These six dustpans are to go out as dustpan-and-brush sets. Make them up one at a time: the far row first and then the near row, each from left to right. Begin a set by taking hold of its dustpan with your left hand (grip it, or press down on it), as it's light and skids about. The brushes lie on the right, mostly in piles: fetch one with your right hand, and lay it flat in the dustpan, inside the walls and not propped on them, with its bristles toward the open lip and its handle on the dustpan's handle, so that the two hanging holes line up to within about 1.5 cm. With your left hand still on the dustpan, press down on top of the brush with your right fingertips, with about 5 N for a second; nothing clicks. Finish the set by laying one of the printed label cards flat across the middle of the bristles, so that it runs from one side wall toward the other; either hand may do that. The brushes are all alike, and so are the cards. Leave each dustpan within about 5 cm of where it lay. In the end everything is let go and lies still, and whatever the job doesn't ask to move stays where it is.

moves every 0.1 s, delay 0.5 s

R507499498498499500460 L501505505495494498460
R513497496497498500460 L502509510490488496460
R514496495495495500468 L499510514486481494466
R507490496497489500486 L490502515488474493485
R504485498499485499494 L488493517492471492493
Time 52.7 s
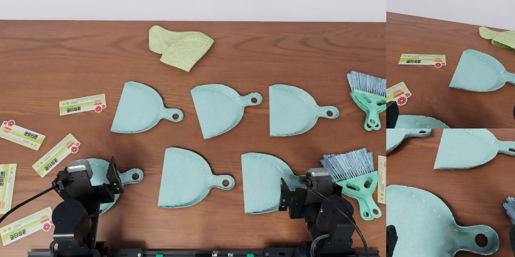C569 R571705294499556583600494505095 L443690302494533594599487511095

R504484500500484499500 L490492518494472492500
R505484501501484498500 L493493520494473491500
R508483501501485497500 L496494521495474490500
R511484502502486496500 L499496520494475489500
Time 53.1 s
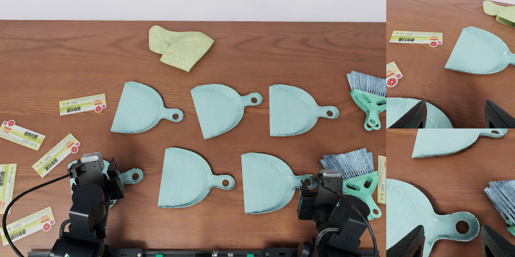C569 R579708292506563577600495496045 L447698304491550586598488517044

R513484502502487495500 L501498520494476488500
R515486502501488495500 L503498522494477487500
R518486502501489495500 L503498523495477487500
R520487501501490495500 L505501523494478486500
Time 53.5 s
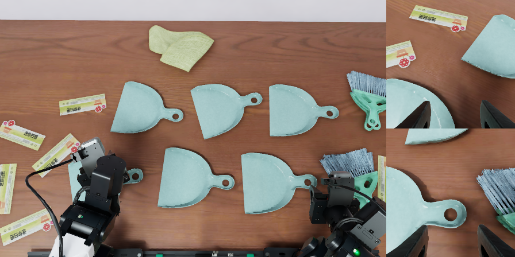C569 R584709289500569572600499501042 L445701308474565571590489542041

R521489501500491495500 L506503523494478485500
R522490501500492495500 L507505523493478484500
R522490501500492495500 L507506523493479484500
R523491500499493495500 L508507524493479483500
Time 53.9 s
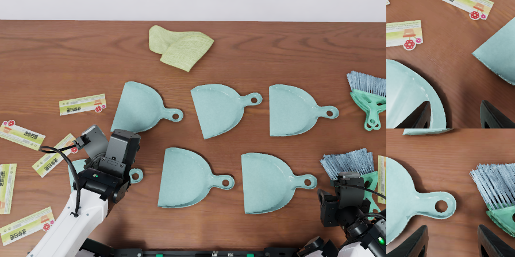C569 R590708287494573568600500508042 L446705313465579550575492565041

R524492499499494495500 L509507524493480483500
R526494498498494495500 L510508524493480482500
R526495497497495495500 L510509523493481482500
R526497497496495495500 L510510523493481481500
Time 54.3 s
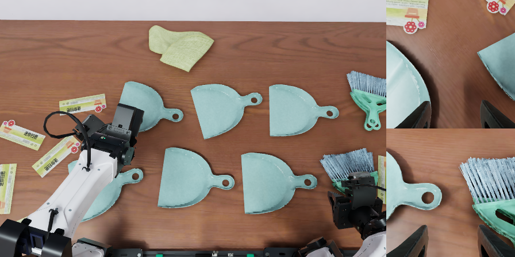C569 R595708286491576565599500513042 L447708318466588532560494580041

R526496497496495495500 L510510523493481480500
R526497496496496496500 L511510523494481480500
R526498496496496496500 L512511523494482480500
R527499496496496496500 L510514517497487485500
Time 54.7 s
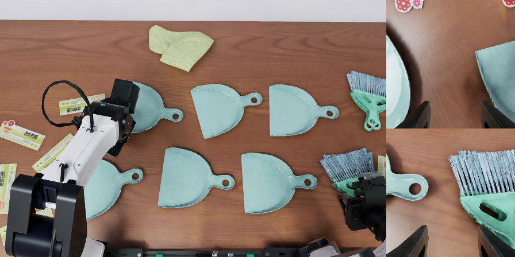C569 R602709284487579560598502518042 L448712324476596513539498592041

R526499496496496497500 L508517511499492490500
R520498497497497497500 L506512506500496495500
R518498498498497497500 L504512505501498497500
R518498498498497497500 L502514503
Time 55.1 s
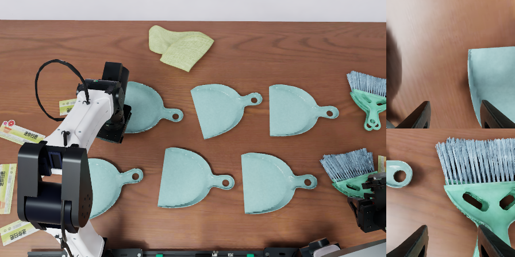C569 R609710282487582555598502521042 L450716330493600500521502598041

R519498498498498497500 L501516501
R515497499499498497500 L500513498
R513497499499498498500 L500511499
R513498499 L500509500
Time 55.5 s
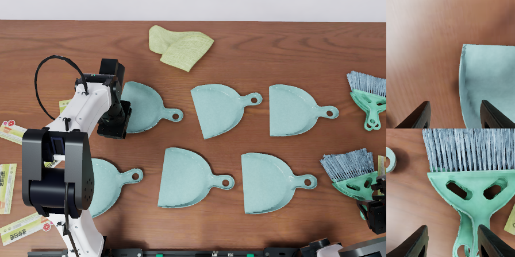C569 R614711281486585551597502524042 L452720332500600498515502599041

R514498499499499498500 L500510500
R515499499499499498500 L500511499
R515498500499499498500 L500510499
R513497500 L500509499
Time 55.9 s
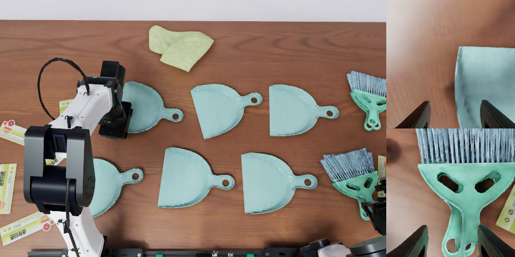C569 R617713280485586548597502526042 L452723332501600499515501599041

R510496501 L500507499
R508495501 L500506499
R508495502 L500506499
R508495502 L500506499
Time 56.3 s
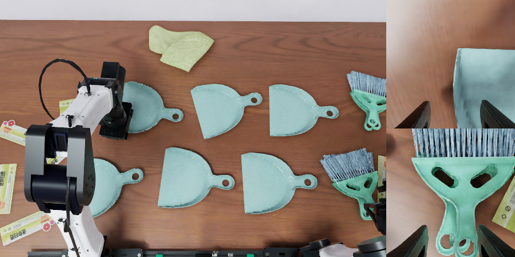C569 R619714279485587546596503526042 L452724333501600499515501599041

R508495502 L500504499
R506496501 L500502500
R502498501
hold
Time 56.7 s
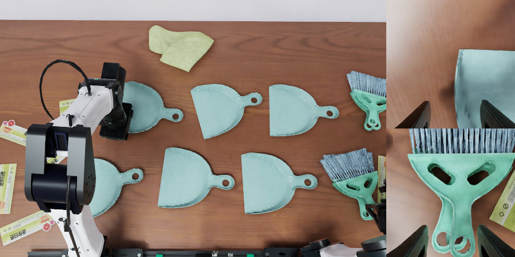C569 R620714279485588545596503527042 L452725333501600499515501599041

hold
hold
R500506505 L500500501500500500460
R499511508 L500500501500500500460
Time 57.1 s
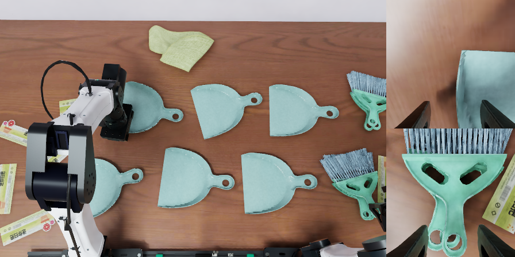C569 R622713279486588546596501527042 L452726332501600498514502599041

R498515509 L500500501500500500485
R494514508
R489515504500502503500
R488516502499502504500
R488516501499501504500
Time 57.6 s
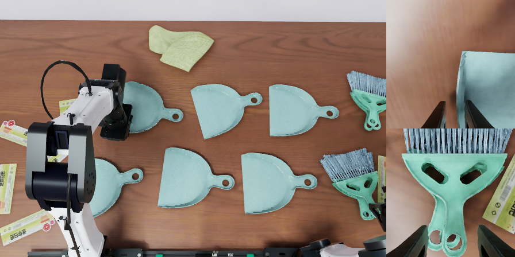C569 R623714280487588546596500527042 L452726332502600498514502599003

R489516501499501504500
R488516500499501503500
R488515500499500503500
R488512500499500504500
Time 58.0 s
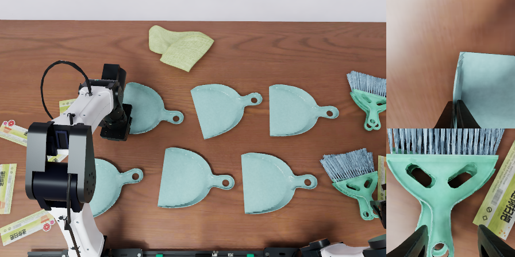C569 R624716281489588547596498526042 L452726332502600498514502599003

R488510500499500503500
R489508500
R489507500
R490507501
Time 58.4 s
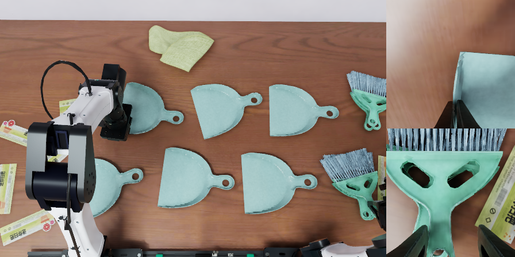C569 R624719282489588547597498526042 L452726332502600498514502599003

R490507501
R492505500
R496502500
hold
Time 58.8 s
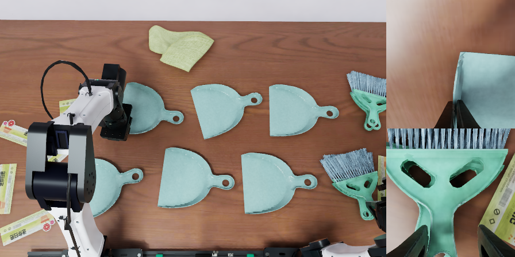C569 R624720282488588546597499526042 L452726332502600498514502599003

hold
hold
hold
R500499500500500500460
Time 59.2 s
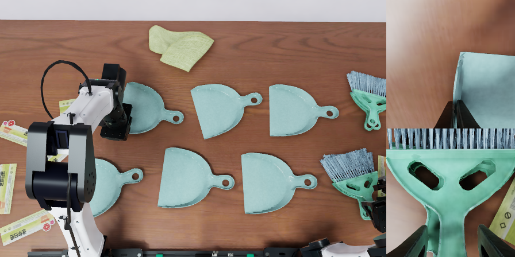C569 R622722282486588546597501526042 L452726332502600498514502599003

R500499500500500500460
R500499500500500500477
R500499500500500500477
R500499500500500500477
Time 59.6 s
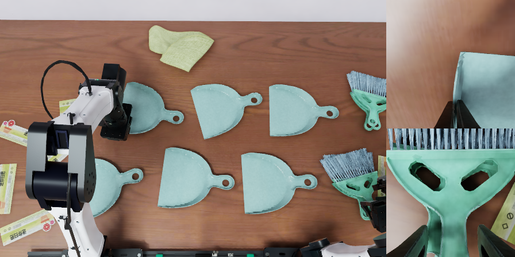C569 R621722282486588546597502526042 L452726332502600498514502599003

R505489501502500495490
R509479503504500490490
R509464502503500491490
R505456501502500495490
R493466508502497497490
R487476517503494495490
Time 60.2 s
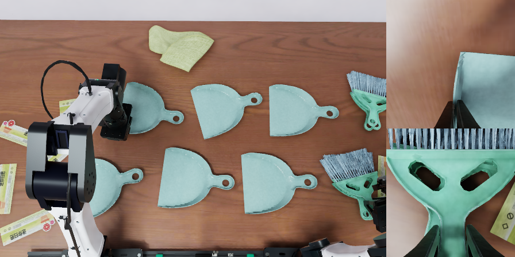C569 R621722282487588546597501526024 L452726332502600498514502599003

R480486517502494497490
R472494516501494501490
R465499515500494503490
R468500513500495503490
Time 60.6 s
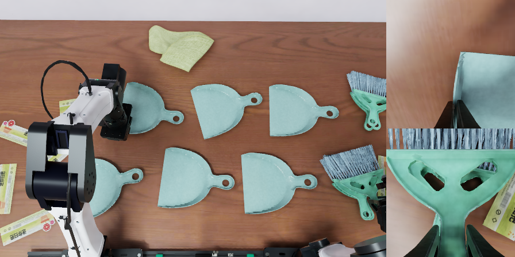C569 R621713282491588547596496526024 L452726332502600498514502599003

R468499514500495502490
R466500515500495502490
R471500513500496502490
R471500514500496502490
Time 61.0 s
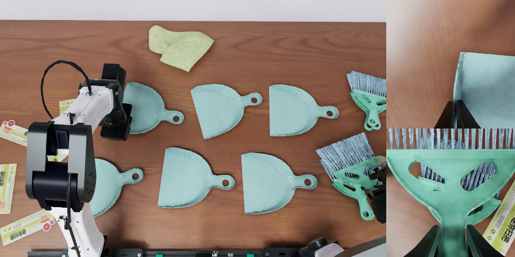C569 R613708289489587548593491537024 L452726332502600498514502599003

R469501516500496502490
R472501514500496502490
R471501513499497502490
R469501515499496501490
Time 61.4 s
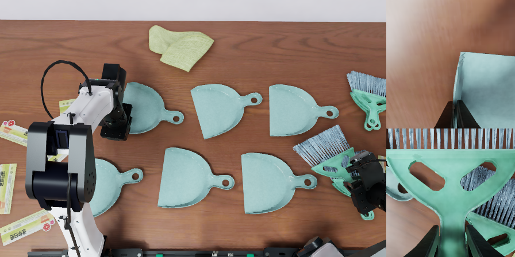C569 R600708294483587547589493545024 L452726332502600498514502599003

R473501514499497501490
R473501514499498502490
R470502515499497502490
R473503513499497502490
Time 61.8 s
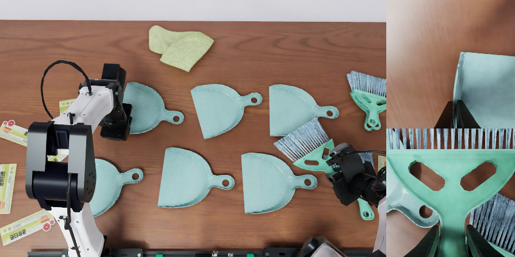C569 R591708299478586546585493552024 L452726332502600498514502599003

R472504513498498502490
R470505515497497501490
R473506513497497501490
R474504515498497501490
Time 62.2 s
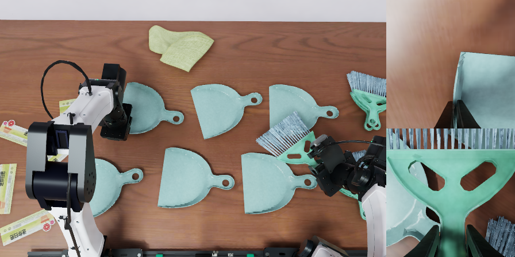C569 R579708305473586544579493561024 L452726332502600498514502599003

R472502519499497501490
R474500519499497501490
R473497523500497500490
R471494529502496500490
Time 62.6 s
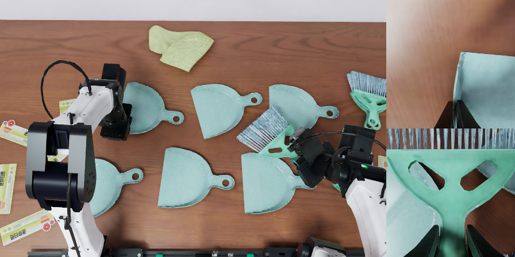C569 R569709309469585542574494566024 L452726332502600498514502599003

R474493528503496500490
R473495527502496501490
R470495528502495501490
R472494527503495501490
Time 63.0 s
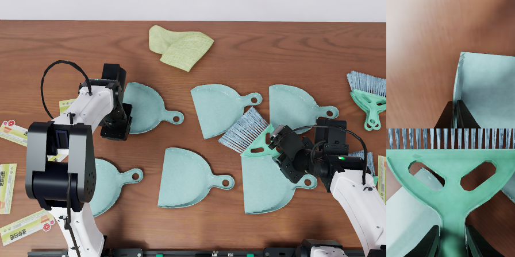C569 R557712312464586536569498573024 L452726332502600498514502599003

R470495527503495500490
R467495529503495500490
R470495528503495501490
R470496528502495501490
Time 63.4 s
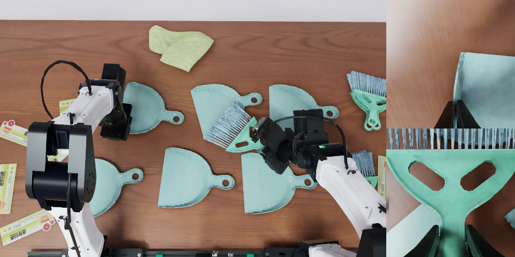C569 R546713318461586533563499578024 L452726332502600498514502599003

R467496529502494501490
R469496527503494501490
R467497526503494501490
R464498528502493502490
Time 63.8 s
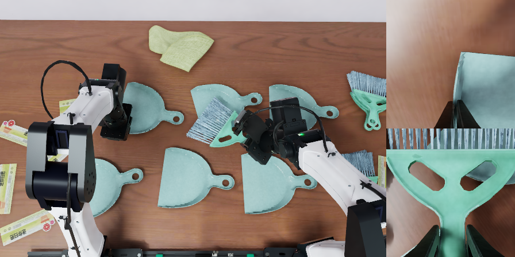C569 R537713322458586530557499582024 L452726332502600498514502599003

R467497527502494502490
R466498526502493502490
R463498525502492502490
R466499522501493502490
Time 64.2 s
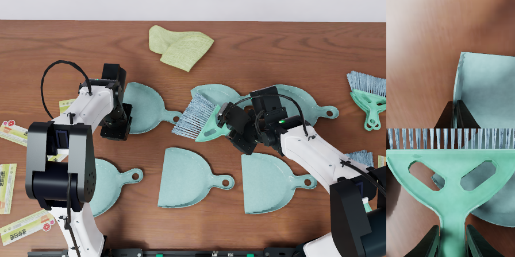C569 R527714328455586526550500586024 L452726332502600498514502599003

R465501521500492502490
R463501522500491502490
R466500521501492502490
R464501520501491502490
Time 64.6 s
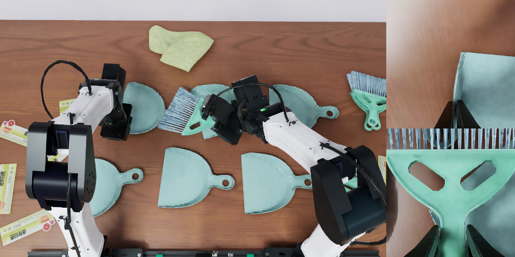C569 R517715335453585524544499590024 L452726332502600498514502599003

R462502522501490502490
R465502522502491503490
R468504519502491503490
R472503516501491502490
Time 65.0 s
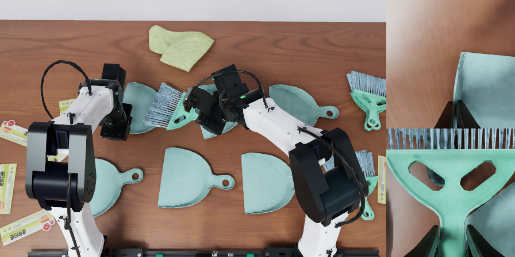C569 R506716341451585520537500593024 L452726332502600498514502599003

R473503516501492502490
R476503514501493502490
R481502511501494502490
R487505506501495502490
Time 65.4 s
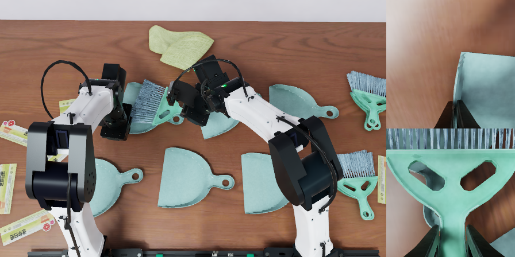C569 R495718346448584515530501595024 L452726332502600498514502599003

R491507503502497501490
R492508501501497501490
R493511500
R495514499
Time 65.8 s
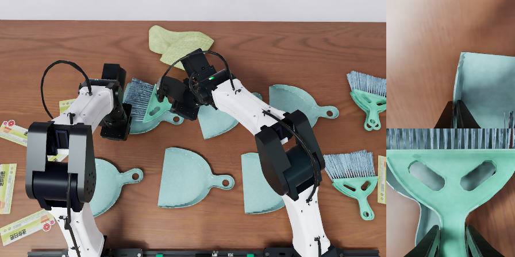C569 R488719350447584511524502597024 L452726332502600498514502599003

R496517498
R498518496
R500517496
R501515497
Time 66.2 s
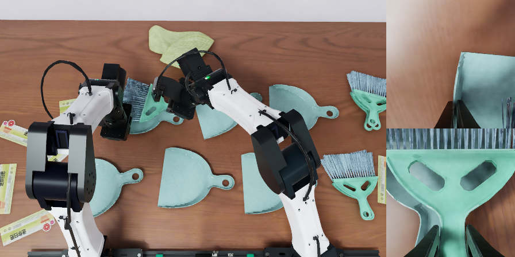C569 R486719350446583511522501598024 L452726332502600498514502599003

R500513499
R500513499
R500513499
R500510499
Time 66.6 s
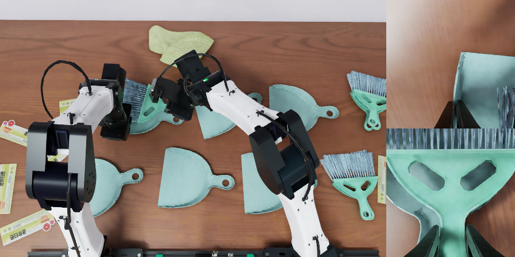C569 R484720350445582512521500598024 L452726332502600498514502599003

R500505499
hold
hold
hold
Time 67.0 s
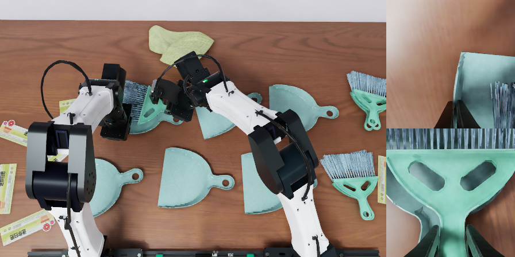C569 R484722349445583511521501598024 L452726332502600498514502599003

hold
hold
R500501494500502499490
R500501488499505497490
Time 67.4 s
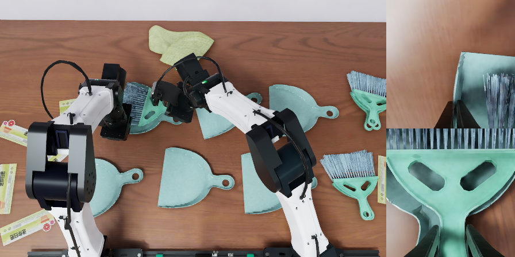C569 R484724349445583510521501598024 L452726332502600498514502599003

R500501489499505497490
R499494497501504499490
R501494500501504499490
R503494500500504499490
R503494500500503498490
R503494500501503498490
R503493500501503498525
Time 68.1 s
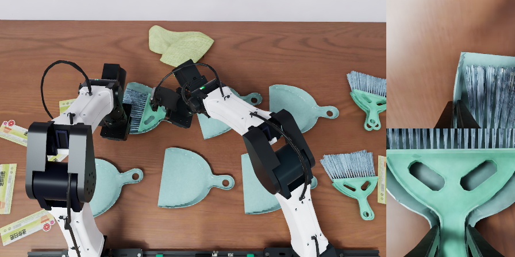C569 R484727346446584510521502598024 L452726333502600498514502599003

R503494500501503498525
R503494501501503499520
R503492503
R501489504
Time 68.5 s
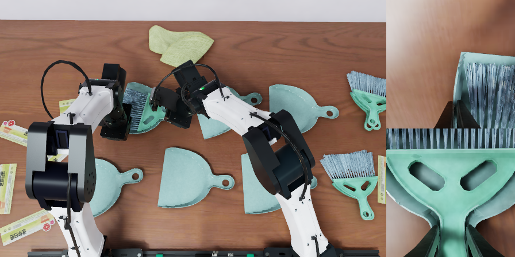C569 R484727346446584510522502598024 L452726333502600498514502599003

R500488504
R497472506505500503500
R495459508507500505500
R493463506502500504500
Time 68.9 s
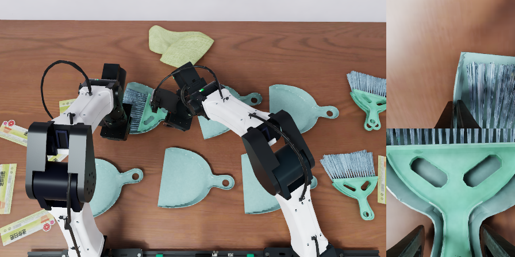C569 R484728345448585510523503597048 L452726333502600498514502599003

R492473504496499502500
R488488506491499502460
R483498508490499503460
R484515505486499503475
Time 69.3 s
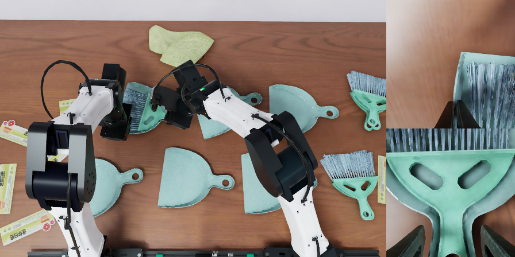C569 R484722347446583514524499597048 L452726333502600498514502599003

R486526501483499502494
R489529501488499502500
R491528503493500503500
R495522503496500503500
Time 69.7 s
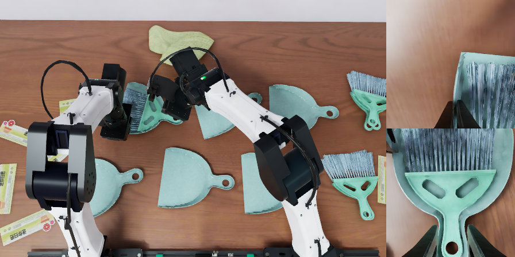C569 R482712347446584511524503597016 L452726333502600498514502599003

R496524503497499502500
R498528500496499501500
R499531499495499500500
R500532498495499500500
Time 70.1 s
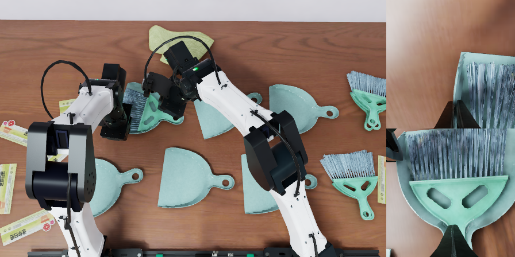C569 R479716347446584501525515596000 L452726333502600498514502599003

R501533497495499500500
R502533496495499500500
R502535495494499499500
R502534496494499499500
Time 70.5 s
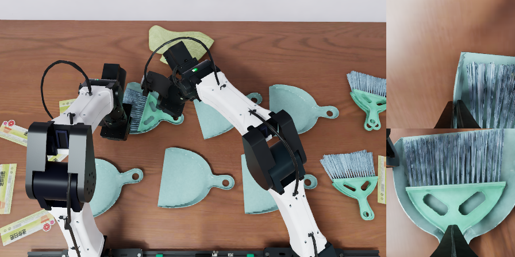C569 R478716348444583502524514596000 L452726333502600498514502599003

R502531496494499499500
R502528496494499499500
R501526496495499500500
R501525497495499500500
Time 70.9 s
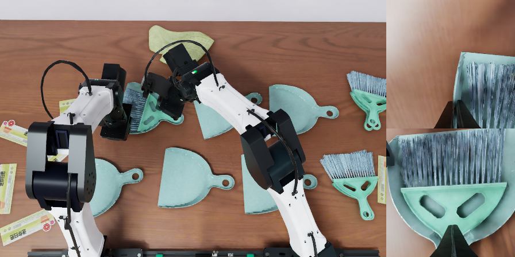C569 R478719348444583503524513596000 L452726333502600498514502599003

R502525496495499499500
R502522496495499499500
R501512498
R500504499
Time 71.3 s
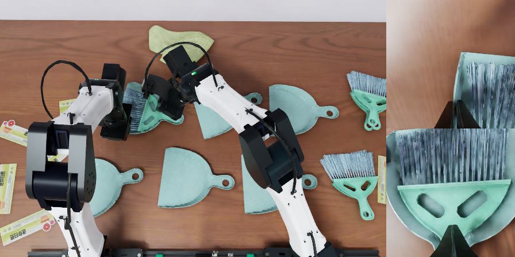C569 R478720348444583502524514596000 L452726333502600498514502599003

R501504500
R501504500
R501504501
R501503501
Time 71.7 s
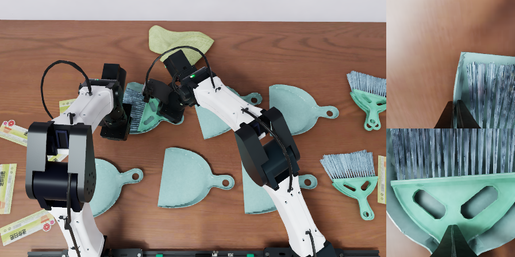C569 R478726347444583498524518596000 L452726333502600498514502599003

R501504501
R501503501
R501504501
R501503501
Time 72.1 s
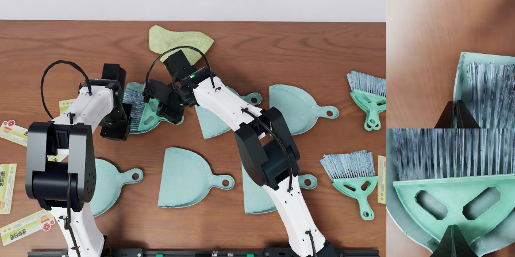C569 R477726347444583497523519595000 L452726333502600498514502599003

R501504501
R502504501
R502504501
R502504500
R502504500
R502504500
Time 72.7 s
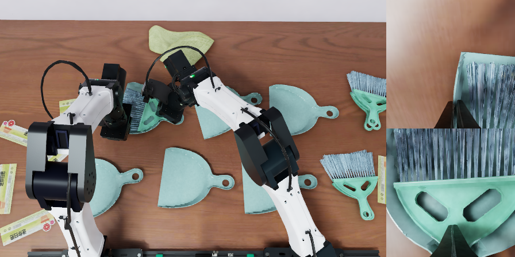C569 R477726347443582497523519596000 L452726333502600498514502599003

R502504500
R501504500
R501503500
R501503500
R501503500
R502503500
R502503500
R502503499
R502503500
R502503500
R502503500
R502503500
R500500500500500500500
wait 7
R499485503503500501500
R497471505505500503500
R496463506507500504500
R495449508509500506500 L499500500500500500515
R494435509512500508500 L500500500500500500515
R494428509513500509500 L500500500500500500511
R504431502511502508500 L500485505505500500500
R516442494509505506500 L500471509510500500500
R515455494506505505500 L500471509510500500500
R518461493505506505500 L500462509510500500500
R521463491505508505500 L500460507509500500500
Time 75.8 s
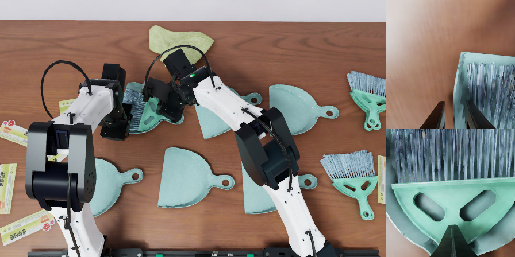C569 R477722348443582501523515596000 L452726333502600498514502599017

R527462487505509504500 L488465506507501500500
R528459489505510504500 L477469508506502500500
R528459489506510505500 L467477506504503500500
R528463488505510505500 L466483503503505500500
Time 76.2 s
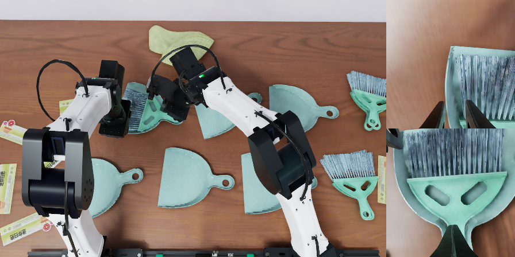C569 R482717346443582506526511596000 L452720335502600505514495599017

R529466487505510504500 L467484503503506499500
R528467488505510504500 L468485503503507499500
R528468488505510504500 L468486504503507499500
R528469488505510504500 L469488504502508499500
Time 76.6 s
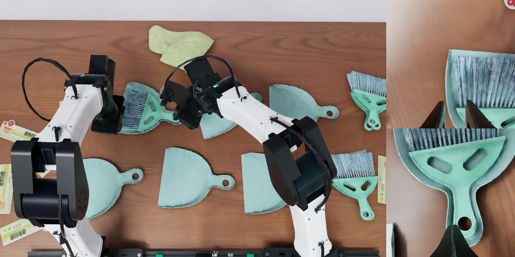C569 R492716341445583510534511594000 L448714334502600506513494599017

R529471487505510504500 L469490503502508499500
R528472487505510504500 L468494503501508499500
R528473487505510504500 L468498501500507499500
R528474488506510503500 L468500501499507499500
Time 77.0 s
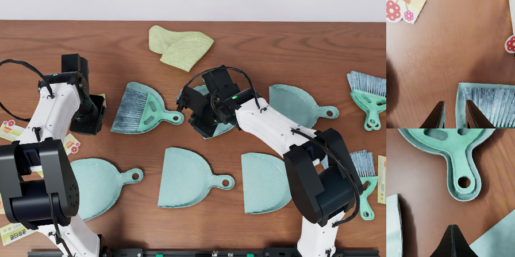C569 R502715336448584515543510590000 L435713333501600505514495599017

R528475488506510503500 L468500501499507499500
R529476488506510503500 L468500502500508499500
R529477488506510504500 L467501502500508499500
R529478488506510503500 L467501501500507499500
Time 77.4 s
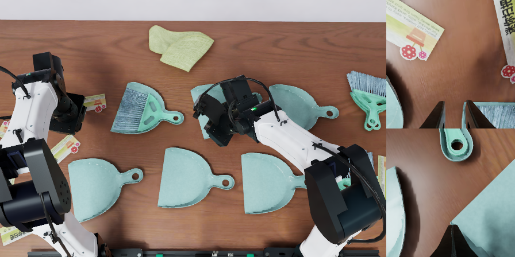C569 R513714330452585520551509585000 L423711333501600505518495598017

R528479488505510503500 L467502501500507499540
R528480487505510503500 L467502501500507499540
R529483485504510503500 L467503502500507499536
R529485484504509502500 L466503501499507499518
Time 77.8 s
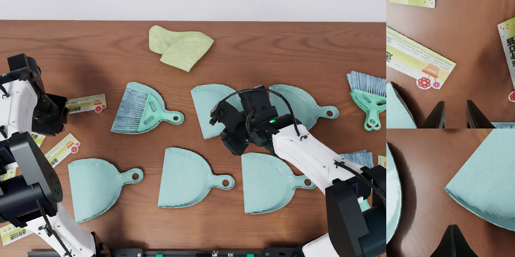C569 R526713324457587525561508579000 L410712332502600503522497597017

R529486484504509502500 L466504501499507500508
R529486484504509502500 L465505501500507500500
R529487484504508502500 L466507500500507501500
R528487484505507501500 L466509499499506501500
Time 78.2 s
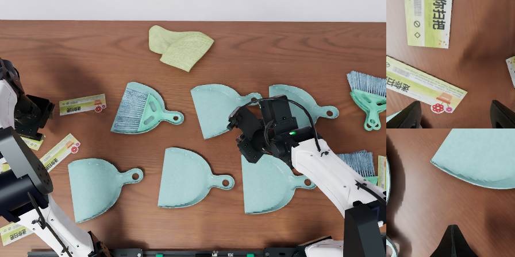C569 R535712321460587530568506573000 L400713331502600501525498597061

R527489484505507501500 L477516500499505501500
R527489484505506501500 L487522501499504501500
R527490484505506501540 L495522501500503500500
R527490484505506501540 L499521500
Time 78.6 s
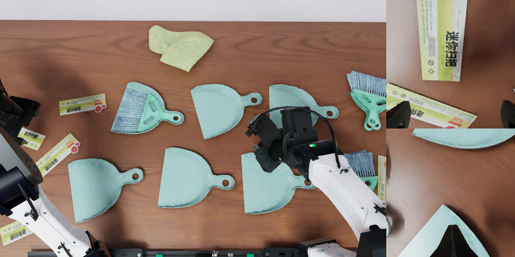C569 R546712315465588533576507565000 L389715330503600500529499596074

R525491484506505501525 L501521497
R524491485506505501500 L501520497
R513491490506501502500 L501515497
R511491492506501502500 L501512497
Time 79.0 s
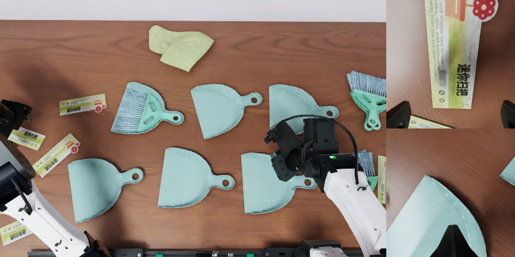C569 R558712310470589535583506556008 L382720330502600499532500595074

R510492492506501502500 L501511498
R511492491506502501500 L501511498
R504491494506500502500 L501510497
R503491496506499502500 L501509498
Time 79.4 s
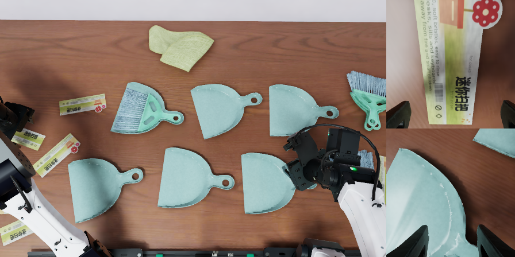C569 R569712304476590537589504546042 L382725330502600499533500595074

R502492496506499502500 L501509498
R503492496506500502500 L501509498
R502492497506500502500 L501509498
R501491497506500501500 L501509498
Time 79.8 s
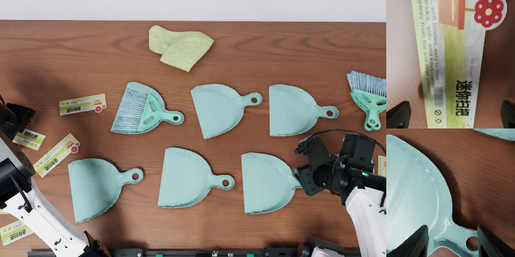C569 R575712301479590537591504542042 L382726330502600499533500595074

R500492497506500501500 L501509498
R501492497506500501500 L501509498
R500492498506500502500 L501508498
R497492499506499502500 L501508498
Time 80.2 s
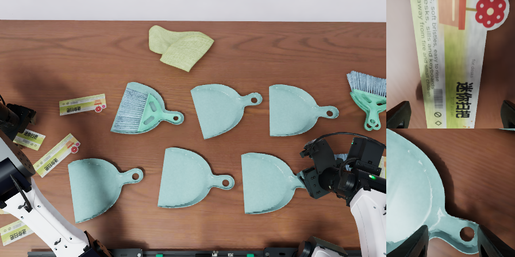C569 R578712299479590537591504540042 L382726330502600499533500595074

R494492501506498502500 L501508498
R493492501506498502500 L501507498
R493492501506499502500 L501506497
R493492501506499502500 L501503498
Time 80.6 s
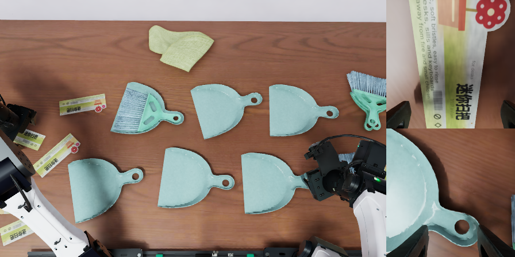C569 R580712298481591538592504538042 L382727330502600499533500595074

R495493501505499502500
R496495501503499501500
R498498500
hold
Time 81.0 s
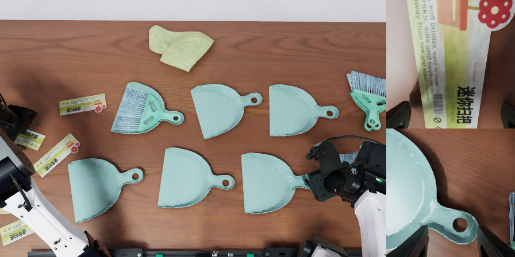C569 R580712298480590538592504539042 L382728330503600498533501594074

hold
hold
hold
L500500501500500500486
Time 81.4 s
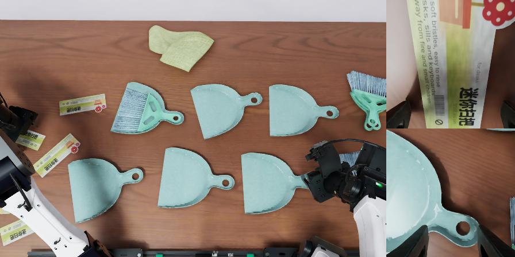C569 R579711298479588542592503540042 L382729329503600498533501594074

L500500501500500500486
L500500501500500500475
L500500501500500500482
L500500501500500500492
hold
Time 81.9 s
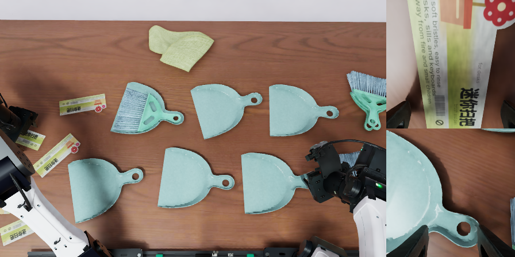C569 R579710298478588542592503540042 L382729329503600498533501594071

hold
hold
R504499499500501500500 L497485504504500503506
R507498497500502500500 L495470508507500505500
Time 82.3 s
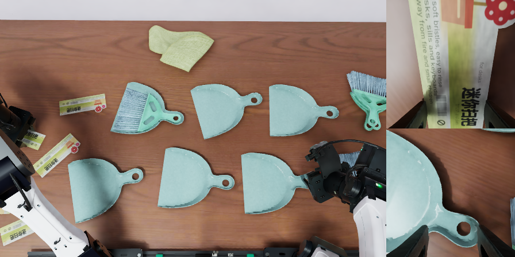C569 R579710298478588542591503540042 L382729329503600498533501594047

R508497497 L493462509508500506500
R508496499501502499500 L492449511511500508500
R509496499 L491440512513500510500
R509496499501502500500 L492438511513500510500
R511496499501502500500 L506451509509507507500
R512495499501502500500 L521465509505513503500
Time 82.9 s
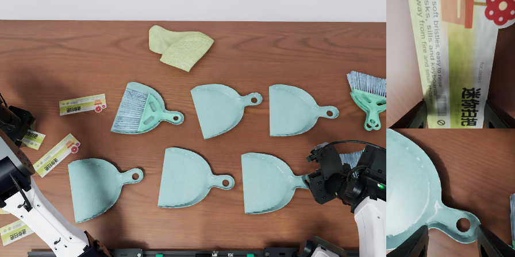C569 R580711297479589541592504539042 L382727330502600499533500594047

R513495499502502499500 L531477508502518501500
R514494500502502499500 L540483508500522500500
R514494500502502499500 L542484507500523500500
R515494501502502499500 L540483506500523500500
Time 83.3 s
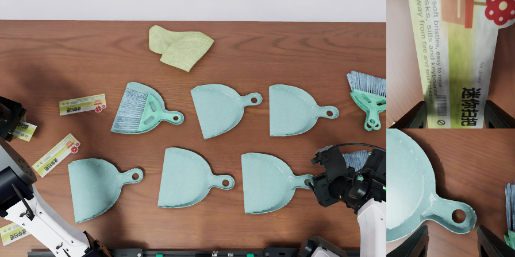C569 R582711295480589541593504536042 L380716333495600509534494594047

R515494501502502499500 L539483506501523500500
R515494501 L539484506501523500500
R516493502502502499500 L540486506501523500500
R517492502502502499500 L540486506501523500500
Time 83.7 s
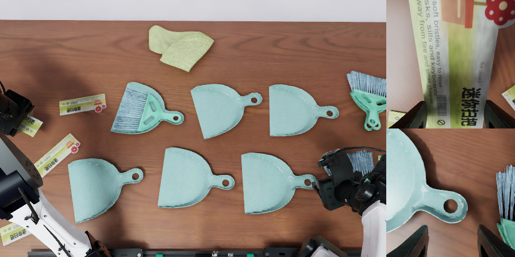C569 R586711293483589541595503532042 L388712335496599510549494587047

R518491503503502499500 L540486505500523500500
R518491503503502499500 L539487504500523501500
R518492503503501498500 L539487505501522501500
R518492502502501498500 L539488505501522501500
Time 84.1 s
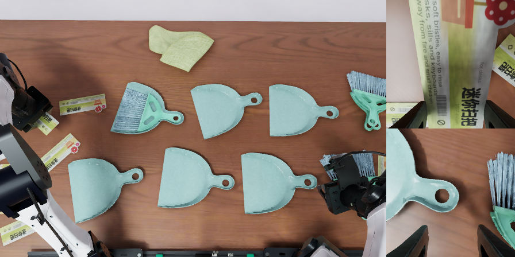C569 R590712290484590541596504528042 L401712338500600508569495572047

R518493502502502498500 L538488504501522501500
R519493502502502498500 L538489503500522501500
R519493502502502498500 L537490503500522501500
R520493502502502498500 L537491504500522501500
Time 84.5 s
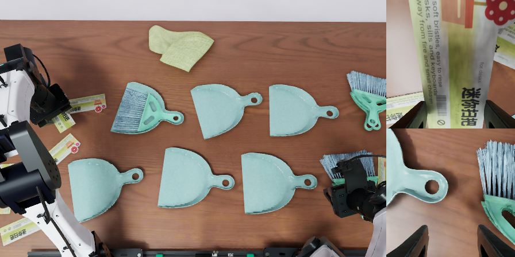C569 R594712288486590541597504525042 L413713340502600505584496554047

R520493501503502498500 L536493505500523501500
R520494501502502498500 L536495506499523501500
R520494501502502498500 L535497507499522502500
R520494502502502498500 L535499509500522502500
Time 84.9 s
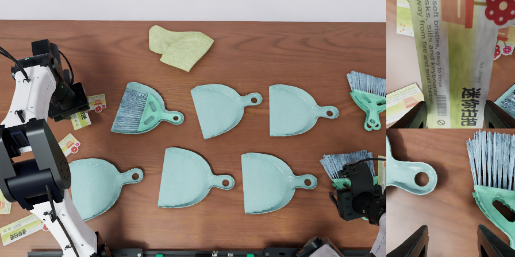C569 R598713286487591541598504522042 L425713342503600503594496534047

R521494501502502498500 L535500509500522502500
R521494501502502498500 L534500509500522502500
R522495501502503497500 L534502510499522503500
R521495501502503497500 L532504509499522503500
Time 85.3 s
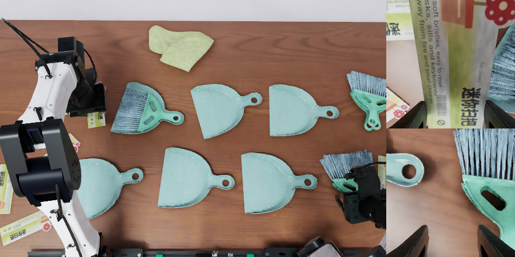C569 R602713284489591540598504518042 L437713344503600500599497512047

R518495503502502497500 L522502507500516503500
R520494503502502496500 L510505504501509502500
R523495502502502496500 L502508504502504502500
R525496500502503496500 L500511503501503502500
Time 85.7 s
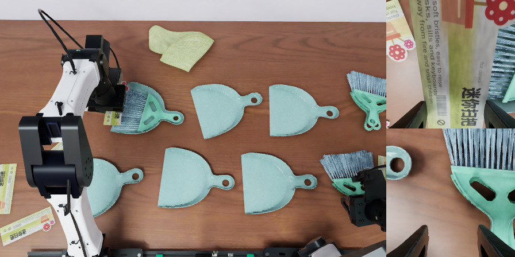C569 R605714282490591540599505515042 L447715345503600498600497492047

R525497500502502496500 L500515498
R521495502502501496500 L500512496
R520495503502501496500 L500509496
R520495502502502496500 L500506498
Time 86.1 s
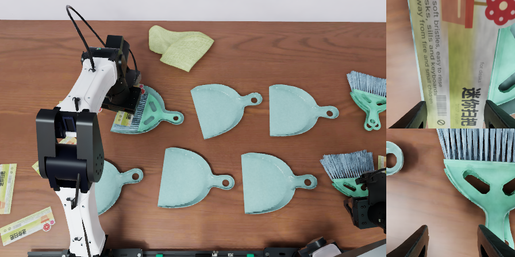C569 R608715280491591540599505512042 L454718347502600497597498477047

R521496502501502497500 L500507497
R521497502501502497500 L500507497
R521497502501502496500 L500506497
R521498500501502496500 L500505497
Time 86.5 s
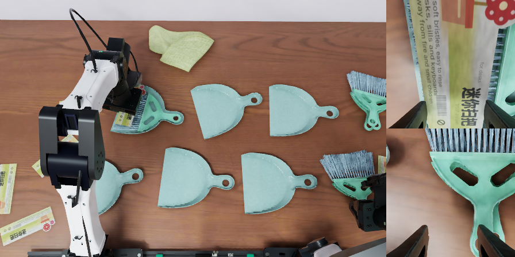C569 R611716279492591540599505510042 L454722348501600497597498476047

R519497501501501496500 L500503497
R517496502501501496500 L500502497
R515494503501500496500 L501502497
R515494503501501496500 L501502497
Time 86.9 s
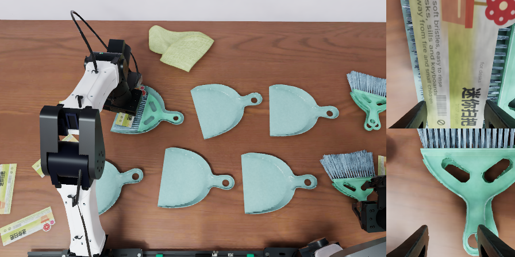C569 R613716278492591540600505508042 L454723348501600497597498476047

R515494504501501496500 L501501498
R515494504501501497500
R511496502
R506499501
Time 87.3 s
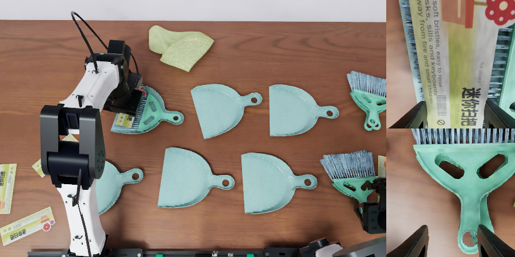C569 R614717278493591540600505507042 L454724347501600497597498476047

R503500500
R502500500
R501499500
hold
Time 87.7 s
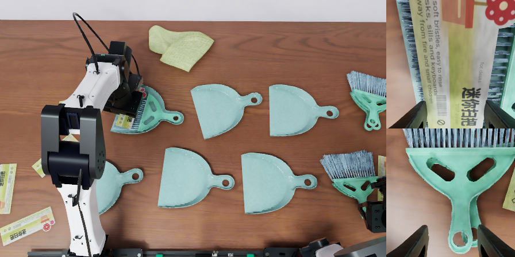C569 R617716278495591541600502507042 L454725347500600496597499476047

hold
hold
hold
L500499501501499500516
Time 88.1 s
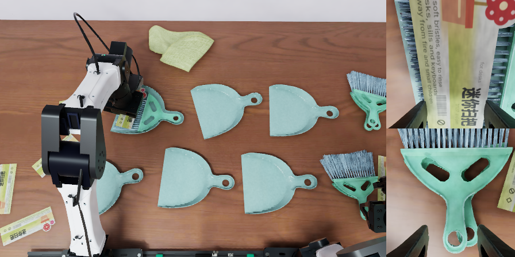C569 R618716278496591541600502506042 L454725347500600496597499475047

L500499500501499500516
L500499500500500500509
L500498500
L500497501
L500497501
L500484505504499499500
L500471509508499499500
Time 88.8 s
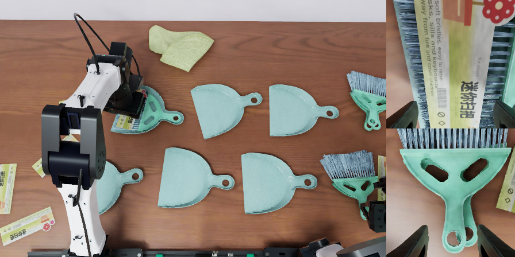C569 R618716278496591541600502506042 L454725347500600496597499475062

L501460510511500499500
L501452511513500499500
L515461504512506498500
L529475497510512497500
L531487493506513497500
L534493490506515497500
L536494490507516495500
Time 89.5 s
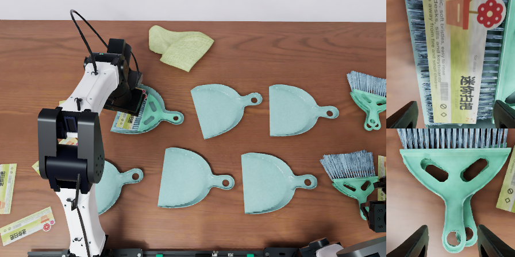C569 R618716278496591541600502506042 L454717349500600504597501475062

L532492491506514495500
L535491491506516494500
L538493491507517494500
L533494491505515494500
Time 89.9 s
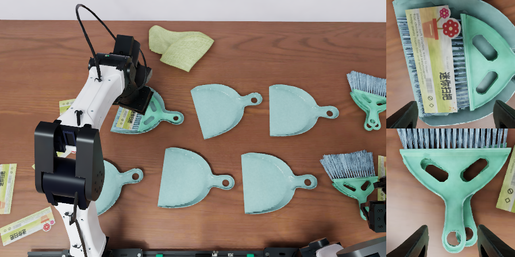C569 R618716278496591541600502506042 L463712348502599513593502464062

L536494489505516493500
L538495490506517493500
L534495490505516493500
L536496489505517493478
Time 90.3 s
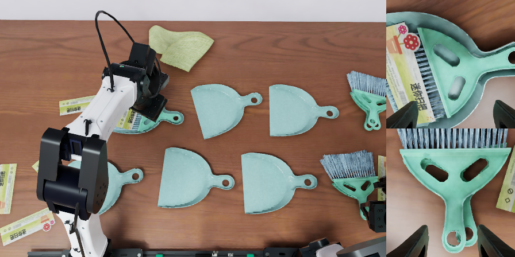C569 R618716278496591541600502506042 L474712345508598519586502450062

L538496489505518492478
L534496490504515493490
L537496488504517492500
L539497488505518491500
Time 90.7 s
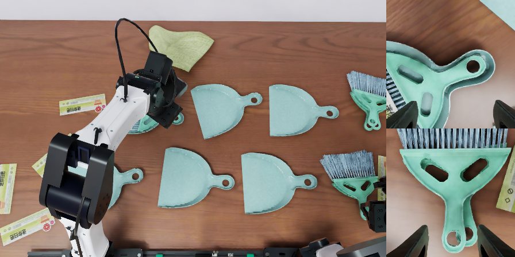C569 R618716278496591541600502506042 L483712343515597521578502438062

L534498489504516492500
L536499487503517491500
L539501487503518491500
L534503487501516492500
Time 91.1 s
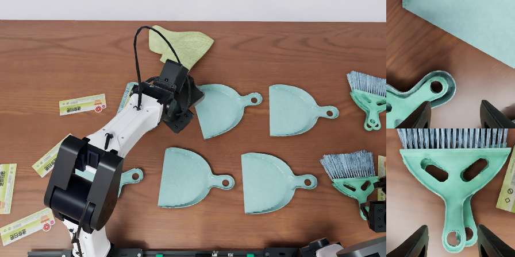C569 R618716278496591541600502506042 L494713340523595523567501426041

L536509485500517492500
L537516485499518492500
L533519485498516494500
L521523487497512496500
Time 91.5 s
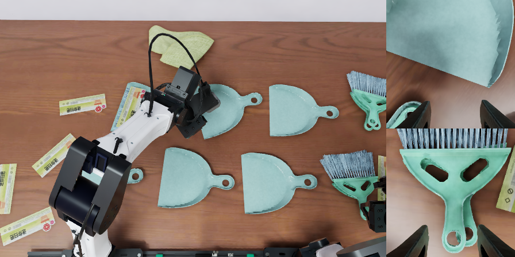C569 R618716278496591541600502506042 L505713338533591524555502416041

L510524493498507497500
R501507504 L504525495498504498500
R502513508 L501526493496503499500
R500517509500501500500 L501522493496502499500
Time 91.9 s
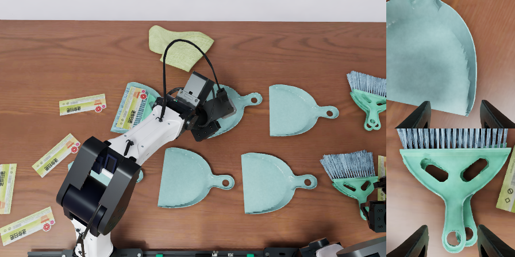C569 R618716278496591541600502506042 L518715334544587520539501408041

R493517506499501503500 L501516494497502499500
R488519502499501505500 L501514495497502499500
R486521499498501505500 L501513495497502499500
R486521498498500505500 L501514495497502499500
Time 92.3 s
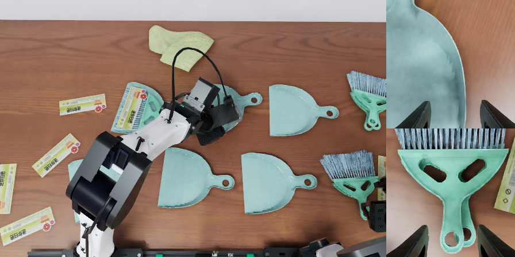C569 R619716279498591542600500506042 L521720334547586519535502406041

R486520498498500505500 L501513494497502499500
R486520498498500505500 L501513494497502499500
R486519498498500505500 L501513494497502499500
R485516498498499505500 L501512495497502499500
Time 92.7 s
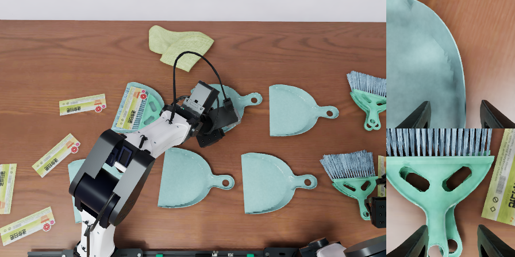C569 R622718281501590543600497505042 L521722334547586519535501406041

R485513498499499505500 L501512494496502499500
R486512499499499504500 L501510495497502499500
R486511499499499504500 L501509495497502499500
R486511499499499504500 L501509495497502499500
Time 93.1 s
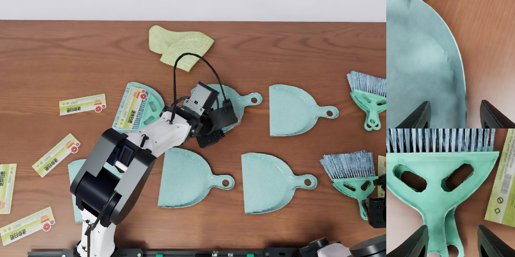C569 R622722281501591543600497504042 L521724334547586519535502406041

R486511498499499504500 L501509495497502499500
R489508499499499504500 L501507496497502499500
R494504500 L500504497
R497502501
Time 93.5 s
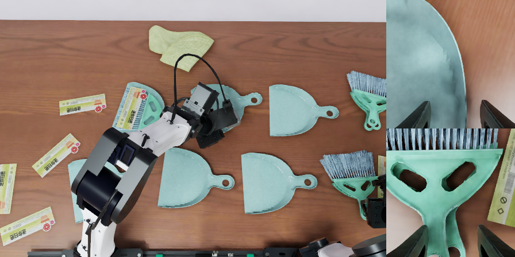C569 R622722281501591542600497504042 L520724334547586519535501406041

R498501500
hold
hold
hold
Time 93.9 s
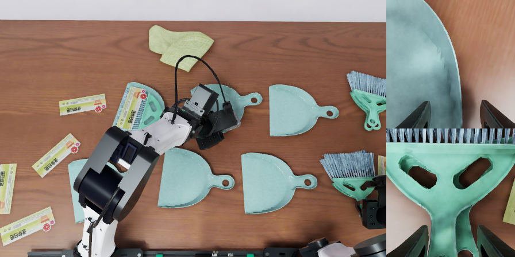C569 R619725281497591541600501505042 L521726332548586515533498406041

L499500500500499500460
L499501500500500500460
L500500500500500500485
hold
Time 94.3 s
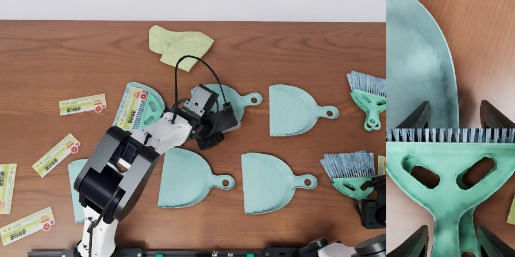C569 R619725281497591541600501505042 L521726332548586515532498405041

hold
hold
R500500500500500500460
R500500500500500500460
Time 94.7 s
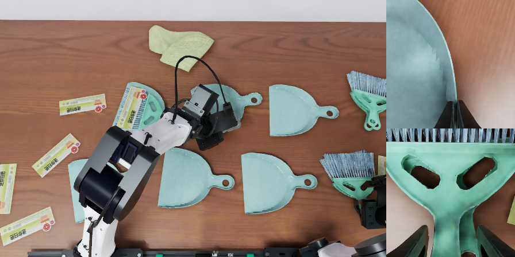C569 R619725281497591541600501505042 L521726332548586515532498405003

R500500500500500499478
R500500500500500499478
R500500500500500500478
R506489501502501494490
R511479504504501489490
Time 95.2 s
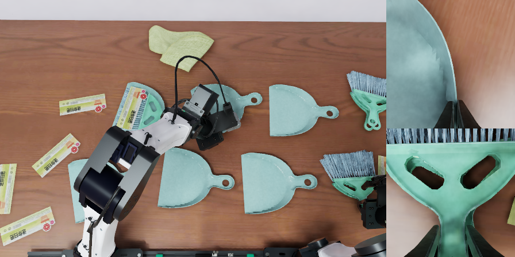C569 R618725281496591541600502505023 L521726332548586515532498405003

R511464504503500490490
R509456503502500493490
R510462503501500495490
R508470515503495493490
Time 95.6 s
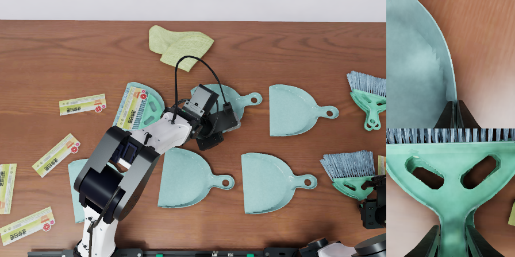C569 R618725281497591542600501505023 L521726332548586515532498405003

R496478522502489495490
R486483527501485496490
R486483530502484496490
R487483531503484496490
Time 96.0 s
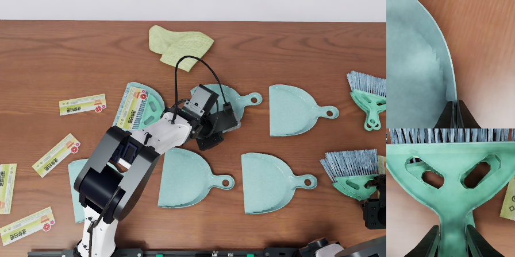C569 R618718281500590543600498505023 L521726332548586515532498405003

R486484531503485496490
R485486531503484497490
R483488531502485498490
R483489531502485499490
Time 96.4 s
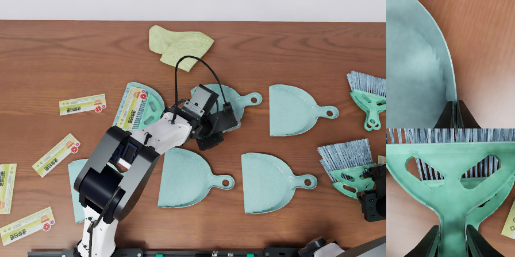C569 R613714287494590543598498518023 L521726332548586515532498405003

R482490532502485499490
R482490532502484500490
R481490533502484500490
R482489534503484500490
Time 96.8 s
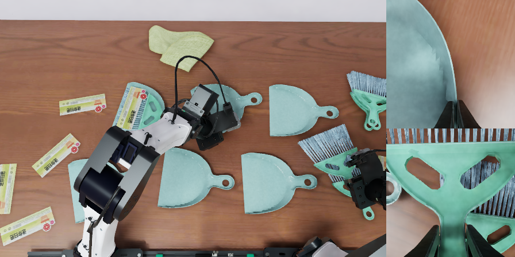C569 R605713295487590542593496537023 L521726332548586515532498405003

R480490534503484500490
R479490534503483500490
R478491533503483500490
R478491534503482500490
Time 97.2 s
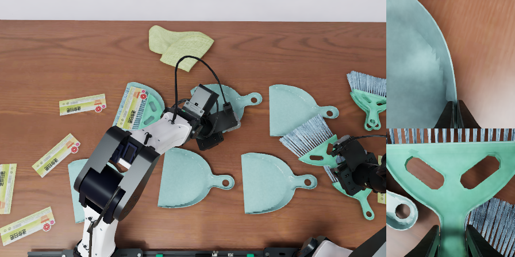C569 R596713305478590537583498556023 L521726332548586515532498405003

R478492534503482500490
R478492534503482500490
R477492534503482500490
R477492534503481500490
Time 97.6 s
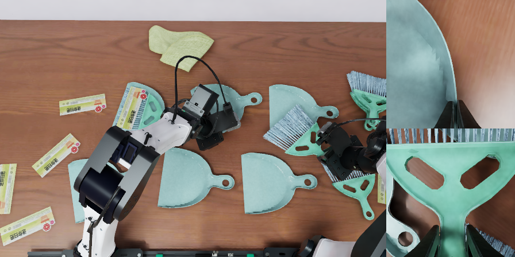C569 R588713314470590531572499570023 L521726332548586515532498405003

R477493534503481500490
R476494534504481501490
R476494534504481501490
R475494534503481501490
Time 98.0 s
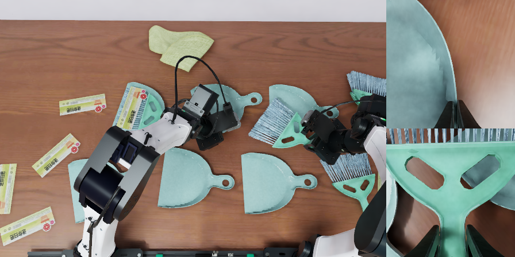C569 R580714322464590524557501582023 L521726332548586515532498405003

R475495535504481501490
R475496535504481501490
R475496534503481501490
R474496534503480501490
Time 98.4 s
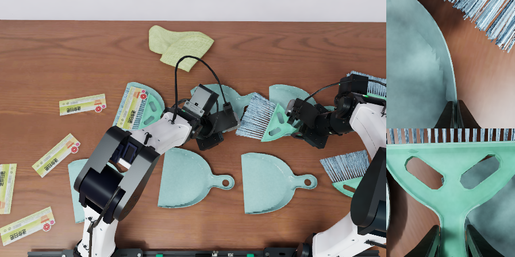C569 R573714330460590516543503590023 L521726332548586515532498405003

R474497534504480501490
R474498534504480502490
R471499533504480502490
R468501532503480502490 L502500499
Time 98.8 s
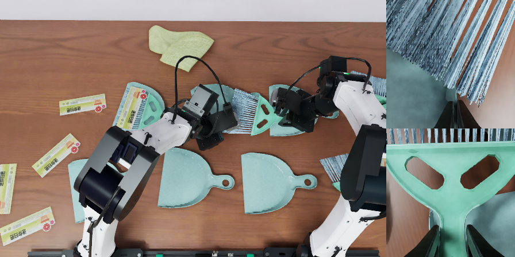C569 R565715339457590507525504597023 L521726332548586515532498405003

R464502531503481503490 L503500498
R469501520502485504490 L503500498
R468502516501486505490 L503500498
R478500517502488503490 L502500498
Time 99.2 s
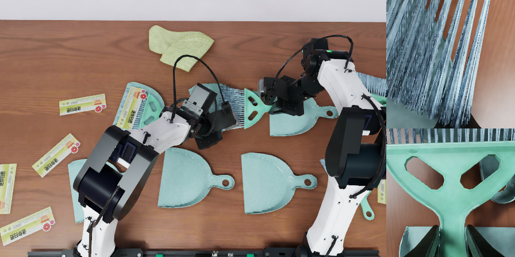C569 R558716350457590496503505600023 L520726333548586515534498406003

R485500521504489502490
R488500517503491502490
R492503509503493502490
R495504504504496501490
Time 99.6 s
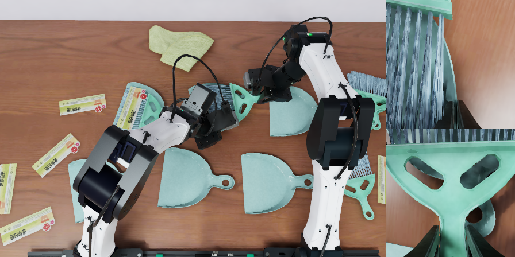C569 R550718356458590489488506599023 L520726333548586515534498406003

R497504500503497501490
R497503496
R497498498503498501490
R497496499504498501490
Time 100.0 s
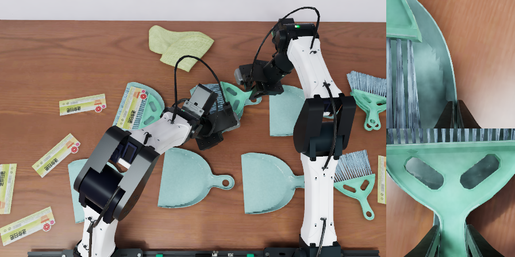C569 R545720361458589484478507597023 L521726332548586515533498406003

R498492499504498500490
R499488501504498500490
R499488501504498500490
R499488502504498500490
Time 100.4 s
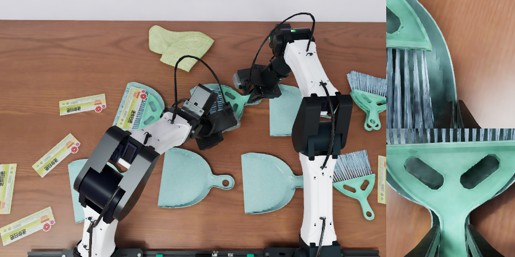C569 R545725359457589483478508597023 L521726332548586515533498406003

R499488502503499500490
R499488502503499500490
R499489503504499500490
R499489503504499500490
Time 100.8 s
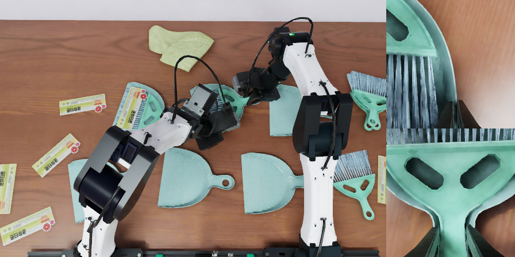C569 R545726359457589483477508597023 L521726332548586515533498406003

R500491503
R501496502
hold
hold
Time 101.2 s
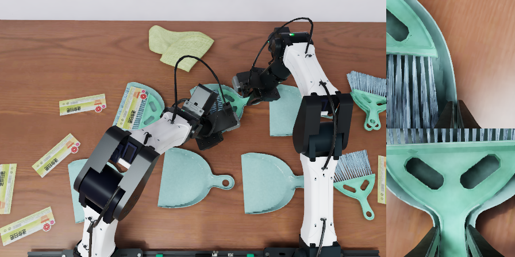C569 R544726358457589483477507597023 L521726332548586515533498405003

hold
R499505500498500500490
R497509499496500501490
R497509501497500501490
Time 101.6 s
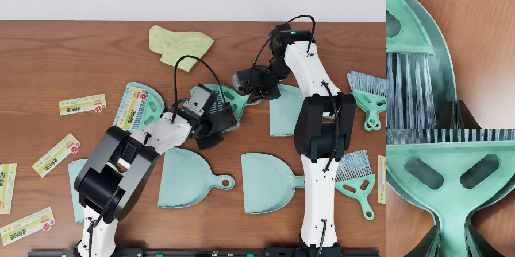C569 R544723359457589486476504597023 L521726332548586515533498405003

R497510501
R498513498496500501525
R498514498496500501525
R498514498496500501520
R498514497496500501500
R498513497496500501500
R498508498
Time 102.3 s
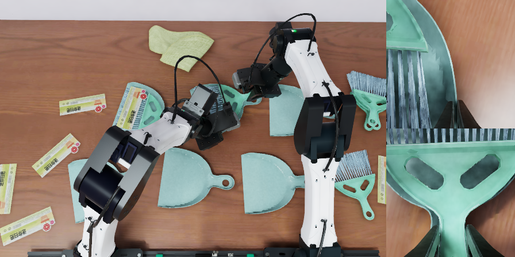C569 R544722360457589487476503597026 L521726332548586515533498405003

R498486504503500501500
R498465509509500501500
R495462507507500501500
R492460504504500500500
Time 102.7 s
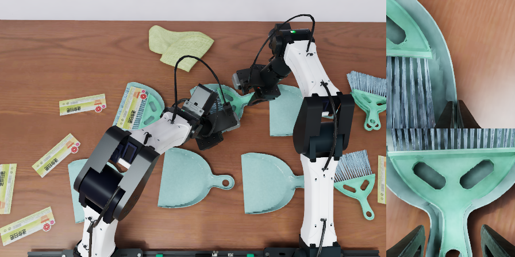C569 R544725359457589484476506597048 L521726332548586515533498405003

R484470500500500499460
R479485497496500499460
R484498496495501499475
R493514498496502499494
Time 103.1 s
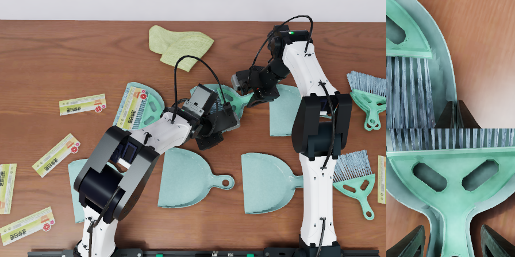C569 R543724359456588483476506597048 L521726332548586515533498405003

R501519499497503499500
R503515499498503499500
R504516496497503499500
R504516497497503499500
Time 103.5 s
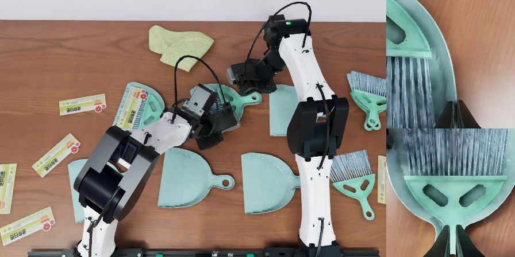C569 R537716359457588481473507596000 L521726332548586515533498405003

R504514497497503499500
R504511497498503499500
R504513496498503499500
R504513496497502499500
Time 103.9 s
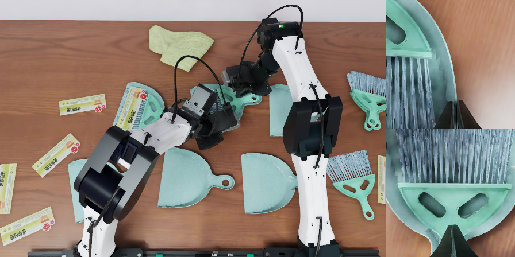C569 R536719359457588480473508596000 L521726332548586515533498405003

R504509497498502499500
R503509499
R503509498
R504508497498502499500
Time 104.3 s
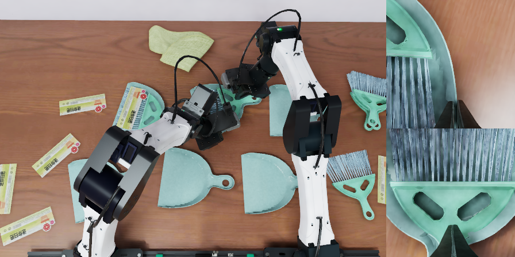C569 R536723359457588480473509596000 L521726332548586515533498405003

R504508496498502499500
R504507496498502499500
R504506496497502499500
R504505497498502499500
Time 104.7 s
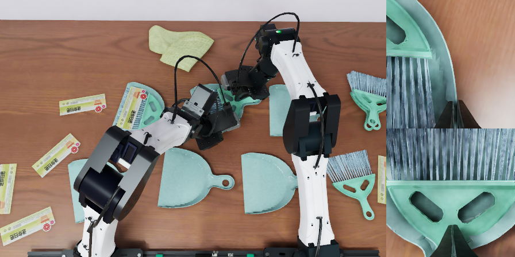C569 R536725359457588480474508596000 L521726332548586515533498405003

R504505498498502498500
R504505497498502498500
R505504498
R505504498
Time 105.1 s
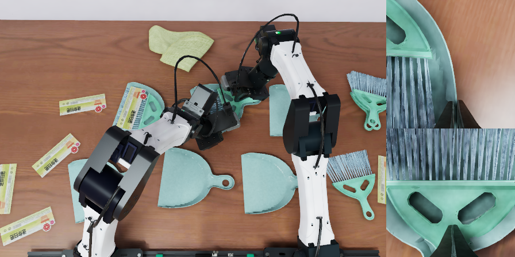C569 R536725359456588480474509596000 L521726332548586515533498405003

R506504498
R505504498
R505504498
R506504499500500497500
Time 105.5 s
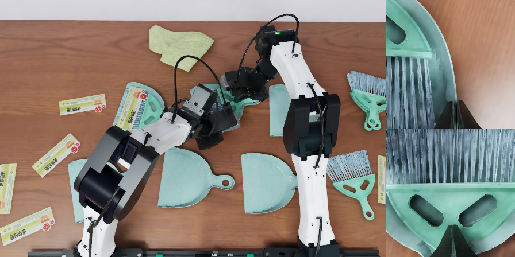C569 R536726358455587480475509596000 L521726332548586515533498405003

R506504499500500497500
R506504499500500497500
R506504499499500497500
R506504499499500497500
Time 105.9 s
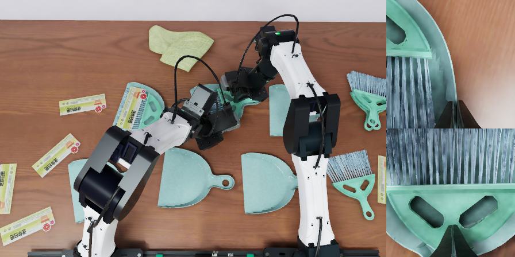C569 R536726358455587480475510596000 L521726332548586515533498405003

R505504499500500497500
R505504500500500497500
R506504499499500497500
R506504499500500497500
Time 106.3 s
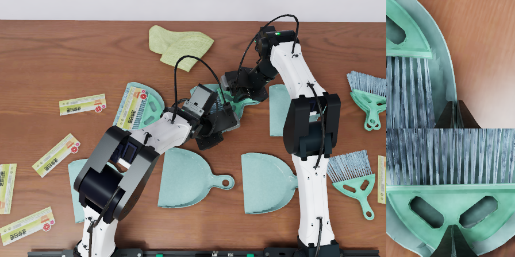C569 R536726358455587480475510596000 L521726332548586515533498405003

R505504500500500497500
R505489502503500497500
R505475506507500498500
R505467508509500498500
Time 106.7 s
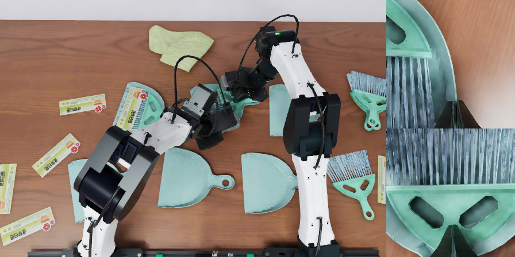C569 R536726358455587480475510596000 L521726332548586515533498405003

R503453511512500499500 L500500500500500500515
R501441513515500500500 L500500500500499500515
R501442513515500501500 L500500500500500500511
R510455502512505499500 L502486503503499498500
R519469491509509498500 L504471506507499496500
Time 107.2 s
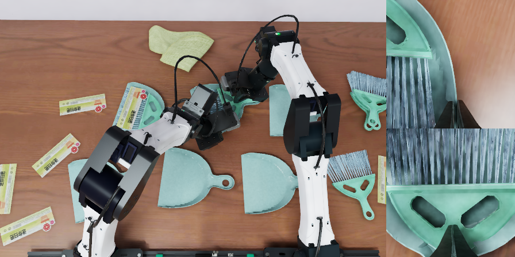C569 R536725358455587480475510596000 L521726332548586515533498405003

R519478488504509498500 L504470506507499496500
R524480486503512497500 L505458509509499494500
R526484485503513497500 L505451510511499493500
R521483488503511497500 L504460508509499495500
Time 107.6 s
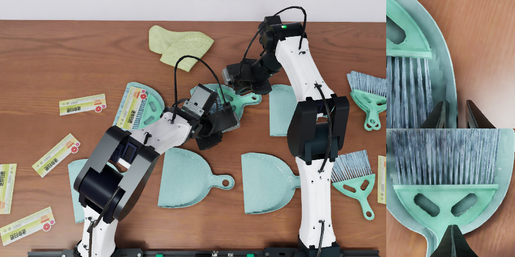C569 R536715360455589489475500597000 L521726332548586515533498405017

R521481490504511497500 L488470508505500498500
R522483489504512497500 L471481509
R521484488503511497500 L470485509501501501500
R523483488503512497500 L467483510502502501500
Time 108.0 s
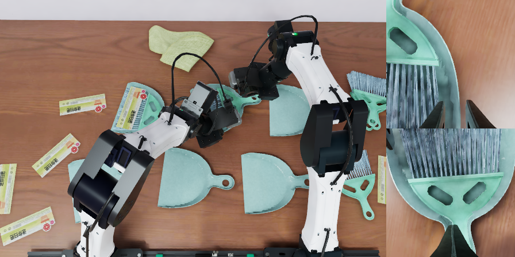C569 R541713355456590494484498599000 L522720334551584519533502405017

R524484487504513497500 L466484508502504501500
R521485488503511497500 L474483507503505500500
R523485488503512497500 L471482511504505500500
R524487487504512497500 L469482511504505500500
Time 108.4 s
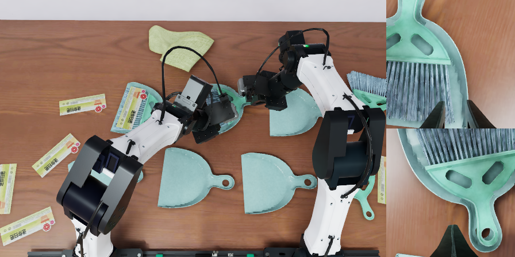C569 R548712348458591499496499600000 L515714337552583522535503406017

R522487488503511497500 L474480512505505500500
R522487488503512496500 L472478515506505500500
R523488488503513496500 L470478516505505500500
R521489488503511497500 L474480515505505500500
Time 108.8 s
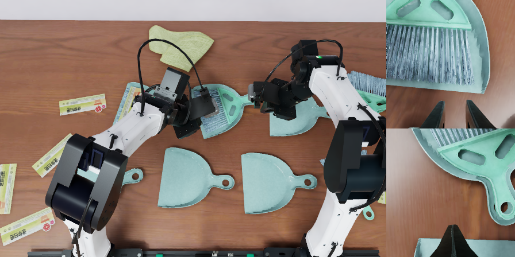C569 R553712343460592503506500600000 L505715338549585519534501406017

R523489488503512497500 L471483516505505500500
R524490487503512496500 L469487515504505501500
R522489488503511496500 L473489513504504501500
R523489488503512496500 L470493514503504501500
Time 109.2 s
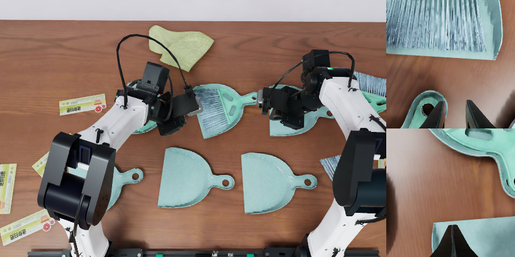C569 R559712337463593506517500599000 L494715339547587515532499405017

R524490487503512497500 L467497512501505502500
R522491488502511497500 L471498512501505502500
R523492488502511496500 L469498513502505502500
R524492486502512496500 L467498513501505502500
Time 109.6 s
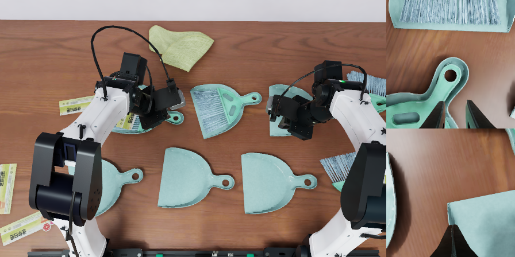C569 R566712331466594510529501596000 L481711343546587516530502405017

R522492488503511496500 L471498512501504502500
R523492488503511496500 L468499513502504502500
R524493486502512496500 L465499513501504503500
R522493488502511497500 L469500512501504503500
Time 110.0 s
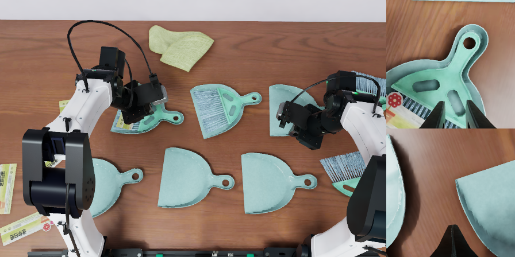C569 R571712325469594512540501592000 L471712345544589514528501404017

R523493487502511496500 L465501513501504503540
R524494486502512496500 L463502512500504504540
R522494487502510496500 L466502512501504504536
R523494487502511496500 L464503511501504505518
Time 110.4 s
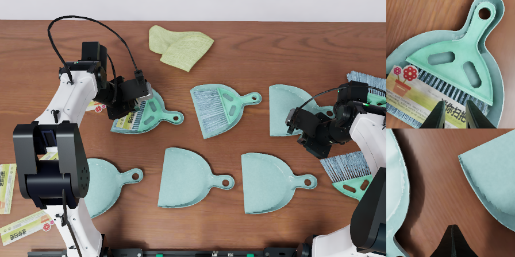C569 R578713319472595514550502587000 L460712348542590511527499404017

R524495485502511496500 L462503511500504505508
R522494487502510496500 L466503510501504504500
R522494487501510496500 L462505510501503505500
R524495485501511496500 L461505510499504505500
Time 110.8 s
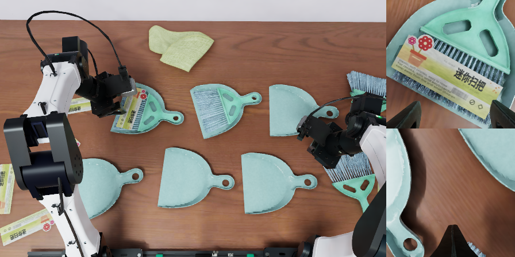C569 R584713314476596516560502580000 L448713351541591510526499403066

R522496486501510496500 L466504510500504505500
R522496484500511496500 L463507510500504505500
R523496483500511496500 L461508508499504505500
R522496485500510496500 L465508508499503504500
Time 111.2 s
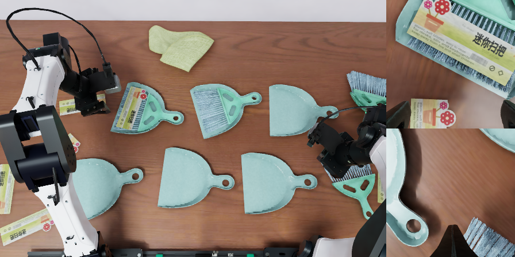C569 R589714309478596517567502574000 L439714354539592508524499403074

R523497483500511496500 L477516504500502504500
R526497479500512496500 L490522502500502503500
R530498476499514496540 L497523501
R531498475499514495540 L500526496497502500500
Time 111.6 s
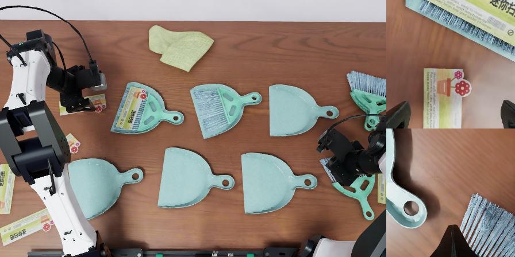C569 R595715304481597518575502566000 L428716356536593506522498403074

R530499475498514496525 L501524495497501500500
R530500474498513496500 L500521496
R529499477498512496500 L500517496
R525501479498509496500 L500515496
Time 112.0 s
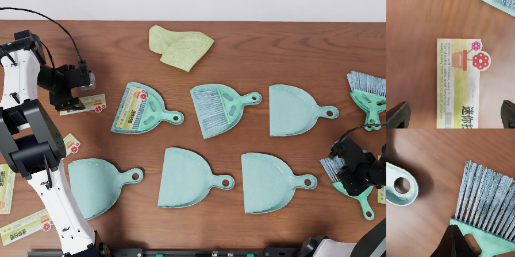C569 R603716296485597518585503552017 L420721359533594508522500402074

R521501482498507497500 L500513496
R514501488498504497500 L500511496
R512502490498503498500 L500510496
R512501491498503498500 L500510496
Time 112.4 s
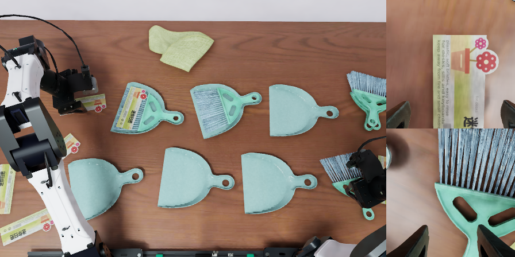C569 R611717289489598518592503538042 L420725359534594507521500402074

R512502490498504498500 L501510496
R512501491499503497500 L500509497
R512500492499503498500 L500509497
R510501491499503498500 L500509497
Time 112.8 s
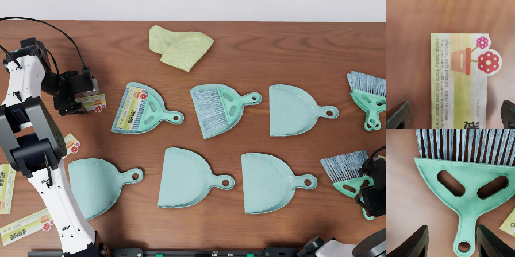C569 R616717284492598518596503529042 L420727358534594507521499402074

R511501491498502498500 L500509497
R510500493 L500507497
R507500495 L500505498
R507498497 L500506497
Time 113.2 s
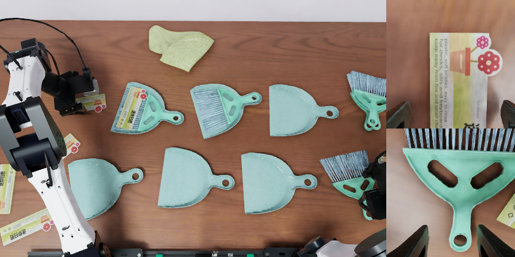C569 R618718282493598517597503525042 L420728358534594507521499402074

R506498498 L500505498
R506498498 L500505498
R506498498 L500505498
R506498499 L500505498
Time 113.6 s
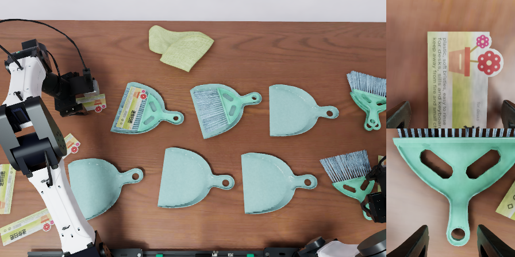C569 R620719280493598516598503522042 L420729358534594506521499402074

R505498500 L500505498
R504497501 L500505498
R503497501 L500505498
R503497501 L500505498
R503497502 L500505498
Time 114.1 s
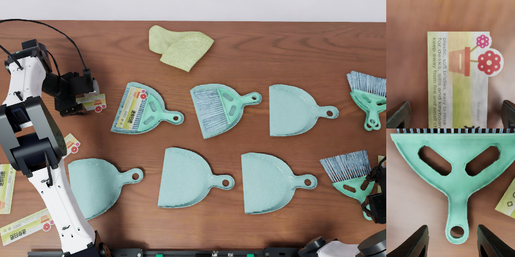C569 R620719279494599515597503522042 L420729358534594506521499402074

R503497502 L500505498
R503498502 L500505498
R501499501 L500505498
L500505498
L500505498
L500505498500500501486
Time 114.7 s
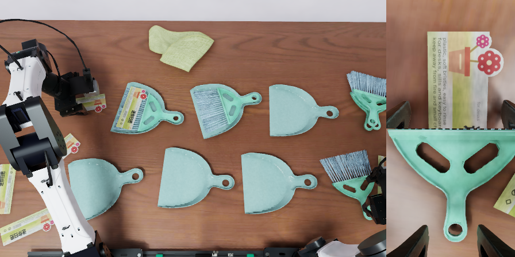C569 R621719279494599515597502523042 L420729358534594506521499402074

L500505498501500501486
L501504495499500500475
L501504494498500500482
L500504495498500500491
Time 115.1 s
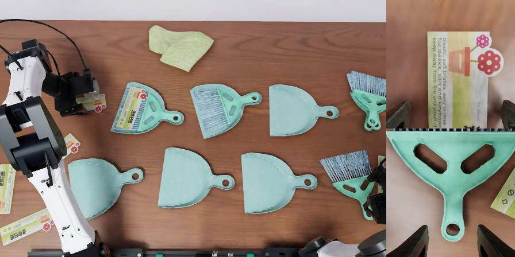C569 R621719279495599515597502523042 L420729358534594506521499402074

L500504495
L500504495
L500504495
L498484500503500502506
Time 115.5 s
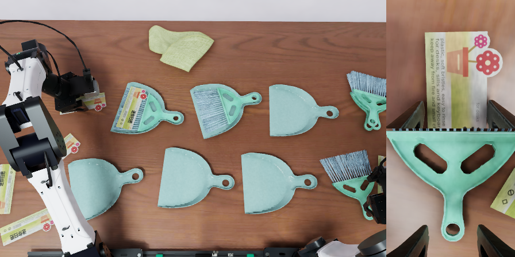C569 R621719279495599515597502523042 L420729359533594509521502402049

L497463505508500504500
L495444508512500506500
L493425515518500507500
L495429517518500506500
L510441513514494504500
L524459507508488502500
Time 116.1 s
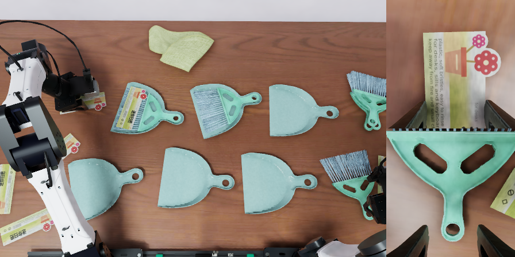C569 R621719279495599515597502523042 L420729358533594508521502402047

L535469503503484500500
L539467505503481499500
L537465506505478499500
L535464506505476499500
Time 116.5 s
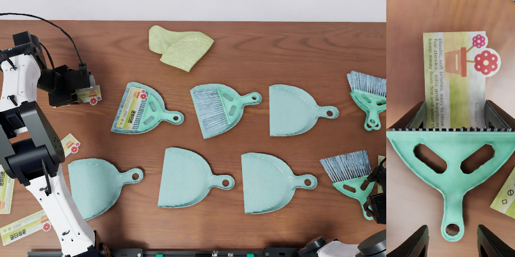C569 R621719279495599515597502523042 L419717360527594518521513403047

L535465505504476499500
L535467505504476498500
L534469505505476498500
L534469504505476498500
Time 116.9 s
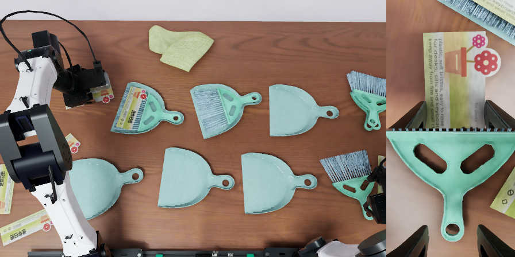C569 R621719279495599515597502523042 L430717359524595518531510406047

L534468505505475498500
L535468505506475497500
L535469506506475497500
L535469505506475497500
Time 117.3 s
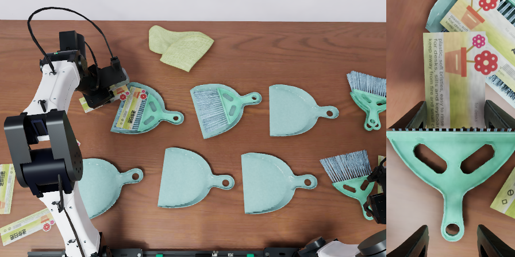C569 R621719279495599515597502523042 L442716359519596520549509413047

L535470506506475497500
L534470506507475497500
L534470507508475496500
L534471507508475496500
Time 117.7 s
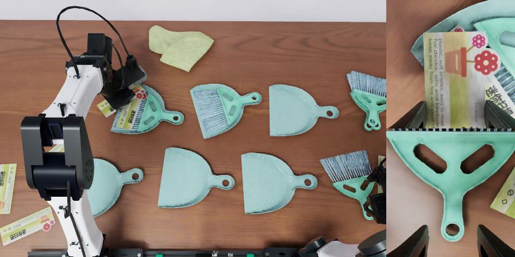C569 R621719279495599515597502523042 L454716358514597522565507425047

L535472506507475496500
L535473507507475496500
L536474509507475495500
L536475511507475495500
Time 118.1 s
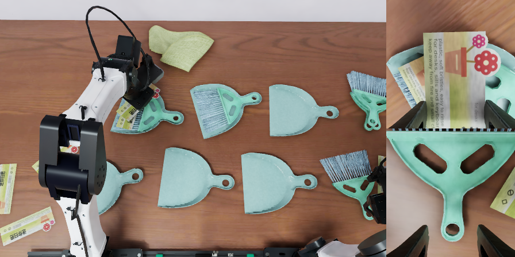C569 R621719279495599515597502523042 L467717357508597523581507442047

L536480509506475495500
L536483508505475496500
L537483508506475495500
L537482510507475495500
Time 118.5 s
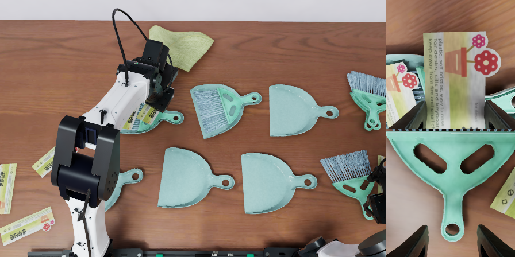C569 R621719279495599515597502523042 L478716355504597525590507457047

L537482509507475495500
L537482509507475495500
L538483509507475495500
L538483509507476495500
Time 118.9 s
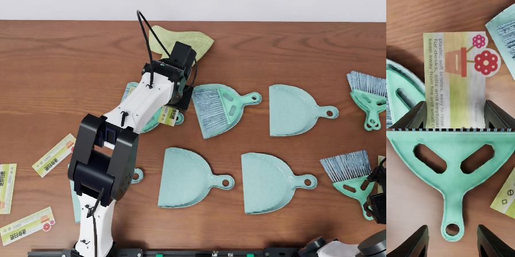C569 R621719279495599515597502523042 L490716354500597525597507476047

L538485509508476495500
L534485509508478494500
L527484509508481495500
L516488509507487495500
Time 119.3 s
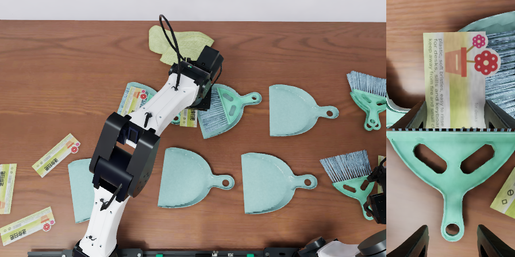C569 R621719279495599515597502523042 L503718354494597525600507499047

L508491509507491496500
L504491508506495497500
L503494506504496498500
L502496504503498499500
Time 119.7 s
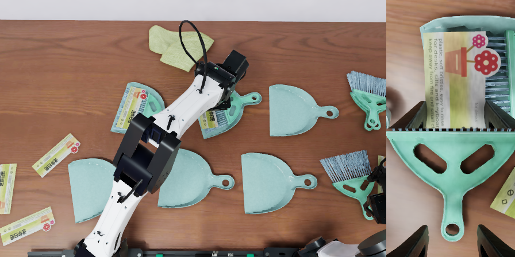C569 R621719279495599515597502523042 L514721354490596526598505518047

L502497504503498498500
L502493505504498498500
L502493504503498498500
L503494505503499498500
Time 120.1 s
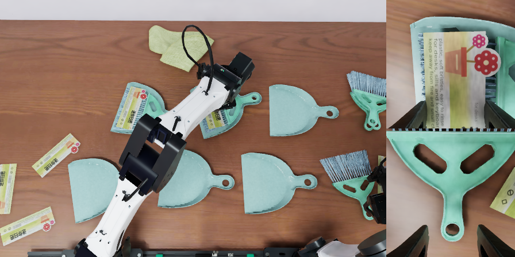C569 R621719279495599516597501523042 L515722354490596528597503524047

L502493505503499498500
L502494504503499499500
L502492504503499499500
L502492504503499499500
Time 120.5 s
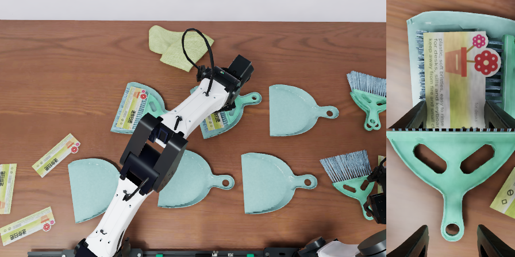C569 R621719279495599516597501523042 L515725354490596527597504524047

L502492503503499499500
L502492503502499499500
L502492502
L502491502
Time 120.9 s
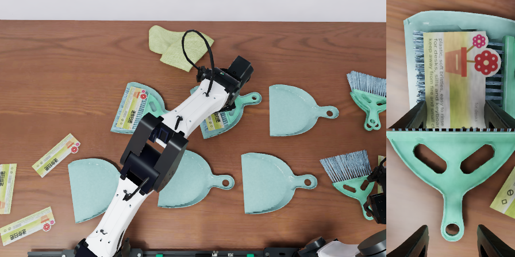C569 R621719279495599516597501523042 L515726355490595528597503524047

L502491502
L502492502
L502492502
L502492503
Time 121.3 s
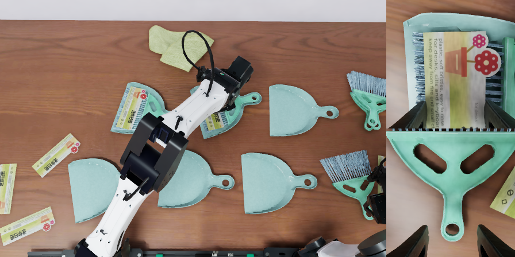C569 R621719279495599516597501523042 L515726355490595529597503524047

L502492502
L502492503
L502492503
L502493503
L502494502
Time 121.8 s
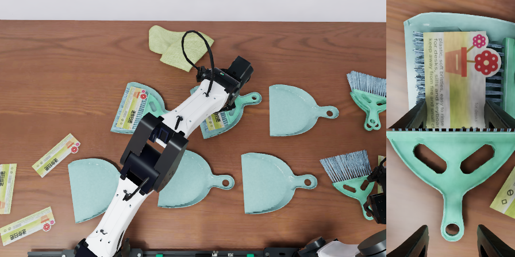C569 R621719279495599516597501523042 L515726355490595529597503525047

L501495501
L501495501
L501496501
L501496501
L501496501
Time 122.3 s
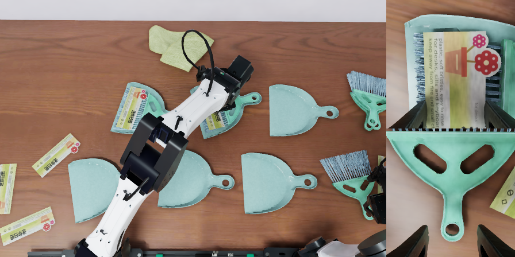C569 R621719279495599516597501523042 L515725355490595529597503525047

L501497501
L500497501
L500497500
L500498500
L500498500
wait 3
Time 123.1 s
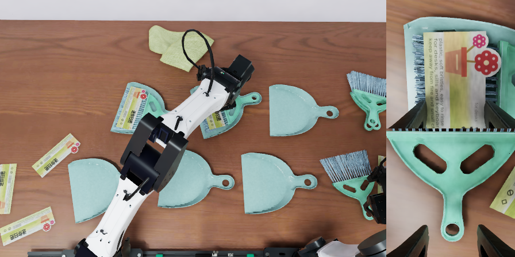C569 R621719279495599516597501523042 L516725356490595529597502525047

hold
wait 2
L500501500500500500516
L500501500500500500516
L499501500500500500509
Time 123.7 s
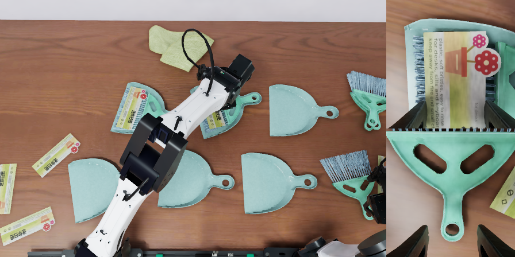C569 R621719279495599516597501523042 L516724356491595530597502525047

hold
hold
hold
L501488501502500498500
L503475503505500496500
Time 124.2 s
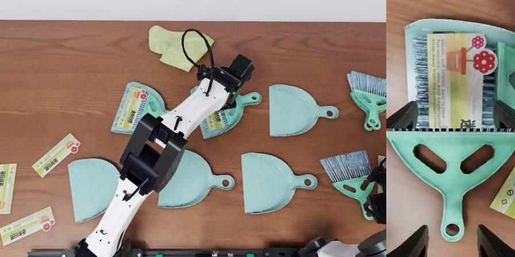C569 R621719279495599516597501523042 L516724356491595530597502525062

L504464505507500495500
L504461505507500494500
L511475499506508497500
L518489493505515500500
L523501487503522503500
L524507484502526505500
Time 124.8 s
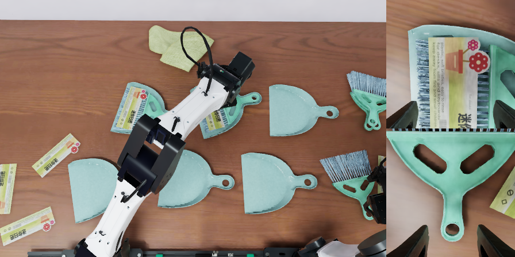C569 R621719279495599516597501523042 L516719356493594533597499525062

L524508485502527504500
L524506486502528503500
L526505485502529503500
L527506484502529502500
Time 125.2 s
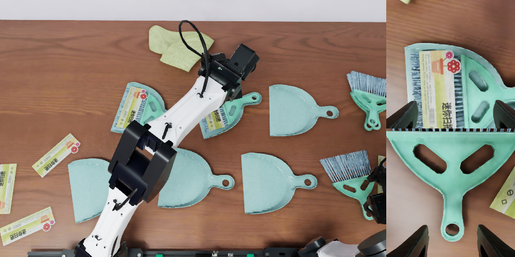C569 R621719279495599516597501523042 L522708357502590543599491515062

L528507483503530502500
L527508482502530501500
L527508482502530501500
L528508482502530500500
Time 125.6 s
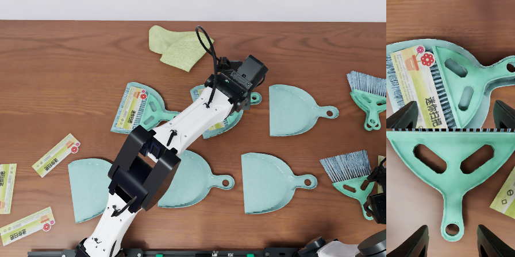C569 R621719279495599516597501523042 L529708354511588546599494489062

L528508482503530500500
L529509481503530499500
L529509480502530499500
L529509480502531498500
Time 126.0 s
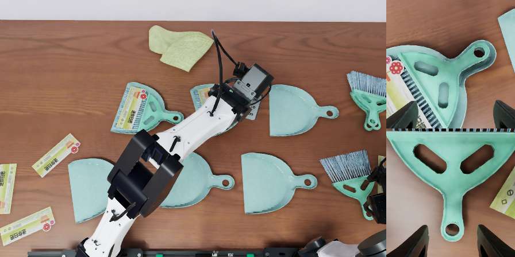C569 R621719279495599516597501523042 L537709350523586546592496462062

L530511480502531498500
L529514479501531498500
L530518478501531498478
L531521478500531497478
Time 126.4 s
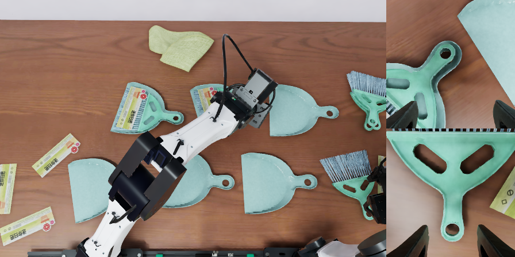C569 R621719279495599516597501523042 L545709347536583543579498439062

L532525479500532497490
L533528480499532497500
L534527481500532496500
L535524480500532495500
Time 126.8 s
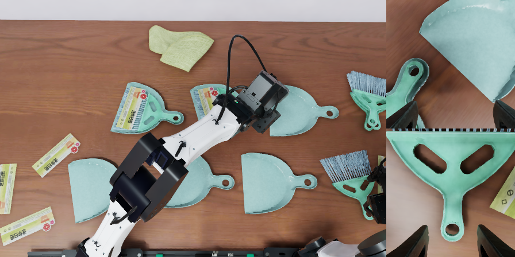C569 R621719279495599516597501523042 L552708344548580537563499422056

L534525478499532495500
L533528477498532495500
L523534481498524496500
L514539485497516497500
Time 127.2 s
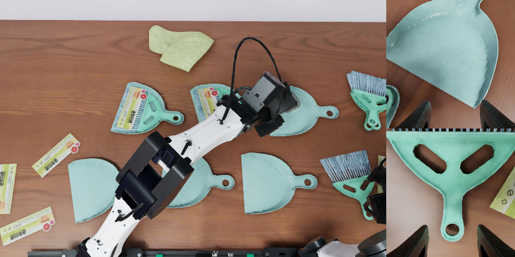C569 R621719279495599516597501523042 L560710339558577525539500408041

R500507504500501500500 L507538488496510499500
R499513507 L504537490496507500500
R497516508500502501500 L503536491496505500500
R494516506499502503500 L502534491495505500500
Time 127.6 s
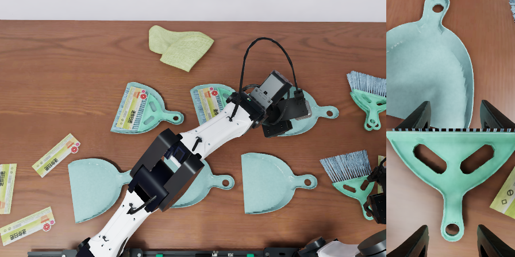C569 R621719279495599516597501523042 L570713336567574508511501401041

R494516503498502504500 L499536489494504502500
R495515501498502504500 L499537488493504502500
R496515500498501503500 L499537489494504502500
R496515500499500503500 L498537489494504502500
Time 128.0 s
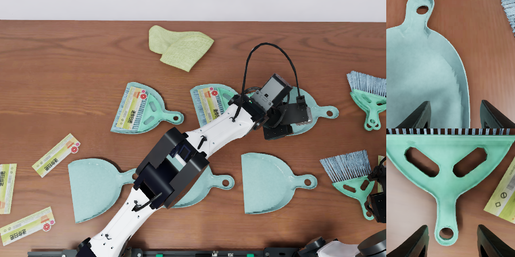C569 R623720280498598517598498522042 L572716335569572506506503400041

R496515500 L498537488493504502500
R495515500498500503500 L498537488493504502500
R495512499498500503500 L498536488494504502500
R496509499498500503500 L498534488494504502500
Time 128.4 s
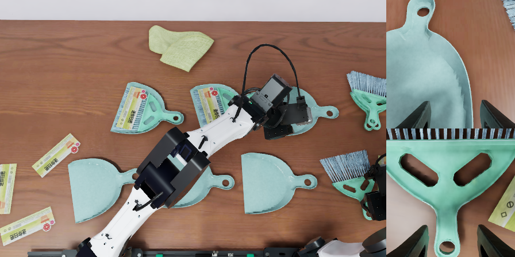C569 R622724281497598517598499520042 L572717336570571507506504400041

R496507500 L498533488494504502500
R497506500 L498532489494504502500
R497506500 L498532489494504502500
R497506500 L498529490494503502500
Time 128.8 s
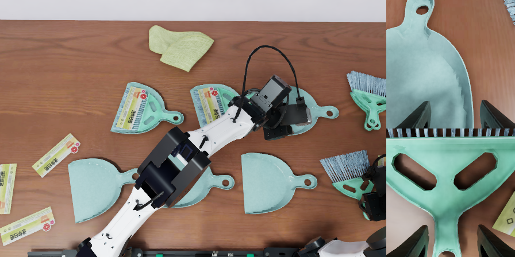C569 R622726281497598517598499520042 L572718336570571506506503400041

R498504500 L499517493496502501500
R499502500 L501504497
L501497500
L501498500
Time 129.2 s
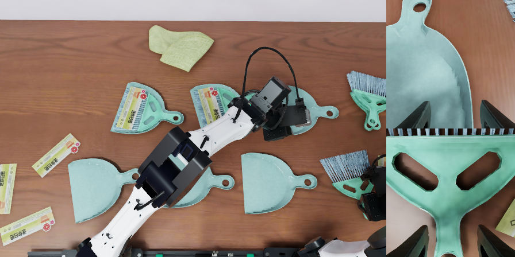C569 R622727281497599517598500520042 L572721335570572505505502400041

L500498501
hold
hold
hold
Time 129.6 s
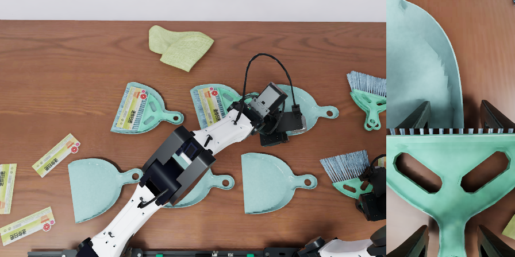C569 R621728281495599516598502520042 L571727332569573500502497400041

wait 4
L500499501500500500460
L500499501500500500460
L500499501500500500484
hold
hold
hold
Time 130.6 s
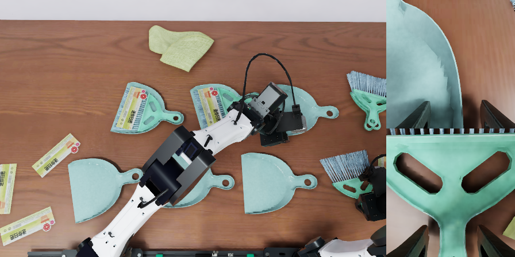C569 R621728281495599516598502520042 L572727332569573500502497400029

R501500500500500499460
R501500500500500499460
R500500500500500500477
R500500500500500500477
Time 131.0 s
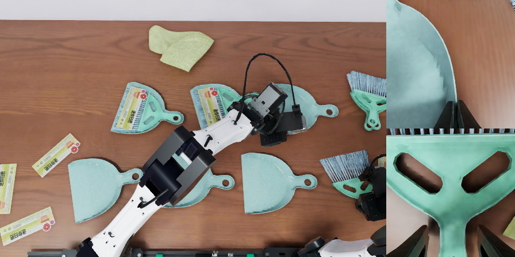C569 R621728281495599516598502520042 L572727332569573500502497400004

R500500500500500500477
R505490503503500495490
R510479506505500491490 L501498501
R509465505505500492490 L501498501
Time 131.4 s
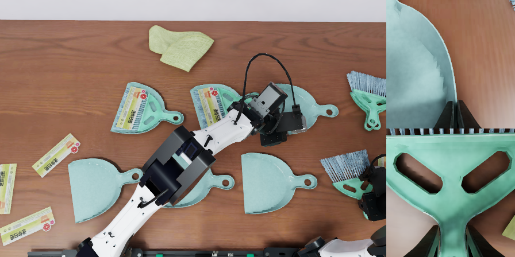C569 R621728281495599516598501520024 L572727332569573499502498400004

R505455504504500495490
R505462504503500497490
R507470519504494495490
R501478529503488497490
R495483536502483498490
R495487537501482499490
R492491536500481501490
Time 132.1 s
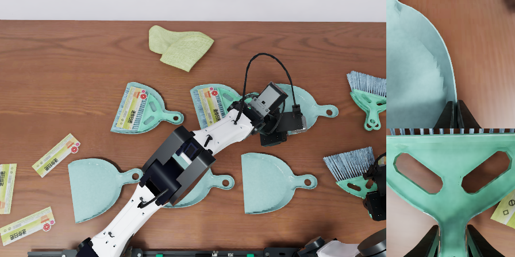C569 R622719282499598518598497520024 L572727332569573499502497400004

R492491536500481501490
R493491536501480500490
R492492537501480500490
R492493537501480500490
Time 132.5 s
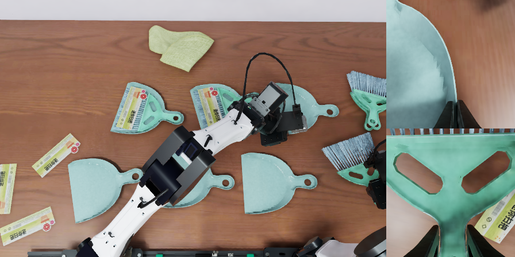C569 R621715290499598519594494532024 L572727332569573500502498400004

R491494537500480501490
R491494537500480501490
R491494537501479501490
R491495537501479500490
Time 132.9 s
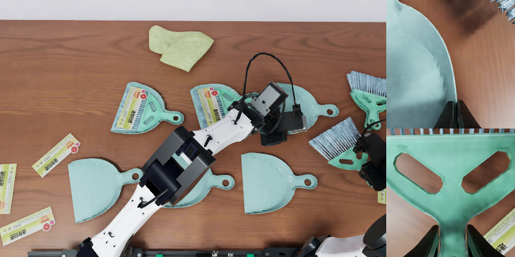C569 R617714301494598516586497551024 L572727332569573500502498400004

R490496537501479501490
R490496537501479501490
R490497537501479501490
R490497537501479501490
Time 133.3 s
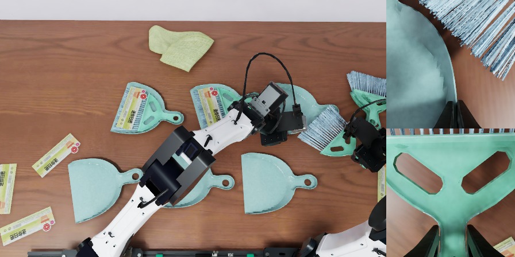C569 R614714313490599512573499568024 L572727332569573500502498400004

R490498537501479501490
R488499537500479501490
R486501538500478501490 L502499496
R484503539500478502490 L504499494
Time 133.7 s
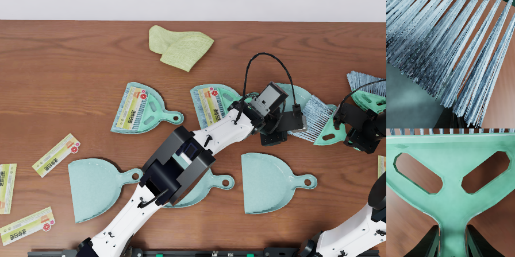C569 R610715326487599508555500583024 L572727332569573500502498400004

R481505539500479503490 L505499493
R482505528501486504490 L505499493
R480506526501488504490 L505499493
R479506523500489505490 L504499493
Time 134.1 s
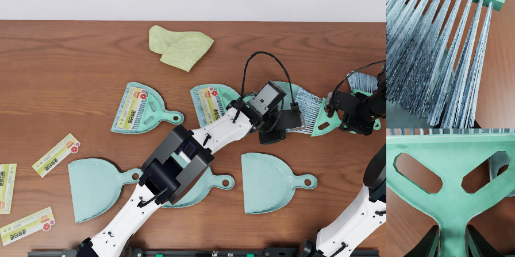C569 R609715336487599504539502592024 L570727334568573501504498400004

R478508523500488505490 L504499494
R479507518500491506490 L504499494
R482508509499494506490 L502499496
R493504503501497504490 L495500507
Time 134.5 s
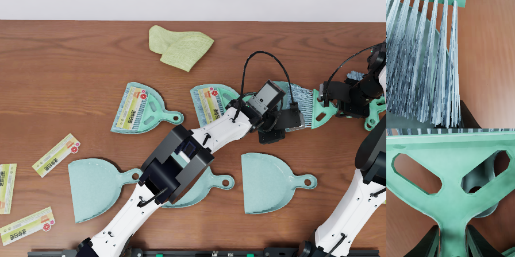C569 R608716346489599500520502598024 L570727335568573501504498400004

R498503499501498503490 L491501513501496501498
R498505496501499503490 L491501513502496501498
R497507494 L492501511501497501498
R497506493 L494502507501498502498
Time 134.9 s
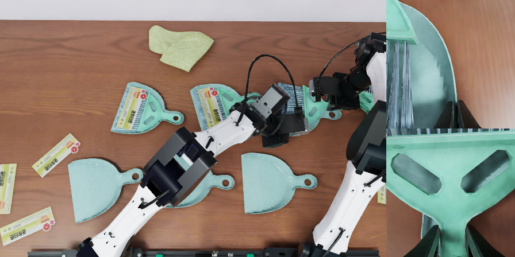C569 R603720352487599497510504599024 L573727330569572497500497400004

R497501495 L497502502
R498497496 L499502500
R499494498
R499492499
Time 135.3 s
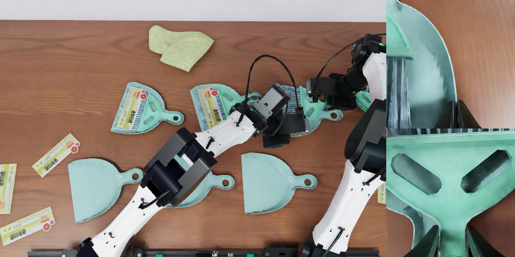C569 R602722352487599497508504600024 L573726331570572498500497400004

R499492500
R499491499
R499491500
R500491501
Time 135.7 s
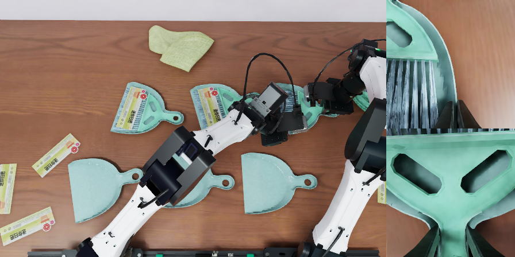C569 R601725350486599496508506600024 L572727332569573500502498400004

R500491502
R500495501
R501498500
hold
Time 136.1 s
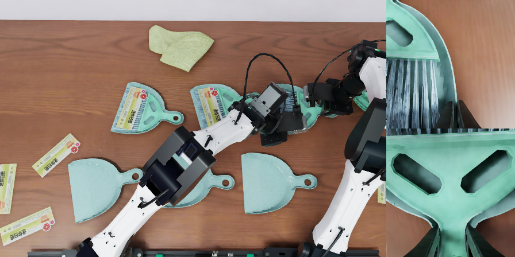C569 R601726350485599496508505600024 L572727332568573500502498400004

hold
hold
R501501498499502496490
R501502497498505493490
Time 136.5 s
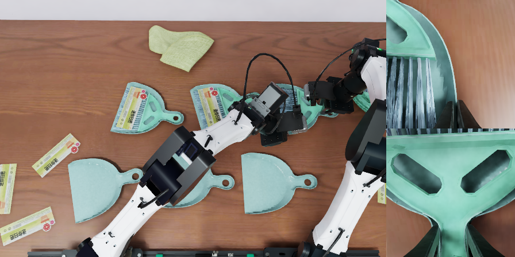C569 R600723351484599498507503600024 L572727332568573500502498400004

R501504496498505494490
R502507497498504495490
R500506499499502496490
R500504500499502497490
R499502501499501497525
R499501501499501498525
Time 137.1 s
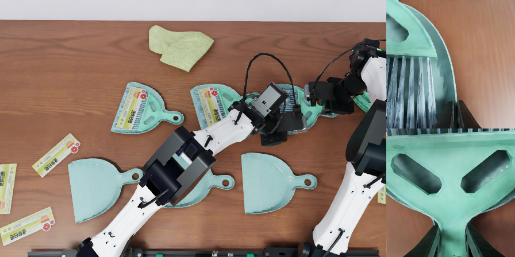C569 R601723350486599498509503600024 L572727332568573500502498400004

R499501502499501498519
R499501502
R499501502
R500501502
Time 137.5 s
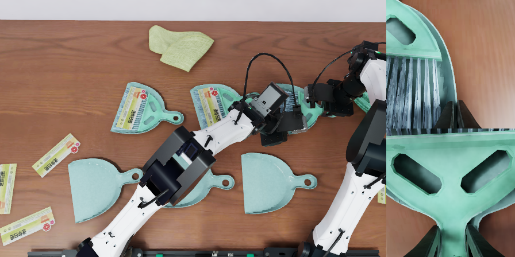C569 R601725349487599498510504599026 L572727332568573500502498400004

R502483506504501497500
R504466510509500496500
R499463509505499498500
R494468506499499500500
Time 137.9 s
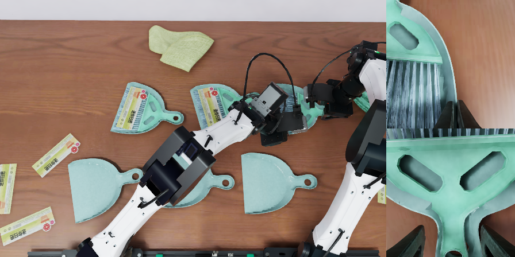C569 R601725349488599497511504599048 L572727332568573500502498400004

R489488504492498501460
R487504503489498502460
R486520500485498502475
R487527497483499503494
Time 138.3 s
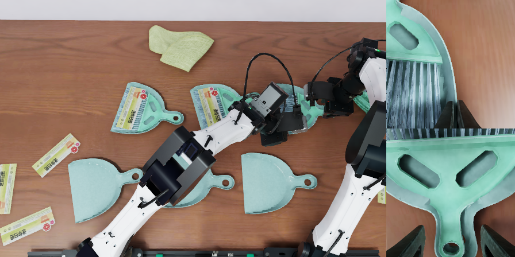C569 R601720350491600500512501599048 L572727332568573500502498400004

R492529499489500502500
R497529501494500501500
R501524500496500501500
R501526498496500501500
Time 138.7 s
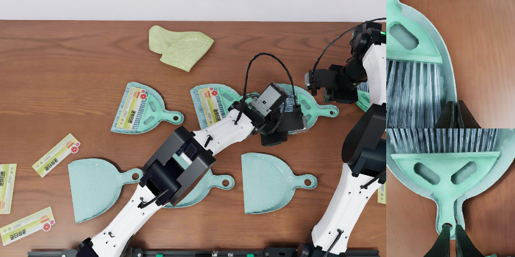C569 R597712351490599492509509599000 L572727332568573500502498400004

R500528497496500501500
R500529495495500501500
R499528492494500502500
R499528492494500502500
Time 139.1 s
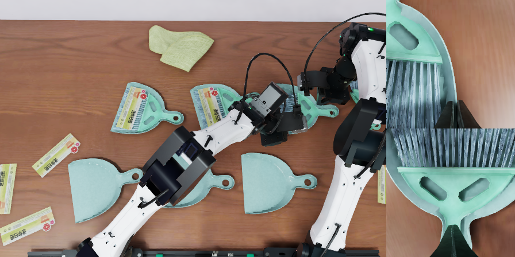C569 R595715351489598485508516598000 L572727332568573500502498400004

R498530491494500502500
R498531491493500502500
R498529491493500502500
R498526492494500502500
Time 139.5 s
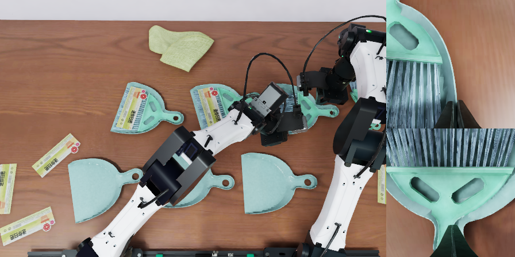C569 R595718353490599487509514599000 L572727332568573500502498400004

R498523492494500502500
R498522491494500502500
R498521491494500502500
R498521491494500502500
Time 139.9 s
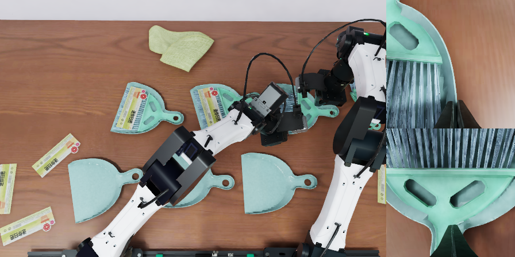C569 R595720353490599487509514599000 L572727332568573500502498400004

R498518493495500501500
R499511496497500501500
R500504498
R500504499
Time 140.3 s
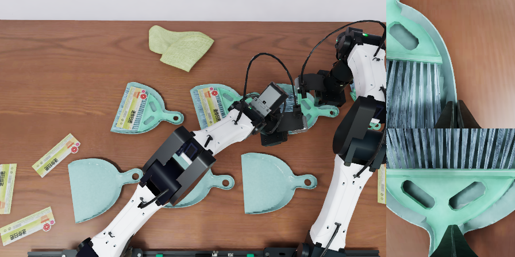C569 R595722353490599486509514599000 L572727332568573500502498400004

R500504499
R500504499
R500504499
R500504499
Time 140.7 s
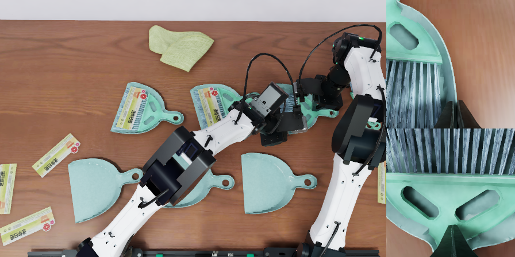C569 R595725351489598483509518598000 L572727332568573500502498400004

R500504499
R500504499
R500503499
R500503499
R500503499
R500503500
R500502499
R500502500
R500502500
R500502500
R500502500
R500502500
hold
hold
hold
R500502500
hold
R500501500
hold
hold
R500500500
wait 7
R501486504504500499500
R502471507508500498500
R502468508508500498500
R502454509511500497500 L500500500500500500515
R503440513515500496500 L500500500500500500515
R503438513516500496500 L499500500501500500511
R509446503513507496500 L501486503504500499500
R515460492510513497500 L502471505506500497500
R514470489507514497500 L502468506506500496500
R519472486506517497500 L503454507508500494500
R521472486506519497500 L504441507510500493500
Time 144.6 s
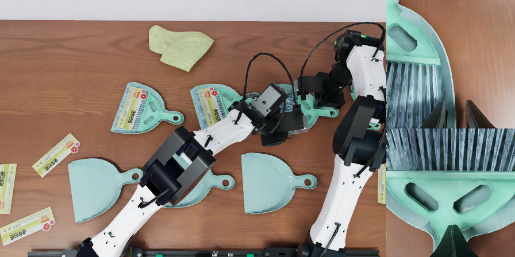C569 R595719353490599489509512599000 L572726332569572499502496400017

R519471489507517497500 L504444506509500493500
R521471487507519496500 L491457501507492497500
R522473484507521496500 L477473494505483502500
R525474480506524495500 L465485490502476506500
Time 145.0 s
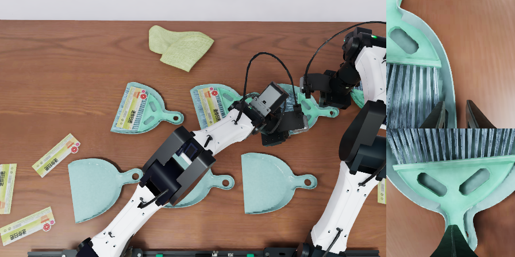C569 R598716349491599491520510598000 L573724332570571499502497400018

R527474478506526495500 L463488489502473508500
R527475478506526495500 L463490490502472508500
R527476478506526495500 L461491491502470508500
R527477478505526495500 L459491493501469508500
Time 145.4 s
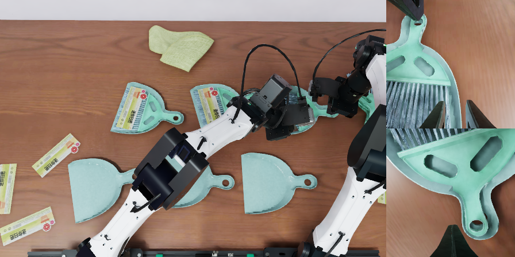C569 R603716343490599493537510592000 L571713333574567507507503400018

R527478478505526494500 L459491493501469507500
R527479479505526494500 L458490494501469507500
R527480478505526494500 L457491493501469507500
R527481478504526494500 L456492492500469507500
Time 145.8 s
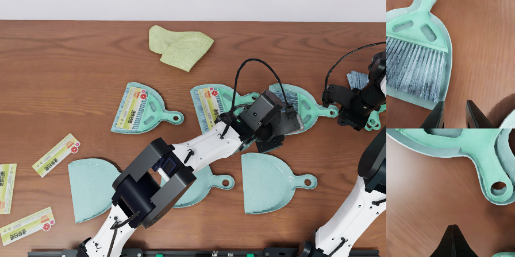C569 R609715335491599495557510582000 L562712327566573520527502404018

R527481478504526494500 L455494491500468507500
R527482478504526494500 L455494491500468506500
R528482478504526494500 L454494491500468506500
R528482477504526494540 L454493491500469505500
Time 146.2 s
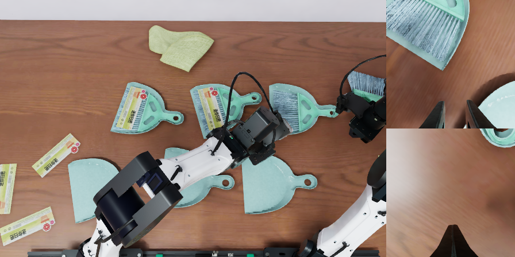C569 R617716325492600496578509562000 L550711322551579535554502416018

R528483477504526493540 L454493491501469504500
R527484477504526493540 L455493490501469504500
R527484477503526493535 L455493489500469504500
R527485477503526494525 L456493489500469503500
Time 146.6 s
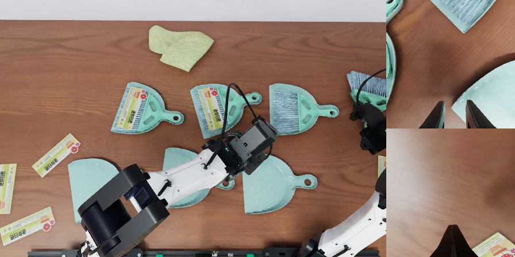C569 R623718317493600495591509540000 L538712317533584542575503434018

R528486477503526493508 L456493489500470502500
R529488477503526493500 L457494489501470502500
R528489477502525493500 L457494488501471502500
R521497485503518494500 L457495488501471501500
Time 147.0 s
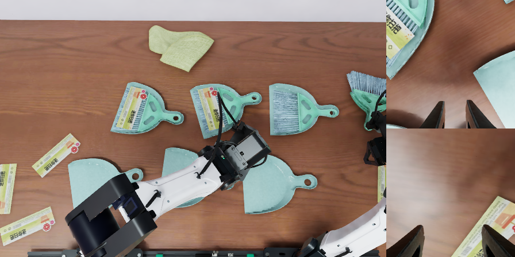C569 R630719308493600496599507515066 L526712312516588544591505458018

R513505493503511495500 L456495488500471501500
R506507497502505496500 L456495489500470500523
R504508498501503497500 L456496489500471500523
R504507498500502498500 L455497489500471500511
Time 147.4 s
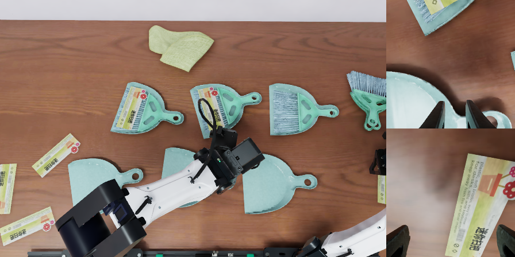C569 R636721301494600496599506492074 L516712308502591541598506482018

R504505498 L455498487499471500500
R505502499501502497500 L459499487499473499500
R505499499501501497500 L463499488499476499500
R504500499 L468499489499480500500
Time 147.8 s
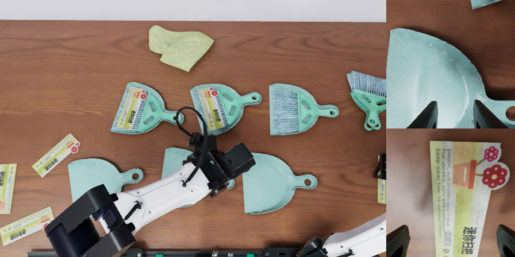C569 R639726299497600498598503481074 L504712302490593534599506513040

R503500498 L476498492500487501500
R502500498 L479499493501490501500
R502501497 L479499493501491502500
R502501497 L477499493500492502500
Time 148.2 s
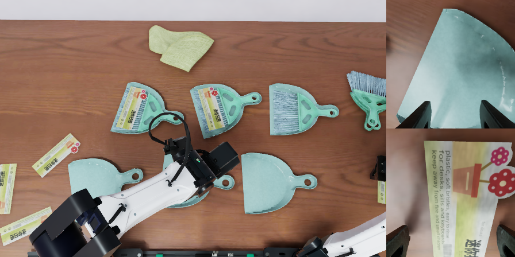C569 R639729299497600498598503480074 L494712299484595527593505537040

R501502497 L478499494500492503500
R501502497 L479499494500493503500
R501503497 L480499494501494503500
R500503497 L479499494501494503500
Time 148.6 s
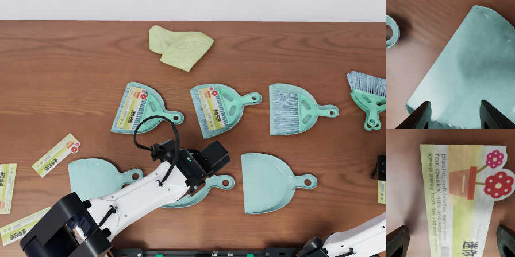C569 R640729299498600498598502480074 L490712296483596523586504551040

R500503497 L481499495501495503500
R500503497 L484499496501497504500
R500503497 L486499496501499504500
R500503497 L487499497501500504500
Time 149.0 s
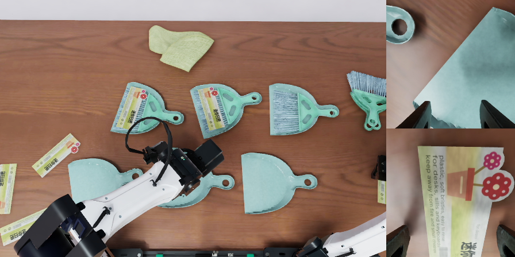C569 R640729299499600499598501480074 L487712295482596520582504558040

R499503497 L487499497501500504500
R499503496 L487499497501500504500
R499503496 L490498499502500504500
R499503496 L492498501502500503500
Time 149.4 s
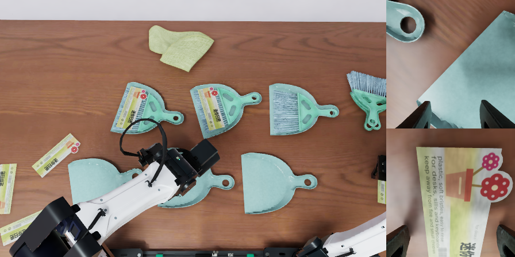C569 R641729299499600499598501480074 L485712295482597518579503562040

R499503496 L495499502502500503500
R499503496 L497499501
R499503496
R499503496
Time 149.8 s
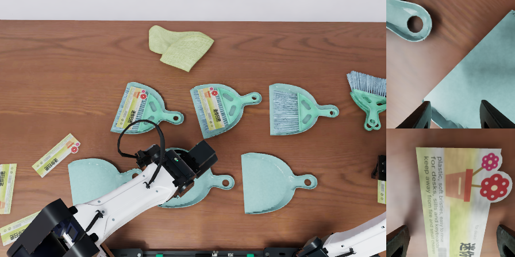C569 R641729299499600499598501480074 L483712293481597517579504562040

R499503496
R499503496
R499503496
R499503496500501499486
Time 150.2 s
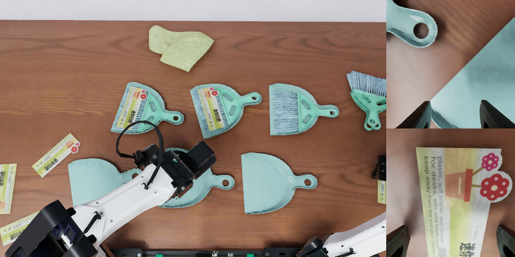C569 R641729299499600499598501480074 L482712294479596519578505562040

R499503496499501498486
R497503496499501499475
R498503495499501499481
R498502494498501500491
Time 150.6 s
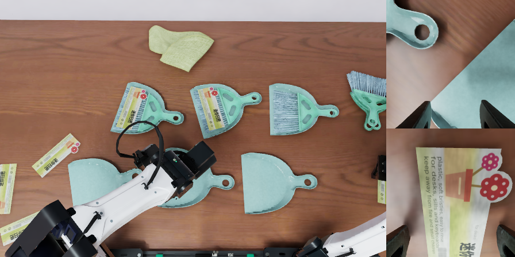C569 R641729299499600499598501480074 L481712294478596519578505562040

R499500493
R499501493
R498501493
R502486497501501496506 L495499498499497499500
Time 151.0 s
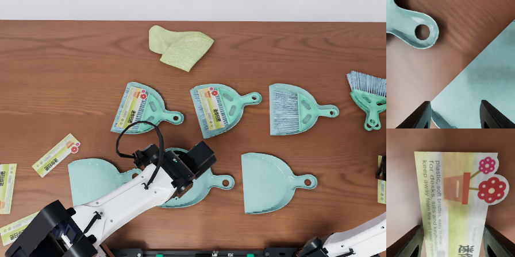C569 R641729300500600500598500480047 L481712294478596519578505562040

R507472500504501492500 L490498495498493498500
R508468501505501491500 L490498495498492498500
R512454505507501489500 L490498494499491496500
R514443507508501488500 L491499493499491496500
R514437507509501488500 L489499492498491496500
R502446516507501490500 L489499492498490496500
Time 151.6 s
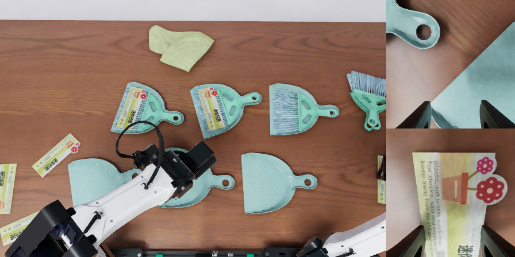C569 R640729299500600500598500480047 L480712293477596518577506564040

R492455526506500491500 L488500491498489495500
R488464527505500493500 L490500492498490496500
R484468528505500494500 L490500491498490496500
R482468529505501494500 L489501491498489496500
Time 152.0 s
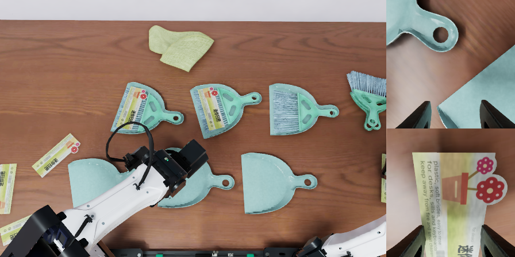C569 R641722299504600503598497480047 L477711292477596516572506570040

R485467527505501494500 L491501492498491496500
R484468529506501494500 L491501492498490495500
R483468531506501494500 L490501491498490495500
R484470529506501494500 L491501492498491496500
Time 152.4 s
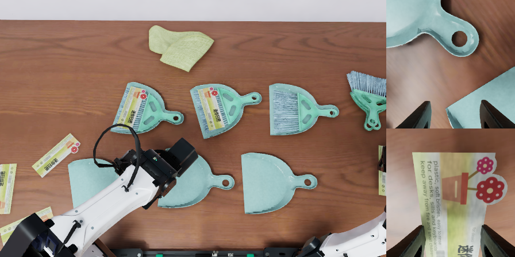C569 R635717304505600503598495482047 L472711290477597512564505577040

R482471530506501495500 L491501492499491496500
R480474530505502495500 L490502491499490495500
R483475528505502496500 L491502491499491496500
R481478529505502497500 L491502492498490495500
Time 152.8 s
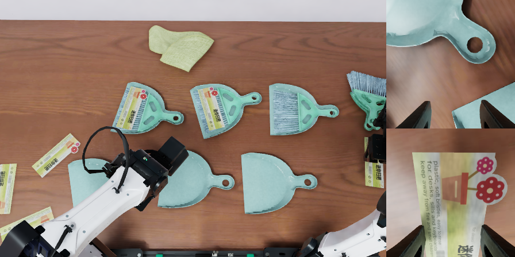C569 R626716311504600501599496485047 L468711289479597509556505583040

R479482529504502498500 L489502491498490495500
R481485527504501498500 L491502492498491496500
R478485528503501498500 L492502492499491496500
R476485529503501499500 L491503491498490495500
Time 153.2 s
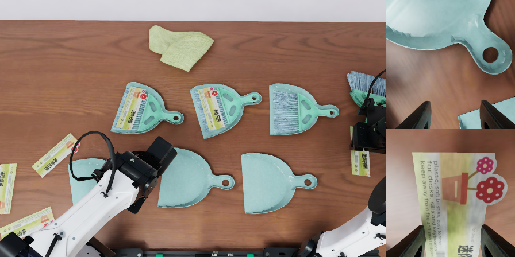C569 R615714319504600501599496488047 L464711287481598506546503589040

R479485528504501498500 L491503491499491495500
R477486529504501499500 L491502492499491495500
R475486530504501499500 L491503492499491495500
R478486529504501499500 L493503492499492496500
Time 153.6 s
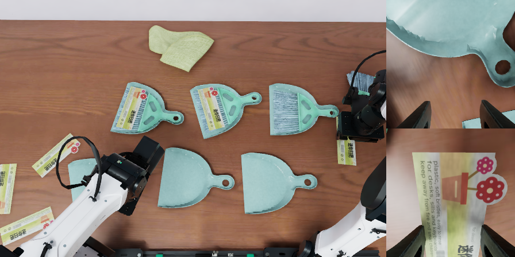C569 R608714325504600500599496489047 L460711285482598504537503593040

R476486529504501499500 L492503492499492496500
R475487530504501500500 L491503492499491495500
R477486528504501500500 L492503492499492495500
R474488529504501501500 L492504492499492495500
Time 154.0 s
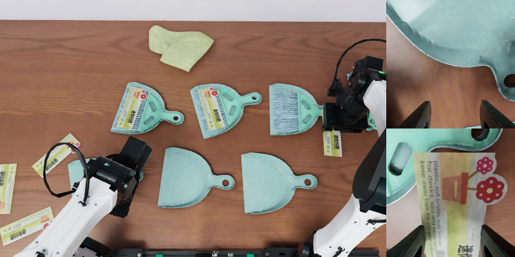C569 R598715333503600498600497491047 L455712283485599501525502597040

R472488531504501501500 L491504491499492495500
R475488529505501501500 L493504492499494496500
R472490528504501502500 L493504493499494495500
R471491529504501502500 L492504492499493495500
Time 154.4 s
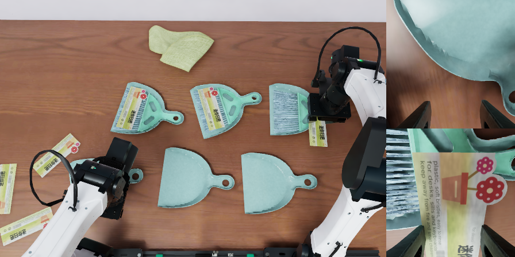C569 R589716339503600497600497493047 L451712281487599500515502599040

R474491528504500502500 L493504493500495495500
R483495519504501501500 L493504493500494495500
R493498513505502501500 L490505492500492495500
R499499511505502500500 L488506491500491494500
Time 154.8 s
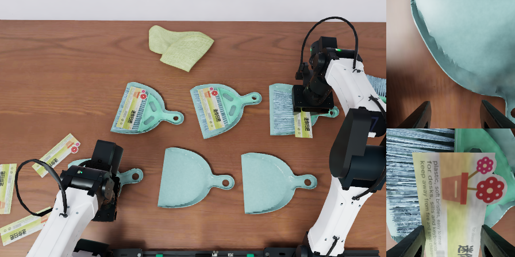C569 R581718346502600495600498494047 L447713279490599499504502600040

R500501508505501500500 L488506492501491494500
R499502504 L489506493502492494500
R499501502 L491506495502494495500
R499498502 L494505497502496495500
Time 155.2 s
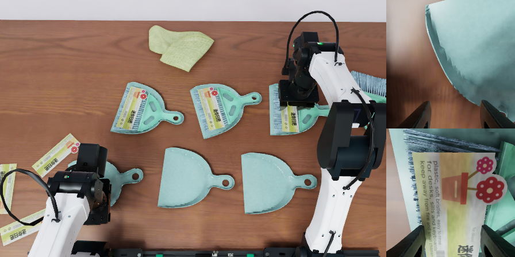C569 R574721350501600494600499495047 L444714277492600498494502600040

R499496503 L496505499502497496500
R499494503 L496505500503498496500
R499494503 L496505500503498496500
R499494503 L496505501503498496500
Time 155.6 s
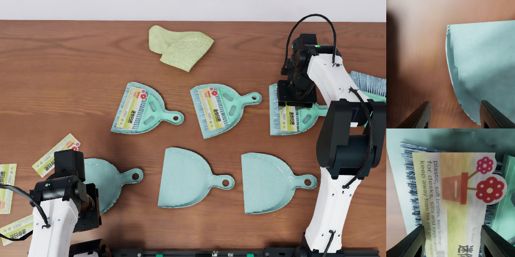C569 R574725352501600496600499494047 L437716273497600496477503597040

R499494503 L497505501503498497500
R499493503 L499504502503499497500
R499493503 L501503502502501498500
R499493503 L502502504502502498500
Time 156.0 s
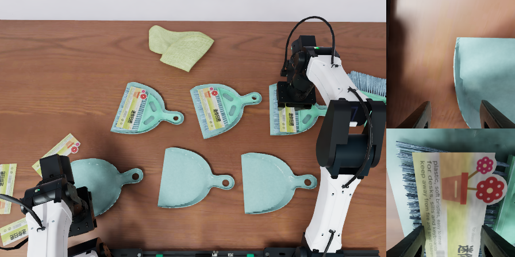C569 R574726352501600496600499494047 L435717272499600496471503596040

R499493503 L502502504502502498500
R499493503 L502502504502502498500
R499493503 L502502504502502498500
R499493503 L502502502
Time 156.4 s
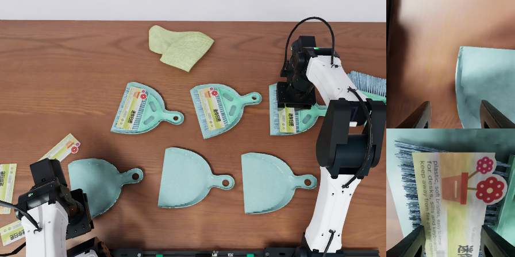C569 R574726352501600496600499494047 L434718271501600497467503594040

R499493503 L502502501
R499493503
R499493502
R500493501
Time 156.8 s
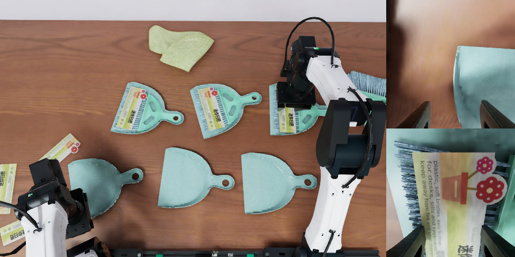C569 R574726352501600496600499494047 L434718272501600498468502595040

R501494501
R501494502
R501496501
R501498501
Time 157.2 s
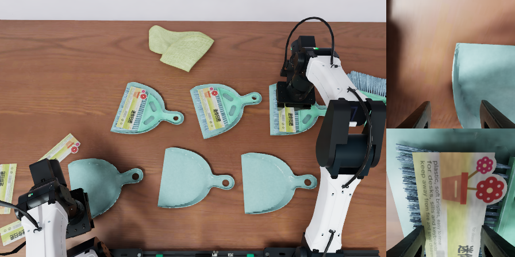C569 R574726352501600497600499494047 L434718272503600499469502595040

hold
hold
R501499500500500500516
R501499500500500500516
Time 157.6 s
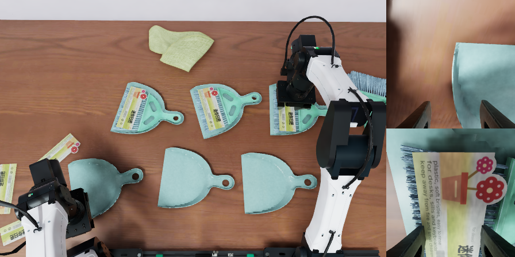C569 R574725352501600498600499494047 L434718272503600499469502595040

R501499500500500500509
hold
hold
hold
R500486504504500500500
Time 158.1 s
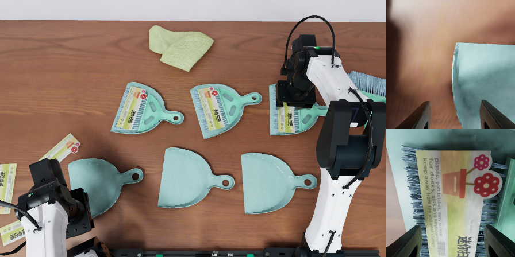C569 R574725352501600498600499494062 L434718272503600499469502595040

R500473508507500500500
R500463509509500500500
R500461510510500500500
R514471504509502500500
R529481499509503500500
R533491494506503499500
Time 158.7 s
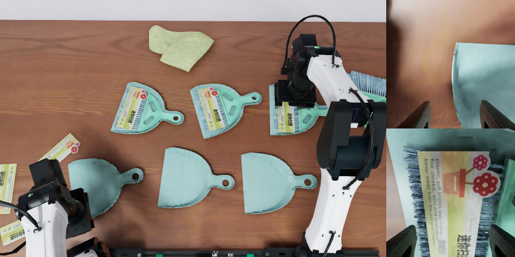C569 R574723353501600500600499494062 L434718272503600499469502595040

R538499490504504499500
R538503490504503499500
R533504491503502499500
R536503491504502499500
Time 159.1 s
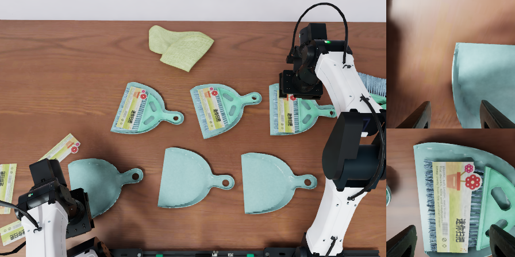C569 R576709356501599514600501492062 L434718272503600499469502595040

R537503491505502499500
R533504490504502499500
R535505489504503499480
R536506490505502499480
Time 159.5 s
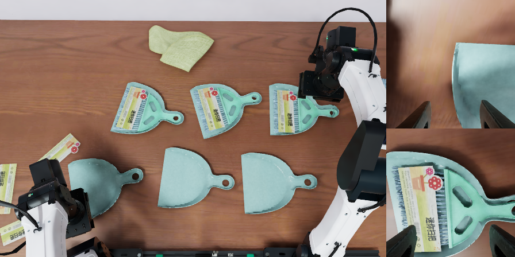C569 R589708353503598520599500486062 L434718272503600499469502595040

R532507490504502499491
R534507490504502499500 L498507500500498500500
R535507490505502499500 L497514499
R532508491504502500500 L498515497499497500500
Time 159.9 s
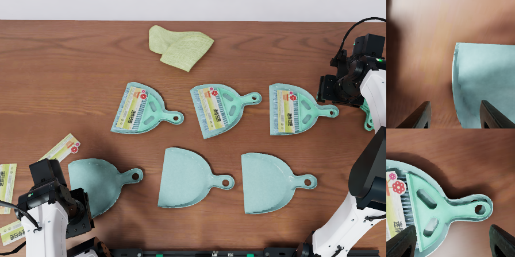C569 R600707352505596527598500482057 L434718272503600499469502595040

R533509489504502499500 L499514496
R531510491504502499500 L499512498
R529510491504501499500 L499511498
R519509493 L500507498
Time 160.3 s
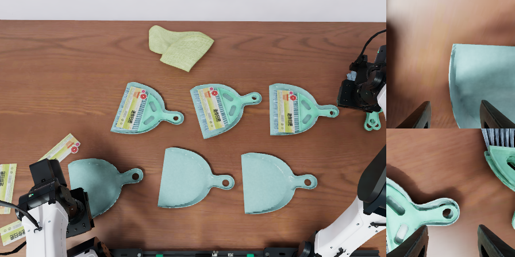C569 R612707349508594533597500477042 L434719273502600500469500595040

R514511494501500501500 L500504498
R512512495501500501500 L499503499
R514513494501501501500 L499503500
R513515493500501501500 L499503499
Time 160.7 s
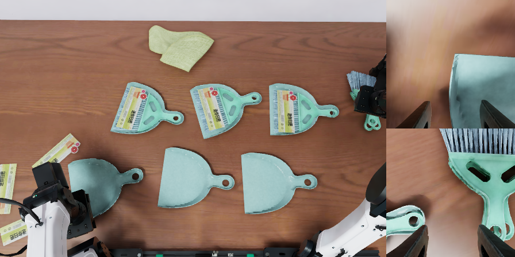C569 R624708347512591539596499472042 L433725272503600500467501595040

R510516494 L499503499
R508517495499500501500 L500502499
R507518495 L499502499
R507519494499500502500 L499502499
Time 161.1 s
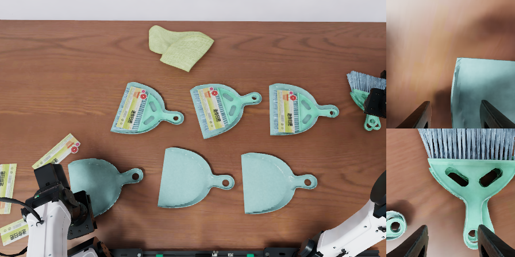C569 R631708346514589543596500470042 L433726272503600499467502594040

R508520494 L499502499
R505520494
R502520496497500502500
R499520497497500502500
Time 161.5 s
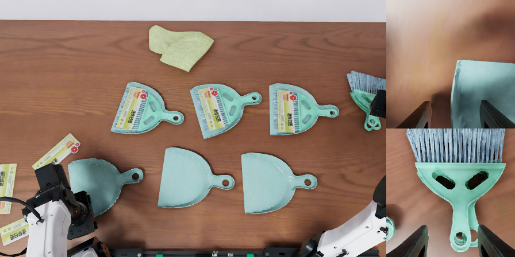C569 R634707345515588545595499469042 L434727272503600499467502594040

R499520497497500502500
R499521496497500503500
R499520496497500503500
R499519496496500503500
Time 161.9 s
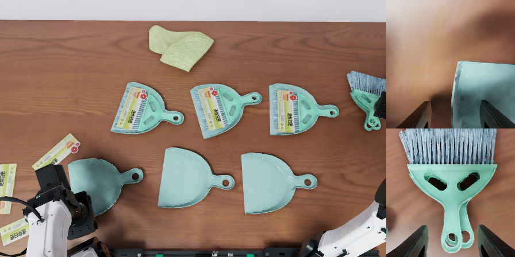C569 R636707345516587547595499469042 L434728272503600499467502594040

R499515497497500502500
R500508498
R500502499
hold
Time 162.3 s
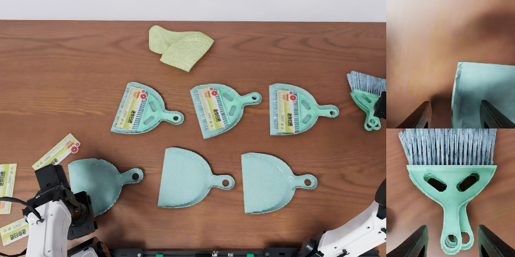C569 R636708345516587547595499469042 L433728272503600499467502594040

hold
hold
R502507504 L500500500500500500460
R503513507 L500500500501500500460
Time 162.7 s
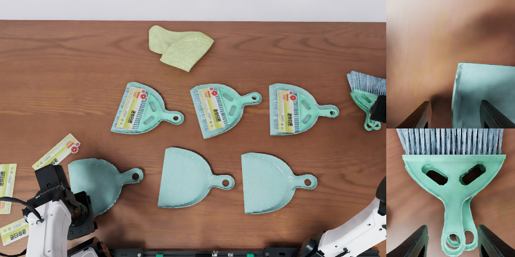C569 R636712344514588544595500469042 L433728272503600499467502594040

R502517507 L500500500500500500485
R501512506499501500500
R500507505
R501505504
R501506502
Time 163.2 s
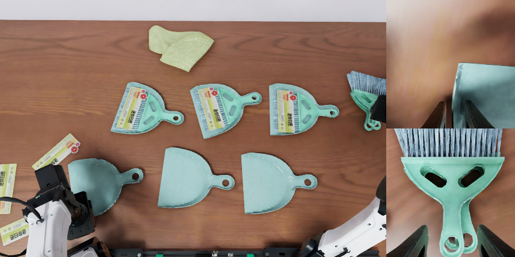C569 R636713345515588545595500469042 L433728272503600499467502594010

R499509500
R498511499
R498511499
R498508500
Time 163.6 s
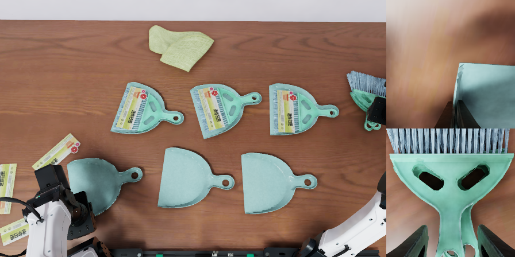C569 R637718346514588544595500469042 L433728272502600499467502594003

R499505500
R499502500
hold
hold
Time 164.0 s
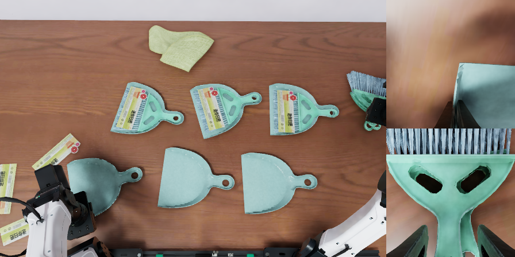C569 R637720346515588545595500469042 L433728272502600499467502594003

R499501500500501500460
R500501500500501500460
R500501500500501500477
R500500500500501500477
R500500500500501500477
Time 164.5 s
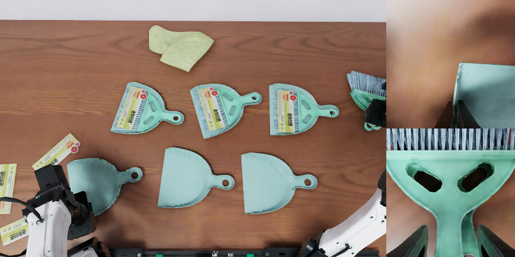C569 R637721346514588545595500469042 L433728272502600499467502594003

R501485502503500498490
R503470505506500496490
R504455507508500494490
R505441508511500491490
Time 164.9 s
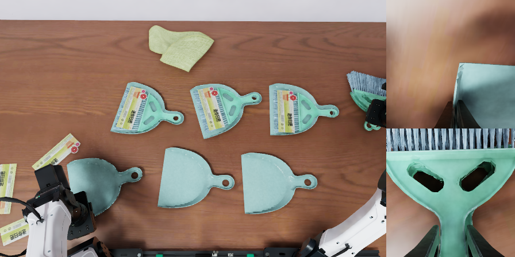C569 R637722346515588545595500468024 L433728272502600499467502594003

R489446504511495493490
R472459499508490495490
R459475496505485497490
R466481500504486498490
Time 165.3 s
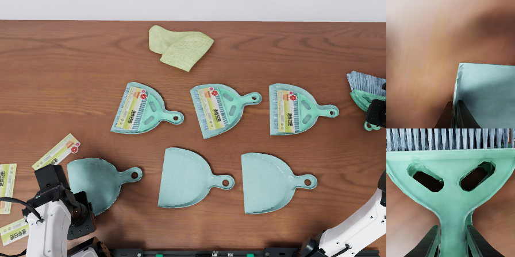C569 R637721346515588545595500468024 L433728272502600499467502594003

R466480500505485498490
R464478498506484498490
R456478497506481498490
R466477501507484498490
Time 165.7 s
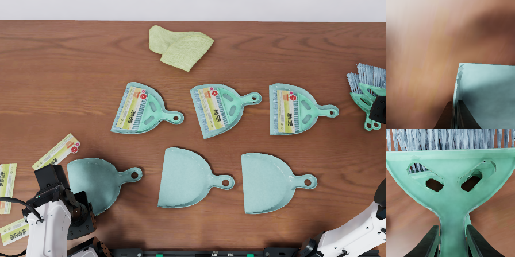C569 R632712344517585550596497472024 L433728272502600499467502594003

R465479501507484498490
R462481499506483499490
R454482497505481499490
R465481500506484499490
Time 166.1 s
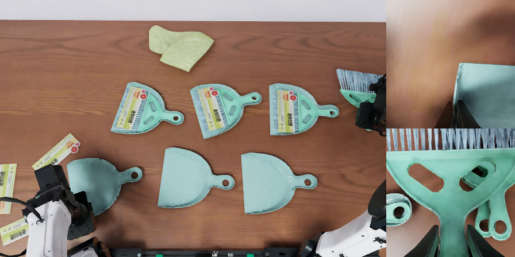C569 R622712342511586551598498482024 L433728272502600499467502594003

R464483498505485499490
R461485495505484499490
R453485493505481500490
R465484497505485500490
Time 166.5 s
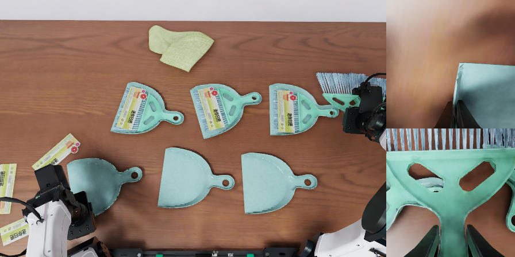C569 R611711340503585553600499496024 L433728272502600499467502594003

R465484497505485500490
R460487494504484500490
R452488491504482501490
R463487494504485501490
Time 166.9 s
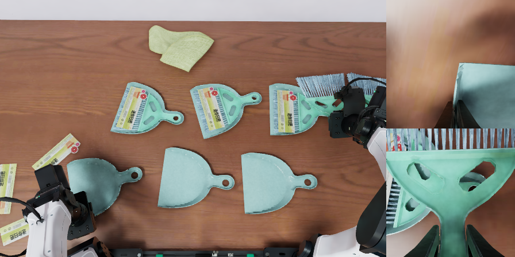C569 R598711337495585553599499512024 L433728272502600499467502594003

R464487494504485501490
R461488493504484501490
R453489490504482501490
R464488493504486501490
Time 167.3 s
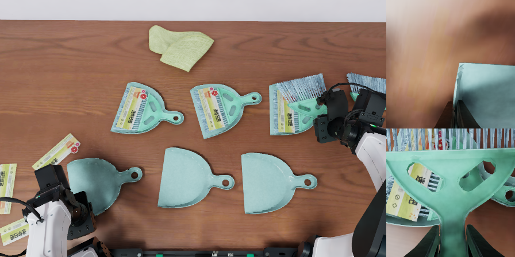C569 R588711335489585552597499523024 L433728272502600499467502594003

R464488493504486501490
R461489492504485501490
R454490489503482502490
R466489492503486502490
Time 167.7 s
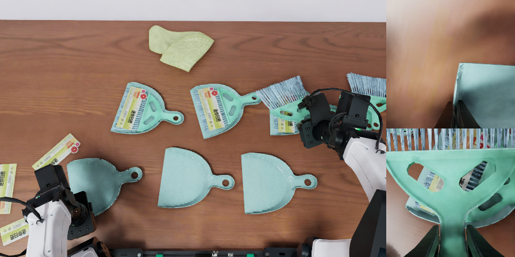C569 R577711333481585550593499536024 L433728272502600499467502594003

R466489493504486502490
R461490491504485502490
R453490489503483502490
R465488493504487502490
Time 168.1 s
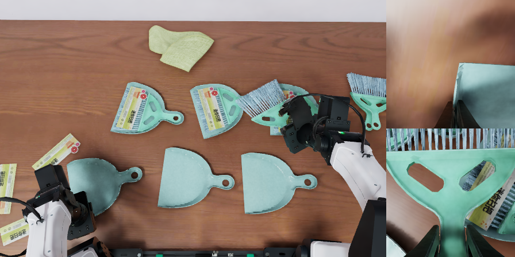C569 R563712329474585546586499551024 L433728272502600499467502594003

R466488494504487502490
R462489493504486502490
R454490491504483503490
R466490495504488503490
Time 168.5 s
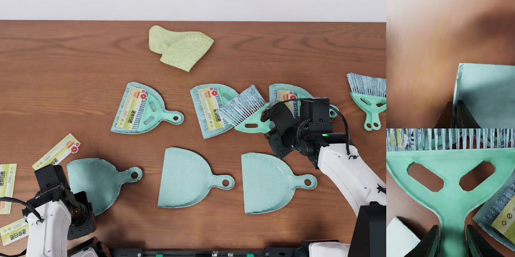C569 R552713326467585541578500562024 L433728272502600499467502594003

R466491496503488503490
R461493495502486502490
R453494494502484502490
R463489500503488503490
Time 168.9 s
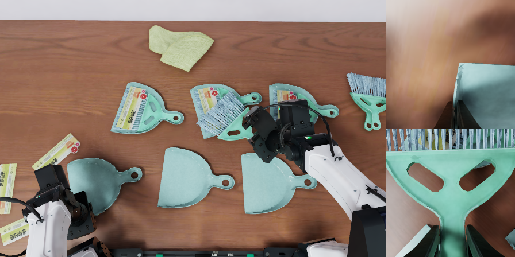C569 R542713323462585537570500571024 L433728272502600499467502594003

R463484504505488504490
R458484504505487504490
R450486500504484504490
R460485502504488504490
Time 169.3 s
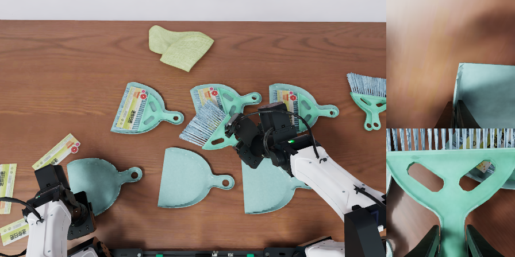C569 R531715319458586530560501580023 L433728272502600499467502594003

R461485502504488505490
R456485501504486505490
R448487498504483505490
R458486500504486505490
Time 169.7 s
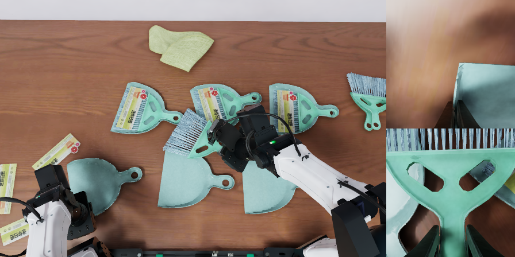C569 R521716316455586523549502587023 L433728272502600499467502594003

R459486499503486505490
R455485499503485505490
R447487495503482505490
R459487494502485505490
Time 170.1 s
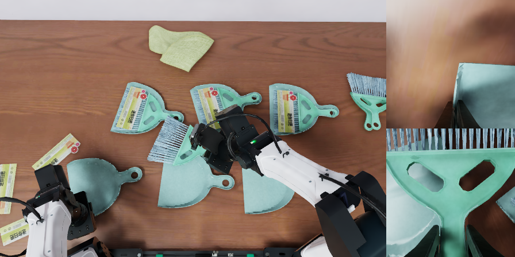C569 R508717313452586517536502593023 L433728272502600499467502594003

R460488494502485505490
R457488494501485504490
R448488492501482505490
R459487493501485505490
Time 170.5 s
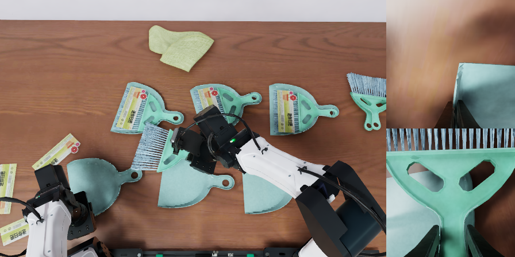C569 R498717312450586512526502597023 L433728272502600499467502594003

R459488493501485505490
R456488492501484505490
R448489490501482505490
R459488491501485505490
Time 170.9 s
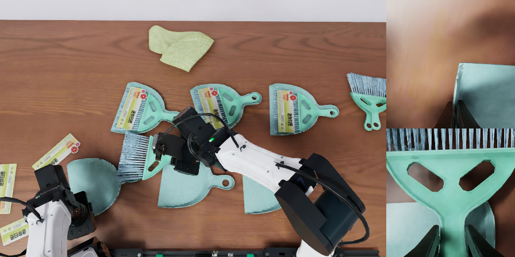C569 R487719310449586505513502599023 L433728272502600499467502594003

R461488492501485506490
R462488493501486505490
R460489492501485505490
R464489491501486505490
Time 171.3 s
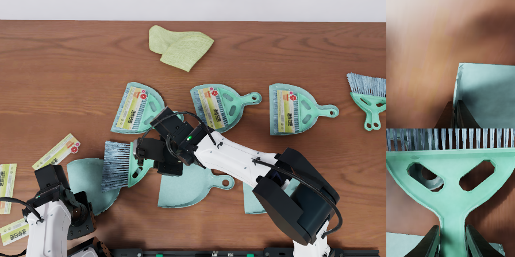C569 R475720307450586497500503600023 L433728272502600499467502594003

R469488492501488506490
R476487495501491506490
R483491494500493505490
R487493493500494505490
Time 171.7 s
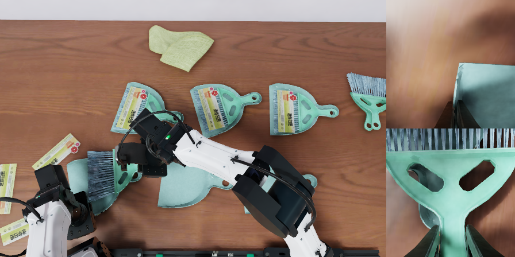C569 R465721305450586491488504599023 L433728272502600499467502594003

R489494493500495504490
R489497492500495504490
R490499492500496504490
R492501492500496504490
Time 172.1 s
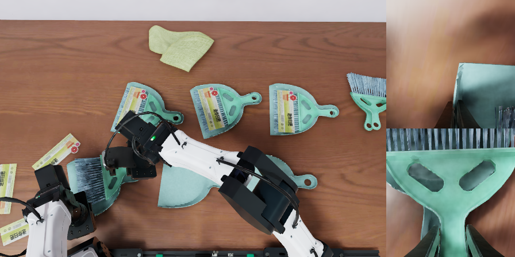C569 R459722303451586487480503598023 L433728272502600499467502594003

R495502491499497503490
R497501491498497502490
R497499492498497501490
R496497494498497502490
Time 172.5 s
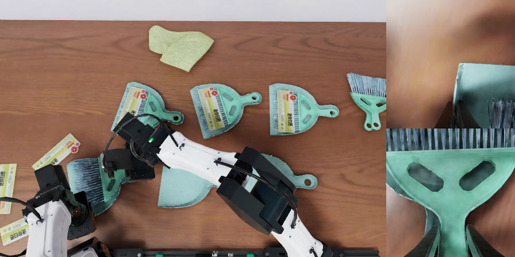C569 R457723302449585487478502598023 L433728272502600499467502594003

R496497494498497502490
R496497494498497502490
R496497493498497502490
R496497494499497502490
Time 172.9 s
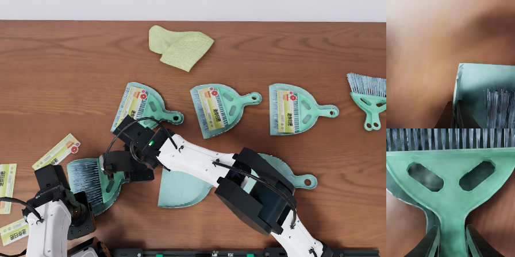C569 R457724302449585488478501598023 L433728272502600499467502594003

R497497496
R498498498
hold
hold
hold
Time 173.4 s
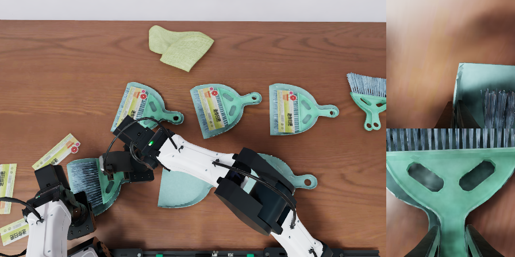C569 R456724301449585486477502597023 L433728272502600499467502594003

hold
hold
hold
hold
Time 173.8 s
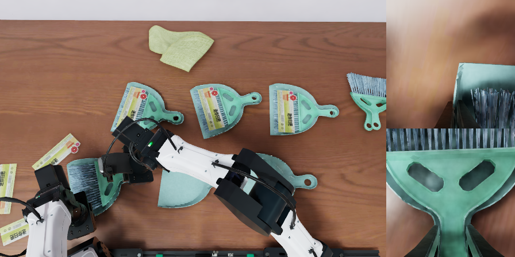C569 R456723300448584485475502597023 L433728272502600499467502594003

hold
R499503501500501499490
R498507500500501498490
R497507500
R497504501
R497498504501501500525
R497496505502501500525
R497496505502501500520
R497496505
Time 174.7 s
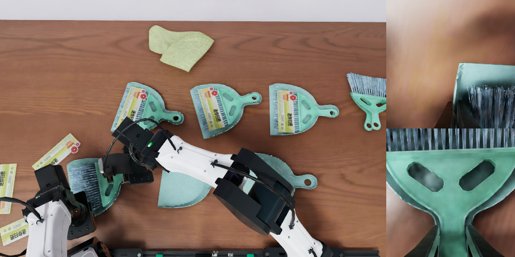C569 R456725299449584484475503597023 L433728272502600499467502594003

R498498504
R500500502
R498484503502501502500
R495467504504501506500
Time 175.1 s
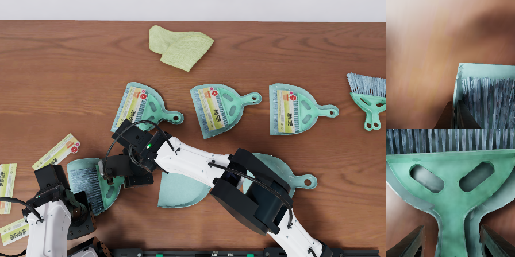C569 R456726299449585483474504597047 L433728272502600499467502594003

R492464503501500504500
R489461501497500502500
R485467500494499502460
R484482497491499501460
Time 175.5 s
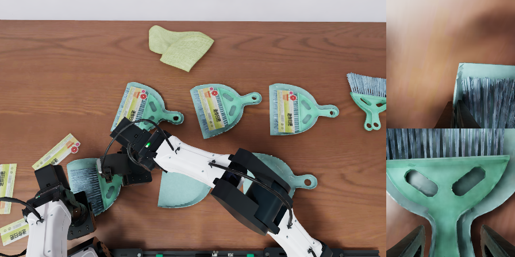C569 R455725300449585485475502597047 L433728272502600499467502594003

R488500493488499498475
R491512491486499495495
R493515493489499498500
R493513495494499501500
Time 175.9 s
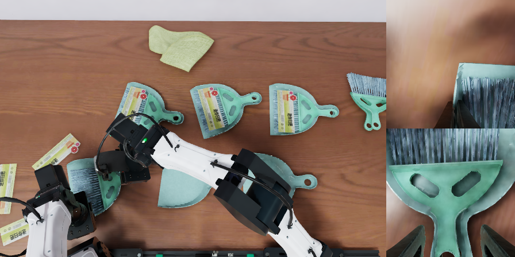C569 R453716301450585484475504597025 L433728272502600499467502594003

R496508496496499502500
R496508497498500503500
R496509498498500503500
R500512495497500501500
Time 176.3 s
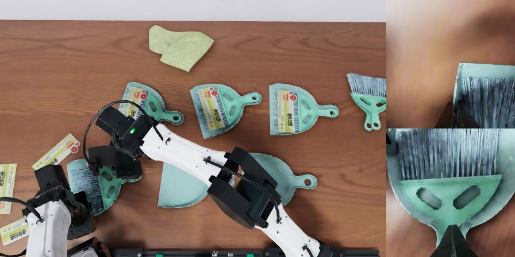C569 R451718300455585475475515596000 L433728272502600499467502594003

R504515493496500499500
R505517493496500498500
R505519492496500498500
R505520493496500498500
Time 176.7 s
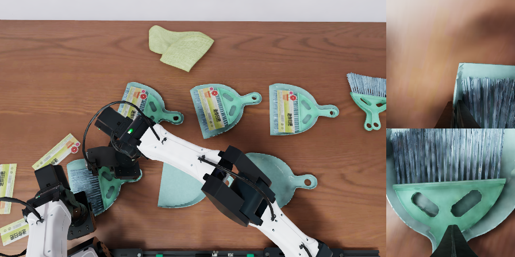C569 R448720300452584474474515595000 L433728272502600499467502594003

R506519492496500498500
R506516492496500498500
R505513492496500499500
R505511493496500499500
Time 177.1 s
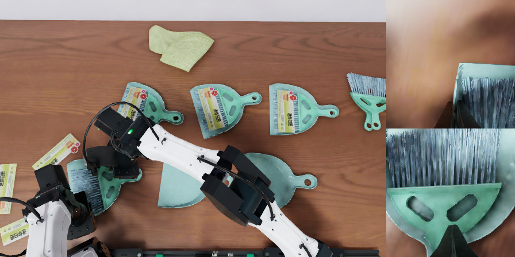C569 R448722301452584474474514596000 L433728272502600499467502594003

R505511492496499498500
R505510492496499498500
R505510492496499499500
R505507493497500499500
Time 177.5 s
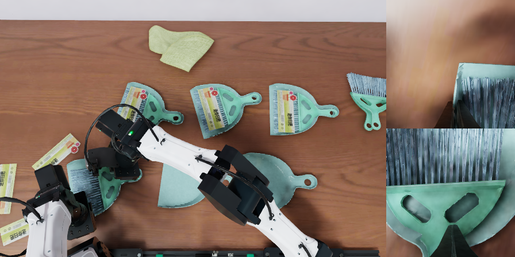C569 R448724301452584474474515596000 L433728272502600499467502594003

R503505496
R504504498
R504504499
R504504499
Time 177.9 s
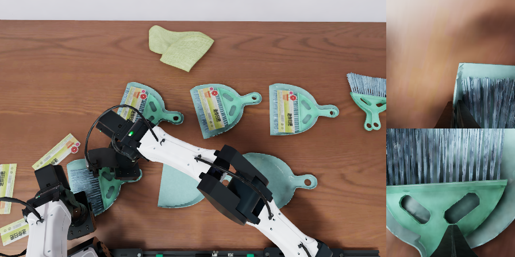C569 R448725300453584473474516595000 L433728272502600499467502594003

R504503500
R504503500
R504504500
R504503501
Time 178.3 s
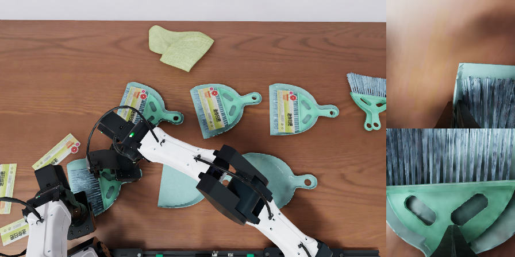C569 R448726299452583471473518595000 L433728272502600499467502594003

R504503501
R504503501
R504503501
R504503501
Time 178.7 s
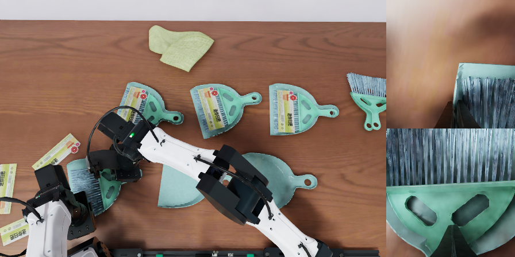C569 R448726299452582470473518595000 L433728272502600499467502594003

R504503501
R504503501
R504503501
R504503501
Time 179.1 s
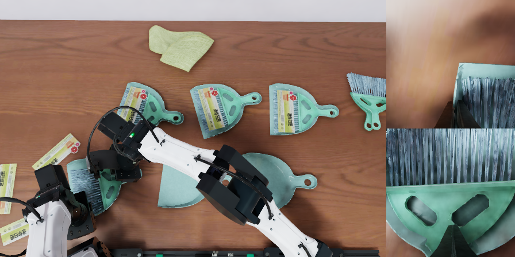C569 R448726299452582470473518595000 L433728272502600499467502594003

R504503501
R504503501
R501488502502500500500
R499474504504500503500
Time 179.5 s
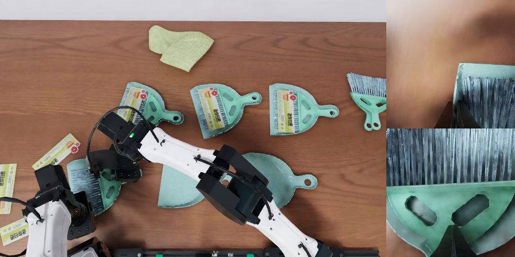C569 R448726299452582470473518595000 L433728272502600499467502594003

R496464506506500505500
R494450507508501508500 L500500500500500500515
R490436509509500512500 L500500500501500500515
R488432509509500513500 L500500501501500500511
R501442511508503511500 L497492509508500504500
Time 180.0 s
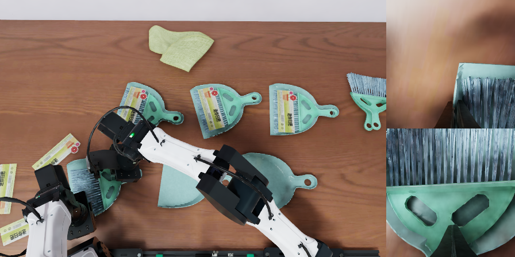C569 R448726298452582470473518595000 L433728272502600499467502594003

R515457512506507509500 L493484517515500507500
R525467515505510506500 L494471514513500506500
R528471518504512505500 L498464506506500502500
R520471520505510505500 L498469505503500501500
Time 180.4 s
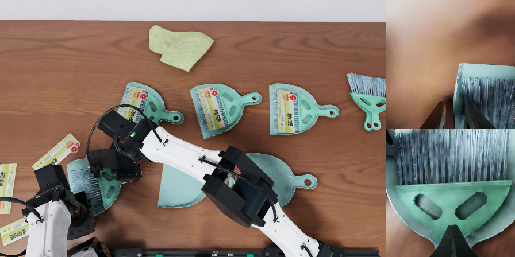C569 R449718299449582474473514595000 L433728272502600499467502594017

R521471520505510506500 L486478507503500501500
R523471519505511506500 L479487501501499500500
R530472520505513505500 L473491498500500499500
R531471522506514505500 L473494497499503498500
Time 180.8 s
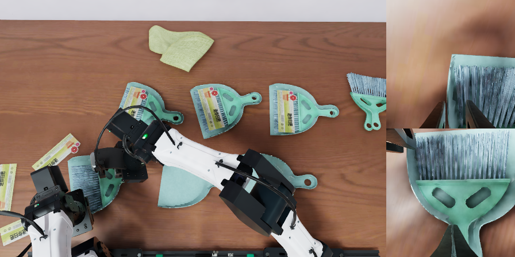C569 R456714298446581478479512597000 L432721274497600509466491594017

R531472522506513505500 L473495498499505498500
R531474521505513505500 L473495499500505498500
R531476521505513505500 L471496501501505498500
R531477521505513505500 L470497502501504499500
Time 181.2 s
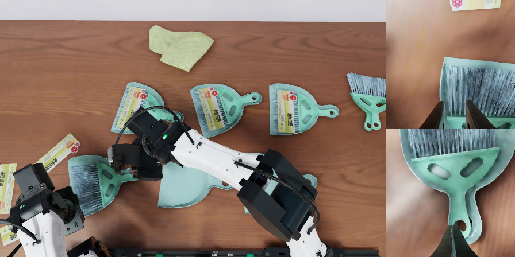C569 R464713300445582483487512598000 L426715275495599510461489592017

R531477521506513505500 L469498502501504499540
R531477521506513505500 L469498501501504499540
R532477521506513504500 L468499500501503500536
R532478521506513504500 L468500500501503500518
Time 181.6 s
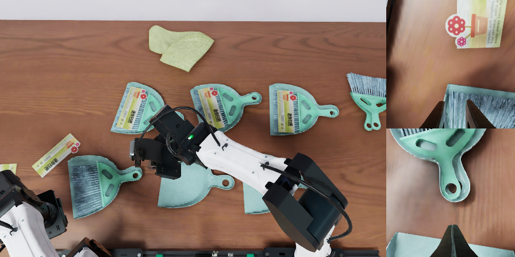C569 R476712303443582491500510599000 L418715271498600504458496591017

R532479521506513504500 L467501500501502500509
R532479521507513504500 L466502499500502500500
R532480520507513504500 L467504498
R533480520507513503500 L467506497500502500500
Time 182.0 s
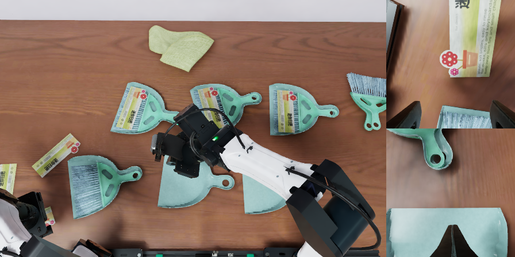C569 R488712306443582499513510599000 L408716270501600502457499590061

R533481521506512503500 L477513499
R534482521506512503500 L486521501
R534483520506512503540 L495521501
R534483519507512503540 L502521498
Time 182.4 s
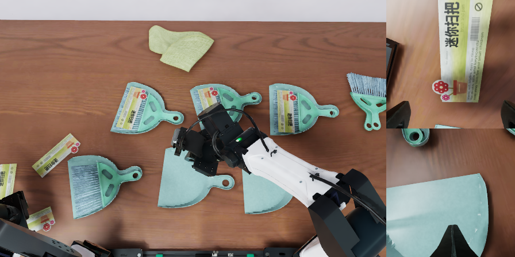C569 R502711309444582508527509596000 L397717269504600501456501590075

R534482519507511503524 L506519497
R534482519507511502500 L505517497
R532483518507510502500 L505514497
R528484516507508502500 L505512497
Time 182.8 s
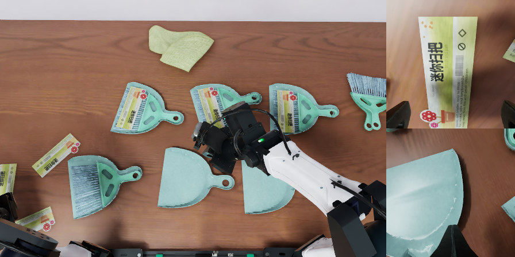C569 R514711312446582516540509591017 L390722269501600501457499590075

R523485514506506501500 L505510497
R514485512506504501500 L505508498
R511484510506503501500 L505507498
R512485510506503501500 L504506498
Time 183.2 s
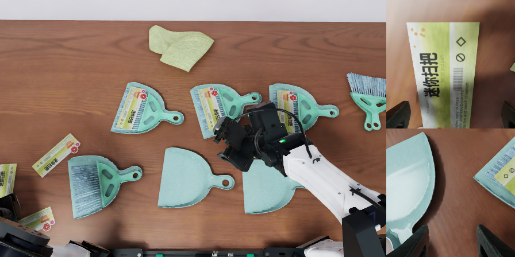C569 R526710316448582524552508585041 L390727269502600501457500590075

R513485510506503501500 L504506498
R512485510506502501500 L504506498
R511485509506502501500 L504507498
R510485509506502501500 L504506498
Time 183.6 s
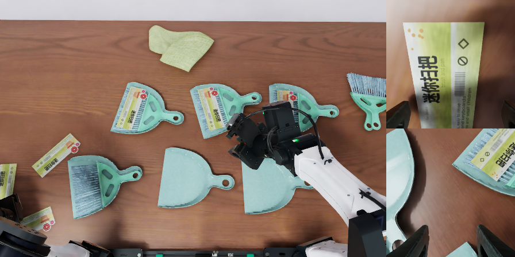C569 R531710317450582527557508582041 L390728269502600501457500590075

R510485509506502501500 L503505498
R508485509506501501500 L503505498
R506485508506501501500 L503505498
R503485507506500501500 L503505498
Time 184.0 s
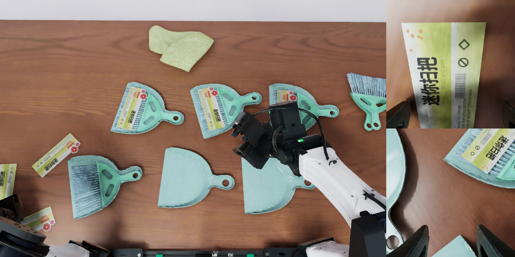C569 R534711318451582529560508579041 L391729269502600501457500590075

R502485507506500501500 L503505498
R502484508506500502500 L503505498
R502484508506500502500 L503505498
R501487507505499501500 L503505498
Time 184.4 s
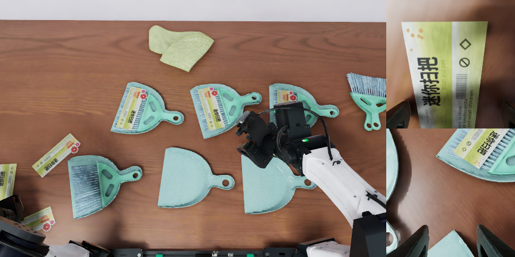C569 R537711319452582531562507578041 L391729269502600501457500590075

R499491505504499501500 L503505498
R499493504 L503505498
R499494504 L503505498
R499496504 L503505498
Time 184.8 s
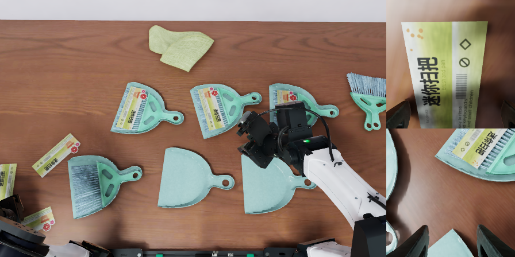C569 R538709319452582533563506578041 L391729269502600501457500590075

R499497504 L503505498
R499497504 L503505498
R500497504 L503505498
R500497504 L503505498
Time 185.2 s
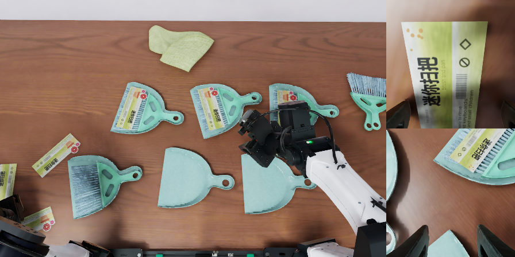C569 R538708320452581534562504578041 L391729269502600501457500590075

R500497503 L503505498
R499498502 L503505498
L503505498
L503505498
L503505498
L503505498
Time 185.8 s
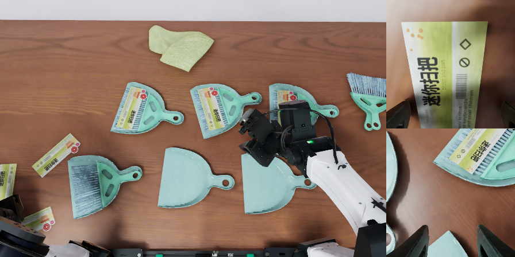C569 R538707320451580535562504578041 L391729269502600501457500590075

L503505498
L503505498498500499486
L503505498497500498486
L503505499498500498474
L503504499499500498481
L504505499499500498491
L504504499
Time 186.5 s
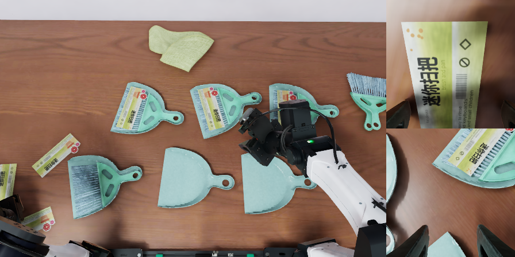C569 R538707321451580535562504578041 L391729268502600500457501590068

L504504499
L504504499
R509499502499503500500 L497491502501500504506
R518498504500505500500 L490478505504500510500
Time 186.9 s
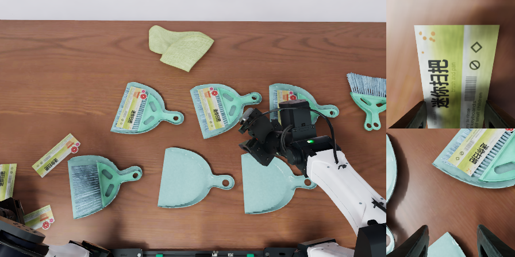C569 R538707321451580535562504578041 L390729268502600500457501590047

R520497504500506500500 L487472506505500512500
R521498502499506500500 L490463505504500510500
R522499501499506500500 L495459503502500505500
R520499501499505500500 L494460504502500504500
R523499501499505500500 L494468511503508506500
R526499502499506500500 L503478514502515504500
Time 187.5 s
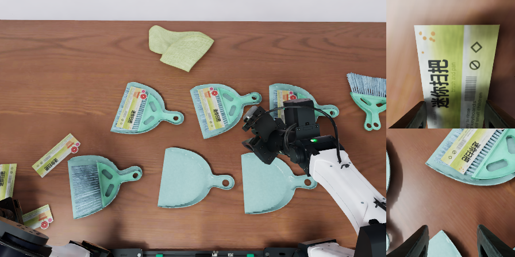C569 R542706323453580538566503575041 L388725269495600502457496590047

R530499504500507499500 L512485516501522502500
R530499504500507500500 L513487518502525502500
R530501503499507500500 L515489518502527501500
R530502503499508500500 L519492517502528500500
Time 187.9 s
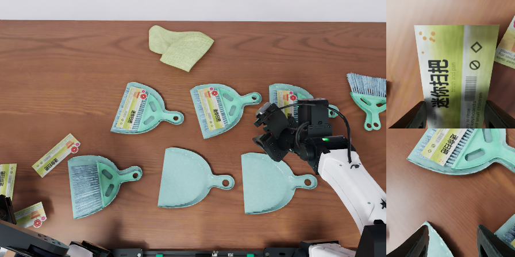C569 R549706324456580541572504570041 L389716269493600503458494591047

R529504503498508500500 L521494517501528499500
R529505503497508500500 L523495517501528499500
R530507503497508500500 L523497516501528498500
R530509502497508501500 L524497515501527498500
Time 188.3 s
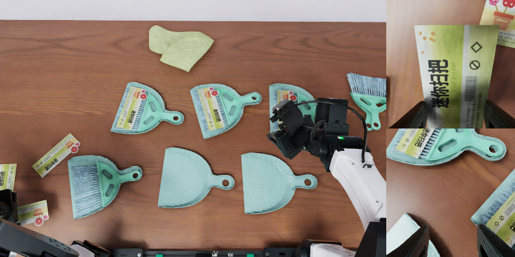C569 R560705327461579547579502561041 L393713273494600503479495598047

R530510502497508501500 L524497515501527498500
R530509503497508501500 L525498516501527498500
R530508505498508501500 L524498516501527498500
R530508505498508501500 L524499515501527498500
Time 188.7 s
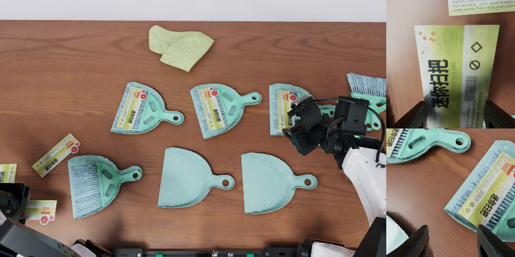C569 R570704329467579552585501552041 L398713277495600503507497600047

R530508505498508501500 L524499514501527498500
R530508505498508500500 L525499514501527498500
R530509506498508500500 L525499514501527498500
R531510505498509500500 L525500514501527498500
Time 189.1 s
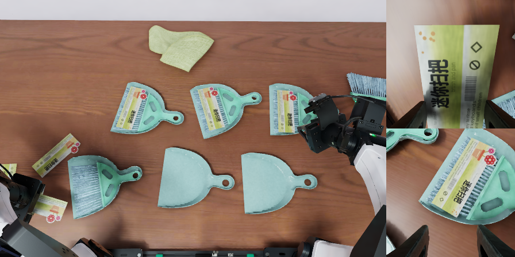C569 R580705330472580554590501544041 L404713281498600503531498595047

R532511505497509501500 L525500513500527498500
R533511504497510501500 L525501513500527498500
R533511504497510501500 L524502512500526498500
R533512503497511501500 L524504511499526498500
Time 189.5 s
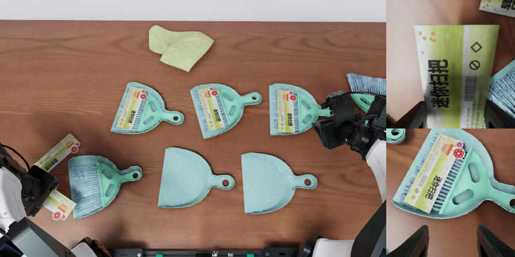C569 R591705333479579557594501534041 L411714286499600501558499581047

R533513504497511501500 L525506510498526498500
R533513504497511501500 L524507511497527498500
R533514503496512501500 L523508512498526498500
R533514503496512501500 L522508513499526499500
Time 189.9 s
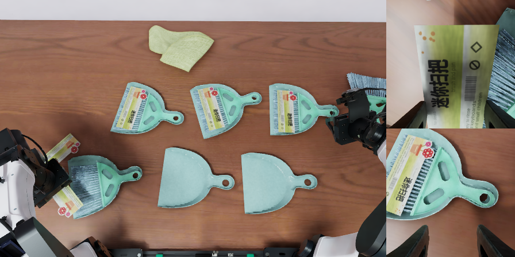C569 R602706336484579559597501525041 L417714290500600501578500562047

R534514503497512501500 L514511510501518499500
R534515503497512501500 L508516506501511499500
R534515502496512501500 L505518500500505499500
R533516502496512501500 L505517499499504499500
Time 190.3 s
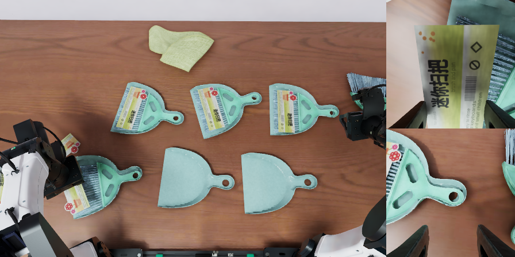C569 R612707338491579561599501515041 L424716293501600497592500539047

R532516502496512501500 L505512499
R528517500496511502500 L504509500
R524516499497510502500 L504507500
R516514498497507502500 L503505501
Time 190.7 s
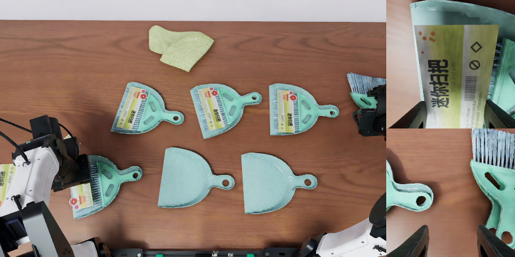C569 R622709341497579561600500505041 L427720296501600498596500526047

R512514498497506502500 L504503500
R511514498497505502500 L504502500
R512515497496505502500 L503502501
R513515497496506502500 L503502501
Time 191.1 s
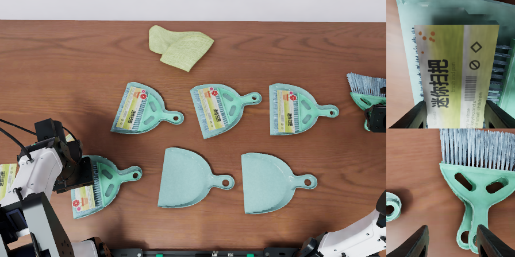C569 R631710343503579561600500496041 L427724296501600498597500525047

R512515497497506501500 L503502501
R511516496497505502500 L503502500
R510516496496505502500 L502502500
R507515496496504502500 L502502500
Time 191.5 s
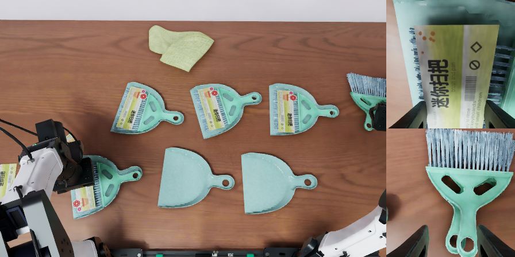C569 R635711344505579561600500492041 L427725295501600497597500525047

R504514496496503502500 L501501500
R502513495496503502500
R502514495496503502500
R502514494496503502500
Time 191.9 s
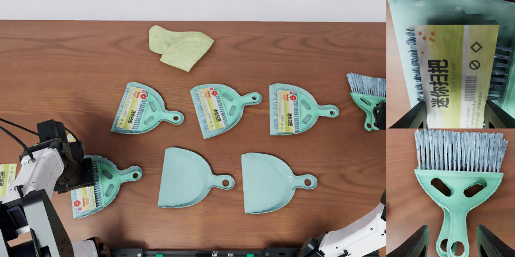C569 R638712344508579561599500488041 L428725296501600497597500523047

R501514494497502502500
R501512495497502502500
R500508496
R500505497
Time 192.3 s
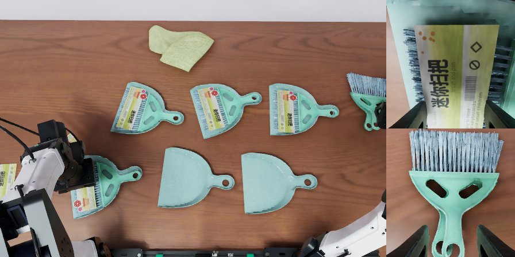C569 R639712345508579561599499487041 L428726296501600497597500523047

R499503498
R499502498
R499502498
R499502498
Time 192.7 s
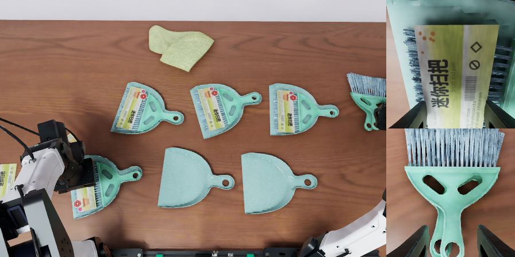C569 R639714344509581559599500485041 L428726296501600497597500523047

R499502499
R498502499
R498501499
R499501499
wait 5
L500500501500499500516
L500500501500499500516
L500500501500499500509
hold
hold
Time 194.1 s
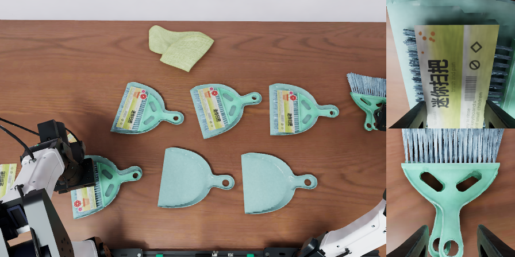C569 R640715343509581558599500485041 L428726296501600497597500523047

hold
L497486508507500502500
L495472515514500505500
L495473514514500505500
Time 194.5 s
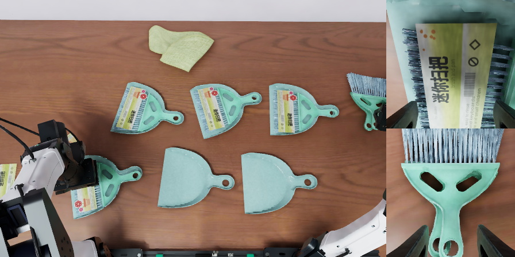C569 R640715343509581558599501485041 L428726295501600497597500523062

L497473509509500503500
L499475503
L509476500503508500500
L517477502506516501500
L525482500506523501500
L529488496504526500500
L531494490502527499500
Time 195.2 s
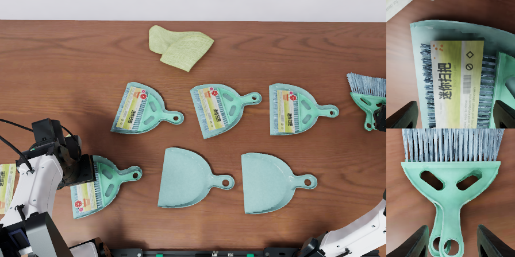C569 R639715343508581558599501485041 L427719297498600506597501523062

L532497487501528498500
L533497487502528498500
L533498487502528498500
L533498487502528498500
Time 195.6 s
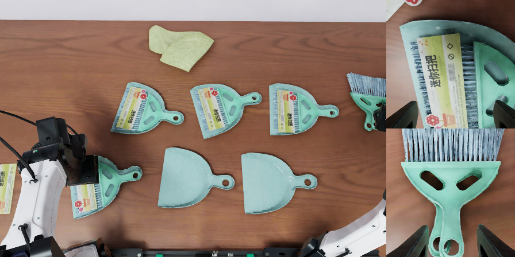C569 R639715343508581558599501485041 L432713298497599512600502509062

L532499487501528498500
L532500486501528498500
L532500486501527497500
L531500485501527497500
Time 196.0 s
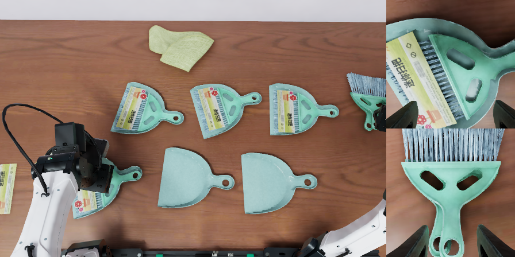C569 R639715343508581558599501485041 L442712295502599514598501478062

L531501485500527497500
L531501485500528497500
L531502485500527497500
L531502485501527497500
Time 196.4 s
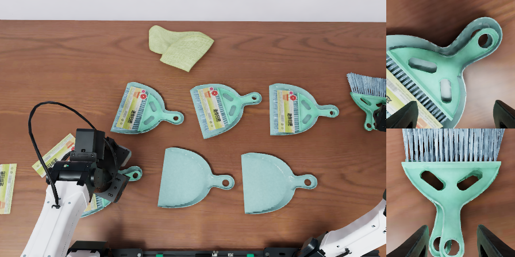C569 R639715343508581558599501485041 L452712293507599515587501452062

L531502485501527497500
L531502487501527496478
L531503488501527496478
L531505487500527496490
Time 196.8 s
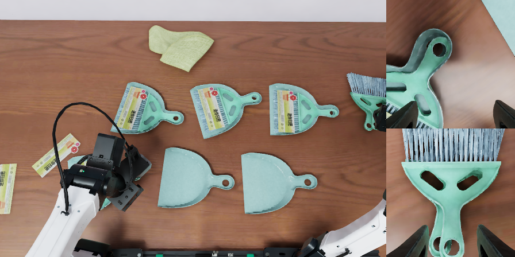C569 R639715343508581558599501485041 L460713290512598513573500432062

L531505486499528497500
L530506485499528497500
L531505486499528496500
L532505488500527496500
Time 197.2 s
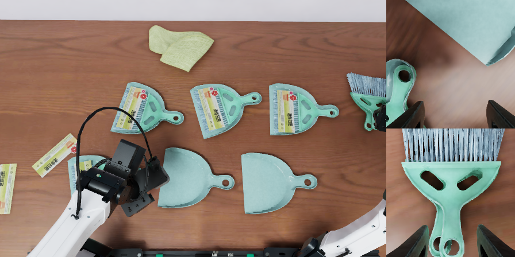C569 R639715343508581558599501485041 L471713287518598510549500413041

L532506488500527495500
L523510493500520496500
L514513496500512496500
R500506504 L507514496499507497500
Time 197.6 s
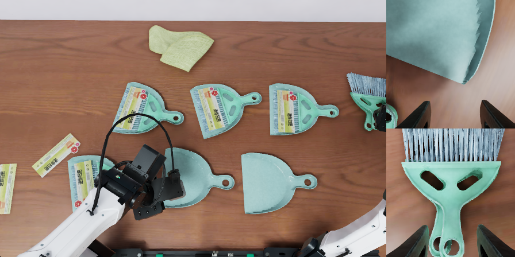C569 R639715343508581558599501485041 L479716283521598505526499403041

R500512507 L502515492498504499500
R500516509 L501513492498504499500
R499515507 L501509493498503499500
R500512505 L501506493498503499500
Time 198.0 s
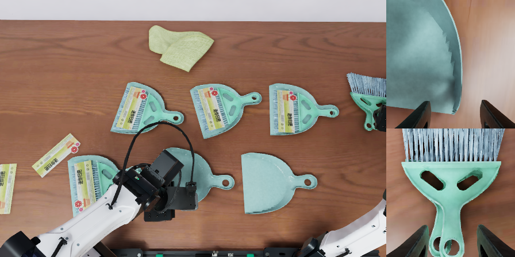C569 R639715343508581558599501485041 L487720281524597500503499400041

R499510505 L501505494498503499500
R499512504 L502505494498503499500
R498514503 L501505494498503499500
R498514503 L501505494498502499500
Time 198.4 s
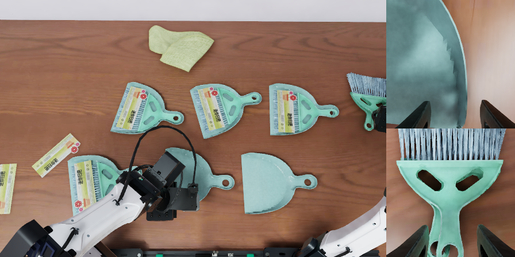C569 R640719344508581558599501485041 L488724282524597500501500400041

R498513503 L501504494498502499500
R497509503 L501503494498502499500
R497506503 L501502494498502499500
R498504503 L502502494498502498500
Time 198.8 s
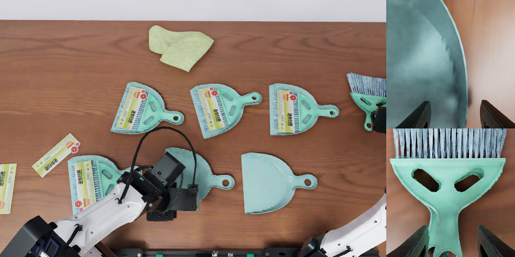C569 R640721344509581558599501485041 L488726282524597500501500400041

R498503504 L502502494498502498500
R498503504 L501501494498502499500
R498503503 L501500495
R498503502 L501500497
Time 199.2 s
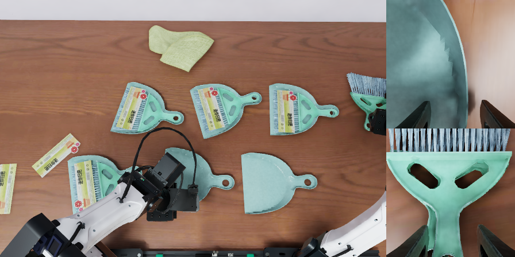C569 R640724344508581558599501485041 L488726282524597500500499400041

L500500497
hold
hold
hold
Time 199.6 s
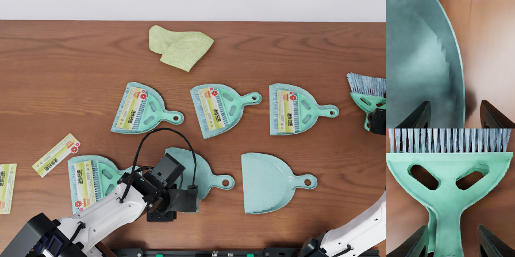C569 R640724345508581558599501485041 L488727281525597499500499400041

hold
L500500500500500500460
L500500500500500500460
L500500500500500500485
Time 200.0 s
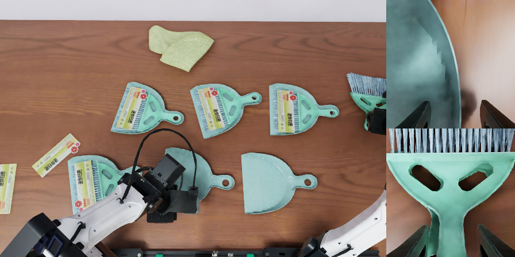C569 R640724345509581558599501484041 L488727280525597498499498400041

hold
hold
hold
R500500500500500500460
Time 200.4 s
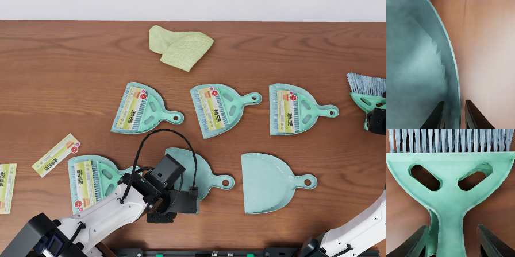C569 R640724345509581558599501484041 L488727280525597498499498400003

R500500500500500500460
R500500500500500500477
R500500500500500500478
R500500500500500500478
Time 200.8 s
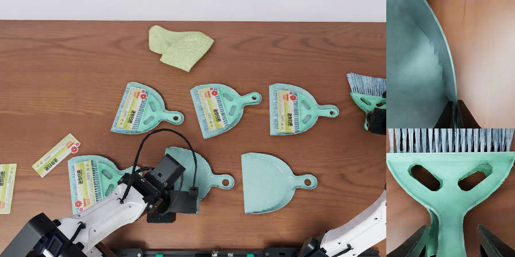C569 R640724345509581558599501484041 L488727280525597498499498400003

R502485502503500498490
R505470505506500495490
R505470505506500495490
R506456506508500493490
R507443508511500491490
R507448508510500492490
R491459501507494494490
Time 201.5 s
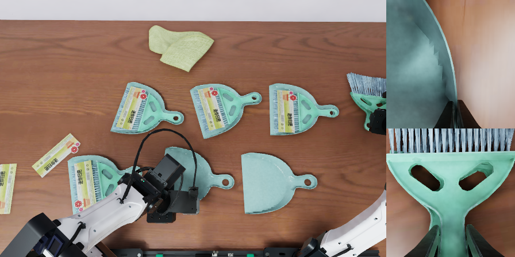C569 R640724345509581558599501484023 L488727280525597498499498400003

R475473493504489497490
R470478491504487498490
R464477491504484498490
R461478490504482498490
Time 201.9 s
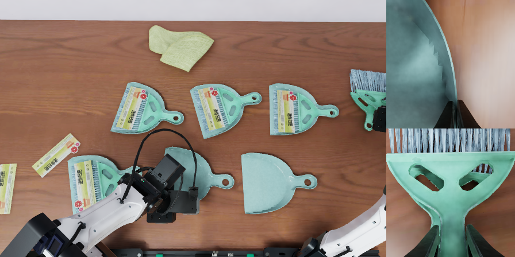C569 R641716346513577562599497484023 L488727280525597498499498400003

R464479491504483498490
R463479492505482498490
R461481490505482498490
R463482491505483498490
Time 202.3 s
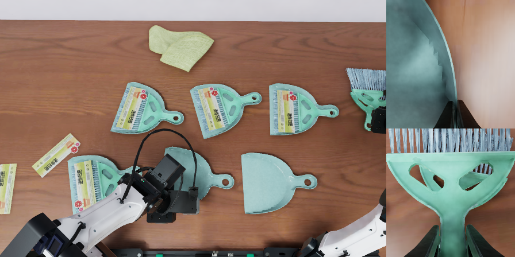C569 R633714343507577563600497492023 L488727280525597498499498400003

R462482491505482499490
R460483489505481499490
R464483490505483499490
R462483490505482499490
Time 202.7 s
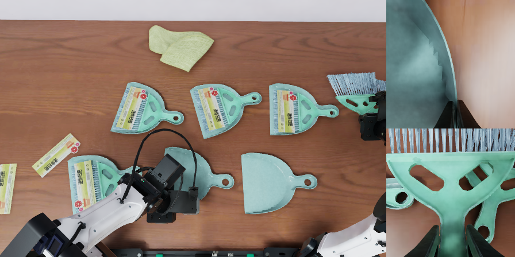C569 R623714339498578563600497506023 L488727280525597498499498400003

R460484489505482499490
R463486490505483499490
R463486490505483499490
R461487488504482499490
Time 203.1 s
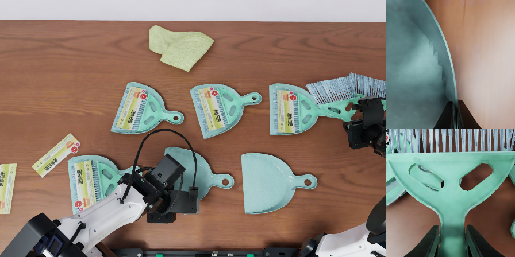C569 R611713334488578562598499521023 L488727280525597498499498400003

R464487489504484500490
R463487489505483500490
R461489488505483500490
R463489489505484500490
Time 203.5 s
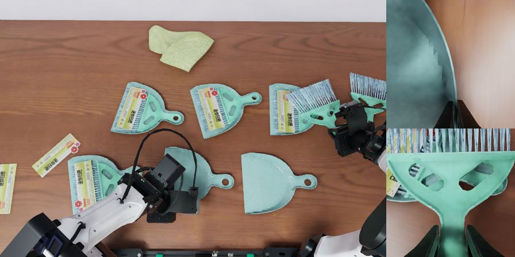C569 R599713330477578558593499538023 L488727280525597498499498400003

R463489488505483500490
R461490487504483501490
R464490488504484501490
R463491487504484501490
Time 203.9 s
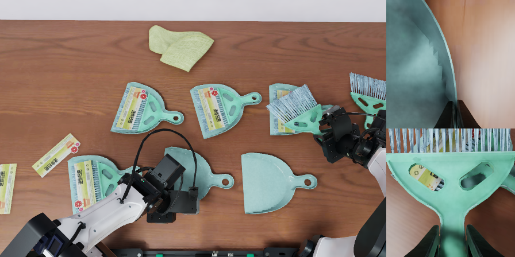C569 R588713326469578554586499550023 L488727280525597498499498400003

R461491486504484501490
R464491487504485502490
R464492487503485502490
R461493485503484502490
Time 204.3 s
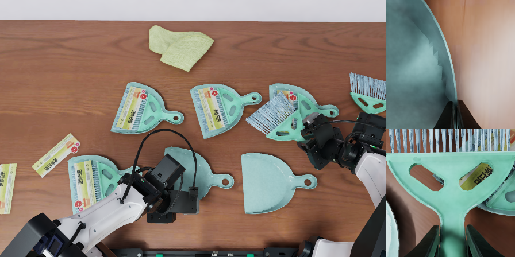C569 R576714322461579548577500564023 L488727280525597498499498400003

R464493486503485502490
R464493486503485502490
R463493486503485502490
R466493487503486502490
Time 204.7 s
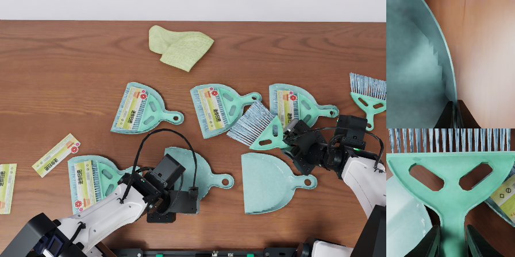C569 R565715318454579541566499575023 L488727280525597498499498400003

R466494487503487502490
R463494488503486502490
R467494489503488502490
R467495489502488502490
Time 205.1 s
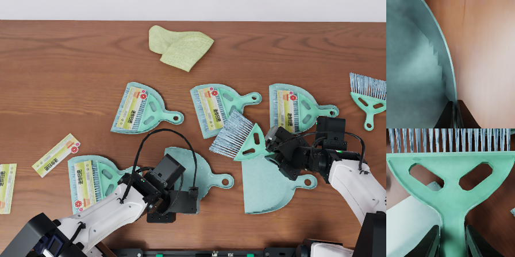C569 R551716312447579530551501586023 L488727280525597498499498400003

R465498487501487501490
R468499488500489501490
R471501490500490501490
R474500493500491501490
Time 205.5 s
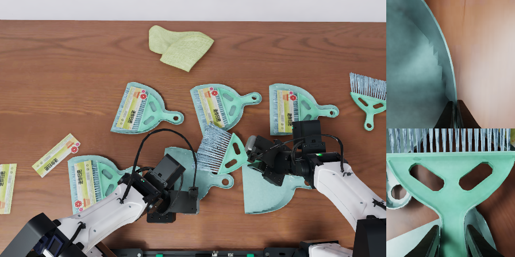C569 R541717308443579523537500593023 L488727280525597498499498400003

R475500493500492501490
R478497497501493502490
R482494501502495502490
R487495503502498502490
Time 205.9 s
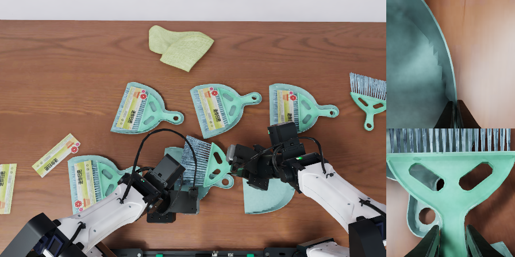C569 R529718302440579513521500598023 L488727280525597498499498400003

R490496505503499503490
R493498504502500502490
R496501500
R497503497
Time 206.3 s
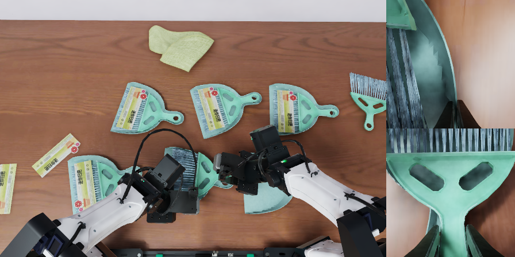C569 R523721298440580506513502599023 L488727280525597498499498400003

R497504496
R498503496
R498500498
R499498499
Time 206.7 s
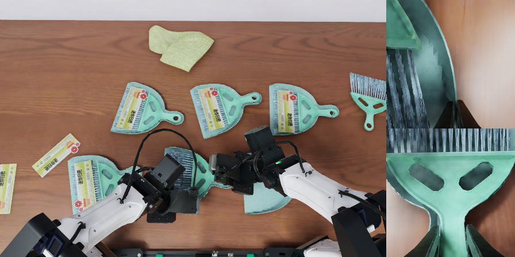C569 R520721299439579506511500599023 L488727280525597498499498400003

R498497500
R499497500
R498497500
R499497500
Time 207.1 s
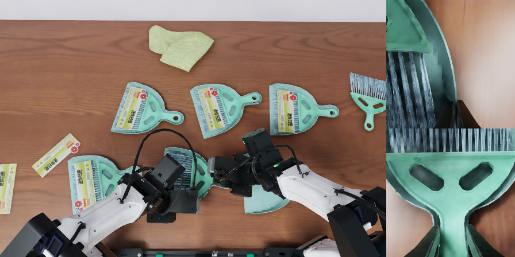C569 R520723298439579506511500599023 L488727280525597498499498400003

R499497500
R499497500
R499497500
R499497500
R499497500
R499498500
R499498500
R500498501
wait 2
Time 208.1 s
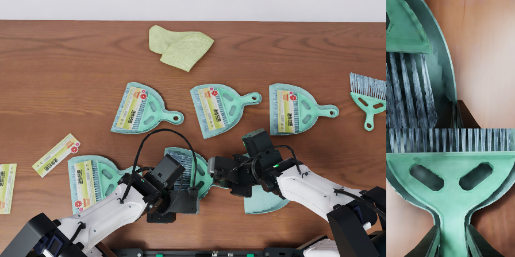C569 R520723297439579506511501599023 L488727280525597498499498400003

hold
hold
R499504501500502498490
R497509500500503496490
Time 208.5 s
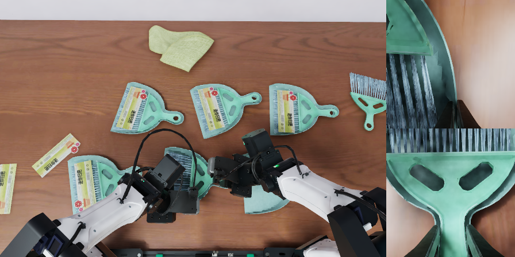C569 R520723297439579506511501599023 L488727280525597498499498400003

R498509500500503496490
R501510499498503496490
R503509499498502496525
R502509499499501497525
R502508499499501497520
R503509498499501497500
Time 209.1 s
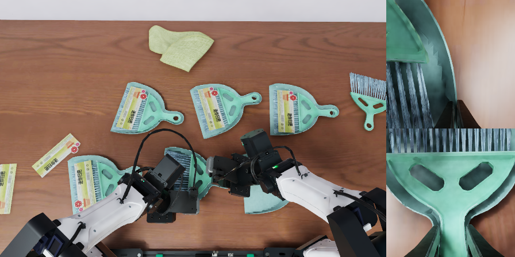C569 R518723298438578508512499599023 L488727280525597498498498400003

R503508498498501497500
R502506499
R498485506506500502500
R494465513513500506500
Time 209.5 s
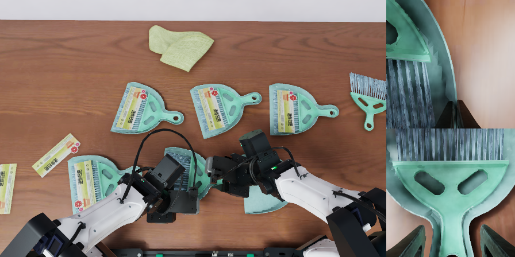C569 R518723298439579509513499599047 L488727280525597498498498400003

R491463511508499506500
R490471504498499502500
R488485501490498500460
R483488506489498502460
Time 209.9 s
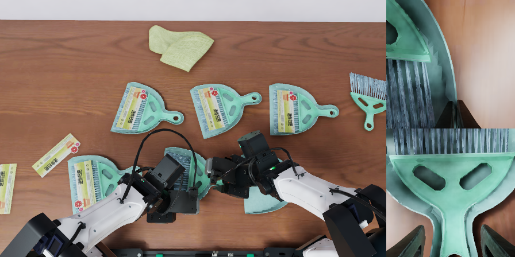C569 R519725297441580508514500599048 L488727280525597498498498400003

R483494504486499502475
R483496501484499503494
R485499503490499504500
R488503505496499505500
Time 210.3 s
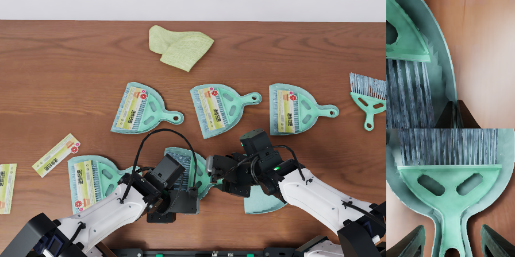C569 R518718298441580508513501599025 L488727280525597498498498400003

R491500505499499505500
R492501504500499504500
R494503503500499504500
R495505502500499503500
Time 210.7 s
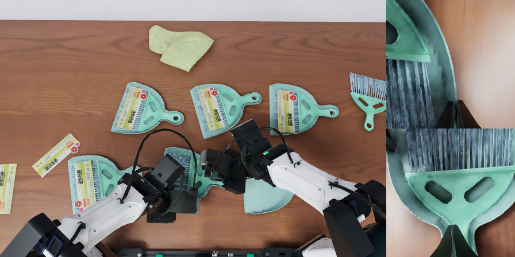C569 R516720297443582495514515598000 L488727280525597498498498400003

R497504499
R498505497
R498506497
R498508497
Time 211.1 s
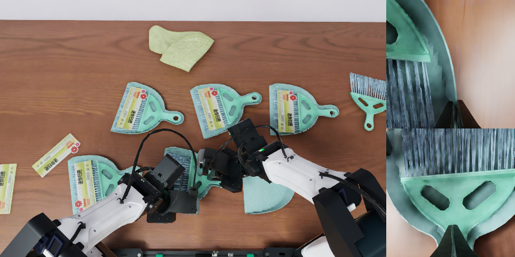C569 R514723299441581494513517598000 L488727280525597498498498400003

R498507497
R499506496
R501505495
R502505495
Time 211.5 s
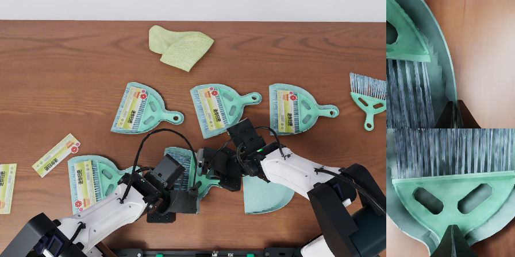C569 R513725299441580495513516598000 L488727280525597498498498400003

R502505495
R502505495
R502505495
R503505495
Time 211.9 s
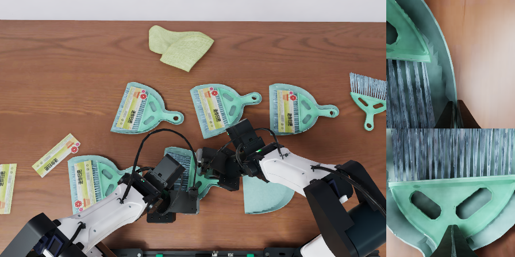C569 R512726300439579495512516598000 L488727280525597498499498400003

R503505496
R503505497
R503505497
R503505497
R504505497
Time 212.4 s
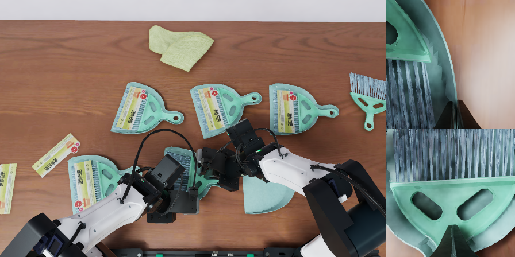C569 R512726299438578494512517598000 L488727280525597498499498400003

R504505497
R504504498
R504505497
R504504498
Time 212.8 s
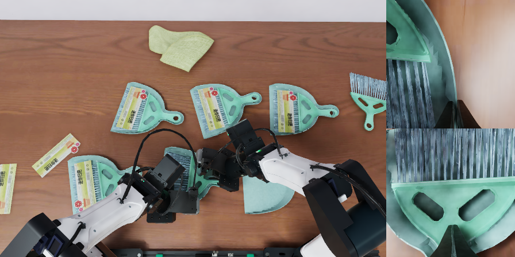C569 R512726299438578494512517598000 L488727280525597498499498400003

R504504498
R504504498
R503504498
R504504498
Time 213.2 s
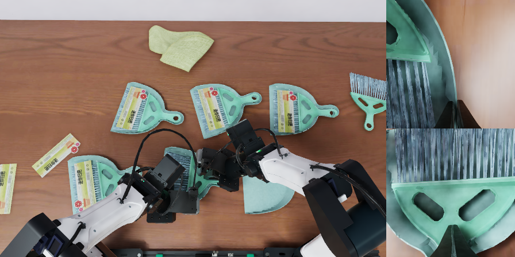C569 R512726299438578494512517598000 L488727280525597498499498400003

R504504498
R504504498
R501490503504500501500
R498476508508500503500
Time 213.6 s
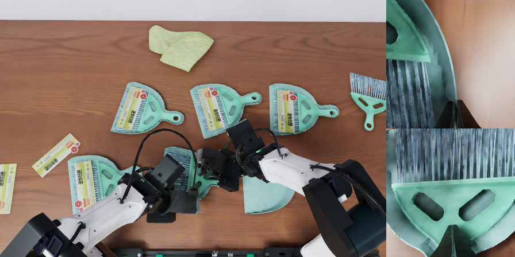C569 R512726299438578494512517598000 L488727280525597498499498400003

R497474508509500504500
R495460512511500505500 L500500500500500500515
R494451512511500506500 L500500500500500500515
R494452512510500506500 L500500500500500500511
R502460519510504504500 L505486506506500495500
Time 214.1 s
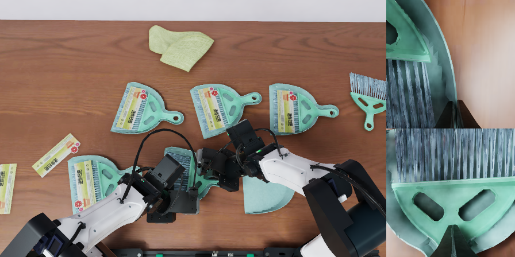C569 R512725299438578494512517598000 L488727280525597498498498400003

R513468524508508502500 L510473512511500490500
R512472524508508502500 L509473511511500491500
R517474526508510501500 L505474506506500495500
R522476525507511500500 L501474501
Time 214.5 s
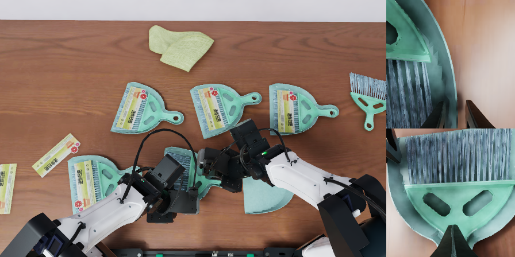C569 R513719298437578497512514598000 L488727280525597498498498400017

R528477526507513499500 L489474505502494499500
R529479525507514499500 L478476512504489499500
R521481520507510499500 L478484512504489499500
R522484517505510499500 L474489511503488501500
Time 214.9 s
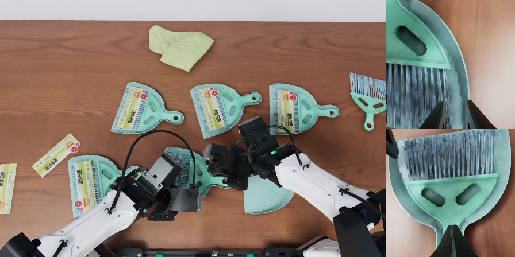C569 R517715300438579501517512598000 L490721283532594506499507400017

R526485516504511498500 L466493508501486503500
R522485516505510499500 L471495507502489503500
R523485516505510498500 L468497506502489503500
R527486516504511498500 L462500504500487504500
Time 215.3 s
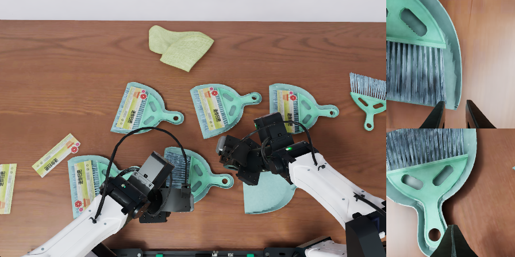C569 R526713305442581511531509594000 L484714282531595508507506400017

R523486515504510498500 L468501502500490504500
R524484517505510498500 L467500503500490504500
R526484518505511498500 L462501502499489504500
R523483518506510498500 L469501502500491503500
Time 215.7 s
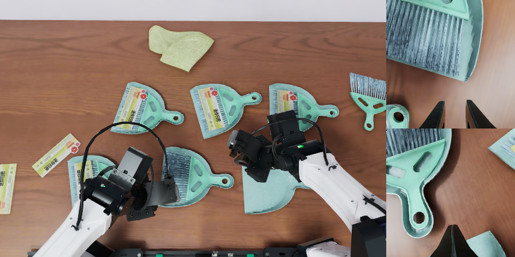C569 R533713308446583516541509591000 L475712284528595512522506403017

R524482519506510498500 L468500502500492503500
R527482520505511498500 L463500501499489504500
R524481520506509498500 L470500501499492503500
R524480523506510497500 L469499502499492503500
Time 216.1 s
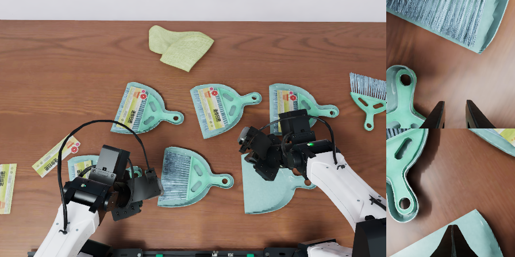C569 R541714310451585519551510585000 L463712285522596514538504408017

R527480525506511497500 L464499503498489504500
R524480525506509498500 L470497505499491503500
R526482524505510497500 L467495507500491504500
R529483524504511497500 L461495508500489504500
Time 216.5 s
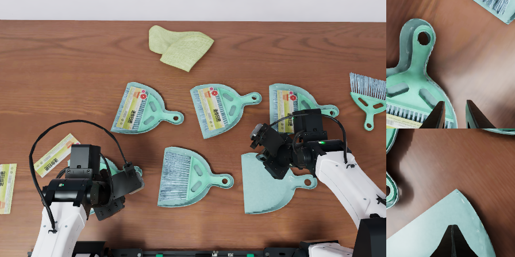C569 R548714311455587522559510580000 L453712286518597516550504413017

R526483523505510497500 L467495507500491504500
R528483524505510497500 L465496506499491504500
R530484524504511496500 L460496507499489504500
R526483523504510497500 L465496507500491504500
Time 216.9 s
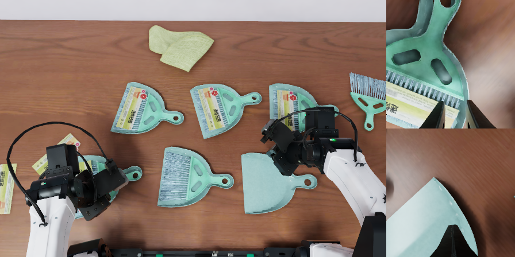C569 R555714313460588525567509573000 L443713286515598514562502422017

R528484522504511497500 L463496508500490505500
R532484523504512496500 L458496509499488505500
R528484521504510497500 L463496509499490505500
R529484522503510496500 L461497507499489504500
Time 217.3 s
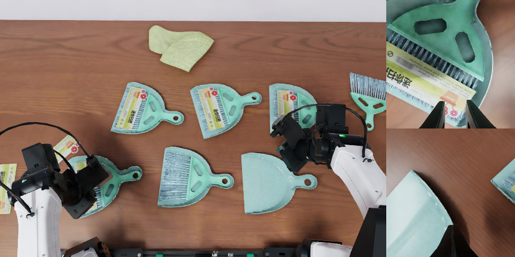C569 R563714316466590527575509566000 L432714286512599512573499432017

R532484523503511496500 L457497507499487504500
R529484522504510496500 L462497507499489504500
R531484521503511496500 L461497506499488504500
R534484522503512496500 L457498506498485504500
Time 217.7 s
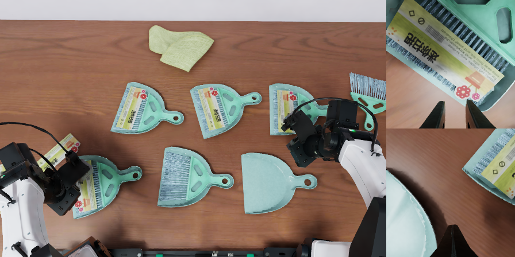C569 R570715319470591529581508559000 L423714287509599511580499441017

R530484521503511497500 L462498505498487504500
R532484521503511496500 L460499505498486504540
R534485522503512496500 L456499505497484504540
R531485520503510496500 L461499504498486504536
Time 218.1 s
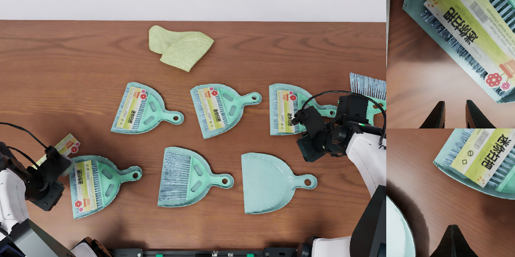C569 R577715321476593529586507550000 L412715288507599509588498452017

R533485519503511496500 L460499504497485504518
R536484521502512496500 L456499504497484503509
R532484520503511496500 L462499503497486503500
R533485520503511496500 L462501501497485502500
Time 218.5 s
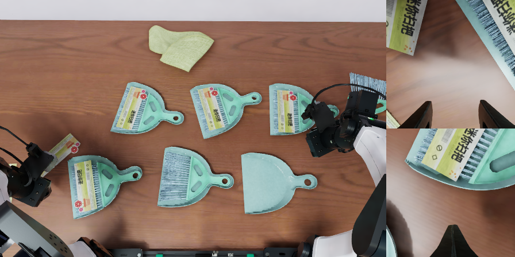C569 R584715324480594528591507541000 L403715289505600506593497463048

R536485520502512496500 L459502501496483502500
R533485519502511496500 L464502500497486502500
R534485519502511496500 L464503499496485501500
R536485519502512496500 L460504500496483501500
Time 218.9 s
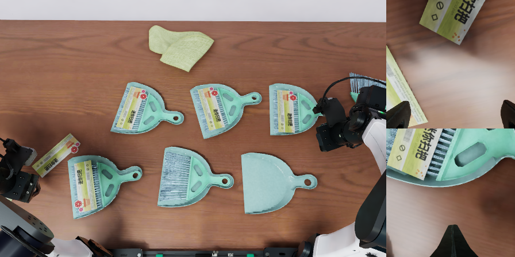C569 R593716327485595527595506530000 L389716291503600504598498479074

R533485518503511496500 L463504500496485501500
R536485518502512496500 L478512497497490501500
R539486519501513496500 L489519497498495501500
R546487521500515496540 L493522497499497501500
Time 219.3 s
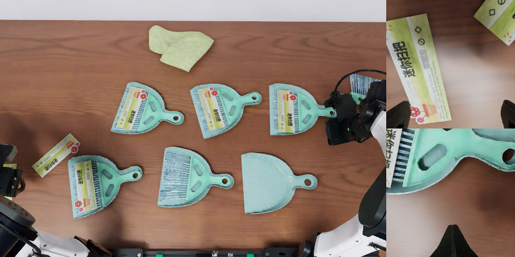C569 R599717330489596526597506522000 L381717292502600502600498491075

R548487521500516495540 L496523495498497500500
R548487521500517495525 L500521493497498499500
R547488520500517495500 L499519493498498500500
R545488519501516496500 L499515494
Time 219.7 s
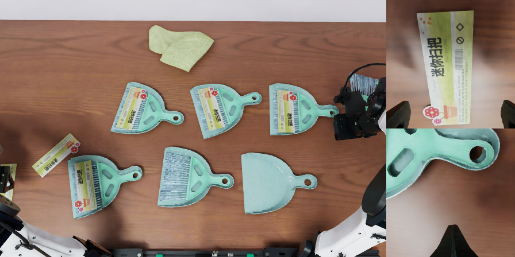C569 R607718333493597523599505510000 L372721293502600500600498503075

R542488516501514496500 L500513494498498500500
R537487515501512496500 L499511494498498500500
R528485512503509496500 L499509494498498499500
R525485511503508496500 L499508494498498499500
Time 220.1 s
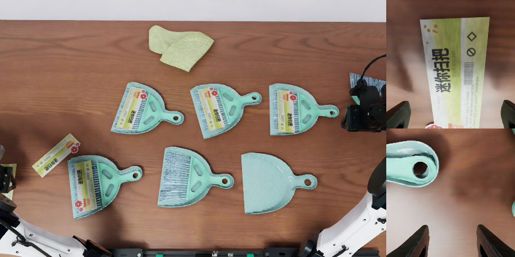C569 R617719337497598519600504496041 L371726293502600500600498503075

R524485511503507496500 L499508494
R525486511503507496500 L498507494
R524487510503506496500 L498507494
R524486509503506496500 L498508494
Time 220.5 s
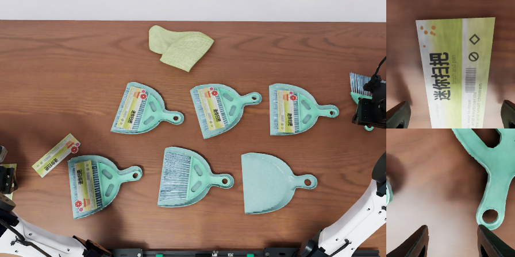C569 R627721340500599515599503483042 L372728293502600500600498503075

R523486509503506496500 L498508495
R523486509502506497500 L499508495
R521485508503505497500 L499508495
R519485508504503496500 L499507494
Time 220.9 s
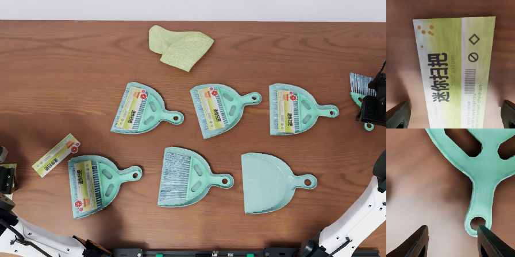C569 R629721341500599514598503479042 L372728293502600500600498503075

R516484506504503496500 L499507494
R515484506504502496500 L499507494
R515484507504502496500 L499507494
R514484506504502496500 L499507494
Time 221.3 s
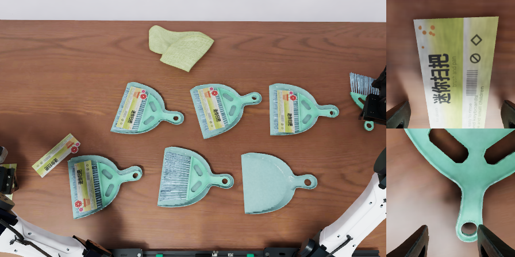C569 R632722342500599512597503475042 L372729293502600500600498503075

R512486505503502497500 L499507495
R507490502 L500507495
R504493503 L499507495
R501496501 L500507494
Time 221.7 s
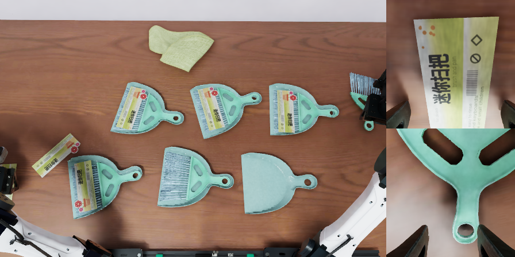C569 R633722342501599513597502474042 L372729293502600500600498504075

R500497501 L500507494
R500497501 L500507494
R500497501 L500506494
R500497501 L500506494
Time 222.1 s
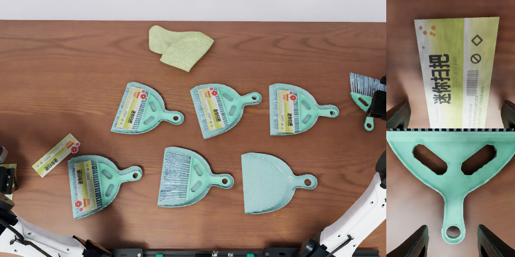C569 R636719344504599515596501472042 L371729293502600500600498504075

R500498500 L500506494
R500498501 L500506494
L500506494
L500506494
L500506494
L500506494
L500506494
L500506494
L500506494498499501486
L500506494498499502486
L503506494498499501475
L505506494497499499481
L505506495497500499491
L504506495
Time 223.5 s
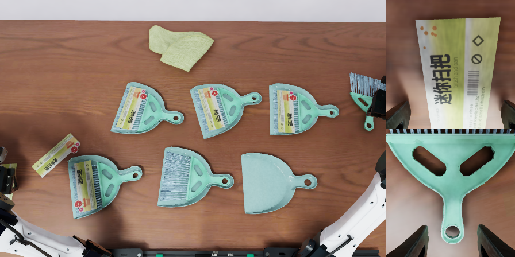C569 R636719344504599515596500472042 L371729293501600500600499504071

L504506495
L504506495
L499489498500500503506
L494473501503499508500
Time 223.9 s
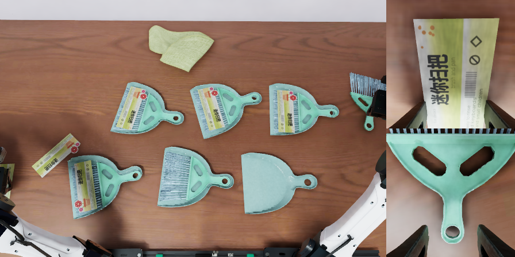C569 R636719344504599515596500472042 L370729293499600501600501505047

L491452503505499511500
L486432508508500514500
L501441509507501511500
L516457511505501508500
L523474508503501504500
L534484506
L537487504501501501500
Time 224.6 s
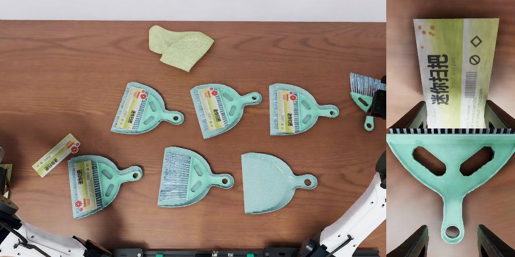C569 R636719344504599515596500472042 L370724292495600501600505505047

L533486504
L533485505501501502500
L536487504
L532488504501500501500
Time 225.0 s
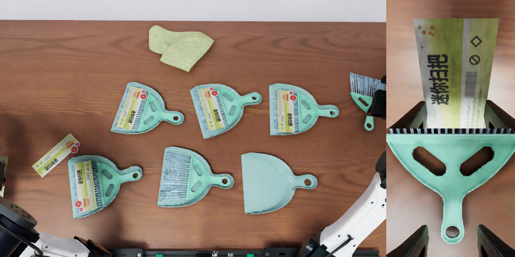C569 R636719344504599515596500472042 L376714294490599505599510504047

L533488504
L536489504501500501500
L532489504
L533490504501499501500
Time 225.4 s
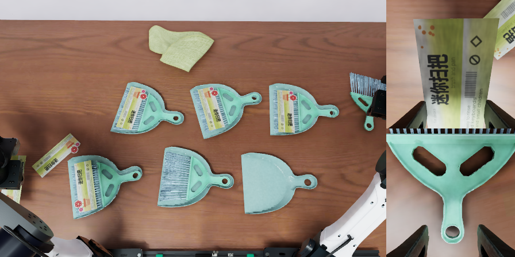C569 R636719344504599515596500472042 L387713295490599505600510502047

L536491503501499501500
L533491503
L533491503502499501500
L536492504502498500500
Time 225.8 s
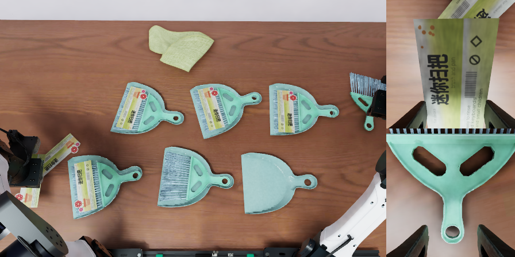C569 R636719344504599515596500472042 L399712296492600503600508499047

L532493502
L533493503501498500500
L536493503
L533493503
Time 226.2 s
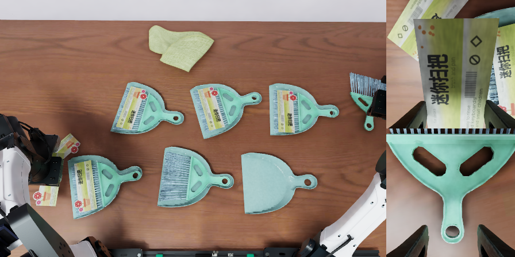C569 R636718344504599515596500472042 L411712297493600503600507497047

L533494502502498500500
L536494502
L532494501
L533494502501497500500
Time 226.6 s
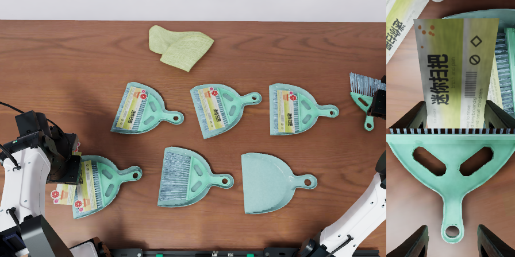C569 R636718344504599515596500472042 L425712298494600501600506495047

L535495502501497500500
L531495503
L532496503501497499500
L536497504
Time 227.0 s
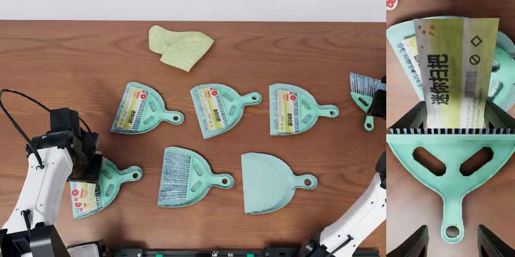C569 R636718344504599515596500472042 L435712298495600501600505493047

L533497504501498499500
L535495507501497498500
L539494509502498498500
L536493511503498498500
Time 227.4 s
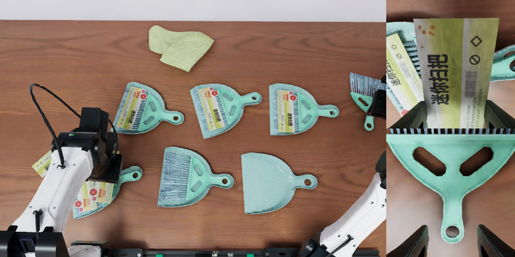C569 R636718344504599515596500472042 L446713299495600501600505492047

L538493511503498497500
L541494512503498497500
L539493512503498496500
L541494512503498496500
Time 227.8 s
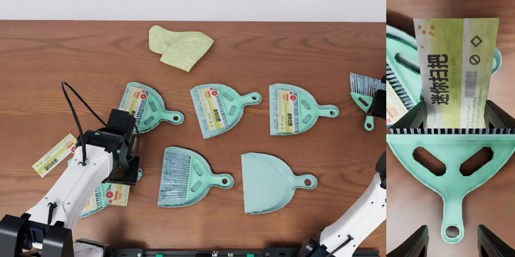C569 R636718344504599515596500472042 L459715297495600497599505490047

L545494513503498496500
L541495512503499496500
L541496511503498495500
L540496510503498495500
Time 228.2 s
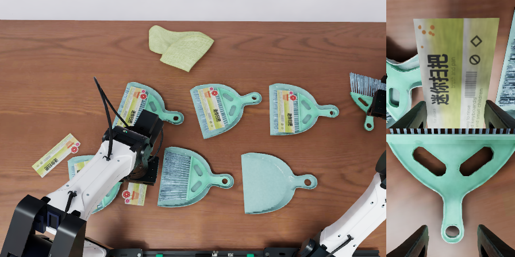C569 R636718344504599515596500472042 L469716298494600496599505489047

L540497510503499495500
L531495509502499496500
L520499509502499496500
L514503508503499496500
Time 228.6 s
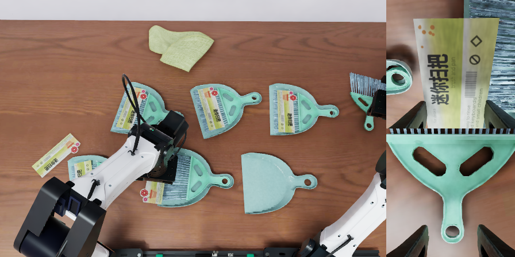C569 R636718344504599515596500472042 L479717299494600495599505489047

L511503507503500497500
L507505502
L505506500
L504507499
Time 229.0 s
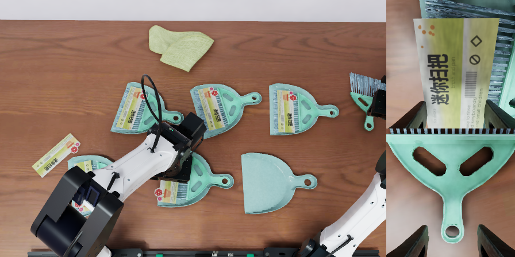C569 R636718344504599515596500472042 L487719300496600495599504489047

L504504499
L504503499
L504504499
L504503500
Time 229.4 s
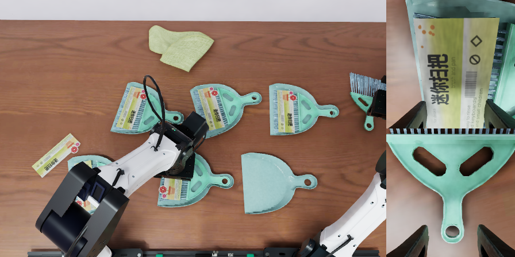C569 R636718344504599515596500472042 L489722302498600498599502490047

L504503499
L504502500
L504500499
L504499499
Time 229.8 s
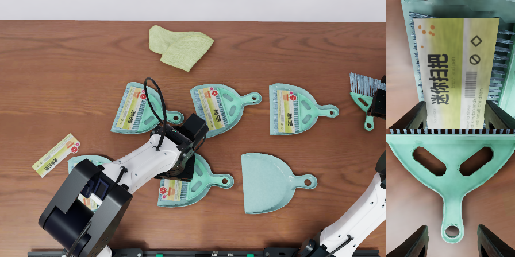C569 R636718344504599515596500472042 L489724302498600498599502490047

L505498500
L505498500
L505498500
L504498501
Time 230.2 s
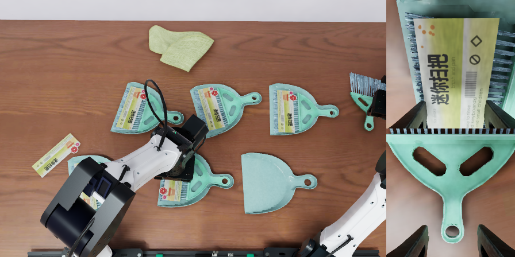C569 R636718344504599515596500472042 L489725301498600497599502490047

L503498501
L503498501
L502498501
L502498502
L501498502
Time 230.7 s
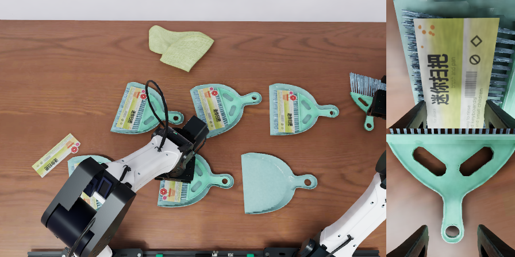C569 R636718344504599515596500472042 L490726301498600497599502489047

L501498502
L501498502
L501498502
L501498502
L501498502
L501498502
L501498502
L501498502
L501499502
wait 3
L500499500500500500516
L500499500500500499516
L500500500500500500509
hold
hold
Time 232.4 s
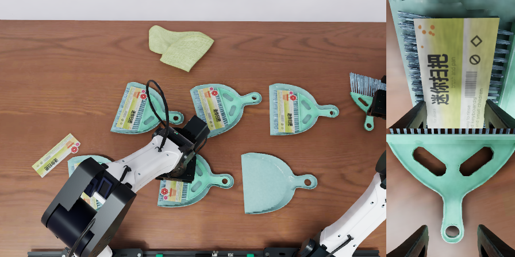C569 R636718344504599515596500472042 L490725301498600497599501489047

hold
L503486504504500496500
L506473509508500493500
L506465508509500493500
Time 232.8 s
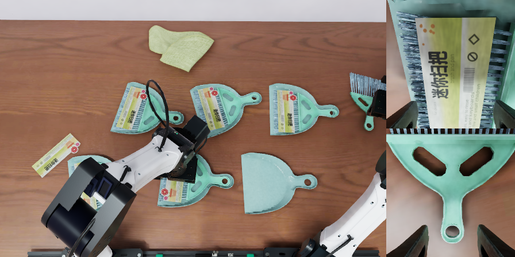C569 R636718344504599515596500472042 L491725301499600497599501489062

L504464505506500495500
L511475497506507498500
L520484491508514499500
L526491485509520500500
L527495485511522500500
L524498485511522500500
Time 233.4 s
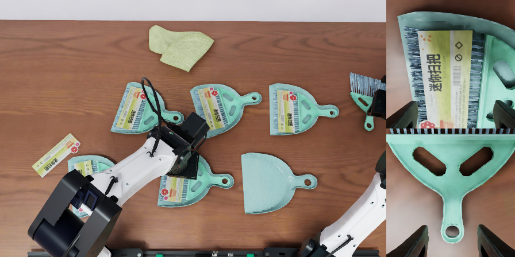C569 R636718344504599515596500472042 L493717304505600505599496489062

L520502482511522501500
L519504481510522502500
L519505481510522501500
L519506483511522500500
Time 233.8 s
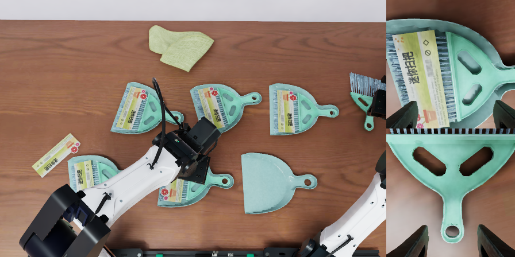C569 R636718344504599515596500472042 L503711301513598514596492472062

L518506482511523500500
L518507482510523500500
L519507482510523499500
L520509482510523498500
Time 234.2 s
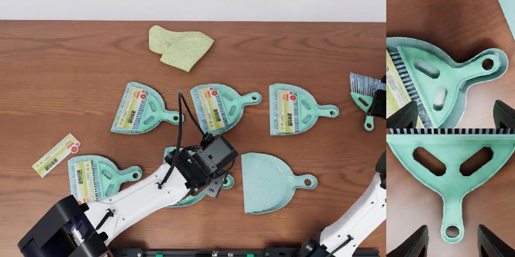C569 R636718344504599515596500472042 L512710297520596520587492452062

L520510480509524498500
L519512479508524498478
L520515478506524498478
L520519476505525498490
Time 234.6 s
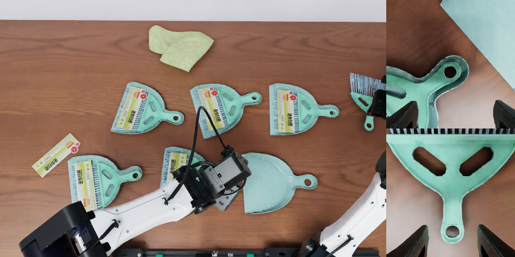C569 R636718344504599515596500472042 L522710292532591525573493432062

L520524474504525498500
L519526473503526498500
L520526472503526498500
L520528472502527497500
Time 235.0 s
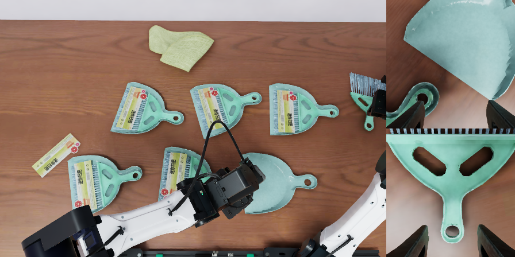C569 R636718344504599515596500472042 L533709289547584528556496417046

L521530471502527497500
L509536476500520501500
L499539480499513503500
R501508503 L493536485498507504500
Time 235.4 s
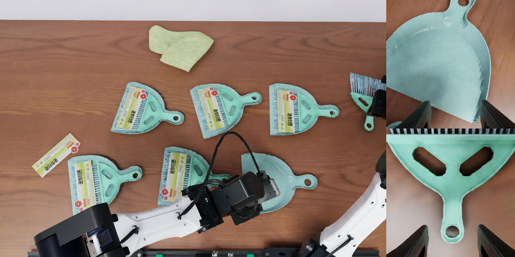C569 R636718344504599515596500472042 L543710285561576522535498406041

R502513506 L490534488498505505500
R502518506499501500500 L490530489498504505500
R503519506 L491525490498503505500
R503523504 L491523490498503505500
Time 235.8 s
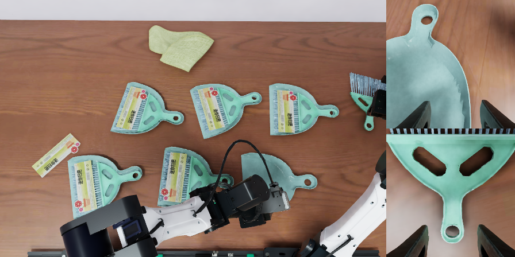C569 R636718344504599515596500472042 L551715280571570511515500401041

R501527502 L491522490498503505500
R500530501498501502500 L491521490498503504500
R499530499497501502500 L491521490498503504500
R497532497496501503500 L490521490498502505500
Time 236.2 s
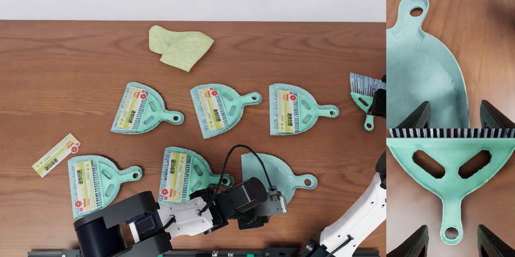C569 R637718345505598517596500472042 L552720279571570509512500401041

R495536494495501504500 L490522490498502505500
R495534494495500504500 L490520491498502505500
R494532492495500504500 L490520491498502505500
R494531491494500504500 L490518491498502505500
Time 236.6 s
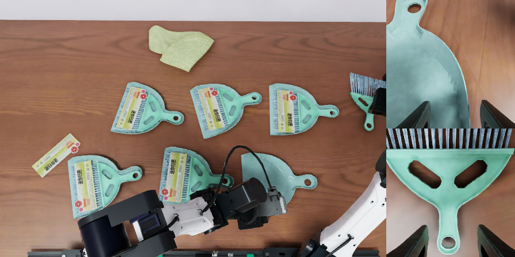C569 R638719346507598519596499471042 L552721279571570509512500401041

R494530491494500504500 L490518491498502505500
R494530491494500504500 L490518491498502505500
R494530491494500504500 L490518491498502505500
R494525492495500503500 L492514493499502504500
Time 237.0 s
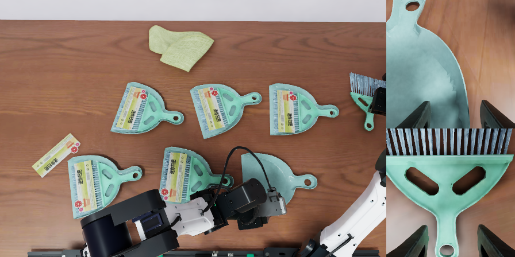C569 R639720347508598520596499471042 L552722279571570508511500401041

R496515495497500502500 L495508495
R499504499 L498503497
L499501499
hold
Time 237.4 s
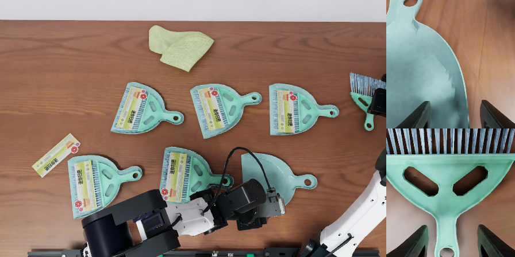C569 R639723347506598518596499471042 L551724279570571508511500401041

hold
hold
L500500500500500500460
L500500500500500500460
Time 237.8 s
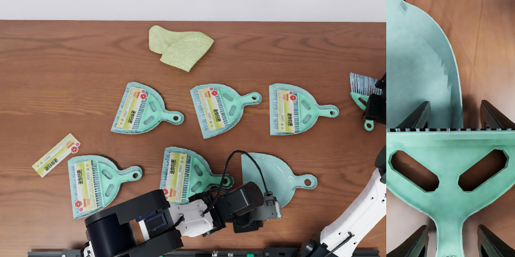C569 R637728345504599514596500471042 L549727277568573506510499400041

L500500501500500500485
hold
hold
hold
R500500501500500500460
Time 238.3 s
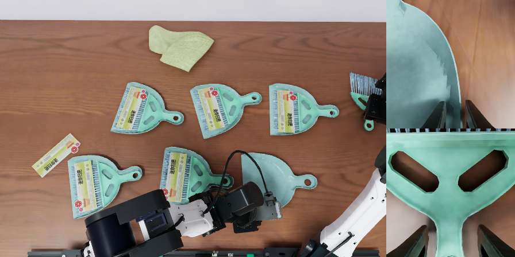C569 R637728345504599515596500471042 L549727277568573506509499400010

R500500501500500500460
R500500501500500500477
R500499501500500500477
R500500501500500500477
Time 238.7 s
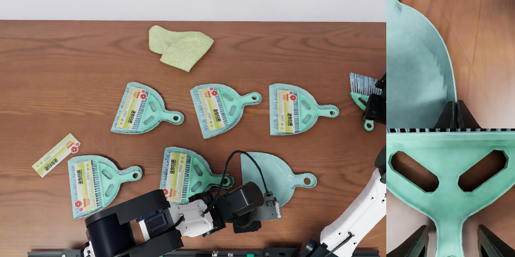C569 R637728345504599515596500471042 L549727277568573506509499400003

R502485504503500498490
R504470507506500496490
R504470507506500496490
R506456509509500494490
R507441512512500492490
R497442504511492493490
R486450494509484495490
R475467484505476497490
R470479481503472499490
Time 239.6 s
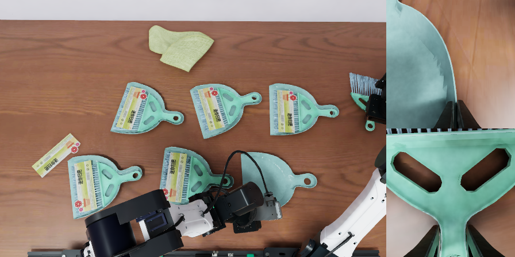C569 R638728345504599515596500471024 L549727277568573506509499400003

R467482481502470500490
R467481483503469500490
R466480484504468499490
R466481482504468499490
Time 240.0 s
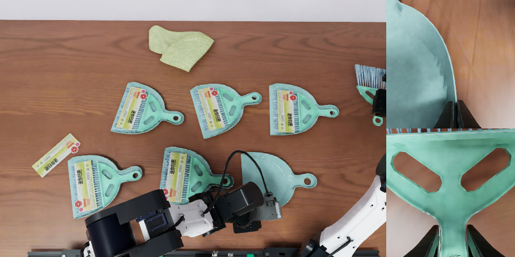C569 R637717344508597521597497477024 L549727277568573506509499400003

R465483481503468500490
R466484481503468500490
R465485480503468500490
R464487479503468500490
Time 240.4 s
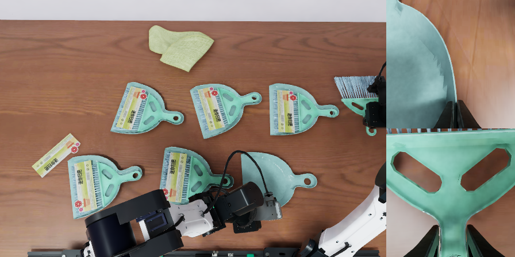C569 R627716336499598519600499507024 L549727277568573506509499400003

R464488479503468500490
R465489478503469500490
R465490478502469500490
R465491477502469501490
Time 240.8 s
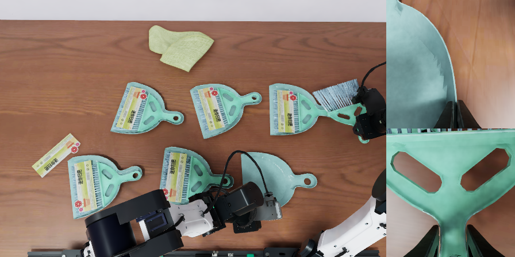C569 R618715329494598517594500535024 L549727277568573506509499400003

R465492478502469500490
R466493477503469500490
R466494476503469500490
R467495476502469500490
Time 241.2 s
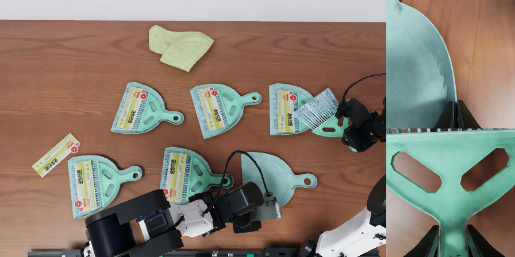C569 R608715322489599513580501561024 L549727277568573506509499400003

R467496476502470500490
R467497475502470500490
R468498474502470499490
R470500475501471499490
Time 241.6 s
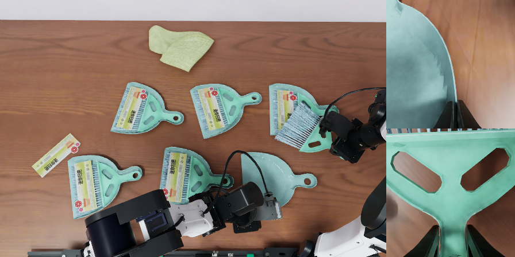C569 R598716315486599508558502581024 L549727277568573506509499400003

R480498482501479499490
R483500484502481499490
R483500483502483499490
R482501483502483499490
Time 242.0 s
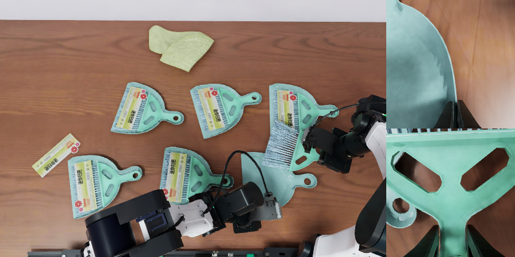C569 R588717308484599503532502595024 L549727277568573506509499400003

R487500488503486499490
R492502491503491499490
R495503492503494500490
R496503493502496500490
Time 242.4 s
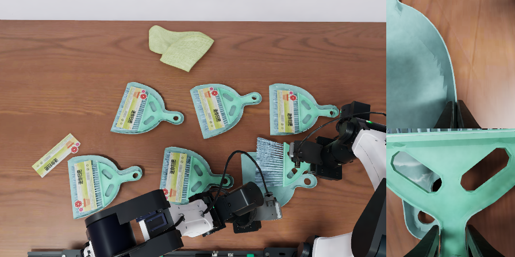C569 R582719303485599498512504599024 L549727277568573506509499400003

R496503493502497500490
R496503494503498500490
R496504493502498500490
R497502494
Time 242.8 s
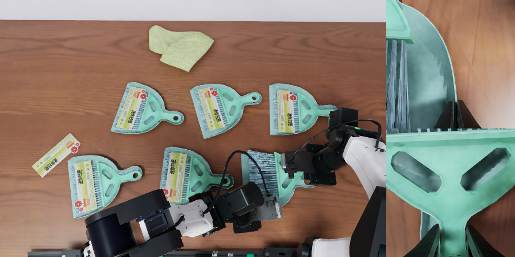C569 R579721300486599496502504600024 L549727277568573506509499400003

R497499495
R498498496
R498497497502498501490
R498497498503498501490
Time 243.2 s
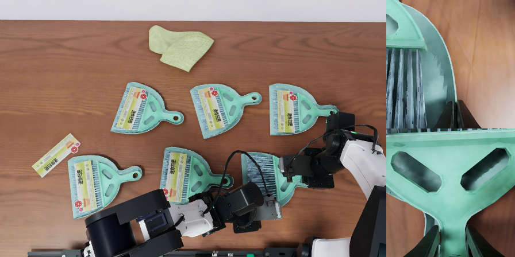C569 R578723298486599496501504600024 L549727277568573506509499400003

R498497498503498501490
R497497498
R498496498
R498497499
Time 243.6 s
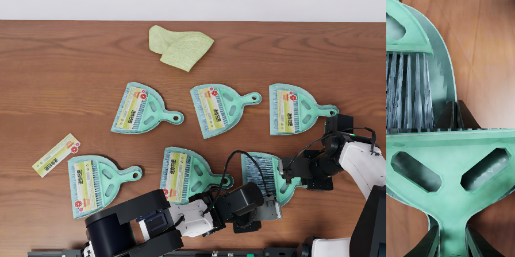C569 R578724298486599496501504600024 L549727277568573506509499400003

R498499500
hold
hold
hold
hold
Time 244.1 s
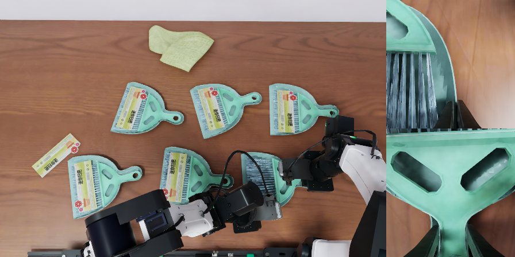C569 R578723298487599498500502600024 L549727277568573506509499400003

hold
hold
R499502499499503498490
R497503498499505496490
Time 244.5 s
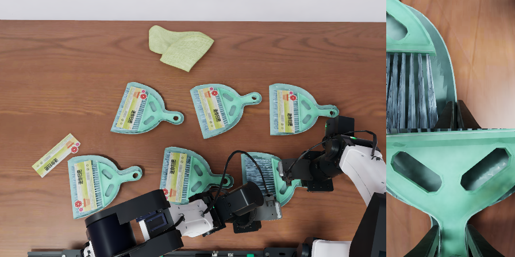C569 R577723298486599499499501600024 L549727277568573506509499400003

R497505498499505497490
R500506499499504497490
R502504500500503497490
R502503500499502497490
R502502500499501497525
R502501500499501498525
R502501500499501498519
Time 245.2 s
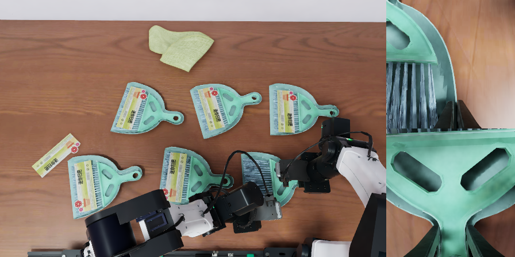C569 R576724297486599498501502600024 L549727277568573506509499400003

R502501500
R502501500
R502501501
R503487509508500498500
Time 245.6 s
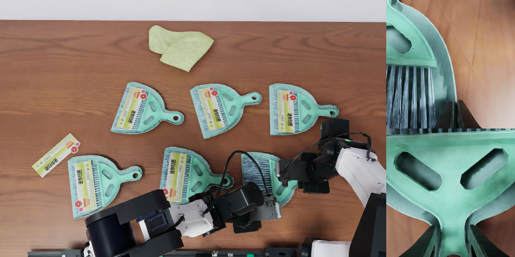C569 R576725297486599499503502600038 L549727277568573506509499400003

R503473517516500497500
R498467514510500498500
R492471505498499499500
R488485500488499500460
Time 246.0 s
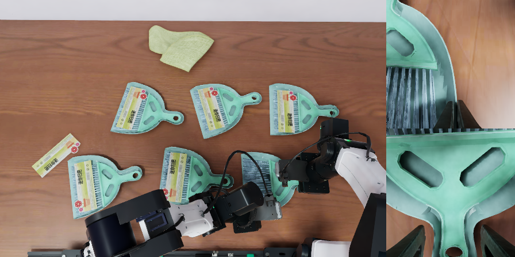C569 R576725297488599498503502600048 L549727277568573506509499400003

R488495503487499501460
R487502500485500501476
R486503499484500501495
R491507503490500501500
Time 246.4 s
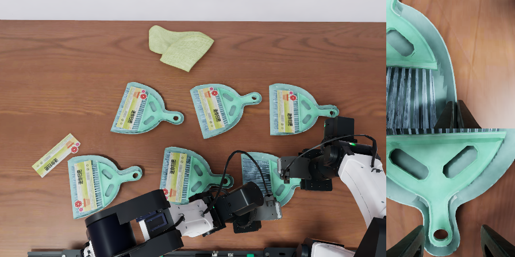C569 R576718299490599506503494600048 L549727277568573506509499400003

R496511506496501500500
R499508506
R499509505
R499510502
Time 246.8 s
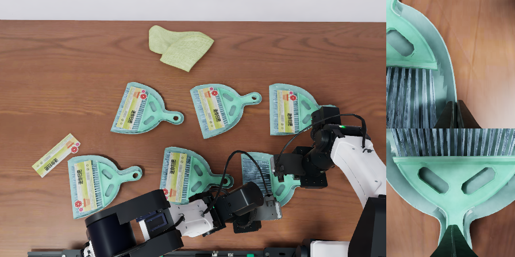C569 R572718297489599487500513599000 L549727277568573506509499400003

R499511499
R499510496
R500510496
R500511496
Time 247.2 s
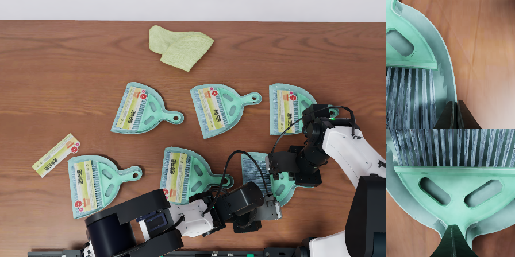C569 R570721297489598482501518598000 L549727277568573506509499400003

R500512495
R500511495
R499507495
R499505496
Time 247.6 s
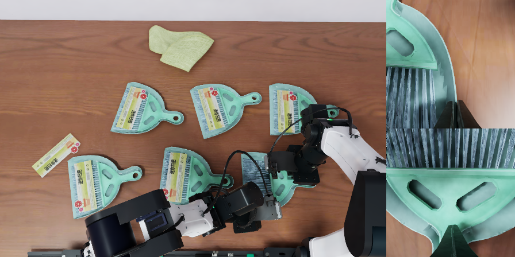C569 R570723298489598483501517598000 L549727277568573506509499400003

R500505496
R500505496
R499505496
R499505496
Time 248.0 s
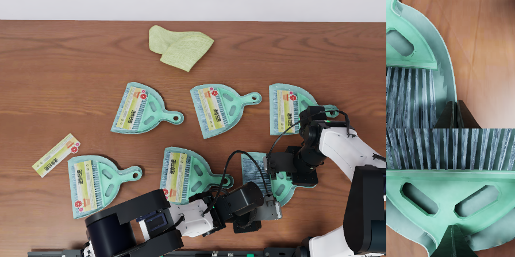C569 R570726298489598483501518598000 L549727277568573506509499400003

R500505496
R500505496
R500505496
R500504496
R500504496
R499505496
R500505496
R500504496
R499504496
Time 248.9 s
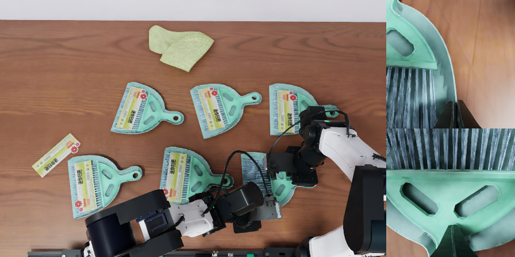C569 R570726298489598483501518598000 L549727277568573506509499400003

R499505496
R500505496
R500505496
R500504496
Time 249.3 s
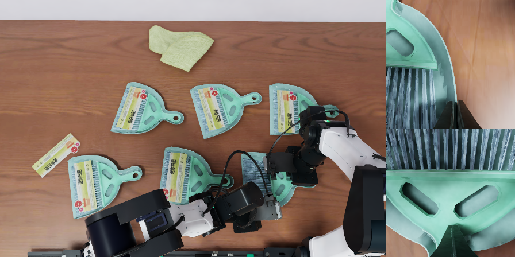C569 R570726298489598483501518598000 L549727277568573506509499400004

R500491504506500501500
R500478512513500500500
R500477513514500500500
R500469510510500500500 L500500500500500500515
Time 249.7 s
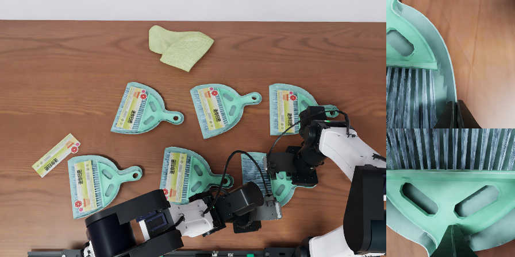C569 R570726298489598483501518598000 L549727277568573506509499400004

R500466503504500501500 L500500500500500500515
R505469504503501501500 L504486501501500496511
R509473514506503500500 L507471502503500492500
R513481512505504500500 L509457503504500489500
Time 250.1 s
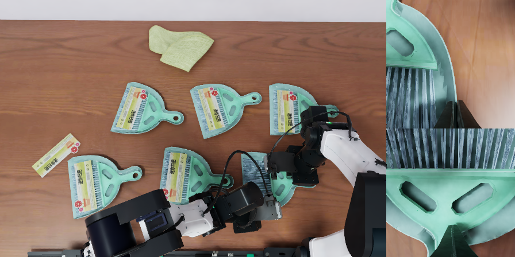C569 R570723300490599489501511599000 L549727277568573506509499400004

R515484509504504500500 L511445504505500486500
R512486508504503500500 L508457503504500489500
R510487508505502500500 L489473505502498496500
R510487508504502500500 L472485507500496502500
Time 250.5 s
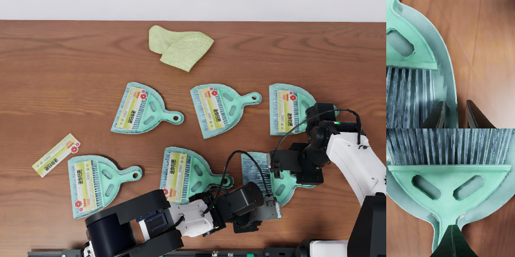C569 R571715300490599492502509600000 L550726277568573506509500400017

R512486508504502500500 L459488509500494505500
R510486508504501500500 L465493506500496504500
R510487508504501500500 L464497506500496504500
R511487508504501500500 L458501506500495506500
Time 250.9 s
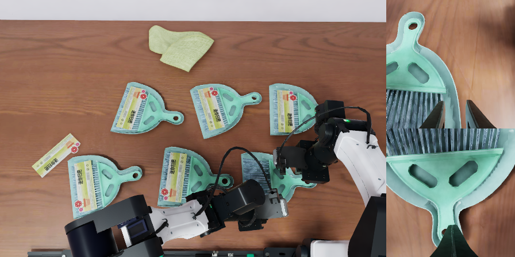C569 R574714300489599492507509599000 L552714278575565509509503400017

R512487508504502500500 L452501507499495507500
R510488508504501500500 L464499505500496505500
R510488507504501500500 L464500505500497505500
R511488507504502500500 L459503504499496506500
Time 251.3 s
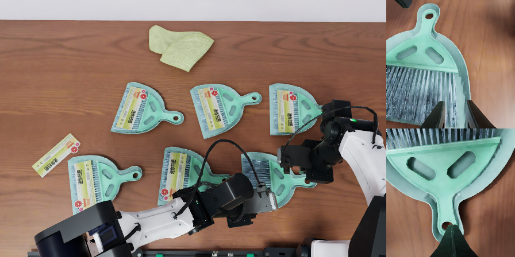C569 R576714300489599492509509599000 L543710281572568512514502401017

R513487507504502500500 L452503505499496507500
R510488508503501500500 L465501502499498504500
R510488507503501500500 L466502501499498504500
R511489507503502500500 L461504501498498505500
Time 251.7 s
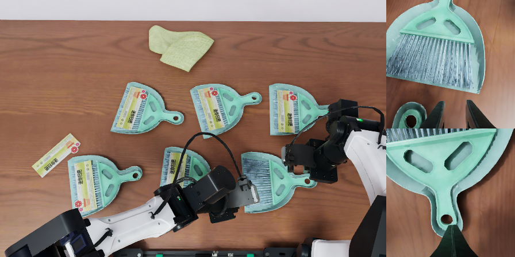C569 R578713300489599493512508599000 L531710284566573516520502402017

R513490506503503500500 L454505502497497507500
R510490506503502500500 L467503500499499504500
R510490506 L468503500499499504500
R511490506502501500500 L462505499497498505500
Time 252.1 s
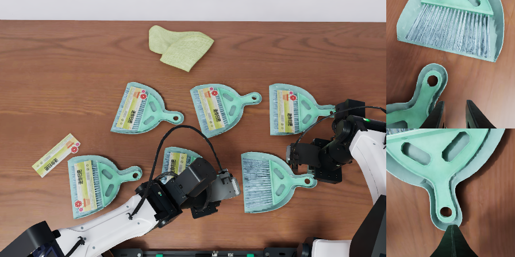C569 R581712300488599494515508599000 L519709288560578519527503404017

R513490507502502500500 L456506501497497506500
R511491506 L468505499498499504500
R511492505502502500500 L469505499498500504500
R511492505 L464506499497499505500
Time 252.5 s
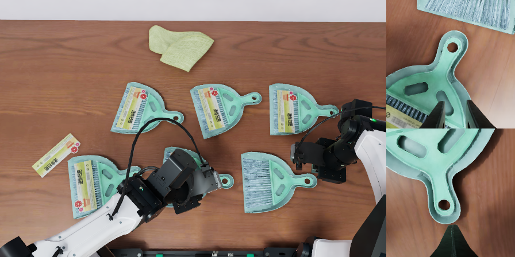C569 R583711300488599495518508598000 L505709291553582521532503405017

R513492505501502500500 L459505502497498505500
R511492505 L471502501499500503500
R511492505501502500500 L473500502499501502500
R512492505 L469499503499500503500
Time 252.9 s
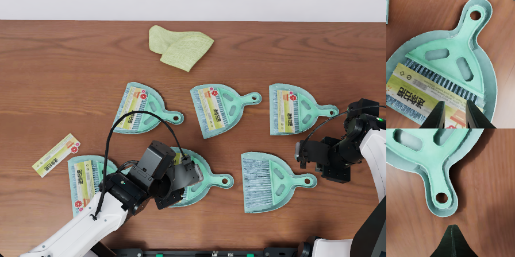C569 R585711301488599495521507598000 L494710293546586522538503408017

R513492505502502499500 L464498507499499504500
R511493505 L475496507
R512493505502502500500 L474498507500501503500
R513492505501502500500 L469500506498500503500
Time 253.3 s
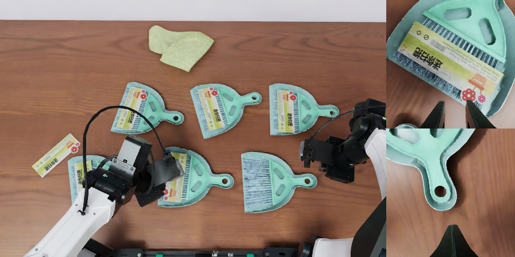C569 R588710301488599495524508597000 L481712295538590520544501410017

R514492505501503500500 L463501508497498504500
R511492505 L473500507499500503500
R511493504 L472500506499500504500
R512493504502502500500 L467501506497499505500
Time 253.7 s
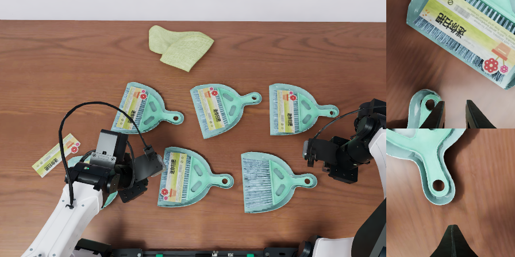C569 R590710301488599496526508596000 L469712297533593519548501412017

R514493504 L460502508496498506500
R512493505501502500500 L469502506498499505500
R512492505 L469502505498499505540
R512493504501502500500 L465503505496498506540
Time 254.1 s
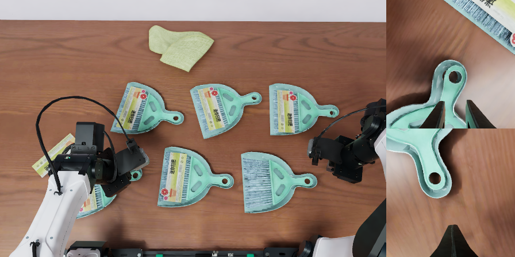C569 R593710301488599496530508595000 L457712300528595517553500415017

R514493504502503499500 L459503507495497506536
R512493504 L468503504496498505518
R512493505 L468503504497498505508
R513493505501502499500 L465503504496498506500
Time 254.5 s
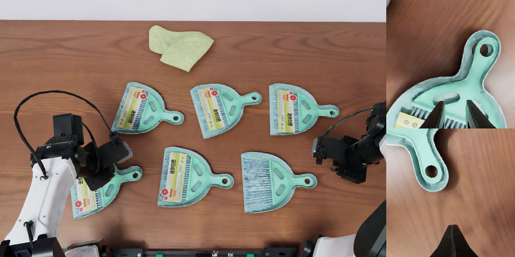C569 R595710301487599496532508594000 L447713303523596516557500418028

R515493505501503500500 L459504506494496506500
R513493504 L469504503495498505500
R512493504 L468504503495497505500
R512493503501502500500 L465504503495497505500
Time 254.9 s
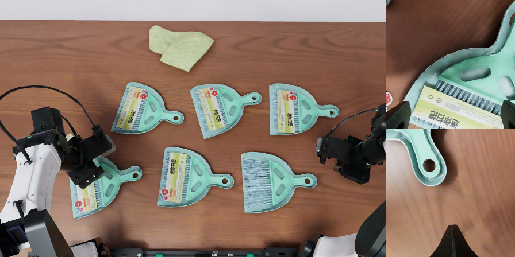C569 R597709301487599496535508593000 L435714306517598513561500421074

R514493504 L458505505494495506500
R512493503502502500500 L469505502494497505500
R512493503502502499500 L469506502494497504500
R513493503 L465506502494496504500
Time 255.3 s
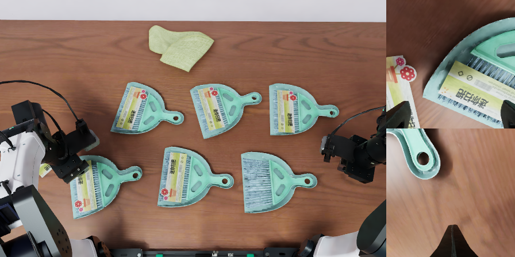C569 R600709301487599496538508592000 L422715309511599509565500424074

R514493504501502499500 L458508504493495505500
R513494504 L469507501494496504500
R515494504501503500500 L484514498496498503500
R517494503501504500500 L495521496497500501500
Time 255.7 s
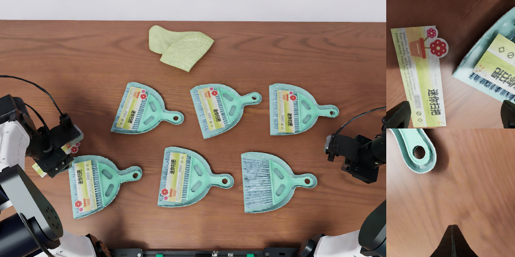C569 R602709301487599496540509591000 L411716312505600504569499428074

R520494503501505500540 L499524495
R519494503501505500540 L503526492497500499500
R520494503501505500540 L505523489496500498500
R520494503501505500540 L505521489496500498500
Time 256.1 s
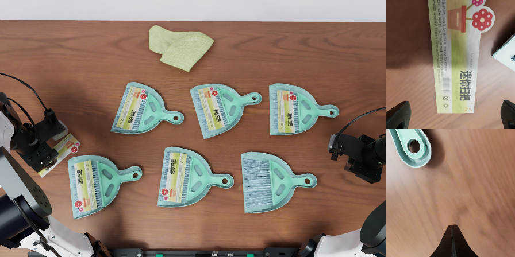C569 R604709301487599497542508590000 L400718314501600500573499431074

R519494503501505500540 L505518490497500499500
R517495502501504500526 L505515490497500499500
R515495502501503499511 L505513489497500498500
R514495502501503499500 L505513490497500498500
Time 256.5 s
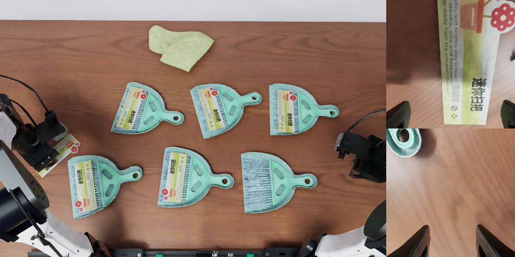C569 R609709301487599497547509588044 L399724315500600501573501431074

R515496503501503499500 L505513490497500498500
R516496503501504500500 L505512490497500498500
R514496502501503500500 L505511490497500498500
R510495502 L505510490497500499500
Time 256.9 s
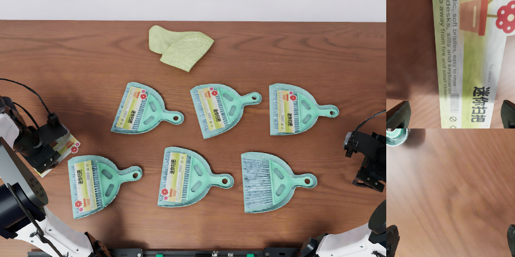C569 R613710301486599498551509585093 L399727315500600500573501431074

R507494503 L505509490497500499500
R507494503 L505509490497500498500
R507494503 L505508491497500498500
R507494503 L504506492
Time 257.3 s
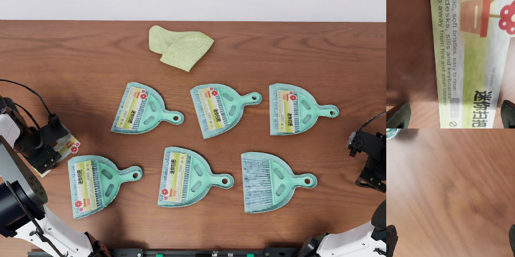C569 R616710301486599497554510584095 L399728315500600500573500431074

R505496502 L503506493
R502498501 L504506493
L504506493
L504506493
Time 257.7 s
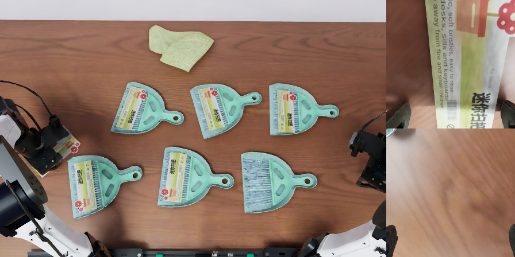C569 R617710302486599498555509583095 L399729314500600499572500431074

L504506493
L503506493499499500486
L504506493500499501486
L505505492499500500475
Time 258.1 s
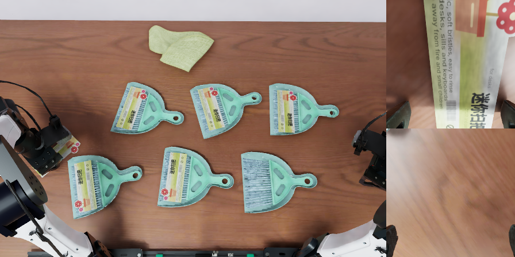C569 R618709302487599498555509583095 L399729314500600499572500431074

L504505493498500500482
L501505496498499500491
L501505496
L501505496
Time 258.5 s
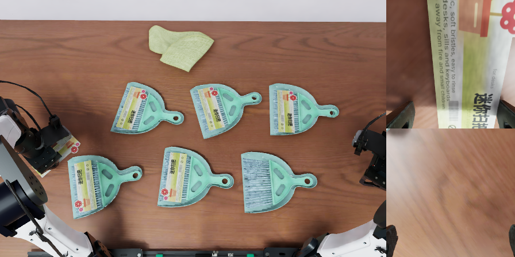C569 R618709302487599499555509583095 L399729314499600500572501431064

L501505496
L497489501503500503506
L494472507508500507500
L492453509510499508500
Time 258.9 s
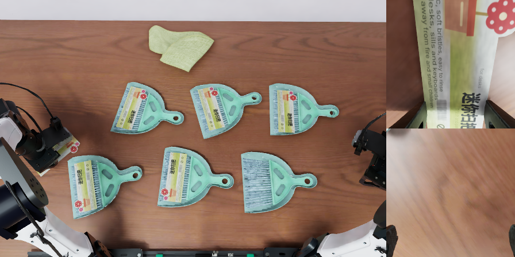C569 R618709302487599499555509583095 L400729313499600501572501431047

L490435513513499509500
L506446510510497507500
L521461508507495505500
L535476502503493503500
L531486499502494501500
L531489496501492501500
L534490494501490500500
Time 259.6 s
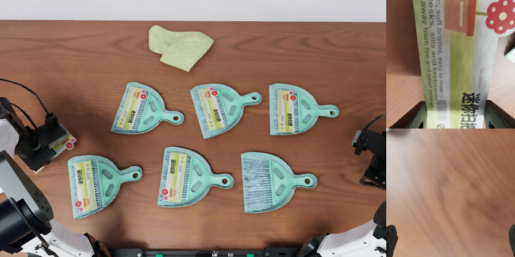C569 R618709302486599499555509583095 L399717314493599509572511432047

L542489494501490500500
L531489496502491501500
L530490496502490501500
L534490495502490501500
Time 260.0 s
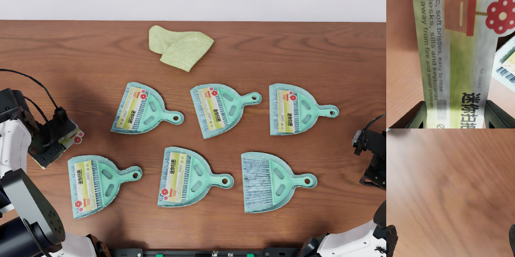C569 R618709302486599499555509583095 L408713315492599509574512434047

L542491493501490500500
L531491496502490500500
L530492495502489500500
L534492494502489500500
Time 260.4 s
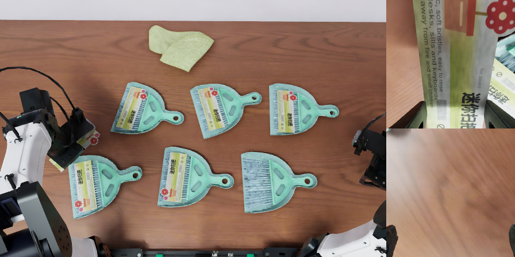C569 R618709302486599499555509583095 L420712313492599508577511437047

L542492493502489500500
L530492496502490500500
L530492495502489500500
L533492494502488500500
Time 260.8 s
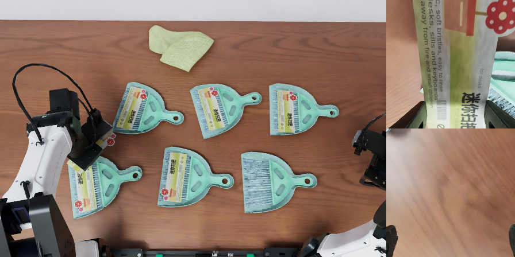C569 R618709302486599499555509583095 L432712311492600506580510441047

L541492494502489500500
L530492496503489500500
L530492498503488500500
L534492498503488499500
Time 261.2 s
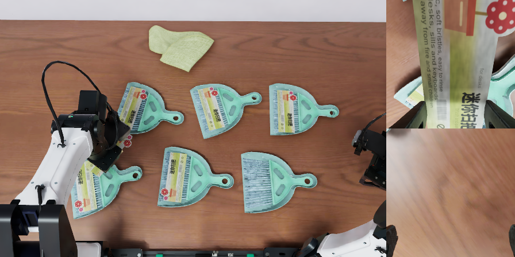C569 R618709302486599499555509583095 L445711309492600503584509447047

L541492498503489499500
L532492502503490499500
L533492502503489499500
L537492501502489499500
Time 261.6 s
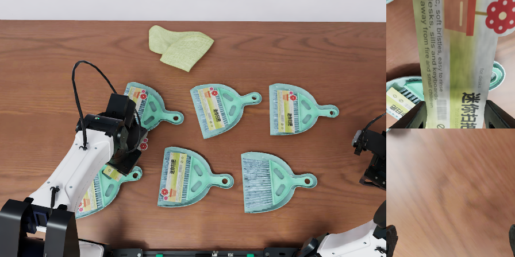C569 R618709302486599499555509583095 L456711306492600502587508452047

L544493500502489498500
L534493502503490498500
L535493501503489498500
L540493500502489497500
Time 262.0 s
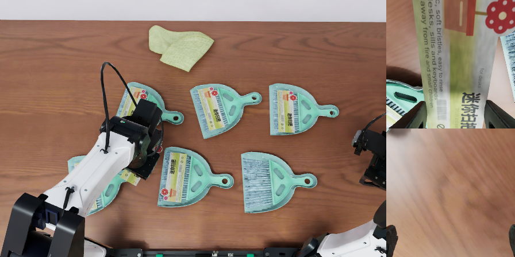C569 R618709302486599499555509583095 L467711304492600501590508457047

L547493499502489497500
L536493500501490497500
L537493499501490497500
L540494498501490497500
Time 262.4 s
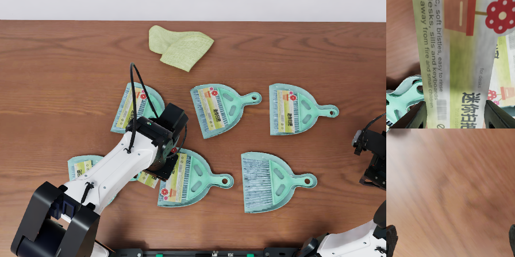C569 R618709302486599499555509583095 L478712302491600500592508463047

L548494497502490497500
L537494497501491497500
L537494497501490497500
L540494497501490497500
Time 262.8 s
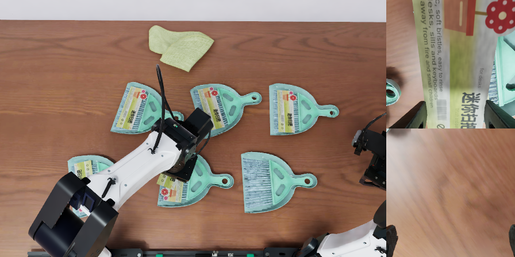C569 R618709302486599499555509583095 L489712301492600500594508468047

L548495496501490496500
L538495496501492497500
L537495496501491497500
L541495495500491497500
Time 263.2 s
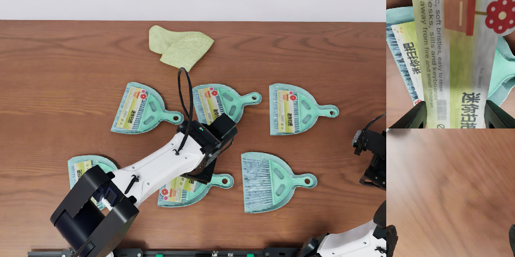C569 R618709302486599499555509583095 L501713300492600499596507474047

L548495495501491497500
L537495495500492497500
L537496495501491497500
L540496495500491497500
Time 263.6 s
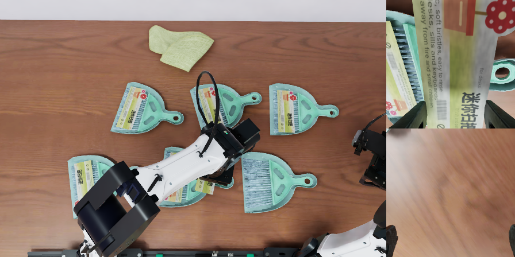C569 R618709302486599499555509583095 L513713298494600499598506480047

L548497493501491497500
L537497493500493497500
L537497493500492497500
L538497494500492497500
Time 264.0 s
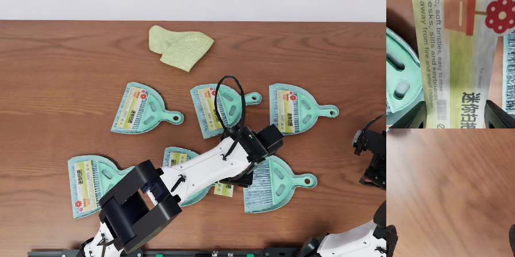C569 R618709302486599499555509583095 L524714297495600498599505486047

L542499494501492497500
L536500492500493497500
L524498494500494497500
L514502497500496498500
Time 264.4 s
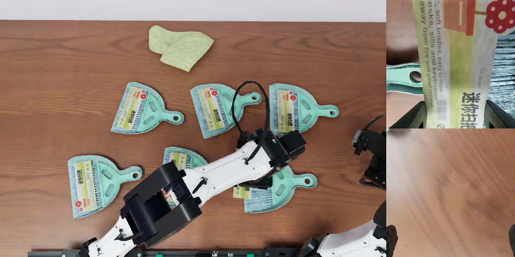C569 R618709302486599499555509583095 L537715295496600498600504493047

L508505498501497498500
L507506498
L505508497
L502510496
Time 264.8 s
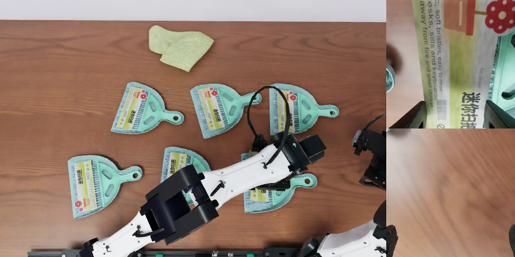C569 R618709302486599499555509583095 L548717294498600498600502498047

L501511495
L501508495
L501508496
L502509496
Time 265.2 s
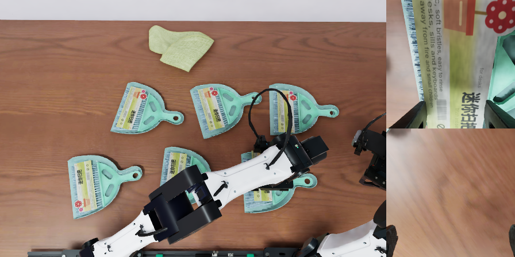C569 R618709302486599499555509583095 L549719294499600498600501500047

L502509496
L501509495
L502506496
L502504496
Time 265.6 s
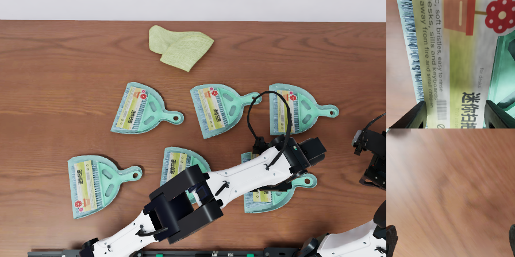C569 R618709302486599499555509583095 L549721294499600498600501500047

L502503496
L502502496
L502502496
L502502496
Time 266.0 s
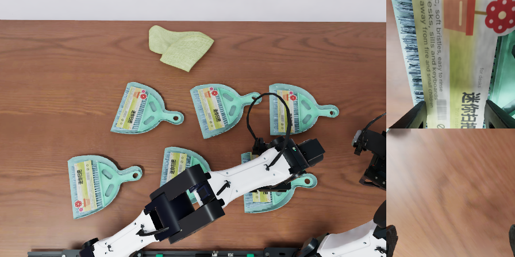C569 R618709302486599499555509583095 L549723294499600498600501500047

L501502497
hold
hold
hold
hold
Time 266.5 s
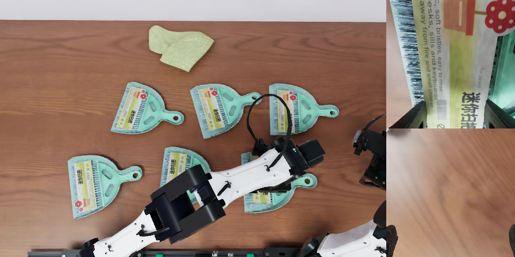C569 R618709302486599499555509583095 L549723294499600498600501501047

L499501497
L497501494
L497500494
L499495497
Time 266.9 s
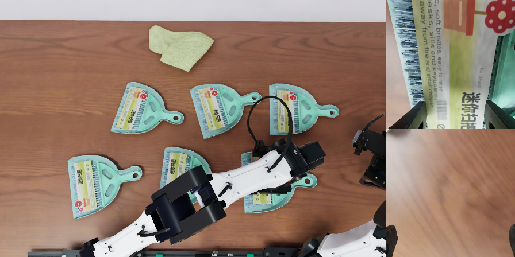C569 R618709302486599499555509583095 L549724293499600498600501501047

L501492500
L501491500
L501491500500500499516
L501491500500500499516
L501492500500500499509
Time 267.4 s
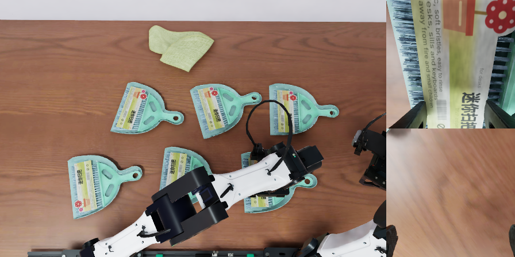C569 R618709302486599499555509583095 L548726291497600497600503501047

L502492500
L502492500
L503492500
L505480502502500495500
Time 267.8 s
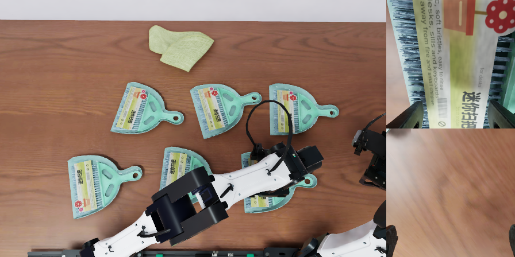C569 R618709302486599499555509583095 L548726291497600498600503501057

L509467504504500492500
L510457505505500489500
L509456504505500489500
L494468498503506494500
L480480492500511499500
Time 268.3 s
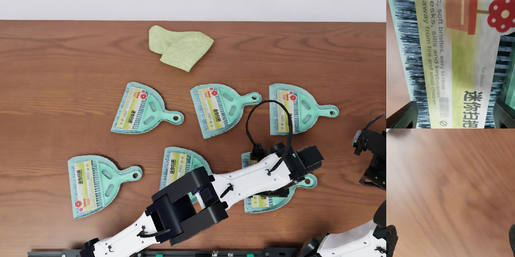C569 R618709302486599499555509583095 L548726291497600497600503501062

L471490488499516502500
L468494488499519502500
L467494489499520502500
L469493490500521501500
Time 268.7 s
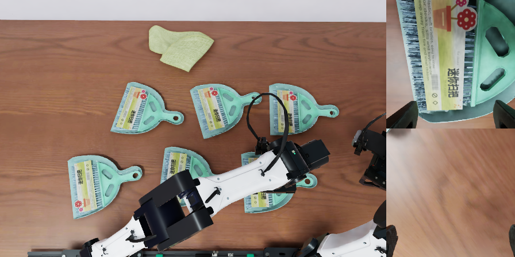C569 R618709302486599499555509583095 L550711292509600503600491500062

L470494491500521501500
L469495492500521501500
L469496493500521501500
L468497492500521501500
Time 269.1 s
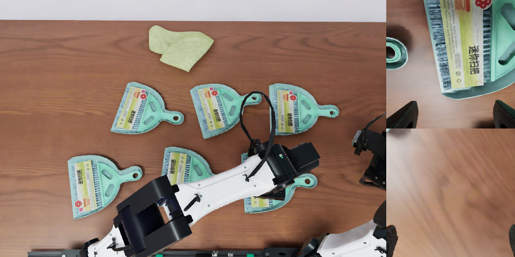C569 R618709302486599499555509583095 L540707287506600500599494485062

L468497492500521501500
L468498491500520502500
L468498491500520502500
L467499491500521503500
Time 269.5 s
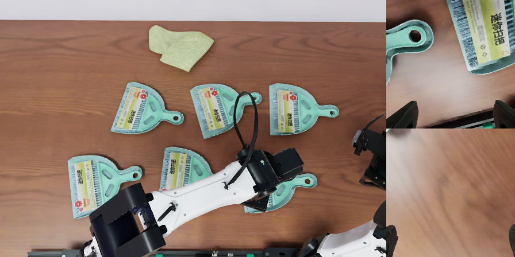C569 R618709302486599499555509583095 L531704283505600499595495468062

L466500491500521503534
L465501490500521503534
L465502490500521503516
L465502491500520503500
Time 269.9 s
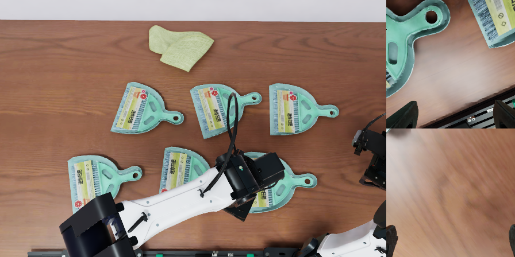C569 R618709302486599499555509583095 L521702280505600498587495450062

L476503495500515503500
L478504495500514503500
L478505495500513504500
L476505495500513504500
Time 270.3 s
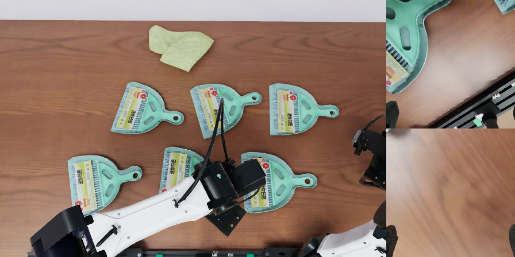C569 R618709302486599499555509583095 L511700276503600498575496434095

L483504498500509503500
L485505499501508503500
L485506499500507503500
L485506499500507503500
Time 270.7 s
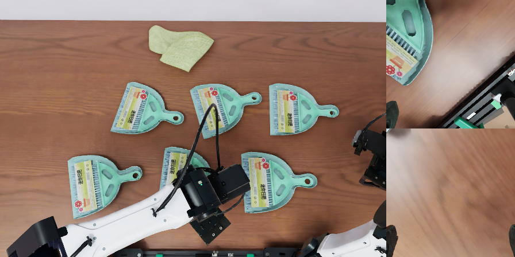C569 R618709302486599499555509583095 L502699272502600498563497423095

L485506500501507503500
L486506499501506504500
L486506500501506504500
L486506500500506504500
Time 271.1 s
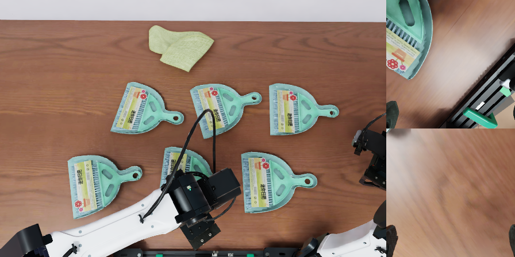C569 R618709302486599499555509583095 L499699271502600498557497418095

L489506501500504503500
L491506502500503503500
L493505502500502503500
L494505502500501503500
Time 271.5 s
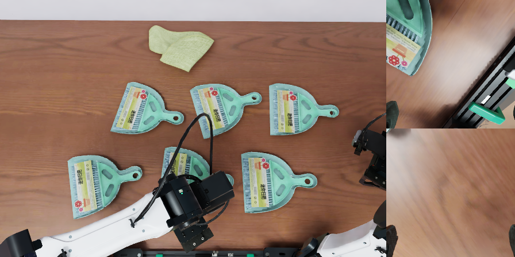C569 R618709302486599499555509583095 L496699270502600498552497415095

L494505502500500503500
L494505502500500503500
L495505502
L497503502
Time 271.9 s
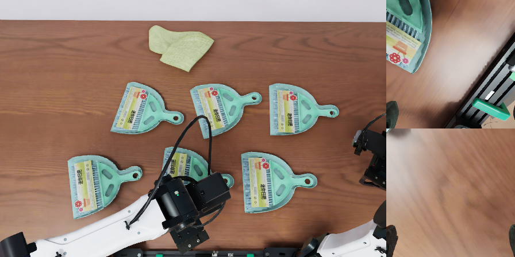C569 R618709302486599499555509583095 L494699269501600498549498413095

L498502501
L499502500
hold
L500502500
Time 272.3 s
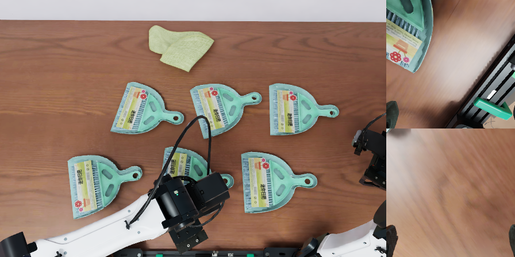C569 R618709302486599499555509583095 L493700269500600498549498413095

hold
hold
hold
hold
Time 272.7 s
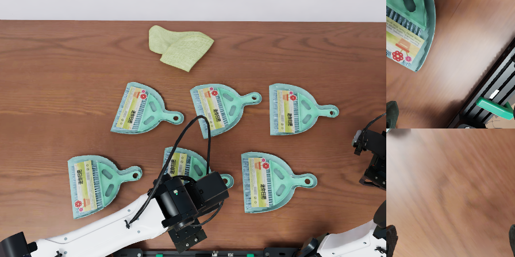C569 R618709302486599499555509583095 L493700270500600499549499413095

hold
hold
hold
hold
hold
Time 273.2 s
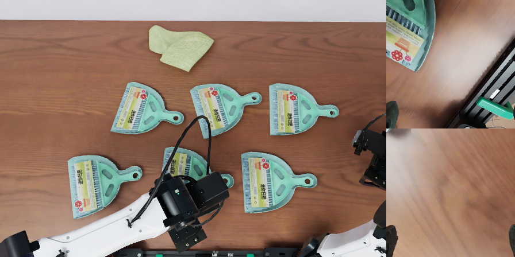C569 R618709302486599499555509583095 L493700270499600498549499413095

hold
hold
hold
hold
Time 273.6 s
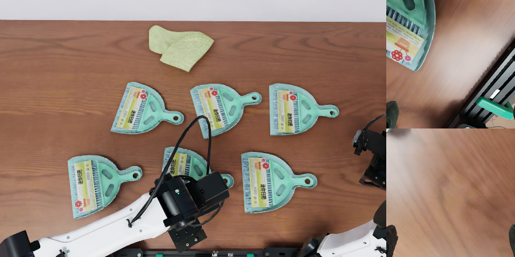C569 R618709302486599499555509583095 L493701270499600498549499413095

hold
hold
hold
hold
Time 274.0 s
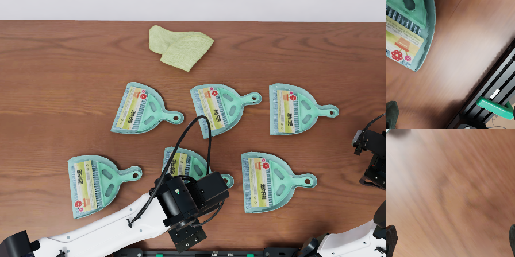C569 R618709302486599499555509583095 L493701270499600498549499413095

done
